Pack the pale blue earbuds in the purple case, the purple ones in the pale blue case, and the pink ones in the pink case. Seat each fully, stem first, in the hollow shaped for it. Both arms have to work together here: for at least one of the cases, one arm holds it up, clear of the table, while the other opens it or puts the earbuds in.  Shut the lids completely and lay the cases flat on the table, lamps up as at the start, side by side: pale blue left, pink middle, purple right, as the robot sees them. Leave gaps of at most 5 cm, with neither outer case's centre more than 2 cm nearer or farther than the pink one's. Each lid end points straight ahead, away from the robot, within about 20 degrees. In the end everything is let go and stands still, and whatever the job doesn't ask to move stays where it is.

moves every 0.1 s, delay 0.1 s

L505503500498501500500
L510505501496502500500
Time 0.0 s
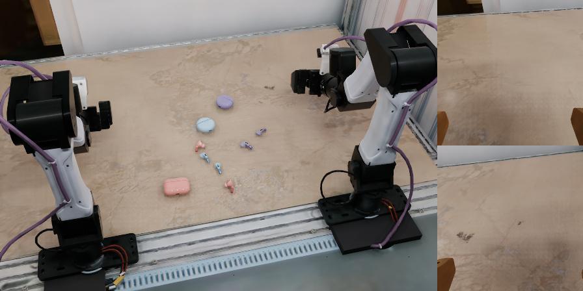C545 R568701515483544588598510515093 L416700481485543589599502516093

L524506504494506500500
L536504509494509501500
L531500511496508501500
L530494515497508501493
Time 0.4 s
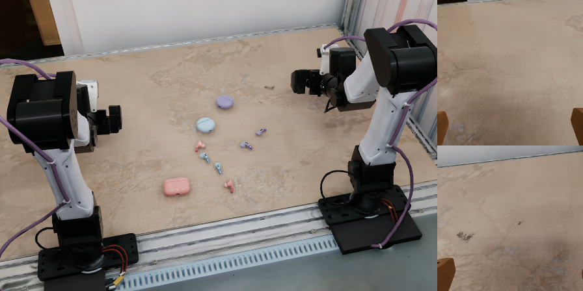C545 R568701515483544588598510515093 L425703481492549587600502508093

L531494516497508502493
L535495517497509502500
L538496517496510502500
L538497516496509502500
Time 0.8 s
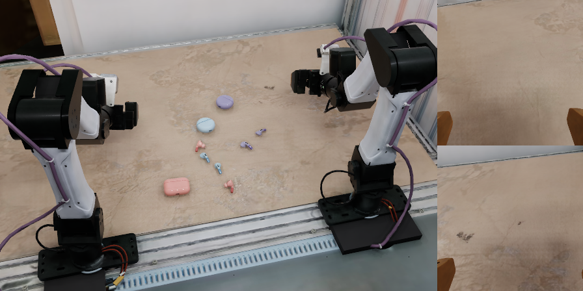C545 R568701515483544588598510515093 L436703484501552586600502497087

L536496516496509502500
L538497516496510502494
L538497516495510502494
L538497515495510502500
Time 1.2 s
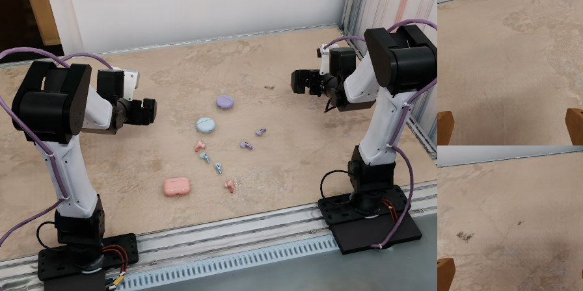C545 R568701515483544588598510515093 L448703488511555583599503485083

L540497514496511502500
L541498514495511502500
L539500513495511502500
L541499513495512502493
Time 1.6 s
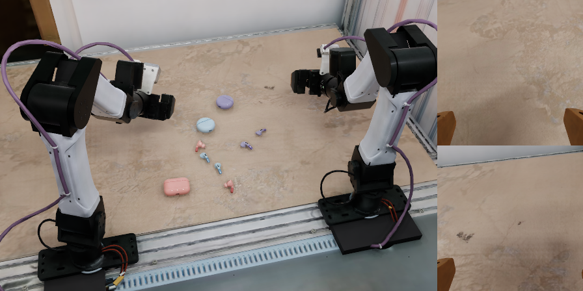C545 R568701515483544588598510515093 L461702492519559578597503475081

L543498513495513502493
L543499511495513501500
L546499511495514501500
L547500510494515501500
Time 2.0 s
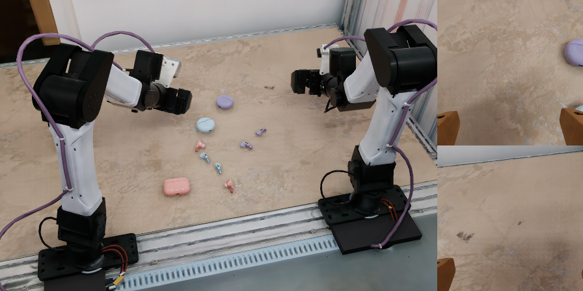C545 R568701515483544588598510515093 L473702497525563574594503465075

L545500509494514501500
L546500508493515500493
L547501507493515500493
L544502507493515500500
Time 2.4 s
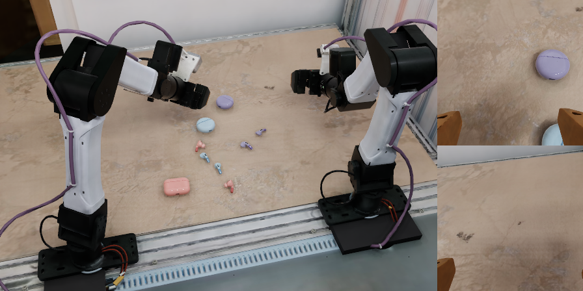C545 R568701515483544588598510515093 L485702501533566567589502454070

L542499509496513500500
L538497510498512499500
L534495511501510498500
L530494511501509498500
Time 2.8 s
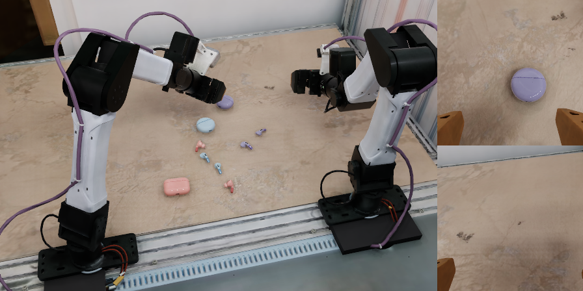C545 R568701515483544588598510515093 L496702505539568562584501446068

L526495508501507498500
L519500504500506499500
L514505500499505499500
L510508498498505500500
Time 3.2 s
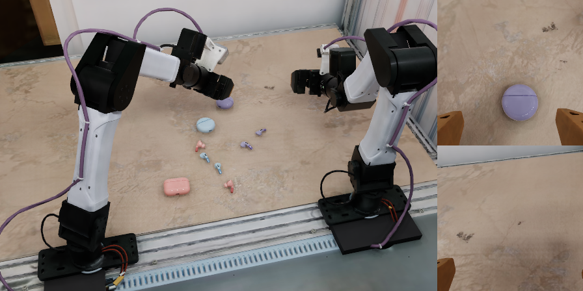C545 R568701515483544588598510515093 L501701508542566562582501443068

L510509498498504500500
L509509498498504499500
L509509498498504499500
L509510497498504499500
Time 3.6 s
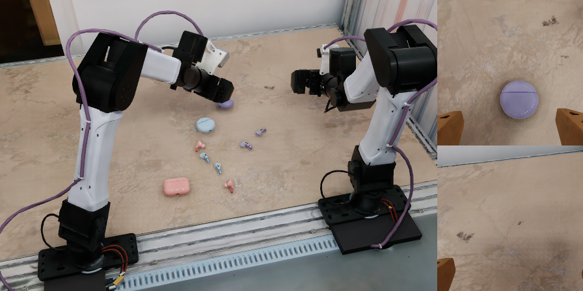C545 R568701515483544588598510515093 L501704507542568560582501442068

L509508498499504499500
L509505498499504499500
L509504498499504499500
L509503498500504499500
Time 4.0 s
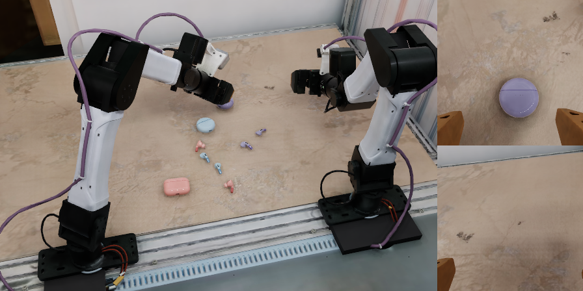C545 R568701515483544588598510515093 L501705507542569560582501442068

L509503498500504499500
L509503498500504499500
L508502499500504499500
L507500500
L505497502
L503494503
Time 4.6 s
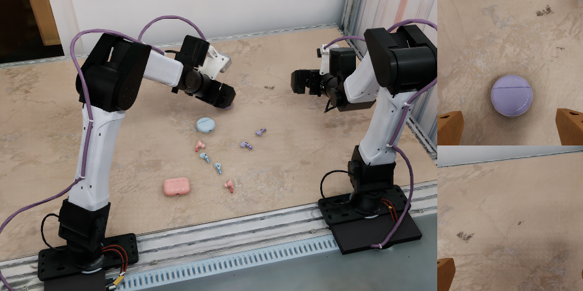C545 R568701515483544588598510515093 L503708506544570557580500440068

L502494503
L501494504
L501494504
L501495503
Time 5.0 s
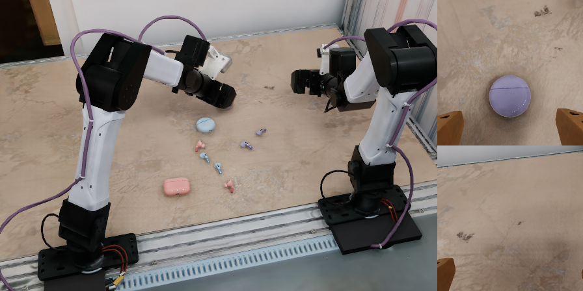C545 R568701515483544588598510515093 L503707506544569557579500439068

L500497502
hold
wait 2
L502503504501498499500
L504506509501497499500
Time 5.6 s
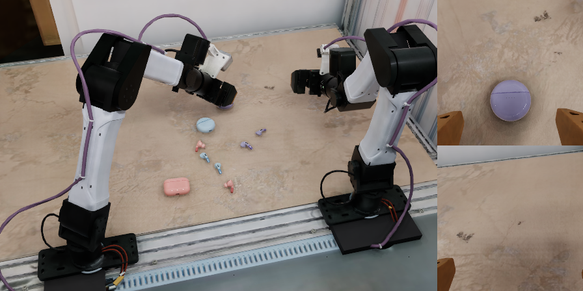C545 R568701515483544588598510515093 L503706507545568558579500439068

L508515512501497499494
L510522513501497500494
L508522511500496500500
L504520508500496500500
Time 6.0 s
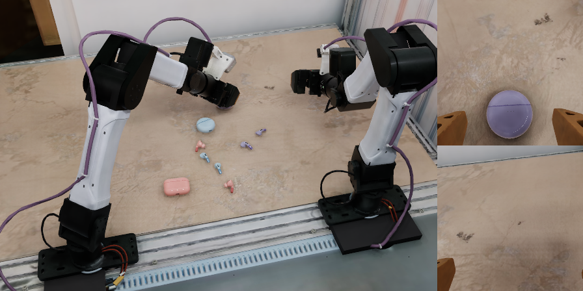C545 R568701515483544588598510515093 L507711509546567558579500438063

L500514507500495500500
L498511506500495500500
L498511505500495500500
L497510504500496500500
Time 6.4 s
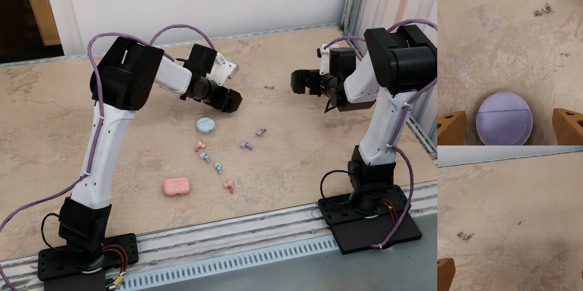C545 R568701515483544588598510515093 L508715510546567558578500438063

L497511503499496500500
L496511502499495501500
L495513501498495501500
L495512500498495501500
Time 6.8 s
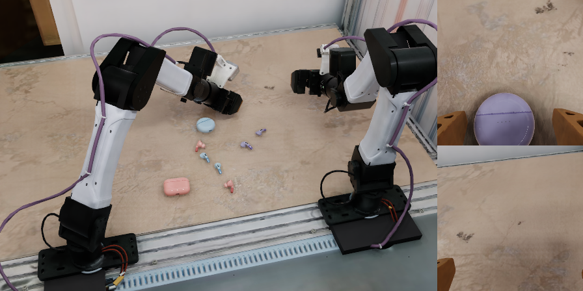C545 R568701515483544588598510515093 L508717511546567558578500438063

L495510500498495501500
L495509500498495501500
L495508500498496501500
L495508500499496501500
L495508500499496501500
L494508500499495501500
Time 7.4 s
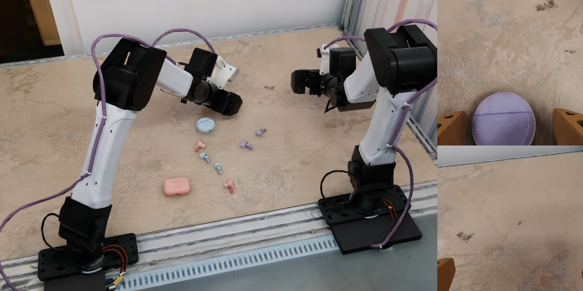C545 R568701515483544588598510515093 L509718511546567558578500438063

L495508499498496501500
L495507498498497501500
L496506498
L497505497
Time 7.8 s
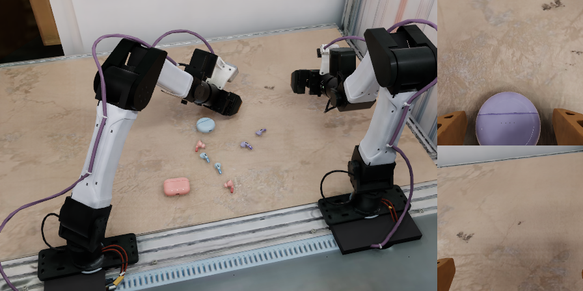C545 R568701515483544588598510515093 L508719511544567559580500440063

L498505497
L498505497
L499503498
L500502498
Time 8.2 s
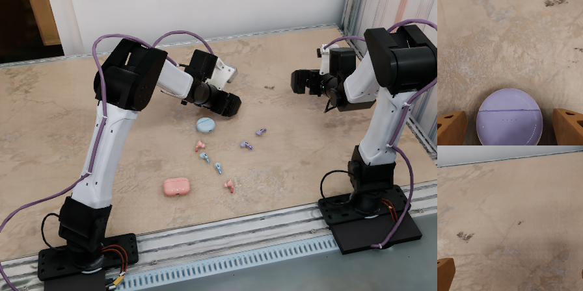C545 R568701515483544588598510515093 L507719511544568559581500441063

hold
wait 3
L500500500500500500471
L500500500500500500471
L500500500500500500485
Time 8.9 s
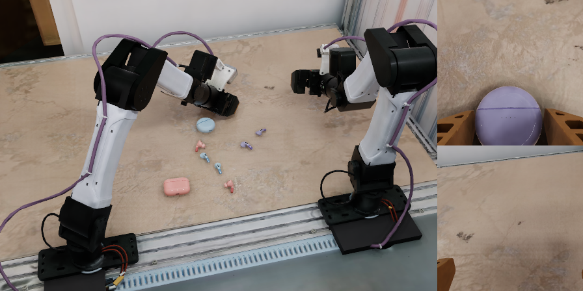C545 R568701515483544588598510515093 L507720511543568559581499441049

L500500500500500500486
L500500500500500500486
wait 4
R500510492492500500500 L500498501
R499519484483501500500 L501497501
R495512483480500500490 L501492502502500499490
R492497487482501502490 L502488504503500499490
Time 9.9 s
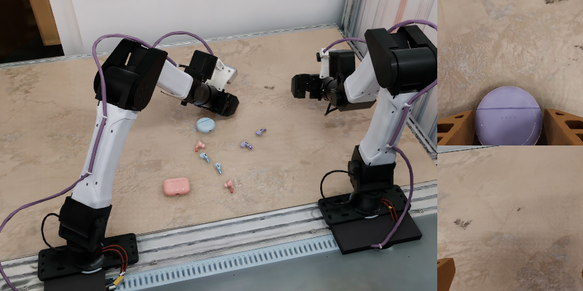C545 R568705511483553583599510514091 L507720511543568559581499441049

R488484492484500503488 L503482505504500498490
R488483491484501503493 L503475506506500497490
R488488487482501503489 L504465507507500496490
R488491484480501503492 L504455508509500495490
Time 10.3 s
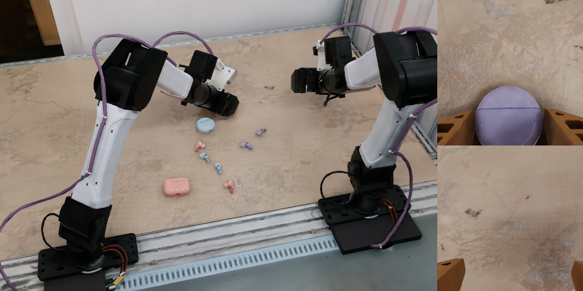C545 R565701510482564575598513513076 L507720511543568559581499441049

R488491483480501503489 L503442514514497494490
R488488484481501504493 L502430521519494493490
R486487483481501504490 L507433513522491494490
R485488482480501504493 L512442503524489495490
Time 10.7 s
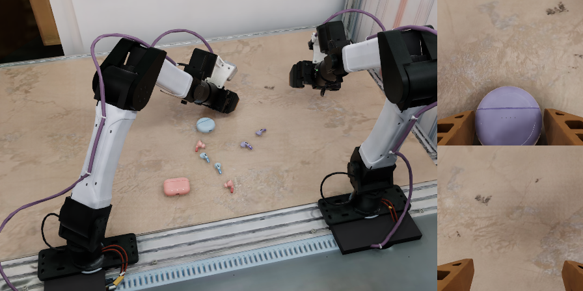C545 R561699507481576563598517510062 L507716512542565563582502443049

R484489482480500505489 L516454491523488496490
R484493481478500505492 L518460488523487497490
R484498479477500504489 L515458491523486497490
R483498477476500504493 L513453495525485496490
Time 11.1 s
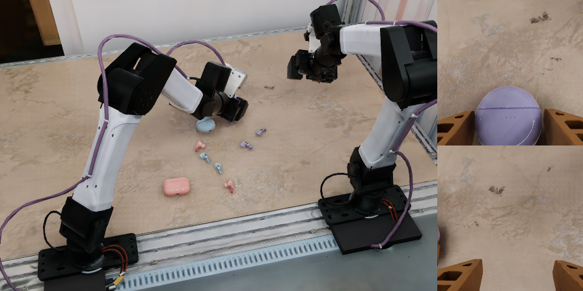C545 R557694504479583551598521507049 L513716505536557574585512449049

R483497477476500504490 L512452497525484496490
R483496477477501504493 L511456496525484496490
R483496477476501504489 L511461494523485497490
R483496476476501504492 L510469491522485499490
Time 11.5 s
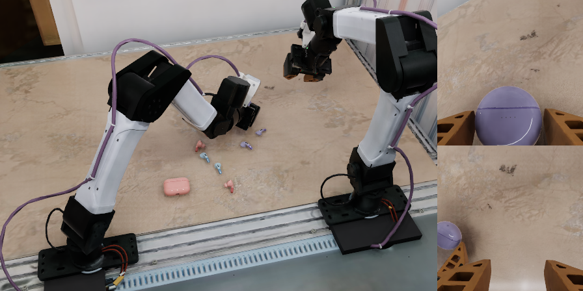C545 R552692501476590535597524503036 L520711499528543586589522460049

R483496476476501505489 L509478490520485501490
R482496475476501505493 L508486489518485503490
R482496473475501504490 L509488489517487504490
R481495473475501504493 L511484490517488504490
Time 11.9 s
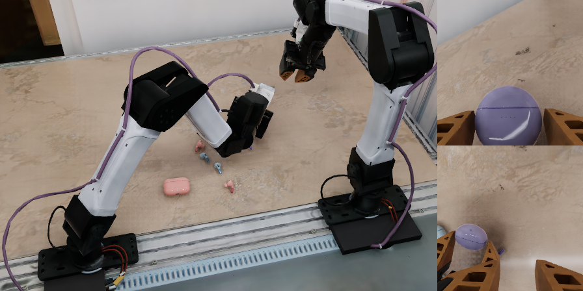C545 R548690498473594519596528498022 L526710493518530594592530473049

R481495473475501504490 L512478494515491502490
R482495472474502504493 L513473498513493499490
R482496475476502504493 L509468503511495497490
R481497478478502504500 L505467507509495496490
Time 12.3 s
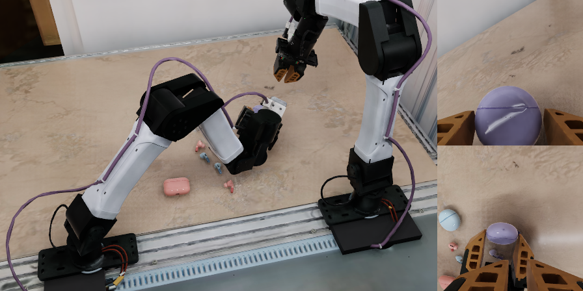C545 R542689495470595503595530494010 L530710488513521597591537480049

R482501483482501503493 L503470508507496496490
R484504487486501503500 L503472507506497496490
R488505489489501502500 L503473506506498496490
R492505489491502502500 L503474506505498496490
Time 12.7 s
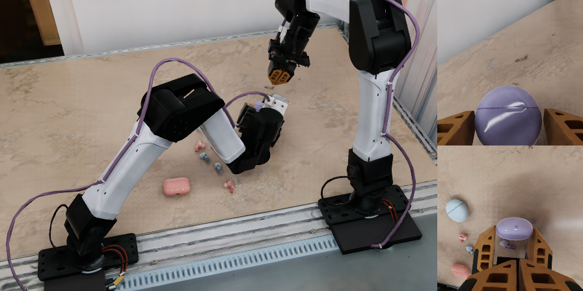C545 R537690493467594492594532490000 L530708489511518598592536483049

R493505489492501501500 L503475506505498496490
R494507489492501501500 L503475506505498497490
R494510488492501500500 L503475506505498497490
R495510489492501500500 L503475506505498496490
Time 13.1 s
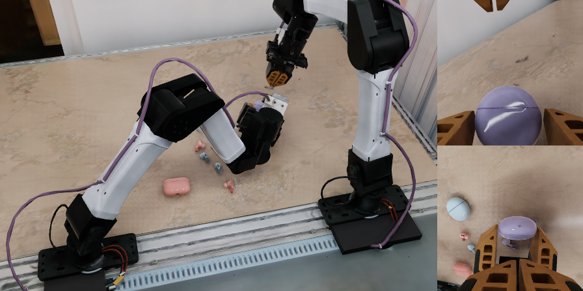C545 R536691492467594491594532490000 L530707489511518598592536483049

R496512488492501500500 L503477505504499496490
R497512488492501500500 L502482504503499497490
R497511489492501500500 L501486502502499498490
R496509490493501501500 L500488502
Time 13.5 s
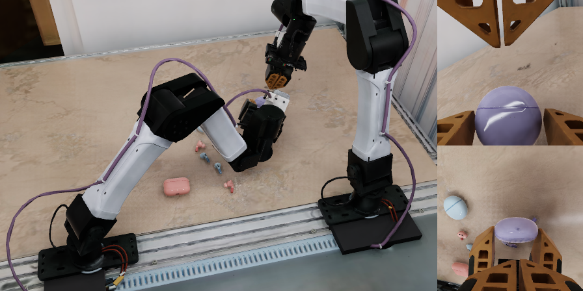C545 R536692491467594489594532489000 L531705490510515598592535485049

R496507491494501501500 L500490501
R496507491494501501500 L500491501
R497506491494501501500 L500493501
R497505492494501501500 L500497500
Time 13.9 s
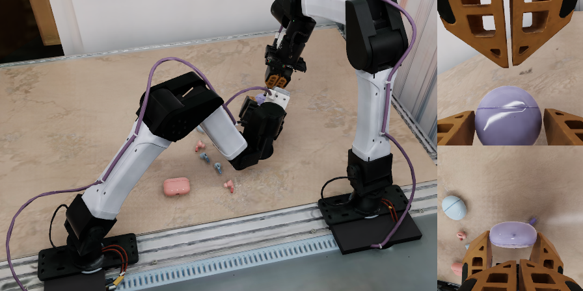C545 R536693491467594489594532489000 L531702490510514599593534486049

R498505492494500500500
R499504494495500500500
R500502495496500500500 L500502500
R501499496 L500502500
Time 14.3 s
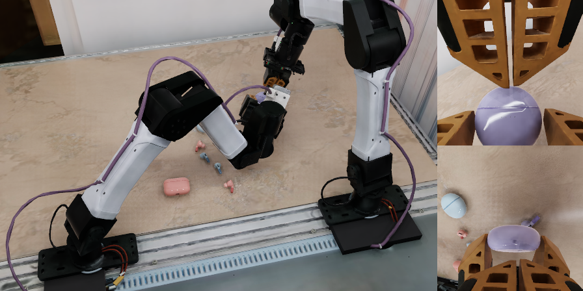C545 R534694490466593486594532487000 L531701490510513599593534486049

R502499496
R502499497
R502499498
R501499499
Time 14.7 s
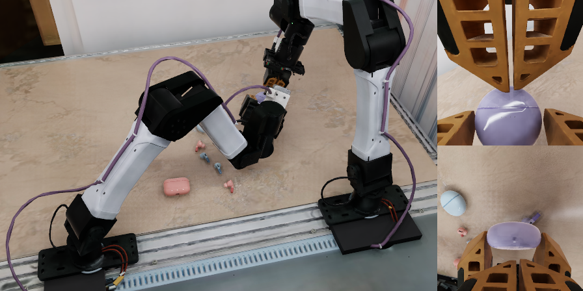C545 R534694489466593484594532487000 L531701490510513599593534486049

hold
hold
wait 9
R497504506503503500500
R494508510504505501500
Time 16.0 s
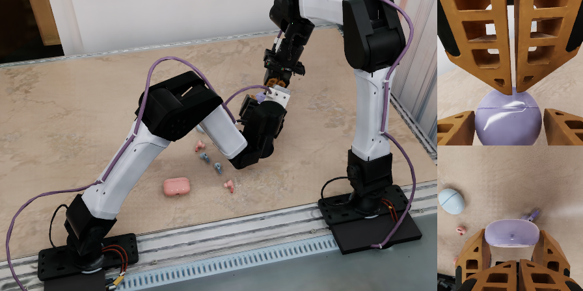C545 R535694489466593483594532486000 L531701490510513599593534486049

R493512509504505500500
R493517506503504500500
R495516502502503499500
R498513502
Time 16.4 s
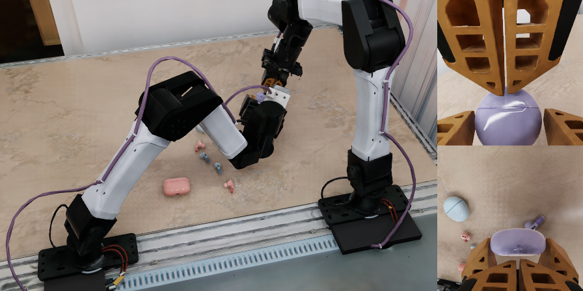C545 R533696490465593486593532482000 L531701490510513599593534486049

R499509504
R500508503
R500508503
R500508502
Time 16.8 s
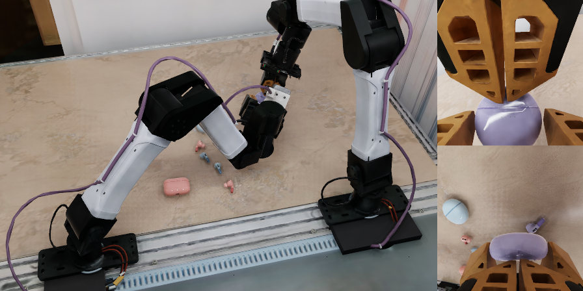C545 R533697490465593486593532481000 L531701490510513599593534486049

R501507501
R502505500501499499500
R503502505 L501497501
R503499510 L501496501
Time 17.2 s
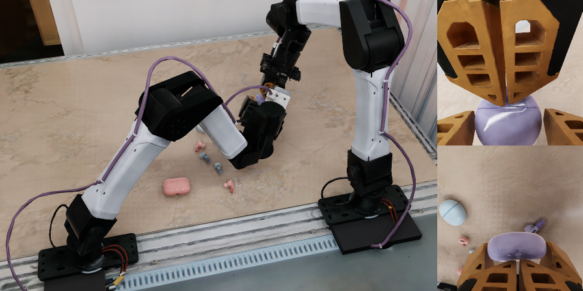C545 R533698490465593486593532481000 L531702490509515598592536486049

R502500514502500500500 L501496501
R501501517 L501496501
R502504514 L502496500
R503506512501498499500 L502496500
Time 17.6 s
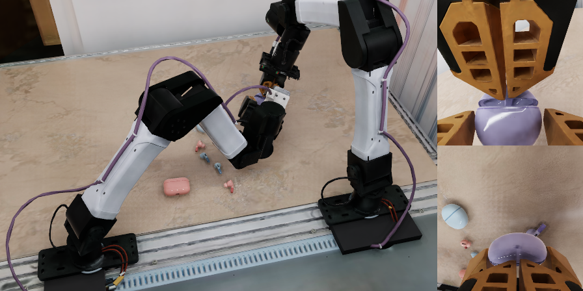C545 R532699492465593487593532480000 L531702490508515599592536487049

R503504512 L502497500
R503502511 L502497500
R503500510501498499500 L502497500
R504498508
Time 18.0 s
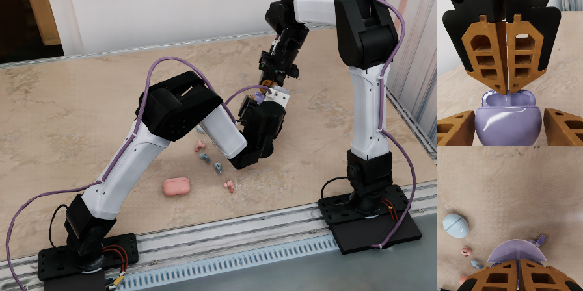C545 R532700495465593488593532481000 L531701490509514599593534487049

R504496507 L501502500
R504496507 L501502500
R504497507 L501502500
R504497507 L500502500
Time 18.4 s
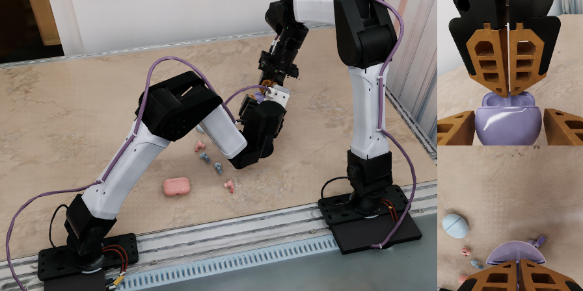C545 R532700495465593487593532481000 L531701490509513599593534487049

R504497507
R504497507 L500502500
R504497505 L500502500
R503497501 L500503500
R501498499 L500504499
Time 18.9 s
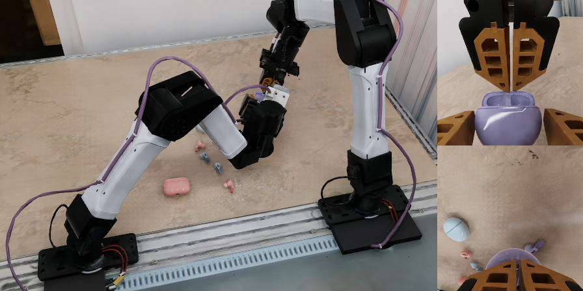C545 R533700497465593488593532482000 L531700490509512599594533487049

R501498498 L500504499
R501498498 L500505499
R500498498 L500505499
R500499498 L500505499
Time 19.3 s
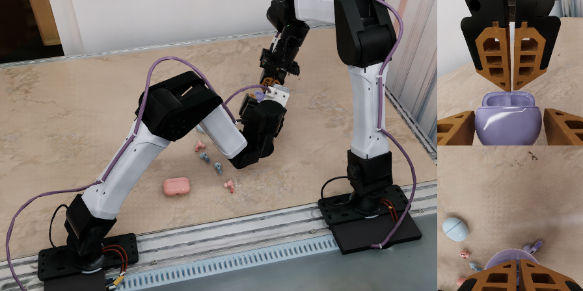C545 R533700497466593488593532483000 L531700490509512599594533487049

L500505499
L499504499
L500504499
L500504499
L500504499
L500503500
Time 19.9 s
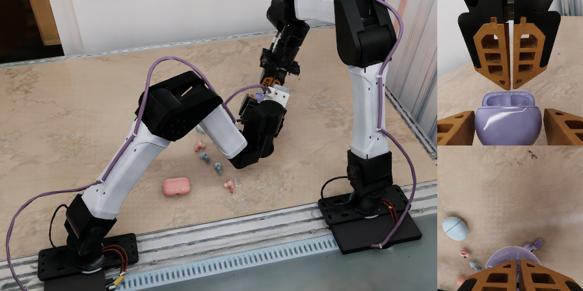C545 R533700497466593488593532483000 L531701490509513599593533487049

L500502500
hold
hold
hold
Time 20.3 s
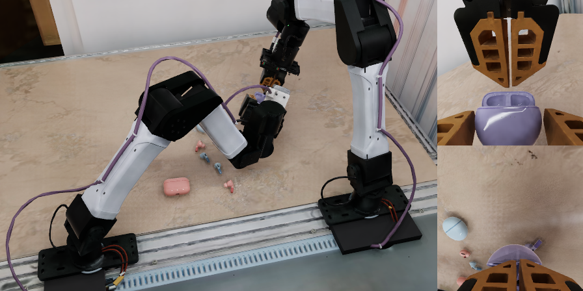C545 R533700497466593488593532483000 L531701490509513599593534487049

hold
R503496498498500500500
R506493498496499499500
R507489506498500500500 L501499500501501499490
R506485517501500501500 L502499500
R503490515 L498494501501504497490
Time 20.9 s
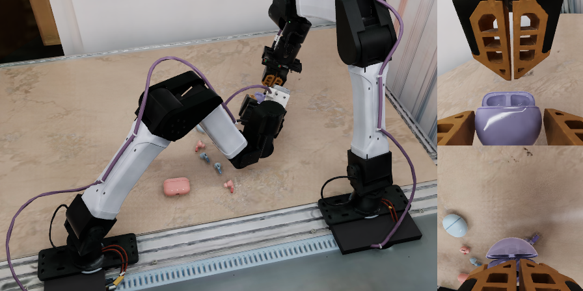C545 R535697498467593487593531481000 L531701490509513599593534487049

R501496509 L493489501502507496490
R500501500 L479483503503510494490
R499502498499498499500 L466474505504512493490
R499502499 L468465509505508491490
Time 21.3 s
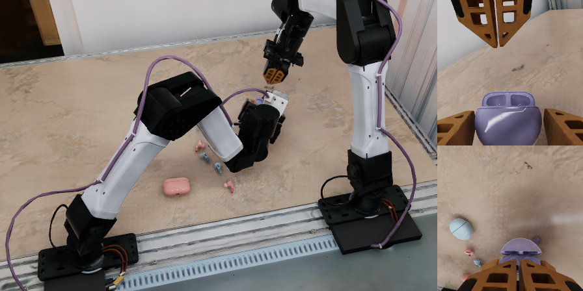C545 R536695501466593488593531481000 L530705489518517597591535477049

R496504493499497498514 L468456512507508490490
R493505487499495497507 L469458509507509491490
R492507482498495495500 L463467506506510493490
R486510472497493493500 L457471511505510494490
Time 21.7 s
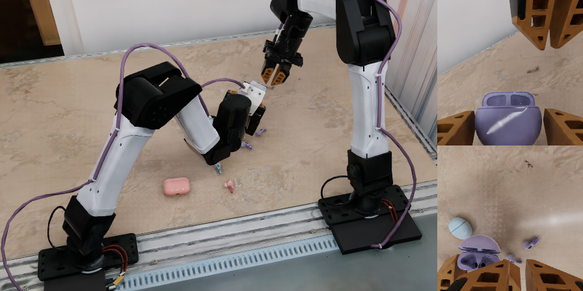C545 R535696500467594487594530482008 L519700492525516596591531471049

R483510465497492492500 L456472512506510495490
R483509463497492492500 L460472510506511495490
R483506462498492492509 L464474509507511496490
R483503463499492492509 L466476509507511497490
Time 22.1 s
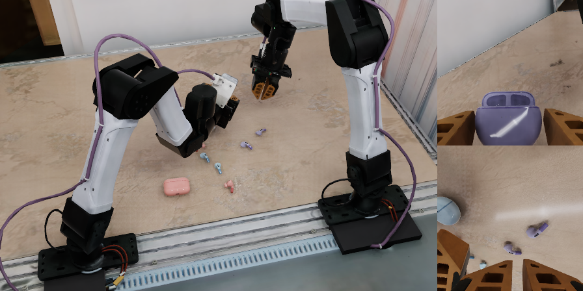C545 R528700489476595479597523491007 L504699497531518593589529465049

R482502461500492492506 L466478509507511498490
R489498472501495494500 L476478505507509498490
R490498472501496494506 L475479506507508499490
R488498471501495494506 L473481507508508500490
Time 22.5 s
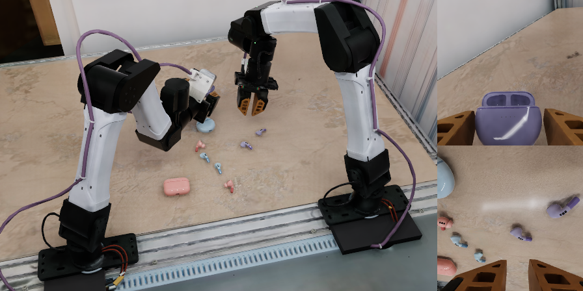C545 R521703478484595475599517502015 L493700502537519591587528459049

R486500465501494493500 L465484511507507501490
R488499470501495494500 L468485509507505500490
R489500469501495493506 L474487507507504500490
R488501468501495493506 L479490507506503500490
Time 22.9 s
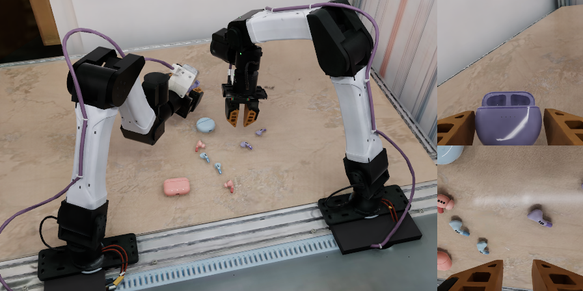C545 R515704468491596474599512510021 L482700507540518590585529457049

R486503464501493491500 L476492509506501501490
R491503472501495492500 L479493508506500500490
R489505476502495494506 L487493506505500500490
R486508482502496495506 L495493503505501500490
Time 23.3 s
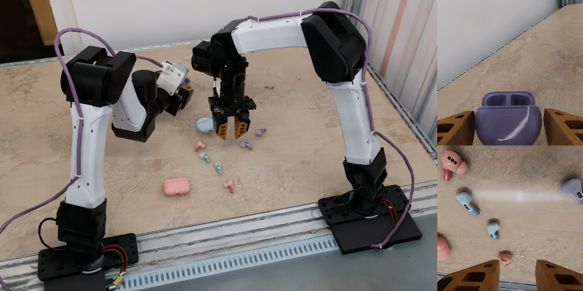C545 R509704458498597474598507519026 L476699509540518590585530456049

R483509484503496496500 L498492503505501500490
R481509485503495497500 L496492503505500500490
R482507488503496499500 L496493503505500500490
R487504496503498500500 L495493502505500500490
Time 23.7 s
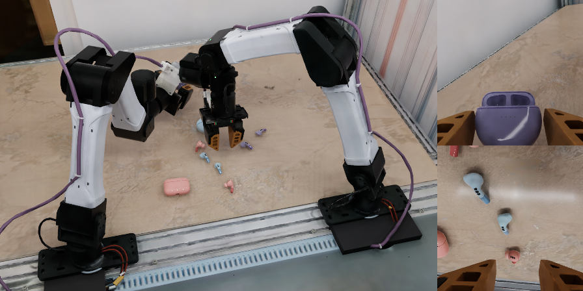C545 R505707452503597475597504524030 L476699509541518590584530456049

R492507500503499499500 L495493502505500500490
R495509501 L495493502505500500490
R496511501502500499500 L495493503505499499490
R496513499502500499500 L495493503504499499490
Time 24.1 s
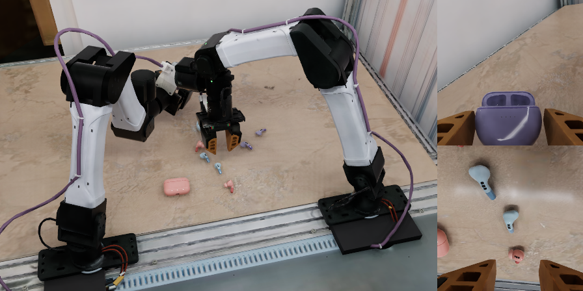C545 R504707450504597475597503526030 L476699509541517590584531456049

R498515499501500498500 L495494502504499499490
R499517497 L497494502503500500490
R501516497501499497500 L498496501
R501514498 L500499500
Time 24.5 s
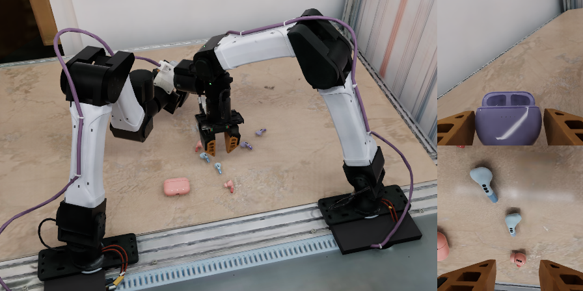C545 R504709450504597475597502526030 L475698510540514590585532457049

R499511499
R500510500
R500510500
R500509500
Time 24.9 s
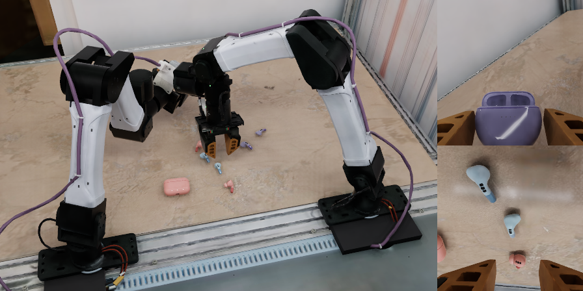C545 R504710450505597475596501526030 L475697510541514590584532457049

R500508500
R500505500
R500502500
hold
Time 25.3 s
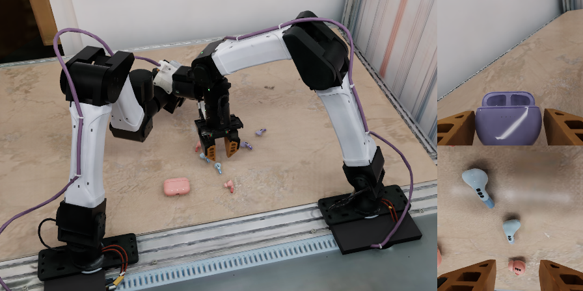C545 R504712449507597476596500527030 L475697510541514590584532457049

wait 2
R497503502500502501500
R493506505500504501500
R492511507500505501500
R492513508500505501500
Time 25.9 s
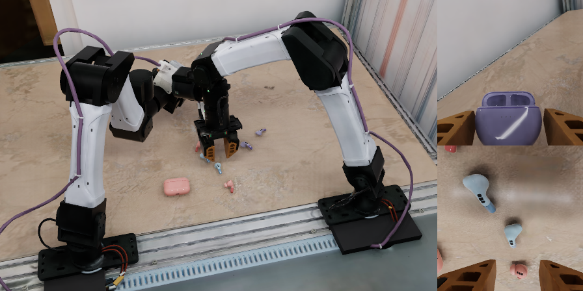C545 R503713450506597476597500525030 L475697510541514590584532457049

R491510509500505502500
R492505507500503503500
R494504506500503502500
R496505506500502502500
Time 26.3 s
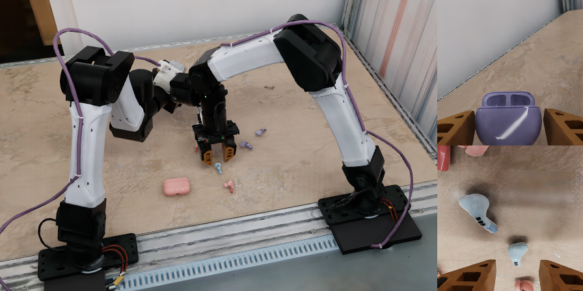C545 R502717451506597477597499523030 L475697510541514590584532457049

R497507505
R498506505
R501506503499502500500
R502506502
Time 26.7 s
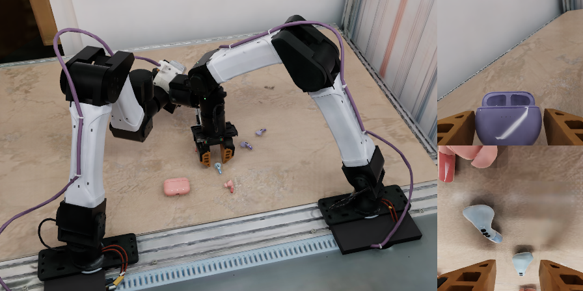C545 R501719451505597477597500522030 L475697510541514590584532457049

R502504502
R502503503
R501501503
R501501503
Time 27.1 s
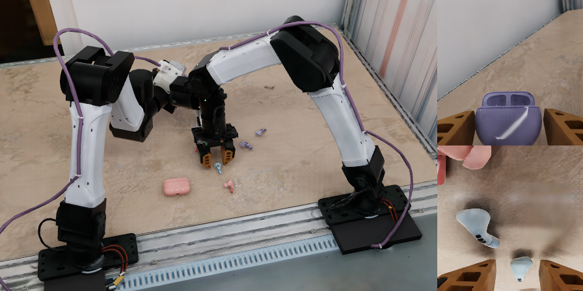C545 R501720451506597477598500522030 L475697510541514590584532457049

R501500503
R501500503
R501500503
hold
hold
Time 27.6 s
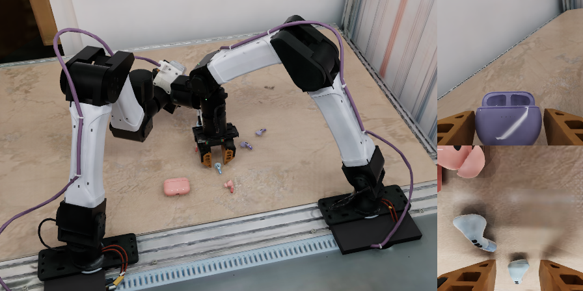C545 R501720452505597477598499521030 L475698510541514590584532457049

hold
hold
hold
R499500499499500500479
R499500499499500500479
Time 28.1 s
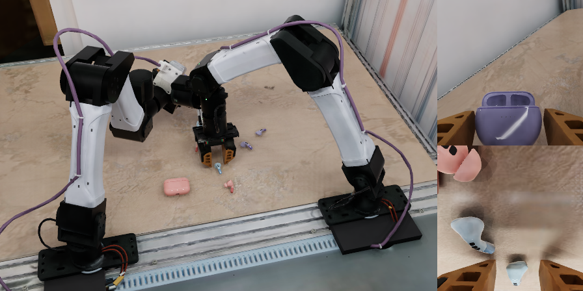C545 R502721452506597477598499521025 L475698510541514590584532457049

R499499499499500500490
R499499500499500500495
R499499499499500500495
R499499500499500500495
R499499500500500500504
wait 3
R497497501501500502500
R495495502501500503500
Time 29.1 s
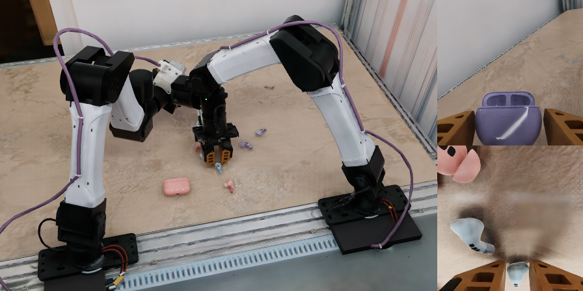C545 R502721452506597476598499520015 L475698510541514590584532457049

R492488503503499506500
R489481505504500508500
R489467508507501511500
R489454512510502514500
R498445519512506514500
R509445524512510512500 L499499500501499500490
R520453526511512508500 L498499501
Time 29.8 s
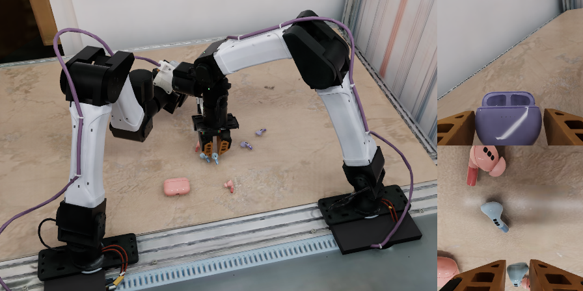C545 R500711455496598481598508518015 L475698510541514590584532457049

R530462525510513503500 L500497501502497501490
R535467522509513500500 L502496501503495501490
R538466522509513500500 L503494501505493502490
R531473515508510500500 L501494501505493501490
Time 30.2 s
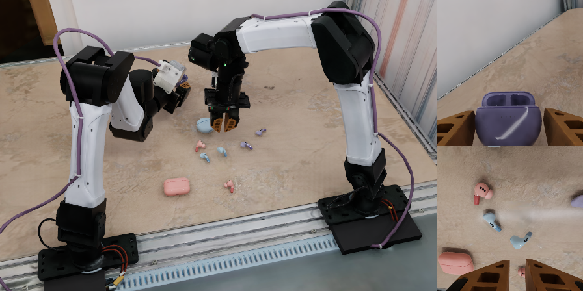C545 R505700463488599490599513506009 L475698510539514591585532458049

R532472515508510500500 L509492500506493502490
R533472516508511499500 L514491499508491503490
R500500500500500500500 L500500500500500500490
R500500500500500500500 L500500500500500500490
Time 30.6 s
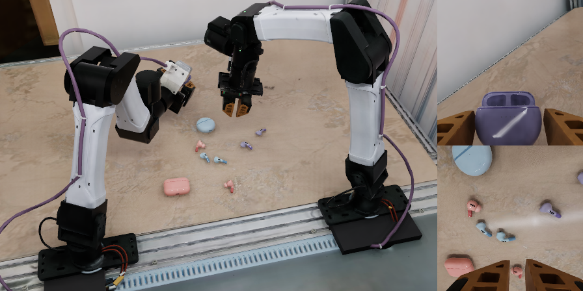C545 R512694469486599495599514496009 L478697509536513592585536462049

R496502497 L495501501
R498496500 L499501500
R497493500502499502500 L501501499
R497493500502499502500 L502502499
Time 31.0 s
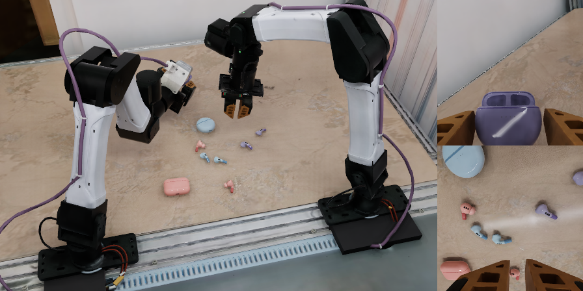C545 R512696469488599494599511496009 L478697510536513592585536462049

R498494499502495501514 L503501498
R499495498502490501500 L504501498499502500490
R498497495501483500496 L499502499499506500490
R497499492500478498489 L495503500499510500490
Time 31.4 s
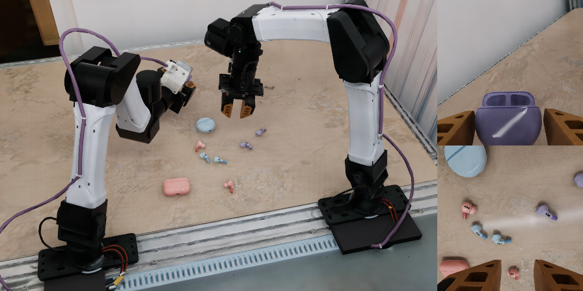C545 R512696469488599494599512499020 L478697509537513592585536461049

R496502490499475497500 L481502506500508500490
R496506489499474495500 L469502511500503500490
R499508491498479495500 L475503509
R500508491498478495500 L488506503
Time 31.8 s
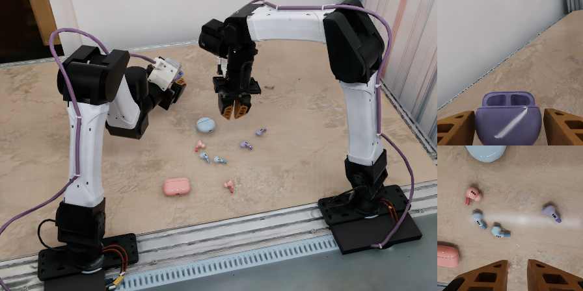C545 R510696467491599492597511521012 L470695512540511591584535459049

R500507491499477495500 L501509499498503501490
R498508490499474494506 L504510498498503501490
R498509489499472493506 L503510498
R499509490498471493506 L502510499
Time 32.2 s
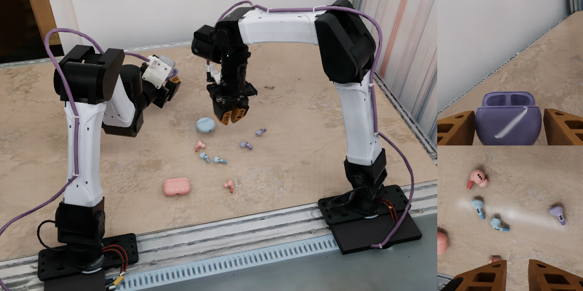C545 R508697464495599489591509541015 L468695513540511591584535458049

R501509491499471493500 L502509499
R502508492499471492500 L502508499
R501509492499471492500 L501504499
R501509492499471492505
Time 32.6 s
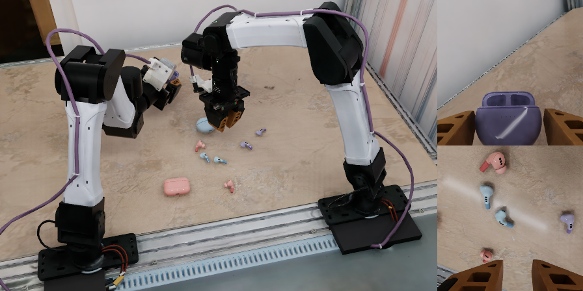C545 R505699461501599487577508563019 L469697513541513590583535457049

R502509491499471492505
R503509491500471492505
R503508492500471492500
R503509492500471491500
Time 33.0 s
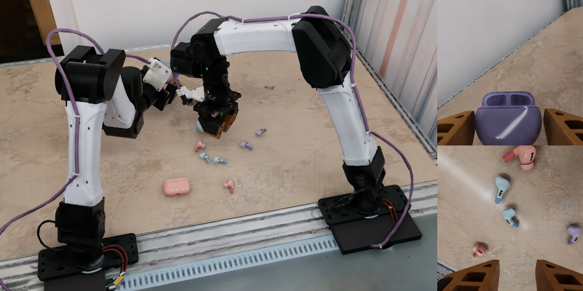C545 R503701458508599487558506581025 L469697512542513590583535457049

R502509493499471491500
R498511495500474493505
R496512497501479495505
R496511498502484497500
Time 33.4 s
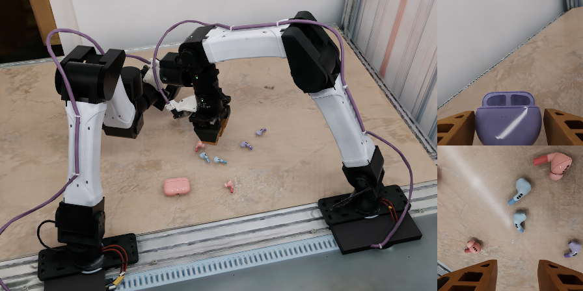C545 R501704456514598490536504593029 L469697512542513590583535457049

R500512499501489496500
R503512501501493496500
R505514501501495496500
R505514501501496496500
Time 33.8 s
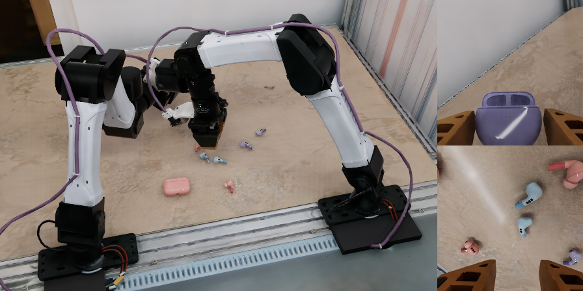C545 R500706455517598491527504596030 L469697512542513590583535457049

R506516500501497496500
R508518499501497495500
R508519499500497495500
R507516499500497495500
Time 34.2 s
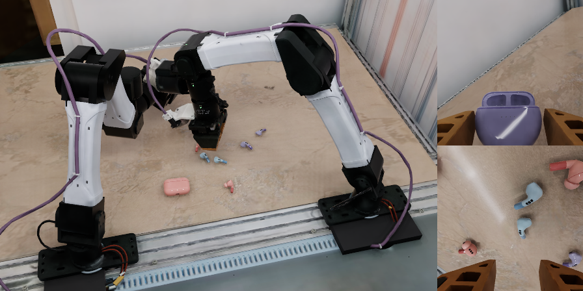C545 R500707455518598491527504596030 L469697512542513590583535457049

R506514500501497496500
R506512500501498496500
R505512500501498496500
R506511499501498496500
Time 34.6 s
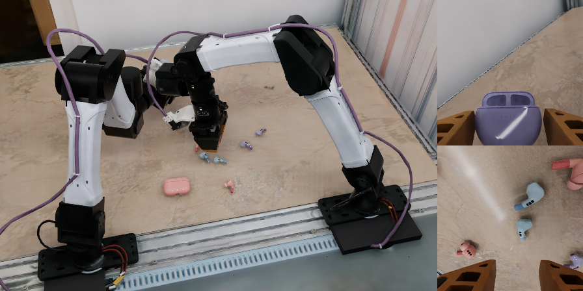C545 R501708455519598491526504596030 L469697512542513590583535457049

R505510499501498497500
R503506500
R500502501
hold
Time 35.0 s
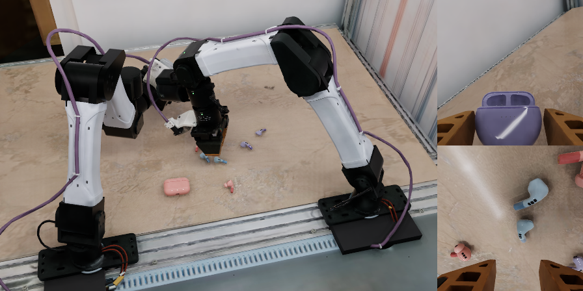C545 R502710454522597492525503597030 L469697512542513590583535457049

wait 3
R498504503501500500500
R496509506504500500500
R494514507504500499500
R494516506504500499500
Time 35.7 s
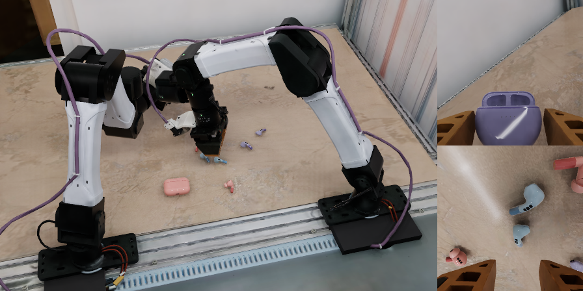C545 R502712455522597493524501597030 L469697512542513590583535457049

R495515504503500499500
R495509503
R496507502
R498507502
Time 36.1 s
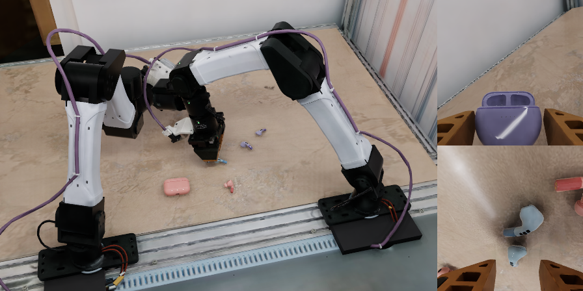C545 R500717456524597496523499597030 L469697512542513590583535457049

R499509501
R501509500
R502509499500501498500
R503508499
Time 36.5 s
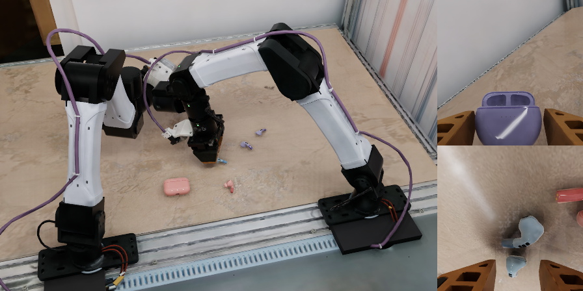C545 R500719457523597496522498597030 L469697512542513590583535457049

R502505499
R502503499
R501501500
hold
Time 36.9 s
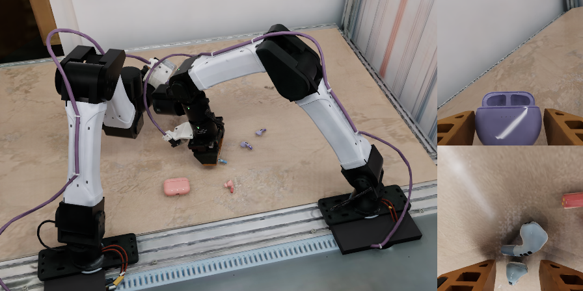C545 R500721456524597496522498597030 L469697512542513590583535457049

hold
hold
R501500499500501499479
R501500500500501499479
R501500500500501500490
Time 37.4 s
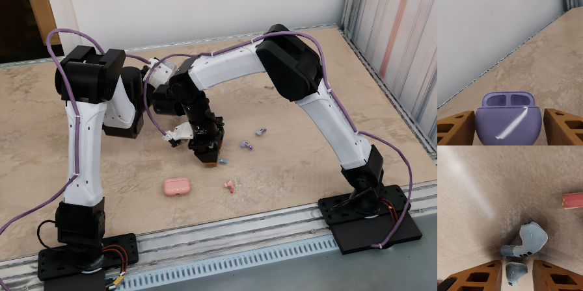C545 R500721456524597496522498597018 L469697512542513590583535457049

R501500500500501500495
R501500499500501500495
R501500499500501500495
R501500500500501500504
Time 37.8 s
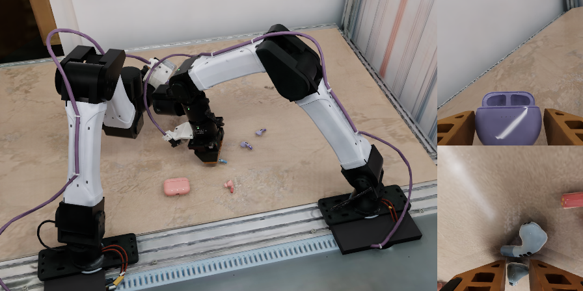C545 R500721456524597496523498597015 L469697512542513590583535457049

hold
hold
hold
R501500499500500500514
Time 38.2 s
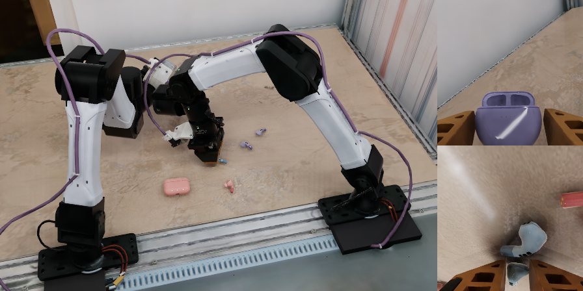C545 R500721456524597496524498597015 L469697512542513590583535457049

R501500499500500500508
hold
R498498501
R498498501
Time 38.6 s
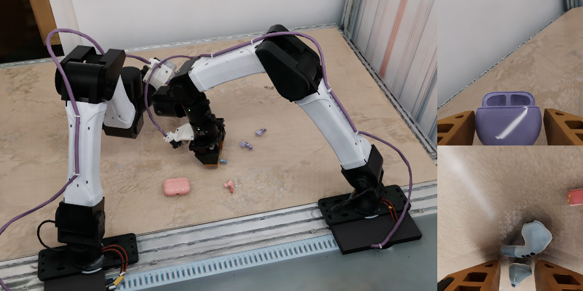C545 R501721456525597496523498597023 L469697512542513590583535457049

R498498501
R498498501
R498498501
R498498501
R498498501
R498498501
R498498501
R498498501
R498498501
R498498501
R498499501
R498499501
R498498501
R498499500
R498499500
R498499501
R498499501
R498499501
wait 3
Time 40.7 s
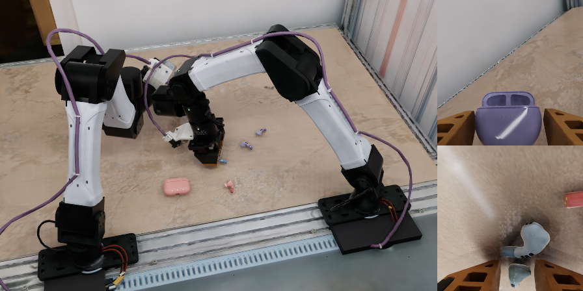C545 R501721456525597496523498597023 L469697512542513590583535457049

hold
R501500499
R503501499
R503501499
R503501499
R504500499
R504500499
R504500498
R504500498
R504500498
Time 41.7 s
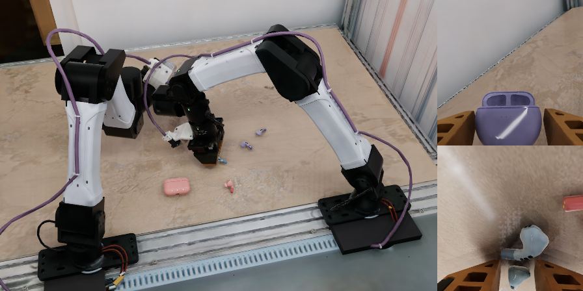C545 R500721456524597497523498597023 L469697512542513590583535457049

R503500499
R503500499
hold
hold
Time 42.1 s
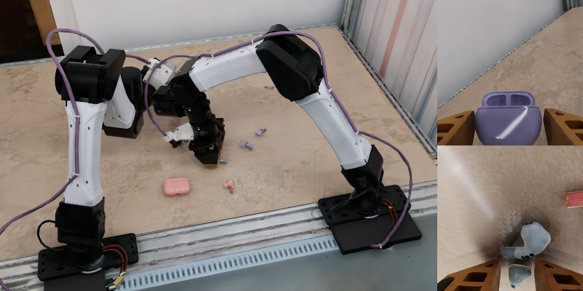C545 R501721456524597497523498597023 L469697512542513590583535457049

hold
hold
R500500500500500499487
R500500500500500499487
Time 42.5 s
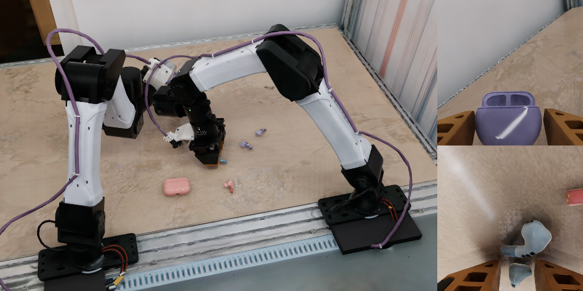C545 R501721456524597496523498597020 L469697512542513590583535457049

R500500500500500499493
R500500500500500499495
R500500500500500499495
R500500500500500499495
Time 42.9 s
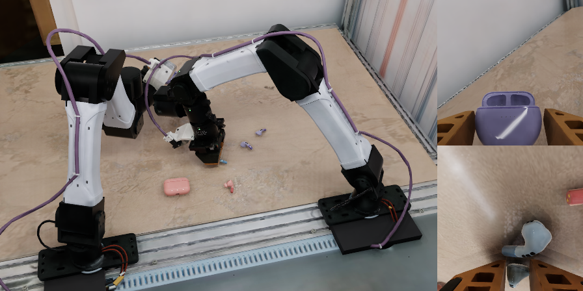C545 R501721456524597497523498597015 L469697512542513590583535457049

R500500501500500500504
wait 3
R498498501500500501500
R496495502501500502500
R492488503502500505500
R489481504503499508500
R488468507505502511500
R486456509507504515500
R494453515508511515500
R503457519507517513500
R514466524506523509500
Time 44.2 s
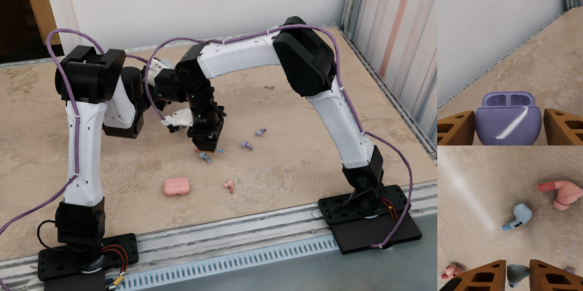C545 R498710458513599501528495596015 L469697512542513590583535457049

R522474526505526506500
R526477525504526505500
R527477523504526504500
R527475523504527505500
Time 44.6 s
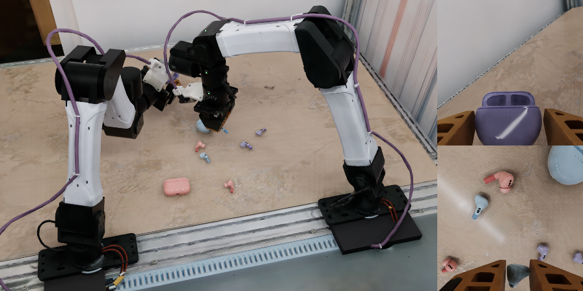C545 R503701467506600504550493586015 L469697512542513590583535457049

R527475523504527505500
R527476523504527505500 L499498501500498500490
R527477523504527505500 L498496502501497499490
R526478522504526505500 L503495501503494498490
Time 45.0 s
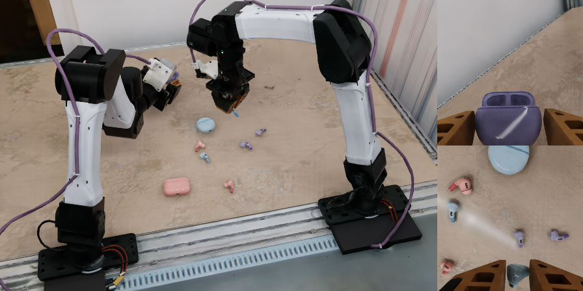C545 R511693475502600507571493570015 L469697512542513590583535457049

R524477523504526505500 L506493500505492498490
R523476523504526505500 L520494497506489496490
R522474525505526506500 L530496494506487495490
R519473525506525507500 L535498492505486494490
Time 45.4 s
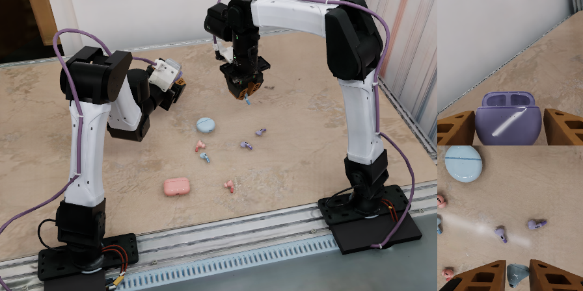C545 R519689481502600508587494550015 L473696512537509593585537463049

R517473523507523507500 L533497492505486494490
R513476519506519506500 L523495495505486494490
R512477519506518505500 L522492498506485494490
R513478520505519505500 L526489499507485494490
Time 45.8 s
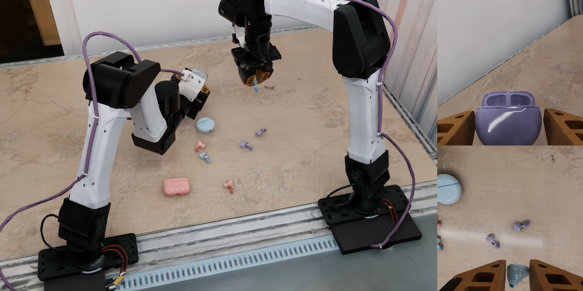C545 R525684487501599510595496530015 L487699507530506595588537469049

R513479520505518505500 L529486500507486494490
R514480520505518505500 L532485499507486494490
R514482519505518505500 L531485499507485494490
R513482519505518504500 L530487499506485495490
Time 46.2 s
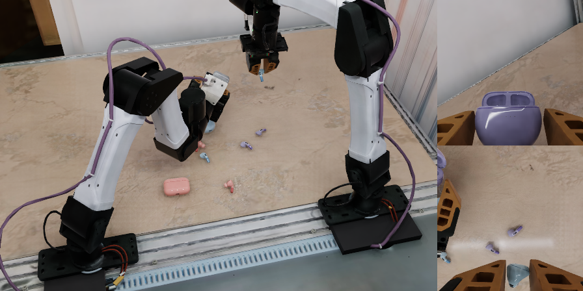C545 R529680492500599513599499513015 L500698505522500597591536479049

R513482519505518504500 L532488497506485496490
R513482520505518504500 L532489497506485498490
R514486520504518504500 L534490497505485499490
R510491515503513503500 L520493499503488500490
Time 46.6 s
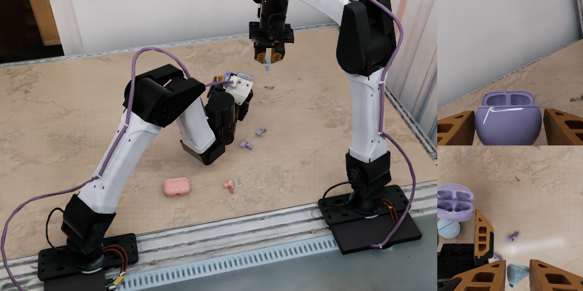C545 R533675497498599516600502497015 L513694503513493599594533490049

R509493515503513502500 L520493498503489500490
R509493516503513502500 L524493499503490500490
R511491520503515503500 L534492498503490499490
R510495519503513502500 L530495497502493500490
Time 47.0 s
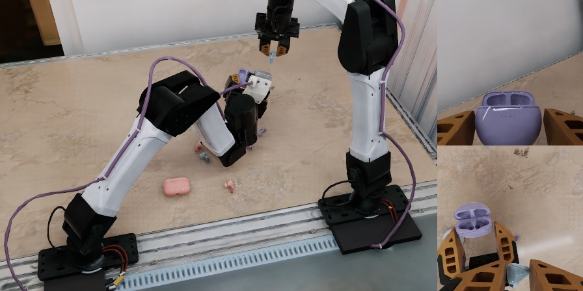C545 R537671500498598518599505485015 L522691502504487599595531500049

R512496522502516502500 L530491495502495499490
R513496525502518502500 L527489497502496499490
R510495528504516503500 L519487500502497498490
R506497526506512503500 L510487501
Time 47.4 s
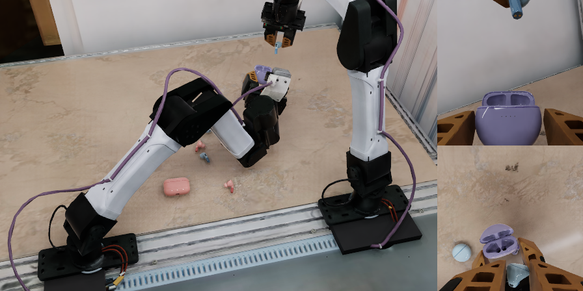C545 R540668505498598520595508471015 L532687500500482598597525504049

R499509518505507502500 L505493501
R494517514504504502500 L503494502499498502490
R494518513504503502500 L504494502
R493517511504502502500 L504494502
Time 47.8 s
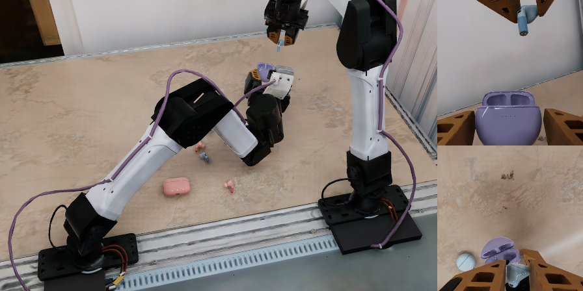C545 R542670507499598520593508464015 L533685500499481598597524506049

R493512512505502502500 L505494502
R493510510505501502500 L505494502
R494509509506501502500 L505494502
R494508509506501502500 L505496501
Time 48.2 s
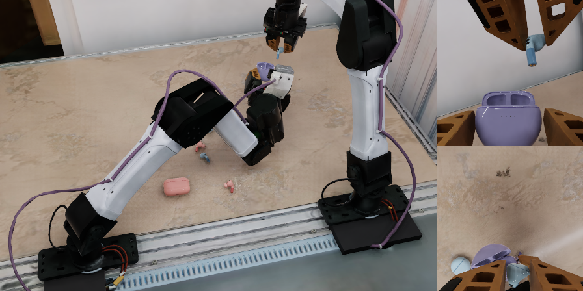C545 R542675507500598518593507463015 L533685500498481598597524506049

R494505507506501502500 L504499500
R494501507506501502500 L503500500
R495501506506501502500
R495499507506501502500 L501498500
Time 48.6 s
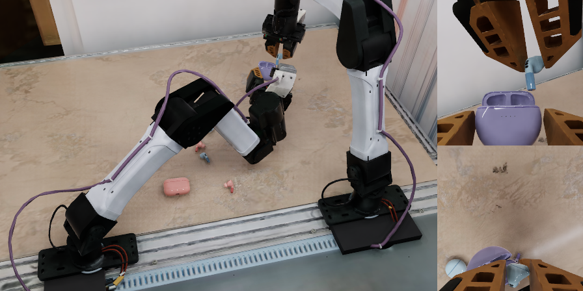C545 R542679506501599516593505463015 L534685501498482598596526506049

R495497508506501503500 L500497500
R495494509507500503500 L499497500
R495494509507500503500 L499497499
R495494509507500503500 L499497499
R495494508507500503500 L499497500
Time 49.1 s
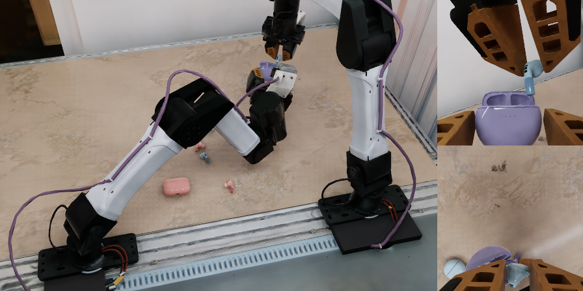C545 R542679506501599516593505463015 L534685501498482598596527506049

R496495507506500502500 L499497499
R497496505504500502500 L500497499
R498498504 L499497500
R500500502 L499497500
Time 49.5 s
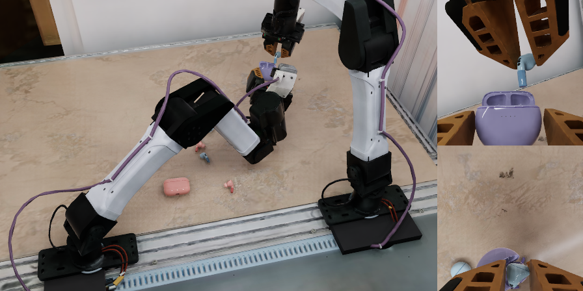C545 R541678508499598521593509463015 L534685501498482598596527506049

L499497500
L499497500
L500497500
L499497500
L500497499
L500497499
L499498500
L499498500
L500498499
L500498500
L499498500
L500498500
L500498500
L500498500
L500498500
R497505501502502503500 L500498500
R495508503504503505500
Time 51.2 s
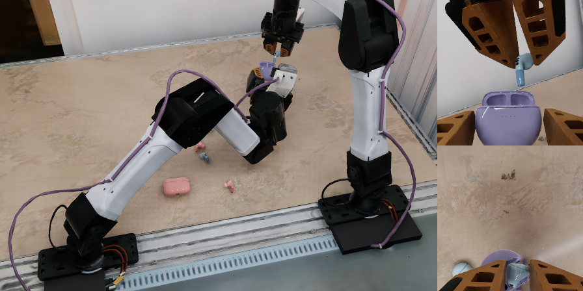C545 R540678508499598522593509463015 L534685501498482598596527506049

R494507504505503505500
R492502505505502505500
R492499504505501505500
R493500500503500504500
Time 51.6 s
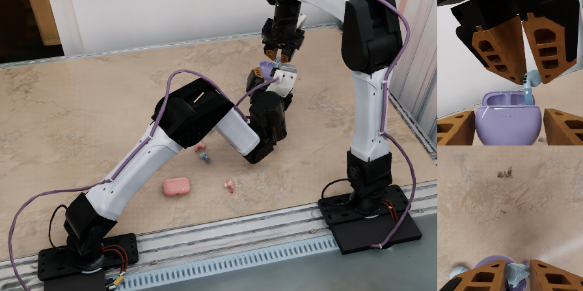C545 R541681507498597523591511461015 L534684501498482598596526506049

R493502498502500503500
R493502497502499503500
R493503497
R494503497
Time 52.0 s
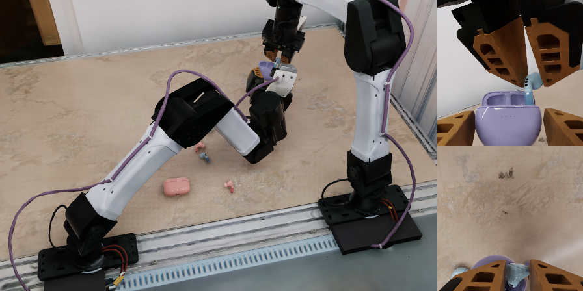C545 R541682506497597525591513460015 L534684501498482598596526507049

R494503498
R494503498
R494503498
R494503498
R495503498
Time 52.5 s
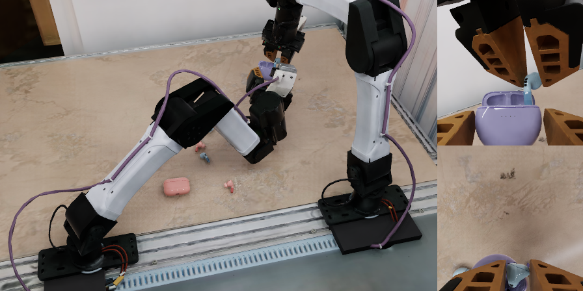C545 R540682506497597526591514461015 L534684501498482598596526507049

R496502499
hold
hold
hold
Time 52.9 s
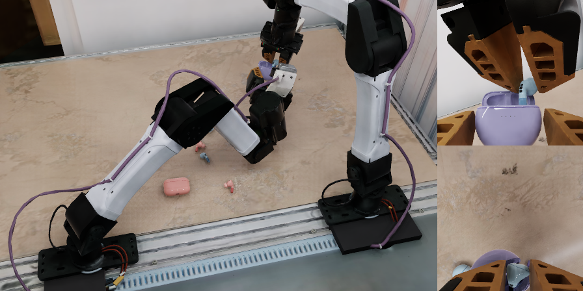C545 R539682505496597525591514461015 L534684501498482598596526507049

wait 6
R498499499500501500500
R496498496
R494496495
R491495494
R494495495
R495495496
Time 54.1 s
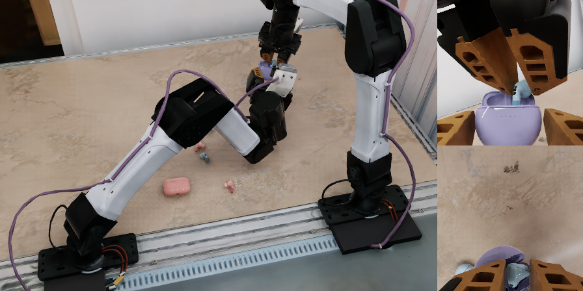C545 R538682505496597525591514460015 L534684501498482598596526507049

R496496496
R496495497
R495495498
R494497496
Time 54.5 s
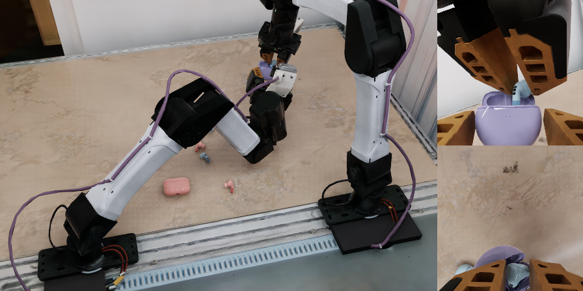C545 R538682505496597525591514460015 L534684501498482598596526507049

R495501495
R496505494
R496507492
R496507491
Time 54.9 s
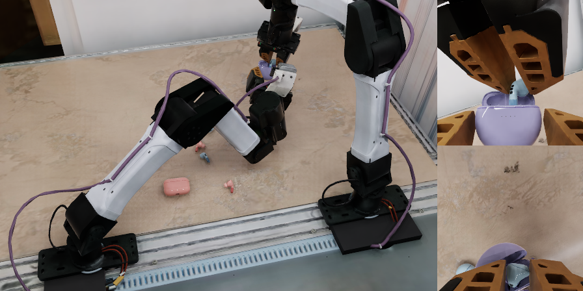C545 R538682504497597526591513460015 L534684501498482598596526507049

R497507492
R498502496
R498501496
R498501496
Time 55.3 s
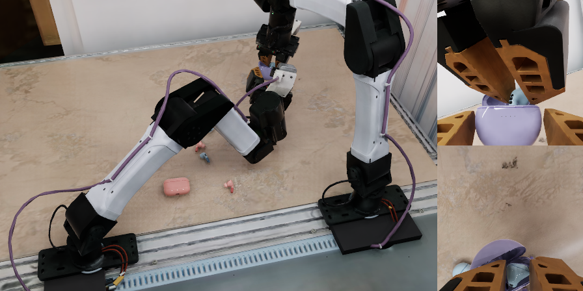C545 R537683503498597525591512460015 L534684501498482598596526507049

R498501496
R498501496
R498501497
R498501497
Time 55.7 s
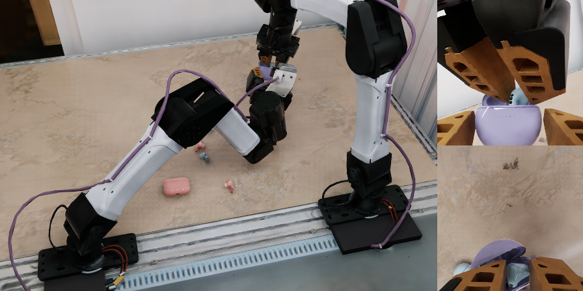C545 R537683503497597526591514460015 L534684501498482598596526507049

R498501497
R498501497
R498501497
R498501497
R498501497
R499501497
R499501497
R501500498
R503499499
R503499499
R503499500
R502499500499499500514
R502499500499499500505
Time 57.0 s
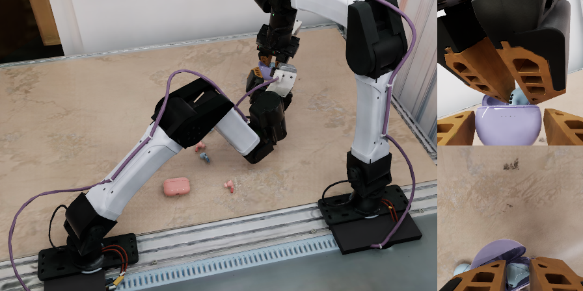C545 R537683503497596526591514460017 L534684501498482598596526507049

R503499500
R505499500
R504499500
R504499500
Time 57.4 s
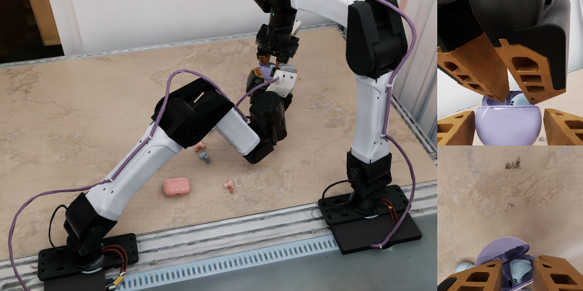C545 R537683503496596526591514460020 L534685501498482598596527507049

R504499500
R504499500
R504499500
R503499500
R503499500
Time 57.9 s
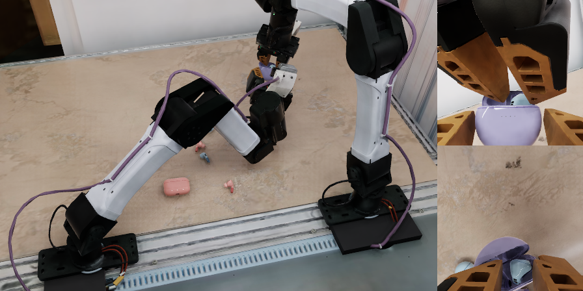C545 R537683503495597526591515461020 L534685501498482598596527507049

R503499500
R503499500
R502499501
R502499501 L498499500
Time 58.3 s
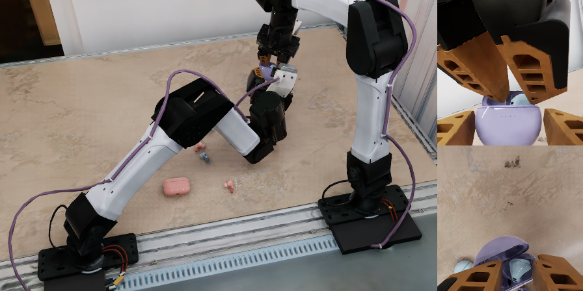C545 R537683503496597525591514461020 L534685501499482598596527506049

L498499499
L498499500
L498500500
R500500502 L498500500
L498500500
R501500502 L498500500
R501501502 L498500500
R501501502
L498500500
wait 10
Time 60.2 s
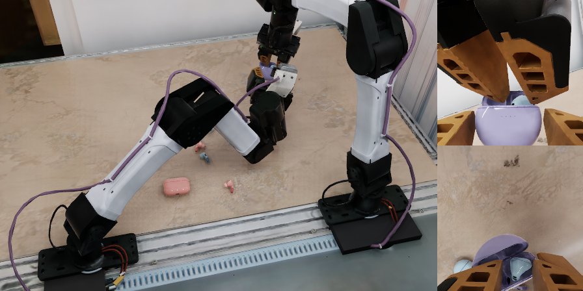C545 R537682503496597525591514461020 L534684501499482598596526506049

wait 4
R502498498499500499500
R504496495497499499500
R505488498
R505479500
R503475503499500500500 L501502500500502500490
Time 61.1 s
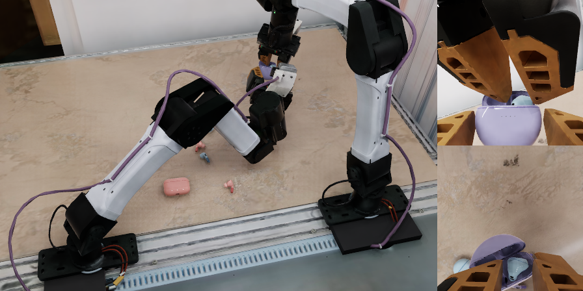C545 R537681502496597524591513462020 L534684500498481598597525507049

R502476506500500500500 L502504501499504500490
R503486504 L496505505497508500490
R503493502499500500500 L490505508496512499490
R504497501 L480504514495515500490
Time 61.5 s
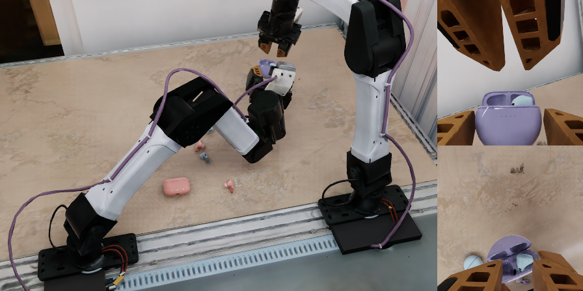C545 R537675504495596526591515462020 L533682500500481598597523504049

R503498501 L470505521494516501490
R502498500 L473510520493515502490
R502498500 L474513517493515503490
R502498500 L477515514493516503490
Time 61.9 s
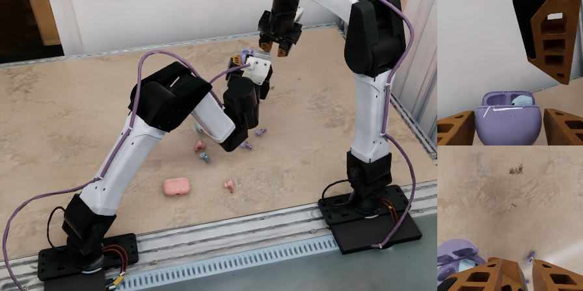C545 R537674504495596526591515462020 L521678505509482598598520495049

R501498500 L475516513492517504490
R500497501 L483516511493513503490
R499498501 L481513511494513503490
R499499501 L479514510494514503490
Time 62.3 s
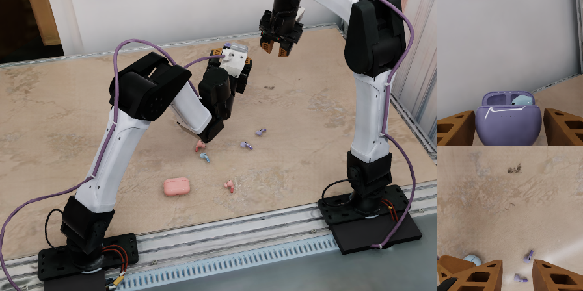C545 R538674504495597525591515462020 L510676510518484597597520486049

L472516511494515503490
L478515510494511502490
L478513509495511502490
L479512507495513502490
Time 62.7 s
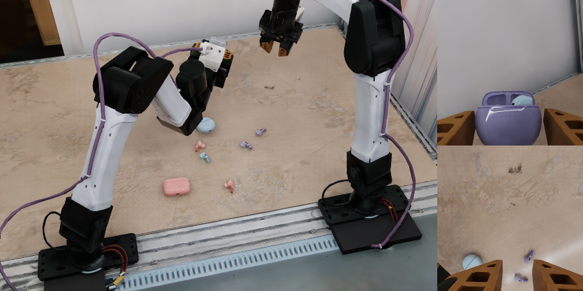C545 R538674504495597525591515462020 L499676514524485596595521479049

L473512508495514502490
L478511507496510501490
R499501497499498499500 L476511507496510501490
R497502495498497499500 L477511506497512501490
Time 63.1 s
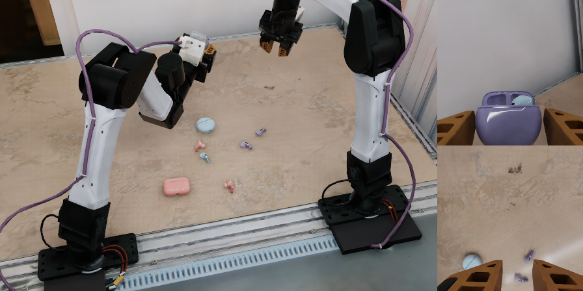C545 R538674504495597525591515462020 L489674518531484594594522473049

R496503493497495499500 L472509507497513501490
R491506488495492498500 L463507510499511501490
R488507484494490498500 L462505510500509500490
R485509481493488498500 L466503509501509499490
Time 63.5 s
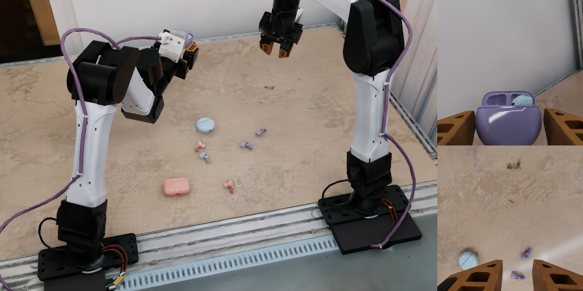C545 R538675503496597522593512465020 L478674522537485592591523467049

R487507483494490498500 L481503505501509499490
R482510478493487497500 L483504507501507499490
R477514472491483497500 L481505510501504499490
R479512475492485497500 L484507509500503499490
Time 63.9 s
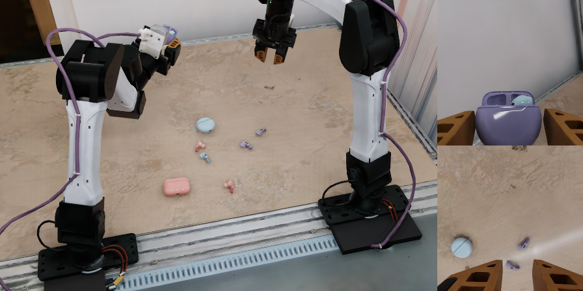C545 R533678498496599516596508474020 L468672524540482590590524464049

R478515472491483497500 L489512508498502499490
R478517470490482496500 L497518505496503499490
R482514474491485497500 L502519504496503499490
R478516471491483496500 L501519505496503499490
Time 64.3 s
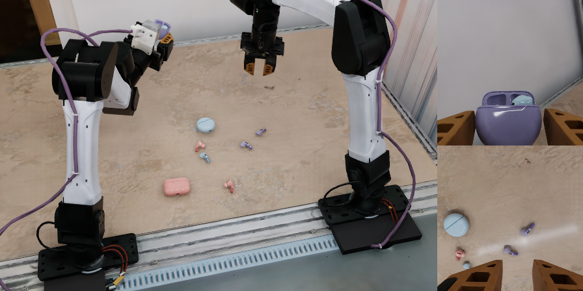C545 R526682491497600507599504490020 L464670525540480589590525465049

R477516470490482496500 L501519505496502499490
R482513475492485497500 L501519505496502499490
R480515471491483497500 L500519505496502499490
R480516469491482496500 L499518504496501499490
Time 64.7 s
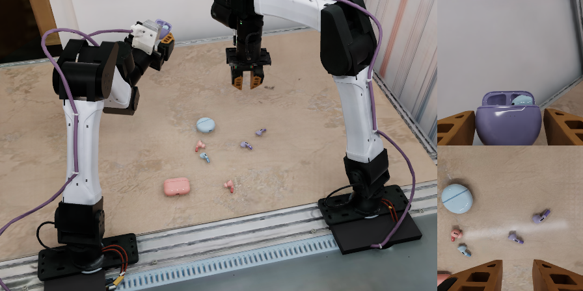C545 R519687485499600499600501507020 L465671525541480589590525464049

R484513474492485497500 L498511502
R480516471492484496500 L498503501
R479517469491483496500
R484513474493486497500
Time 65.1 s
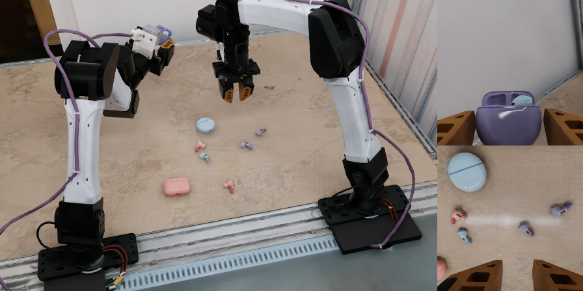C545 R512692478502600493597499523020 L465675526542482589590523462049

R482516471492484496504
R482517469491482496500
R486514475493486496500
R484517471492484496500
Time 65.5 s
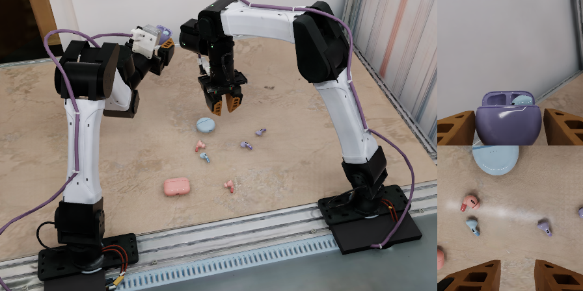C545 R505697472506599488592499538023 L465674526542482589590523462049

R483517469492483496500
R487513475493486496500
R486516477494487497500
R487514481496490498500
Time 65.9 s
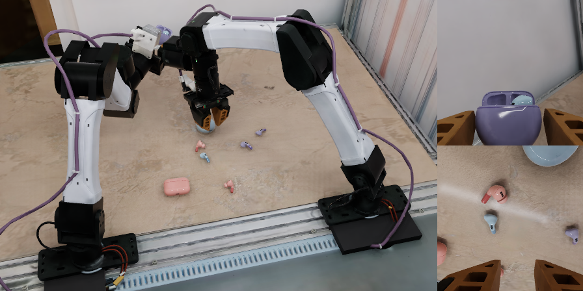C545 R498703466510598485585500552023 L465674526542482589590523462049

R486514483497491499500
R486513485497492499500
R488511487498493500500
R494511489498495499500
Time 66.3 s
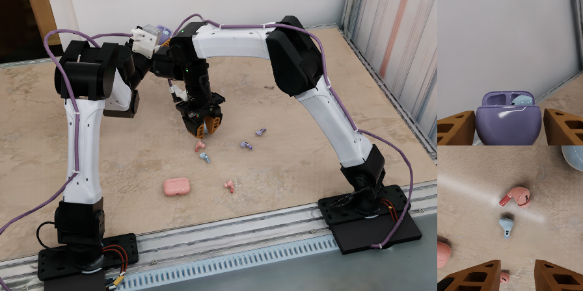C545 R494706463512598484581500559023 L465674526542482589590523462049

R500511491498497498500
R501512491497498498500
R502515491497499497500
R503517490497499497500
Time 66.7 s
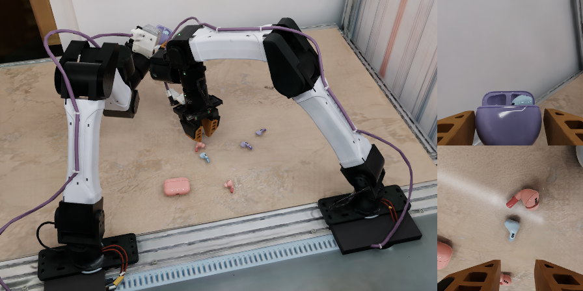C545 R493708462512598483579500561023 L465674526542482589590523462049

R504518490497499497500
R505517489497499496500
R504514490497499497500
R503512490498499497500
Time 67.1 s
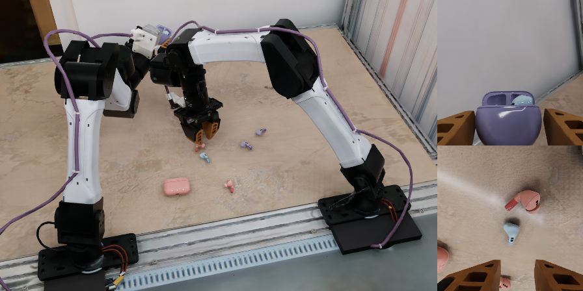C545 R493710461513598483579500561023 L465674526542482589590523462049

R503511490498499498500
R504510490498499497500
R504510490498499497500
R502507492
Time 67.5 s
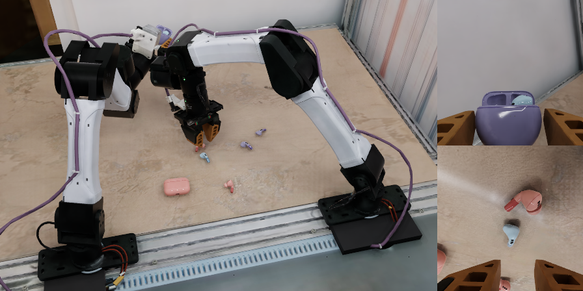C545 R494711461514597482579500561023 L465674526542482589590523462049

R501505495
R501503498
hold
hold
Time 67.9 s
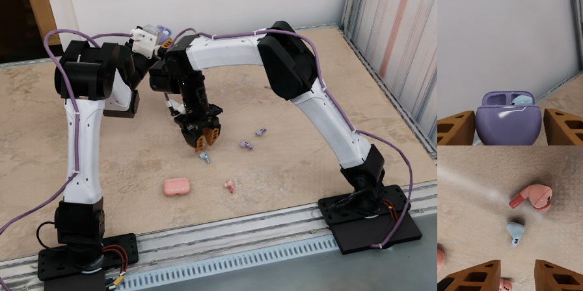C545 R494712459516597481578499562023 L465674526542482589590523462049

hold
R497506503500499501500
R494511505
R493511506500498501500
R493510506
R492506506501498503500
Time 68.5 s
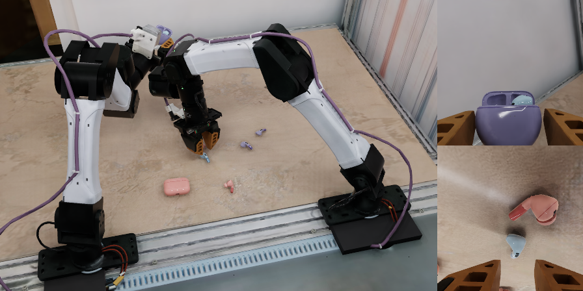C545 R494717459518596480578499562023 L465674526542482589590523462049

R490503507502498504500
R490503507502498504500
R492504506501498503500
R495504505
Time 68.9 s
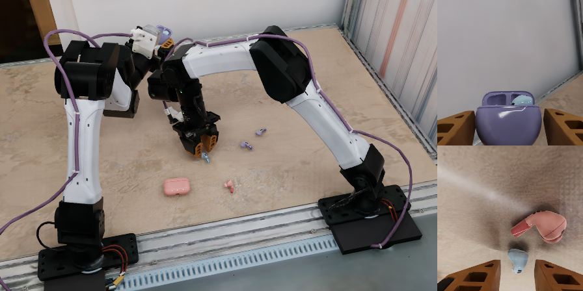C545 R493719460517597480578499563023 L465674526542482589590523462049

R497503503500499501500
R498501502
R499501502
R499500502
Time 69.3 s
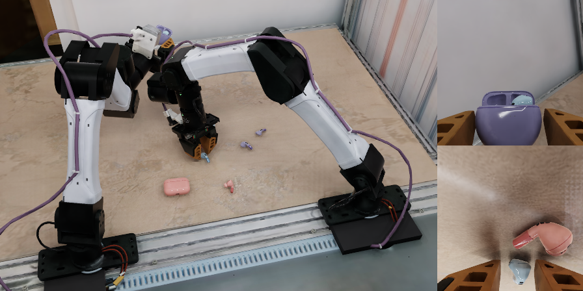C545 R492721460517597480578499563023 L465674526542482589590523462049

R499499502
R499499502
R499499502
R499499501
R499499501
hold
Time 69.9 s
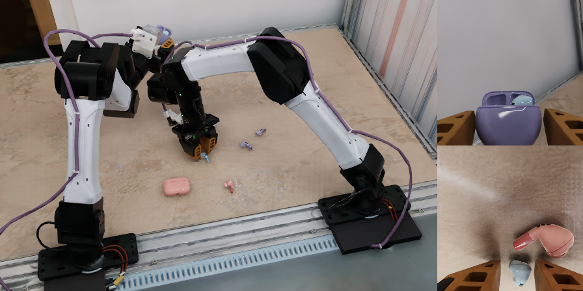C545 R492721460517597480577499563023 L465674526542482589590523462049

hold
R499499501
hold
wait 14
R500500500500500500487
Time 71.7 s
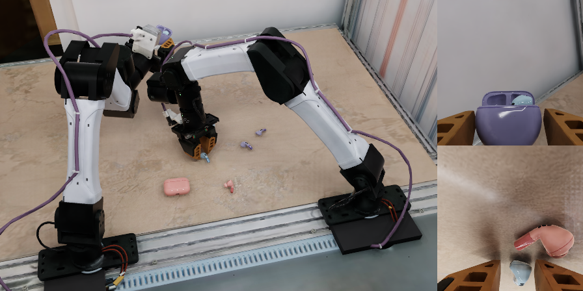C545 R492721460516597481577500564023 L465674526542482589590523462049

R500500500500500500487
R500500500500500500492
R500500500500500500495
R500500500500500500495
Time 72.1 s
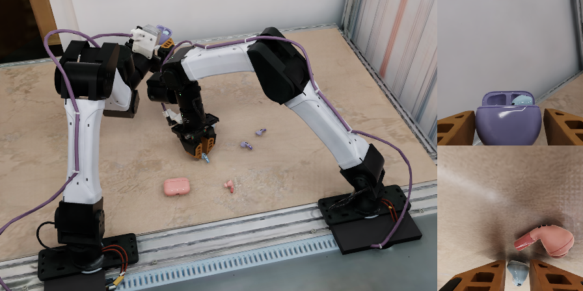C545 R492721460516597481577500564015 L465674526542482589590523462049

R500500500500500500495
R500500500500500500505
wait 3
R498498501501500501500
R496496502502500503500
R493488504503500505500
R490481505504500507500
R489468507506499511500
R488455509507499514500
R496444516507499515500
R506441521507500515500 L501500499500499500490
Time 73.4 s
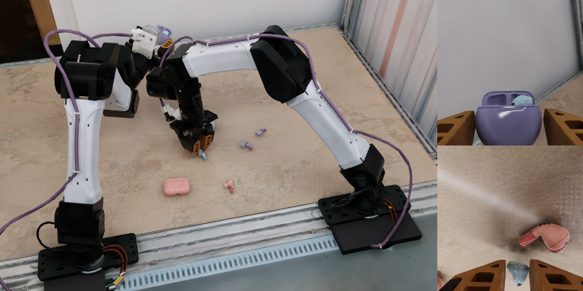C545 R490717461511598483577502564015 L465674526542482589590523462049

R513447522506500512500 L501500499500498499490
R520454522505501510500 L505502496499498498490
R523460520504500508500 L510504494498497497490
R526461519503500507500 L513506492497497496490
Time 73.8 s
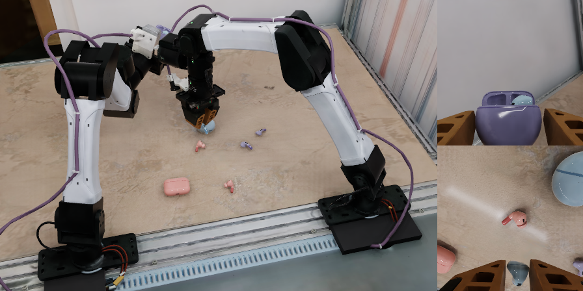C545 R492702470498599489578508562015 L464674526541482589590523463049

R520468512502500506500 L512507491497497497490
R522466510502500506500 L519510487496497495490
R524464510502500507500 L522511484496496494490
R528460513502501507500 L528512481495496493490
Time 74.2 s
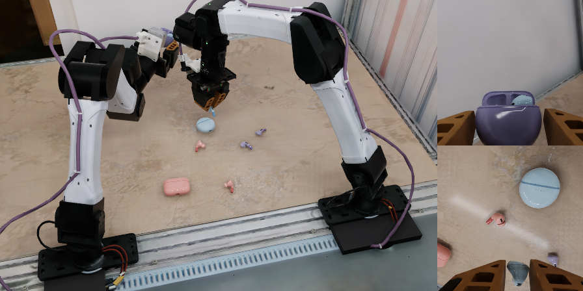C545 R497695477491599493578512561015 L468676524539483591591520465049

R531457516503502508500 L533512478495496493490
R530457516504502509500 L533511477495495493490
R526458515504501509500 L531510478495494493490
R525457515504501510500 L531508478496493493490
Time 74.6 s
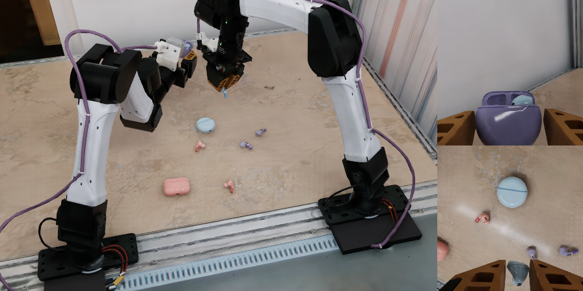C545 R505686486484599496580516557015 L480681519537486592592515465049

R524455516505501511500 L531507478496492493490
R522454516506501512500 L529508478496492493490
R521453516507501512500 L529509477496491493490
R520453516507502512500 L528510477496490494490
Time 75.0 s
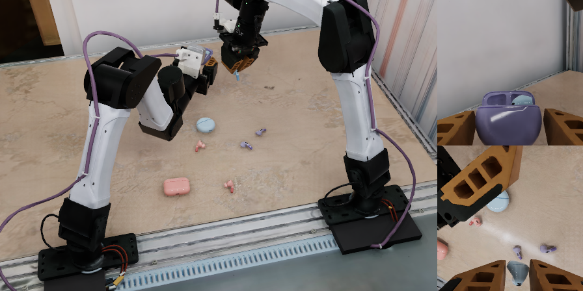C545 R513678494476597500582521554015 L493682513533487593594510468049

R519455515507502512500 L528512478495490495490
R518459512507502511500 L530511478496490495490
R516462509507501510500 L530508479496489495490
R514463507507501509500 L531504481497489496490
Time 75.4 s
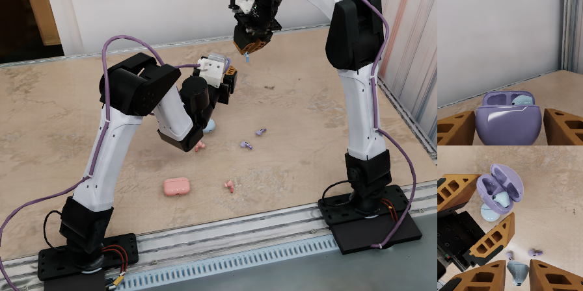C545 R519671501468595505582525550015 L505684505528488595596507473049

R510467504507500507500 L533501482498490496490
R507471501506500506500 L533501482498491497490
R505474498505500505500 L534504482497492498490
R504476496505500505500 L524508486496494500490
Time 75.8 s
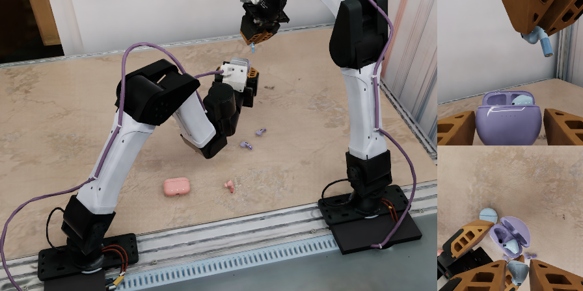C545 R522667505464593508583527549015 L518681499521485597598501479049

R503478496505499504500 L522504488497496500490
R502479496505499504500 L522499489498498500490
R501479495505499504500 L518500491
R500481497506499505500 L512500493498499502490
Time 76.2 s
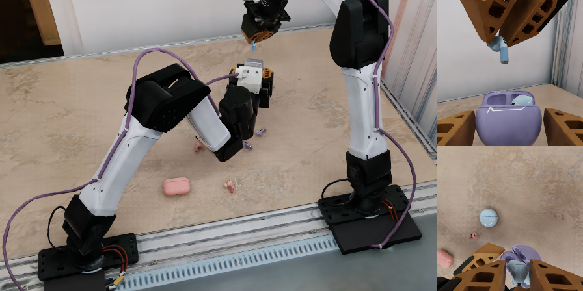C545 R523666506464593509583528549015 L525679496518482597598496481049

R499483498507499505500 L507501494498499502490
R499489498507499505500 L504501497498499503490
R499496498508499505500 L504500497498499503490
R499500498507499505500 L505501497498500503490
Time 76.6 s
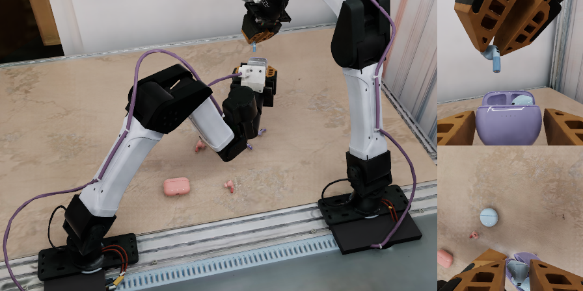C545 R523667505463593509583528549015 L526677495517482597598495482049

R498499499507499505500 L505501497498500503490
R497495500507499505500 L505501497498500503490
R497492500507499505500 L505501497498500503490
R498491499507499505500 L505501497498500503490
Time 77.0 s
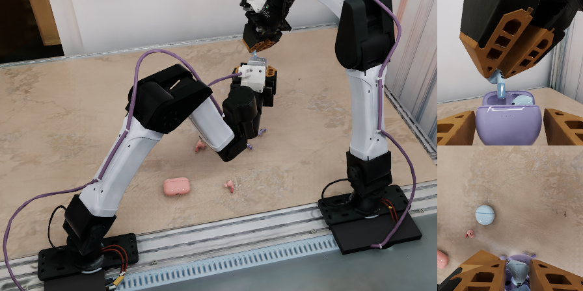C545 R524672504464593508583528549015 L526677495517482597598495482049

R498490497506499504500 L505500497498500503490
R499491496506499504500 L504499497
R499491496505499504500 L502497498
R499490496505499504500 L499494499
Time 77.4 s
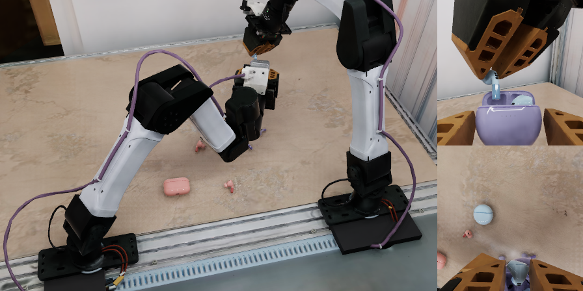C545 R524674503464593507583528549015 L528679494518485597598498482049

R498487498506499504500 L498493500
R497485498506499504500 L498492500
R497485498506499504500 L499492500
R498485498506499504500 L499492500
R498485498506499504500 L499493500
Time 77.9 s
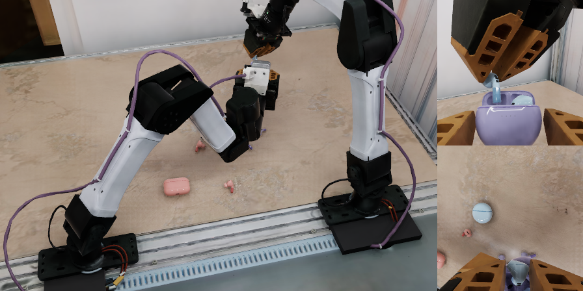C545 R524675502464593507583528549015 L528680494518485597598499482049

R497486499506499504500 L499495500
R497491500504499503500 L499497500
R498498501
R499503501
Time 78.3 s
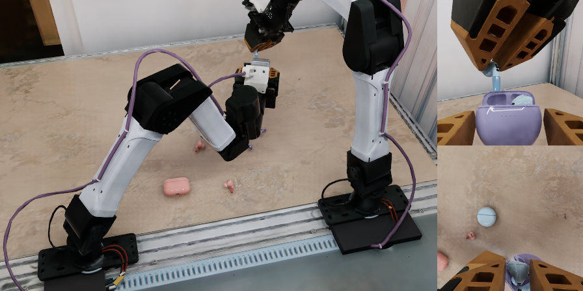C545 R524670502461591512582528550015 L528678494518484597598498482049

R500504500
R500503500
R500503500
R500502500
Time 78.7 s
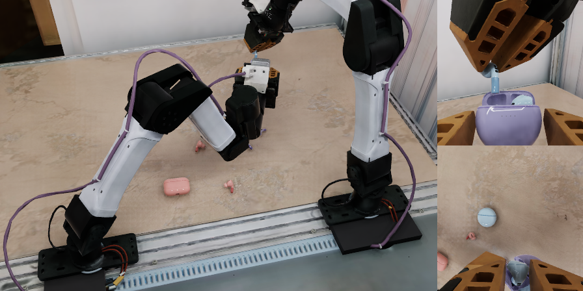C545 R524671502460591512581528551015 L528678494518484597598498482049

R500502500
R500502500
R500502500
R500502500
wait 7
R500502502502501501500
R500502504504502503500
R500503501503502502500
R499496499504501503500
R500493495503501502500
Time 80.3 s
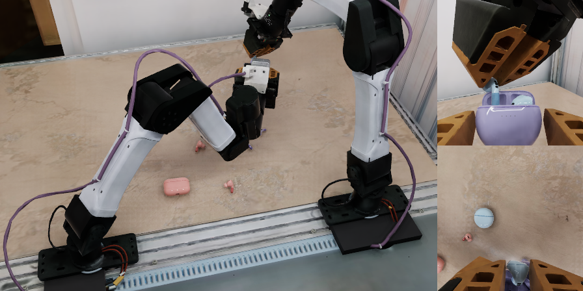C545 R524675503460591512581529551015 L528678494517485597598498482049

R502495493
R503496491
R503497491
R503497491
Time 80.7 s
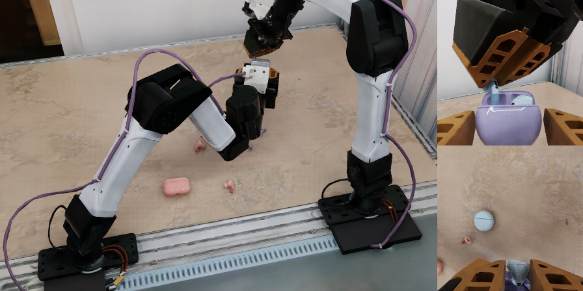C545 R524675503459590515581528552015 L528678494517485597598498483049

R503497491
R503497492
R503497491
R503498492
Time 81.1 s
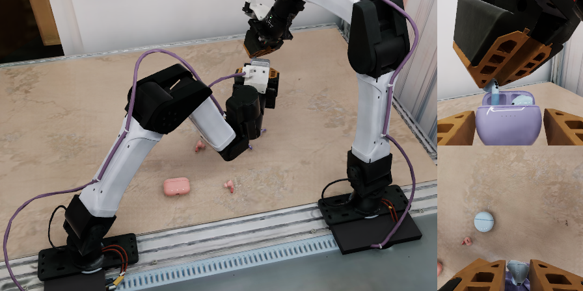C545 R524675502458589516581529552015 L528678494517485597598498483049

R503498493
R502499494
R502501495
R502502496498500498500
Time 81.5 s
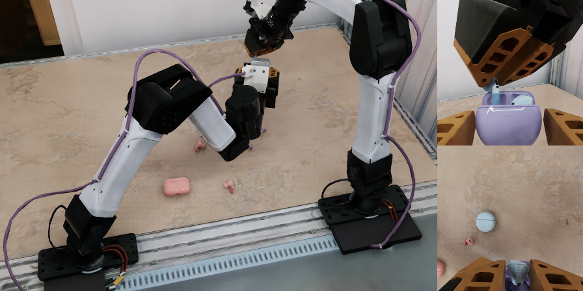C545 R524674502458589517581529551015 L528678494517484597598497482049

R502502496498500498500
R502502496
R502502497
R501501497
R501501498
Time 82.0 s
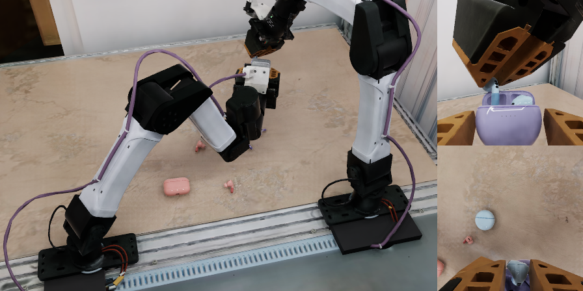C545 R524674501459590516582528550015 L528678494517484597598498482049

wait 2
R500500496
R500500493
R500500494
R500501494
R499499502
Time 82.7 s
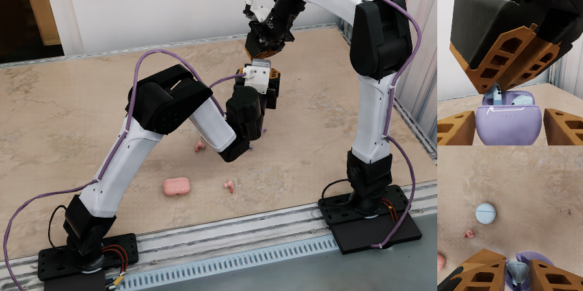C545 R524674499461591514582528550015 L528678493518484597598498482049

R499498504
R499498504
R499498504
R499498504
R499498504
R499498504
R499498504
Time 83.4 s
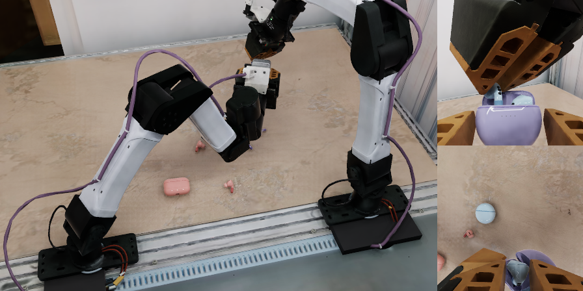C545 R524674498461591514582528550015 L528678493518484597598498482049

R499499503
R498499503
R498499502
R498499502
R498499502
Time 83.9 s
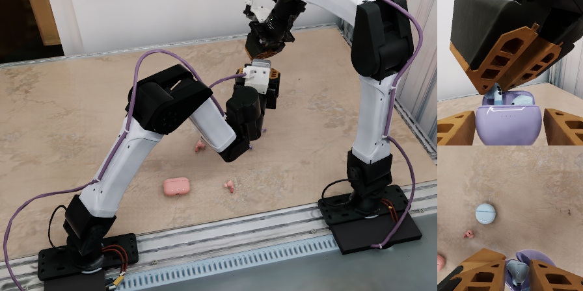C545 R524674498460591514582528550015 L528678494517484597598498482049

R498499502
R498499501
R498499501
R498499501
R498499501
R498499501
R499499501
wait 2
R500499499
R502498498
R503498497
R504497496
R504497496
R503497496
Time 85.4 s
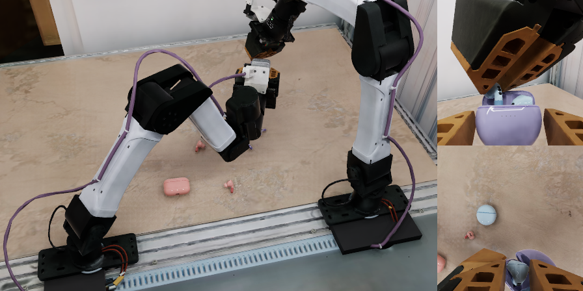C545 R524674499459590515582528550015 L528678494517484597598498482049

R503497496
R502497497
R502499496
R502501494 L501502499
R502504492 L501502499
R503506491
R502507493
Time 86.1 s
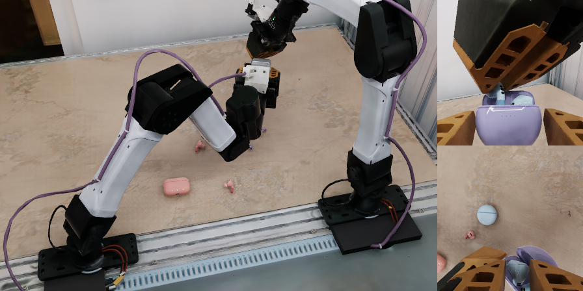C545 R525673498458589516581529551015 L528678494517484597598497482049

R502506495
R502507495497500498500
R502507495497499498500
R502507495497499498500
R502507495497500497500
R501506495497500498500
R501506495497499498500
R501506496497499498500
R501505496497500498500
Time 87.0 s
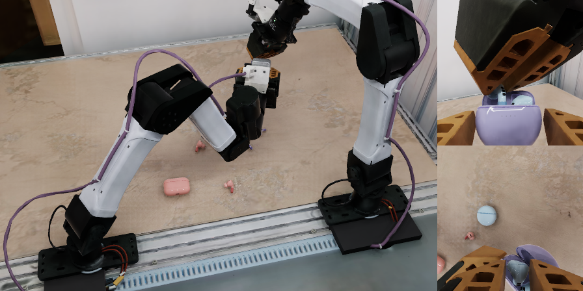C545 R525674498458589517581529551015 L528678494517484597598498482049

R500502498
R500502499
L499502501
L499502501
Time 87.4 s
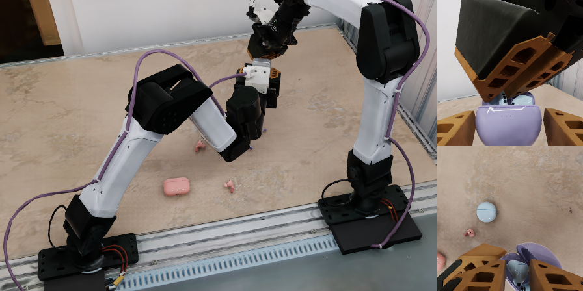C545 R526675497459590515581529550015 L528677493518484597598497482049

L499502501
L499502501
L499502501
L499502501
L499501501
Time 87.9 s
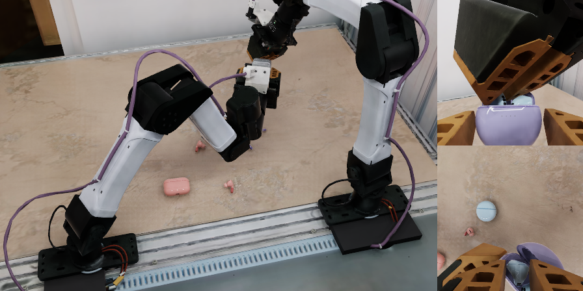C545 R525675496459590515581529550015 L528678493518484597598497482049

hold
hold
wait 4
R501498504
R501498507
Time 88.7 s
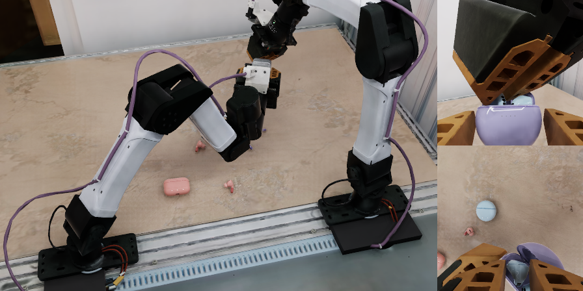C545 R525675496459590514582529550015 L528678493518484597598497482049

R501498506
R501498506
R501498506503500501514
R501498506
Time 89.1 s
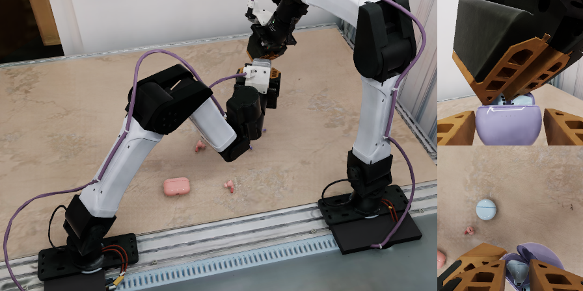C545 R525675496460591513582529550017 L528678493518484597598498482049

R501498506
R502498508503500501491
R502498508503500501491
R501498506503500501495
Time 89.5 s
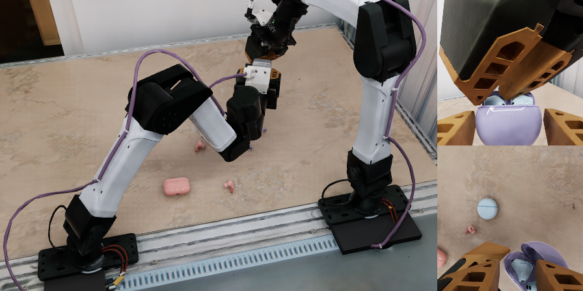C545 R525675496460591512582529550022 L529678494518485597598498481049

R500498505
R501499505
R501499505
R500499505
R499499504
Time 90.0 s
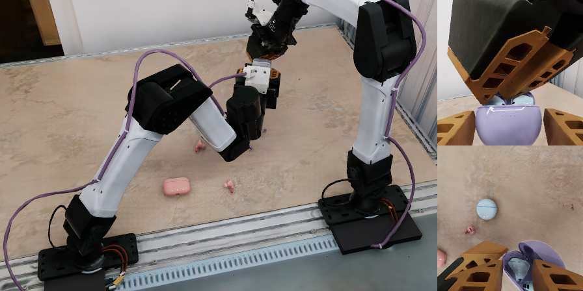C545 R525675496460591513581529550020 L528678494518485597598498482049

R499499503
R499499502
R499499502
hold
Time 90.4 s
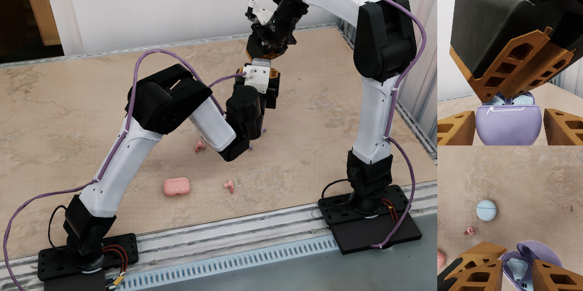C545 R525675497459590513581529551020 L528678494518485597598498482049

hold
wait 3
R503498498499500499500
R505497495497499498500
R506488497497499499500
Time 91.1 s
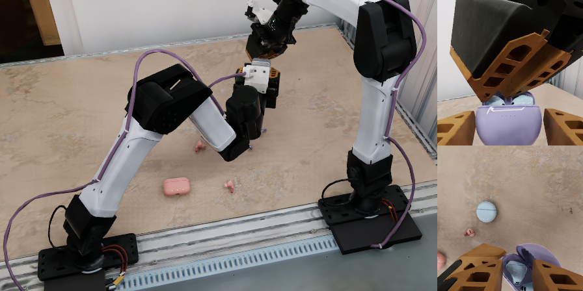C545 R525675497459590514581529551020 L528678494518484597598498482049

R506479500497499501500
R503476502496499506500 L500501499500500499490
R500481501493499511500 L499501500
R501492497488499515511 L497506501498498494490
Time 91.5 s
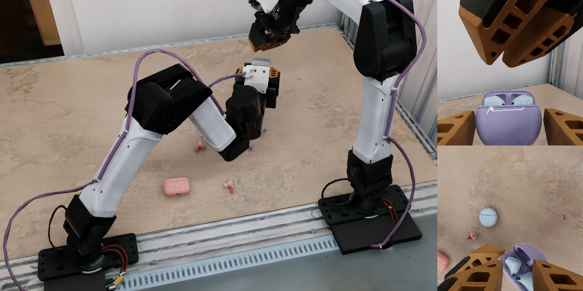C545 R527668500456588517580531551020 L528677494517484597598497482049

R501499495486499519511 L495511503496497491490
R502503493484500522515 L495508503496497491490
R501507491483500523509 L497506503497498493490
R500508491483500524513 L499505502498498496490
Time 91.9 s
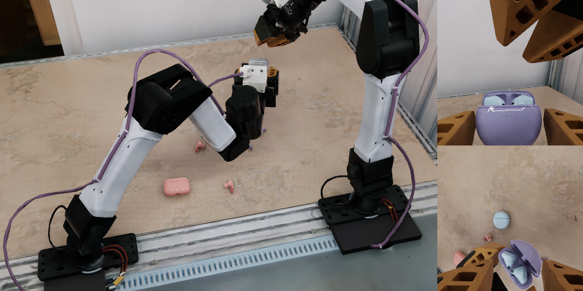C545 R530667502442581510575548544036 L527677494516484597598491483049

R499504494485500526509 L499505502498498498490
R499507498487501524512 L499506502
R500510501489502522508 L499507502
R496508500492500516500 L500507502
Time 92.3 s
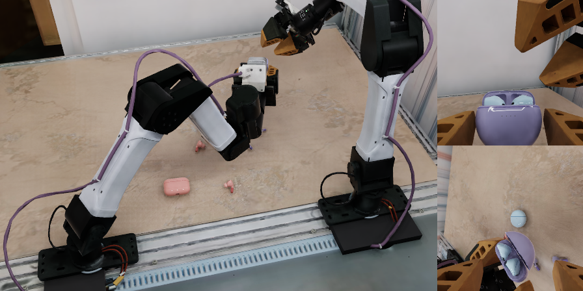C545 R533670502427568504565568534052 L527677494515484598598489483049

R493509497494499511500 L500507501
R490509494495499508500 L500507501
R491512492495499506500 L500508501
R492511492495500504500 L501508501
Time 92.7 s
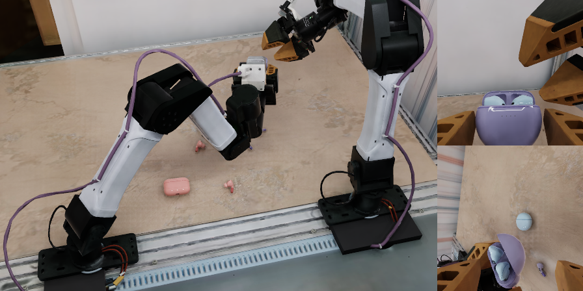C545 R533673502422562502560574531054 L527677494513483598598487485049

R492505493496500504500 L501508501
R492503492496499504500 L501508501
R493502490495499503500 L501508501
R492503488495499503500 L501506501
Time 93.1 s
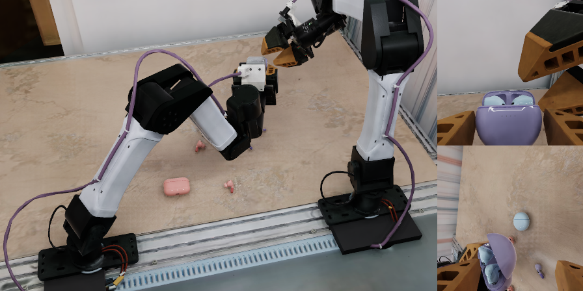C545 R533676502421562503560575530054 L527677495513484598598487485049

R492503486494499503500 L501503500
R492501487495498503500
R493497490496499503500
R493495491497499503500
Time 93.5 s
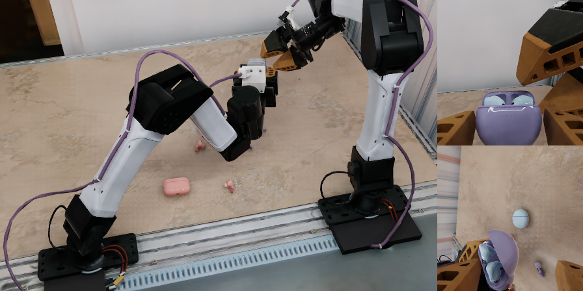C545 R533679501422562501560575528054 L527679495513485598598488485049

R493495491497499504500
R493495491497499503500
R493496490496499503500
R494495492497499503500
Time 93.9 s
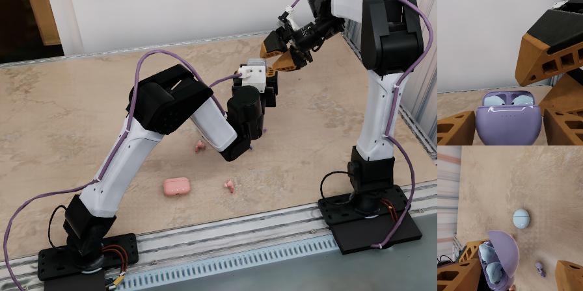C545 R532679500421561501559576528054 L527679495513485598598488485049

R497495494498499502500
R499495496
R500497497
R500498497
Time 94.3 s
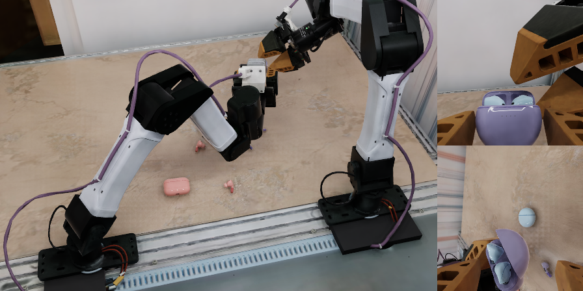C545 R531678499420560499557577527054 L527679495513485598598488485049

R501500498
hold
hold
hold
hold
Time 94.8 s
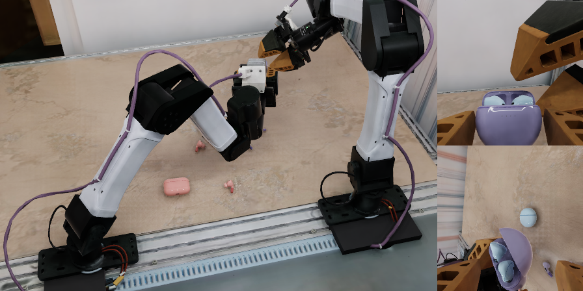C545 R531677499420559499557578527054 L527679495513485598598488485049

hold
hold
hold
hold
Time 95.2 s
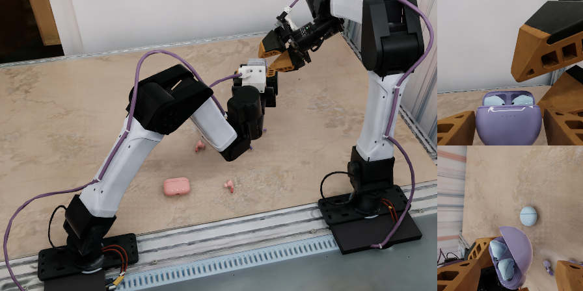C545 R531677499420560499557578527054 L527679495513485598598488485049

R494501504502502502500
R488503507503503503500
R484505506504504504500
R481503508506504504500
R482503505506503504500
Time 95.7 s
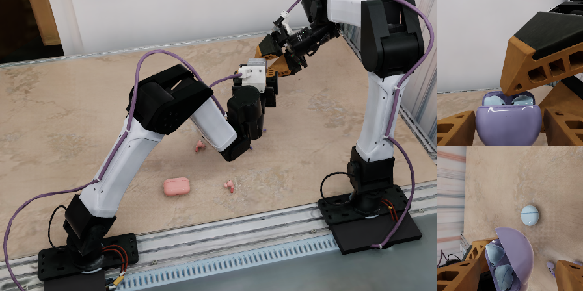C545 R528680497419559498557579524054 L527679495513485598598488485049

R483504504505502503500
R489502505504502502500
R495500507504502501500
R498494509505502501500
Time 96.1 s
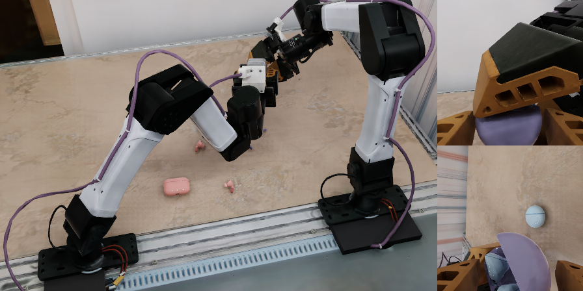C545 R524682495418557499556580523054 L527679495513485598598488485049

R498491508505502501500
R498488508505502501500
R498486508505501501500
R497485507505501501500
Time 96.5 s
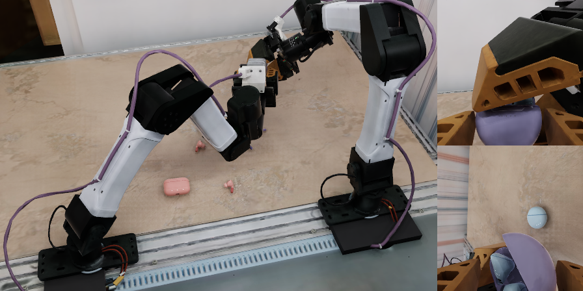C545 R524681495418557499555580522054 L527679495513485598598488485049

R497484507504501500500
R497479508504501500500
R497476509504501500500
R497476509504501500500
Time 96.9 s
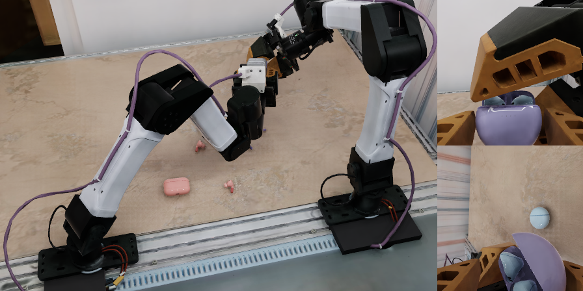C545 R524679495418557500555580522054 L527678495513485598598488485049

R497475508504501500500 L500502500
R496474509505500501500 L500505500
R495472511506500502500 L500507500498501503490
R494475510506500502500 L500508500498501503490
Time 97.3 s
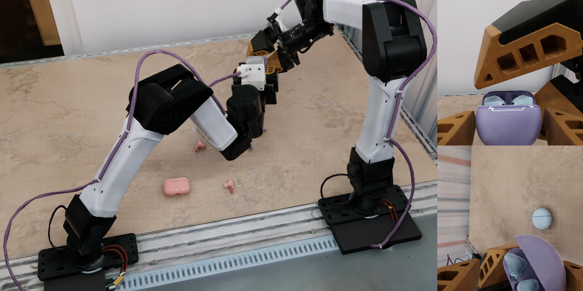C545 R524675496419558500557579522054 L526676495512482598598485485049

R494479508505500503500 L501509500497501504490
R494482507505499503500 L502510500497501504490
R494484506505499503500 L501509500498501504490
R494484506505499503500 L501508500498501503490
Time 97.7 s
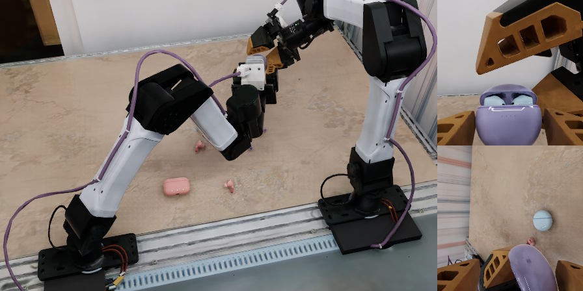C545 R524674497419559501557579522054 L526676495512482598598485485049

R494484506505499503500 L501507499498501503490
R494485505504499503500 L501507499498501503490
R494485505504499504500 L501507500498501503490
R495487505504499504500 L501508500498501503490
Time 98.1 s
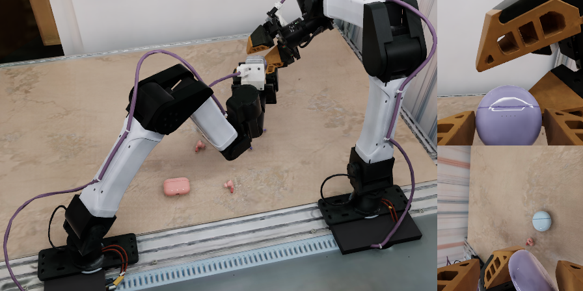C545 R524672498420560502559578523055 L526676495512482598598485485049

R495492501502499504500 L502508500498501503490
R496496499501498503500 L502506500498501503490
R497497499501499503500 L502505500498501503490
R498498498 L502503500
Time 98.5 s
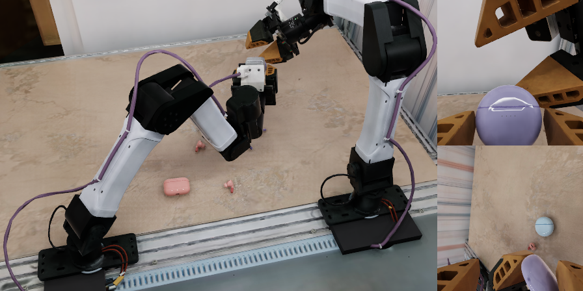C545 R523670499419558504557578525055 L526677495512483598598486486049

R498499498 L502502500
R498499498 L502502500
R505495493498497501500 L502502500
R512491488495496500500 L502502500
R524488498495498496500 L501497500501500498490
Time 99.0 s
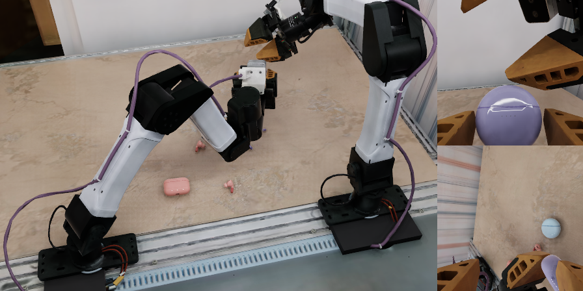C545 R522667498416554502552581527055 L527682495513489598599492486049

R535491510495501492500 L499489501502499494490
R534505511494503490500 L498487501503499493490
R533520519491504488500 L496493502499497494490
R531530524488505486500 L494498503495496493490
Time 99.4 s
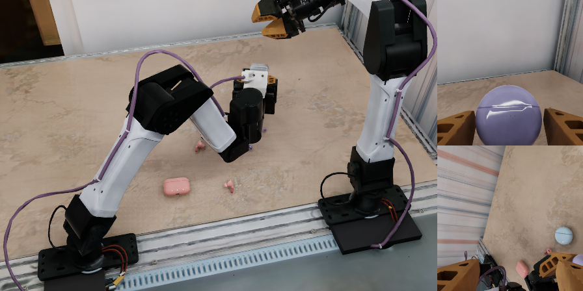C545 R525653501412548503546582535055 L527685495514494599599496485049

R528532522489505487500 L494494503496496493490
R526531518491505488500 L491492504495494492490
R523531512491504488500 L489488505494492491490
R519531511491504488500 L487485507492490491490
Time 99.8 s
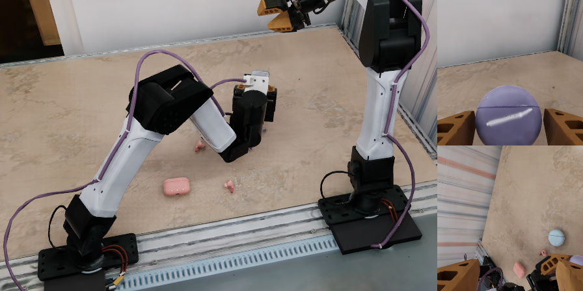C545 R529652506413549504548581533055 L527694495514507599599500486049

R519533509491504488500 L486480509492488490490
R518536505490504488500 L485474511492487489490
R518536505490504488500 L485471514493486489490
R518536506490504488500 L484472515493485489490
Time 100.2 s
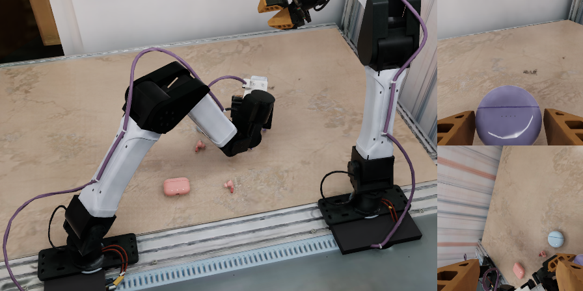C545 R529651508413549504548581534055 L525703494509525596599502490049

R518536506490504488500 L484474515493485490490
R516533505491504489500 L485475515493486491490
R513525502494503490500 L486475515493486492490
R509515499498502492500 L488474515494487492490
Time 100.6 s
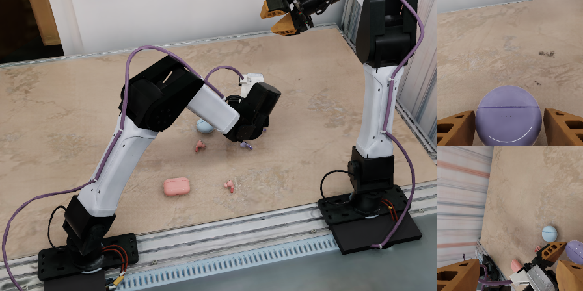C545 R532657509415553502551582527055 L521707495500542591600503499049

R506510499499502494500 L491476515493488492490
R504507500499501495500 L492480514493488493490
R503505499 L492485515492488494490
R501503499 L491493514491489495490
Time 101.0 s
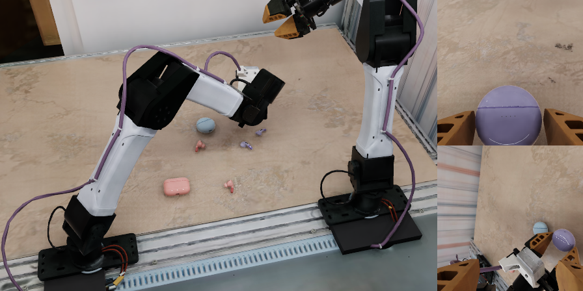C545 R533659509418558502556579526055 L518706497493554584600503507049

L490503514489489497490
L491509515489489498490
L493508517491490497490
L497506520497491495490
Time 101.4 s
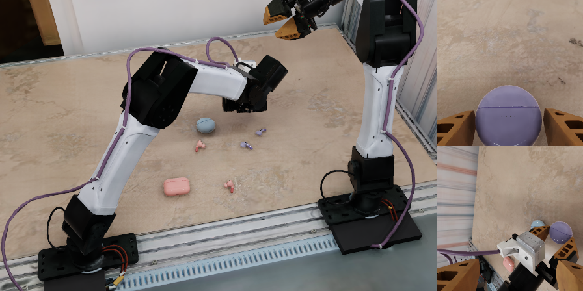C545 R534660509419559502557578525055 L517708499487566574599504513049

L501504522502492494490
L502507520505494495490
L502509517506495496490
L502506516507495496490
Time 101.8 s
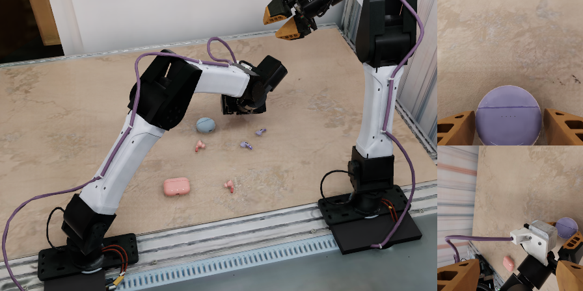C545 R534660509419559502557578525055 L516714501485571568598505517049

L502500516508495495490
L502499517509495495490
L502498517509496495490
L502500517509496495490
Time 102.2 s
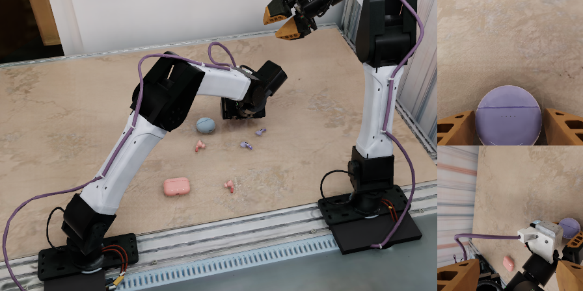C545 R534660509419559502557578525055 L516718500484572567598506517049

L501501516509496495490
L501502516509496496490
L501502517509496496490
L502501517509496496490
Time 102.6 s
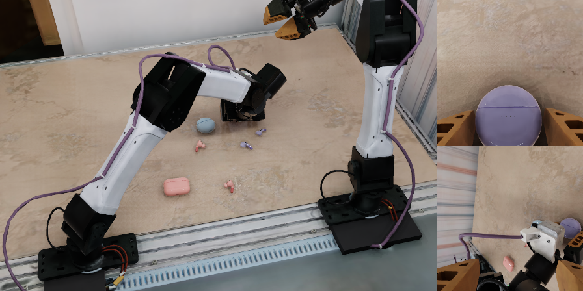C545 R534660509419559502557578525055 L515719500484572567598506517049

L501502516508496496490
L500502515508496497490
L499502515507496497490
L499501514507496497490
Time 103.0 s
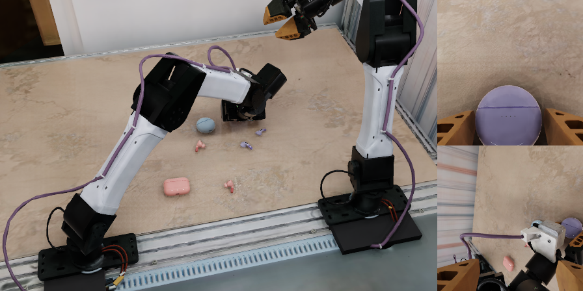C545 R534660509419559502557578525055 L516719501485572568598505517049

L499501514507496497490
L499502514507496497490
L498502513506496498490
L498501510505496499490
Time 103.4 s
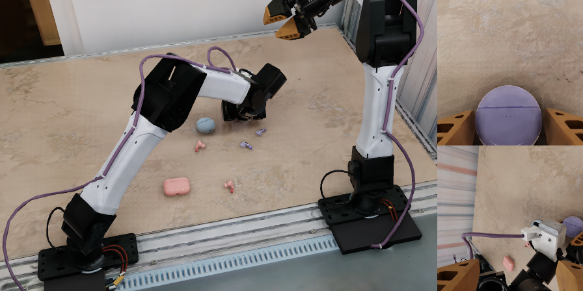C545 R534660509419559502557578525055 L516720502485570570598503518049

L497501506503497500490
L498501503
L498501501
hold
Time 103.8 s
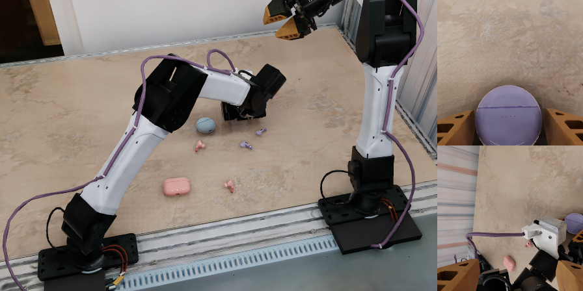C545 R534660509419558502557578525055 L516720504484568572598501521049

hold
hold
L499499499
L499498499
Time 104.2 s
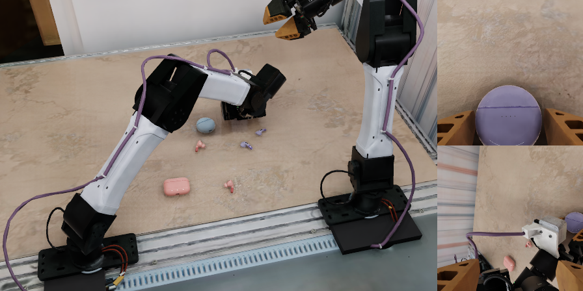C545 R534660509419558502557578525055 L516720505484567572598501521049

L500498499499501500514
L500497499
L501497499
L502495498500501500491
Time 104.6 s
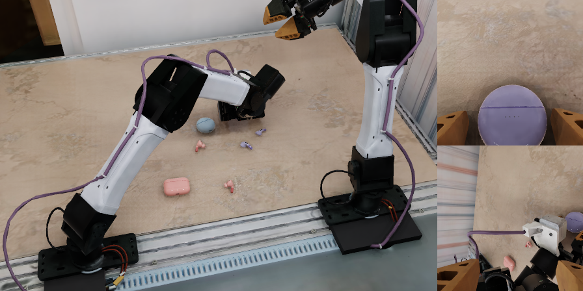C545 R534660509419558502557578525055 L515720505483568572598501522061

L503495498500501500490
L503495498500501500494
L503495498
L503495498
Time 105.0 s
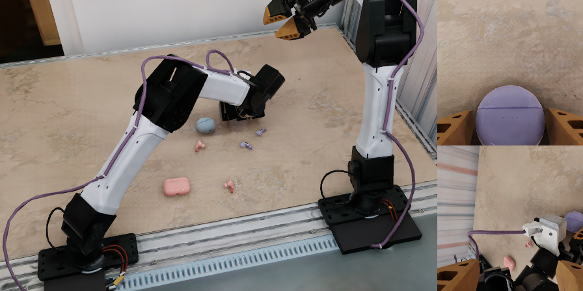C545 R534660509419558502557578525055 L515720505483568572598501522052

L503494499
L503495499500501500518
L503495499500501500518
L503495499500501499509
L504495499
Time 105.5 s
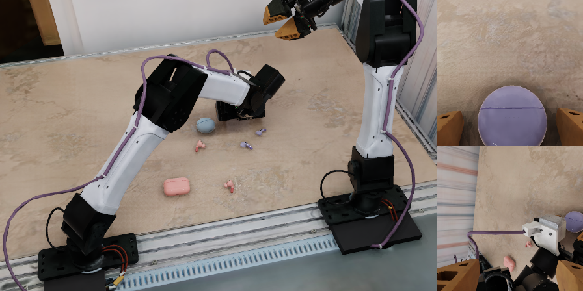C545 R534660509419558502557578525055 L515720505482567572597502522069

L504495499
L504496499
L503496500
L502496500
L502496500
L503496500
L502496500
L502496500
L501495500
L501496500
L500496501
L500496501
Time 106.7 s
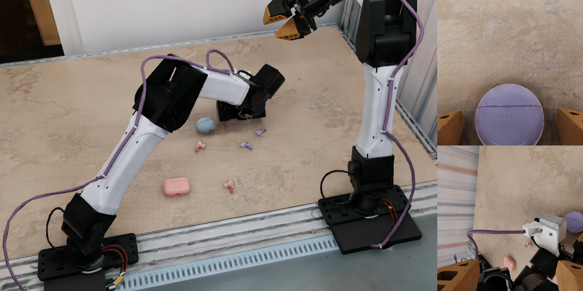C545 R534660509419558502557578525055 L515720505484568571598501522069

L500496501
L500496501
L499496501
L499496502
L499497501
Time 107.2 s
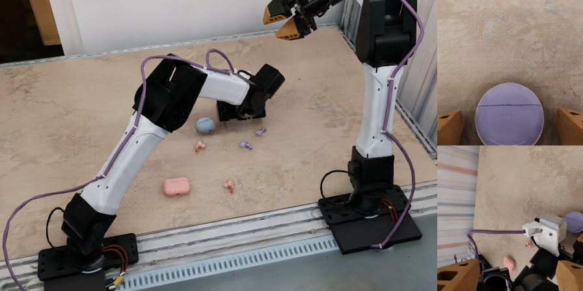C545 R534660509419558502557578525055 L515720504484569571598501521069

L500497501
L500497501
L499497502
L499497502
L500497501
L500497501
L499498501
L499499501
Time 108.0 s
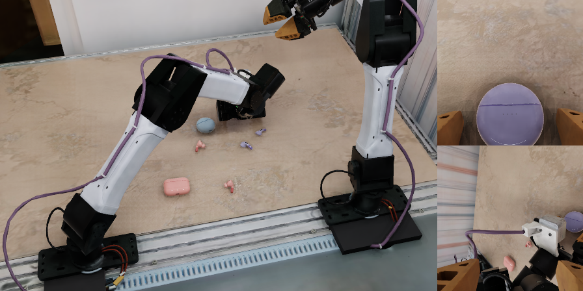C545 R534660509419558502557578525055 L515720504484569571598501521069

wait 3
L500498502
L501495503502500499500
L503488504503500498500
L504482505505500496500
L505472506506500495500
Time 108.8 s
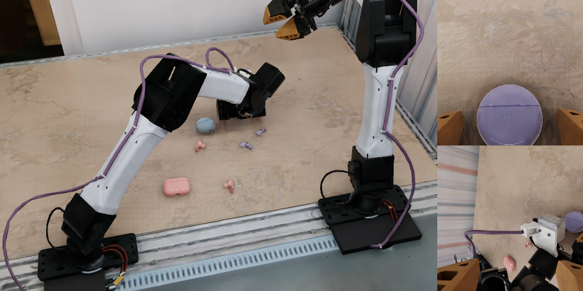C545 R534660509419558502557578525055 L515719504484568571598501521069

L505465507507499494500
L499463502507497494500
L494464497506494494500
L482476486503489497500
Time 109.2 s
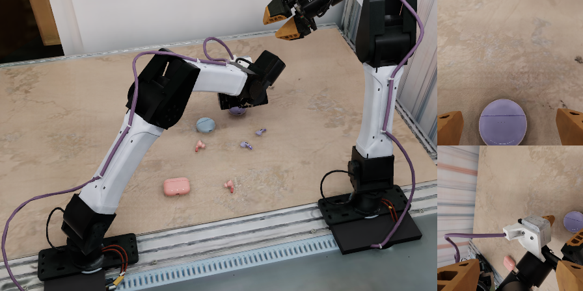C545 R534660509419558502557578525055 L516708506487565575598495521069

L472489475499485499500
L470503472496485502500
L469512467494485504500
L468515463493485504500
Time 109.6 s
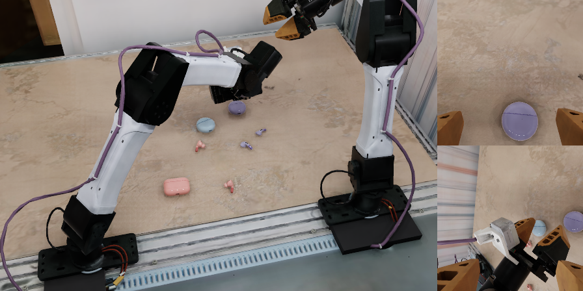C545 R534660509419558502557578525055 L510700501480563575594492532069

L467515461493485504500
L473511469495488504500
L477508473497489502500
L480509475498490501500
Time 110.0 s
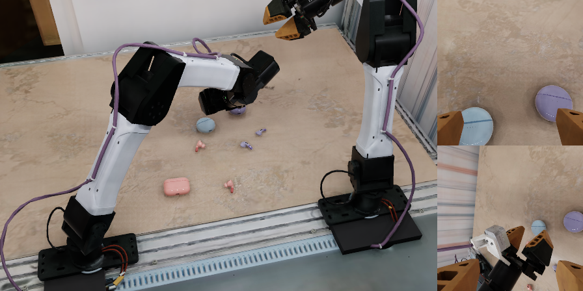C545 R534660509419558502557578525055 L503702493470566569590496543069

L481510475498490501500
L486508481499492501500
L489511486498495502500
L490514489498496503500
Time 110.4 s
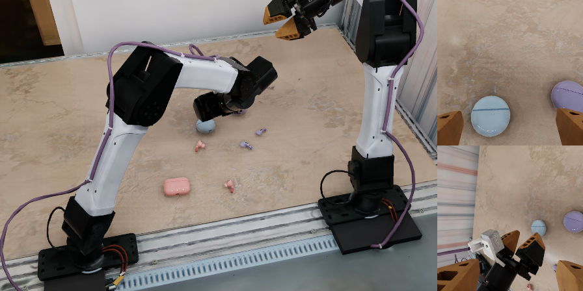C545 R534660509419558502557578525055 L499702488467567566587495548069

L491516490497497504500
L492516491497497504500
L492518491497498505500
L491520490496498505500
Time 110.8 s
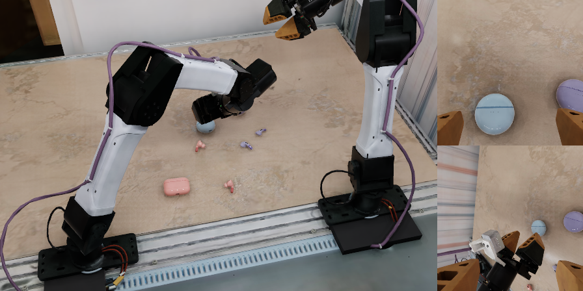C545 R534660509419558502557578525055 L498703487466567566587495550069

L491522490496498505500
L493519491497498505500
L494518492497498504500
L494517493497498504500
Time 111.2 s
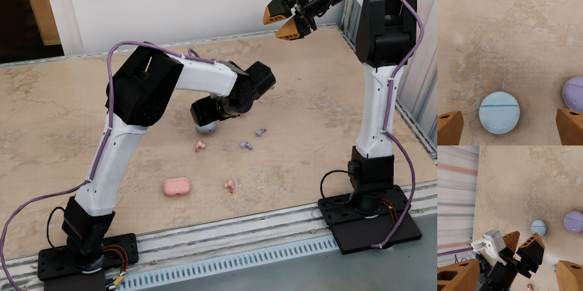C545 R534660509419558502557578525055 L497704486465567565587497550069

L494517493497498504500
L494517493497498504500
L494517493497498504500
L495516493497499504500
L495515494497499504500
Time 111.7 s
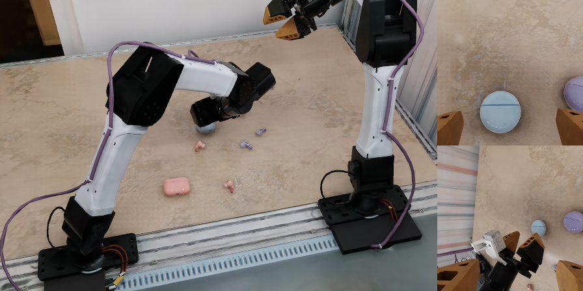C545 R534660509419558502557578525055 L497705486464567565586497551069

L496513496498500504500
L497510498498500503500
L498505499
hold
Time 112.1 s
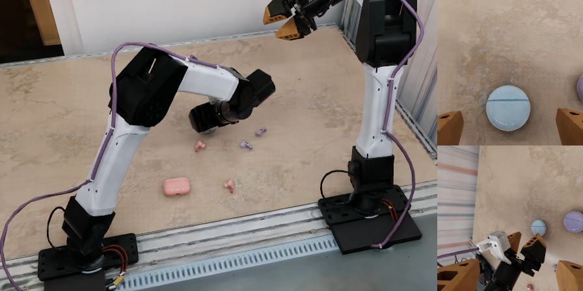C545 R534660509419558502557578525055 L496709484462568563586501551069

hold
L501498501
hold
L501499501
L501499501
L501499501
hold
L501499501
L501499501
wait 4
L502503506502500498493
L503506510503501497493
L500513511502500497491
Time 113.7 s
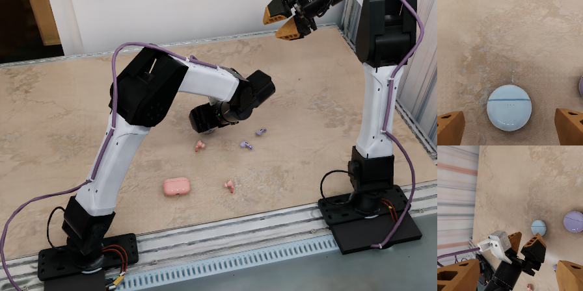C545 R534660509419558502557578525055 L496709484462567563586501551065

L497519510501500498495
L494522508
L493519506
L494516506
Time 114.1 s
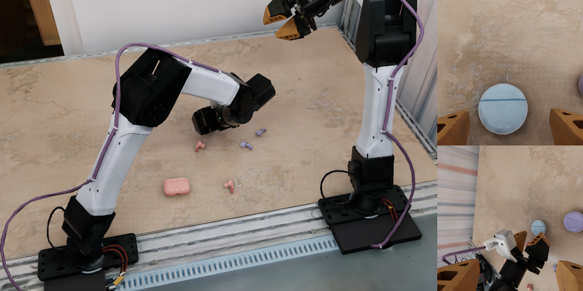C545 R534660509419558502557578525055 L496713485462567564586501550058

L496514505
L496515504500500499500
L495516504
L495514504
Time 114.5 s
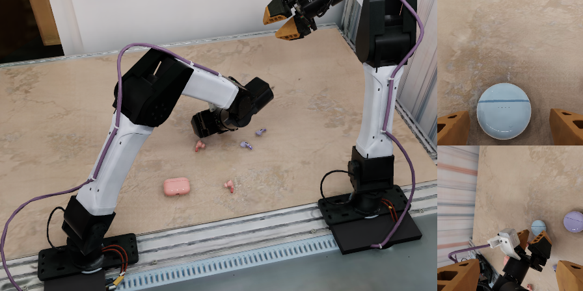C545 R534660509419558502557578525055 L496715486462567564586500550058

L495514503499499500500
L494514502
L494512502
L495509503
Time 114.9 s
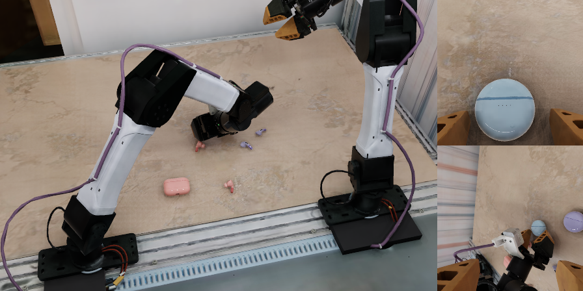C545 R534660509419558502557578525055 L496718485462567563587502550058

L495506503
L495506503
L495506503
L495506503
L496505503
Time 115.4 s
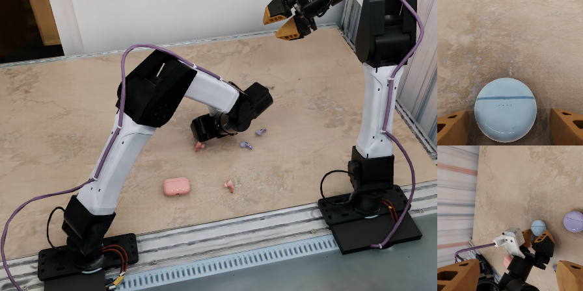C545 R534660509419558502557578525055 L495719486462567563586502550058

L497504502
L500503501
L501502500
hold
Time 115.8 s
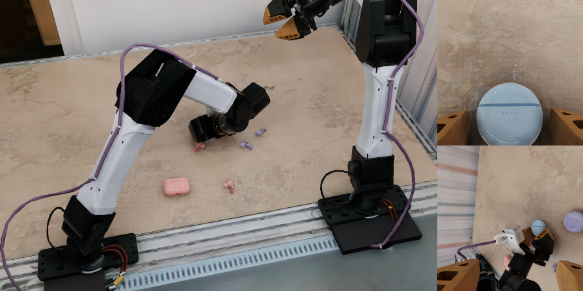C545 R534660509419558502557578525055 L494720486461567563586501551058

hold
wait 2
L501500499499501500478
L501500499499501500478
L501500499499500500488
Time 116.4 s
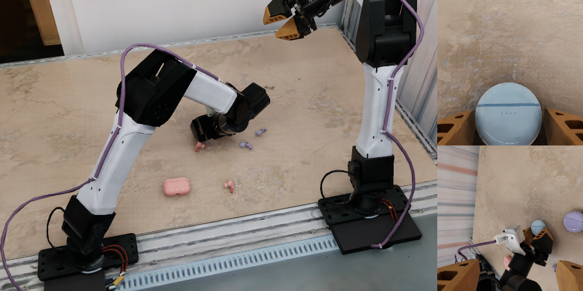C545 R534660509419558502557578525055 L494720486461567563586501551049

L501500499500500500488
L501500499500500500488
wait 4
L502497501501500498490
L504495503502500497490
L505488504503500496490
L507481505505500494490
R502503502499503498500 L509467508508501493490
R503506504497505496500 L512453511511503491490
R492512496494505491493 L509449507512507494490
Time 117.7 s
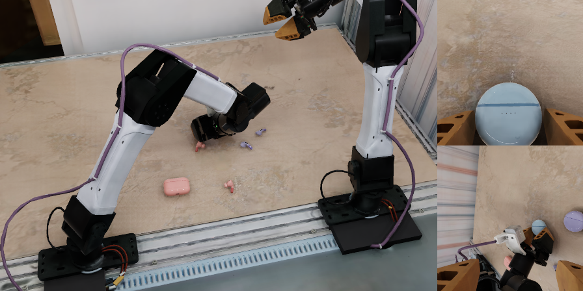C545 R534660509419559502557579523055 L495719487462567564586500551049

R481517489492504487493 L506447501513510498490
R477519485492503487500 L504454498512511501490
R474519482492502486491 L500463495511511504490
R477518483493503485491 L499467490511512507490
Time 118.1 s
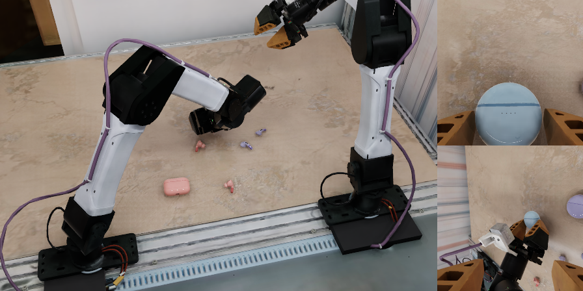C545 R527665504425566495564575514047 L494712486468564570590497543049

R479515485494503486495 L498467488511512508490
R478517482493503485490 L499464489512513508490
R478520481491503484490 L499461491514513508490
R479521481491503485495 L499462492514512507490
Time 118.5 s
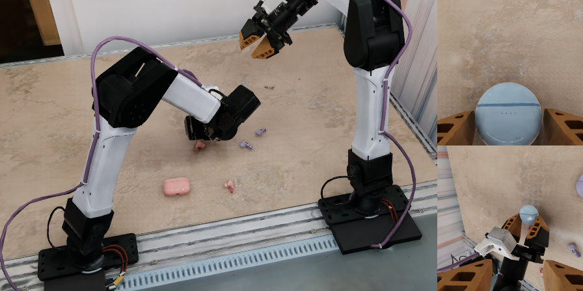C545 R518669496433573488573568508033 L491712480472560574595507530049

R479522480490503484491 L500463492514512507490
R480519478490503484491 L500463492514512507490
R482516479491502484495 L500464492514511506490
R481514477491502484491 L501463492515511506490
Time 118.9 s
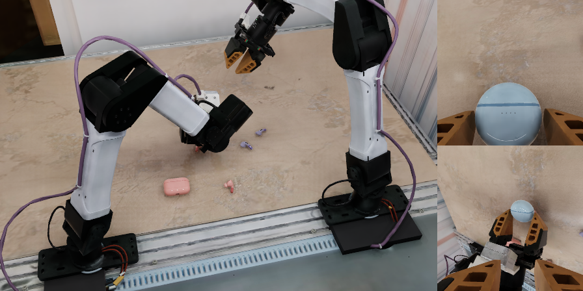C545 R509677488443579478581559501023 L489710474477555580597517517049

R481513475490502484491 L502463492515512506490
R483512475490502484495 L502463492515511505490
R483512473490502484493 L501464492514511505490
R484513471490502483494 L500465491514511504490
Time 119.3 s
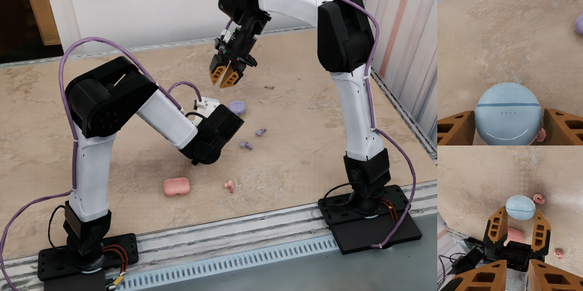C545 R500682479453582468587549496012 L487708469483549586596527504049

R486512472490501484500 L500467491514510504490
R484511479494500488495 L500470492512508502490
R485509488498500492495 L501471495511505500490
R487507494501500495500 L501473496510503498490
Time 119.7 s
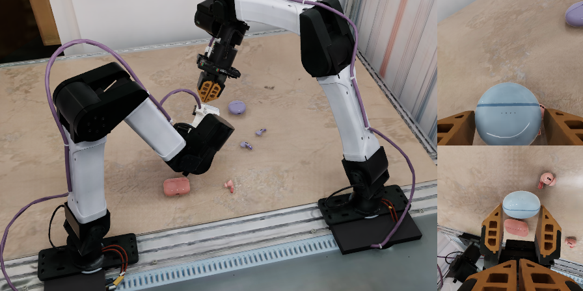C545 R493686470462583459592539494000 L486707465489544589593536494049

R492503499502500496500 L501474498510501496490
R496505500503500497500 L502475500509500495490
R498508501503500497500 L502475502508499495490
R499510500503500497500 L502475502508499494490
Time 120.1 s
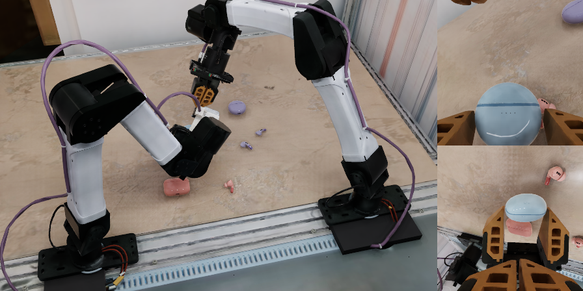C545 R490688468464583457593537493000 L485706464490543590592538492049

R499512499503500497500 L502476502508499494490
R500513499503500496500 L502476502508499494490
R500512499503499497500 L502479502507499495490
R501511498503499497500 L502487501505499497490
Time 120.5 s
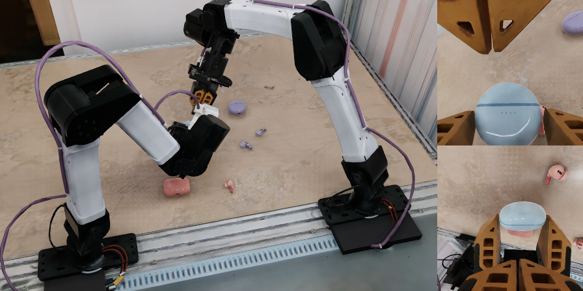C545 R489690467465583456593536493000 L485702464491539592593536493049

R502511498502499496500 L500496500
R502508500502500497500
R502505502503500497500 L499502499
R502505503503500497500 L500502500
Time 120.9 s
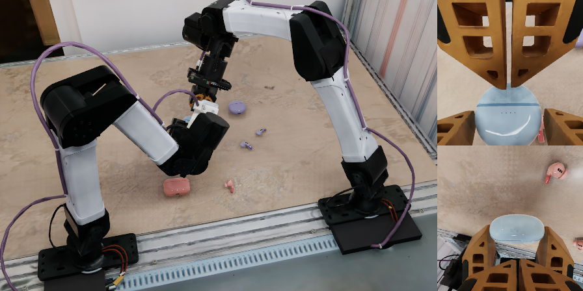C545 R489691465466583456593535494000 L486700464491536593594534496049

R502505503503500497500 L500502500
R502505502503500497500
R502505502503500498500
R502504501
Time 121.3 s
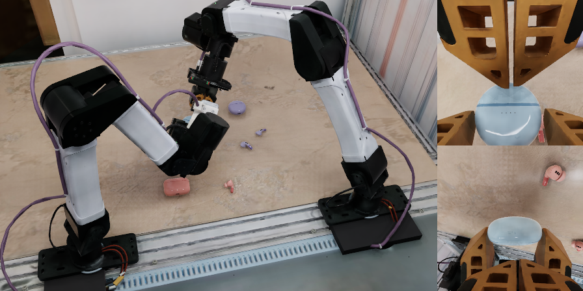C545 R489692466467584457594534494000 L486700464491536593594534496049

R501502501
hold
R500498501
R499498500
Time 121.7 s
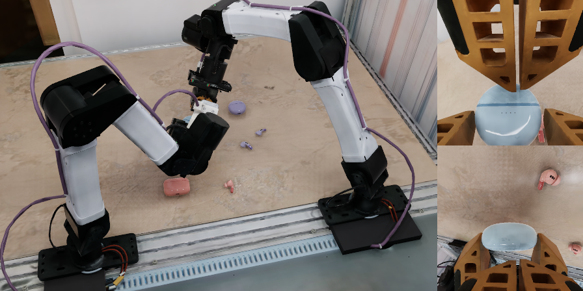C545 R490693466468585458594532494000 L486700464491536593594534496049

R499498500
R500498500
R500498500
R500498500
R500498500
R500498500
R500498500
R500498500
R500498500
R500498500
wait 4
R495507500502502499500
R491515500504503497500
R491515500504503497500
R494511501504502498500
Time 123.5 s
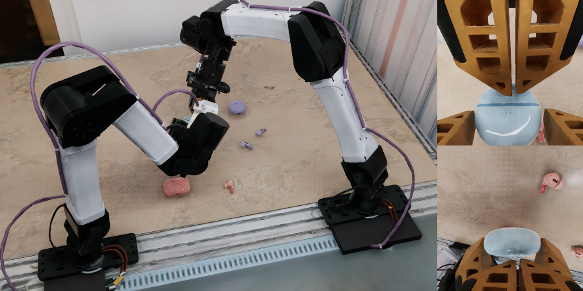C545 R488695466468586460594532494000 L486700464491536593594534496049

R497508503503502498500
R500507504502502498500
R501506504502502498500
R501506503
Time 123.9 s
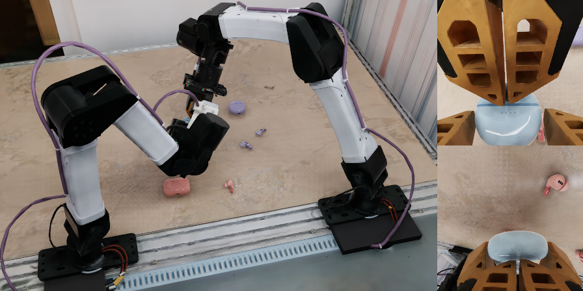C545 R487696466468586461595532493000 L486700464491536593594535496049

R501506502
R502504501
R502503499500499499500 L501497501
R502501503 L501496501
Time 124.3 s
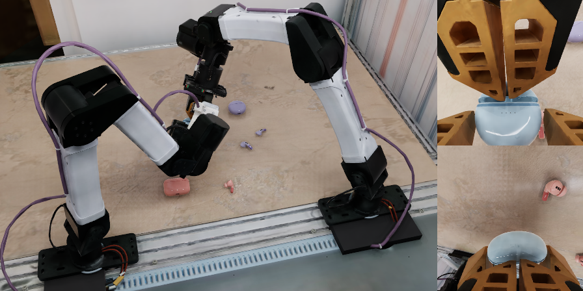C545 R487697466469587463595531493000 L485701464491537592593536494049

R501500507 L501496501
R500501509500499500500 L501496501
R498503510 L501496501
R501508509 L500497501
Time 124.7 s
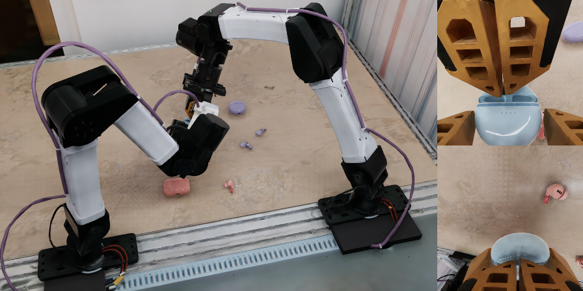C545 R486697467468588464595532493000 L486701464492537592593535494049

R502511508497499498500 L500497501
R503510506497498498500 L500497501
R501508507497498498500 L500497501
R501505507498498499500 L500497501
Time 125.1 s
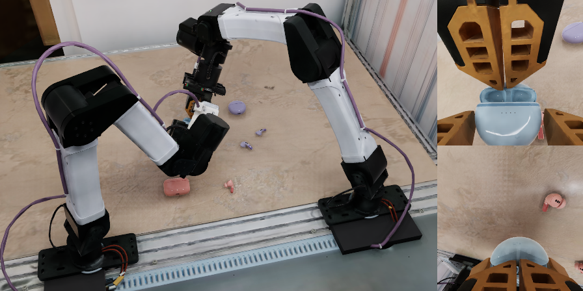C545 R486698470468588465595532493000 L486701464492537593593535494049

R501504507497499499500 L500498501
R503503506497499499500
R503502505497499499500
R504502502497499498500
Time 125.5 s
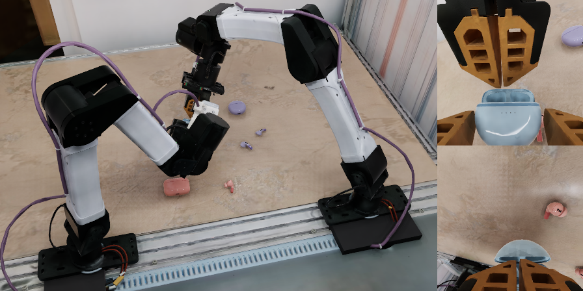C545 R486699472468588465594532493000 L486700464492536593594534495049

R504502501497499498500
R504502500497499498500
R504502500497499498500
R504502500497499498500
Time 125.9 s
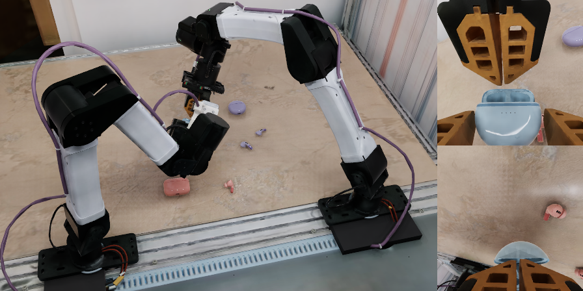C545 R486699472468588465595532493000 L486700464492536593594534495049

R503501499497499499500
R502500498
R500499498
R499499498
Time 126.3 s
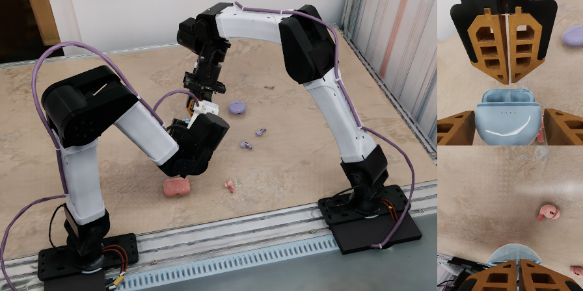C545 R487700473470588463595530493000 L486700464492536593594534495049

R498499499
R498499499
R498499499
hold
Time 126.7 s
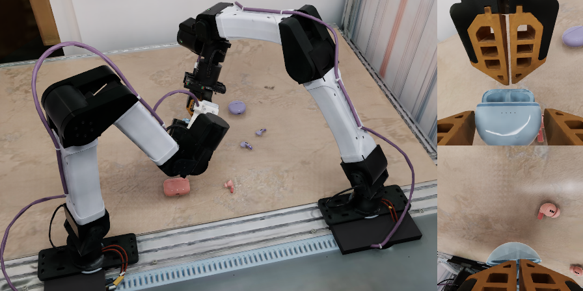C545 R487699472470588463595530493000 L486700464492536593594534495049

hold
hold
hold
R504497502499499499500
R509495503498498498500
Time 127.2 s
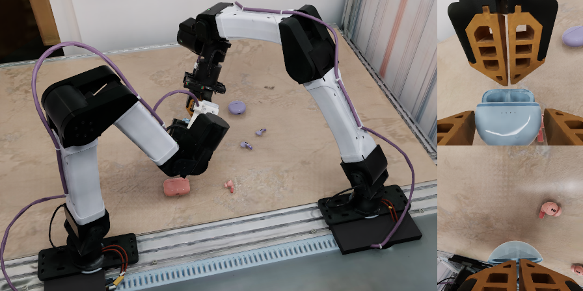C545 R487699472469587462595530493000 L486700464492536593594534495049

R512492511502493500514
R515491517505488501505
R521494515507482502500
R527498510508478501500
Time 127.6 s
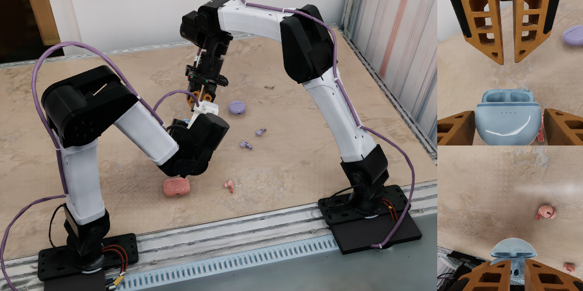C545 R488696476469587462594534500005 L486700464492536593594534495049

R533502505509475499506
R533502504510473499506
R533501503510472499506
R534500503510471499505
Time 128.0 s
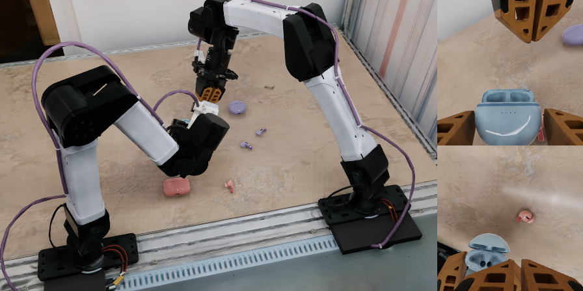C545 R495696479474589463591536523003 L486700464491536593594535495049

R535500502510471499505
R536499501510471498500
R535497501511472498500
R533492502512472499500
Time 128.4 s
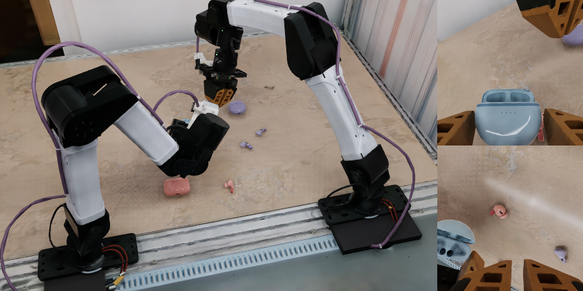C545 R502699481483591463581535548006 L486700464491536593594535495049

R532489502512471500505
R531488503512471500505
R531489503511471500505
R531491502511471499500
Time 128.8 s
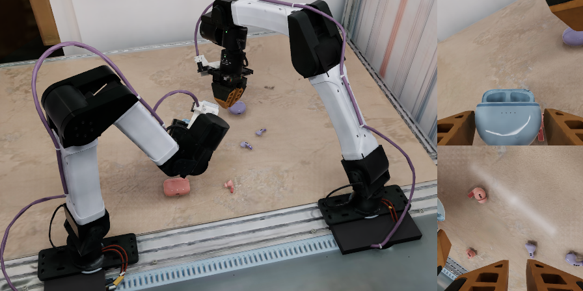C545 R508699482490594467565531569011 L486700464491536593594535495049

R530492502511471499500
R528492503512471499500
R525492505512471499500
R523493507513471500500
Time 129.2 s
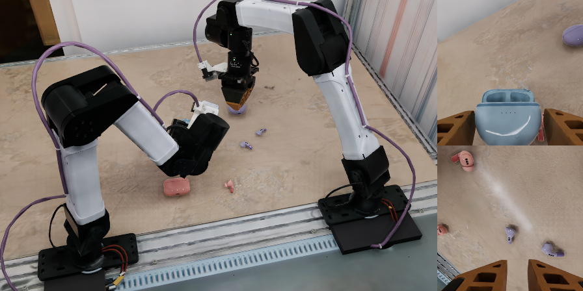C545 R515700481499595470544527586013 L486700464491536593594535495049

R521495509513471500506
R520496509513471500506
R518496509514471500505
R517496509514471500500
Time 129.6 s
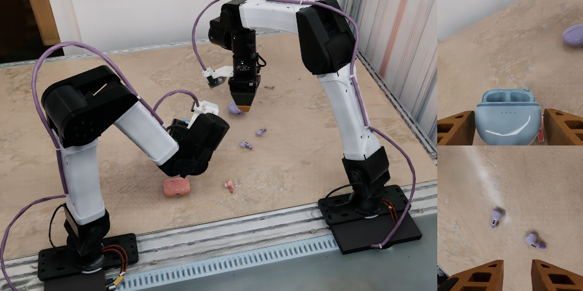C545 R520701482506597476520523595019 L486700464491536593594535495049

R515496508514470500500
R513496509514470500500
R512497509514470499500
R511497508514470499500
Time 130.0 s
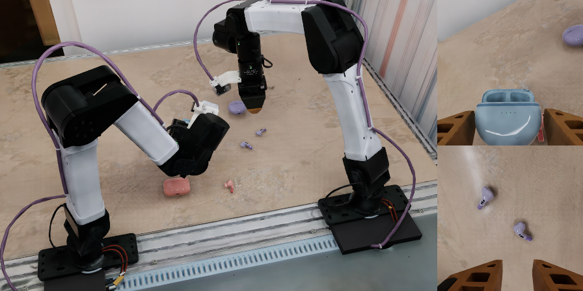C545 R525703482512598484494517598020 L486700464491536593594535495049

R509497507514470499506
R508497507514470499506
R507497507514470498505
R506498507514470498500
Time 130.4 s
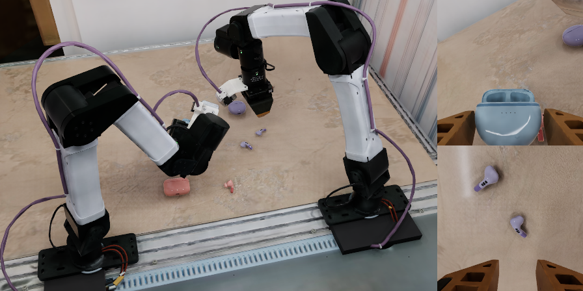C545 R528705482515599493468511594026 L486700464491536593594535495049

R505499507514470498500
R505499507515470498500
R501499509515472500500
R498500510516475501500
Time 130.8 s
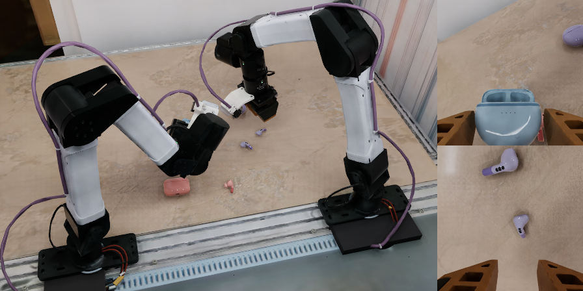C545 R530708481518598503443507582027 L486700464491536593594535495049

R498501509513483501500
R500502507511489500500
R501501506509494500500
R503500504507496500500
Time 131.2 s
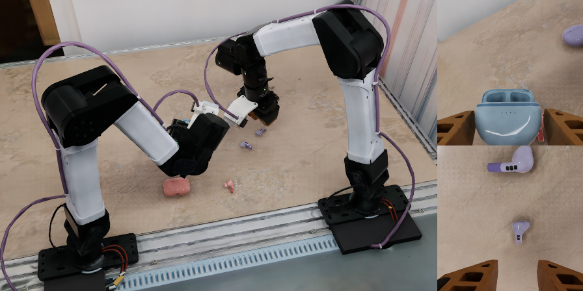C545 R530711481516598511431503572027 L486700464491536593594535495049

R504500502506497499500
R504500501506498499500
R505501500505498498500
R505500501506499498500
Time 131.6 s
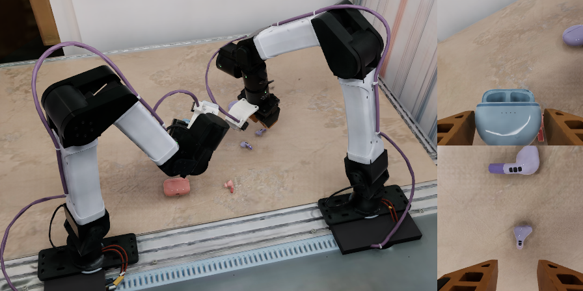C545 R531713481516598511430504571027 L486700464491536593594535495049

R504499502506499499500
R503498502506499499500
R503497502506499499500
R503497503506499499500
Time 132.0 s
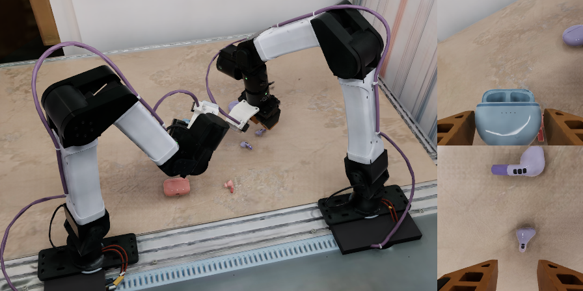C545 R531713480517598511430504571027 L486700464491536593594535495049

R503497503506499499500
R502496503505499499500
R500494503504499500500
R499494503503500501500
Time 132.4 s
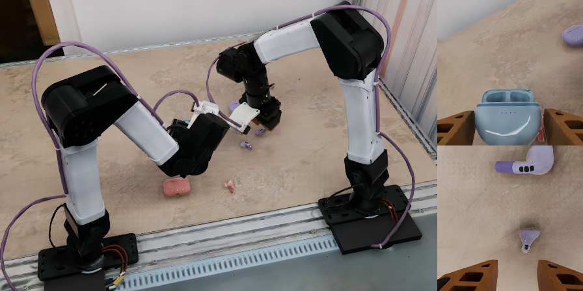C545 R532714480518597514429503570027 L486700464491536593594535495049

R500496501
hold
hold
hold
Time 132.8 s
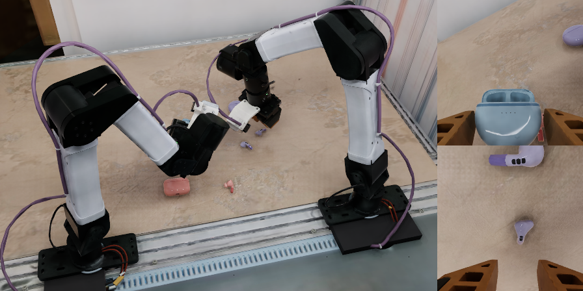C545 R531712481517597517429501570027 L486700464491536593594535495049

hold
R498504498500506501500
R496507497501513501500
R492512497500514501500
R489516497500513501500
R489518499499510500500
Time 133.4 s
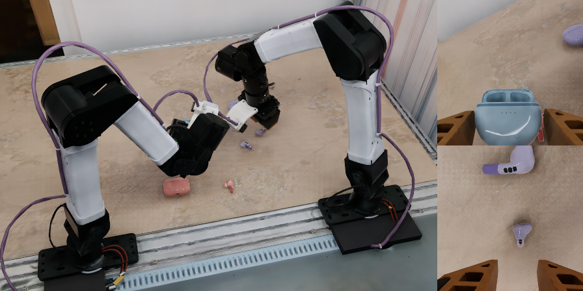C545 R530713480517597517435499576027 L486700464491536593594535495049

R490516500499508500500
R491514502499505500500
R492513503499504501500
R492514504
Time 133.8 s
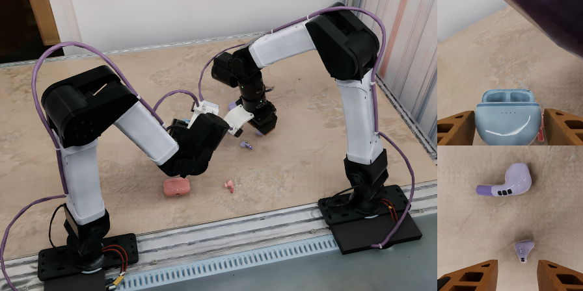C545 R529716479519597515439500579027 L486700464491536593594535495049

R493514503
R495514501498501500500
R497515499498501499500
R498514499498501498500
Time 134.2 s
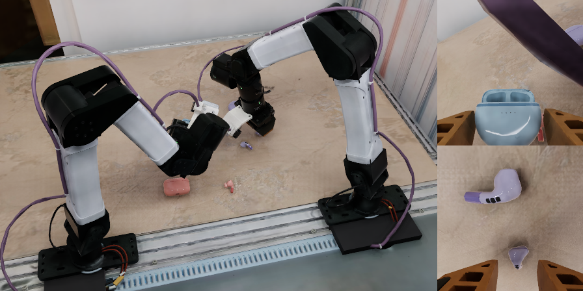C545 R528717480518597516440498580027 L486700464491536593594535495049

R499514498497501498500
R500512498497501498500
R500511498497502498500
R499511498498502499500
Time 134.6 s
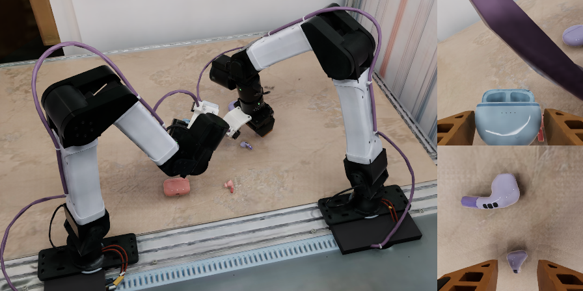C545 R528718480518597516440498580027 L486700464491536593594535495049

R500511498498502499500
R499509499
R499505499
R499502499
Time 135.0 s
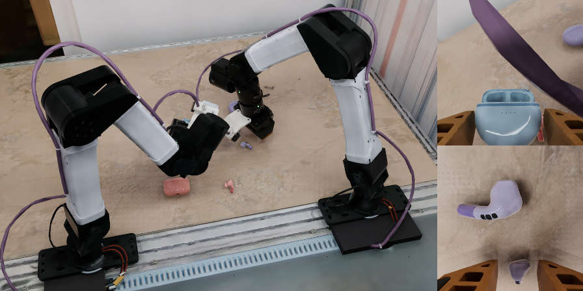C545 R528721480520597514441500581027 L486700464491536593594535495049

hold
hold
R499500500499499500481
R499500500499499500481
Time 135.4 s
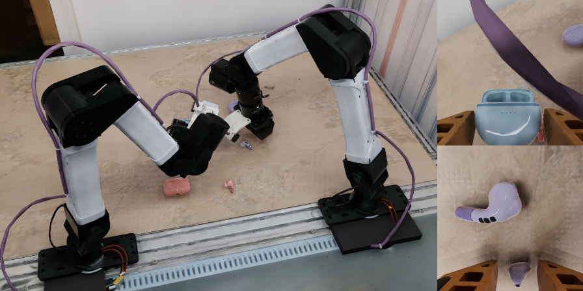C545 R528721480520597514441500581023 L486700464491536593594535495049

R499500500499499500490
R499500500499499500494
R499500500499499500494
R499500500499499500494
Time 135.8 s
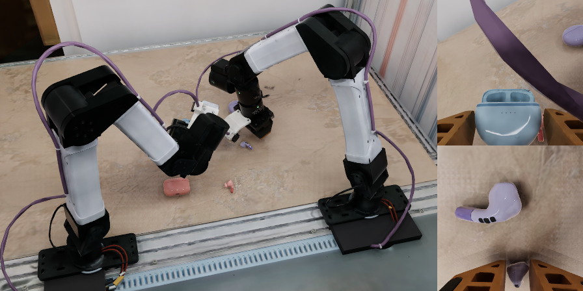C545 R528721480520597514441500581015 L486700464491536593594535495049

hold
hold
hold
hold
hold
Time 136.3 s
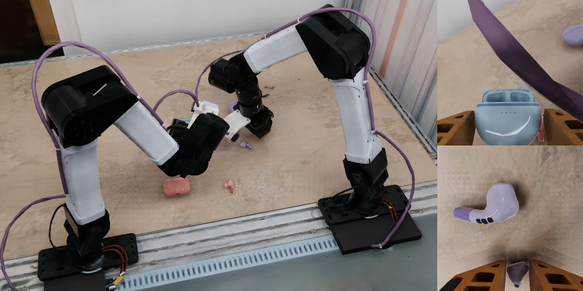C545 R528721480520597514441501581015 L486700464491536593594535495049

R499497501501500501490
R497495503502501502490
R494488505504501505490
R491480507506501507490
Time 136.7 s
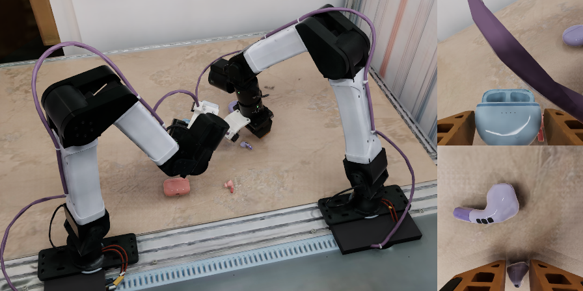C545 R528721480520597514440501580015 L486700464491536593594535495049

R490468508508503510490
R489456509510506514490
R494451511510513515490
R501455510508519514490
R507464509505524511490
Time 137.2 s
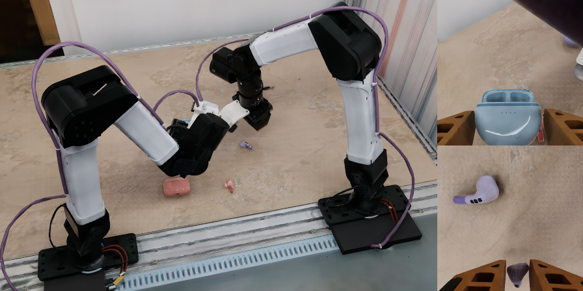C545 R525713482511598519444490582015 L486700464491536593594535495049

R515469508502527509490
R516470507501529509490
R516468506501529509490
R515466506502529509490
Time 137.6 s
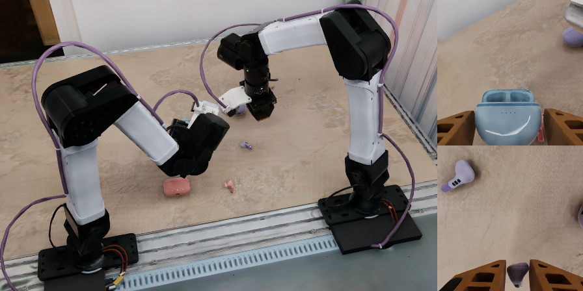C545 R528708484509598517465487593015 L486700464491536593594535495049

R515466506502529509490
R515467505502530509490
R516468505502530509490
R516468505502530509490
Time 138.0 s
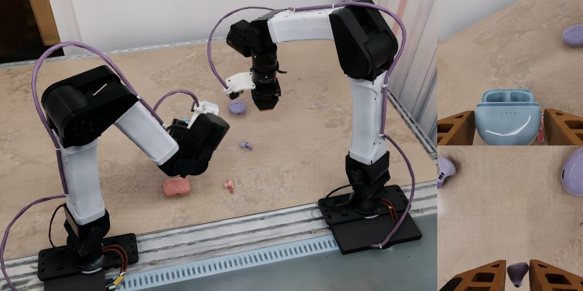C545 R532702487506599515491486599015 L486700464491536593594535495049

R516468505502530509490
R515468505503530509490
R515468505503530509490
R515468505503529509490
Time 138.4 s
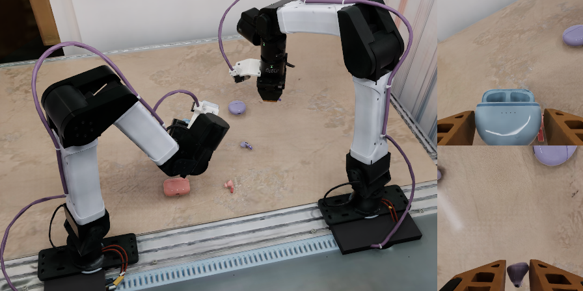C545 R536697489504599513518487597015 L486700464491536593594535495049

R515468505503530509490
R515468505503530509490 L501499500
R515468504503530508490 L501498500
R515468504504530508490 L505495503503501499490
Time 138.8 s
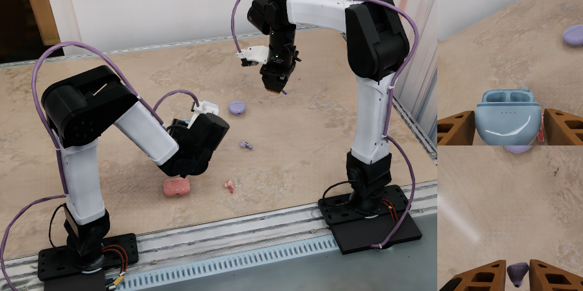C545 R540692491501599512544489589015 L486700464491536593594534495049

R515468504504530508490 L510493506505502499490
R515468504504530508490 L519490511508504499490
R515468505504530508490 L526489515510505500490
R515469505504530508490 L534492518512505502490
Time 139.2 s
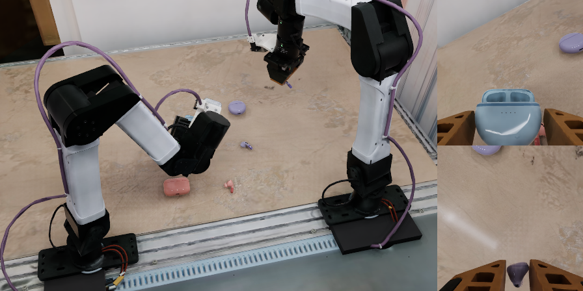C545 R543687494499599512566491574015 L488699466493533594594535494049

R516469504504530508490 L538492518513506502490
R516469503504530508490 L541491519514506503490
R516469503504531508490 L541488519515506503490
R515468504505531508490 L542486520516505503490
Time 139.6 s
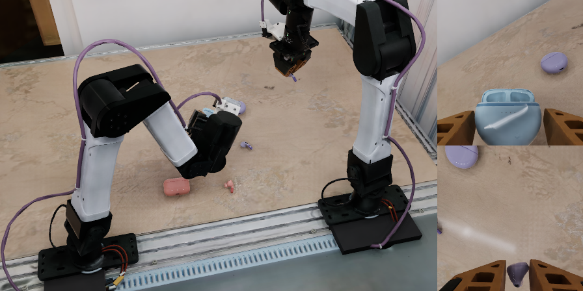C545 R547683496497599512584496554015 L500699472498523597591540492049

R515469504505531507490 L542485519516505503490
R515469503505530507490 L542485519515504503490
R515469503505530507490 L541485518515504503490
R513474501504523505490 L528489511511503502490
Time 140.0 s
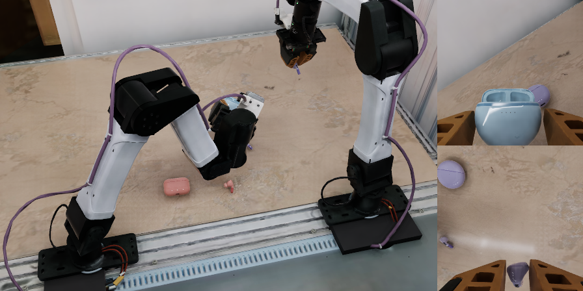C545 R550678498496599514595500530015 L513695480502510600589545494049

R513474501504523505490 L528491510510502503490
R513474501504524505490 L531492512511502504490
R511477501504521505490 L528495510509503503490
R512477501504522505490 L529496510509503504490
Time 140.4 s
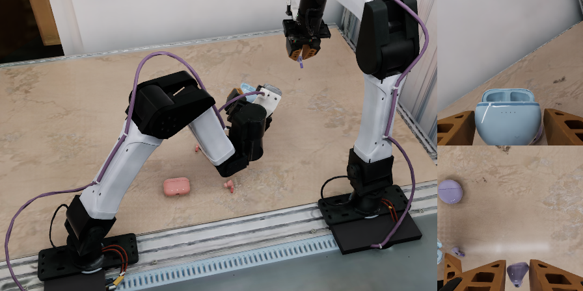C545 R553674500495599515599503510015 L522691485503499600588548498049

R513478501504523505490 L532495511510503505490
R512479501504520504490 L531495510509503503490
R513478502504522504490 L532497510509503505490
R513478502504523504490 L534497510509503506490
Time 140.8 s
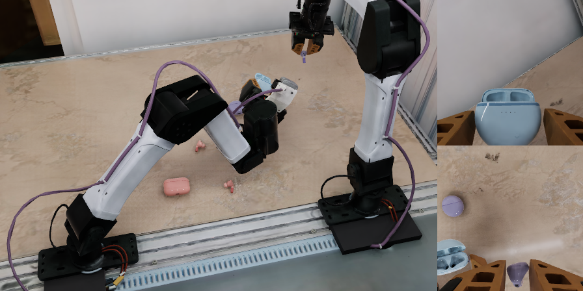C545 R555672501495598517600507493015 L531687490502490599586550503049

R512480502504521504490 L532497510509503505490
R513481502503522504490 L534497510509503505490
R513481502503523504490 L537497511510504505490
R512482502503521503490 L534499509509504505490
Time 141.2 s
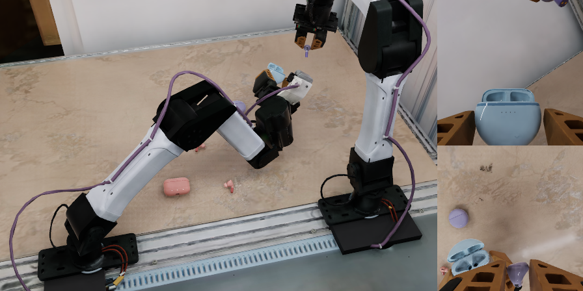C545 R558668502494598519596510475015 L540683495501482598585552509049

R513483503502523503490 L530497507508504503490
R514484504502526504490 L528495505508505502490
R513486508503526504490 L524491502507506500490
R512488509504525504490 L518493499506506500490
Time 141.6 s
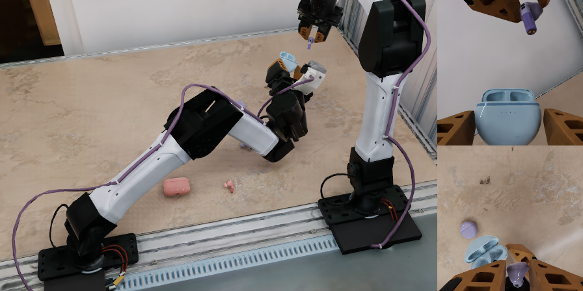C545 R560663504494597522589515458015 L546677499498474596586549515049

R506496510504520503490 L514500497504506502490
R502501510505516502490 L513503496503506503490
R500506508504511501490 L513506496503506503490
R498510506503507500490 L513508496502506503490
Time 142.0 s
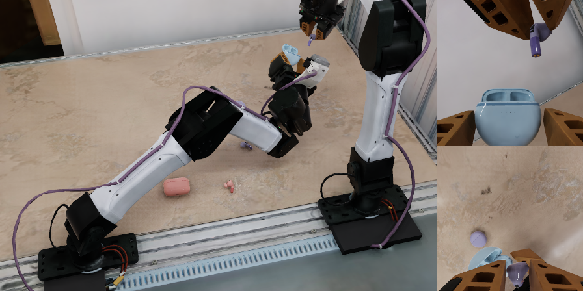C545 R560663505494597523581518444015 L547673500498471596587547516049

R499511505503505499490 L513508496502507503490
R498509505504504499490 L513508496502507503490
R497507505505503499490 L513508496502507503490
R499505504504503499490 L513508496502507503490
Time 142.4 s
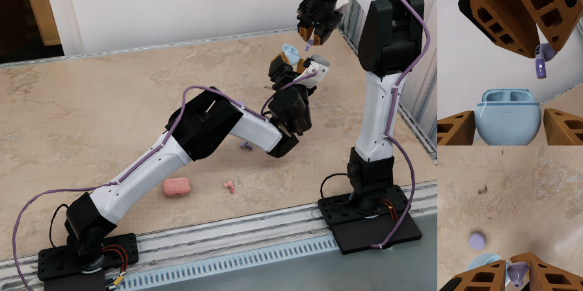C545 R559667504494598520579517441015 L547673500498471596587547516049

R500504503504503499490 L511508496502506503490
R501502502504503499490 L509509497501504502490
R501501502504503499490 L505509498501503502490
R501498503505503499490 L502507500
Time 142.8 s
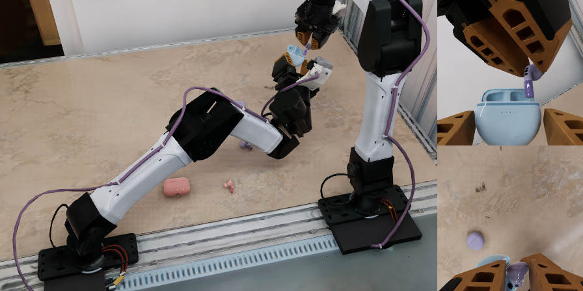C545 R559669504495598519579516441015 L550674499503470595586549512049

R501497504506503499490 L499502500
R502497504505503499490 L497499500
R503497503505503499490 L497499501
R503494503505503499490 L497500501
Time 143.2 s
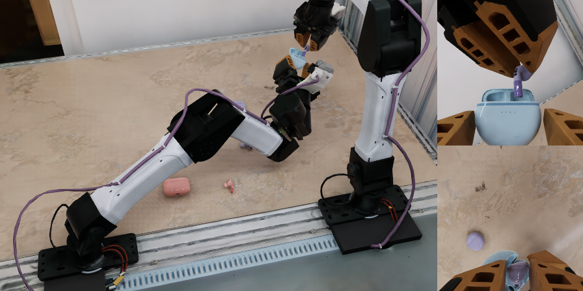C545 R558670504495598519579516441015 L551675499505469595586549511049

R503493502505502499490 L498501501
R503492501504501499490 L498501501
R503494500503500499490 L498502501
R502498500 L498502501
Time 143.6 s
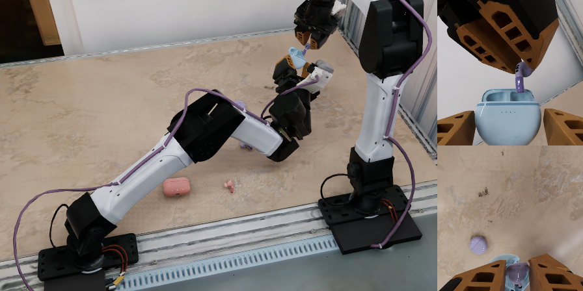C545 R559669505496597523578518440015 L551675499505469595587548511049

L499501501
R500502500 L499502500
hold
hold
hold
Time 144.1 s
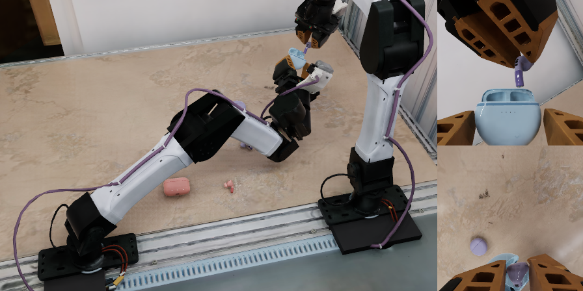C545 R559669505496597524578518440015 L551675499505469595587549511049

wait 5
R498504503499502503490
R496507505498504506490
R496507505498504506490
R495508502498503505490
R495510499497503504490
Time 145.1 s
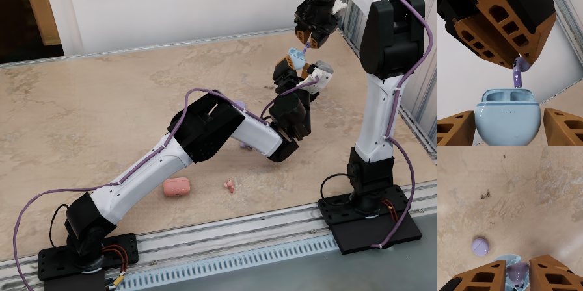C545 R559669505495597525577519440015 L551675499505469595586549511049

R495511496497502503490
R495509495497502503490
R495507495498501503490
R495503497499501503490
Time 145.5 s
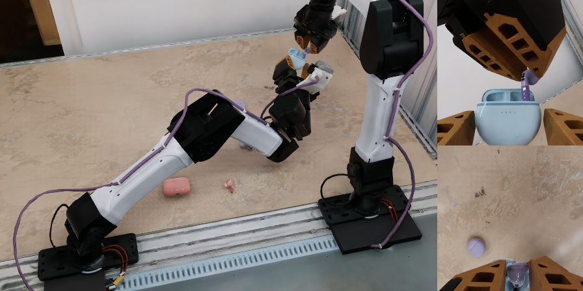C545 R559673504496598522576517438015 L551675499505469595586549511049

R495500498500501504490
R495498499500501504490
R495497499500501504490
R496497498500501503490 L501498500
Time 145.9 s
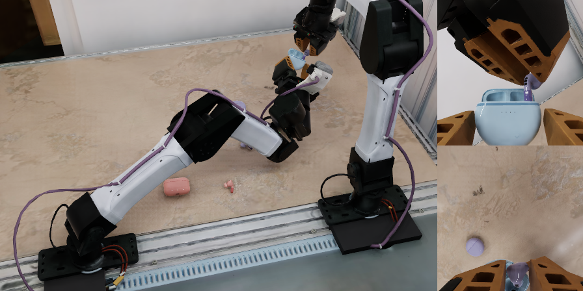C545 R558674504495598521576517438015 L550676499504470595586549512049

R496497499501501503490 L500498500
R497497499501501503490 L501498500
R497497499
R498497499 L500498500
R499498499
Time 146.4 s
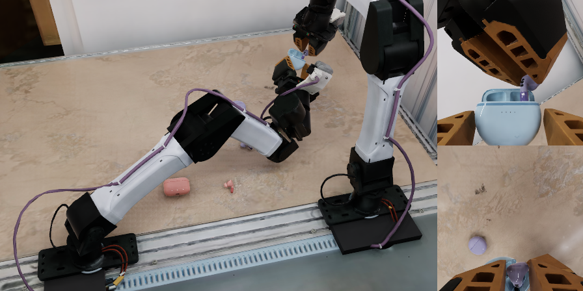C545 R558673504493598521575519437015 L550676499504470595586549512049

L500498500
hold
hold
hold
L501498500
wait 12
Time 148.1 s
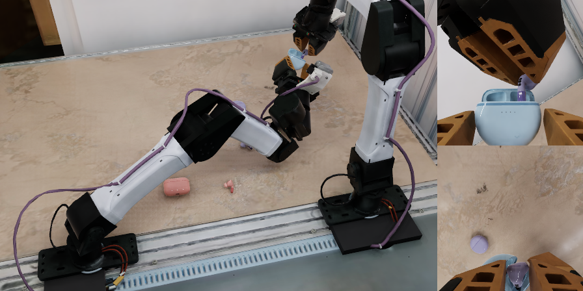C545 R557673503493597522575520437015 L550675499504469595586549512049

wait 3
R499498498
R497497495499501500490
R495495494
R494494493499500500490
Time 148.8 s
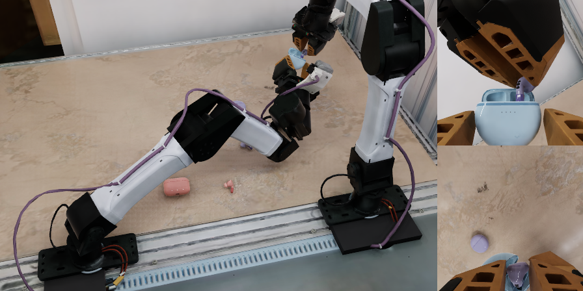C545 R557673503492597522575520437015 L551675499504469595586549512049

R497494494
R498494495
R499495497500501500490
R499495498
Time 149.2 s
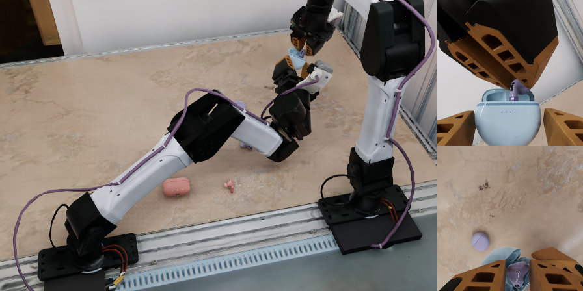C545 R556672503493597522576520438015 L550675499504469595587549512049

R498496497
R497499495
R496501494
R496503492
R495505492
R495506492
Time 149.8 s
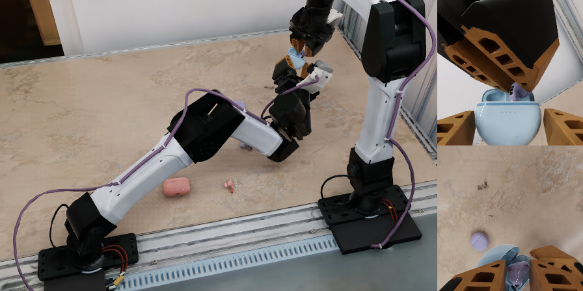C545 R555673502494597523576519437015 L550675499504469595587549512049

R496503493
R498501495
R498501495
R498501495
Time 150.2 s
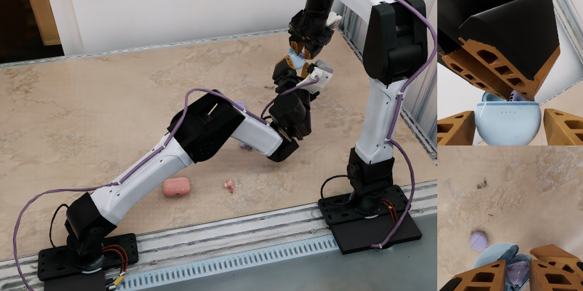C545 R555674501494597523575520437015 L551675499504469595587549512049

R498501495
R498501495
R498501495
R498501495
R498501496
R498501496
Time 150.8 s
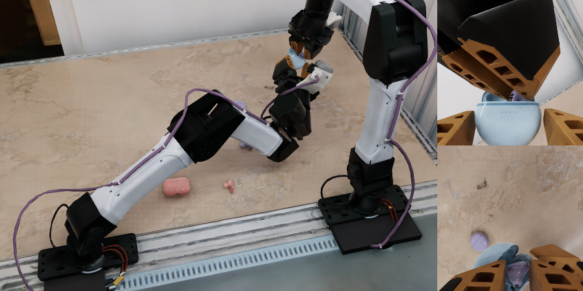C545 R555674501494597524575520437015 L551675499504469595587549512049

R497501496
R498501497
R498501497
R498501497
R498501497
R498501497
R500501499
R501501502
R502501502
R502501502
R501501502
R501501502498499501514
R501501502498499501508
R501501502498499501505
R505500507 L499498500
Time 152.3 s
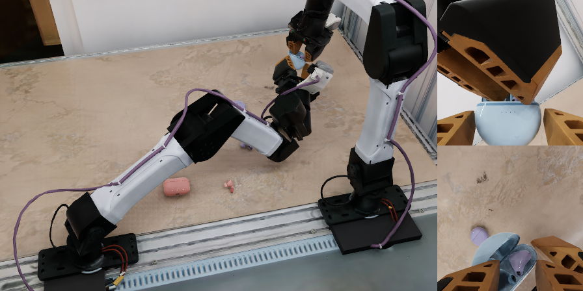C545 R553674499490597520575521437024 L551676499505470595586550512049

R507499510503501496500
R506500510503501496500
R506500509503502496500
R505500509503502497500
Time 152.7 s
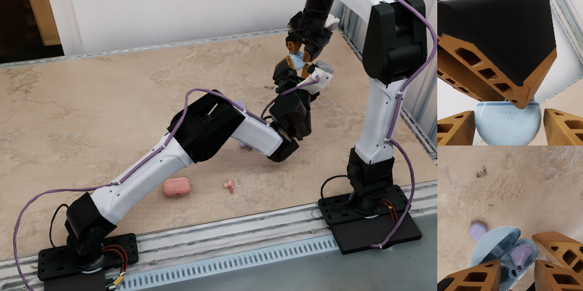C545 R553674499490598519576520438023 L551676499505470595586550512049

R505500508503502497500
R505500507503501498500 L499498499
R504499507503501498500 L499498499
R502499506503501499500 L499498499
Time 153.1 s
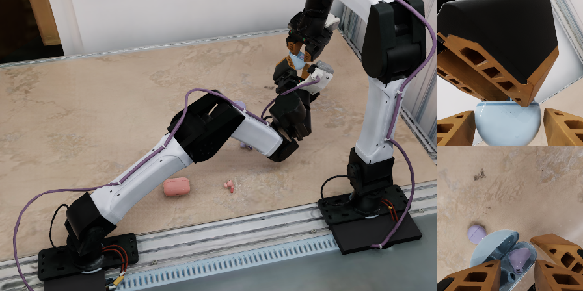C545 R554674499492598519576519438023 L551676499505470595586550511049

R500499504 L499498499
R499499502 L498498499
R498499502 L498498499
R498499502 L498498499
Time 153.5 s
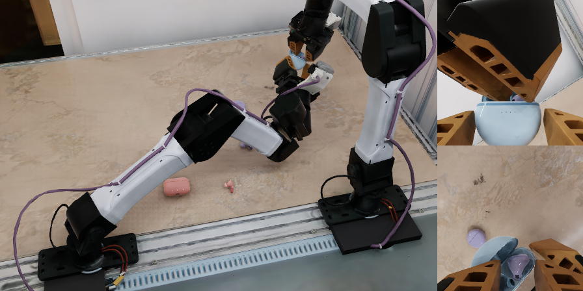C545 R555674500493598520576518437023 L551676499505470595586550511049

R498499502 L498498499
R498499502 L498499499
R499499502 L498499499
R499499502 L498499499
R499499501 L499499500
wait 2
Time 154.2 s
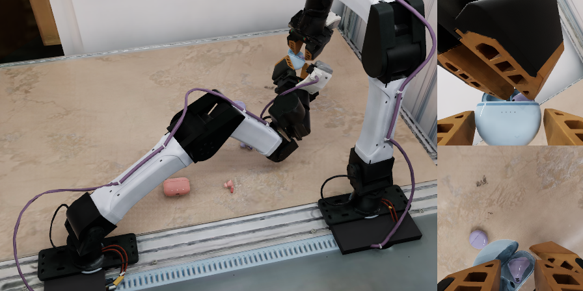C545 R554674501493597522576519438023 L550676499504469595586549512049

R500500498
R500500498
R500500498
R500500498
R500500498
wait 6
R502498495498499500500
R504496493496499499500
R506487494496499499500
R508478496496499499500
R507474500498499500500 L500500501499501499490
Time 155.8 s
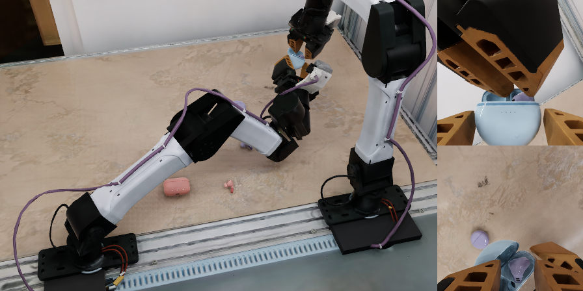C545 R555672502492597523575521438023 L550675499504469595586549512049

R507481500497499500500 L500501501499503499490
R503497495494495498500 L491501507497507499490
R500507491492490497500 L483501512496511500490
R496513487491486496500 L471496516495513500490
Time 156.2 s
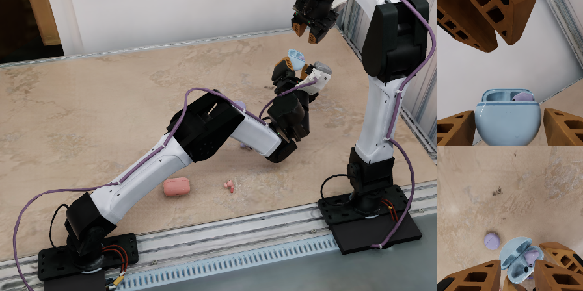C545 R556664504491595528576525440023 L550678498508471595587549508049

R493516484491483496500 L461481524496512498490
R492520481490481495500 L455473527497512497490
R491523479489480495500 L457474525497512497490
R489523478489480495500 L461482521497512498490
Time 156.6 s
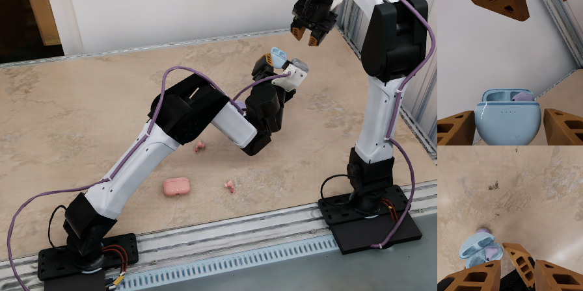C545 R555666503492596526584521449023 L538677505517475595586551498049

R489521479489480496500 L463489519496513500490
R492518481490483497500 L472493514496511500490
R492519481490483497500 L470491514497510500490
R491520480490483496500 L467487514498510499490
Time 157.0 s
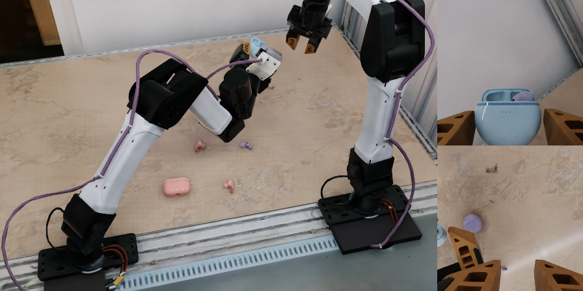C545 R553670500491597521592516463023 L526675511525477594585551489049

R489521479490481496500 L462485515498510499490
R491517482491485497500 L467485512499508498490
R491518483491485497500 L467484513500508498490
R491519483491483496500 L467485511500509498490
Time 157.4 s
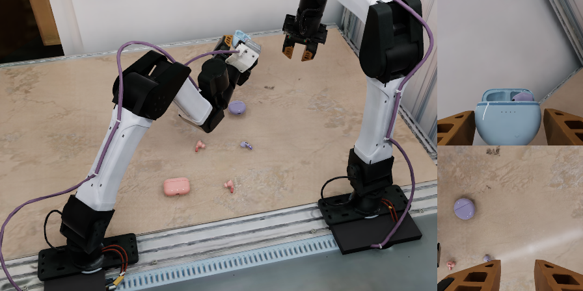C545 R550673496492598516596512476023 L516674517532478592585551483049

R489522481490481496500 L462485513501510497490
R491519484491485497500 L468484509501507497490
R491519485491485496500 L467481510502506496490
R490520485491484496500 L468479508503506496490
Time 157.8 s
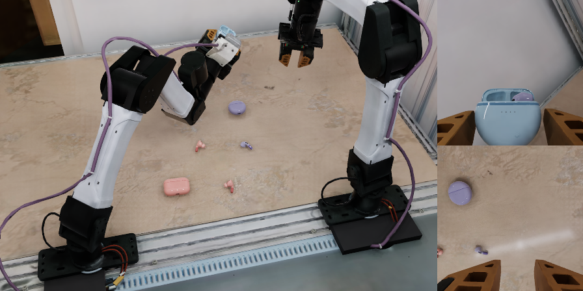C545 R548676493493599512599508490023 L506674523537478590583551478049

R488522483491482496500 L462476511505507495490
R487526480490478495500 L455475515506504495490
R486528479490475494500 L452475517506501494490
R484529478489473493505 L468476511506501495490
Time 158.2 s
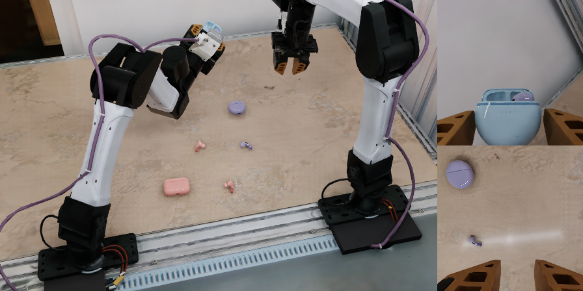C545 R544680490495600507600505506023 L495673528540477589583550476049

R484530478489472493505 L484479504505501495490
R485529478490473493500 L495485499504502496490
R486528478490473492500 L496489499502501497490
R486528478490473492500 L496490499502501497490
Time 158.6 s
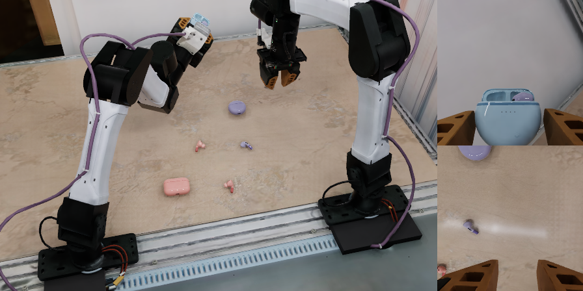C545 R538687485498600501595502532027 L489670531540473588584549477049

R487528478490472492500 L496490499502500497490
R489529478490472491500 L495490499502500497490
R490528478490473490500 L496491499502500497490
R490528479491473490500 L497492500
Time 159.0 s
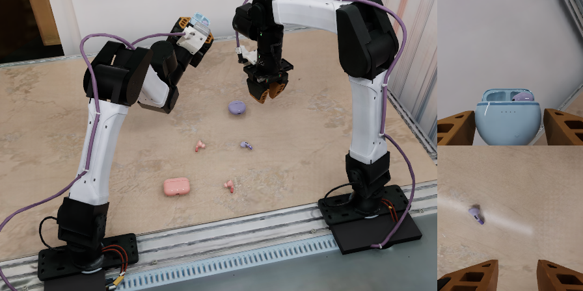C545 R531693480502600496583500556027 L490669530540472587584548477049

R490527479491473490500 L497493500
R491526479491473490500 L497495500
R491526479491473489500 L497496500
R489526483493476491505 L497497500
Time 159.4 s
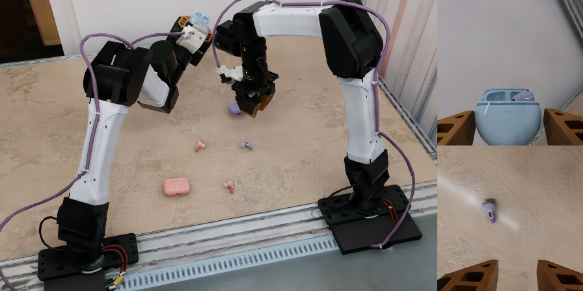C545 R525700475510599492565499576027 L490668530540471587585547477049

R489523487494481493505 L497497500
R489519492496485495500 L497497500
R493514495497489495500 L498498500
R498513495497492495500 L499498500
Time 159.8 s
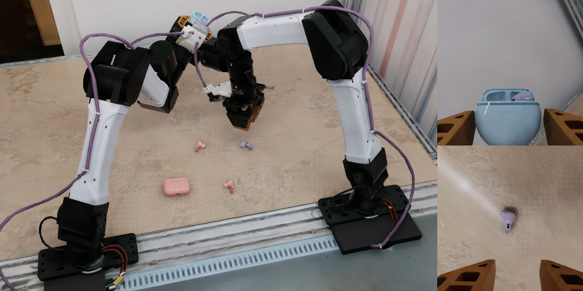C545 R521706471515599492551500586031 L489668530540471587585547477049

R502512495496495495500 L499498500
R505512494496497494500 L500498500
R508514492495497493500 L500498500
R510515491495497492500 L500498500
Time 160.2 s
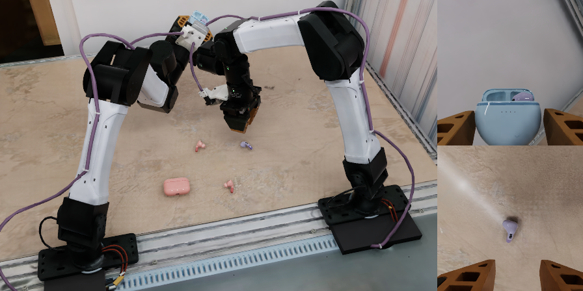C545 R519708472514599493548500588031 L489668530540471587585547477049

R511516489494497492500 L500498500
R512516488494497491500 L500498500
R512514488494498491500 L500498500
R511512489494498492500
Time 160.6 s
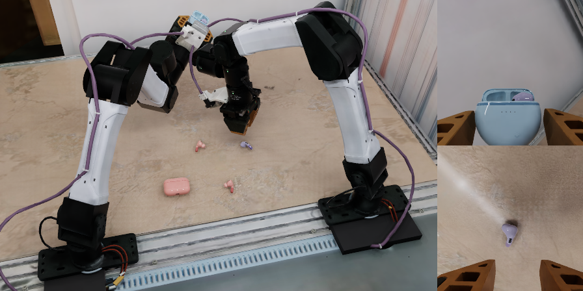C545 R519710471515599493547499588031 L489668530540471587585547477049

R511510490494498492500
R511510490494498492500
R511510490494498493500
R511509490495498493500
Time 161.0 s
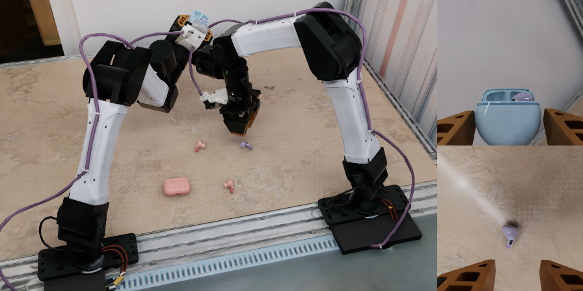C545 R519711471516598492547500588031 L489667530540470587585547477049

R510506490495498493500
R509503491496499495500
R508500493497499496500
R506498495498500497500
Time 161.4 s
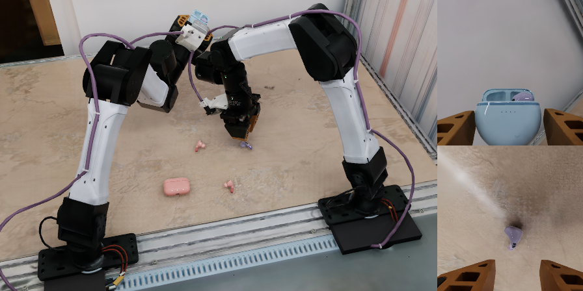C545 R520713470520597490546500589031 L489667530540470587585547477049

R505498497
R503499498
hold
hold
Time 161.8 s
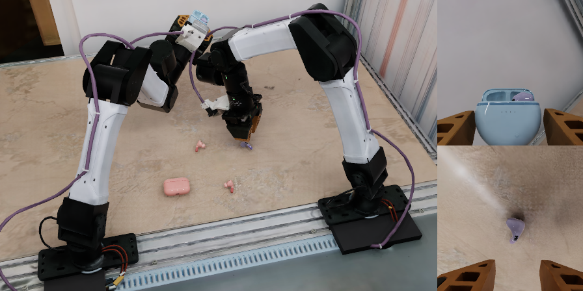C545 R522713469522597488545501589031 L489667530540470587585547477049

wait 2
R496503502501502501500
R492506503501503501500
R489511505501503501500
R486514506501503502500
R483512508502503503500
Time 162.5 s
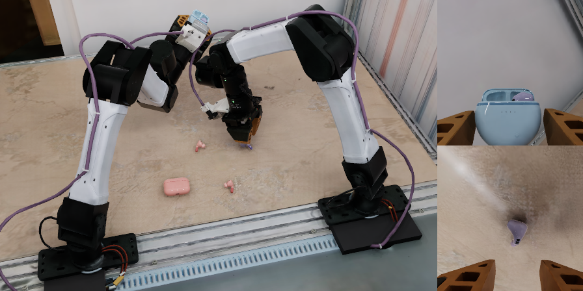C545 R522715468524596486546501589031 L489667530540470587585547477049

R481507510504503505500
R480505512505503506500
R481506511505503507500
R483508511504503506500
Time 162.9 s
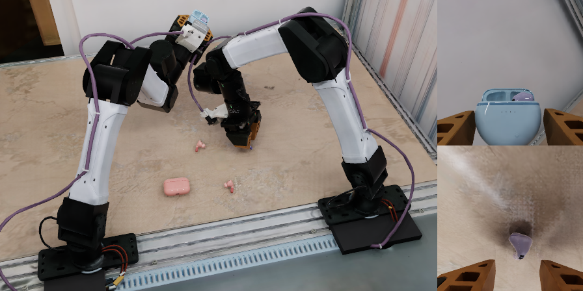C545 R522718468526595485546501589031 L489667530540470587585547477049

R484507511504502506500
R486508509503502505500
R487507508503502505500
R487505508503502505500
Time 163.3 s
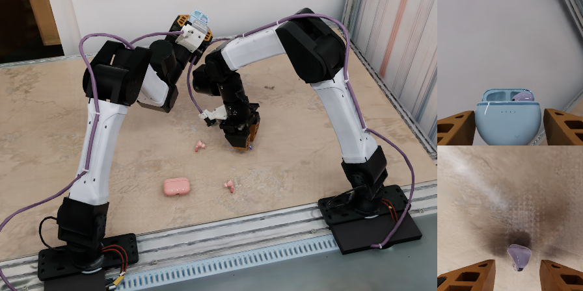C545 R521720468526595485547501589031 L489667530540470587585547477049

R488504508503502505500
R488503507503502505500
R488503507503502505500
R488503507503502505500
R488503507503502505500
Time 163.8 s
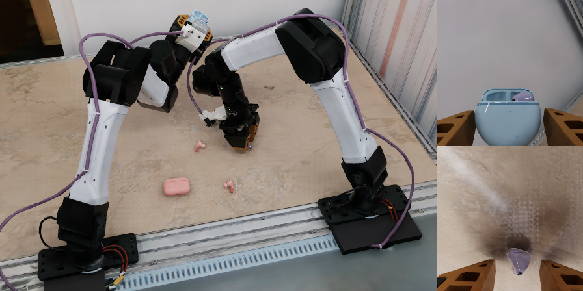C545 R521720468526596485547501589031 L489667530540470587585547477049

R490502506503502504500
R492501505502502503500
R495500503
R496499502
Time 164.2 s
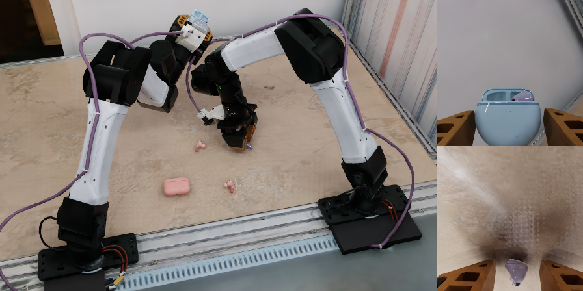C545 R519721470523596487548500588031 L489667530540470587585547477049

R497499502
R497499502
hold
hold
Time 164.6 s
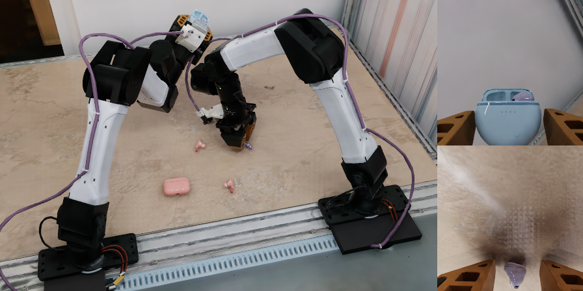C545 R518721470522597488548500588031 L489667530540470587585547477049

hold
hold
R501500499499500500478
R501500499499500500478
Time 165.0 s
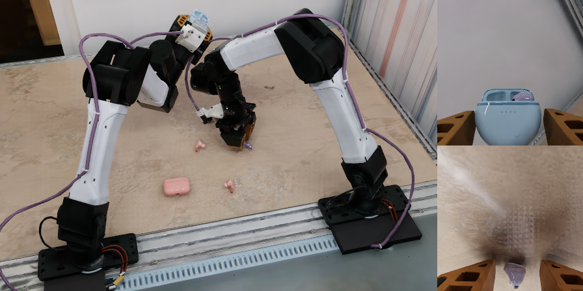C545 R518721470522597488548500588026 L489667530540470587585547477049

R501500499499500500489
R501500499499500500495
R501500499499500500495
R501500499499500500495
R501500499499500500504
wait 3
R499498500501499501500
R497497501
R495492503503500504500
R493487506504500506500
R491476507506500509500
R488466508508499511500
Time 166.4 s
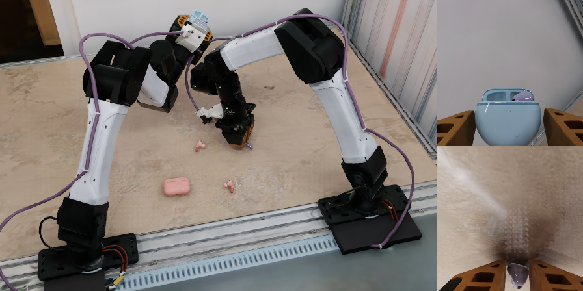C545 R518721470522597488548500587015 L489667530540470587585547477049

R491452509507501515500
R495443510506502517500 L499500500
R498452507504502515500
R506453510502504513500 L499500498499499498490
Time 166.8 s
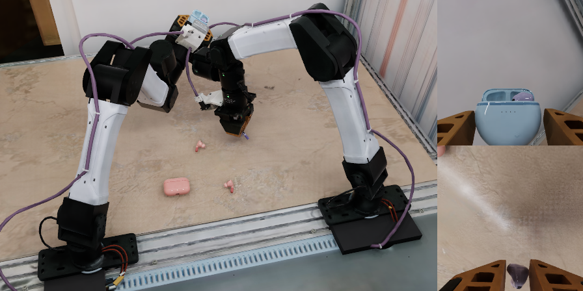C545 R515711472510599492549502587015 L489667530540470587585547477049

R511454511500505512500 L499501497498499497490
R513452512499506512500 L499501496498499496490
R513447515501507514500 L500503490496498493490
R512444514501507515500 L500506486494498491490
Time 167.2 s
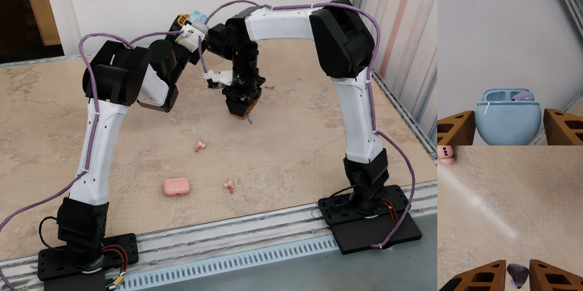C545 R518701477499600491555508583015 L489667530539470587586546478049

R511448512501507514500 L499509484493497490490
R510448513501507514500 L506512478492497488490
R510449513502508514500 L511514473491497486490
R508453511502507513500 L510513473491496486490
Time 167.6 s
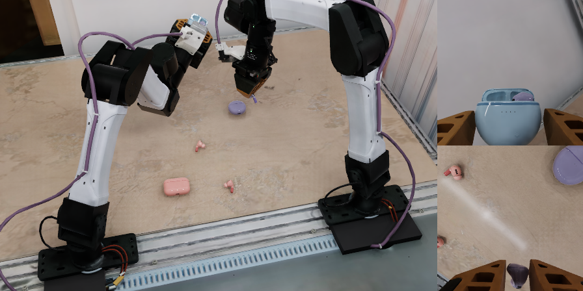C545 R521689483486599492562515577015 L489669526535474590589539477049

R508451512503508513500 L512510471492495485490
R507449514503509514500 L512509469493493485490
R506454512503509512500 L510509472494494486490
R506455514504510512500 L514510470495493486490
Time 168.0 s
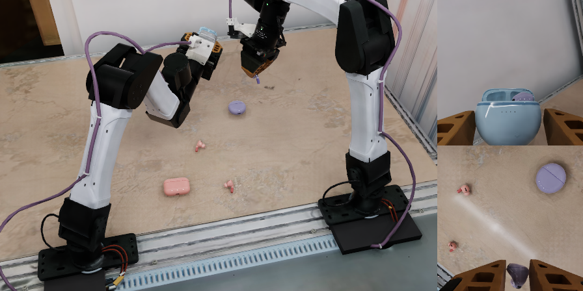C545 R523678490475597495567521571015 L495673518530480593593528476049

R505456515504511512500 L516510469495491486490
R504461514503510511500 L512508473496491487490
R504466514503509510500 L516507471496491488490
R502473512502508508500 L516507472496490488490
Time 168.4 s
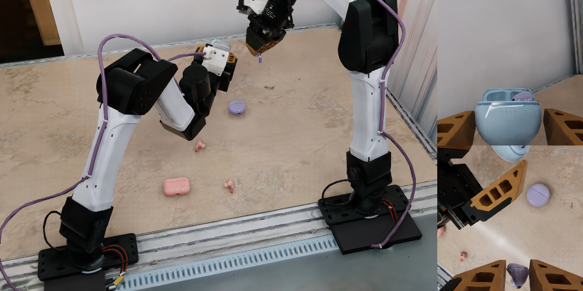C545 R525667496465594502571525566015 L504677510524483596596519479049

R501478511502508507500 L514509473496490489490
R500483511502506505500 L520511472496490490490
R501487510501505504500 L523512474496489491490
R500489510501505504500 L524514476496488491490
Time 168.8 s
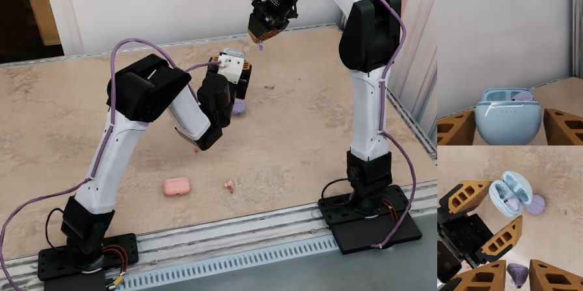C545 R525661499461592507574527562015 L512677502516485598598511486049

R501491507501504504500 L529516479497490493490
R501493504501503503500 L531526481495492495490
R500493503501502503500 L533534482494494498490
R500493503502502503500 L523536487494495500490
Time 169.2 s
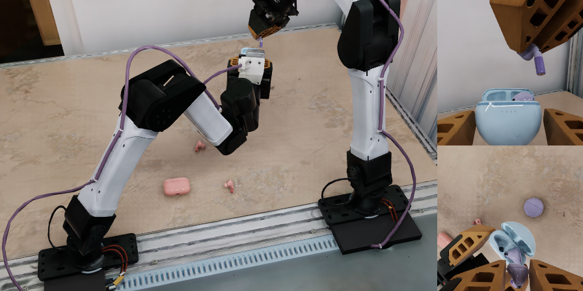C545 R526660501460591507575528560015 L523672495508481598600501492049

R499493505503502503500 L519529490495497501490
R498494506503502503500 L516524493497499501490
R498498506504501503500 L512521496497500501490
R497501506504501503500 L508522497497500502490
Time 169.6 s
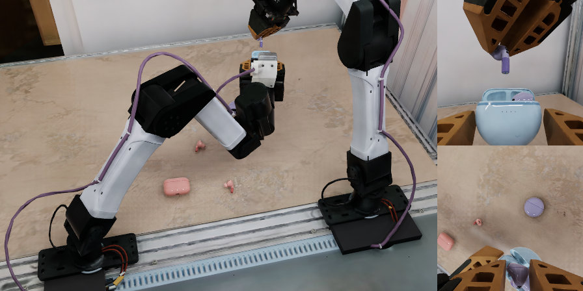C545 R526660500459591507575529560015 L529671492505480598600496494049

R497508506505501503500 L506527496496500503490
R498511505505501504500 L506527497496500504490
R498504505506501504500 L506527497496500504490
R498495504508501505500 L507527497496501504490
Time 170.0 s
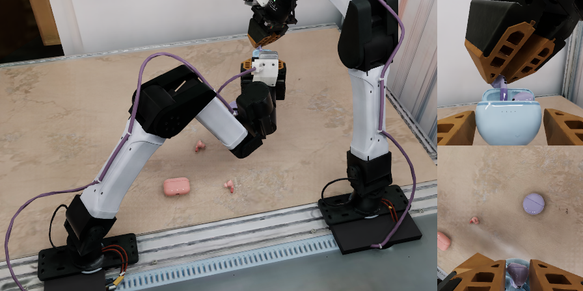C545 R526667500461592504575529559015 L529671492504481598600496495049

R499494502507501504500 L507523496498502502490
R499497500506501504500 L507523496498502502490
R499498500505501503500 L506521497498502502490
R499496501506501503500 L504515498
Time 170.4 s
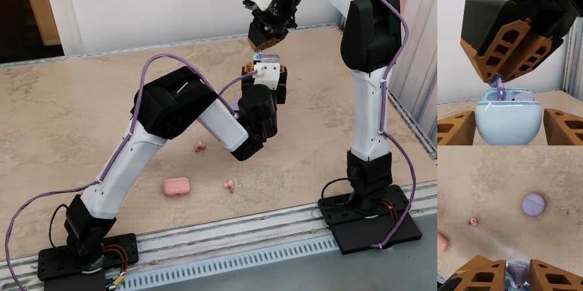C545 R526669500460592505575530559015 L530674491504483598600498495049

R499493501506500504500 L501507499
R500493499506500503500 L500502500
R499491499506500503500
R499489500507500504500
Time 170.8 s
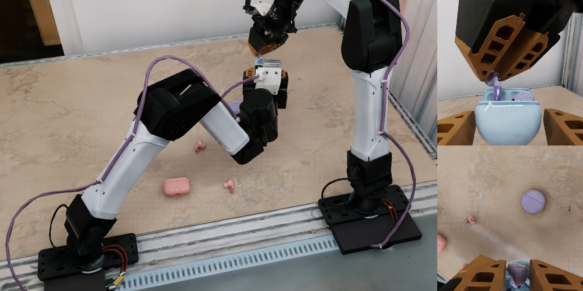C545 R526672499461592503576530558015 L531676491505484599600498495049

R498488502507500504500
R498487502507500504500
R498487502507500504500
R498488502506500504500
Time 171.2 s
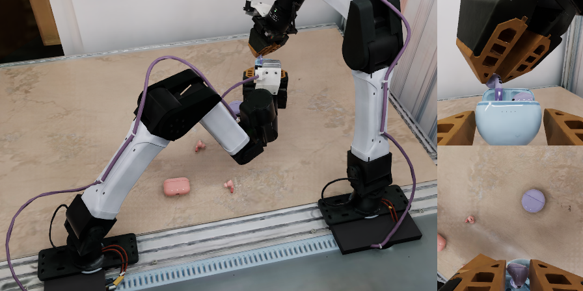C545 R526672499461592504576530558015 L531676491505483598600498495049

R499489501506500503500
R498493502504500502500
R499498501
R499501501
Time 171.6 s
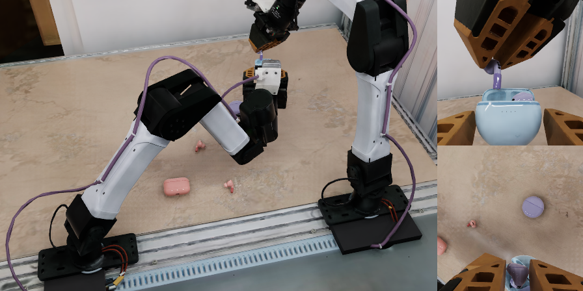C545 R526668499458590509575529560015 L531676491505483598600498495049

R500502500
R500502500
R500502500
R500502500
R500502500
R500502500
R500502500
R500502500
R500502500
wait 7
R500503501501500499500
R500504502504499499500
R501506500503499499500
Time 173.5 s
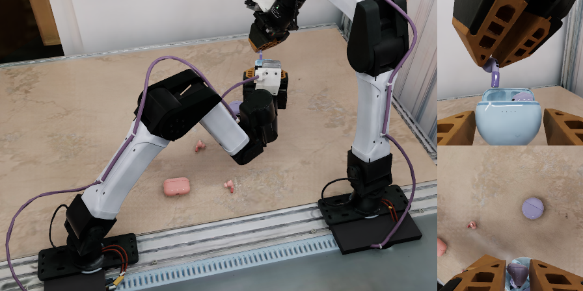C545 R526669499458590509575529560015 L531677491506483598600498494049

R501504499503499499500
R501499498504499499500
R501497496505499500500
R502497494504499499500
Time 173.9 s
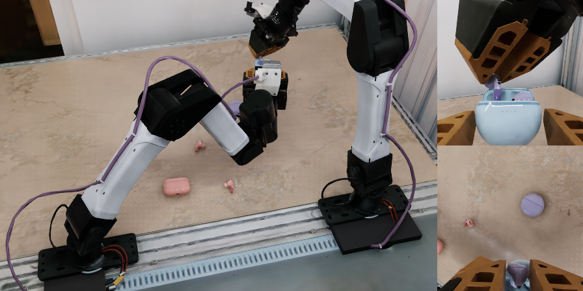C545 R526673499459591508575529559015 L531677491506484599600499494049

R502496493504499499500 L500497500
R502494494503499499500 L500495500
R503494496503500499500 L500495500
R503493498503500499500 L500495500
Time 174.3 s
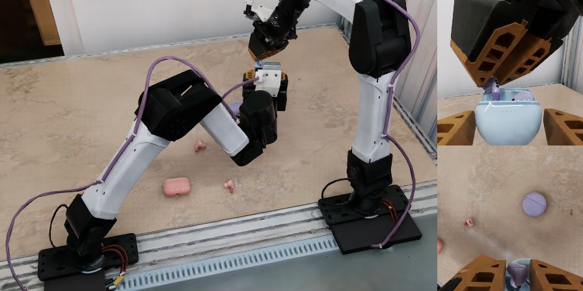C545 R526674498458591508574529560015 L531678491506484599600499494049

R503493498503500499500 L500495500
R503493498503500499500 L500496500
R503493498503500499500 L500496500
R502494499 L500496500
R502496499 L500496500
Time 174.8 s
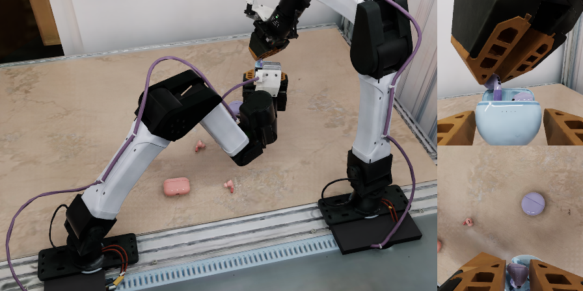C545 R526673497459591509575528561015 L531678491506484599600499494049

L500496500
L500496500
L500496500
L500496500
L500496500
L500496500
L500496500
L500496500
L500497500
L500496500
L500496500
L500497500
L500497500
L500497500
L500497500
L500497500
L499498500
L499498500
hold
R499503500
R498505499
R498505498
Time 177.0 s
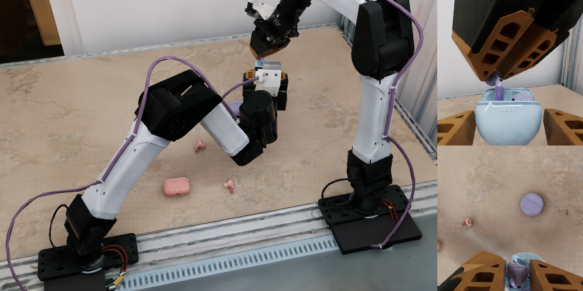C545 R527672497459591510575527561015 L531678491506484599600499494049

R498503499
R497499501
R498498502
R498498502
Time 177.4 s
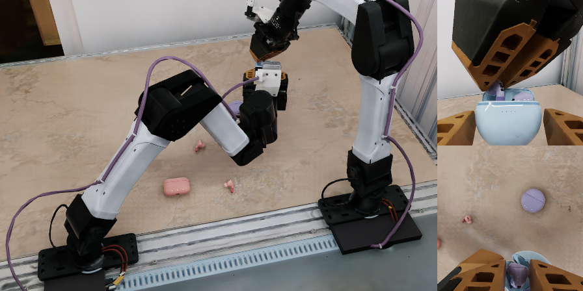C545 R527673496460591509575527560015 L531677491506484599600499494049

R498498502
R498498502
R498498502
R498499502
R498500502
R499500502
R499500502
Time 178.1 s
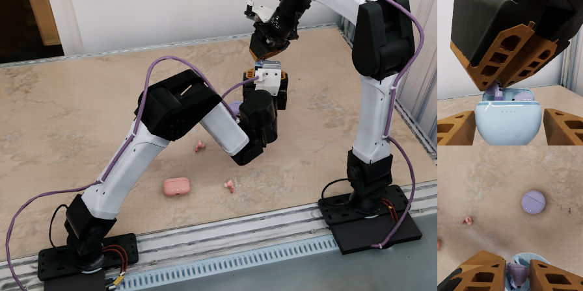C545 R526673496459591510575527561015 L531677491506484598600499494049

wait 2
R502499499
R504498497
R505497496
R506496496
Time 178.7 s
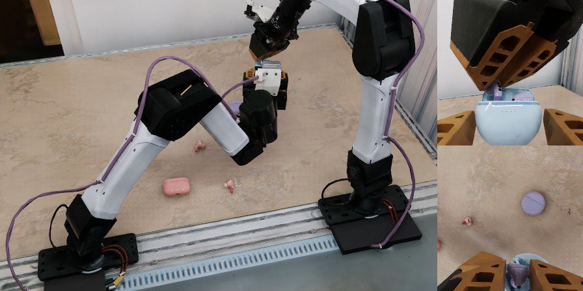C545 R526673496459591510575527561015 L531677491506484598600498494049

R506497497
R505498497 L500502500
R504499497 L500503500
R503498498500500500500 L500503500
R503500496 L500503500
R503502495 L500503500
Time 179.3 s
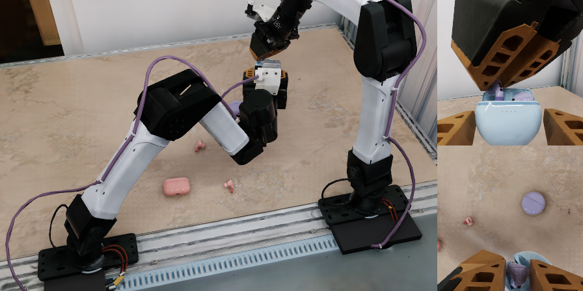C545 R527672496459590511574526561015 L531676491506483598600498494049

R504504493 L500503500
R505507492 L500503500
R505507491497500498500 L500503500
R505507492496500497500 L500502500
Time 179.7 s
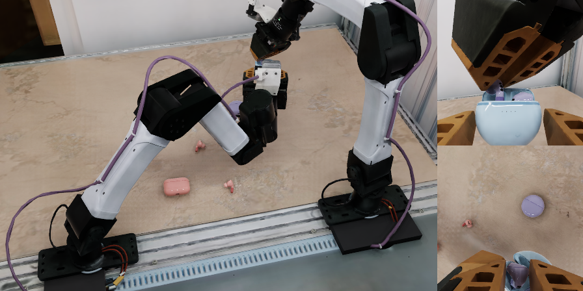C545 R527672496457589514574526562015 L531677491506484598600498494049

R505507492495500497500
R505507492495500497500
R505507492495500497500
R505507492495500497500
R504506493495500497500
R504506493496500498500
R504506493496500498500
R504505494496500498500
R503505494496500498500
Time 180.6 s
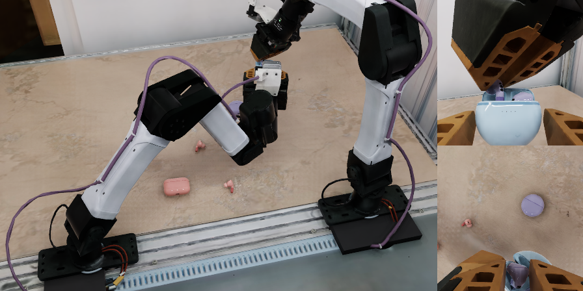C545 R527672495457589514574526562015 L531677490506484598600498494049

R503505495497500498500
R502504496497500499500
R501503497
R501503497
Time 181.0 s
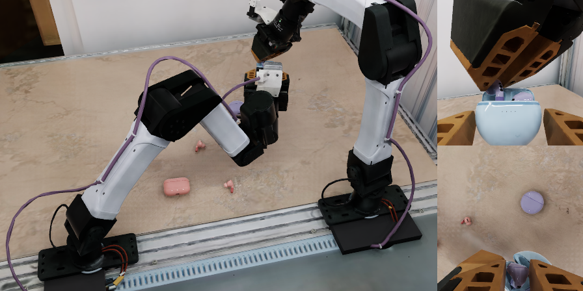C545 R528673495458590513575525562015 L532677490507484598600499493049

R501503497
R501503497
R501501498
R502499499497500499500
R501496502
R500493505
R499493505 L499500502
R499493504
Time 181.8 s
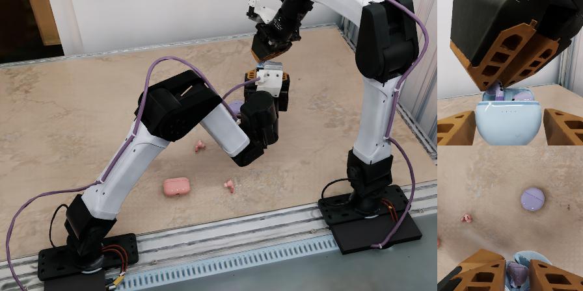C545 R528673495460591510575526561015 L532677490507484598600499493049

R498493504
R498493506503499502500
R496491509505500503500 L498501502
R496490510506500503500 L498501501
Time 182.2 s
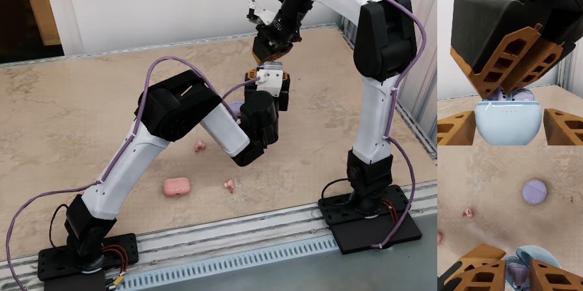C545 R528674493462592507575527560015 L532677490507483598600498492049

R496490510506500503500 L499501501
R496490510506500503500 L499501501
R496491510505500503500 L499501501
R496492509505500503500 L499502501
R497494508504500503500 L499504500
R497495506504500502500 L500505499
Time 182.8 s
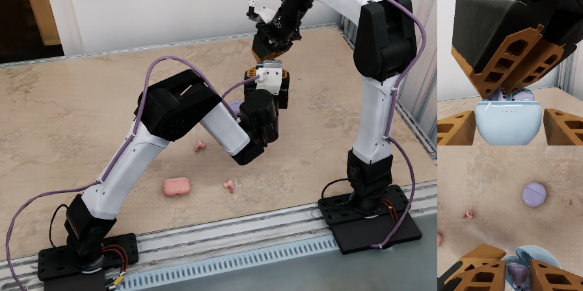C545 R528673494461592508575527560015 L532676490507483598600497493049

R497496506503499502500 L500505499
R498496506503499502500 L500505499
R498496505503500502500 L500505499
R498498504 L500505499
R498499502 L501504499
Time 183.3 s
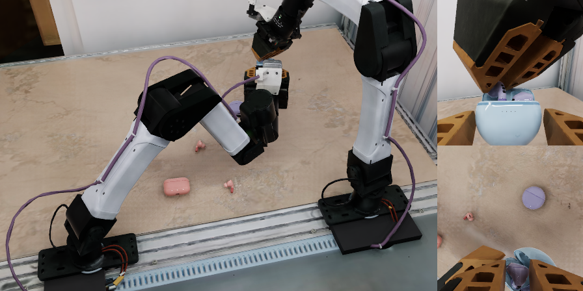C545 R528672495460591509575527561015 L532676490506483598600497493049

L501504499
L501504499
L501504499
L501504499
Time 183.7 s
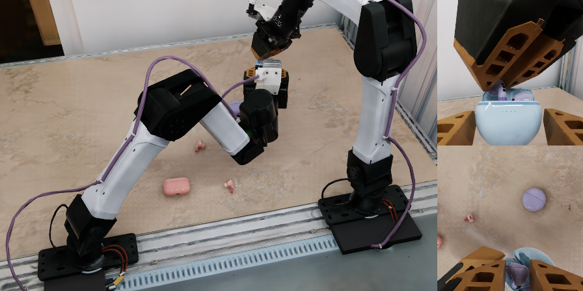C545 R527671495459591509574527561015 L531676491506483598600497494049

L502504499
R501501498 L501504499
R502501497 L501504499
R502501497 L501504499
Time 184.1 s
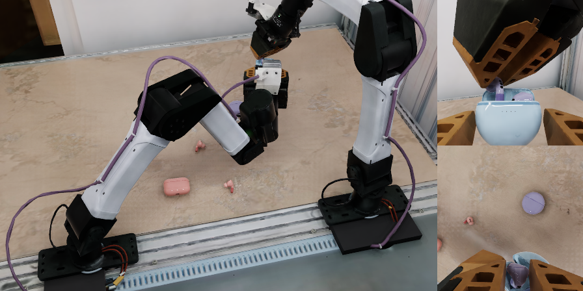C545 R527671496458590511574527561015 L531676491506483598600497494049

R504499495 L501503499
R507498493 L502503499
R507498493 L502502499
R506499493 L502502499
R505501494
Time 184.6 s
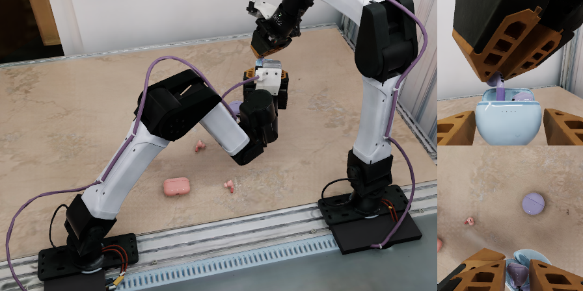C545 R527670496458590512574527562015 L531676490506483598600498494049

R505502496499500499500
R505505494
R505507492
R504507493
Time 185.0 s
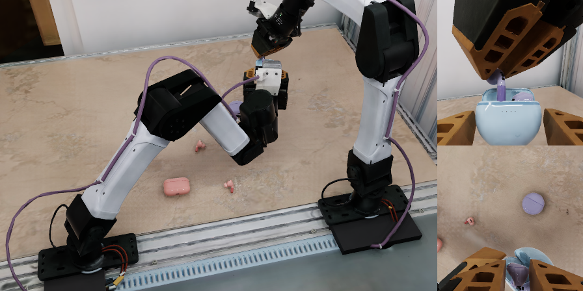C545 R527670496458590512574526562015 L531677491506484598600498494049

R504508491
R504509490497500498500 L500497500
R504510489496500498500 L500497500
R504509489496500497500 L500496500
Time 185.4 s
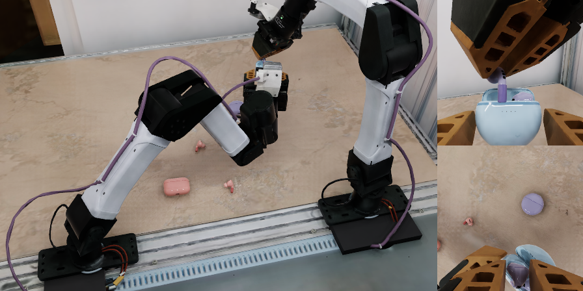C545 R528671495457589514574526562015 L531678491506484599600499494049

R504509489495500497500 L500496500
R505509489495500497500 L499496500
R505509490495500497500 L500496500
R505509490495500497500 L500496499
R505509489495500497500 L500496499
R505509490495500497500 L500496500
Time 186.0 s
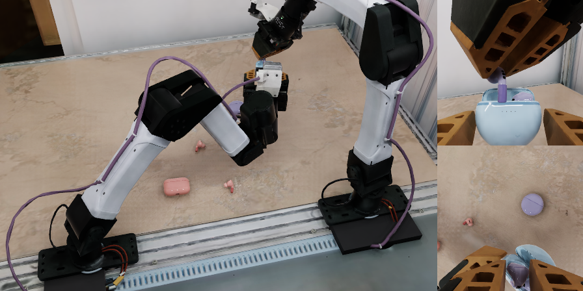C545 R528671495457589514574526562015 L531678491506484599600500494049

R505508492496500498500 L499495500
R504507493496500498500 L499495500
R503506493496500498500 L499494501
R502505494496500498500 L499494501
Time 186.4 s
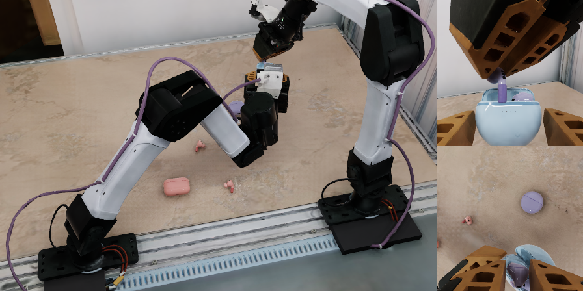C545 R528671495458589514574525562015 L532678490507485599600500493049

R503505494496500498500 L499494501
R503505494496500498500 L499494501
R503505495496500498500 L499494501
R503505495497500498500 L499494501
R503501496496500498500 L499494501
R504497498495500498500 L499494501
R503491504496500498500 L499494501
R500487510498500499500 L499494502
R496490515 L499495502
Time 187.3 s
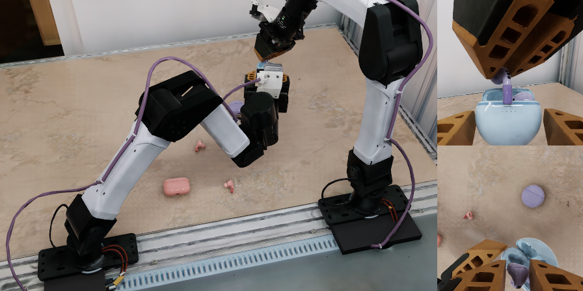C545 R530672492461592508575527560015 L532678490507484598600499493049

R491486524506499504500
R490487526508499505500 L501502500
R489487526509499505500 L501502500
R489487525510499506500 L501502500
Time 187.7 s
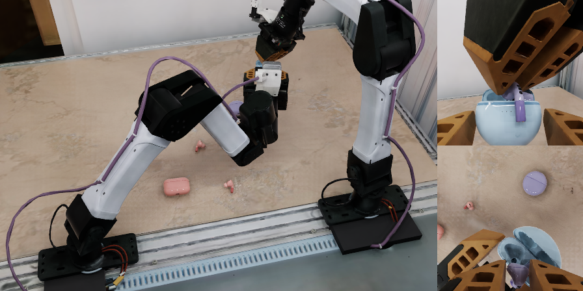C545 R530672492464593503576528558015 L531677490506483598600497494049

R489487525510499506500 L502501499
R489487525511499506500 L502502499
R489487525511499506500 L501502500
R489487525511499506500 L501501500
R490487524510499506500 L501501500
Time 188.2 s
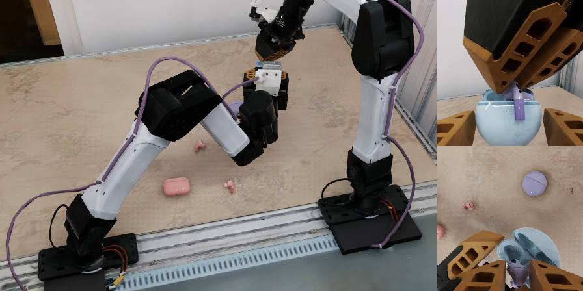C545 R530672492464593503576528558015 L531677490506483598600497494049

R491489520509499505500 L501501500
R492492517508499505500 L502501499
R493495513507500504500
R494497509505500503500
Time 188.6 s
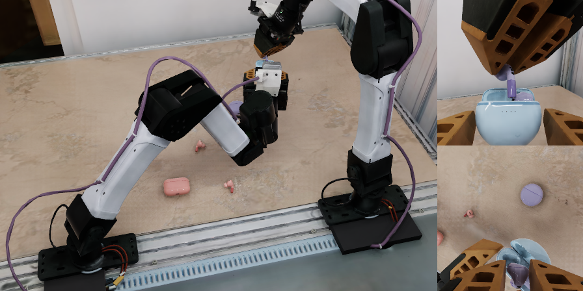C545 R529670496461592507575527560015 L531677490506483598600498494049

R496498504502500502500
hold
hold
hold
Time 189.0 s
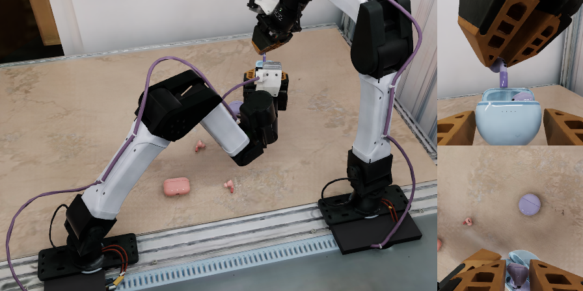C545 R528669498459591511575526561015 L531677490506484598600499494049

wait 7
R497503502500498502500
R494505505500497503500
R493505506500497504500
R495508504500497503500
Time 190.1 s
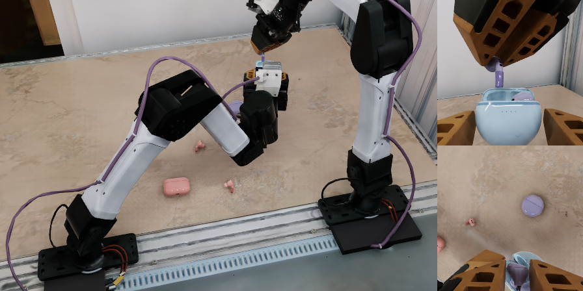C545 R527669498457590510573528562015 L531677491506484599600499494049

R498508501
R501509497
R503509495500499500500
R503505495
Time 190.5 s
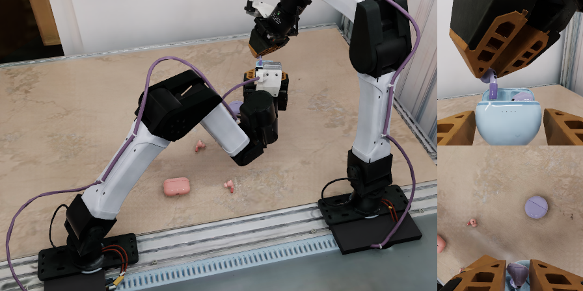C545 R526672498456589507572531562015 L531677491506484599600499494049

R502500496
R502498497 L499498500
R502496497 L499497500
R502495497 L499497499
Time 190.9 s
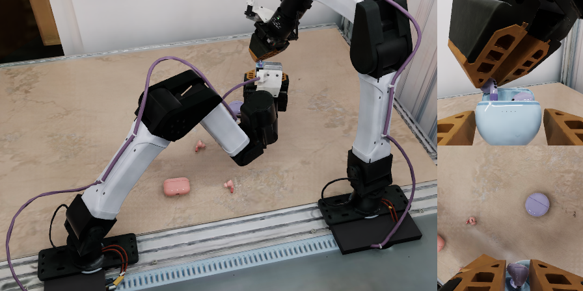C545 R526674497456589506572531562015 L531678491506485599600500494049

R502495497 L499497499
R502496497 L499496499
R502495497 L499497500
R502496498 L499497500
R502497498 L499497499
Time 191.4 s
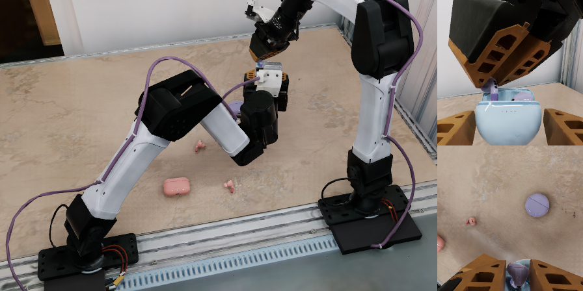C545 R526674497455589507572531562015 L531678491506484599600499494049

R501498499
hold
hold
hold
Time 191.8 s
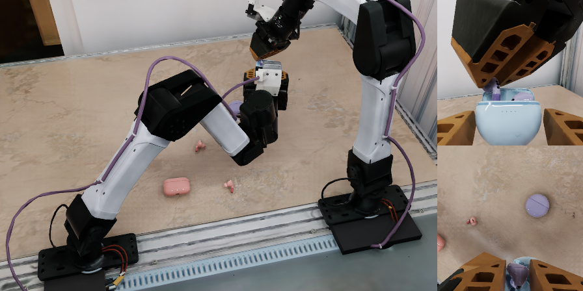C545 R526673497455589508571530563015 L531677490506484598600498494049

hold
R503500498499500499500
R506498495
R507497494
R509495493
R508497494 L500503500
R507499495 L500504500
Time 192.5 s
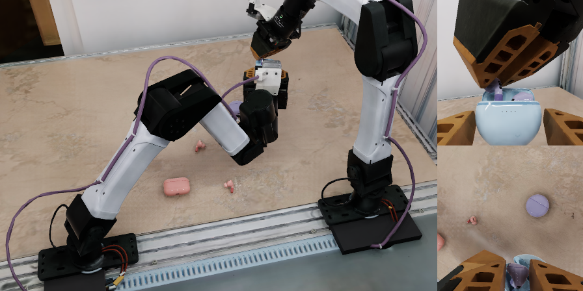C545 R527671496454588509571530564015 L531676490506483598600497494049

R506500496 L500505501
R505501497498501499500 L500505501
R505502496 L501505500
R505504494 L501504500
R505505493 L501504500
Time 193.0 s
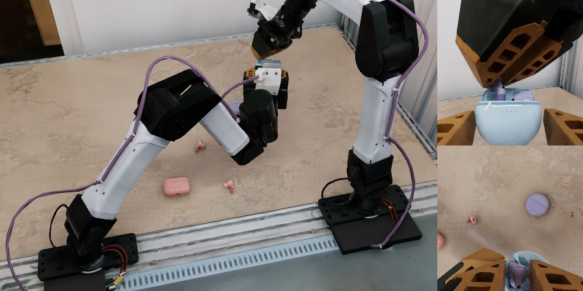C545 R527671496454589509571530564015 L531676490506483598600497494049

R504506494 L500504501
R504508493 L500504500
R503508494 L499504501
R503504496 L499504501
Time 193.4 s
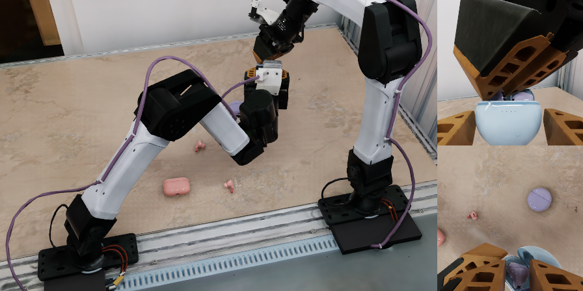C545 R528673493454589508570530564015 L532676490507483598600498492049

R503503498 L498504500
R503504498498501498500 L499504500
R503504498498501498500 L498504500
R502504498497501498500 L498504501
R502503498498501498500 L498503501
R502503498498501498500 L499503500
R502503498498501498500 L499503500
R503503499498501498500 L499503500
R503503499 L499503500
R502503499 L499503500
R502503499 L499503500
R502502499 L499503501
R501502500 L499502501
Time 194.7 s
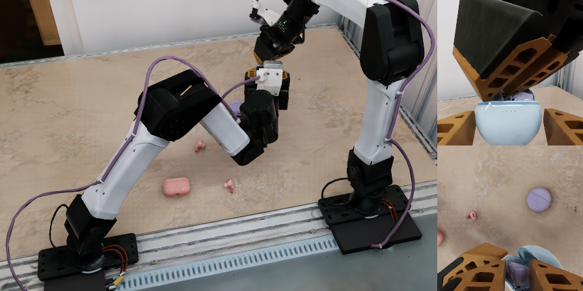C545 R528673493454588509571530564015 L532676490507483598600498492049

L499502501
L498502501
L498502501
L498501501
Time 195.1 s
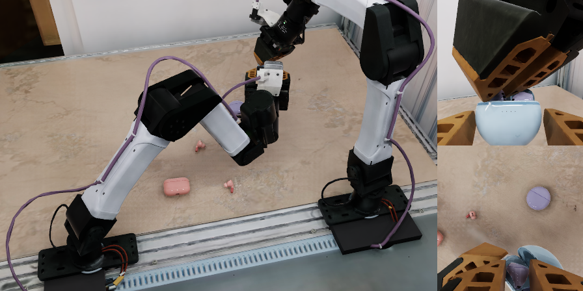C545 R529674493455589509571530564015 L532676490508483598600499492049

hold
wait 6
R498499501
R496498501
R497498502
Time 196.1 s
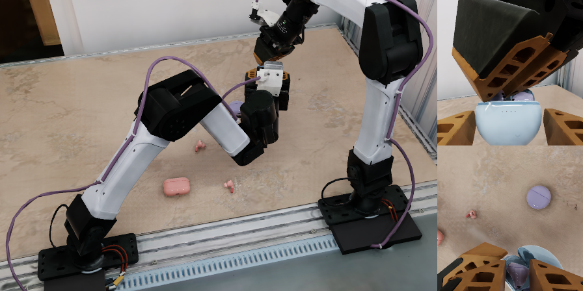C545 R528674493455589508571530563015 L532677490507484598600499492049

R498498502
R499498502501500501514
R499498502501500501505
R499498502
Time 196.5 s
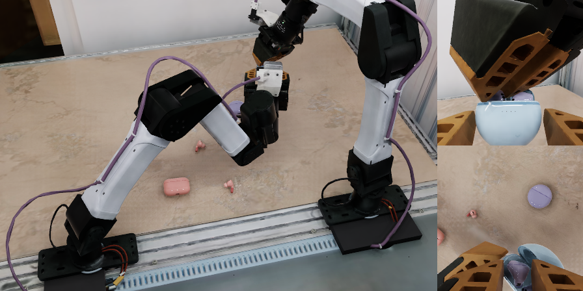C545 R528674493456590507571530563021 L532677490506484599600499493049

R497498503502500501495 L502498500
R496498502 L502498500
R497498502 L502498500
R497498503 L502498500
R497498503 L502498500
R498498502 L501498500
R498498502 L501498500
R498498502 L502498500
R498498501 L502498500
R498498501 L502499500
R498498501
R498498501
R499498501 L502499500
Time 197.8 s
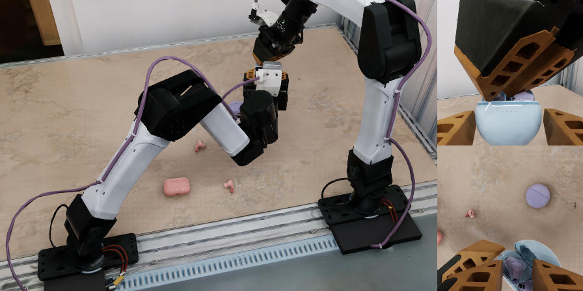C545 R528674493456590507572530563020 L531677490506484599600498494049

L502499499
L502499499
L502499499
L502499499
L502499499
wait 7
R502498498499500500500
R504496496498499499500
R505488497497499500500
R506482496495498500500
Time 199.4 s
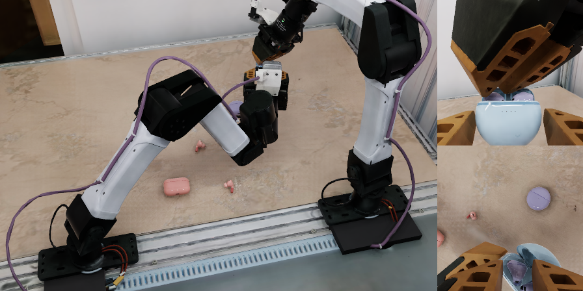C545 R528672494455589509571530564020 L531677490506483598600498493049

R509479498492498503500 L499502500499499500490
R512482499488499506500 L497504500498498500490
R515488501484501510511 L494509499497498500490
R515491503482502514511 L491513499496497500490
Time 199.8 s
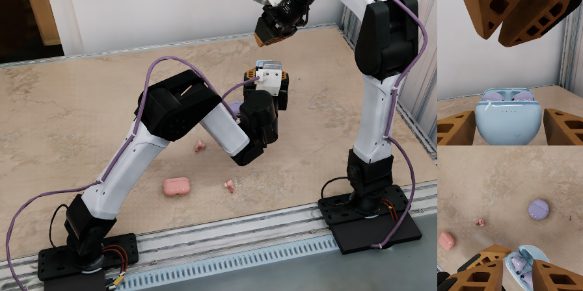C545 R529662498449585509569535563022 L531677490506483598600498493049

R513497503480502517515 L489512500496497497490
R509501503480502519510 L487510502496498494490
R504508499480502520513 L488504506498498492490
R500512497481502520509 L489497510499497491490
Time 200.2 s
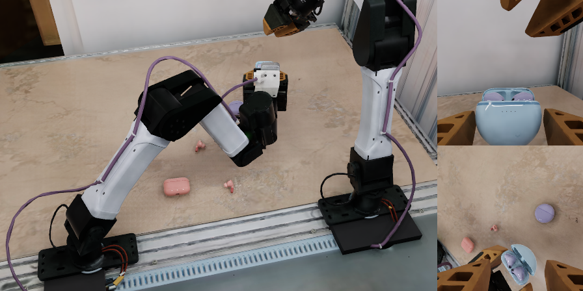C545 R534660504436577502566553553040 L531678490506484599600494493049

R498521493481503518512 L490496509499497494490
R497530491482503515508 L493495507500497495490
R497528493485502511500 L495496505500498497490
R496523494490502508500 L496496504500498497490
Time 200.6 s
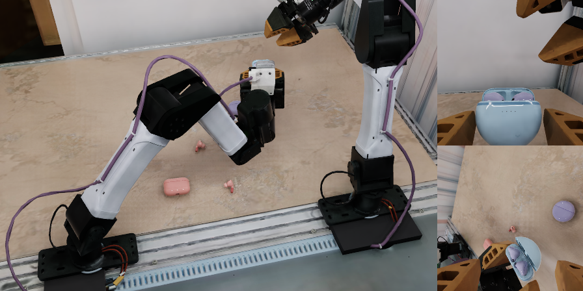C545 R534665503425566494558570542054 L529677492505484599599489493049

R495520493493501505500 L496498504499498498490
R496521490492501503500 L496497504
R497516490494501502500 L496498504
R497512490495501502500 L496499503
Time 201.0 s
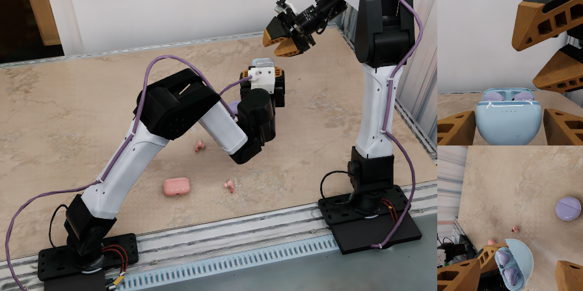C545 R534670502422562492555574538054 L529677492504483599599487493049

R498508491495501502500 L497500502
R498505489495500502500
R498504487495500502500
R498507484495500501500 L498498500
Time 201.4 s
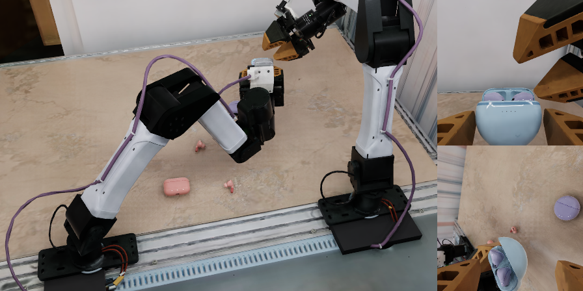C545 R533673502422562492556575536054 L529677493504484599599487494049

R498506483495499501500 L498497499
R497502485496499501500 L499496499
R498498488497499502500 L499496499
R498497488497500502500 L500496499
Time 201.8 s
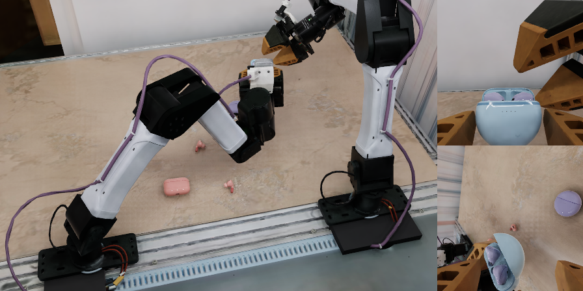C545 R533675501422562490556576534054 L528678493503485599599488495049

R499498488497500501500 L500496499
R499498488497500501500 L500496499
R499497490 L500496499
R499498493 L500496499
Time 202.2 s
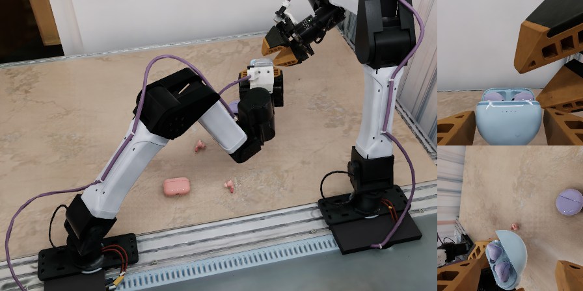C545 R533675499422561490555576534054 L528678493503485599599488495049

R499500495 L500497499
R500501496 L500497499
R500501497
hold
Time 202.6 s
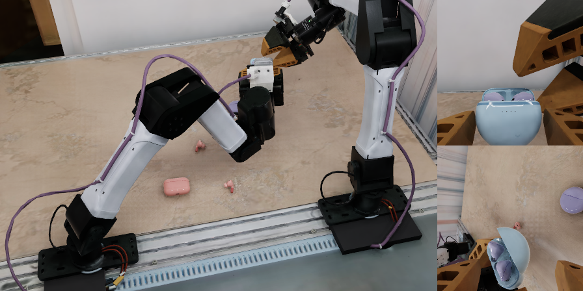C545 R533675498421561489554577534054 L528677493503485599599487495049

hold
hold
hold
hold
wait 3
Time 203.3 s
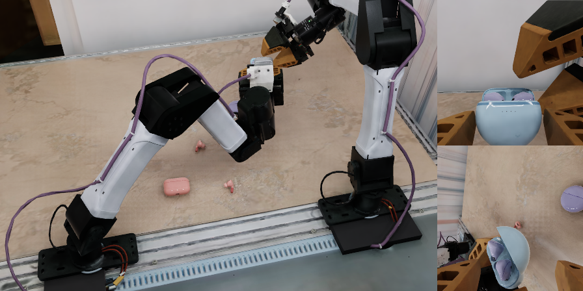C545 R533675498421561489555577533054 L528677493503485599599487495049

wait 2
R494502502501501501500
R488504504502502502500
R484506504503503503500
R482506507505503503500
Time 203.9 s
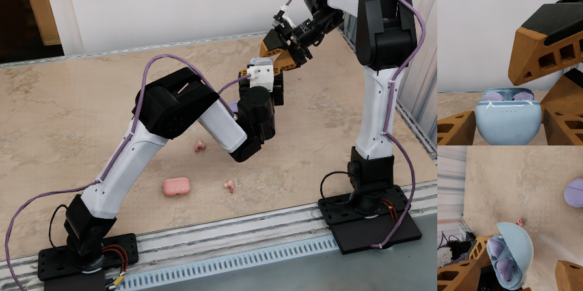C545 R531676496421560487555578530054 L528677493503485599599487495049

R483505506505502503500
R484505504505501503500
R489503505504501503500
R494501507504501502500
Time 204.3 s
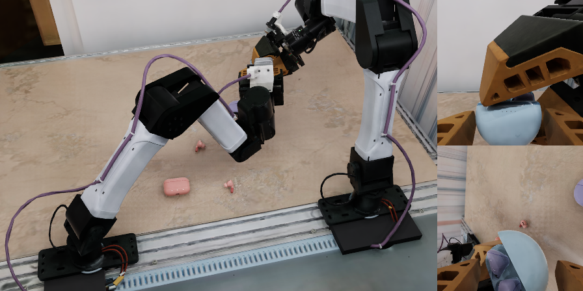C545 R526679493421560487555579528054 L528677493503485599599487495049

R496495510505501502500
R497491510505501502500
R496488510505501502500
R496485510506501502500
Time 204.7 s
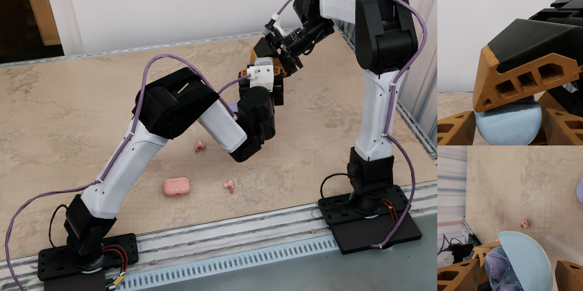C545 R526679493421559487555579527054 L528677493503485599599487495049

R496483510506500502500
R496480510506500502500
R495478510506500502500
R495477509504500501500
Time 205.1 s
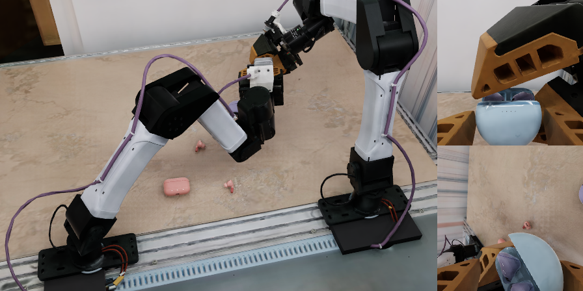C545 R525677493420559488555579528054 L528677493503485599599487495049

R495477508504500501500
R495475509504500501500 L501503501
R495476510504500502500 L501507501
R494475511505500502500 L502509501498500503490
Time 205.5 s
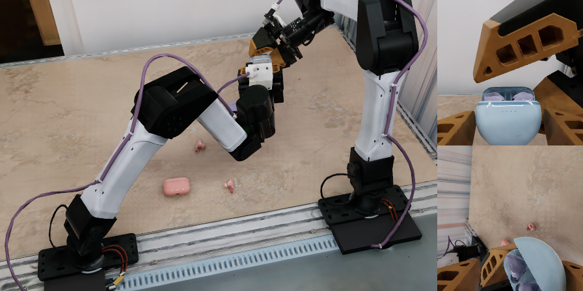C545 R525672494420559489555579528054 L528674493502483598599485495049

R494481509505499502500 L502509501498500503490
R494485508504499502500 L502510501498500503490
R494489507503499503500 L502511502498500504490
R494489507503499503500 L502511502497500504490
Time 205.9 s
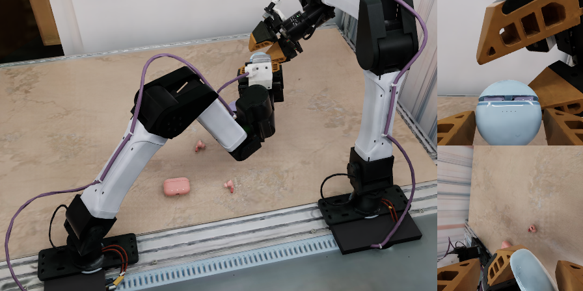C545 R525669495421560490556578530054 L528674492502482598599483495049

R495489507503499503500 L502511502498500504490
R495489506503499503500 L502511501498500504490
R494491506502499503500 L502510501498500503490
R495496503 L502510501498500503490
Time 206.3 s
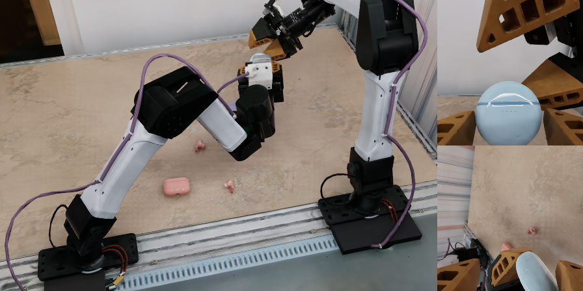C545 R524667496421560492555577532055 L528674492502482598599484495049

R496501501 L502509501498500503490
R497502501 L502508501
R498503500 L501506501
R498502500 L501505501
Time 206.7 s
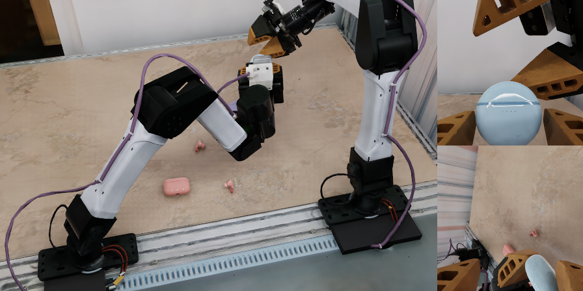C545 R524666497420559492554578532055 L528675493502484599599486496049

L501504500
L501503500
L501502500
hold
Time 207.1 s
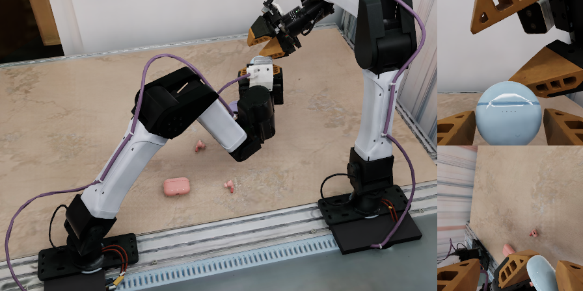C545 R524667497420559491554578532055 L528676493502485599599487496049

hold
R505504502501502497500 L500492499502501497490
R508506505501503496500 L500487499503501496490
R507506504501502496500 L499487499503501496490
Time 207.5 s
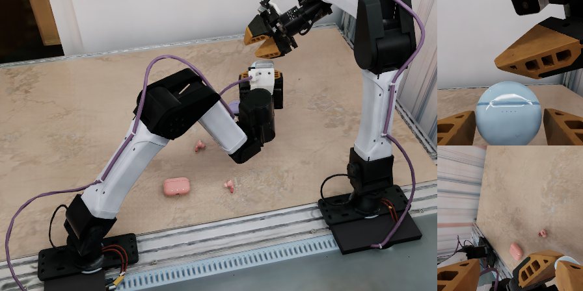C545 R521665496418555488550581532055 L528680493503487599599490496049

R506506503501502496500 L499487499503500496490
R506506503501502496500 L499487499503500496490
R505505503501502497500 L498488499503500496490
R504503502 L498489499503500496490
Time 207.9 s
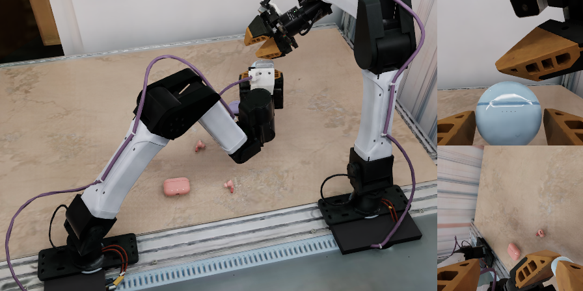C545 R522666496419557489551579532055 L529679493503487599599490495049

R503502501 L499490499502500497490
R502501500 L499492499
L499494500
L499494500
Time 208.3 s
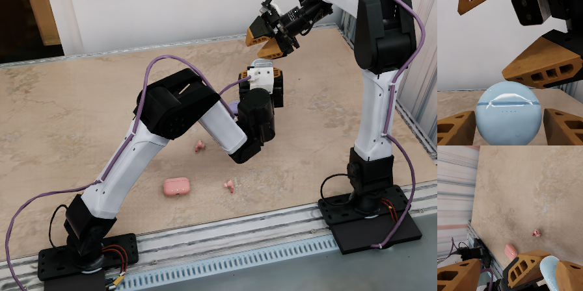C545 R523667497419558490553578532055 L528678493503485599599488495049

L500494500
L499495500
R499499498 L499495500
R499499498 L500495500
R499499498 L500495500
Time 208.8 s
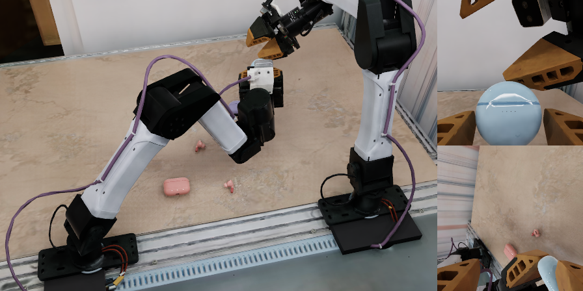C545 R523667497419558491553578532055 L528678493503485599599488495049

R499499498 L499495500
L499496500
L500498500
hold
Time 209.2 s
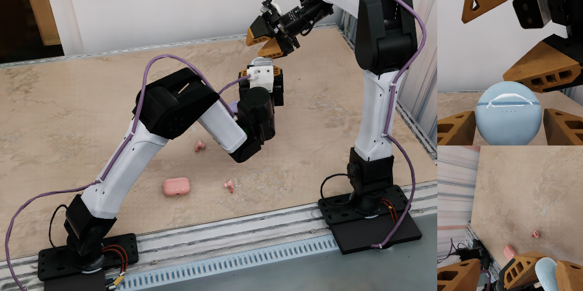C545 R523666497419558492553578533055 L528677493503484599599487495049

hold
R506496495497498499500
R512491492494497499500
R515484500496498499500 L499505501498500500490
R515479509499500500500 L497509502496499500490
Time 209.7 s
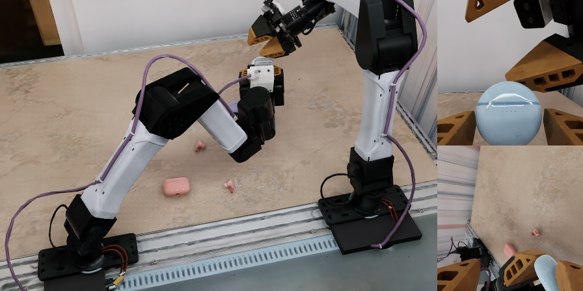C545 R525665496420559491553578532055 L529676492503484599599487495049

R509486513 L488521503490499501490
R504495510 L479534503483498503490
R501502506 L467541503479497504490
R499502506 L460543503477496504490
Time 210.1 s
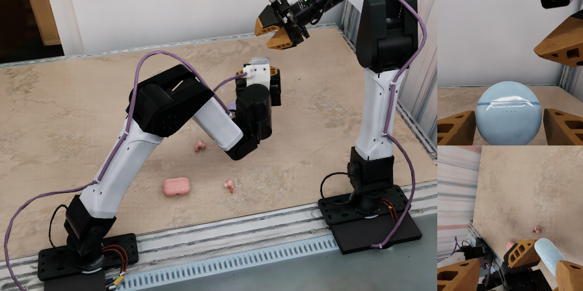C545 R528660497420559492554578531055 L525678492503491600599486496049

R499501507 L464541502479496504490
R499501507 L464542501478497504490
R499500507 L463544499477497504490
R500499504 L466543498479498504490
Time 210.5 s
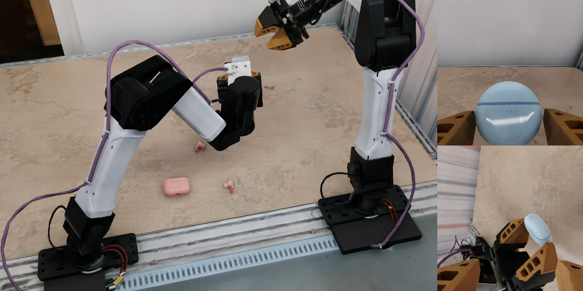C545 R528661498420559490554578531055 L514683493500508600599487501049

R500497502 L462542498478497504490
R499497500 L461543497477497504490
R499498500 L464540495479497504490
L462539495478496504490
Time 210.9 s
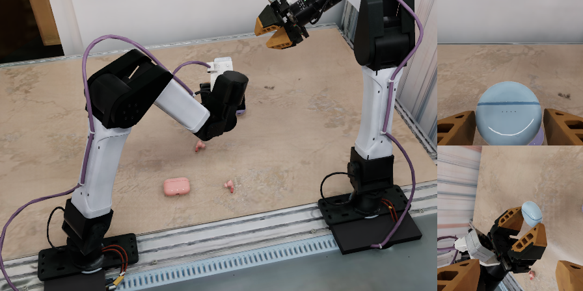C545 R528661499420559491553578533055 L503689493498526597599489505049

L460541494477496504490
L463539493479496504490
L459540492478496505490
L458540491477496505490
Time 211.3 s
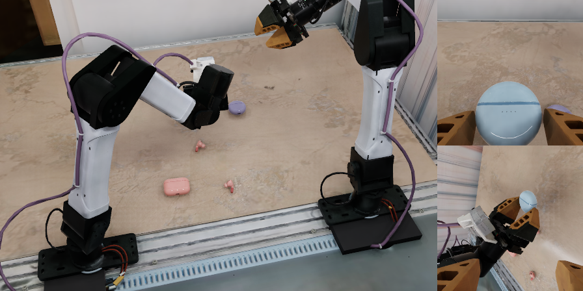C545 R528661499419558490553578533055 L493695494495542591599491509049

L463537491479497505490
L460534494480495504490
L458533495481495503490
L466528496484495502490
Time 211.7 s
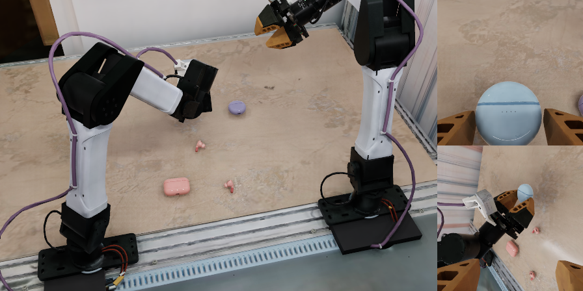C545 R528661499419558490553578533055 L482701494492556582599495513049

L471525500489495501490
L478523503493495500490
L484528502495496500490
L488533500495496502490
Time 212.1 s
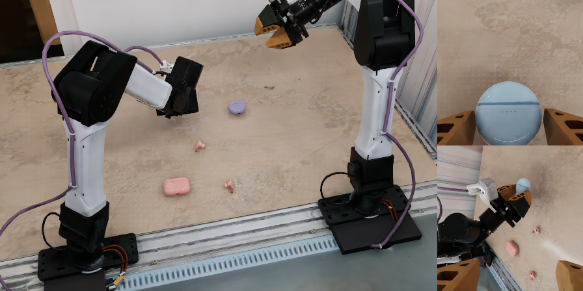C545 R528661499419558490553578533055 L474705495489563577598496517049

L492538498495497503490
L494538496495497503490
L493538495495497503490
L493535495496497503490
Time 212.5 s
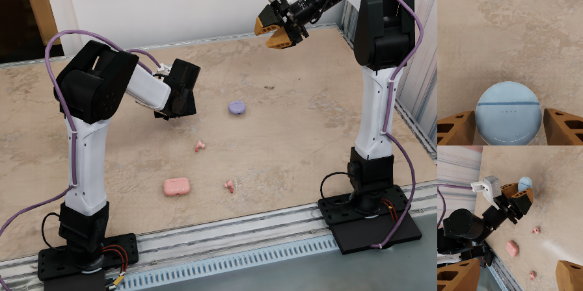C545 R528661499419558490553578533055 L472708495489564576598496518049

L494534496496497503490
L494534496496497503490
L493534495495497503490
L493534495495497503490
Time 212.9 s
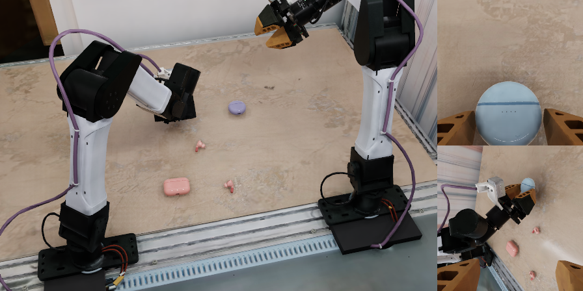C545 R528661499419558490553578533055 L472711495489564576598496518049

L493532495496497503490
L493531495496497503490
L493530494495497503490
L493528495495497503490
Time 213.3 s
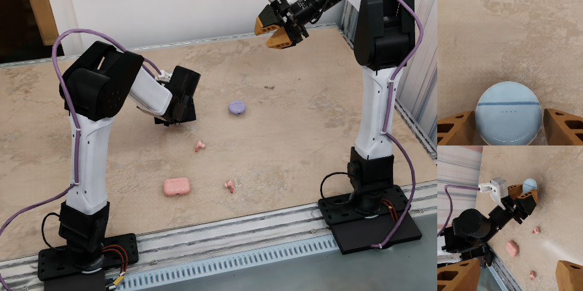C545 R528661499419558490553578533055 L472713495489565576598497518049

L493527495496497503490
L493527495496497503490
L493527495496497503490
L493528494495497503490
L493525494495498503490
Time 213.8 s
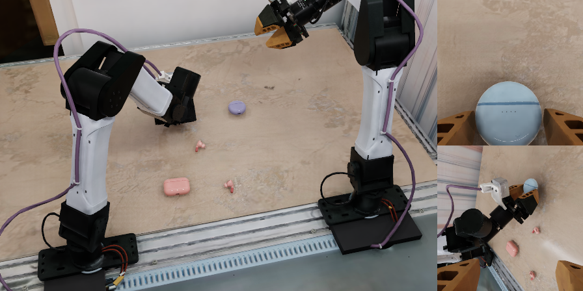C545 R528661499419558490553578533055 L472715495488565575598497518049

L494515496497498502490
L496505499
L497500501
L497500501
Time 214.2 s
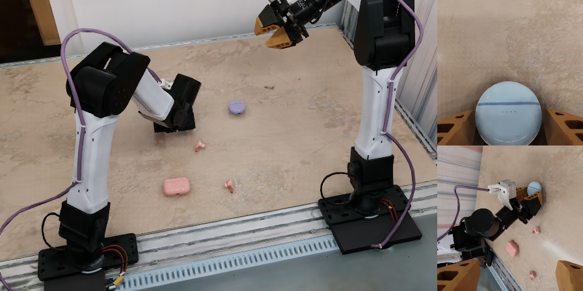C545 R528661499419558490553578533055 L471720493487568572598499519049

L497500501
L497500501
L497500501
L498500500
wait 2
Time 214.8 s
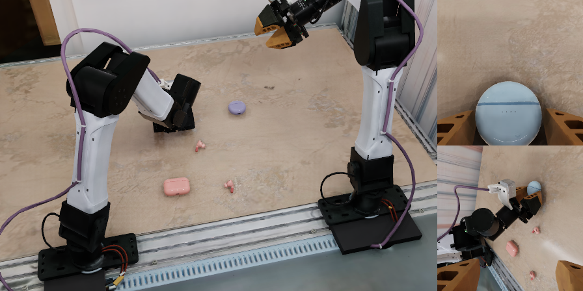C545 R528661499419558490553578533055 L471720493486567573598499520049

hold
hold
L500500500500500500519
L500500500500500500519
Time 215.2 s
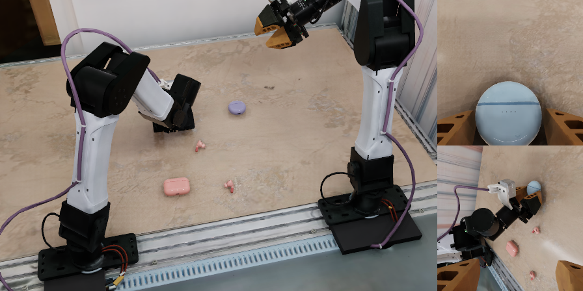C545 R528661499419558490553578533055 L471720493486567573598499520051

L500500500500500500514
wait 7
L501497501501500500500
L502495502502500499500
L503488504504500498500
L504481506506500497500
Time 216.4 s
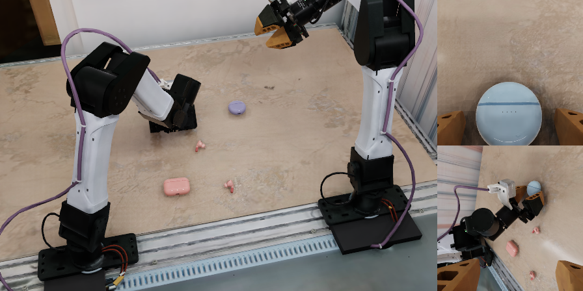C545 R528661499419558490553578533055 L471720494485567573598499520066

L504469507508500496500
L504458508510500495500
L504449502511499494500
L503444496512498494500
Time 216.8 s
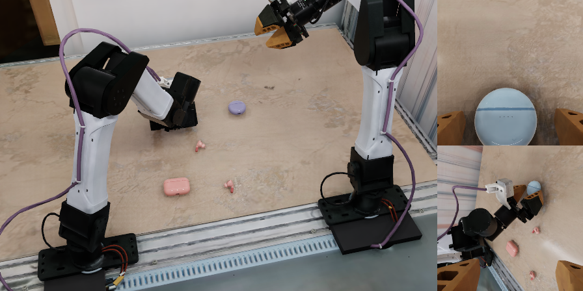C545 R528661499419558490553578533055 L471716495487565575598497520066

L502457479507498496500
L503472464502499499500
L503486460
L504493455496500502500
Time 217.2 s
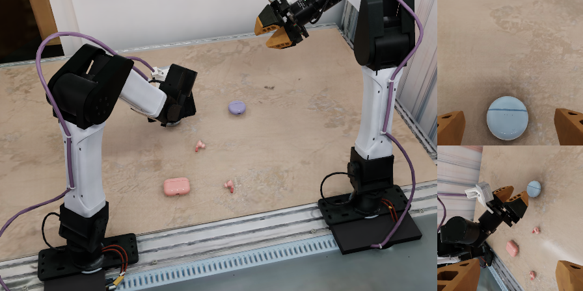C545 R528661499419558490553578533055 L471705490487559580597491522066

L502495454495500502500
L502494450495499502500
L501493461496499502500
L499495461496499502505
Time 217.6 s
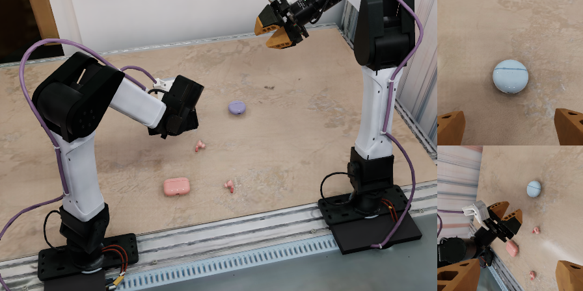C545 R528661499419558490553578533055 L473705477487562578597493522066

L496497457496499503505
L496499448495499504500
L497496460496499503500
L495496461496498503500
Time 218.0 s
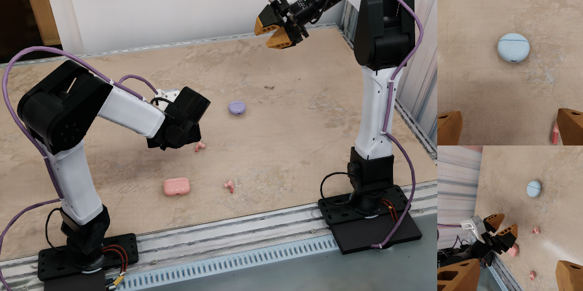C545 R528661499419558490553578533055 L474705466487564576598495521070

L493497458495498504500
L493498449495499505500
L492497460496499504500
L489498460496497504500
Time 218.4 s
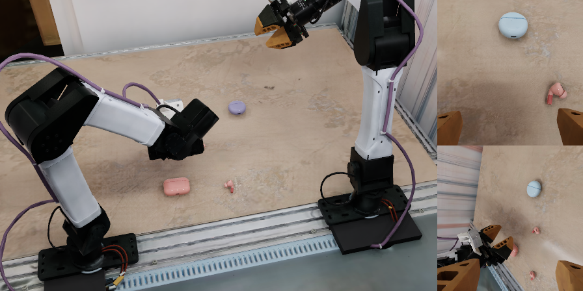C545 R528661499419558490553578533055 L476704455487566574598496520070

L488499457495497505500
L490498450495498505500
L498496452497500503505
L500495461498501501505
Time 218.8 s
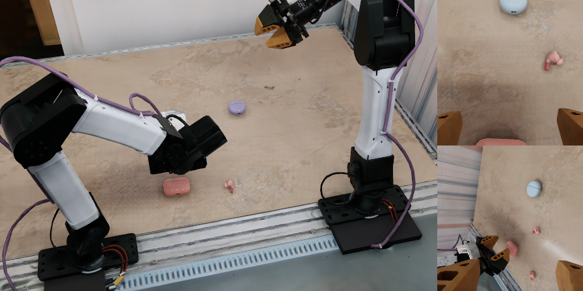C545 R528661499419558490553578533055 L478705443488569572598497520072

L503494469499501500500
L503492477500501499500
L503490482501501499500
L499493488501501502500
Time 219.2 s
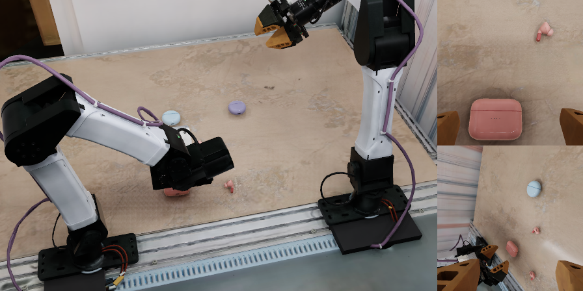C545 R528661499419558490553578533055 L481706433492570571598495517075

L495496492501501504500
L492499494500501505500
L490501494500501507500
L489504494500501508500
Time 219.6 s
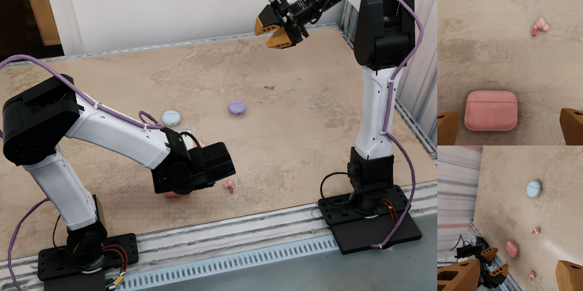C545 R528661499419558490553578533055 L482706432493570571598493517075

L488507493499502509500
L488507493499502509500
L488504494500502508500
L490502495500502506500
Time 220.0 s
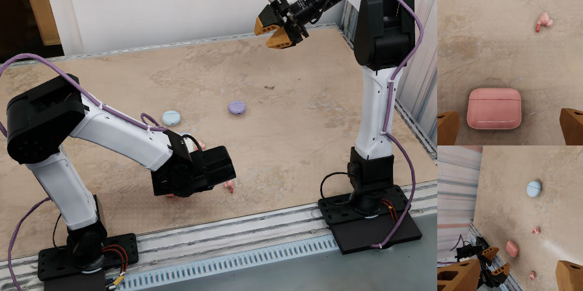C545 R528661499419558490553578533055 L482708431491571570599496517075

L491500495500501506500
L492500496500501505500
L492499496500501505500
L492499496500502505500
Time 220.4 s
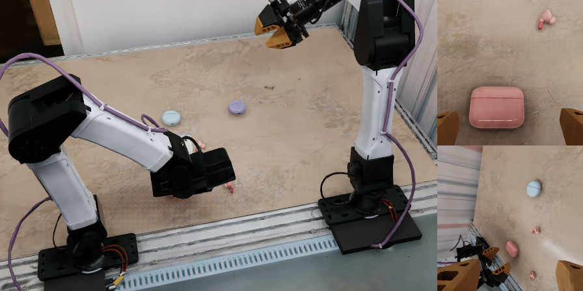C545 R528661499419558490553578533055 L481708431491571570599496517075

L492499497500501505500
L492499497500501505500
L493499498500501504500
L496499499
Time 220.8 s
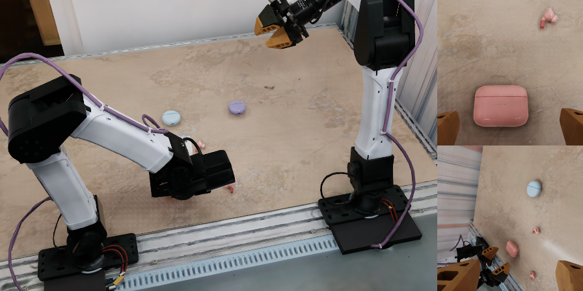C545 R528661499419558490553578533055 L480708430489570570599499515075

L497499499
hold
hold
L501498500
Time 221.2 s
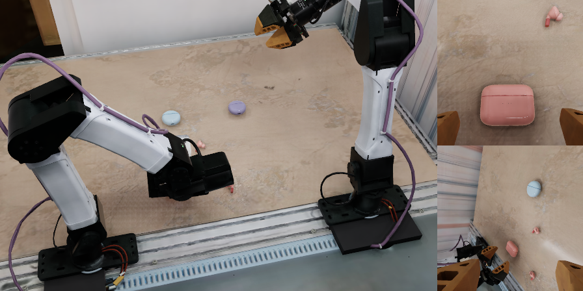C545 R528661499419558490553578533055 L479708430488570570599502515075

L502499500
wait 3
L506503505501501497500
L511507509502502494500
L508514511502501495500
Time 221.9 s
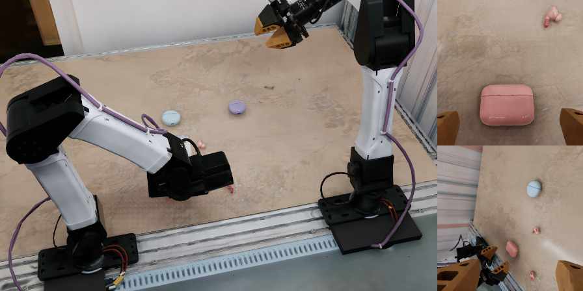C545 R528661499419558490553578533055 L479709430489570571599501514075

L505518511501500495500
L501519512501499497500
L503515509
L505513507
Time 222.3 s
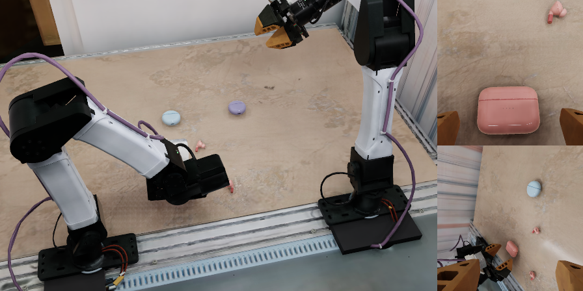C545 R528661499419558490553578533055 L478713431490569571599500514075

L506512506
L504514505500499498500
L502514504
L503512504
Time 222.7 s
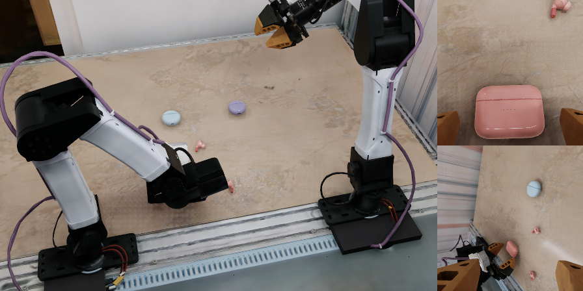C545 R528661499419558490553578533055 L478716432490569571599500513075

L501511504499499499500
L500511503499499500500
L500511503
L500509503
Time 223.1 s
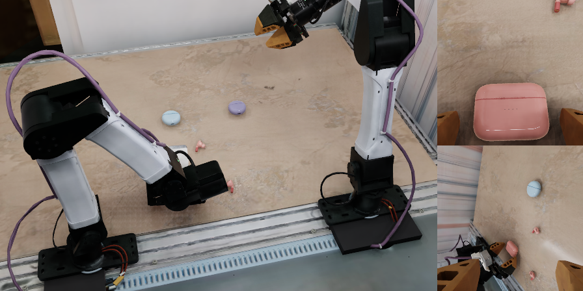C545 R528661499419558490553578533055 L477718432490569571599501513075

L502507503
L503506503
L503506503
L502505503
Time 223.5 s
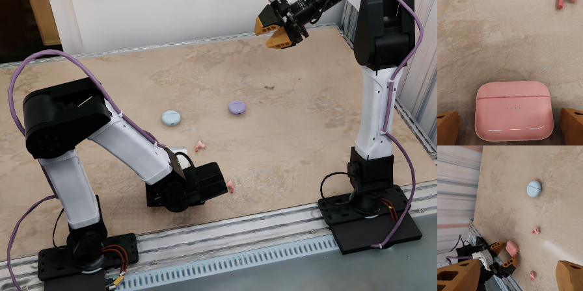C545 R528661499419558490553578533055 L477719432489569571599501513075

L502504503
L502502502
L501502500
L501502500
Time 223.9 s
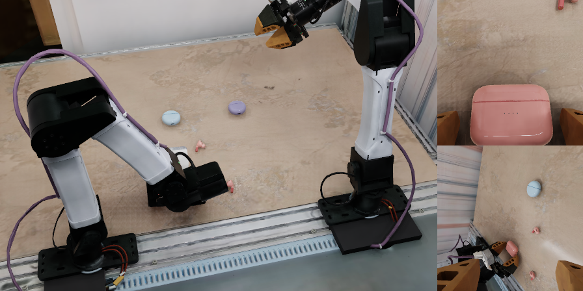C545 R528661499419558490553578533055 L477720433489569571599500514075

hold
L500502499
hold
hold
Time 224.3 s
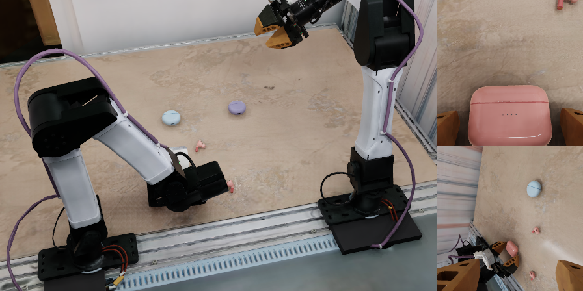C545 R528661499419558490553578533055 L478720433489569571599500514075

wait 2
L500501499499500501472
L500500499499500501472
L500500499500500500485
L501499500500500500488
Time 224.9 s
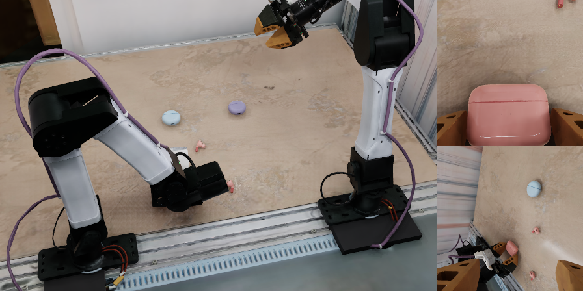C545 R528661499419558490553578532055 L478720433490570571599500514060

L501499500500500500488
L500499500500500500488
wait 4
R498504499497503496500 L503497501500500498490
R497508497495507493500 L505495501501500496490
R491513486492509487494 L509488503502500493490
R484516473490510483494 L513481504504500489490
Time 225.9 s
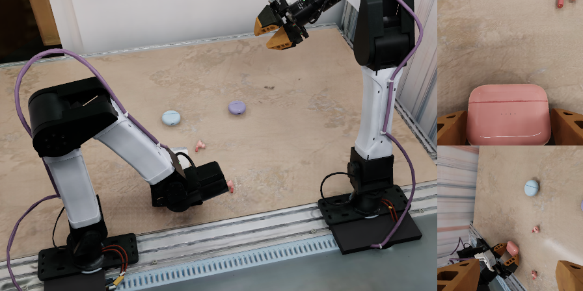C545 R527662499421561490557578527054 L478720433490570571599500514060

R488508476493508487500 L512481504504500489490
R489502475495509487493 L514473506507501488490
R489504475495509486493 L516467508510503488490
R491507475495509487500 L516467508510504489490
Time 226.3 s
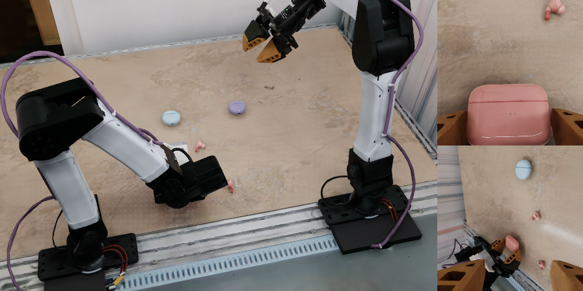C545 R521667490430570486568571515045 L480716433496569573599492514060

R486508470494508486494 L512469506513508495490
R486508470494509485494 L510473504515511500490
R489506476495509487500 L507477503515510502490
R489507473495509486493 L507477502516511502490
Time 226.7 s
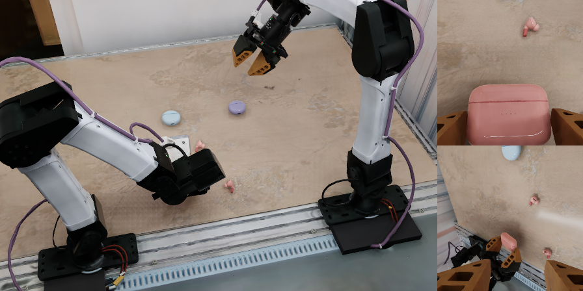C545 R515671480440578482578562505038 L483710433504564577599488505060

R489508471494510485493 L508475502518512502490
R491507475495509486500 L507476502517511502490
R489508471494508486493 L508474502517512501490
R490510470493509484493 L509473501518512501490
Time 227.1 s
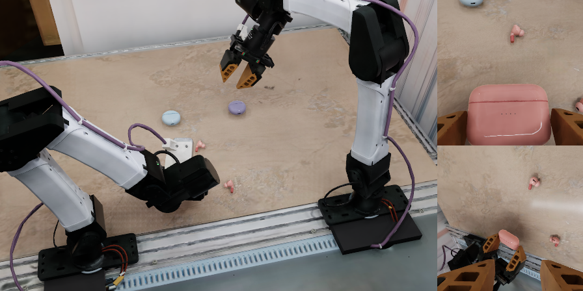C545 R508673470449583478586551497030 L483707432511557581599494490060

R492509475493509485500 L508474501517511500490
R490512472492508484493 L507476501515509500490
R489513472490509482493 L504478501514507499490
R491512475492508483500 L503480500512505498490
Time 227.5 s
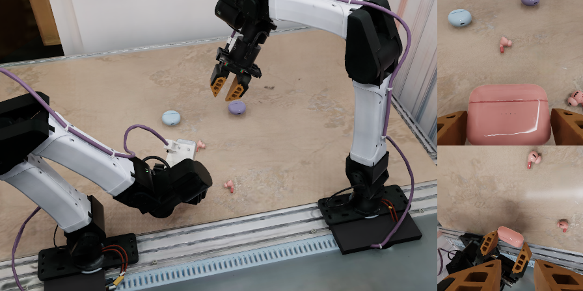C545 R503676461458587473591541489021 L484704431519550585597501477060

R490511471491508482493 L503483501510503496490
R490511469490509481493 L503484502508501495490
R493510474492508483500 L503486502506500494490
R492512471491508482500 L503486502506499494490
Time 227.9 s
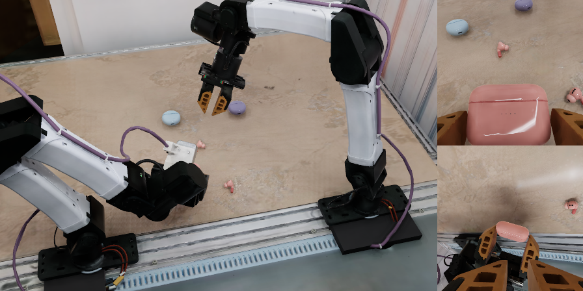C545 R496679451468589466595527482013 L484704431522547586596505473060

R492512469490508480500 L503486502506499493490
R493509474492507482500 L503486502505499494490
R492511475493505485493 L503487502505499494490
R494511480495505488493 L503488502505499494490
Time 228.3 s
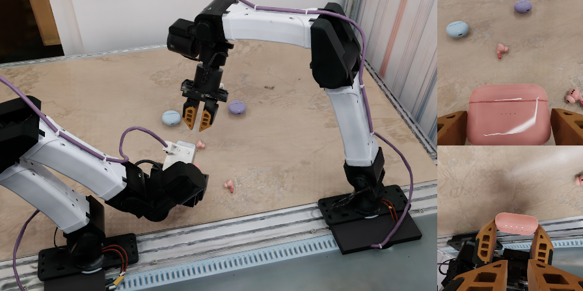C545 R489683442478589460596513476010 L484703431523545586596504472060

R492510483496504490500 L502492502503499496490
R494508486497502492505 L501496501
R498509488497501493500 L501497501
R502509490498501494500
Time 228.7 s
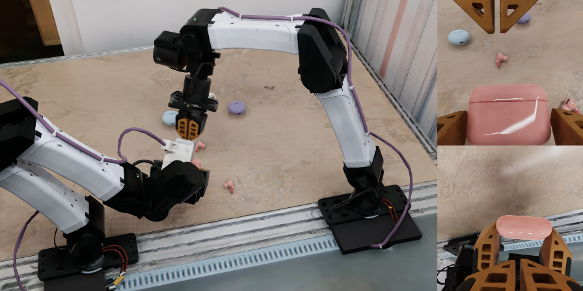C545 R485687438483589458596506474001 L485700431524541588596501473060

R503510491498501495496
R503511491498500495500
R503513492498500496500
R505515492498500495500
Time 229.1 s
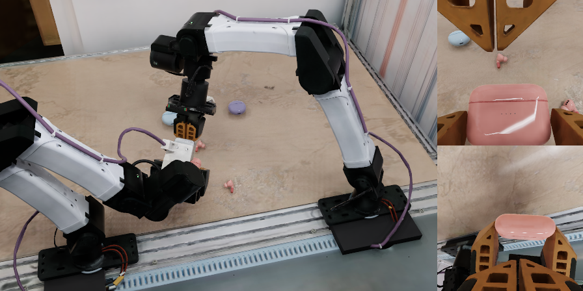C545 R484687436484589457596505474000 L485700431524541588596501473060

R507516492498500495500
R507514492498500495500
R506512493498500495500
R505508495499500496500
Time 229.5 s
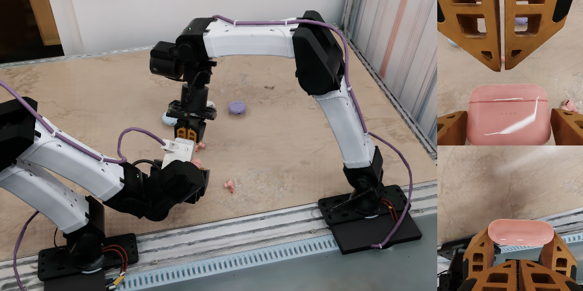C545 R485690435486589456597503474000 L485700431524541588596501473060

R505508496499500496500
R505508496499500497500
R505508496499500497500
R505506497499500497500
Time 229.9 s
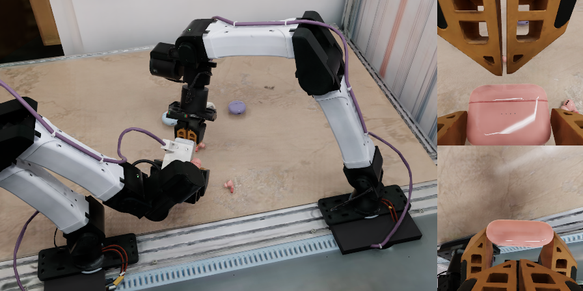C545 R485691434487589456597502474000 L485700431524541588596501473060

R503503498
R502502499
R502502499
R501501500
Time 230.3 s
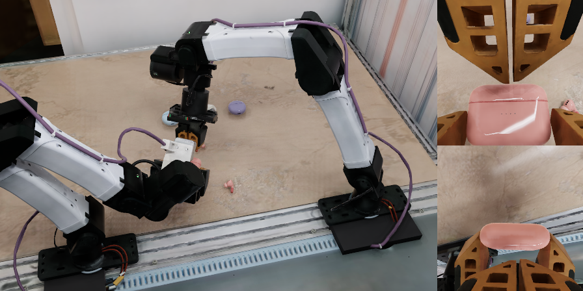C545 R486692434488589456597500474000 L485700431524541588596501473060

hold
hold
hold
hold
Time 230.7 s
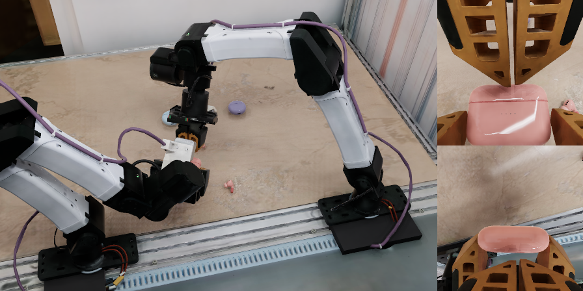C545 R486692434488589455597499474000 L485700431524541588596501473060

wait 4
R499507499502500499500
R498516498504500498500
R498516499504500498500
R499515501504500498500
R499510504503501499500
R499507505503501500500
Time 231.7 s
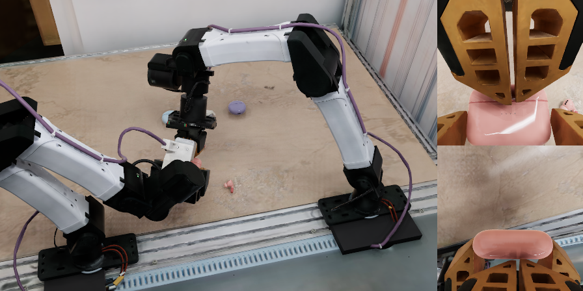C545 R486695432490589456597498474000 L485700431524541588596501473060

R499507505503501500500
R500507505503501500500
R500506504
R501504503502499500500 L500498501
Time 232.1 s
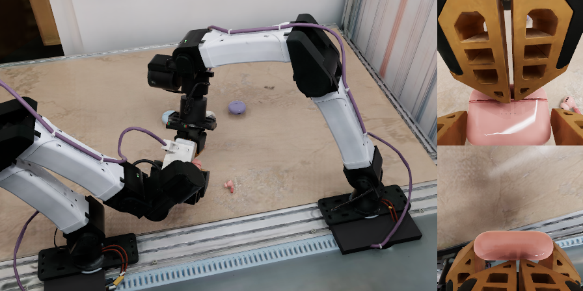C545 R486696432490589456596498474000 L485701431524543587596502472060

R501502507 L501496502502499498490
R501501511 L501496502502499497490
R502503514 L501496502502499497490
R502504515503499501500 L501496502502499497490
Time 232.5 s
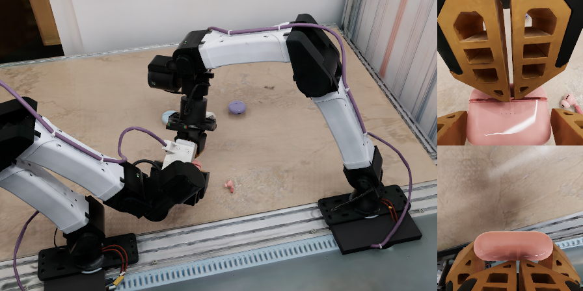C545 R486696432490589456596498474000 L485701430524543587596502472060

R504506517502499500500 L501496501502499498490
R505509516 L501496501502499498490
R505509513 L501496502502499498490
R504508511 L500497502
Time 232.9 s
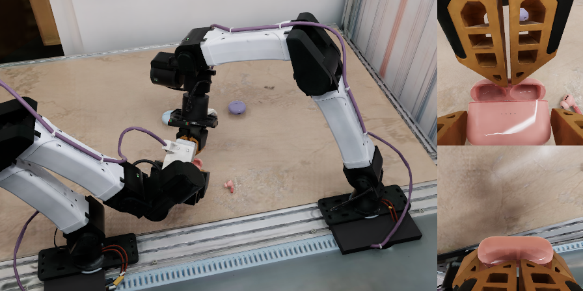C545 R486696436489590458596499473000 L485701431525543587596502472060

R502507509 L499498502
R501504507 L498500501
R500502506 L496504499
R500500506 L496505499499500503490
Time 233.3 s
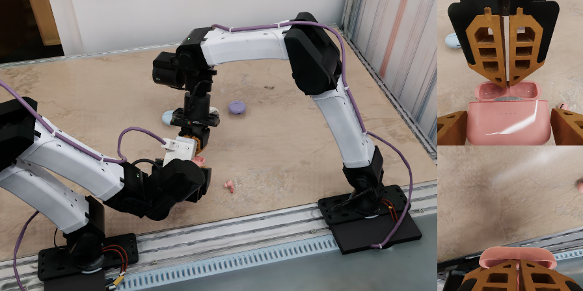C545 R487698438491591459596498473000 L486699431526540588596498473060

R500500505 L496505499499500503490
R500500505 L496505499499500503490
R500500505 L497505499
R500500505 L496505499
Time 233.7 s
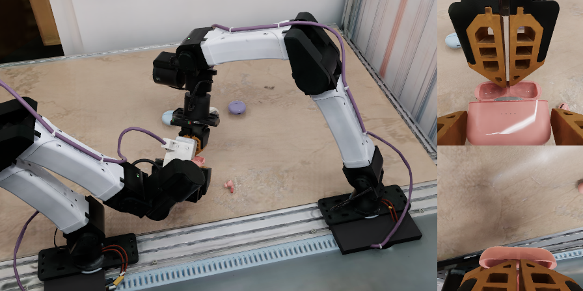C545 R487698438490591459597498474000 L486699431526540588596499473060

R500500505 L497504499
R500499504 L497504499
R501497501 L498503499
R501496498 L499503499
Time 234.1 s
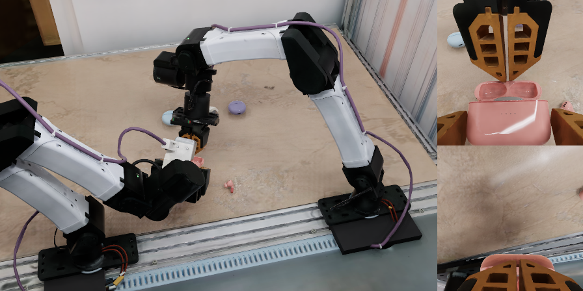C545 R487699440490591459597498474000 L485699431525540588596500473060

R501496497 L499503499
R501496497 L499502499
R501496498 L499502499
R501497498 L499502499
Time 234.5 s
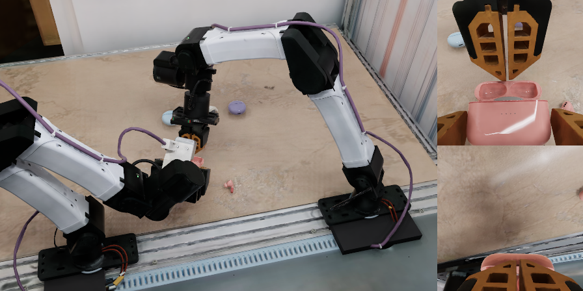C545 R487699440490590459597498475000 L485699431524540588596500473060

R501498498 L499502499
R500498498
R500498499
R500498499
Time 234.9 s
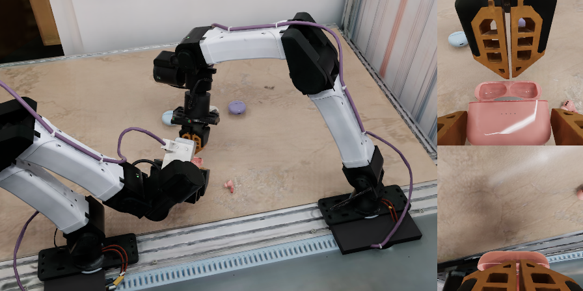C545 R488699440491590458597498475000 L485700431524540588596501473060

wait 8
R503496503500500499500
R507493507500499499500
R507493517504499502514 L499502500500499501490
R506494528509501505507 L496503500
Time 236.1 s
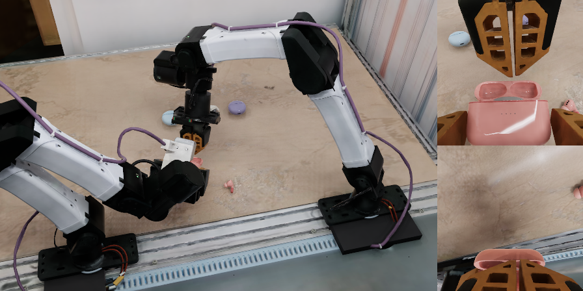C545 R488698440492590458597497475002 L485700431524541588596501473060

R518500522513501505513 L490503497499498504490
R530506511515500503507 L483502494499498506490
R526507505513499503506 L485500494500498505490
R520511501514498503512 L484495492501500505490
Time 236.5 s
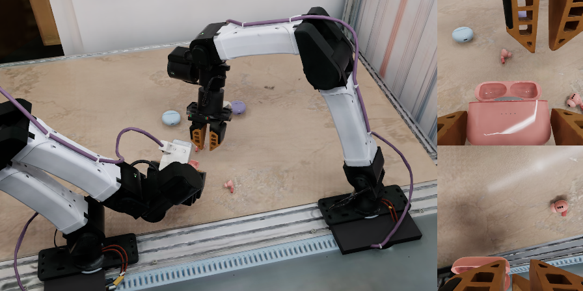C545 R497698443492593463596498474015 L482701430523543587596503473060

R517518497515498503512 L482492491501502506490
R514517497513498502506 L484491494502502505490
R507516493512498503511 L485489499502501503490
R499515494511498505511 L486492502502500503490
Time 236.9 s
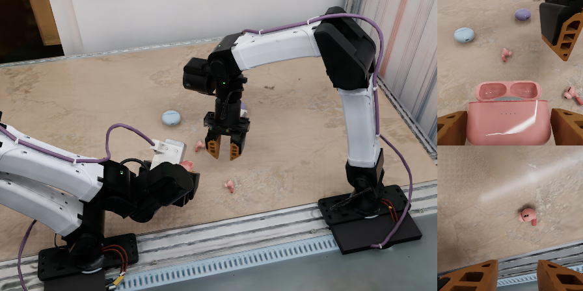C545 R505702439494595470597499477029 L479698427526543586595502470060

R501518491510498504506 L488491503502501502490
R499514494509499504500 L492493503501501502490
R498512500508500503500 L493497503501501504490
R498511504506501502500 L495501503500500504490
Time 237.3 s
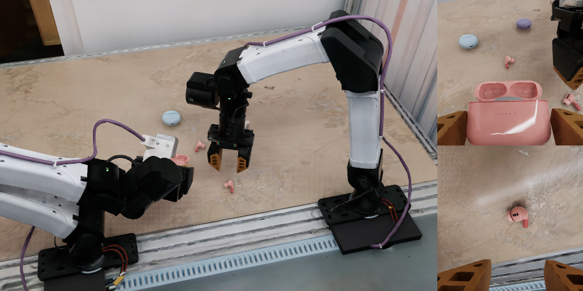C545 R508707434495597475598500481037 L477694427529540587595498470060

R499512505505501501500 L496501502500500504490
R500512503504501501500 L497501503500500503490
R501513502504501500500 L497500503
R501513502504501500500 L497499503501500502490
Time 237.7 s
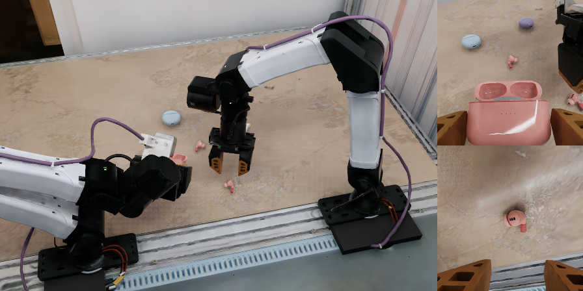C545 R509709433496597475598500482037 L476694428527541587595499470060

R501513502504501500500 L498499502
R501513503504501500500 L498500502500500502490
R500511504504501500500 L499500502
R498509504504501500500 L499500502
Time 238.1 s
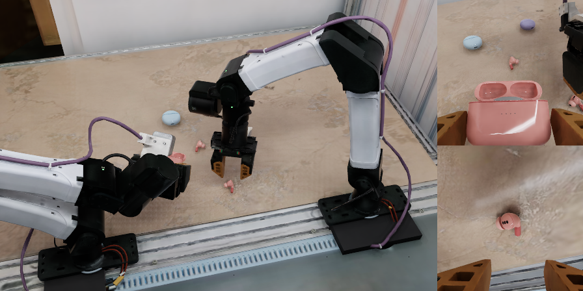C545 R510710433497597475598499482037 L475693428527540587596499471060

R498508504504501500500
R498508504503501500500
R498508505503501500500
R498508505503501501500
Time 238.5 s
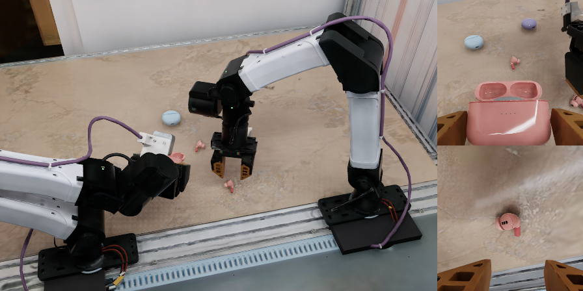C545 R510711433497597476598499482037 L475693429527541587596500471060

R499508504503501500500
R500506503
R499504502
R500503500
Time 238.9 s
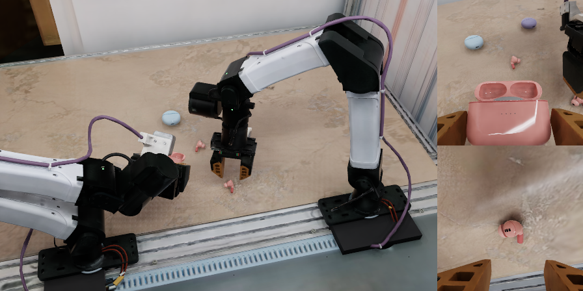C545 R509712434496598478598500481037 L475694429527541587595501470060

R501502499
R502502499
R502502499
hold
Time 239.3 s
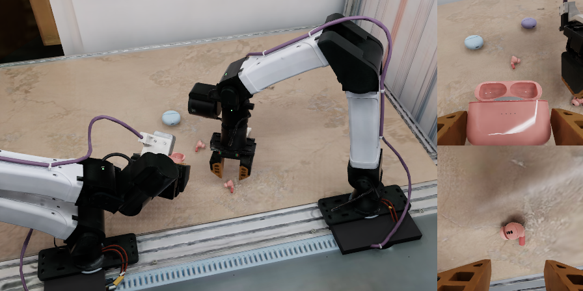C545 R509712434496598479598500481037 L475694429527541587595501470060

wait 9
R496505503500500501500
R492509506501500503500
R491510507501500503500
R493511506
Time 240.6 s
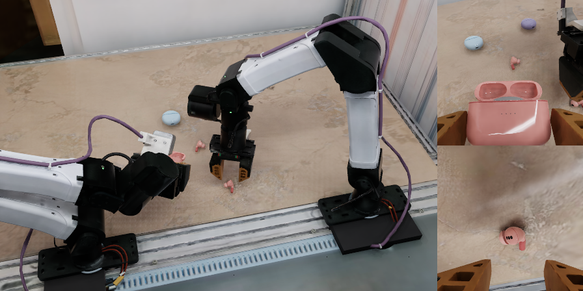C545 R509714434496598479598500481037 L475693429527541587595501470060

R494510506
R496511505500500502500
R496510505
R497507505
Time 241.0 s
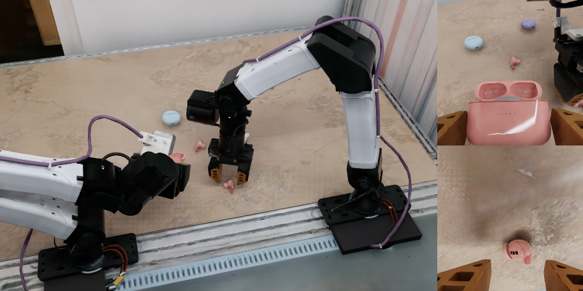C545 R508718434496598479598500481037 L475693429527541587595500470060

R498506505500500501500
R500507504
R501507503500500500500
R501505503
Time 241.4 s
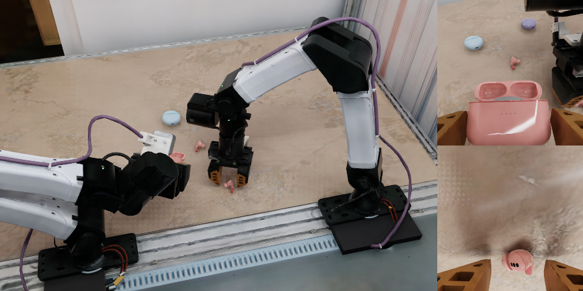C545 R508720434496598479598500481037 L475693429527541587595500470060

R499502504
R498500504
R499500504
R499500504
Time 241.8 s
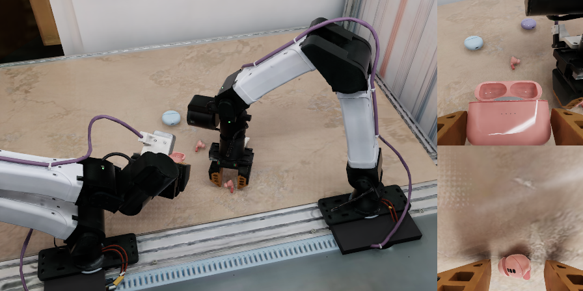C545 R509721434497598479598499481037 L475693429527541587595500470060

R499500503
hold
hold
hold
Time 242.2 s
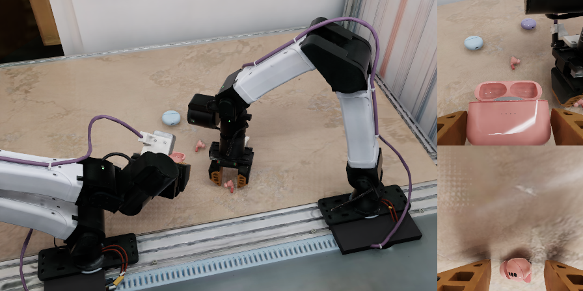C545 R508721435496598479598500481037 L475693429527541587595500470060

hold
R499499502
R499498503
R499498503
R498498502
R498498501
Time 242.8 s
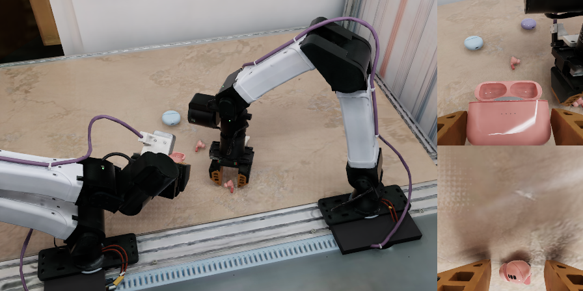C545 R509721436496598479598500481037 L475693429527541587595500470060

R498498501
R498498501
R498497501
R498497501
R498498501
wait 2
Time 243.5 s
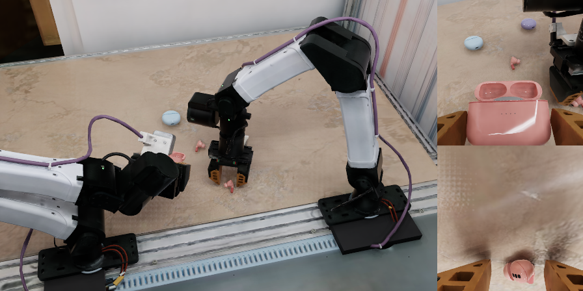C545 R508721436495598479598501481037 L475693429527541587595500470060

hold
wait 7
R501500499499500499478
R501500499499500499478
R500500500500500500488
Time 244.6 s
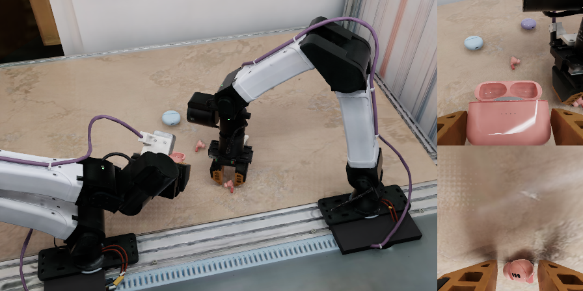C545 R508721436496598479598500481025 L475693429527541587595500470060

R500500500500500500494
R500500499500500500494
R500500499500500500494
R501500499500500500504
R500499500
R500500499
R501500499
R498497500500500502500
R496495501501500503500
R492488503502500506500 L501499500501500499490
R489481504503500509500 L502498500
R493468507506500510500 L510491504503502496490
R497456510509499511500 L518484507505503493490
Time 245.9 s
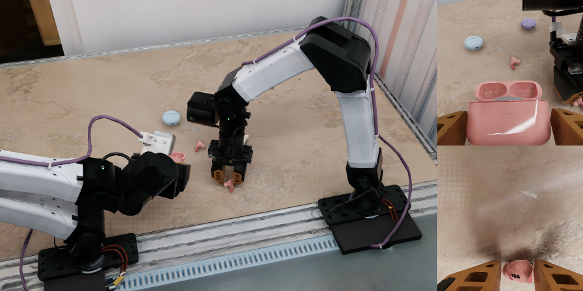C545 R508719436495598479598501481022 L475693429527541587595500470060

R508452517511500507500 L524479513508503490490
R518456522512501502500 L529477515509503490490
R524460526512501498500 L531477517510504490490
R519470520510501498500 L526480512508504491490
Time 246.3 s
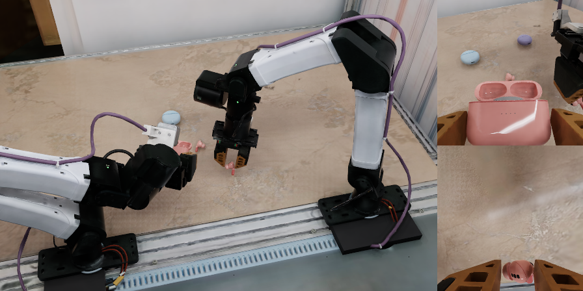C545 R510707441489599488598509481022 L480688433528534590596497471060

R519468520511500498500 L526480515508504492490
R519466522511501498500 L527480518509503493490
R521460528513501499500 L529479523510503493490
R517465524511501500500 L527480517509504493490
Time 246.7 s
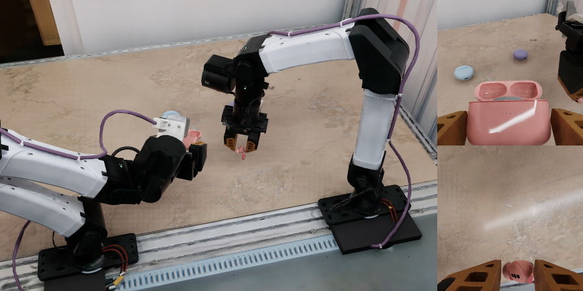C545 R515700447493600496598506480022 L485686439528527592596497472060

R519466523512501499500 L529477518510504492490
R521465523512501498500 L531473520511504491490
R523461527513501498500 L534475524511503492490
R518466523512501499500 L527479517510504493490
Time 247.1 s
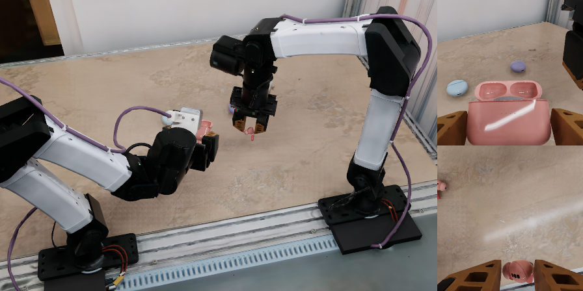C545 R521691453495600505597506478022 L491685445527522594596499472060

R518466523512501499500 L528477517510505492490
R520466523512501498500 L529477519511505493490
R522461528514502498500 L534479524511504494490
R518467522512501500500 L527482516509504495490
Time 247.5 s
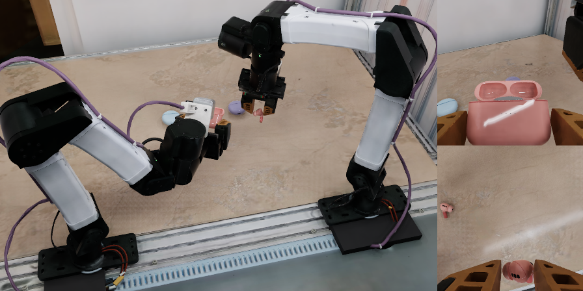C545 R526683460498599514597505476022 L498681452527515595596499473060

R518466522512501499500 L528481516510505495490
R520465523513501499500 L529481518511505495490
R522460529515501499500 L534483523512505495490
R517468522512501499500 L526486515509505496490
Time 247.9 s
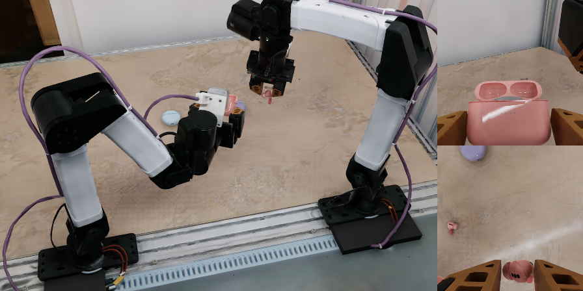C545 R531675467500598522596506474022 L506678459527507596596499473060

R518467522512501499500 L526484515510505496490
R519465523513501498500 L529482518511505496490
R521461528515502498500 L535484523512505496490
R522458531516502498500 L537486524512506497490
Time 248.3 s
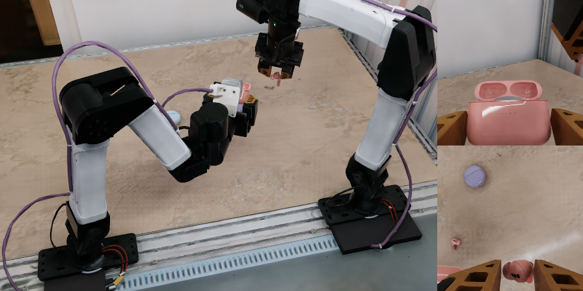C545 R536667474503595530596506473022 L513675466528499596596499472060

R523458531516502498500 L538485523513506497490
R523460530515502497500 L537484523513506497490
R522462530514502496500 L538485523513506498490
R521463530514502496500 L537487522513506498490
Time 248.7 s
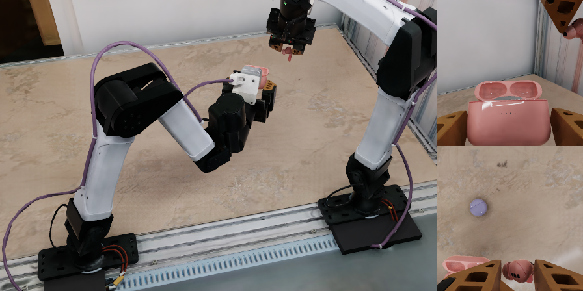C545 R542655482505591541595508470022 L524671476528489595596499471060

R519465531514502496500 L538488522513506499490
R518468530513502496500 L539491522513507500490
R516469529513503496500 L539492522513507500490
R515469529512503497500 L539493523513507500490
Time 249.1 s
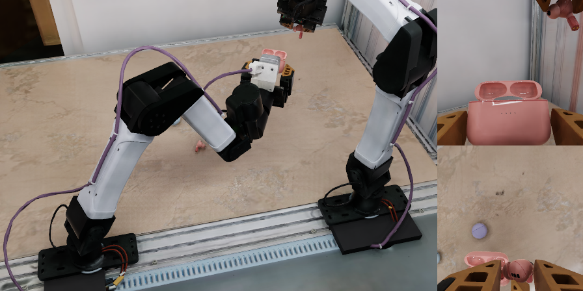C545 R548646490508586550594509468022 L535667485529478593595499470060

R511477522510502498500 L528497513510506501490
R509480520509502498500 L528498513510506501490
R508481518509502499500 L530496516511505500490
R507479519509502500500 L533495518512505499490
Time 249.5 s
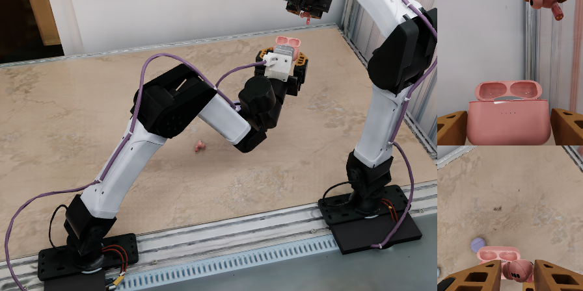C545 R552640495511583554594509467022 L544663492530469590595499469060

R506482516509502500500 L526496515510505499490
R503485514508502500500 L520496510509504500490
R500490513508501501500 L514494504507504500490
R498491514508501502500 L510495499506504501490
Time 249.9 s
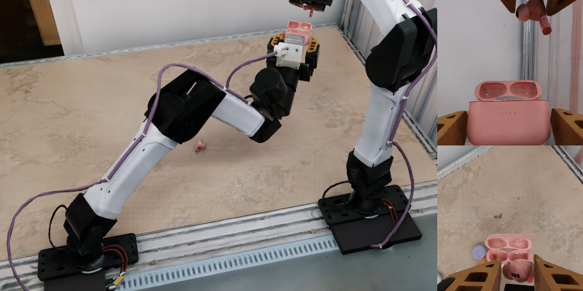C545 R553638497512581557594510466022 L550656498527459587595496468060

R498498516509501502500 L508503497504504503490
R497503518510501503500 L508506496503504504490
R498507516509501503500 L508506496503504503490
R500500514510501504500 L508507497503504503490
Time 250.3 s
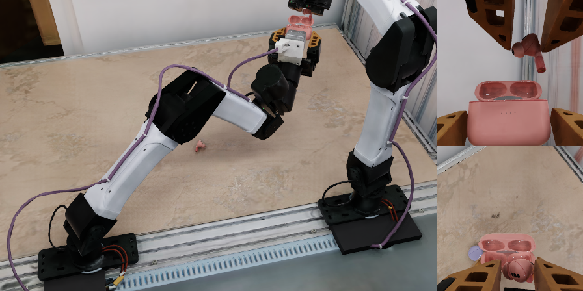C545 R554642499514582555594507466022 L550654499527457586595495468060

R500493512512501505500 L508507497503504503490
R500491510512501505500 L508506497503504503490
R499491510511501504500 L508507497503504503490
R500492509510501504500 L507507497502504503490
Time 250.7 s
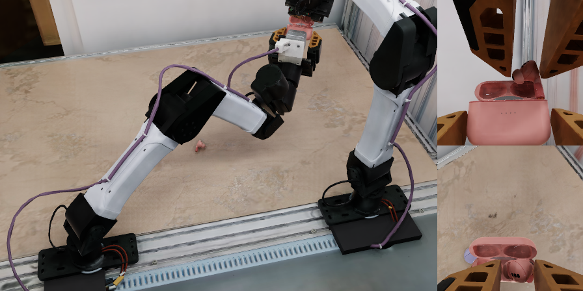C545 R554646499514582555594507465022 L551654498528457586594496467060

R500494509508501503500 L505506498502503502490
R501495507508501503500 L502505499
R501491507509501503500 L500504499
R500490507509501503500
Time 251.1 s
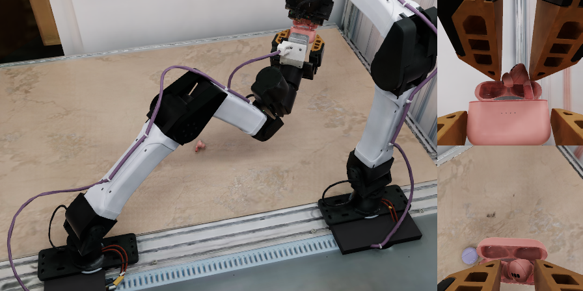C545 R555648499515583554593506465022 L553656498532456584593499464060

R499487508509501504500
R499486508509501504500
R499486508510501504500
R499486508510501504500
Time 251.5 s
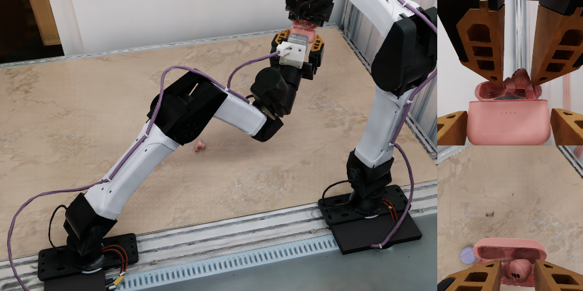C545 R555649499515583554593506465022 L552655498532455583593499464060

R499488508509501503500 L500502500
R499490508507500502500 L500502500
R499495507504500501500 L500502501
R499499504 L500502501
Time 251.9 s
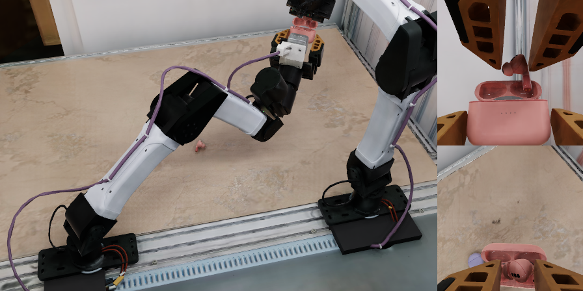C545 R555646500513579560593511465022 L552655498532455583593499464060

hold
hold
hold
hold
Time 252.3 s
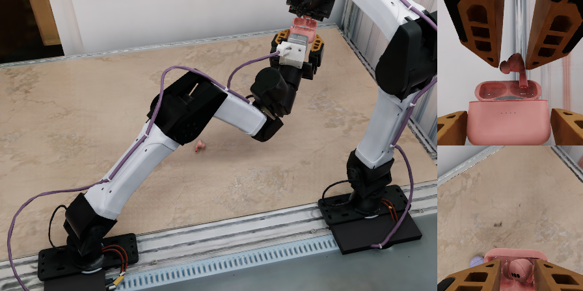C545 R555645501513578561593512465022 L552655498532455583593499464060

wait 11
R504501501504502502500
R507502502509504504500
R507499503510504504500
R504493505509504504500
R500492507508503504500
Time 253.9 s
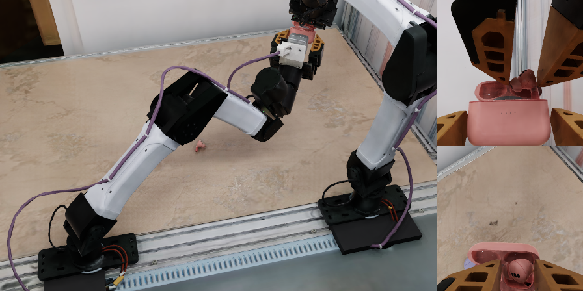C545 R556649500513577562593512465022 L552655498531455584593499464060

R499499504505502503500
R498502501503502502500
R498500500503502502500
R498497501504502503500
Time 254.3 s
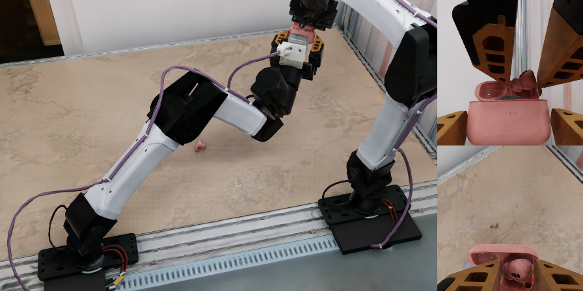C545 R557650500514576563593513464022 L552656498532456584593499464060

R499497502504502503500 L499498499
R499496502504502503500 L499498499
R498495502503502502500 L499497499
R498495502503502502500 L499498499
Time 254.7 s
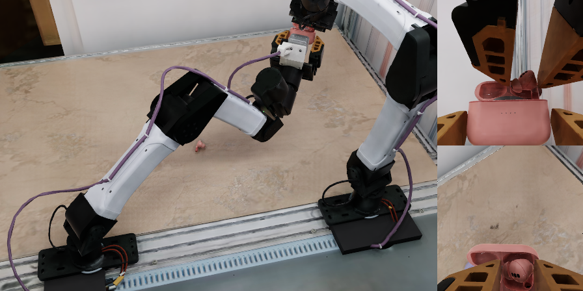C545 R557650500514576564592514464022 L552656498532456584593499464060

R498495502503502502500 L499498499
R498495502503501502500 L499498499
R498496501 L499497499
R499497501 L499498499
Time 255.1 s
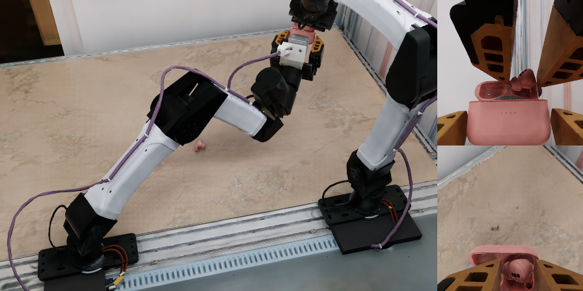C545 R557650500514575565592515463022 L552656498532456584593499464060

R500498500 L499498499
L499498499
L499498499
hold
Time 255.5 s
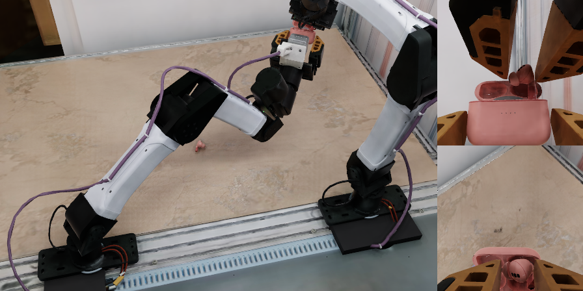C545 R557649500513574566591517463022 L552656498532456584593499464060

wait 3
R502501500
R504502500
R504502500
R502501500
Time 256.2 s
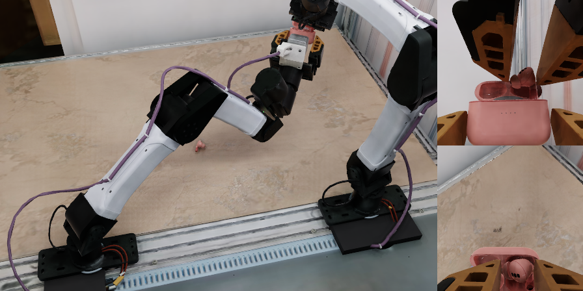C545 R557649500513574566592516463022 L552656498532456584593499464060

R501500502
R501499502
R500501501
R499503499
R499505497
R498507496
R497509494 L500498500
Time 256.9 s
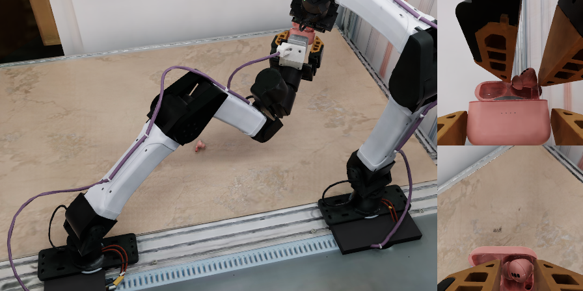C545 R557650500513573567591517464022 L552656498532456584593499464060

R497511493 L500498500
R498510493 L500497500
R500507495 L500497500
R501504497 L500497499
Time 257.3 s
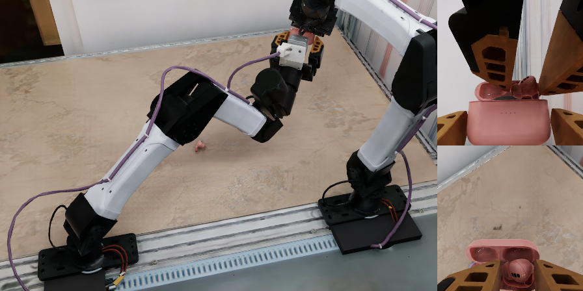C545 R556652499512574567592517464022 L552657498532456584593499464060

R501503497 L500497499
R501503497 L500497499
R501503497 L500497500
R501503498 L500497499
R501503498 L500497500
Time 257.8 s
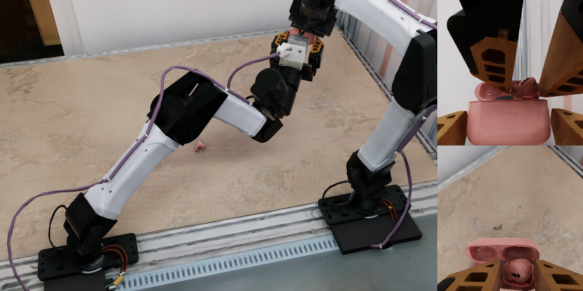C545 R556652499512573567592517464022 L552657498532456584593499464060

R501502498 L500497500
R501502498 L500497499
R501502498 L500497499
R501502498 L500497500
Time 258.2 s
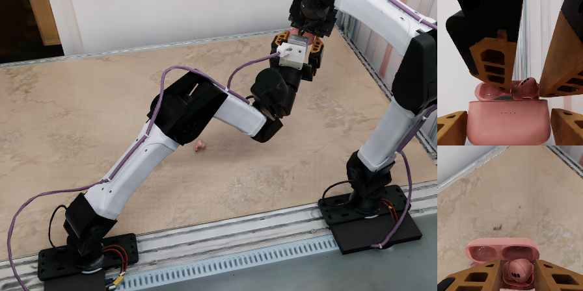C545 R556652498513573567591518464022 L552657498532456584593499464060

R501502498 L500497500
R501502498 L500498500
R501502499 L500497500
R501502499 L500498500
R501502499 L500498500
R501501499 L500498500
L500498500
L500498500
L500498500
L500498500
L500498500
L500498500
hold
L500498500
R499499501
R497497502
R497497502
R497498502
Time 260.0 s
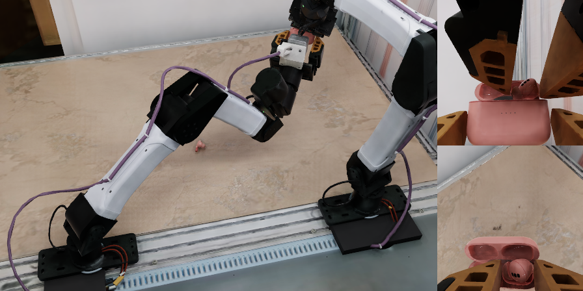C545 R556652498513573567591517463022 L552656498532456584593499464060

R497499502499500500514
R497499502499500500508
R497500501
R497499501
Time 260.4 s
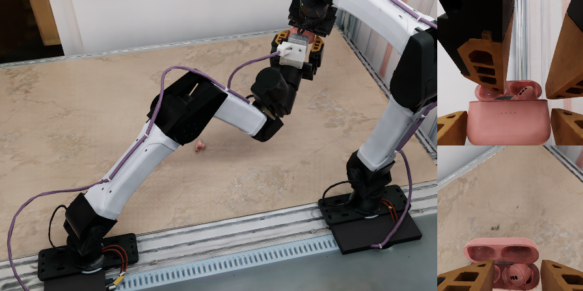C545 R557652498515574566592515463031 L552656498532456584593499464060

R496499501
R496499501
R496499501
R496499501
R497500500
R497500500
R497500500
R497500500
R497500500
R497500501
R498500501
R498500501
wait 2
R500498498499500500500
R502497495498500499500
R502489493
R504482492 L500502500
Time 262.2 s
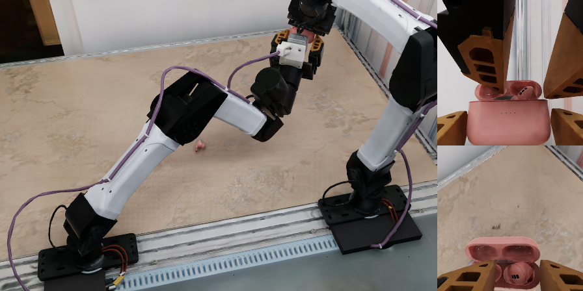C545 R556651498513574565592516463030 L552655498531455584593498464060

R504479494500501499500 L501503501499501501490
R506478497 L501504501499502502490
R507486497501502499500 L493504505498505502490
R507492497500503498500 L485505509498507503490
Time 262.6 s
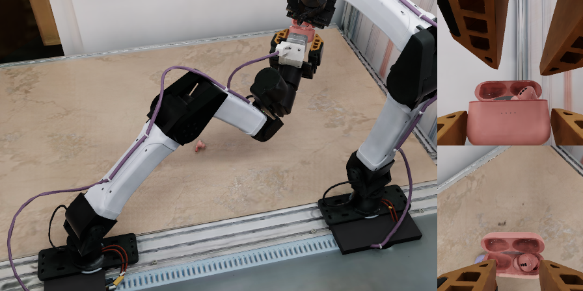C545 R554645497511575565592518465030 L552655498531455583593498464060

R503502494498502498500 L472500514498508503490
R498506492496501498500 L463486517499509501490
R496508492496501499500 L466477514500509499490
R491513491494500499500 L468475512500510498490
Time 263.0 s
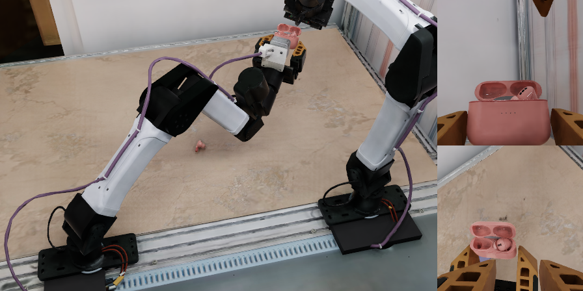C545 R551646495509578562592517465030 L542662504537461584592502461060

R486517489493499499500 L470482510499510499490
R482521487491498498500 L469490511498510501490
R490516490493499498500 L479493507498508501490
R490518490492499498500 L477491508498508500490
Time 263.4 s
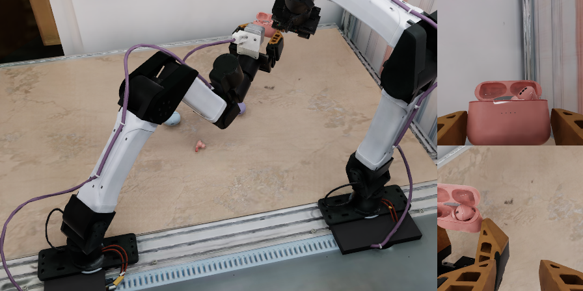C545 R544652492505583556594515468030 L529658509541461582590501456060

R487520488491499498500 L476490508498509500490
R480526486489497498500 L469489510498510500490
R487521489492498497500 L475488509499507500490
R488520490492498498500 L475488509498507500490
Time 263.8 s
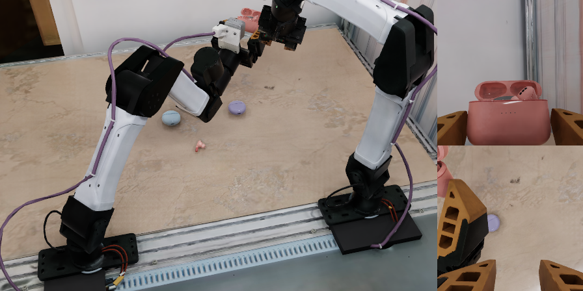C545 R536659488502588548595513472030 L519657514545462581588501452060

R486522489491498498500 L476489508498508500490
R480528486488496497500 L471490509498509500490
R487523490491498497500 L477490507498507500490
R488522490491498497505 L475490508498507499490
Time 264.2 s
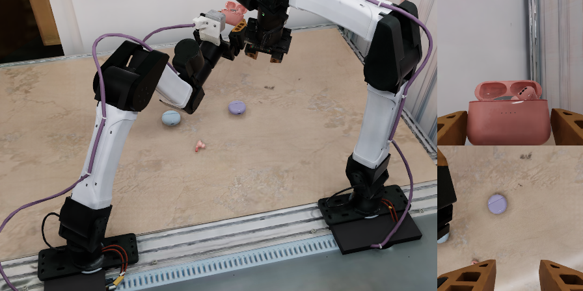C545 R528666484500592538596511475030 L509655518548461579585501448060

R486521489490497498505 L476488507498508499490
R480527487488496498500 L472487508498509498490
R486520491491497498500 L477488507498507498490
R485518491491497499500 L475485508498506498490
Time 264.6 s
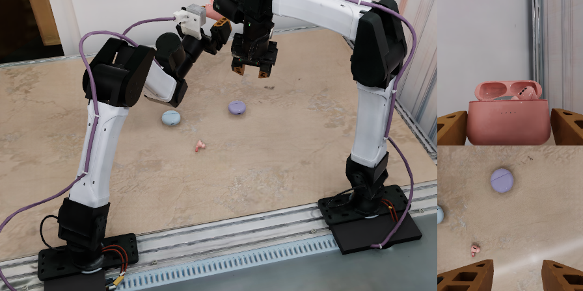C545 R521674480499596526598507479034 L499654522551461577583500444060

R482517491491497500500 L476481507499508497490
R476523489489496500500 L472477509500509497490
R484518492491497499500 L477477508501506497490
R483519492491497499500 L476475509501505496490
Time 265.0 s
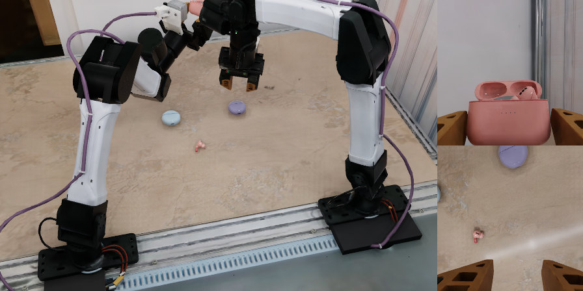C545 R514682476498599515598505483034 L489653526554461575581498441060

R480519493490496500500 L477477509501505496490
R475524490488495500500 L472476512502505496490
R484520492491496499500 L477481510501504497490
R484520491490496499500 L480488510500502497490
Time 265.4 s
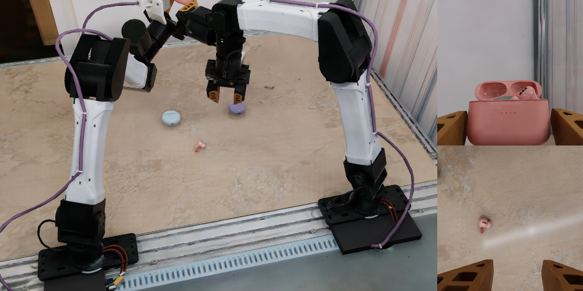C545 R506689473498600503599503486034 L480647529555457572579498439060

R481520490489495500500 L488495509499502498490
R475526489487494500500 L489495509
R485522490489494498500 L491497509
R485522494491495499505 L492503509
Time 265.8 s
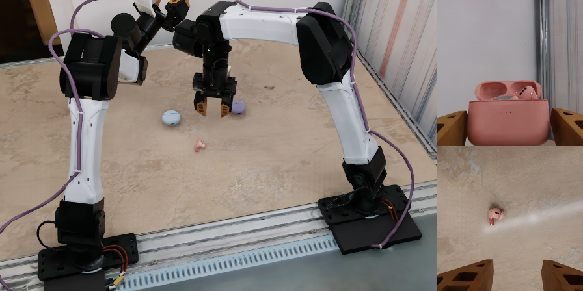C545 R498697469497600491599502490034 L475643530555455570578499438060

R485518498494495500505 L497506508497500499490
R483519501495495501500 L500506507497500499490
R485520500495495500500 L500506507497500499490
R488517501496496500500 L500507508497500499490
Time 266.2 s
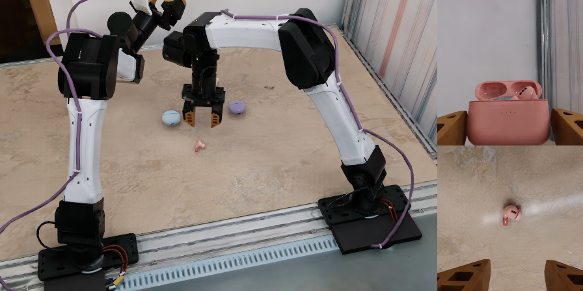C545 R492704468496599484600503493038 L474642530555455570578499438060

R492510503498497501500 L500507507497500499490
R499509502499497500500 L501509507497500499490
R503509502499498499500 L500510505496500499490
R505512502499498497500 L500507504
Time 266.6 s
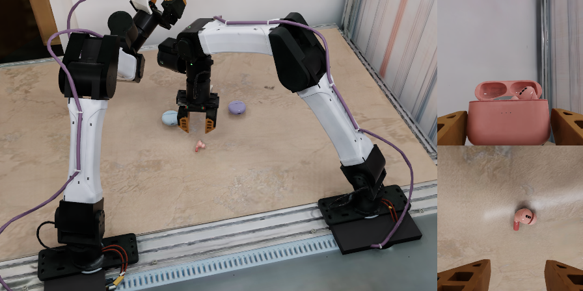C545 R489707467495598480600504494038 L474642531555454570578498438060

R507515501499498496500 L500503502
R508516500499498496500
R509516500499498496500
R510516499499498495500
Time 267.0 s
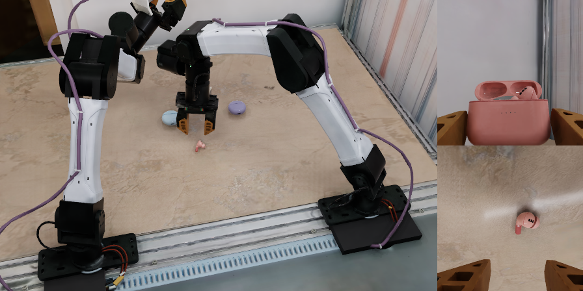C545 R488709467495598480600503494038 L474644532555456571578496437060

R511515499498498495500
R511513500499498495500
R511512500499498496500
R510511500499498496500
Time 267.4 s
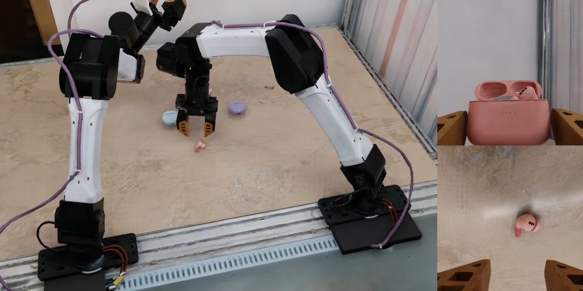C545 R488710467496598480600503494038 L474644532555456571578496437060

R511510500499498496500
R510509501499498496500
R509508501499499496500
R507506501500499497500
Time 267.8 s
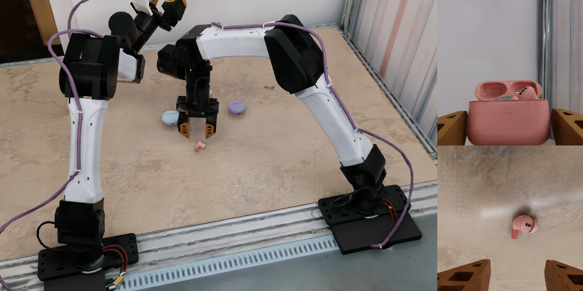C545 R489711466497598479600502495038 L474644532555456571578496437060

R506503501
R505501501
R502499502
R501499501
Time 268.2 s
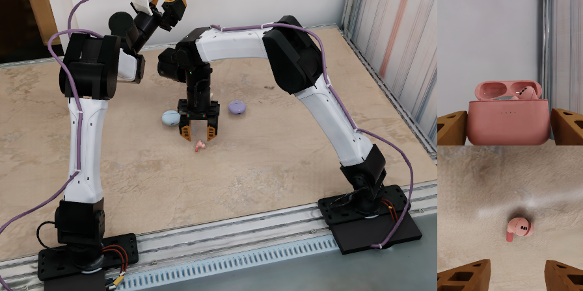C545 R490713466499597478600500497038 L474644532555456571578496437060

R501499501
R501499501
hold
hold
hold
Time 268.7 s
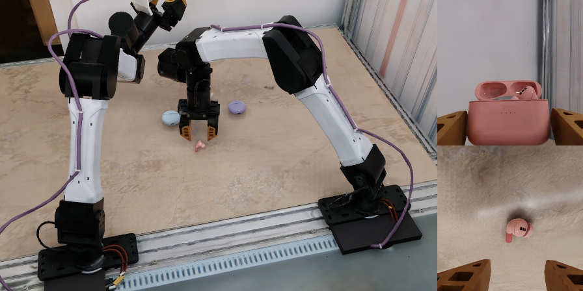C545 R490713466499598478600500497038 L474644532555456571578496437060

hold
R499504505500499501500
R499509509501498502500
R498509509
R498513510
R498515509
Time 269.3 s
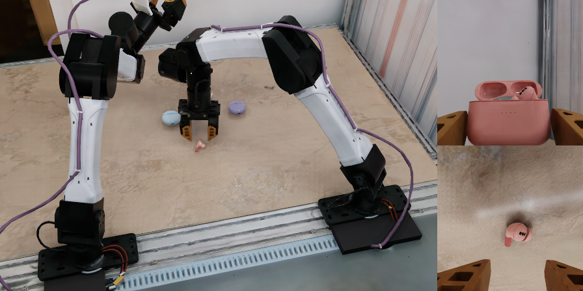C545 R490714467499598479600500498038 L474644532555456571578496438060

R498516509
R499515508
R498513508500501501500
R500512506
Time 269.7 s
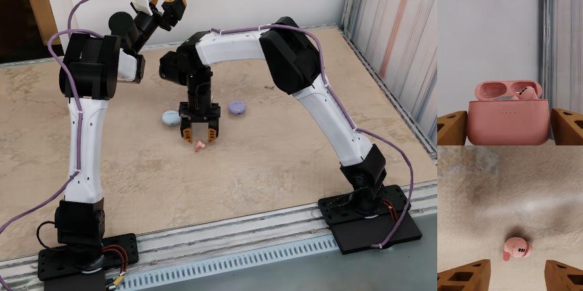C545 R491717468500598478600500499038 L474644532555456571578496438060

R500513504500501500500
R500511503
R499509503
R499507504
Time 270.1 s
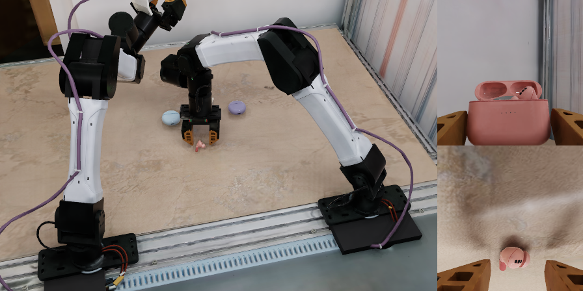C545 R491719468501598478600499498038 L474644532555456571578496438060

R498506504
R498506504
R499505503
R500503502
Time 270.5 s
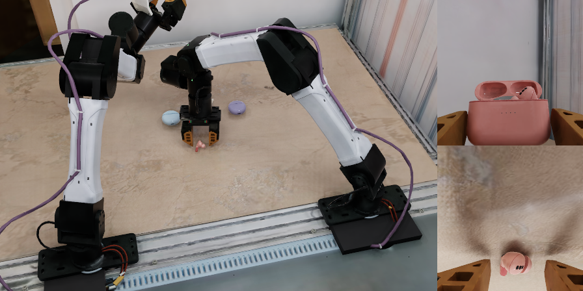C545 R491720469500598478600500498038 L474644532555456571578496438060

R500501502
hold
hold
hold
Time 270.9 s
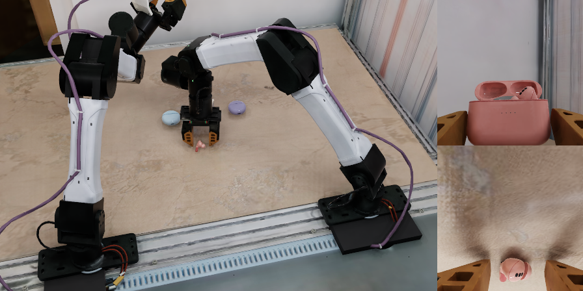C545 R491721469500598478600500498038 L474644532555456571578496438060

hold
R500500500500499500479
R499500500500499500479
R500500500500499500488
R499499500500500500495
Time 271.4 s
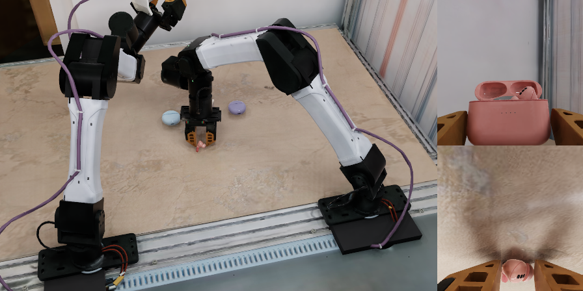C545 R491721469500598478600500498022 L474644532555456571578496438060

R499499500500500500495
R499499500500500500495
R500499500500500500505
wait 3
R497497501501500501500
R495494502501500503500
R493487504503500505500
R490479506504500507500
R492465509507499509500
R494451512510499510500
R502440517513499509500
R511434520515499508500
R521437520515500505500
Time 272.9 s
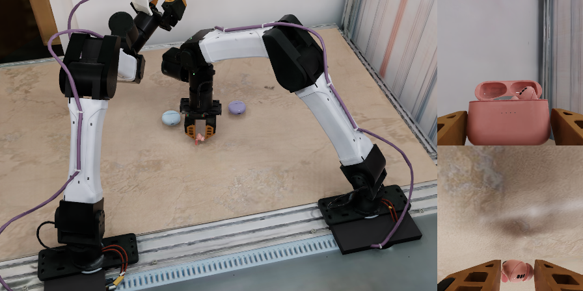C545 R491714472495599484600504499022 L474644532555456571578496438060

R521453513511500502500
R526460509509500500500 L500500500501499501490
R530462507509500498500
R535457509510501498500 L500500500501498502490
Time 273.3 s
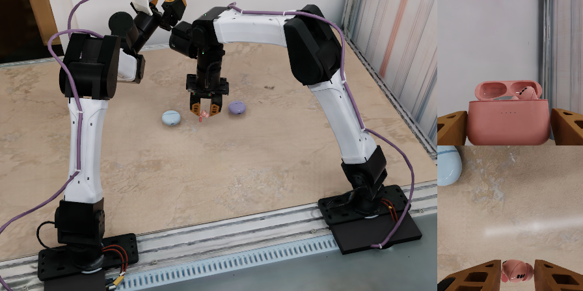C545 R495702478492600496600508499022 L474644532555456571578496438060

R530458508509501499500
R530456509510501500500 L503502500501497504490
R531457509511501499500 L506504499502495505490
R534454511512501499500 L509506498502493507490
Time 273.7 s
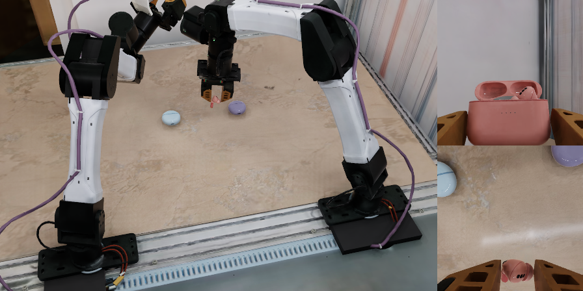C545 R502692482493600504600507498022 L474644532554456572579498439060

R529460508510501500500 L509507498501494506490
R530459508511502500500 L517510494500494508490
R530458509512502500500 L522512491500492509490
R533454510513502500500 L526513489500490511490
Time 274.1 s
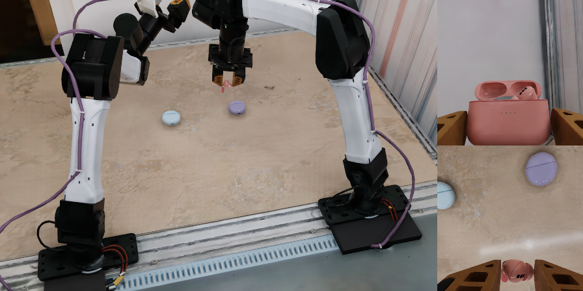C545 R509684486494599513600507497022 L477646532552457573582504443060

R528460508511502500500 L520506490500492509490
R528458509512502500500 L522500488501492509490
R528455510513502501500 L524497485502490509490
R530448513516503502500 L530497482502489510490
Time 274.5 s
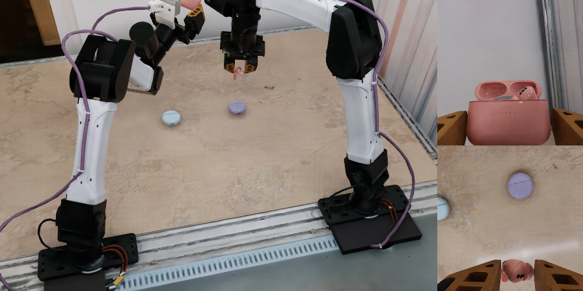C545 R516676489496598521600505495022 L485652530551461577585510448060

R524452510514503503500 L525493484502492508490
R524449511515503503500 L525491483503492508490
R525450511516503503500 L524492483503490508490
R530447514517504502500 L528494481503488509490
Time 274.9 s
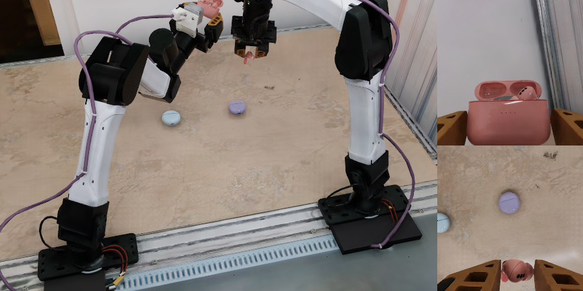C545 R522667494497595530600506492022 L496655525549464579587517453060

R533443514519505503500 L534494478503489509490
R532441515520505503500 L538494476504489509490
R532442513520505503500 L535496478504489508490
R523453509516503503500 L519496486503490507490
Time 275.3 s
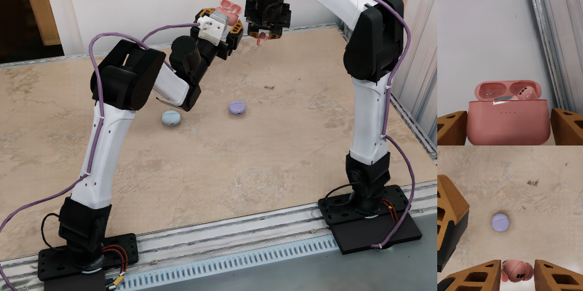C545 R530657499499591542599507488022 L509656519546464582589525461060

R523455507516504503500 L518498488503490506490
R523455507516504503500 L523500488503490506490
R526450510518505504500 L531503486503489505490
R522452508517504505500 L528503488503492505490
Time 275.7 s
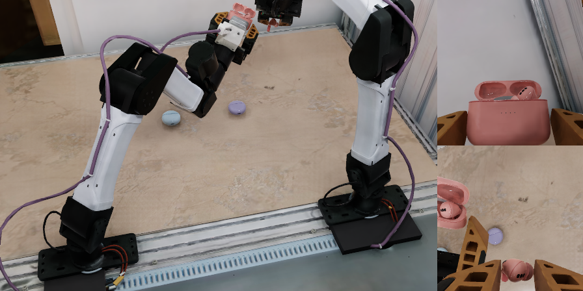C545 R536650502501587550599508485022 L517656515540464584590530470060

R518455506516504505500 L531506486503494504490
R515458504515503505500 L529505487504494504490
R514459505515503505500 L533502486505494502490
R514462504514503505500 L526500489504495502490
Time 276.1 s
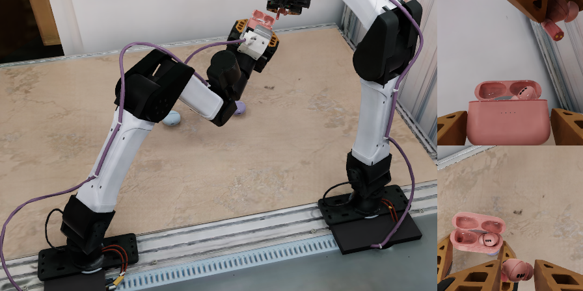C545 R541644504502583555598509482022 L529659510537464585591534475060

R511463503514503506500 L528495485505498501490
R509464502514502506500 L526490485505500500490
R505467503514502507500 L516485489505500498490
R502469505514502507500 L508483492505500498490
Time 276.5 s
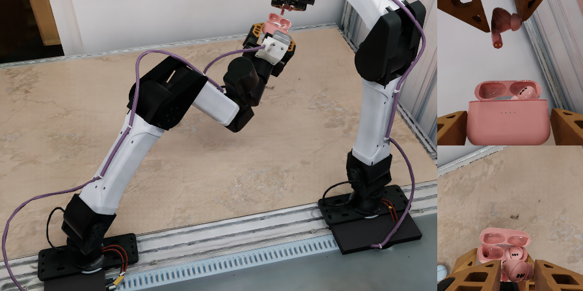C545 R543642505503582557598510481022 L538658506536461585591535477060

R498476508514501507500 L502486495504500499490
R496483510514501507500 L500488497503500499490
R497490509512501506500 L500490497
R497491507511501505500 L500490497
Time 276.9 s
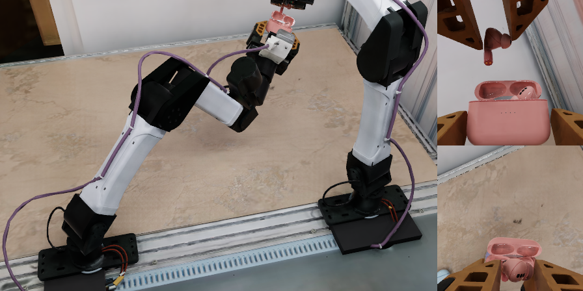C545 R543643506502580560597512481022 L539656505535459584592534478060

R497488506511501505500 L501490497
R498485504511501506500 L501490497
R498483503511501506500 L501490497
R499483502510501505500 L501490497
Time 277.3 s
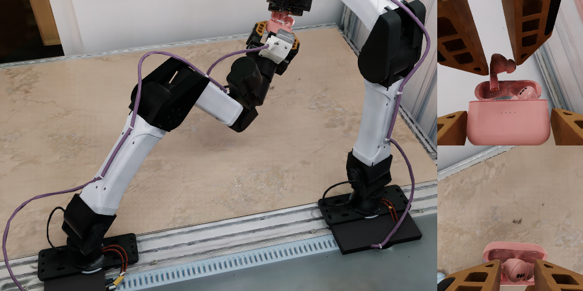C545 R542647508503580559597511481022 L539656505535459584592534478060

R499484501509501505500 L501491497
R500485501509501505500 L500492497
R500484500509501505500 L500493497
R500481500509501505500 L500494498
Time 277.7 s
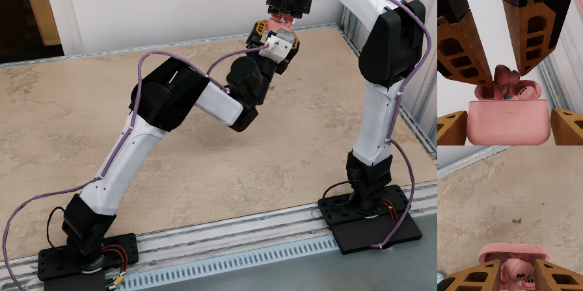C545 R542649508503581559598510480022 L539655505535458584592534479060

R500478501510501505500 L501495498
R500477501510501505500 L501495498
R500477501510501506500 L501495498
R500477501510501506500 L501495498
R501480501509501505500 L500495498
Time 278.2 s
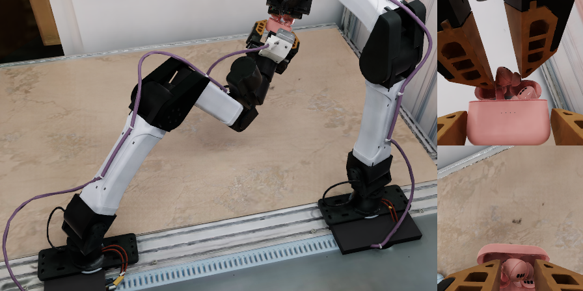C545 R542648508503580560597512480022 L539655505535458584592534479060

R500487501506501503500 L500495498
R499496502503501501500 L500495499
R498502502 L500496499
R498504501 L500496499
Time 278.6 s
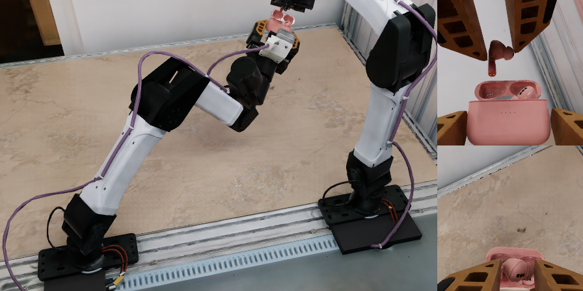C545 R543643508501575566597516481022 L539655505535458584592534479060

R498503500 L500496499
R498503500 L500498499
R499503500
R499503500
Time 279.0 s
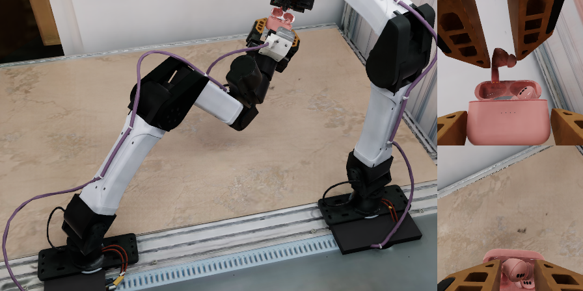C545 R543643508501575566597516480022 L539654505535457584592533479060

R499503500 L501502500
R499503500 L501502500
R500503501 L501502500
R500503501 L501502500
R500502501 L501502500
R500502501 L501502500
R500502501 L500502500
L500502500
L500502500
L500502500
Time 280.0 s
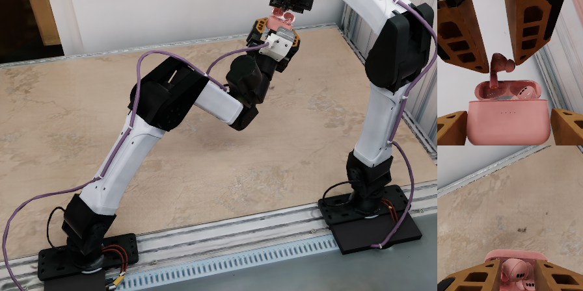C545 R542644508501575566597516480022 L539654505535457583592534479060

L500502501
R496499503503501502500 L500502501
R493499505506502504500 L500502501
R493499505507502504500 L500502501
R494499502506501503500 L500502500
R495496499505500504500
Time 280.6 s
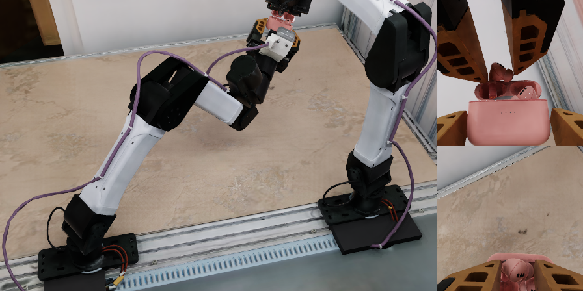C545 R541646509502574567596516479022 L539654505535458584592534479060

R495498497503499504500
R494500496502499503500
R494503494501499503500
R494503494
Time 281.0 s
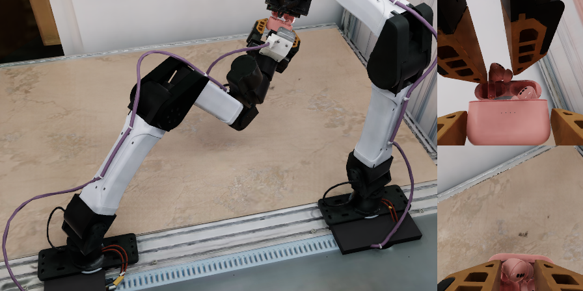C545 R541647510503573569596517478022 L539654505535458584592534479060

R494502494500498503500
R495502494499498503500 L500498499
R495502494499498502500 L500498499
R494502494499497502500 L500498499
R495502494499497502500 L500498499
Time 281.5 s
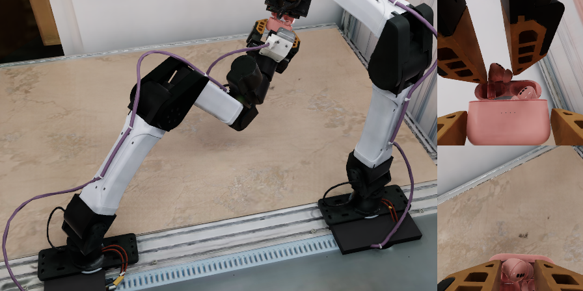C545 R541647510503572570596517478022 L539655505535459584591534479060

R495501495499497502500 L500498499
R495501495498498502500 L500498499
R496502495
R497503496
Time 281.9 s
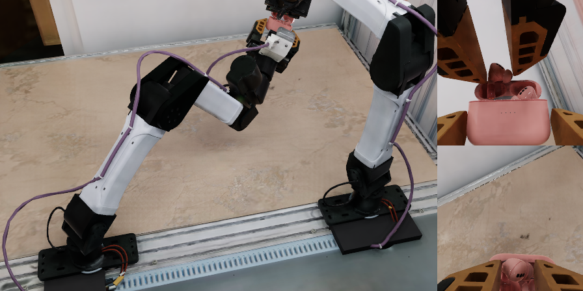C545 R541646509502571571596518478022 L539654505535458584592534479060

R497503496
R497503496
R497503496
R497503496
R500500496497498500500
R502497496497497499500
R504493498497498499500
R505489500
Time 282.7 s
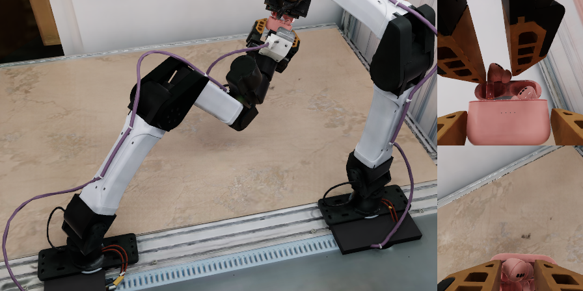C545 R540646509501571571596520479022 L539654505535457583592534479060

R506488500498499499500 L501502501
R507488504 L501505503
R509488508503502497500 L501507505497498503490
R510488510505503497500 L500508505497498503490
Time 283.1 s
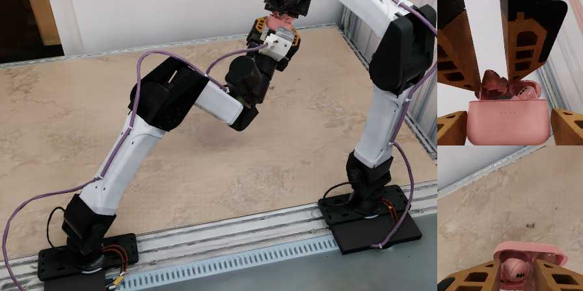C545 R539645506496575566596521482022 L539652503535454582592532479060

R511489511505504497500 L500508505497498503490
R511489511505504497500 L500508505497498503490
R511489511505504497500 L500507505497498503490
R511488511505504497500 L500506504497498502490
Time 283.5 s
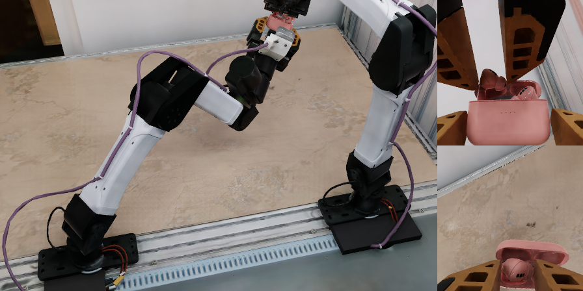C545 R539645506495575566596521482022 L539652504535455582592533478060

R509488510505503497500 L500506504497498502490
R507490509505503498500 L500505503
R507494507504503498500 L499502502
R506497506503503498500 L498498500
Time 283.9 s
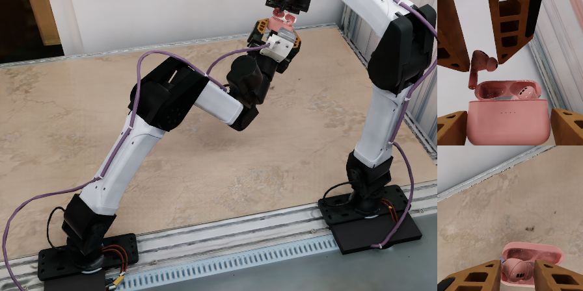C545 R540643507497574567596520482022 L540655505536458583591535478060

R503498505 L498497499
R501498503 L498496499
R499499503 L498496499
R498499502 L499496499
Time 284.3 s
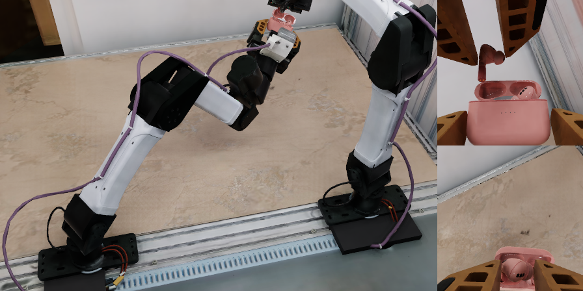C545 R541643508500573569596518480022 L539655505536459584591535479060

R498499501 L499497499
L499497499
L499497499
L499497499
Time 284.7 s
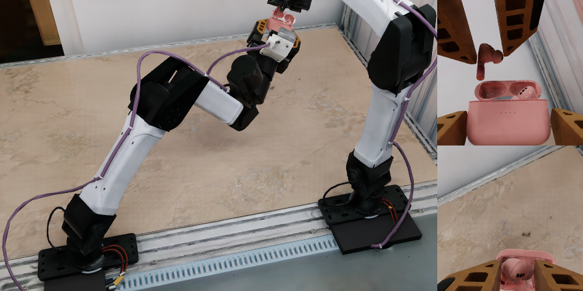C545 R541642508500572569596519480022 L539655505535459584591535479060

L499497499
L499497499
L499497499
L499497499
L500498499
hold
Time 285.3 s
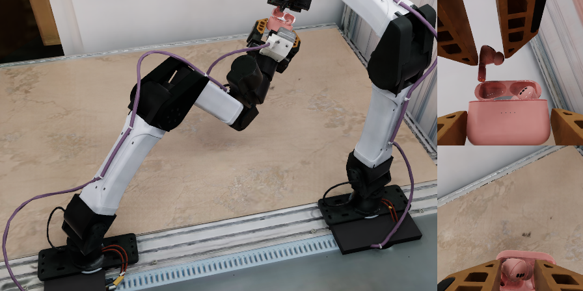C545 R541642508500572569596519480022 L539654505535458584591534479060

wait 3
R499503501499499502500
R498505502499498503500
R500508504499499504500
R501510504499500504500
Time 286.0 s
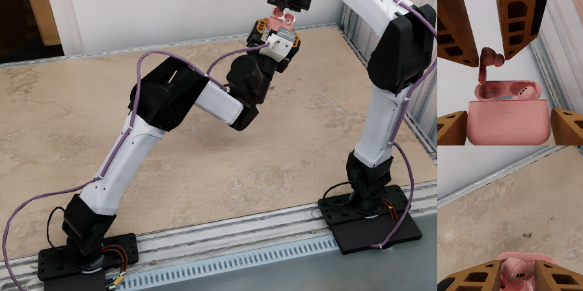C545 R541643509499572570596520480022 L539654505535458584592534479060

R500508501499499503500
R498506497499498503500
R497506495499498502500
R497507493
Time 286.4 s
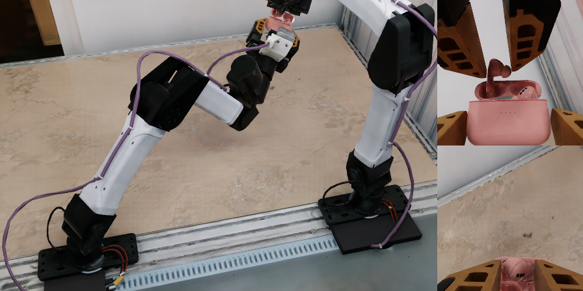C545 R541645510499572569596521480022 L539654505534458584592534480060

R497508491498498502500 L501499498
R498506492 L501498498
R498504494 L501497498
R498503494 L501497498
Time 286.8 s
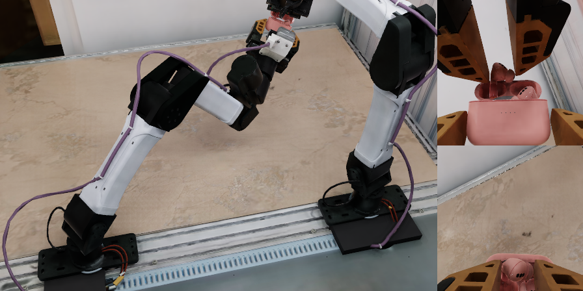C545 R541647510499573569596520480022 L539655505534459585592534480060

R498503494 L501497498
R498503494 L501497498
R498503494 L501498498
R498503494 L501498498
R498503495 L501498498
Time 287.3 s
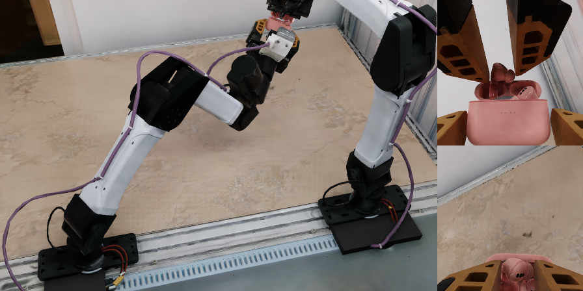C545 R541647510499572569596521480022 L539655505534459585592534480060

R498503495 L501498499
R498503496
R499504496
R499504497
R499504497
R499504497
R499504497
R499504497
R499504497
R499504497
R499504497
R499503498
R498503498
R500500498498499499500
R503497498497498499500
R504493499497499499500
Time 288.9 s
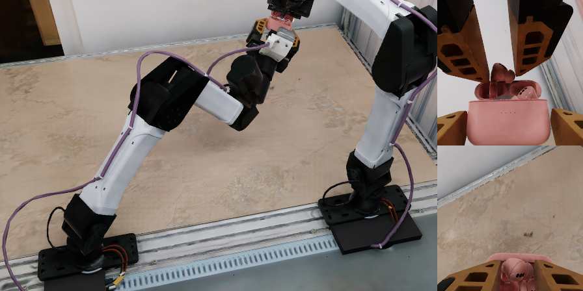C545 R541647509498572570595522479022 L539654505534458584592534480060

R506489500
R504488502500500498500
R504481510505502498500 L498505503
R504482512506503498500 L498506503498498501490
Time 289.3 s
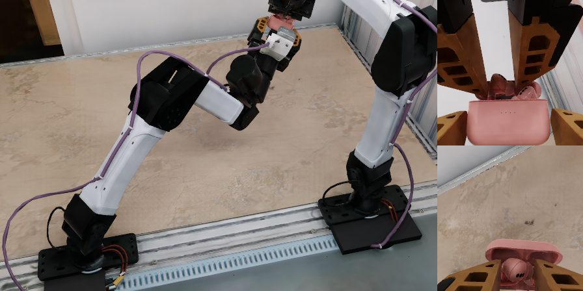C545 R541647506494577564596523481022 L540652504536456582592534478060

R505483514507503498500 L497507504498498501490
R506484514507504498500 L497506504498498501490
R506484514507504498500 L497506504498498501490
R506484514508504497500 L497506504498498501490
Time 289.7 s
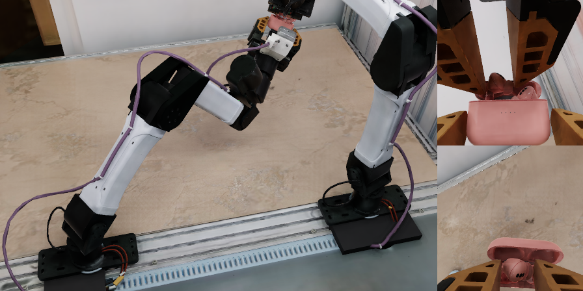C545 R541647506494577563596523482022 L540652504536455582592534478060

R506484514508504497500 L498506503498498501490
R506485513507504498500 L498506503
R507487512507504498500 L498506503
R506490509506503498500 L499506503
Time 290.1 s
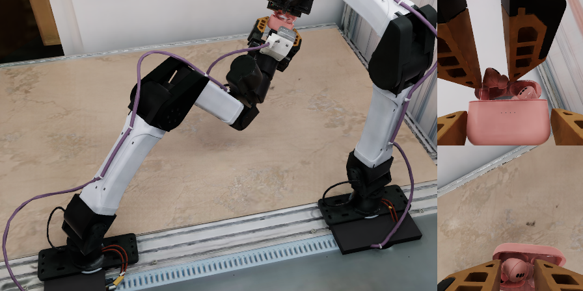C545 R540645507494576565596523482022 L540652504536455582592534478060

R504494506504502498500 L500506502
R502495505503501499500 L500506501
R500496504 L501505501
R499497503 L501505501
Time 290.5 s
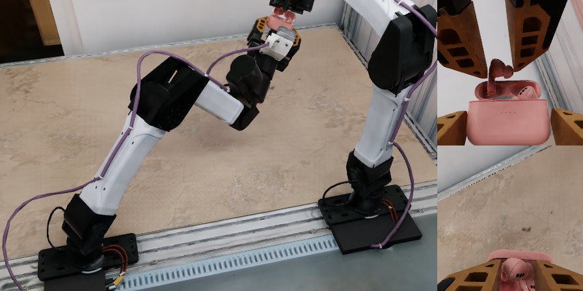C545 R542644508498575567596520481022 L539652504535456583592533479060

R498498503 L501505501
R498499502 L501504501
L501504501
L501503500
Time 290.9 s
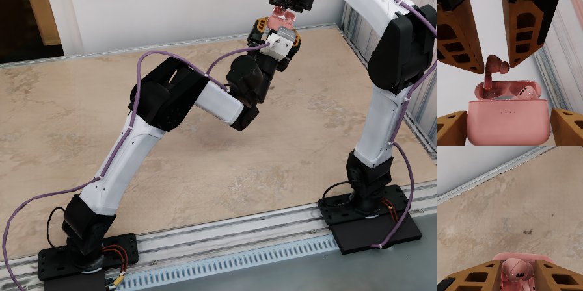C545 R541643509497574568596521481022 L539653504535456583592534479060

L500503500
L500502500
L500502500
L500502500
L500502500
L500502500
L500502500
L500502500
R500501500502501501500 L500502500
R499502500503501502500 L500502500
R499505499503501501500 L500502500
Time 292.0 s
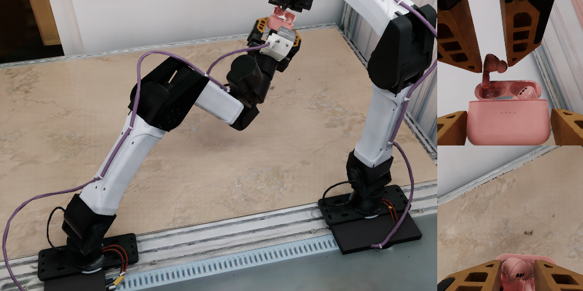C545 R541643509497573568596522481022 L539653504535457583592534479060

R500509495 L500502500
R501507493501501500500
R502506491
R501507490500501499500 L500497499
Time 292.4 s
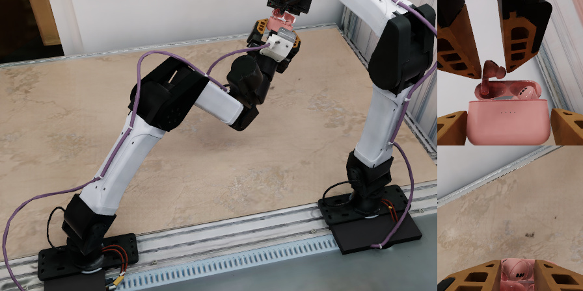C545 R541645510497572569596522481022 L539654505535458584591535479060

R502506490 L500497499
R502505491 L500497499
R503504492 L500497498
R504504492 L500497498
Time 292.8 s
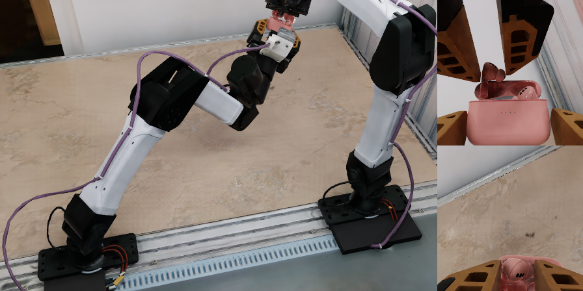C545 R540646510497572569596522482022 L539654505535458584591535479060

R504504492 L500497499
R503504492 L500497499
R503503493 L500497499
R502502494 L501497498
R501502495 L500497499
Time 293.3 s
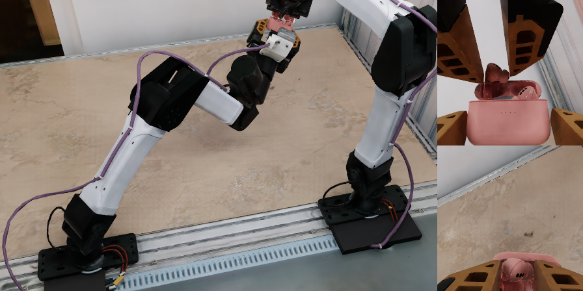C545 R541646509498571570596522480022 L539654505535458584591535479060

R501502496 L500498499
R501501498
R501501498
R501501499
R501501499
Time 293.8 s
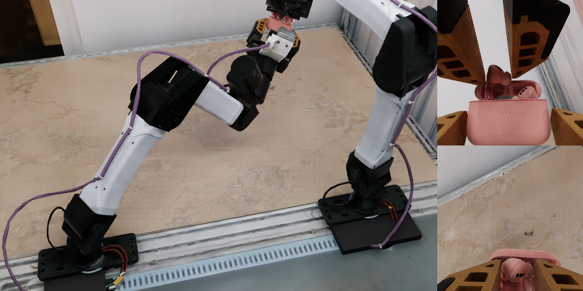C545 R541646508498572570596522480022 L539654504535458584592534479060

hold
hold
hold
hold
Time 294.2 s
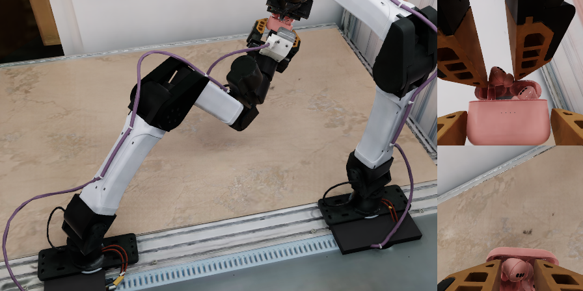C545 R541647508499572569596521480022 L539654504535457583592534479060

hold
R498499501
R496499502
R494499503
R492498504
R489498505
R488499507
R490501507 L501502501
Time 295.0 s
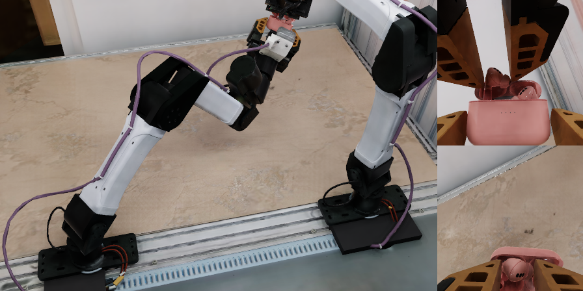C545 R540646508498572569596521481022 L539653504535456583592534479060

R494502506 L501503502
R495501507 L501502502
R495501507 L500502502
R494503505 L501502501
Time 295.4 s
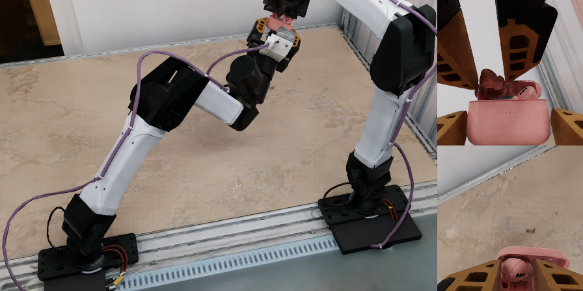C545 R539646508498573569596521481022 L539653504535456583592534479060

R493505504 L501502501
R493507503 L501502501
R492509501 L500502502
R491511500 L500502502
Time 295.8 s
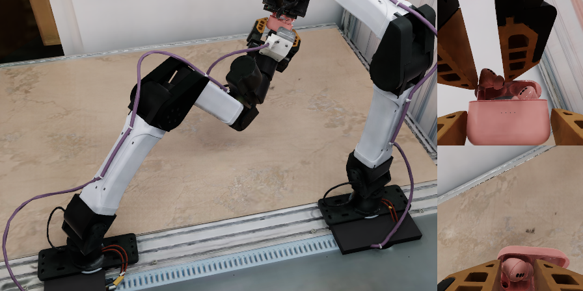C545 R539646507498573569596521480022 L539653504535456583592534479060

R491512499 L500502501
R493508501 L501502501
R494504503
R494502502
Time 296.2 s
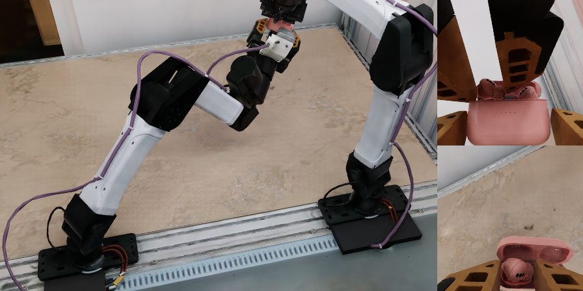C545 R538649506500574568596519479022 L539654504535457583592534479060

R493502502
R493501502
R493501502 L500498500
R494500502 L500497499
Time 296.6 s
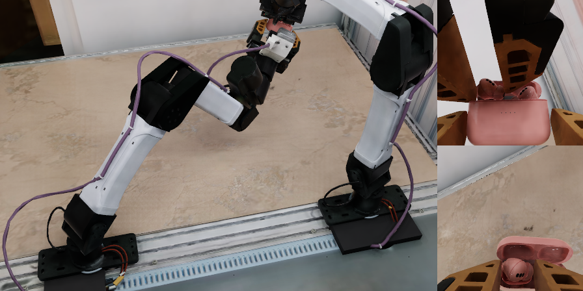C545 R538649507500573569596519479022 L539654505535458584592534479060

R495500501 L500497499
R496500500 L501497498
R497500500 L502497498
R497500500 L502497498
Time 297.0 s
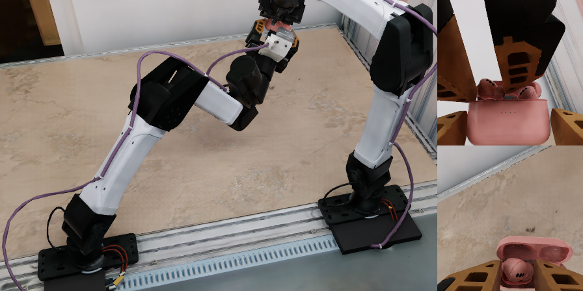C545 R537649507500572569596520479022 L538655505534458584592534480060

R497500500 L502497498
R498500500 L502497498
L502497498
L502497498
L502497498
L502497498
L502497498
L501497498
L501498498
L501498498
L501498498
L501498498
L501498498
L501498499
L501498499
R501499499 L501498499
R504497498 L501498499
R504497498 L501498499
R503497498 L501498499
R503498498
R503499498499500500514
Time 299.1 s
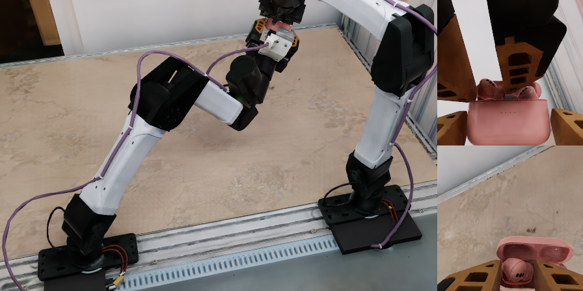C545 R537649507499572570596521480022 L538654505534457584592534480060

R503499498499500500507
R504499498
R506499498
R505500499 L499502500
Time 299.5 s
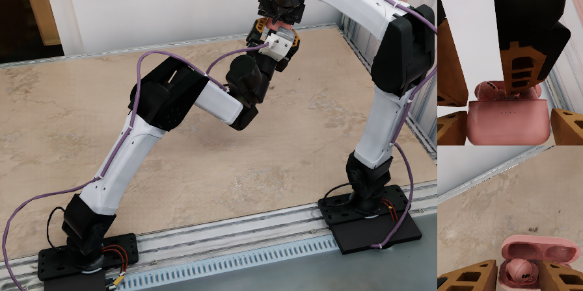C545 R537649507498572570596522480030 L539653505535456583592534479060

R505500499 L499502500
R505499499 L499502500
R505499499
R504499499 L500502500
R504499499 L499502500
R503499499 L499502501
R502499500 L498502501
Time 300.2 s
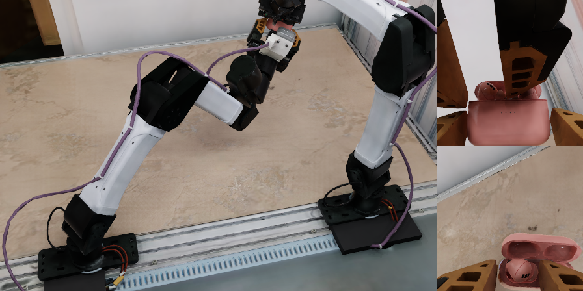C545 R537649506498572569596521480029 L539653504535456583592534479060

L498502502
L498502502
L498502502
L498502502
L498502502
L498502501
L498502502
L498502502
L498502502
L498502501
L498502501
L498502501
L499502501
L499502501
L499502501
L499502501
L499501501
L499502501
L499502501
L499501501
L499501501
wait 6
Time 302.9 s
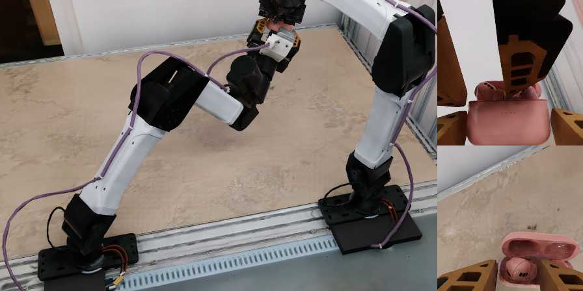C545 R537649506498573569596521481029 L539654505535457583592534479060

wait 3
R504498499499500499500
R508497497498500498500
R508490494498499499500
R508485491498498499500
R502479490499492503500 L499499499500501499490
R496475489501487507500 L499499499499502497490
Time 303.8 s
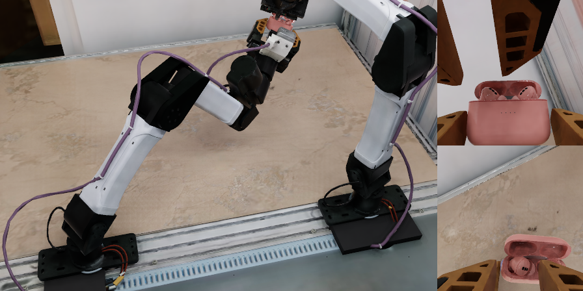C545 R537644505496572570596522482029 L539654505535457583592534479060

R495478487502482510507 L496503497497505495490
R494479486503479513507 L494506495496509492490
R491485488505477515509 L488510493492513489490
R487494490505476516506 L485506489491517485490
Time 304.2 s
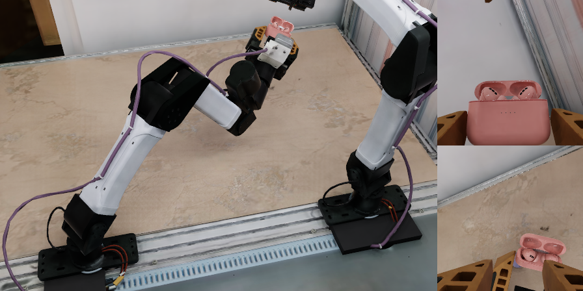C545 R538636502479569570595532497036 L539661504538463585591533474060

R482504493506474516508 L480497487490518482490
R479507495507473516506 L475490489489519480490
R478511496509473517508 L473481489489517480490
R478511496511473518506 L474476488489516481490
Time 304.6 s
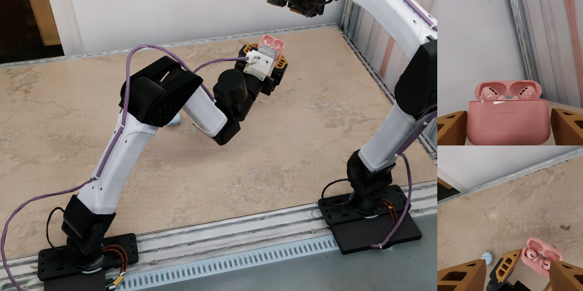C545 R538638499458563565589544515046 L532669500545474585589519459060

R481517498510477516508 L480472489493513484490
R484518501509482514505 L487473491496511487490
R486515502508486511500 L492479495498508491490
R487512502506490508500 L495487497499506494490
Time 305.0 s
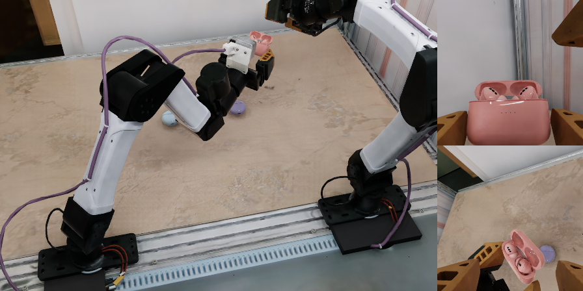C545 R535648498440555558579553531055 L526664497549474583587504450060

R488508501505493506500 L497490499499504496490
R490507500504495505500 L497489500500504497490
R492510499503496503500 L497488500501503497490
R493510498502497503500 L497486499502503496490
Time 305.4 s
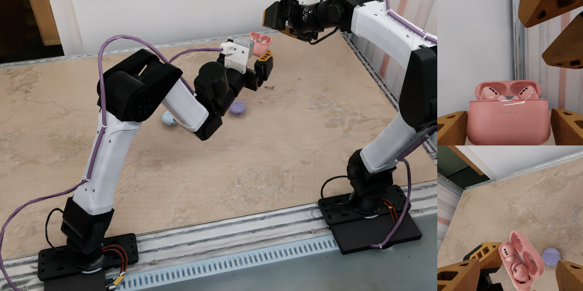C545 R534652499436552557576555535055 L525664497550476583586502448060

R494507498502497503500 L497486499502503496490
R493506498502497503500 L497487499502502497490
R492507497501497502500 L498490499502501497490
R491509495500497502500 L499495499
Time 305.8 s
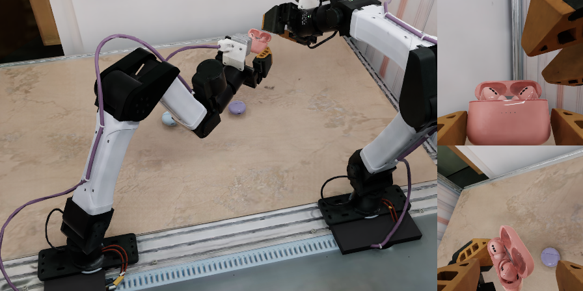C545 R533654499436552557576555535055 L525662497551474582585500447060

R492509495500497502500
R494508496500498502500
R496506498
R496504498
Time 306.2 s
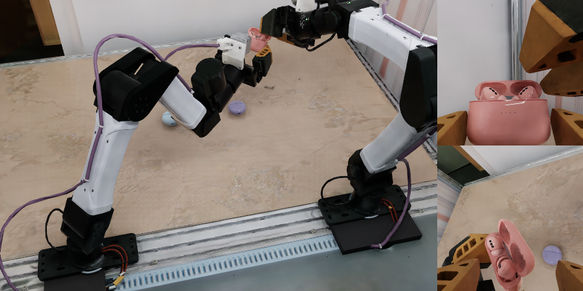C545 R532656498435552555575555536055 L525661497552474582584500446060

R496504498
R496504498
R497502498
R497499499 L500502501
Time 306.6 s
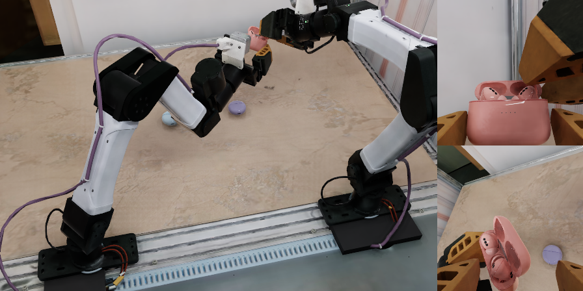C545 R532657498435552555575555536055 L524660496551472581584499446060

R498498499 L500503501
R498499499 L501503501
L500503501
L500503501
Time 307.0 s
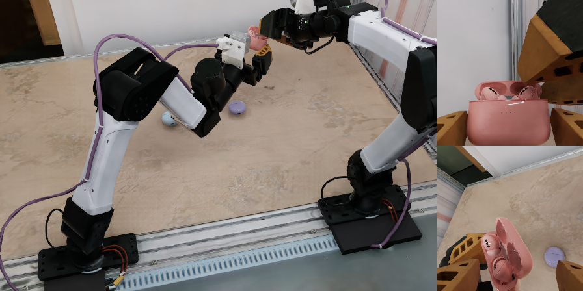C545 R531656498434550556574556537055 L524660496551472581584499446060

L501503501
L501503501
L500503501
L500503501
L500503501
L500503501
L500502501
L500503501
L500502501
L500502501
L501502501
L500502501
L500502501
L500502501
R494502503500500501500 L500502501
R487503506501500502500 L500502501
R483509506500499502500 L501502501
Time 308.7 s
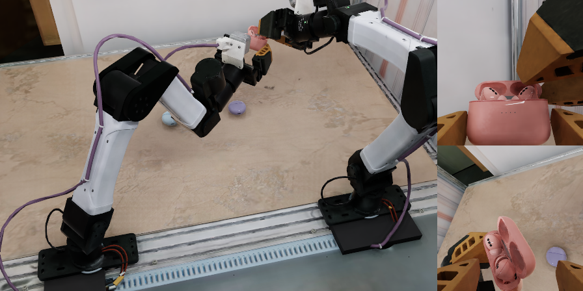C545 R530656497433550555573557538055 L524660496551472581584499446060

R482514508499499501500 L500502501
R490514508
R496509508499502500500
R500499506500503500500
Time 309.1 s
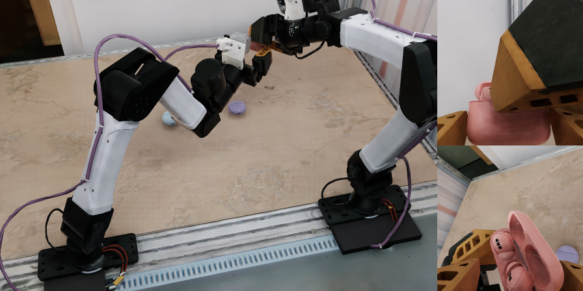C545 R525660497430550551571559539055 L524661496551472581584500446060

R499493504501503500500
R498489503
R497485501
R499481503501503499500
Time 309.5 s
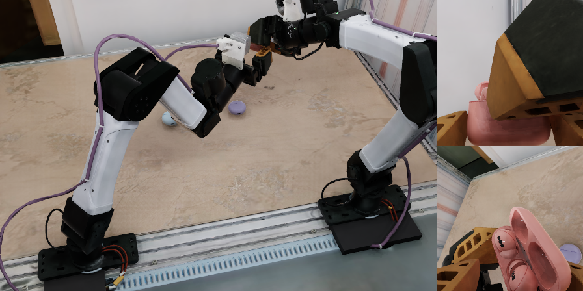C545 R524661496430551550571559539055 L524661496551472581584500446060

R501478504502503499500
R502475504502502500500
R501475503503502500500
R500474503503502500500
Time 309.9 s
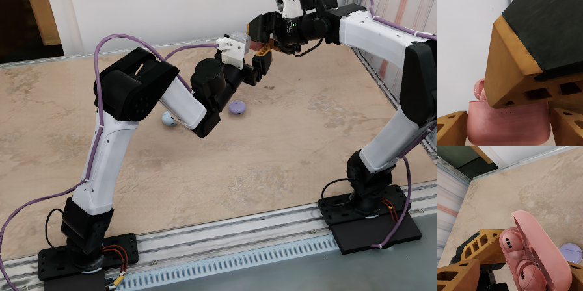C545 R524658496431552550571559538055 L524660496551472581584499447060

R500472504504502501500
R500476504504502501500
R500479504504501501500 L501502500
R500480504504501501500 L501502500
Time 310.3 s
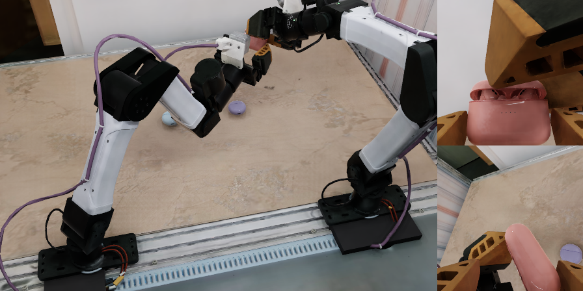C545 R524656496431552551572559537055 L524660496551471581585499447060

R499481504504501501500 L501502500
R499481504504501501500 L501502500
R499481504504501502500 L501502500
R499483503503501502500 L501502500
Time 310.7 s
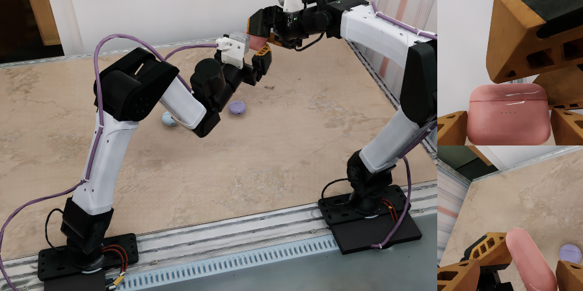C545 R524655496432552552572558537055 L524660496551471581585499447060

R498486503503500502500 L501503500
R498489502503500502500 L501504500
R498493501 L501504500
R497495501 L502504500
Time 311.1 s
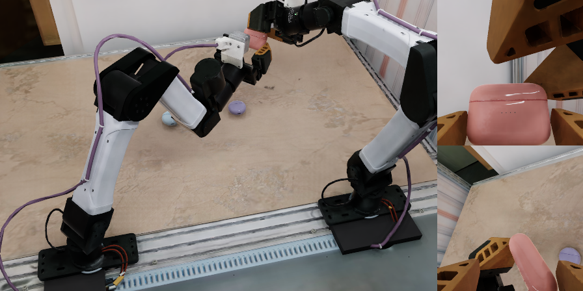C545 R525652497433551553573558537055 L524659497551470581585499447060

R497495501 L502504500
R497495501 L502504500
R497496501 L501504500
R498496501 L501504500
R498496501 L501504500
R498496501 L501503500
R498496501 L501502500
R498496501 L501502500
R498496501 L501502500
R504494495500498500500 L501502500
R510491489498497499500 L501503500
R514483491499498500500 L499507502497499502490
R517477491501499501500 L497510504495497502490
R519496491497501497500 L489509502493493500490
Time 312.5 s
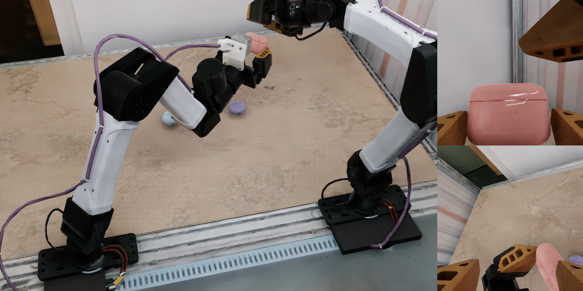C545 R524643496428544553568560542055 L525665498552479583585500447060

R518518494493503493500 L482509501491490498490
R515531496490503492500 L474510500488486497490
R514534497489503491500 L471504499487484495490
R514534497489504491500 L470494498488483494490
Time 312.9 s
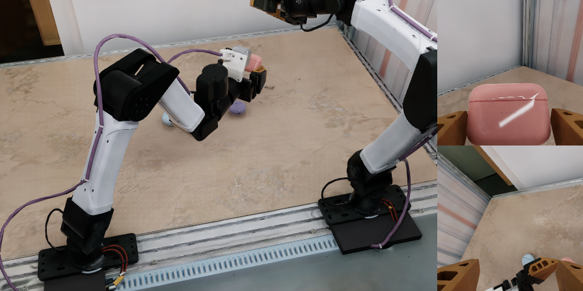C545 R525636495426539555565560546055 L521680499545501589589501455060

R515534497489504491500 L472488497489483493490
R514534497489504491500 L473489497489483493490
R512532496489503492500 L474495497488482494490
R509529495490503493500 L474500497488482495490
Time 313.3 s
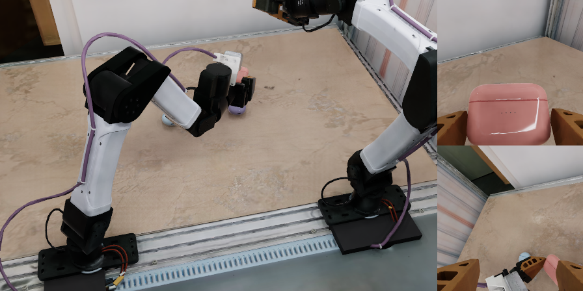C545 R526638496427541555567559545055 L513688498530522593595498469060

R506525495491502494500 L475500498488482495490
R504519496493502496500 L477495500489482495490
R502510498496501498500 L480489503490481494490
R500505499 L481484507492481493490
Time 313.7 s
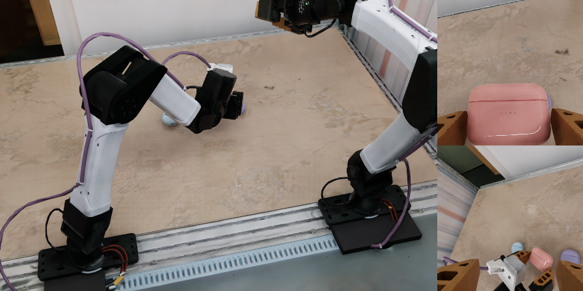C545 R528644494431549553571558539055 L504702495513547587599501484060

L481484508492480493490
L480489508491480495490
L478494509490480496490
L477499513491480497490
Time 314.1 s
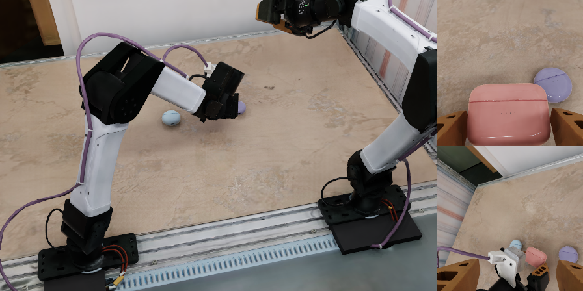C545 R529645494431550553572558538055 L500705493501562579600501498060

L478507514491480498490
L485513518495483497490
L491513521499487496490
L496512520504490496490
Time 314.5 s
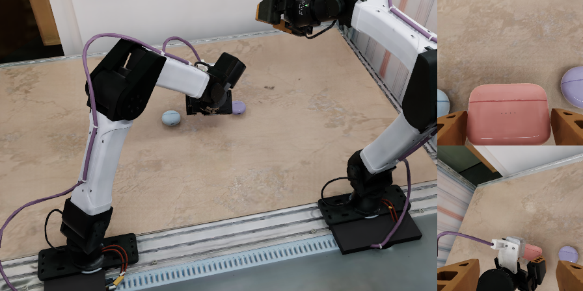C545 R529645494431550553572558538055 L494710495488573568599504513060

L499509519507493495490
L502505518508495495490
L503497519510495494490
L504497519510496494490
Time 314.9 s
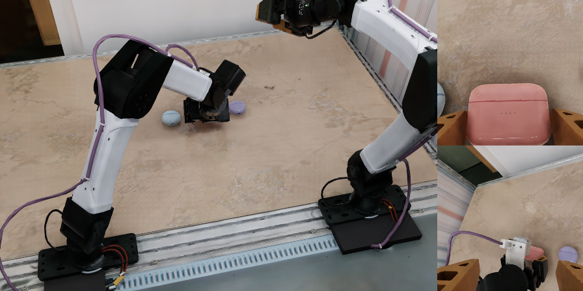C545 R529645494431550553572558538055 L493717494484576563598507516060

L504497519511496494490
L503499519511496494490
L503499518510496494490
L502500517510496495490
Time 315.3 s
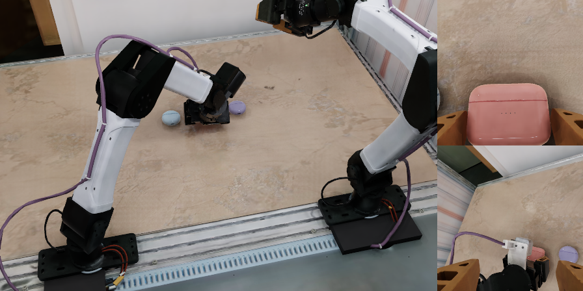C545 R529645494431550553572558538055 L493719494484576563598507516060

L502501517510496495490
L502500517510496495490
L501501516509496495490
L501501515509496495490
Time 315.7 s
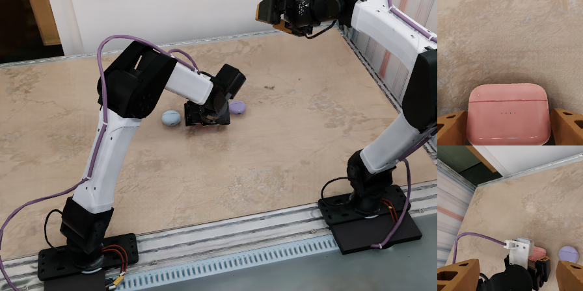C545 R529645494431550553572558538055 L493720495484575564598506516060

L500500514508496496490
L500500514508496496490
L500500514508496496490
L500500514508496496490
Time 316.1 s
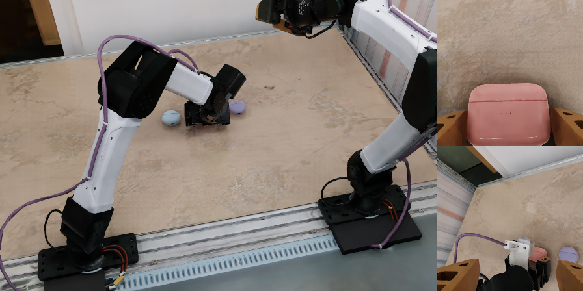C545 R529645494431549553572558538055 L493720495485575564598506517060

L500500512507497496490
L500500510506498497490
L499500508505498498490
L499499507504499498490
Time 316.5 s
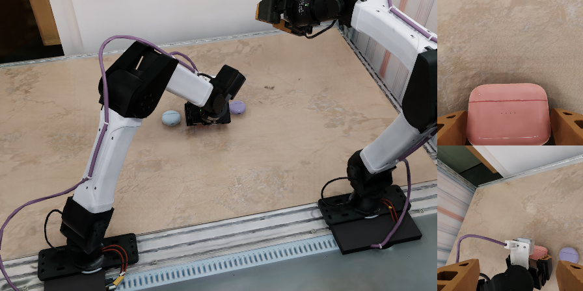C545 R529645494431549553572558538055 L493720497485573567598503519060

L500499504
L500499502
hold
hold
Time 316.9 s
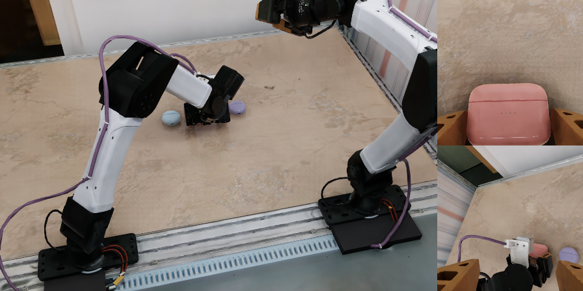C545 R529645494431549553572558538055 L493720499485571569598501520060

hold
L501499500500500500519
L501499500500500500519
L501499500500500500514
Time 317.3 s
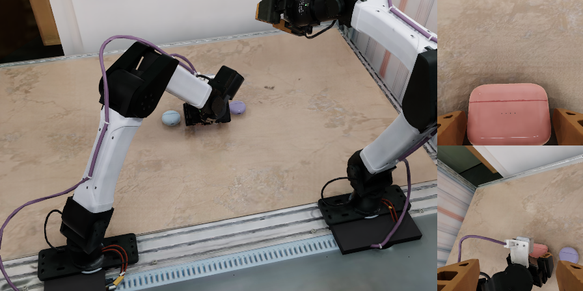C545 R529645494431549553572558538055 L493720499485571569598501520070

L501497501
L501497500
L501497500
L501497500
L501497500
L501497501
L501497500
L501497500
L501497501
L501497500
L501497501
L501498500
L501497500
L501497500
L501498500
L501498501
L501498500
L501498501
L501498500
L501498501
L501498501
L501498501
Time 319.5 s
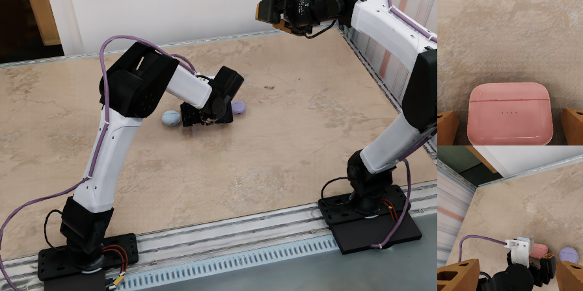C545 R529645494431549553571558538055 L493721498485571568598502520078

L501498501
L501498501
L501498501
L501498501
L501498501
L501498501
L502495502
L503492503502500498500
L504485505504500497500
L505479505506500496500
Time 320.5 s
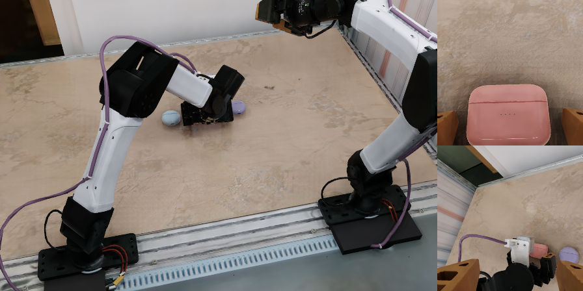C545 R529645494431549553571559538055 L493720499485571568598501520078

L505466506508500494500
L505454507509500493500
L502449498507499495500
L498452489504498497500
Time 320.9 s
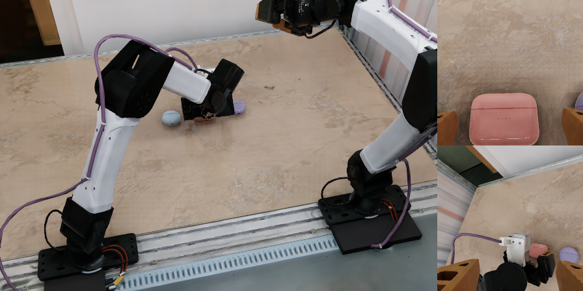C545 R529645494431549553571559538055 L494713500487569572598497520078

L496459474498498502500
L494465464493498506500
L500466459492499507500
L504464459493500506500
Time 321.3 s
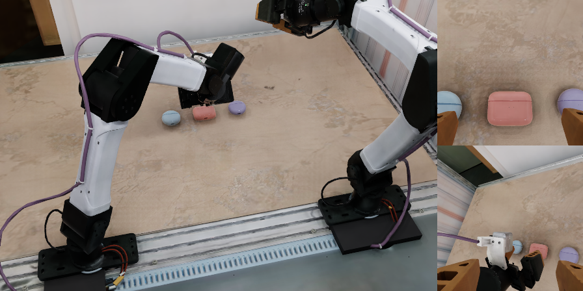C545 R529645494431549553571559538055 L493699494486569571598497522078

L504469469496500504500
L503475478499500502500
L499485488
L497492493
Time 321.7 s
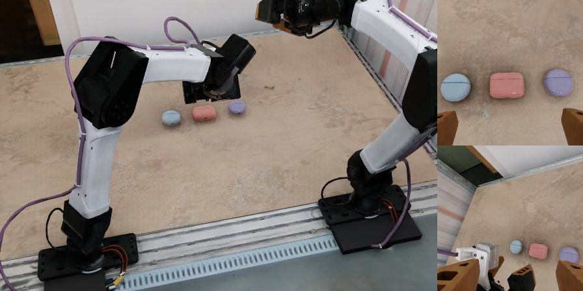C545 R529645494431549553571559538055 L496690486486571569598500520078

L498494496
L499493497
L500492498
L500493498
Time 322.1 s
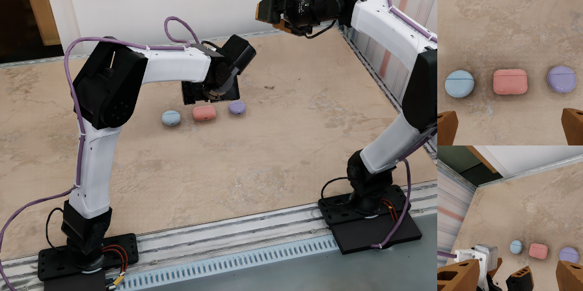C545 R529645494431549553571559538055 L496691485485572568598501521078

L500493498
L501494499
L500497499
hold
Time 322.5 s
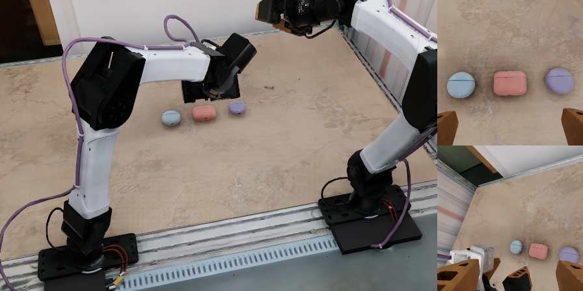C545 R529645494431549553571559538055 L496688485485571569598501521078

hold
hold
hold
hold
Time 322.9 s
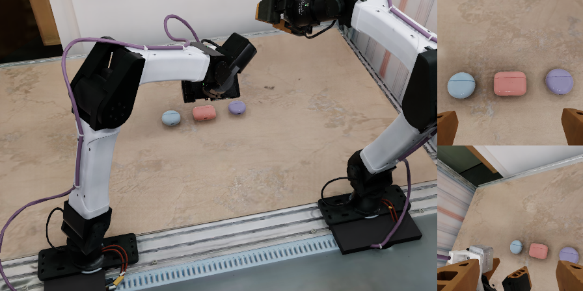C545 R529645494431549553571559538055 L496688485485571569598501521078

hold
hold
hold
hold
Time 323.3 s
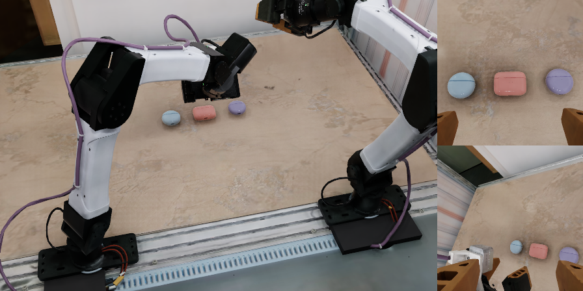C545 R529645494431549553571559538055 L496688485485571569598501521078

hold
hold
hold
hold
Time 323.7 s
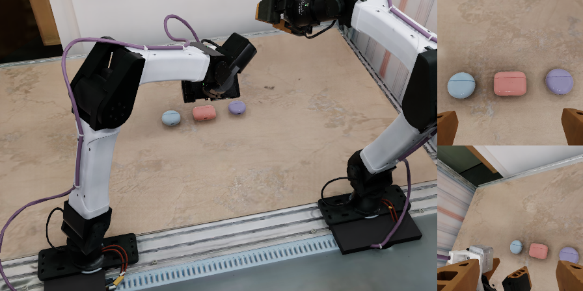C545 R529645494431549553571559538055 L496688485485571569598501521078

done
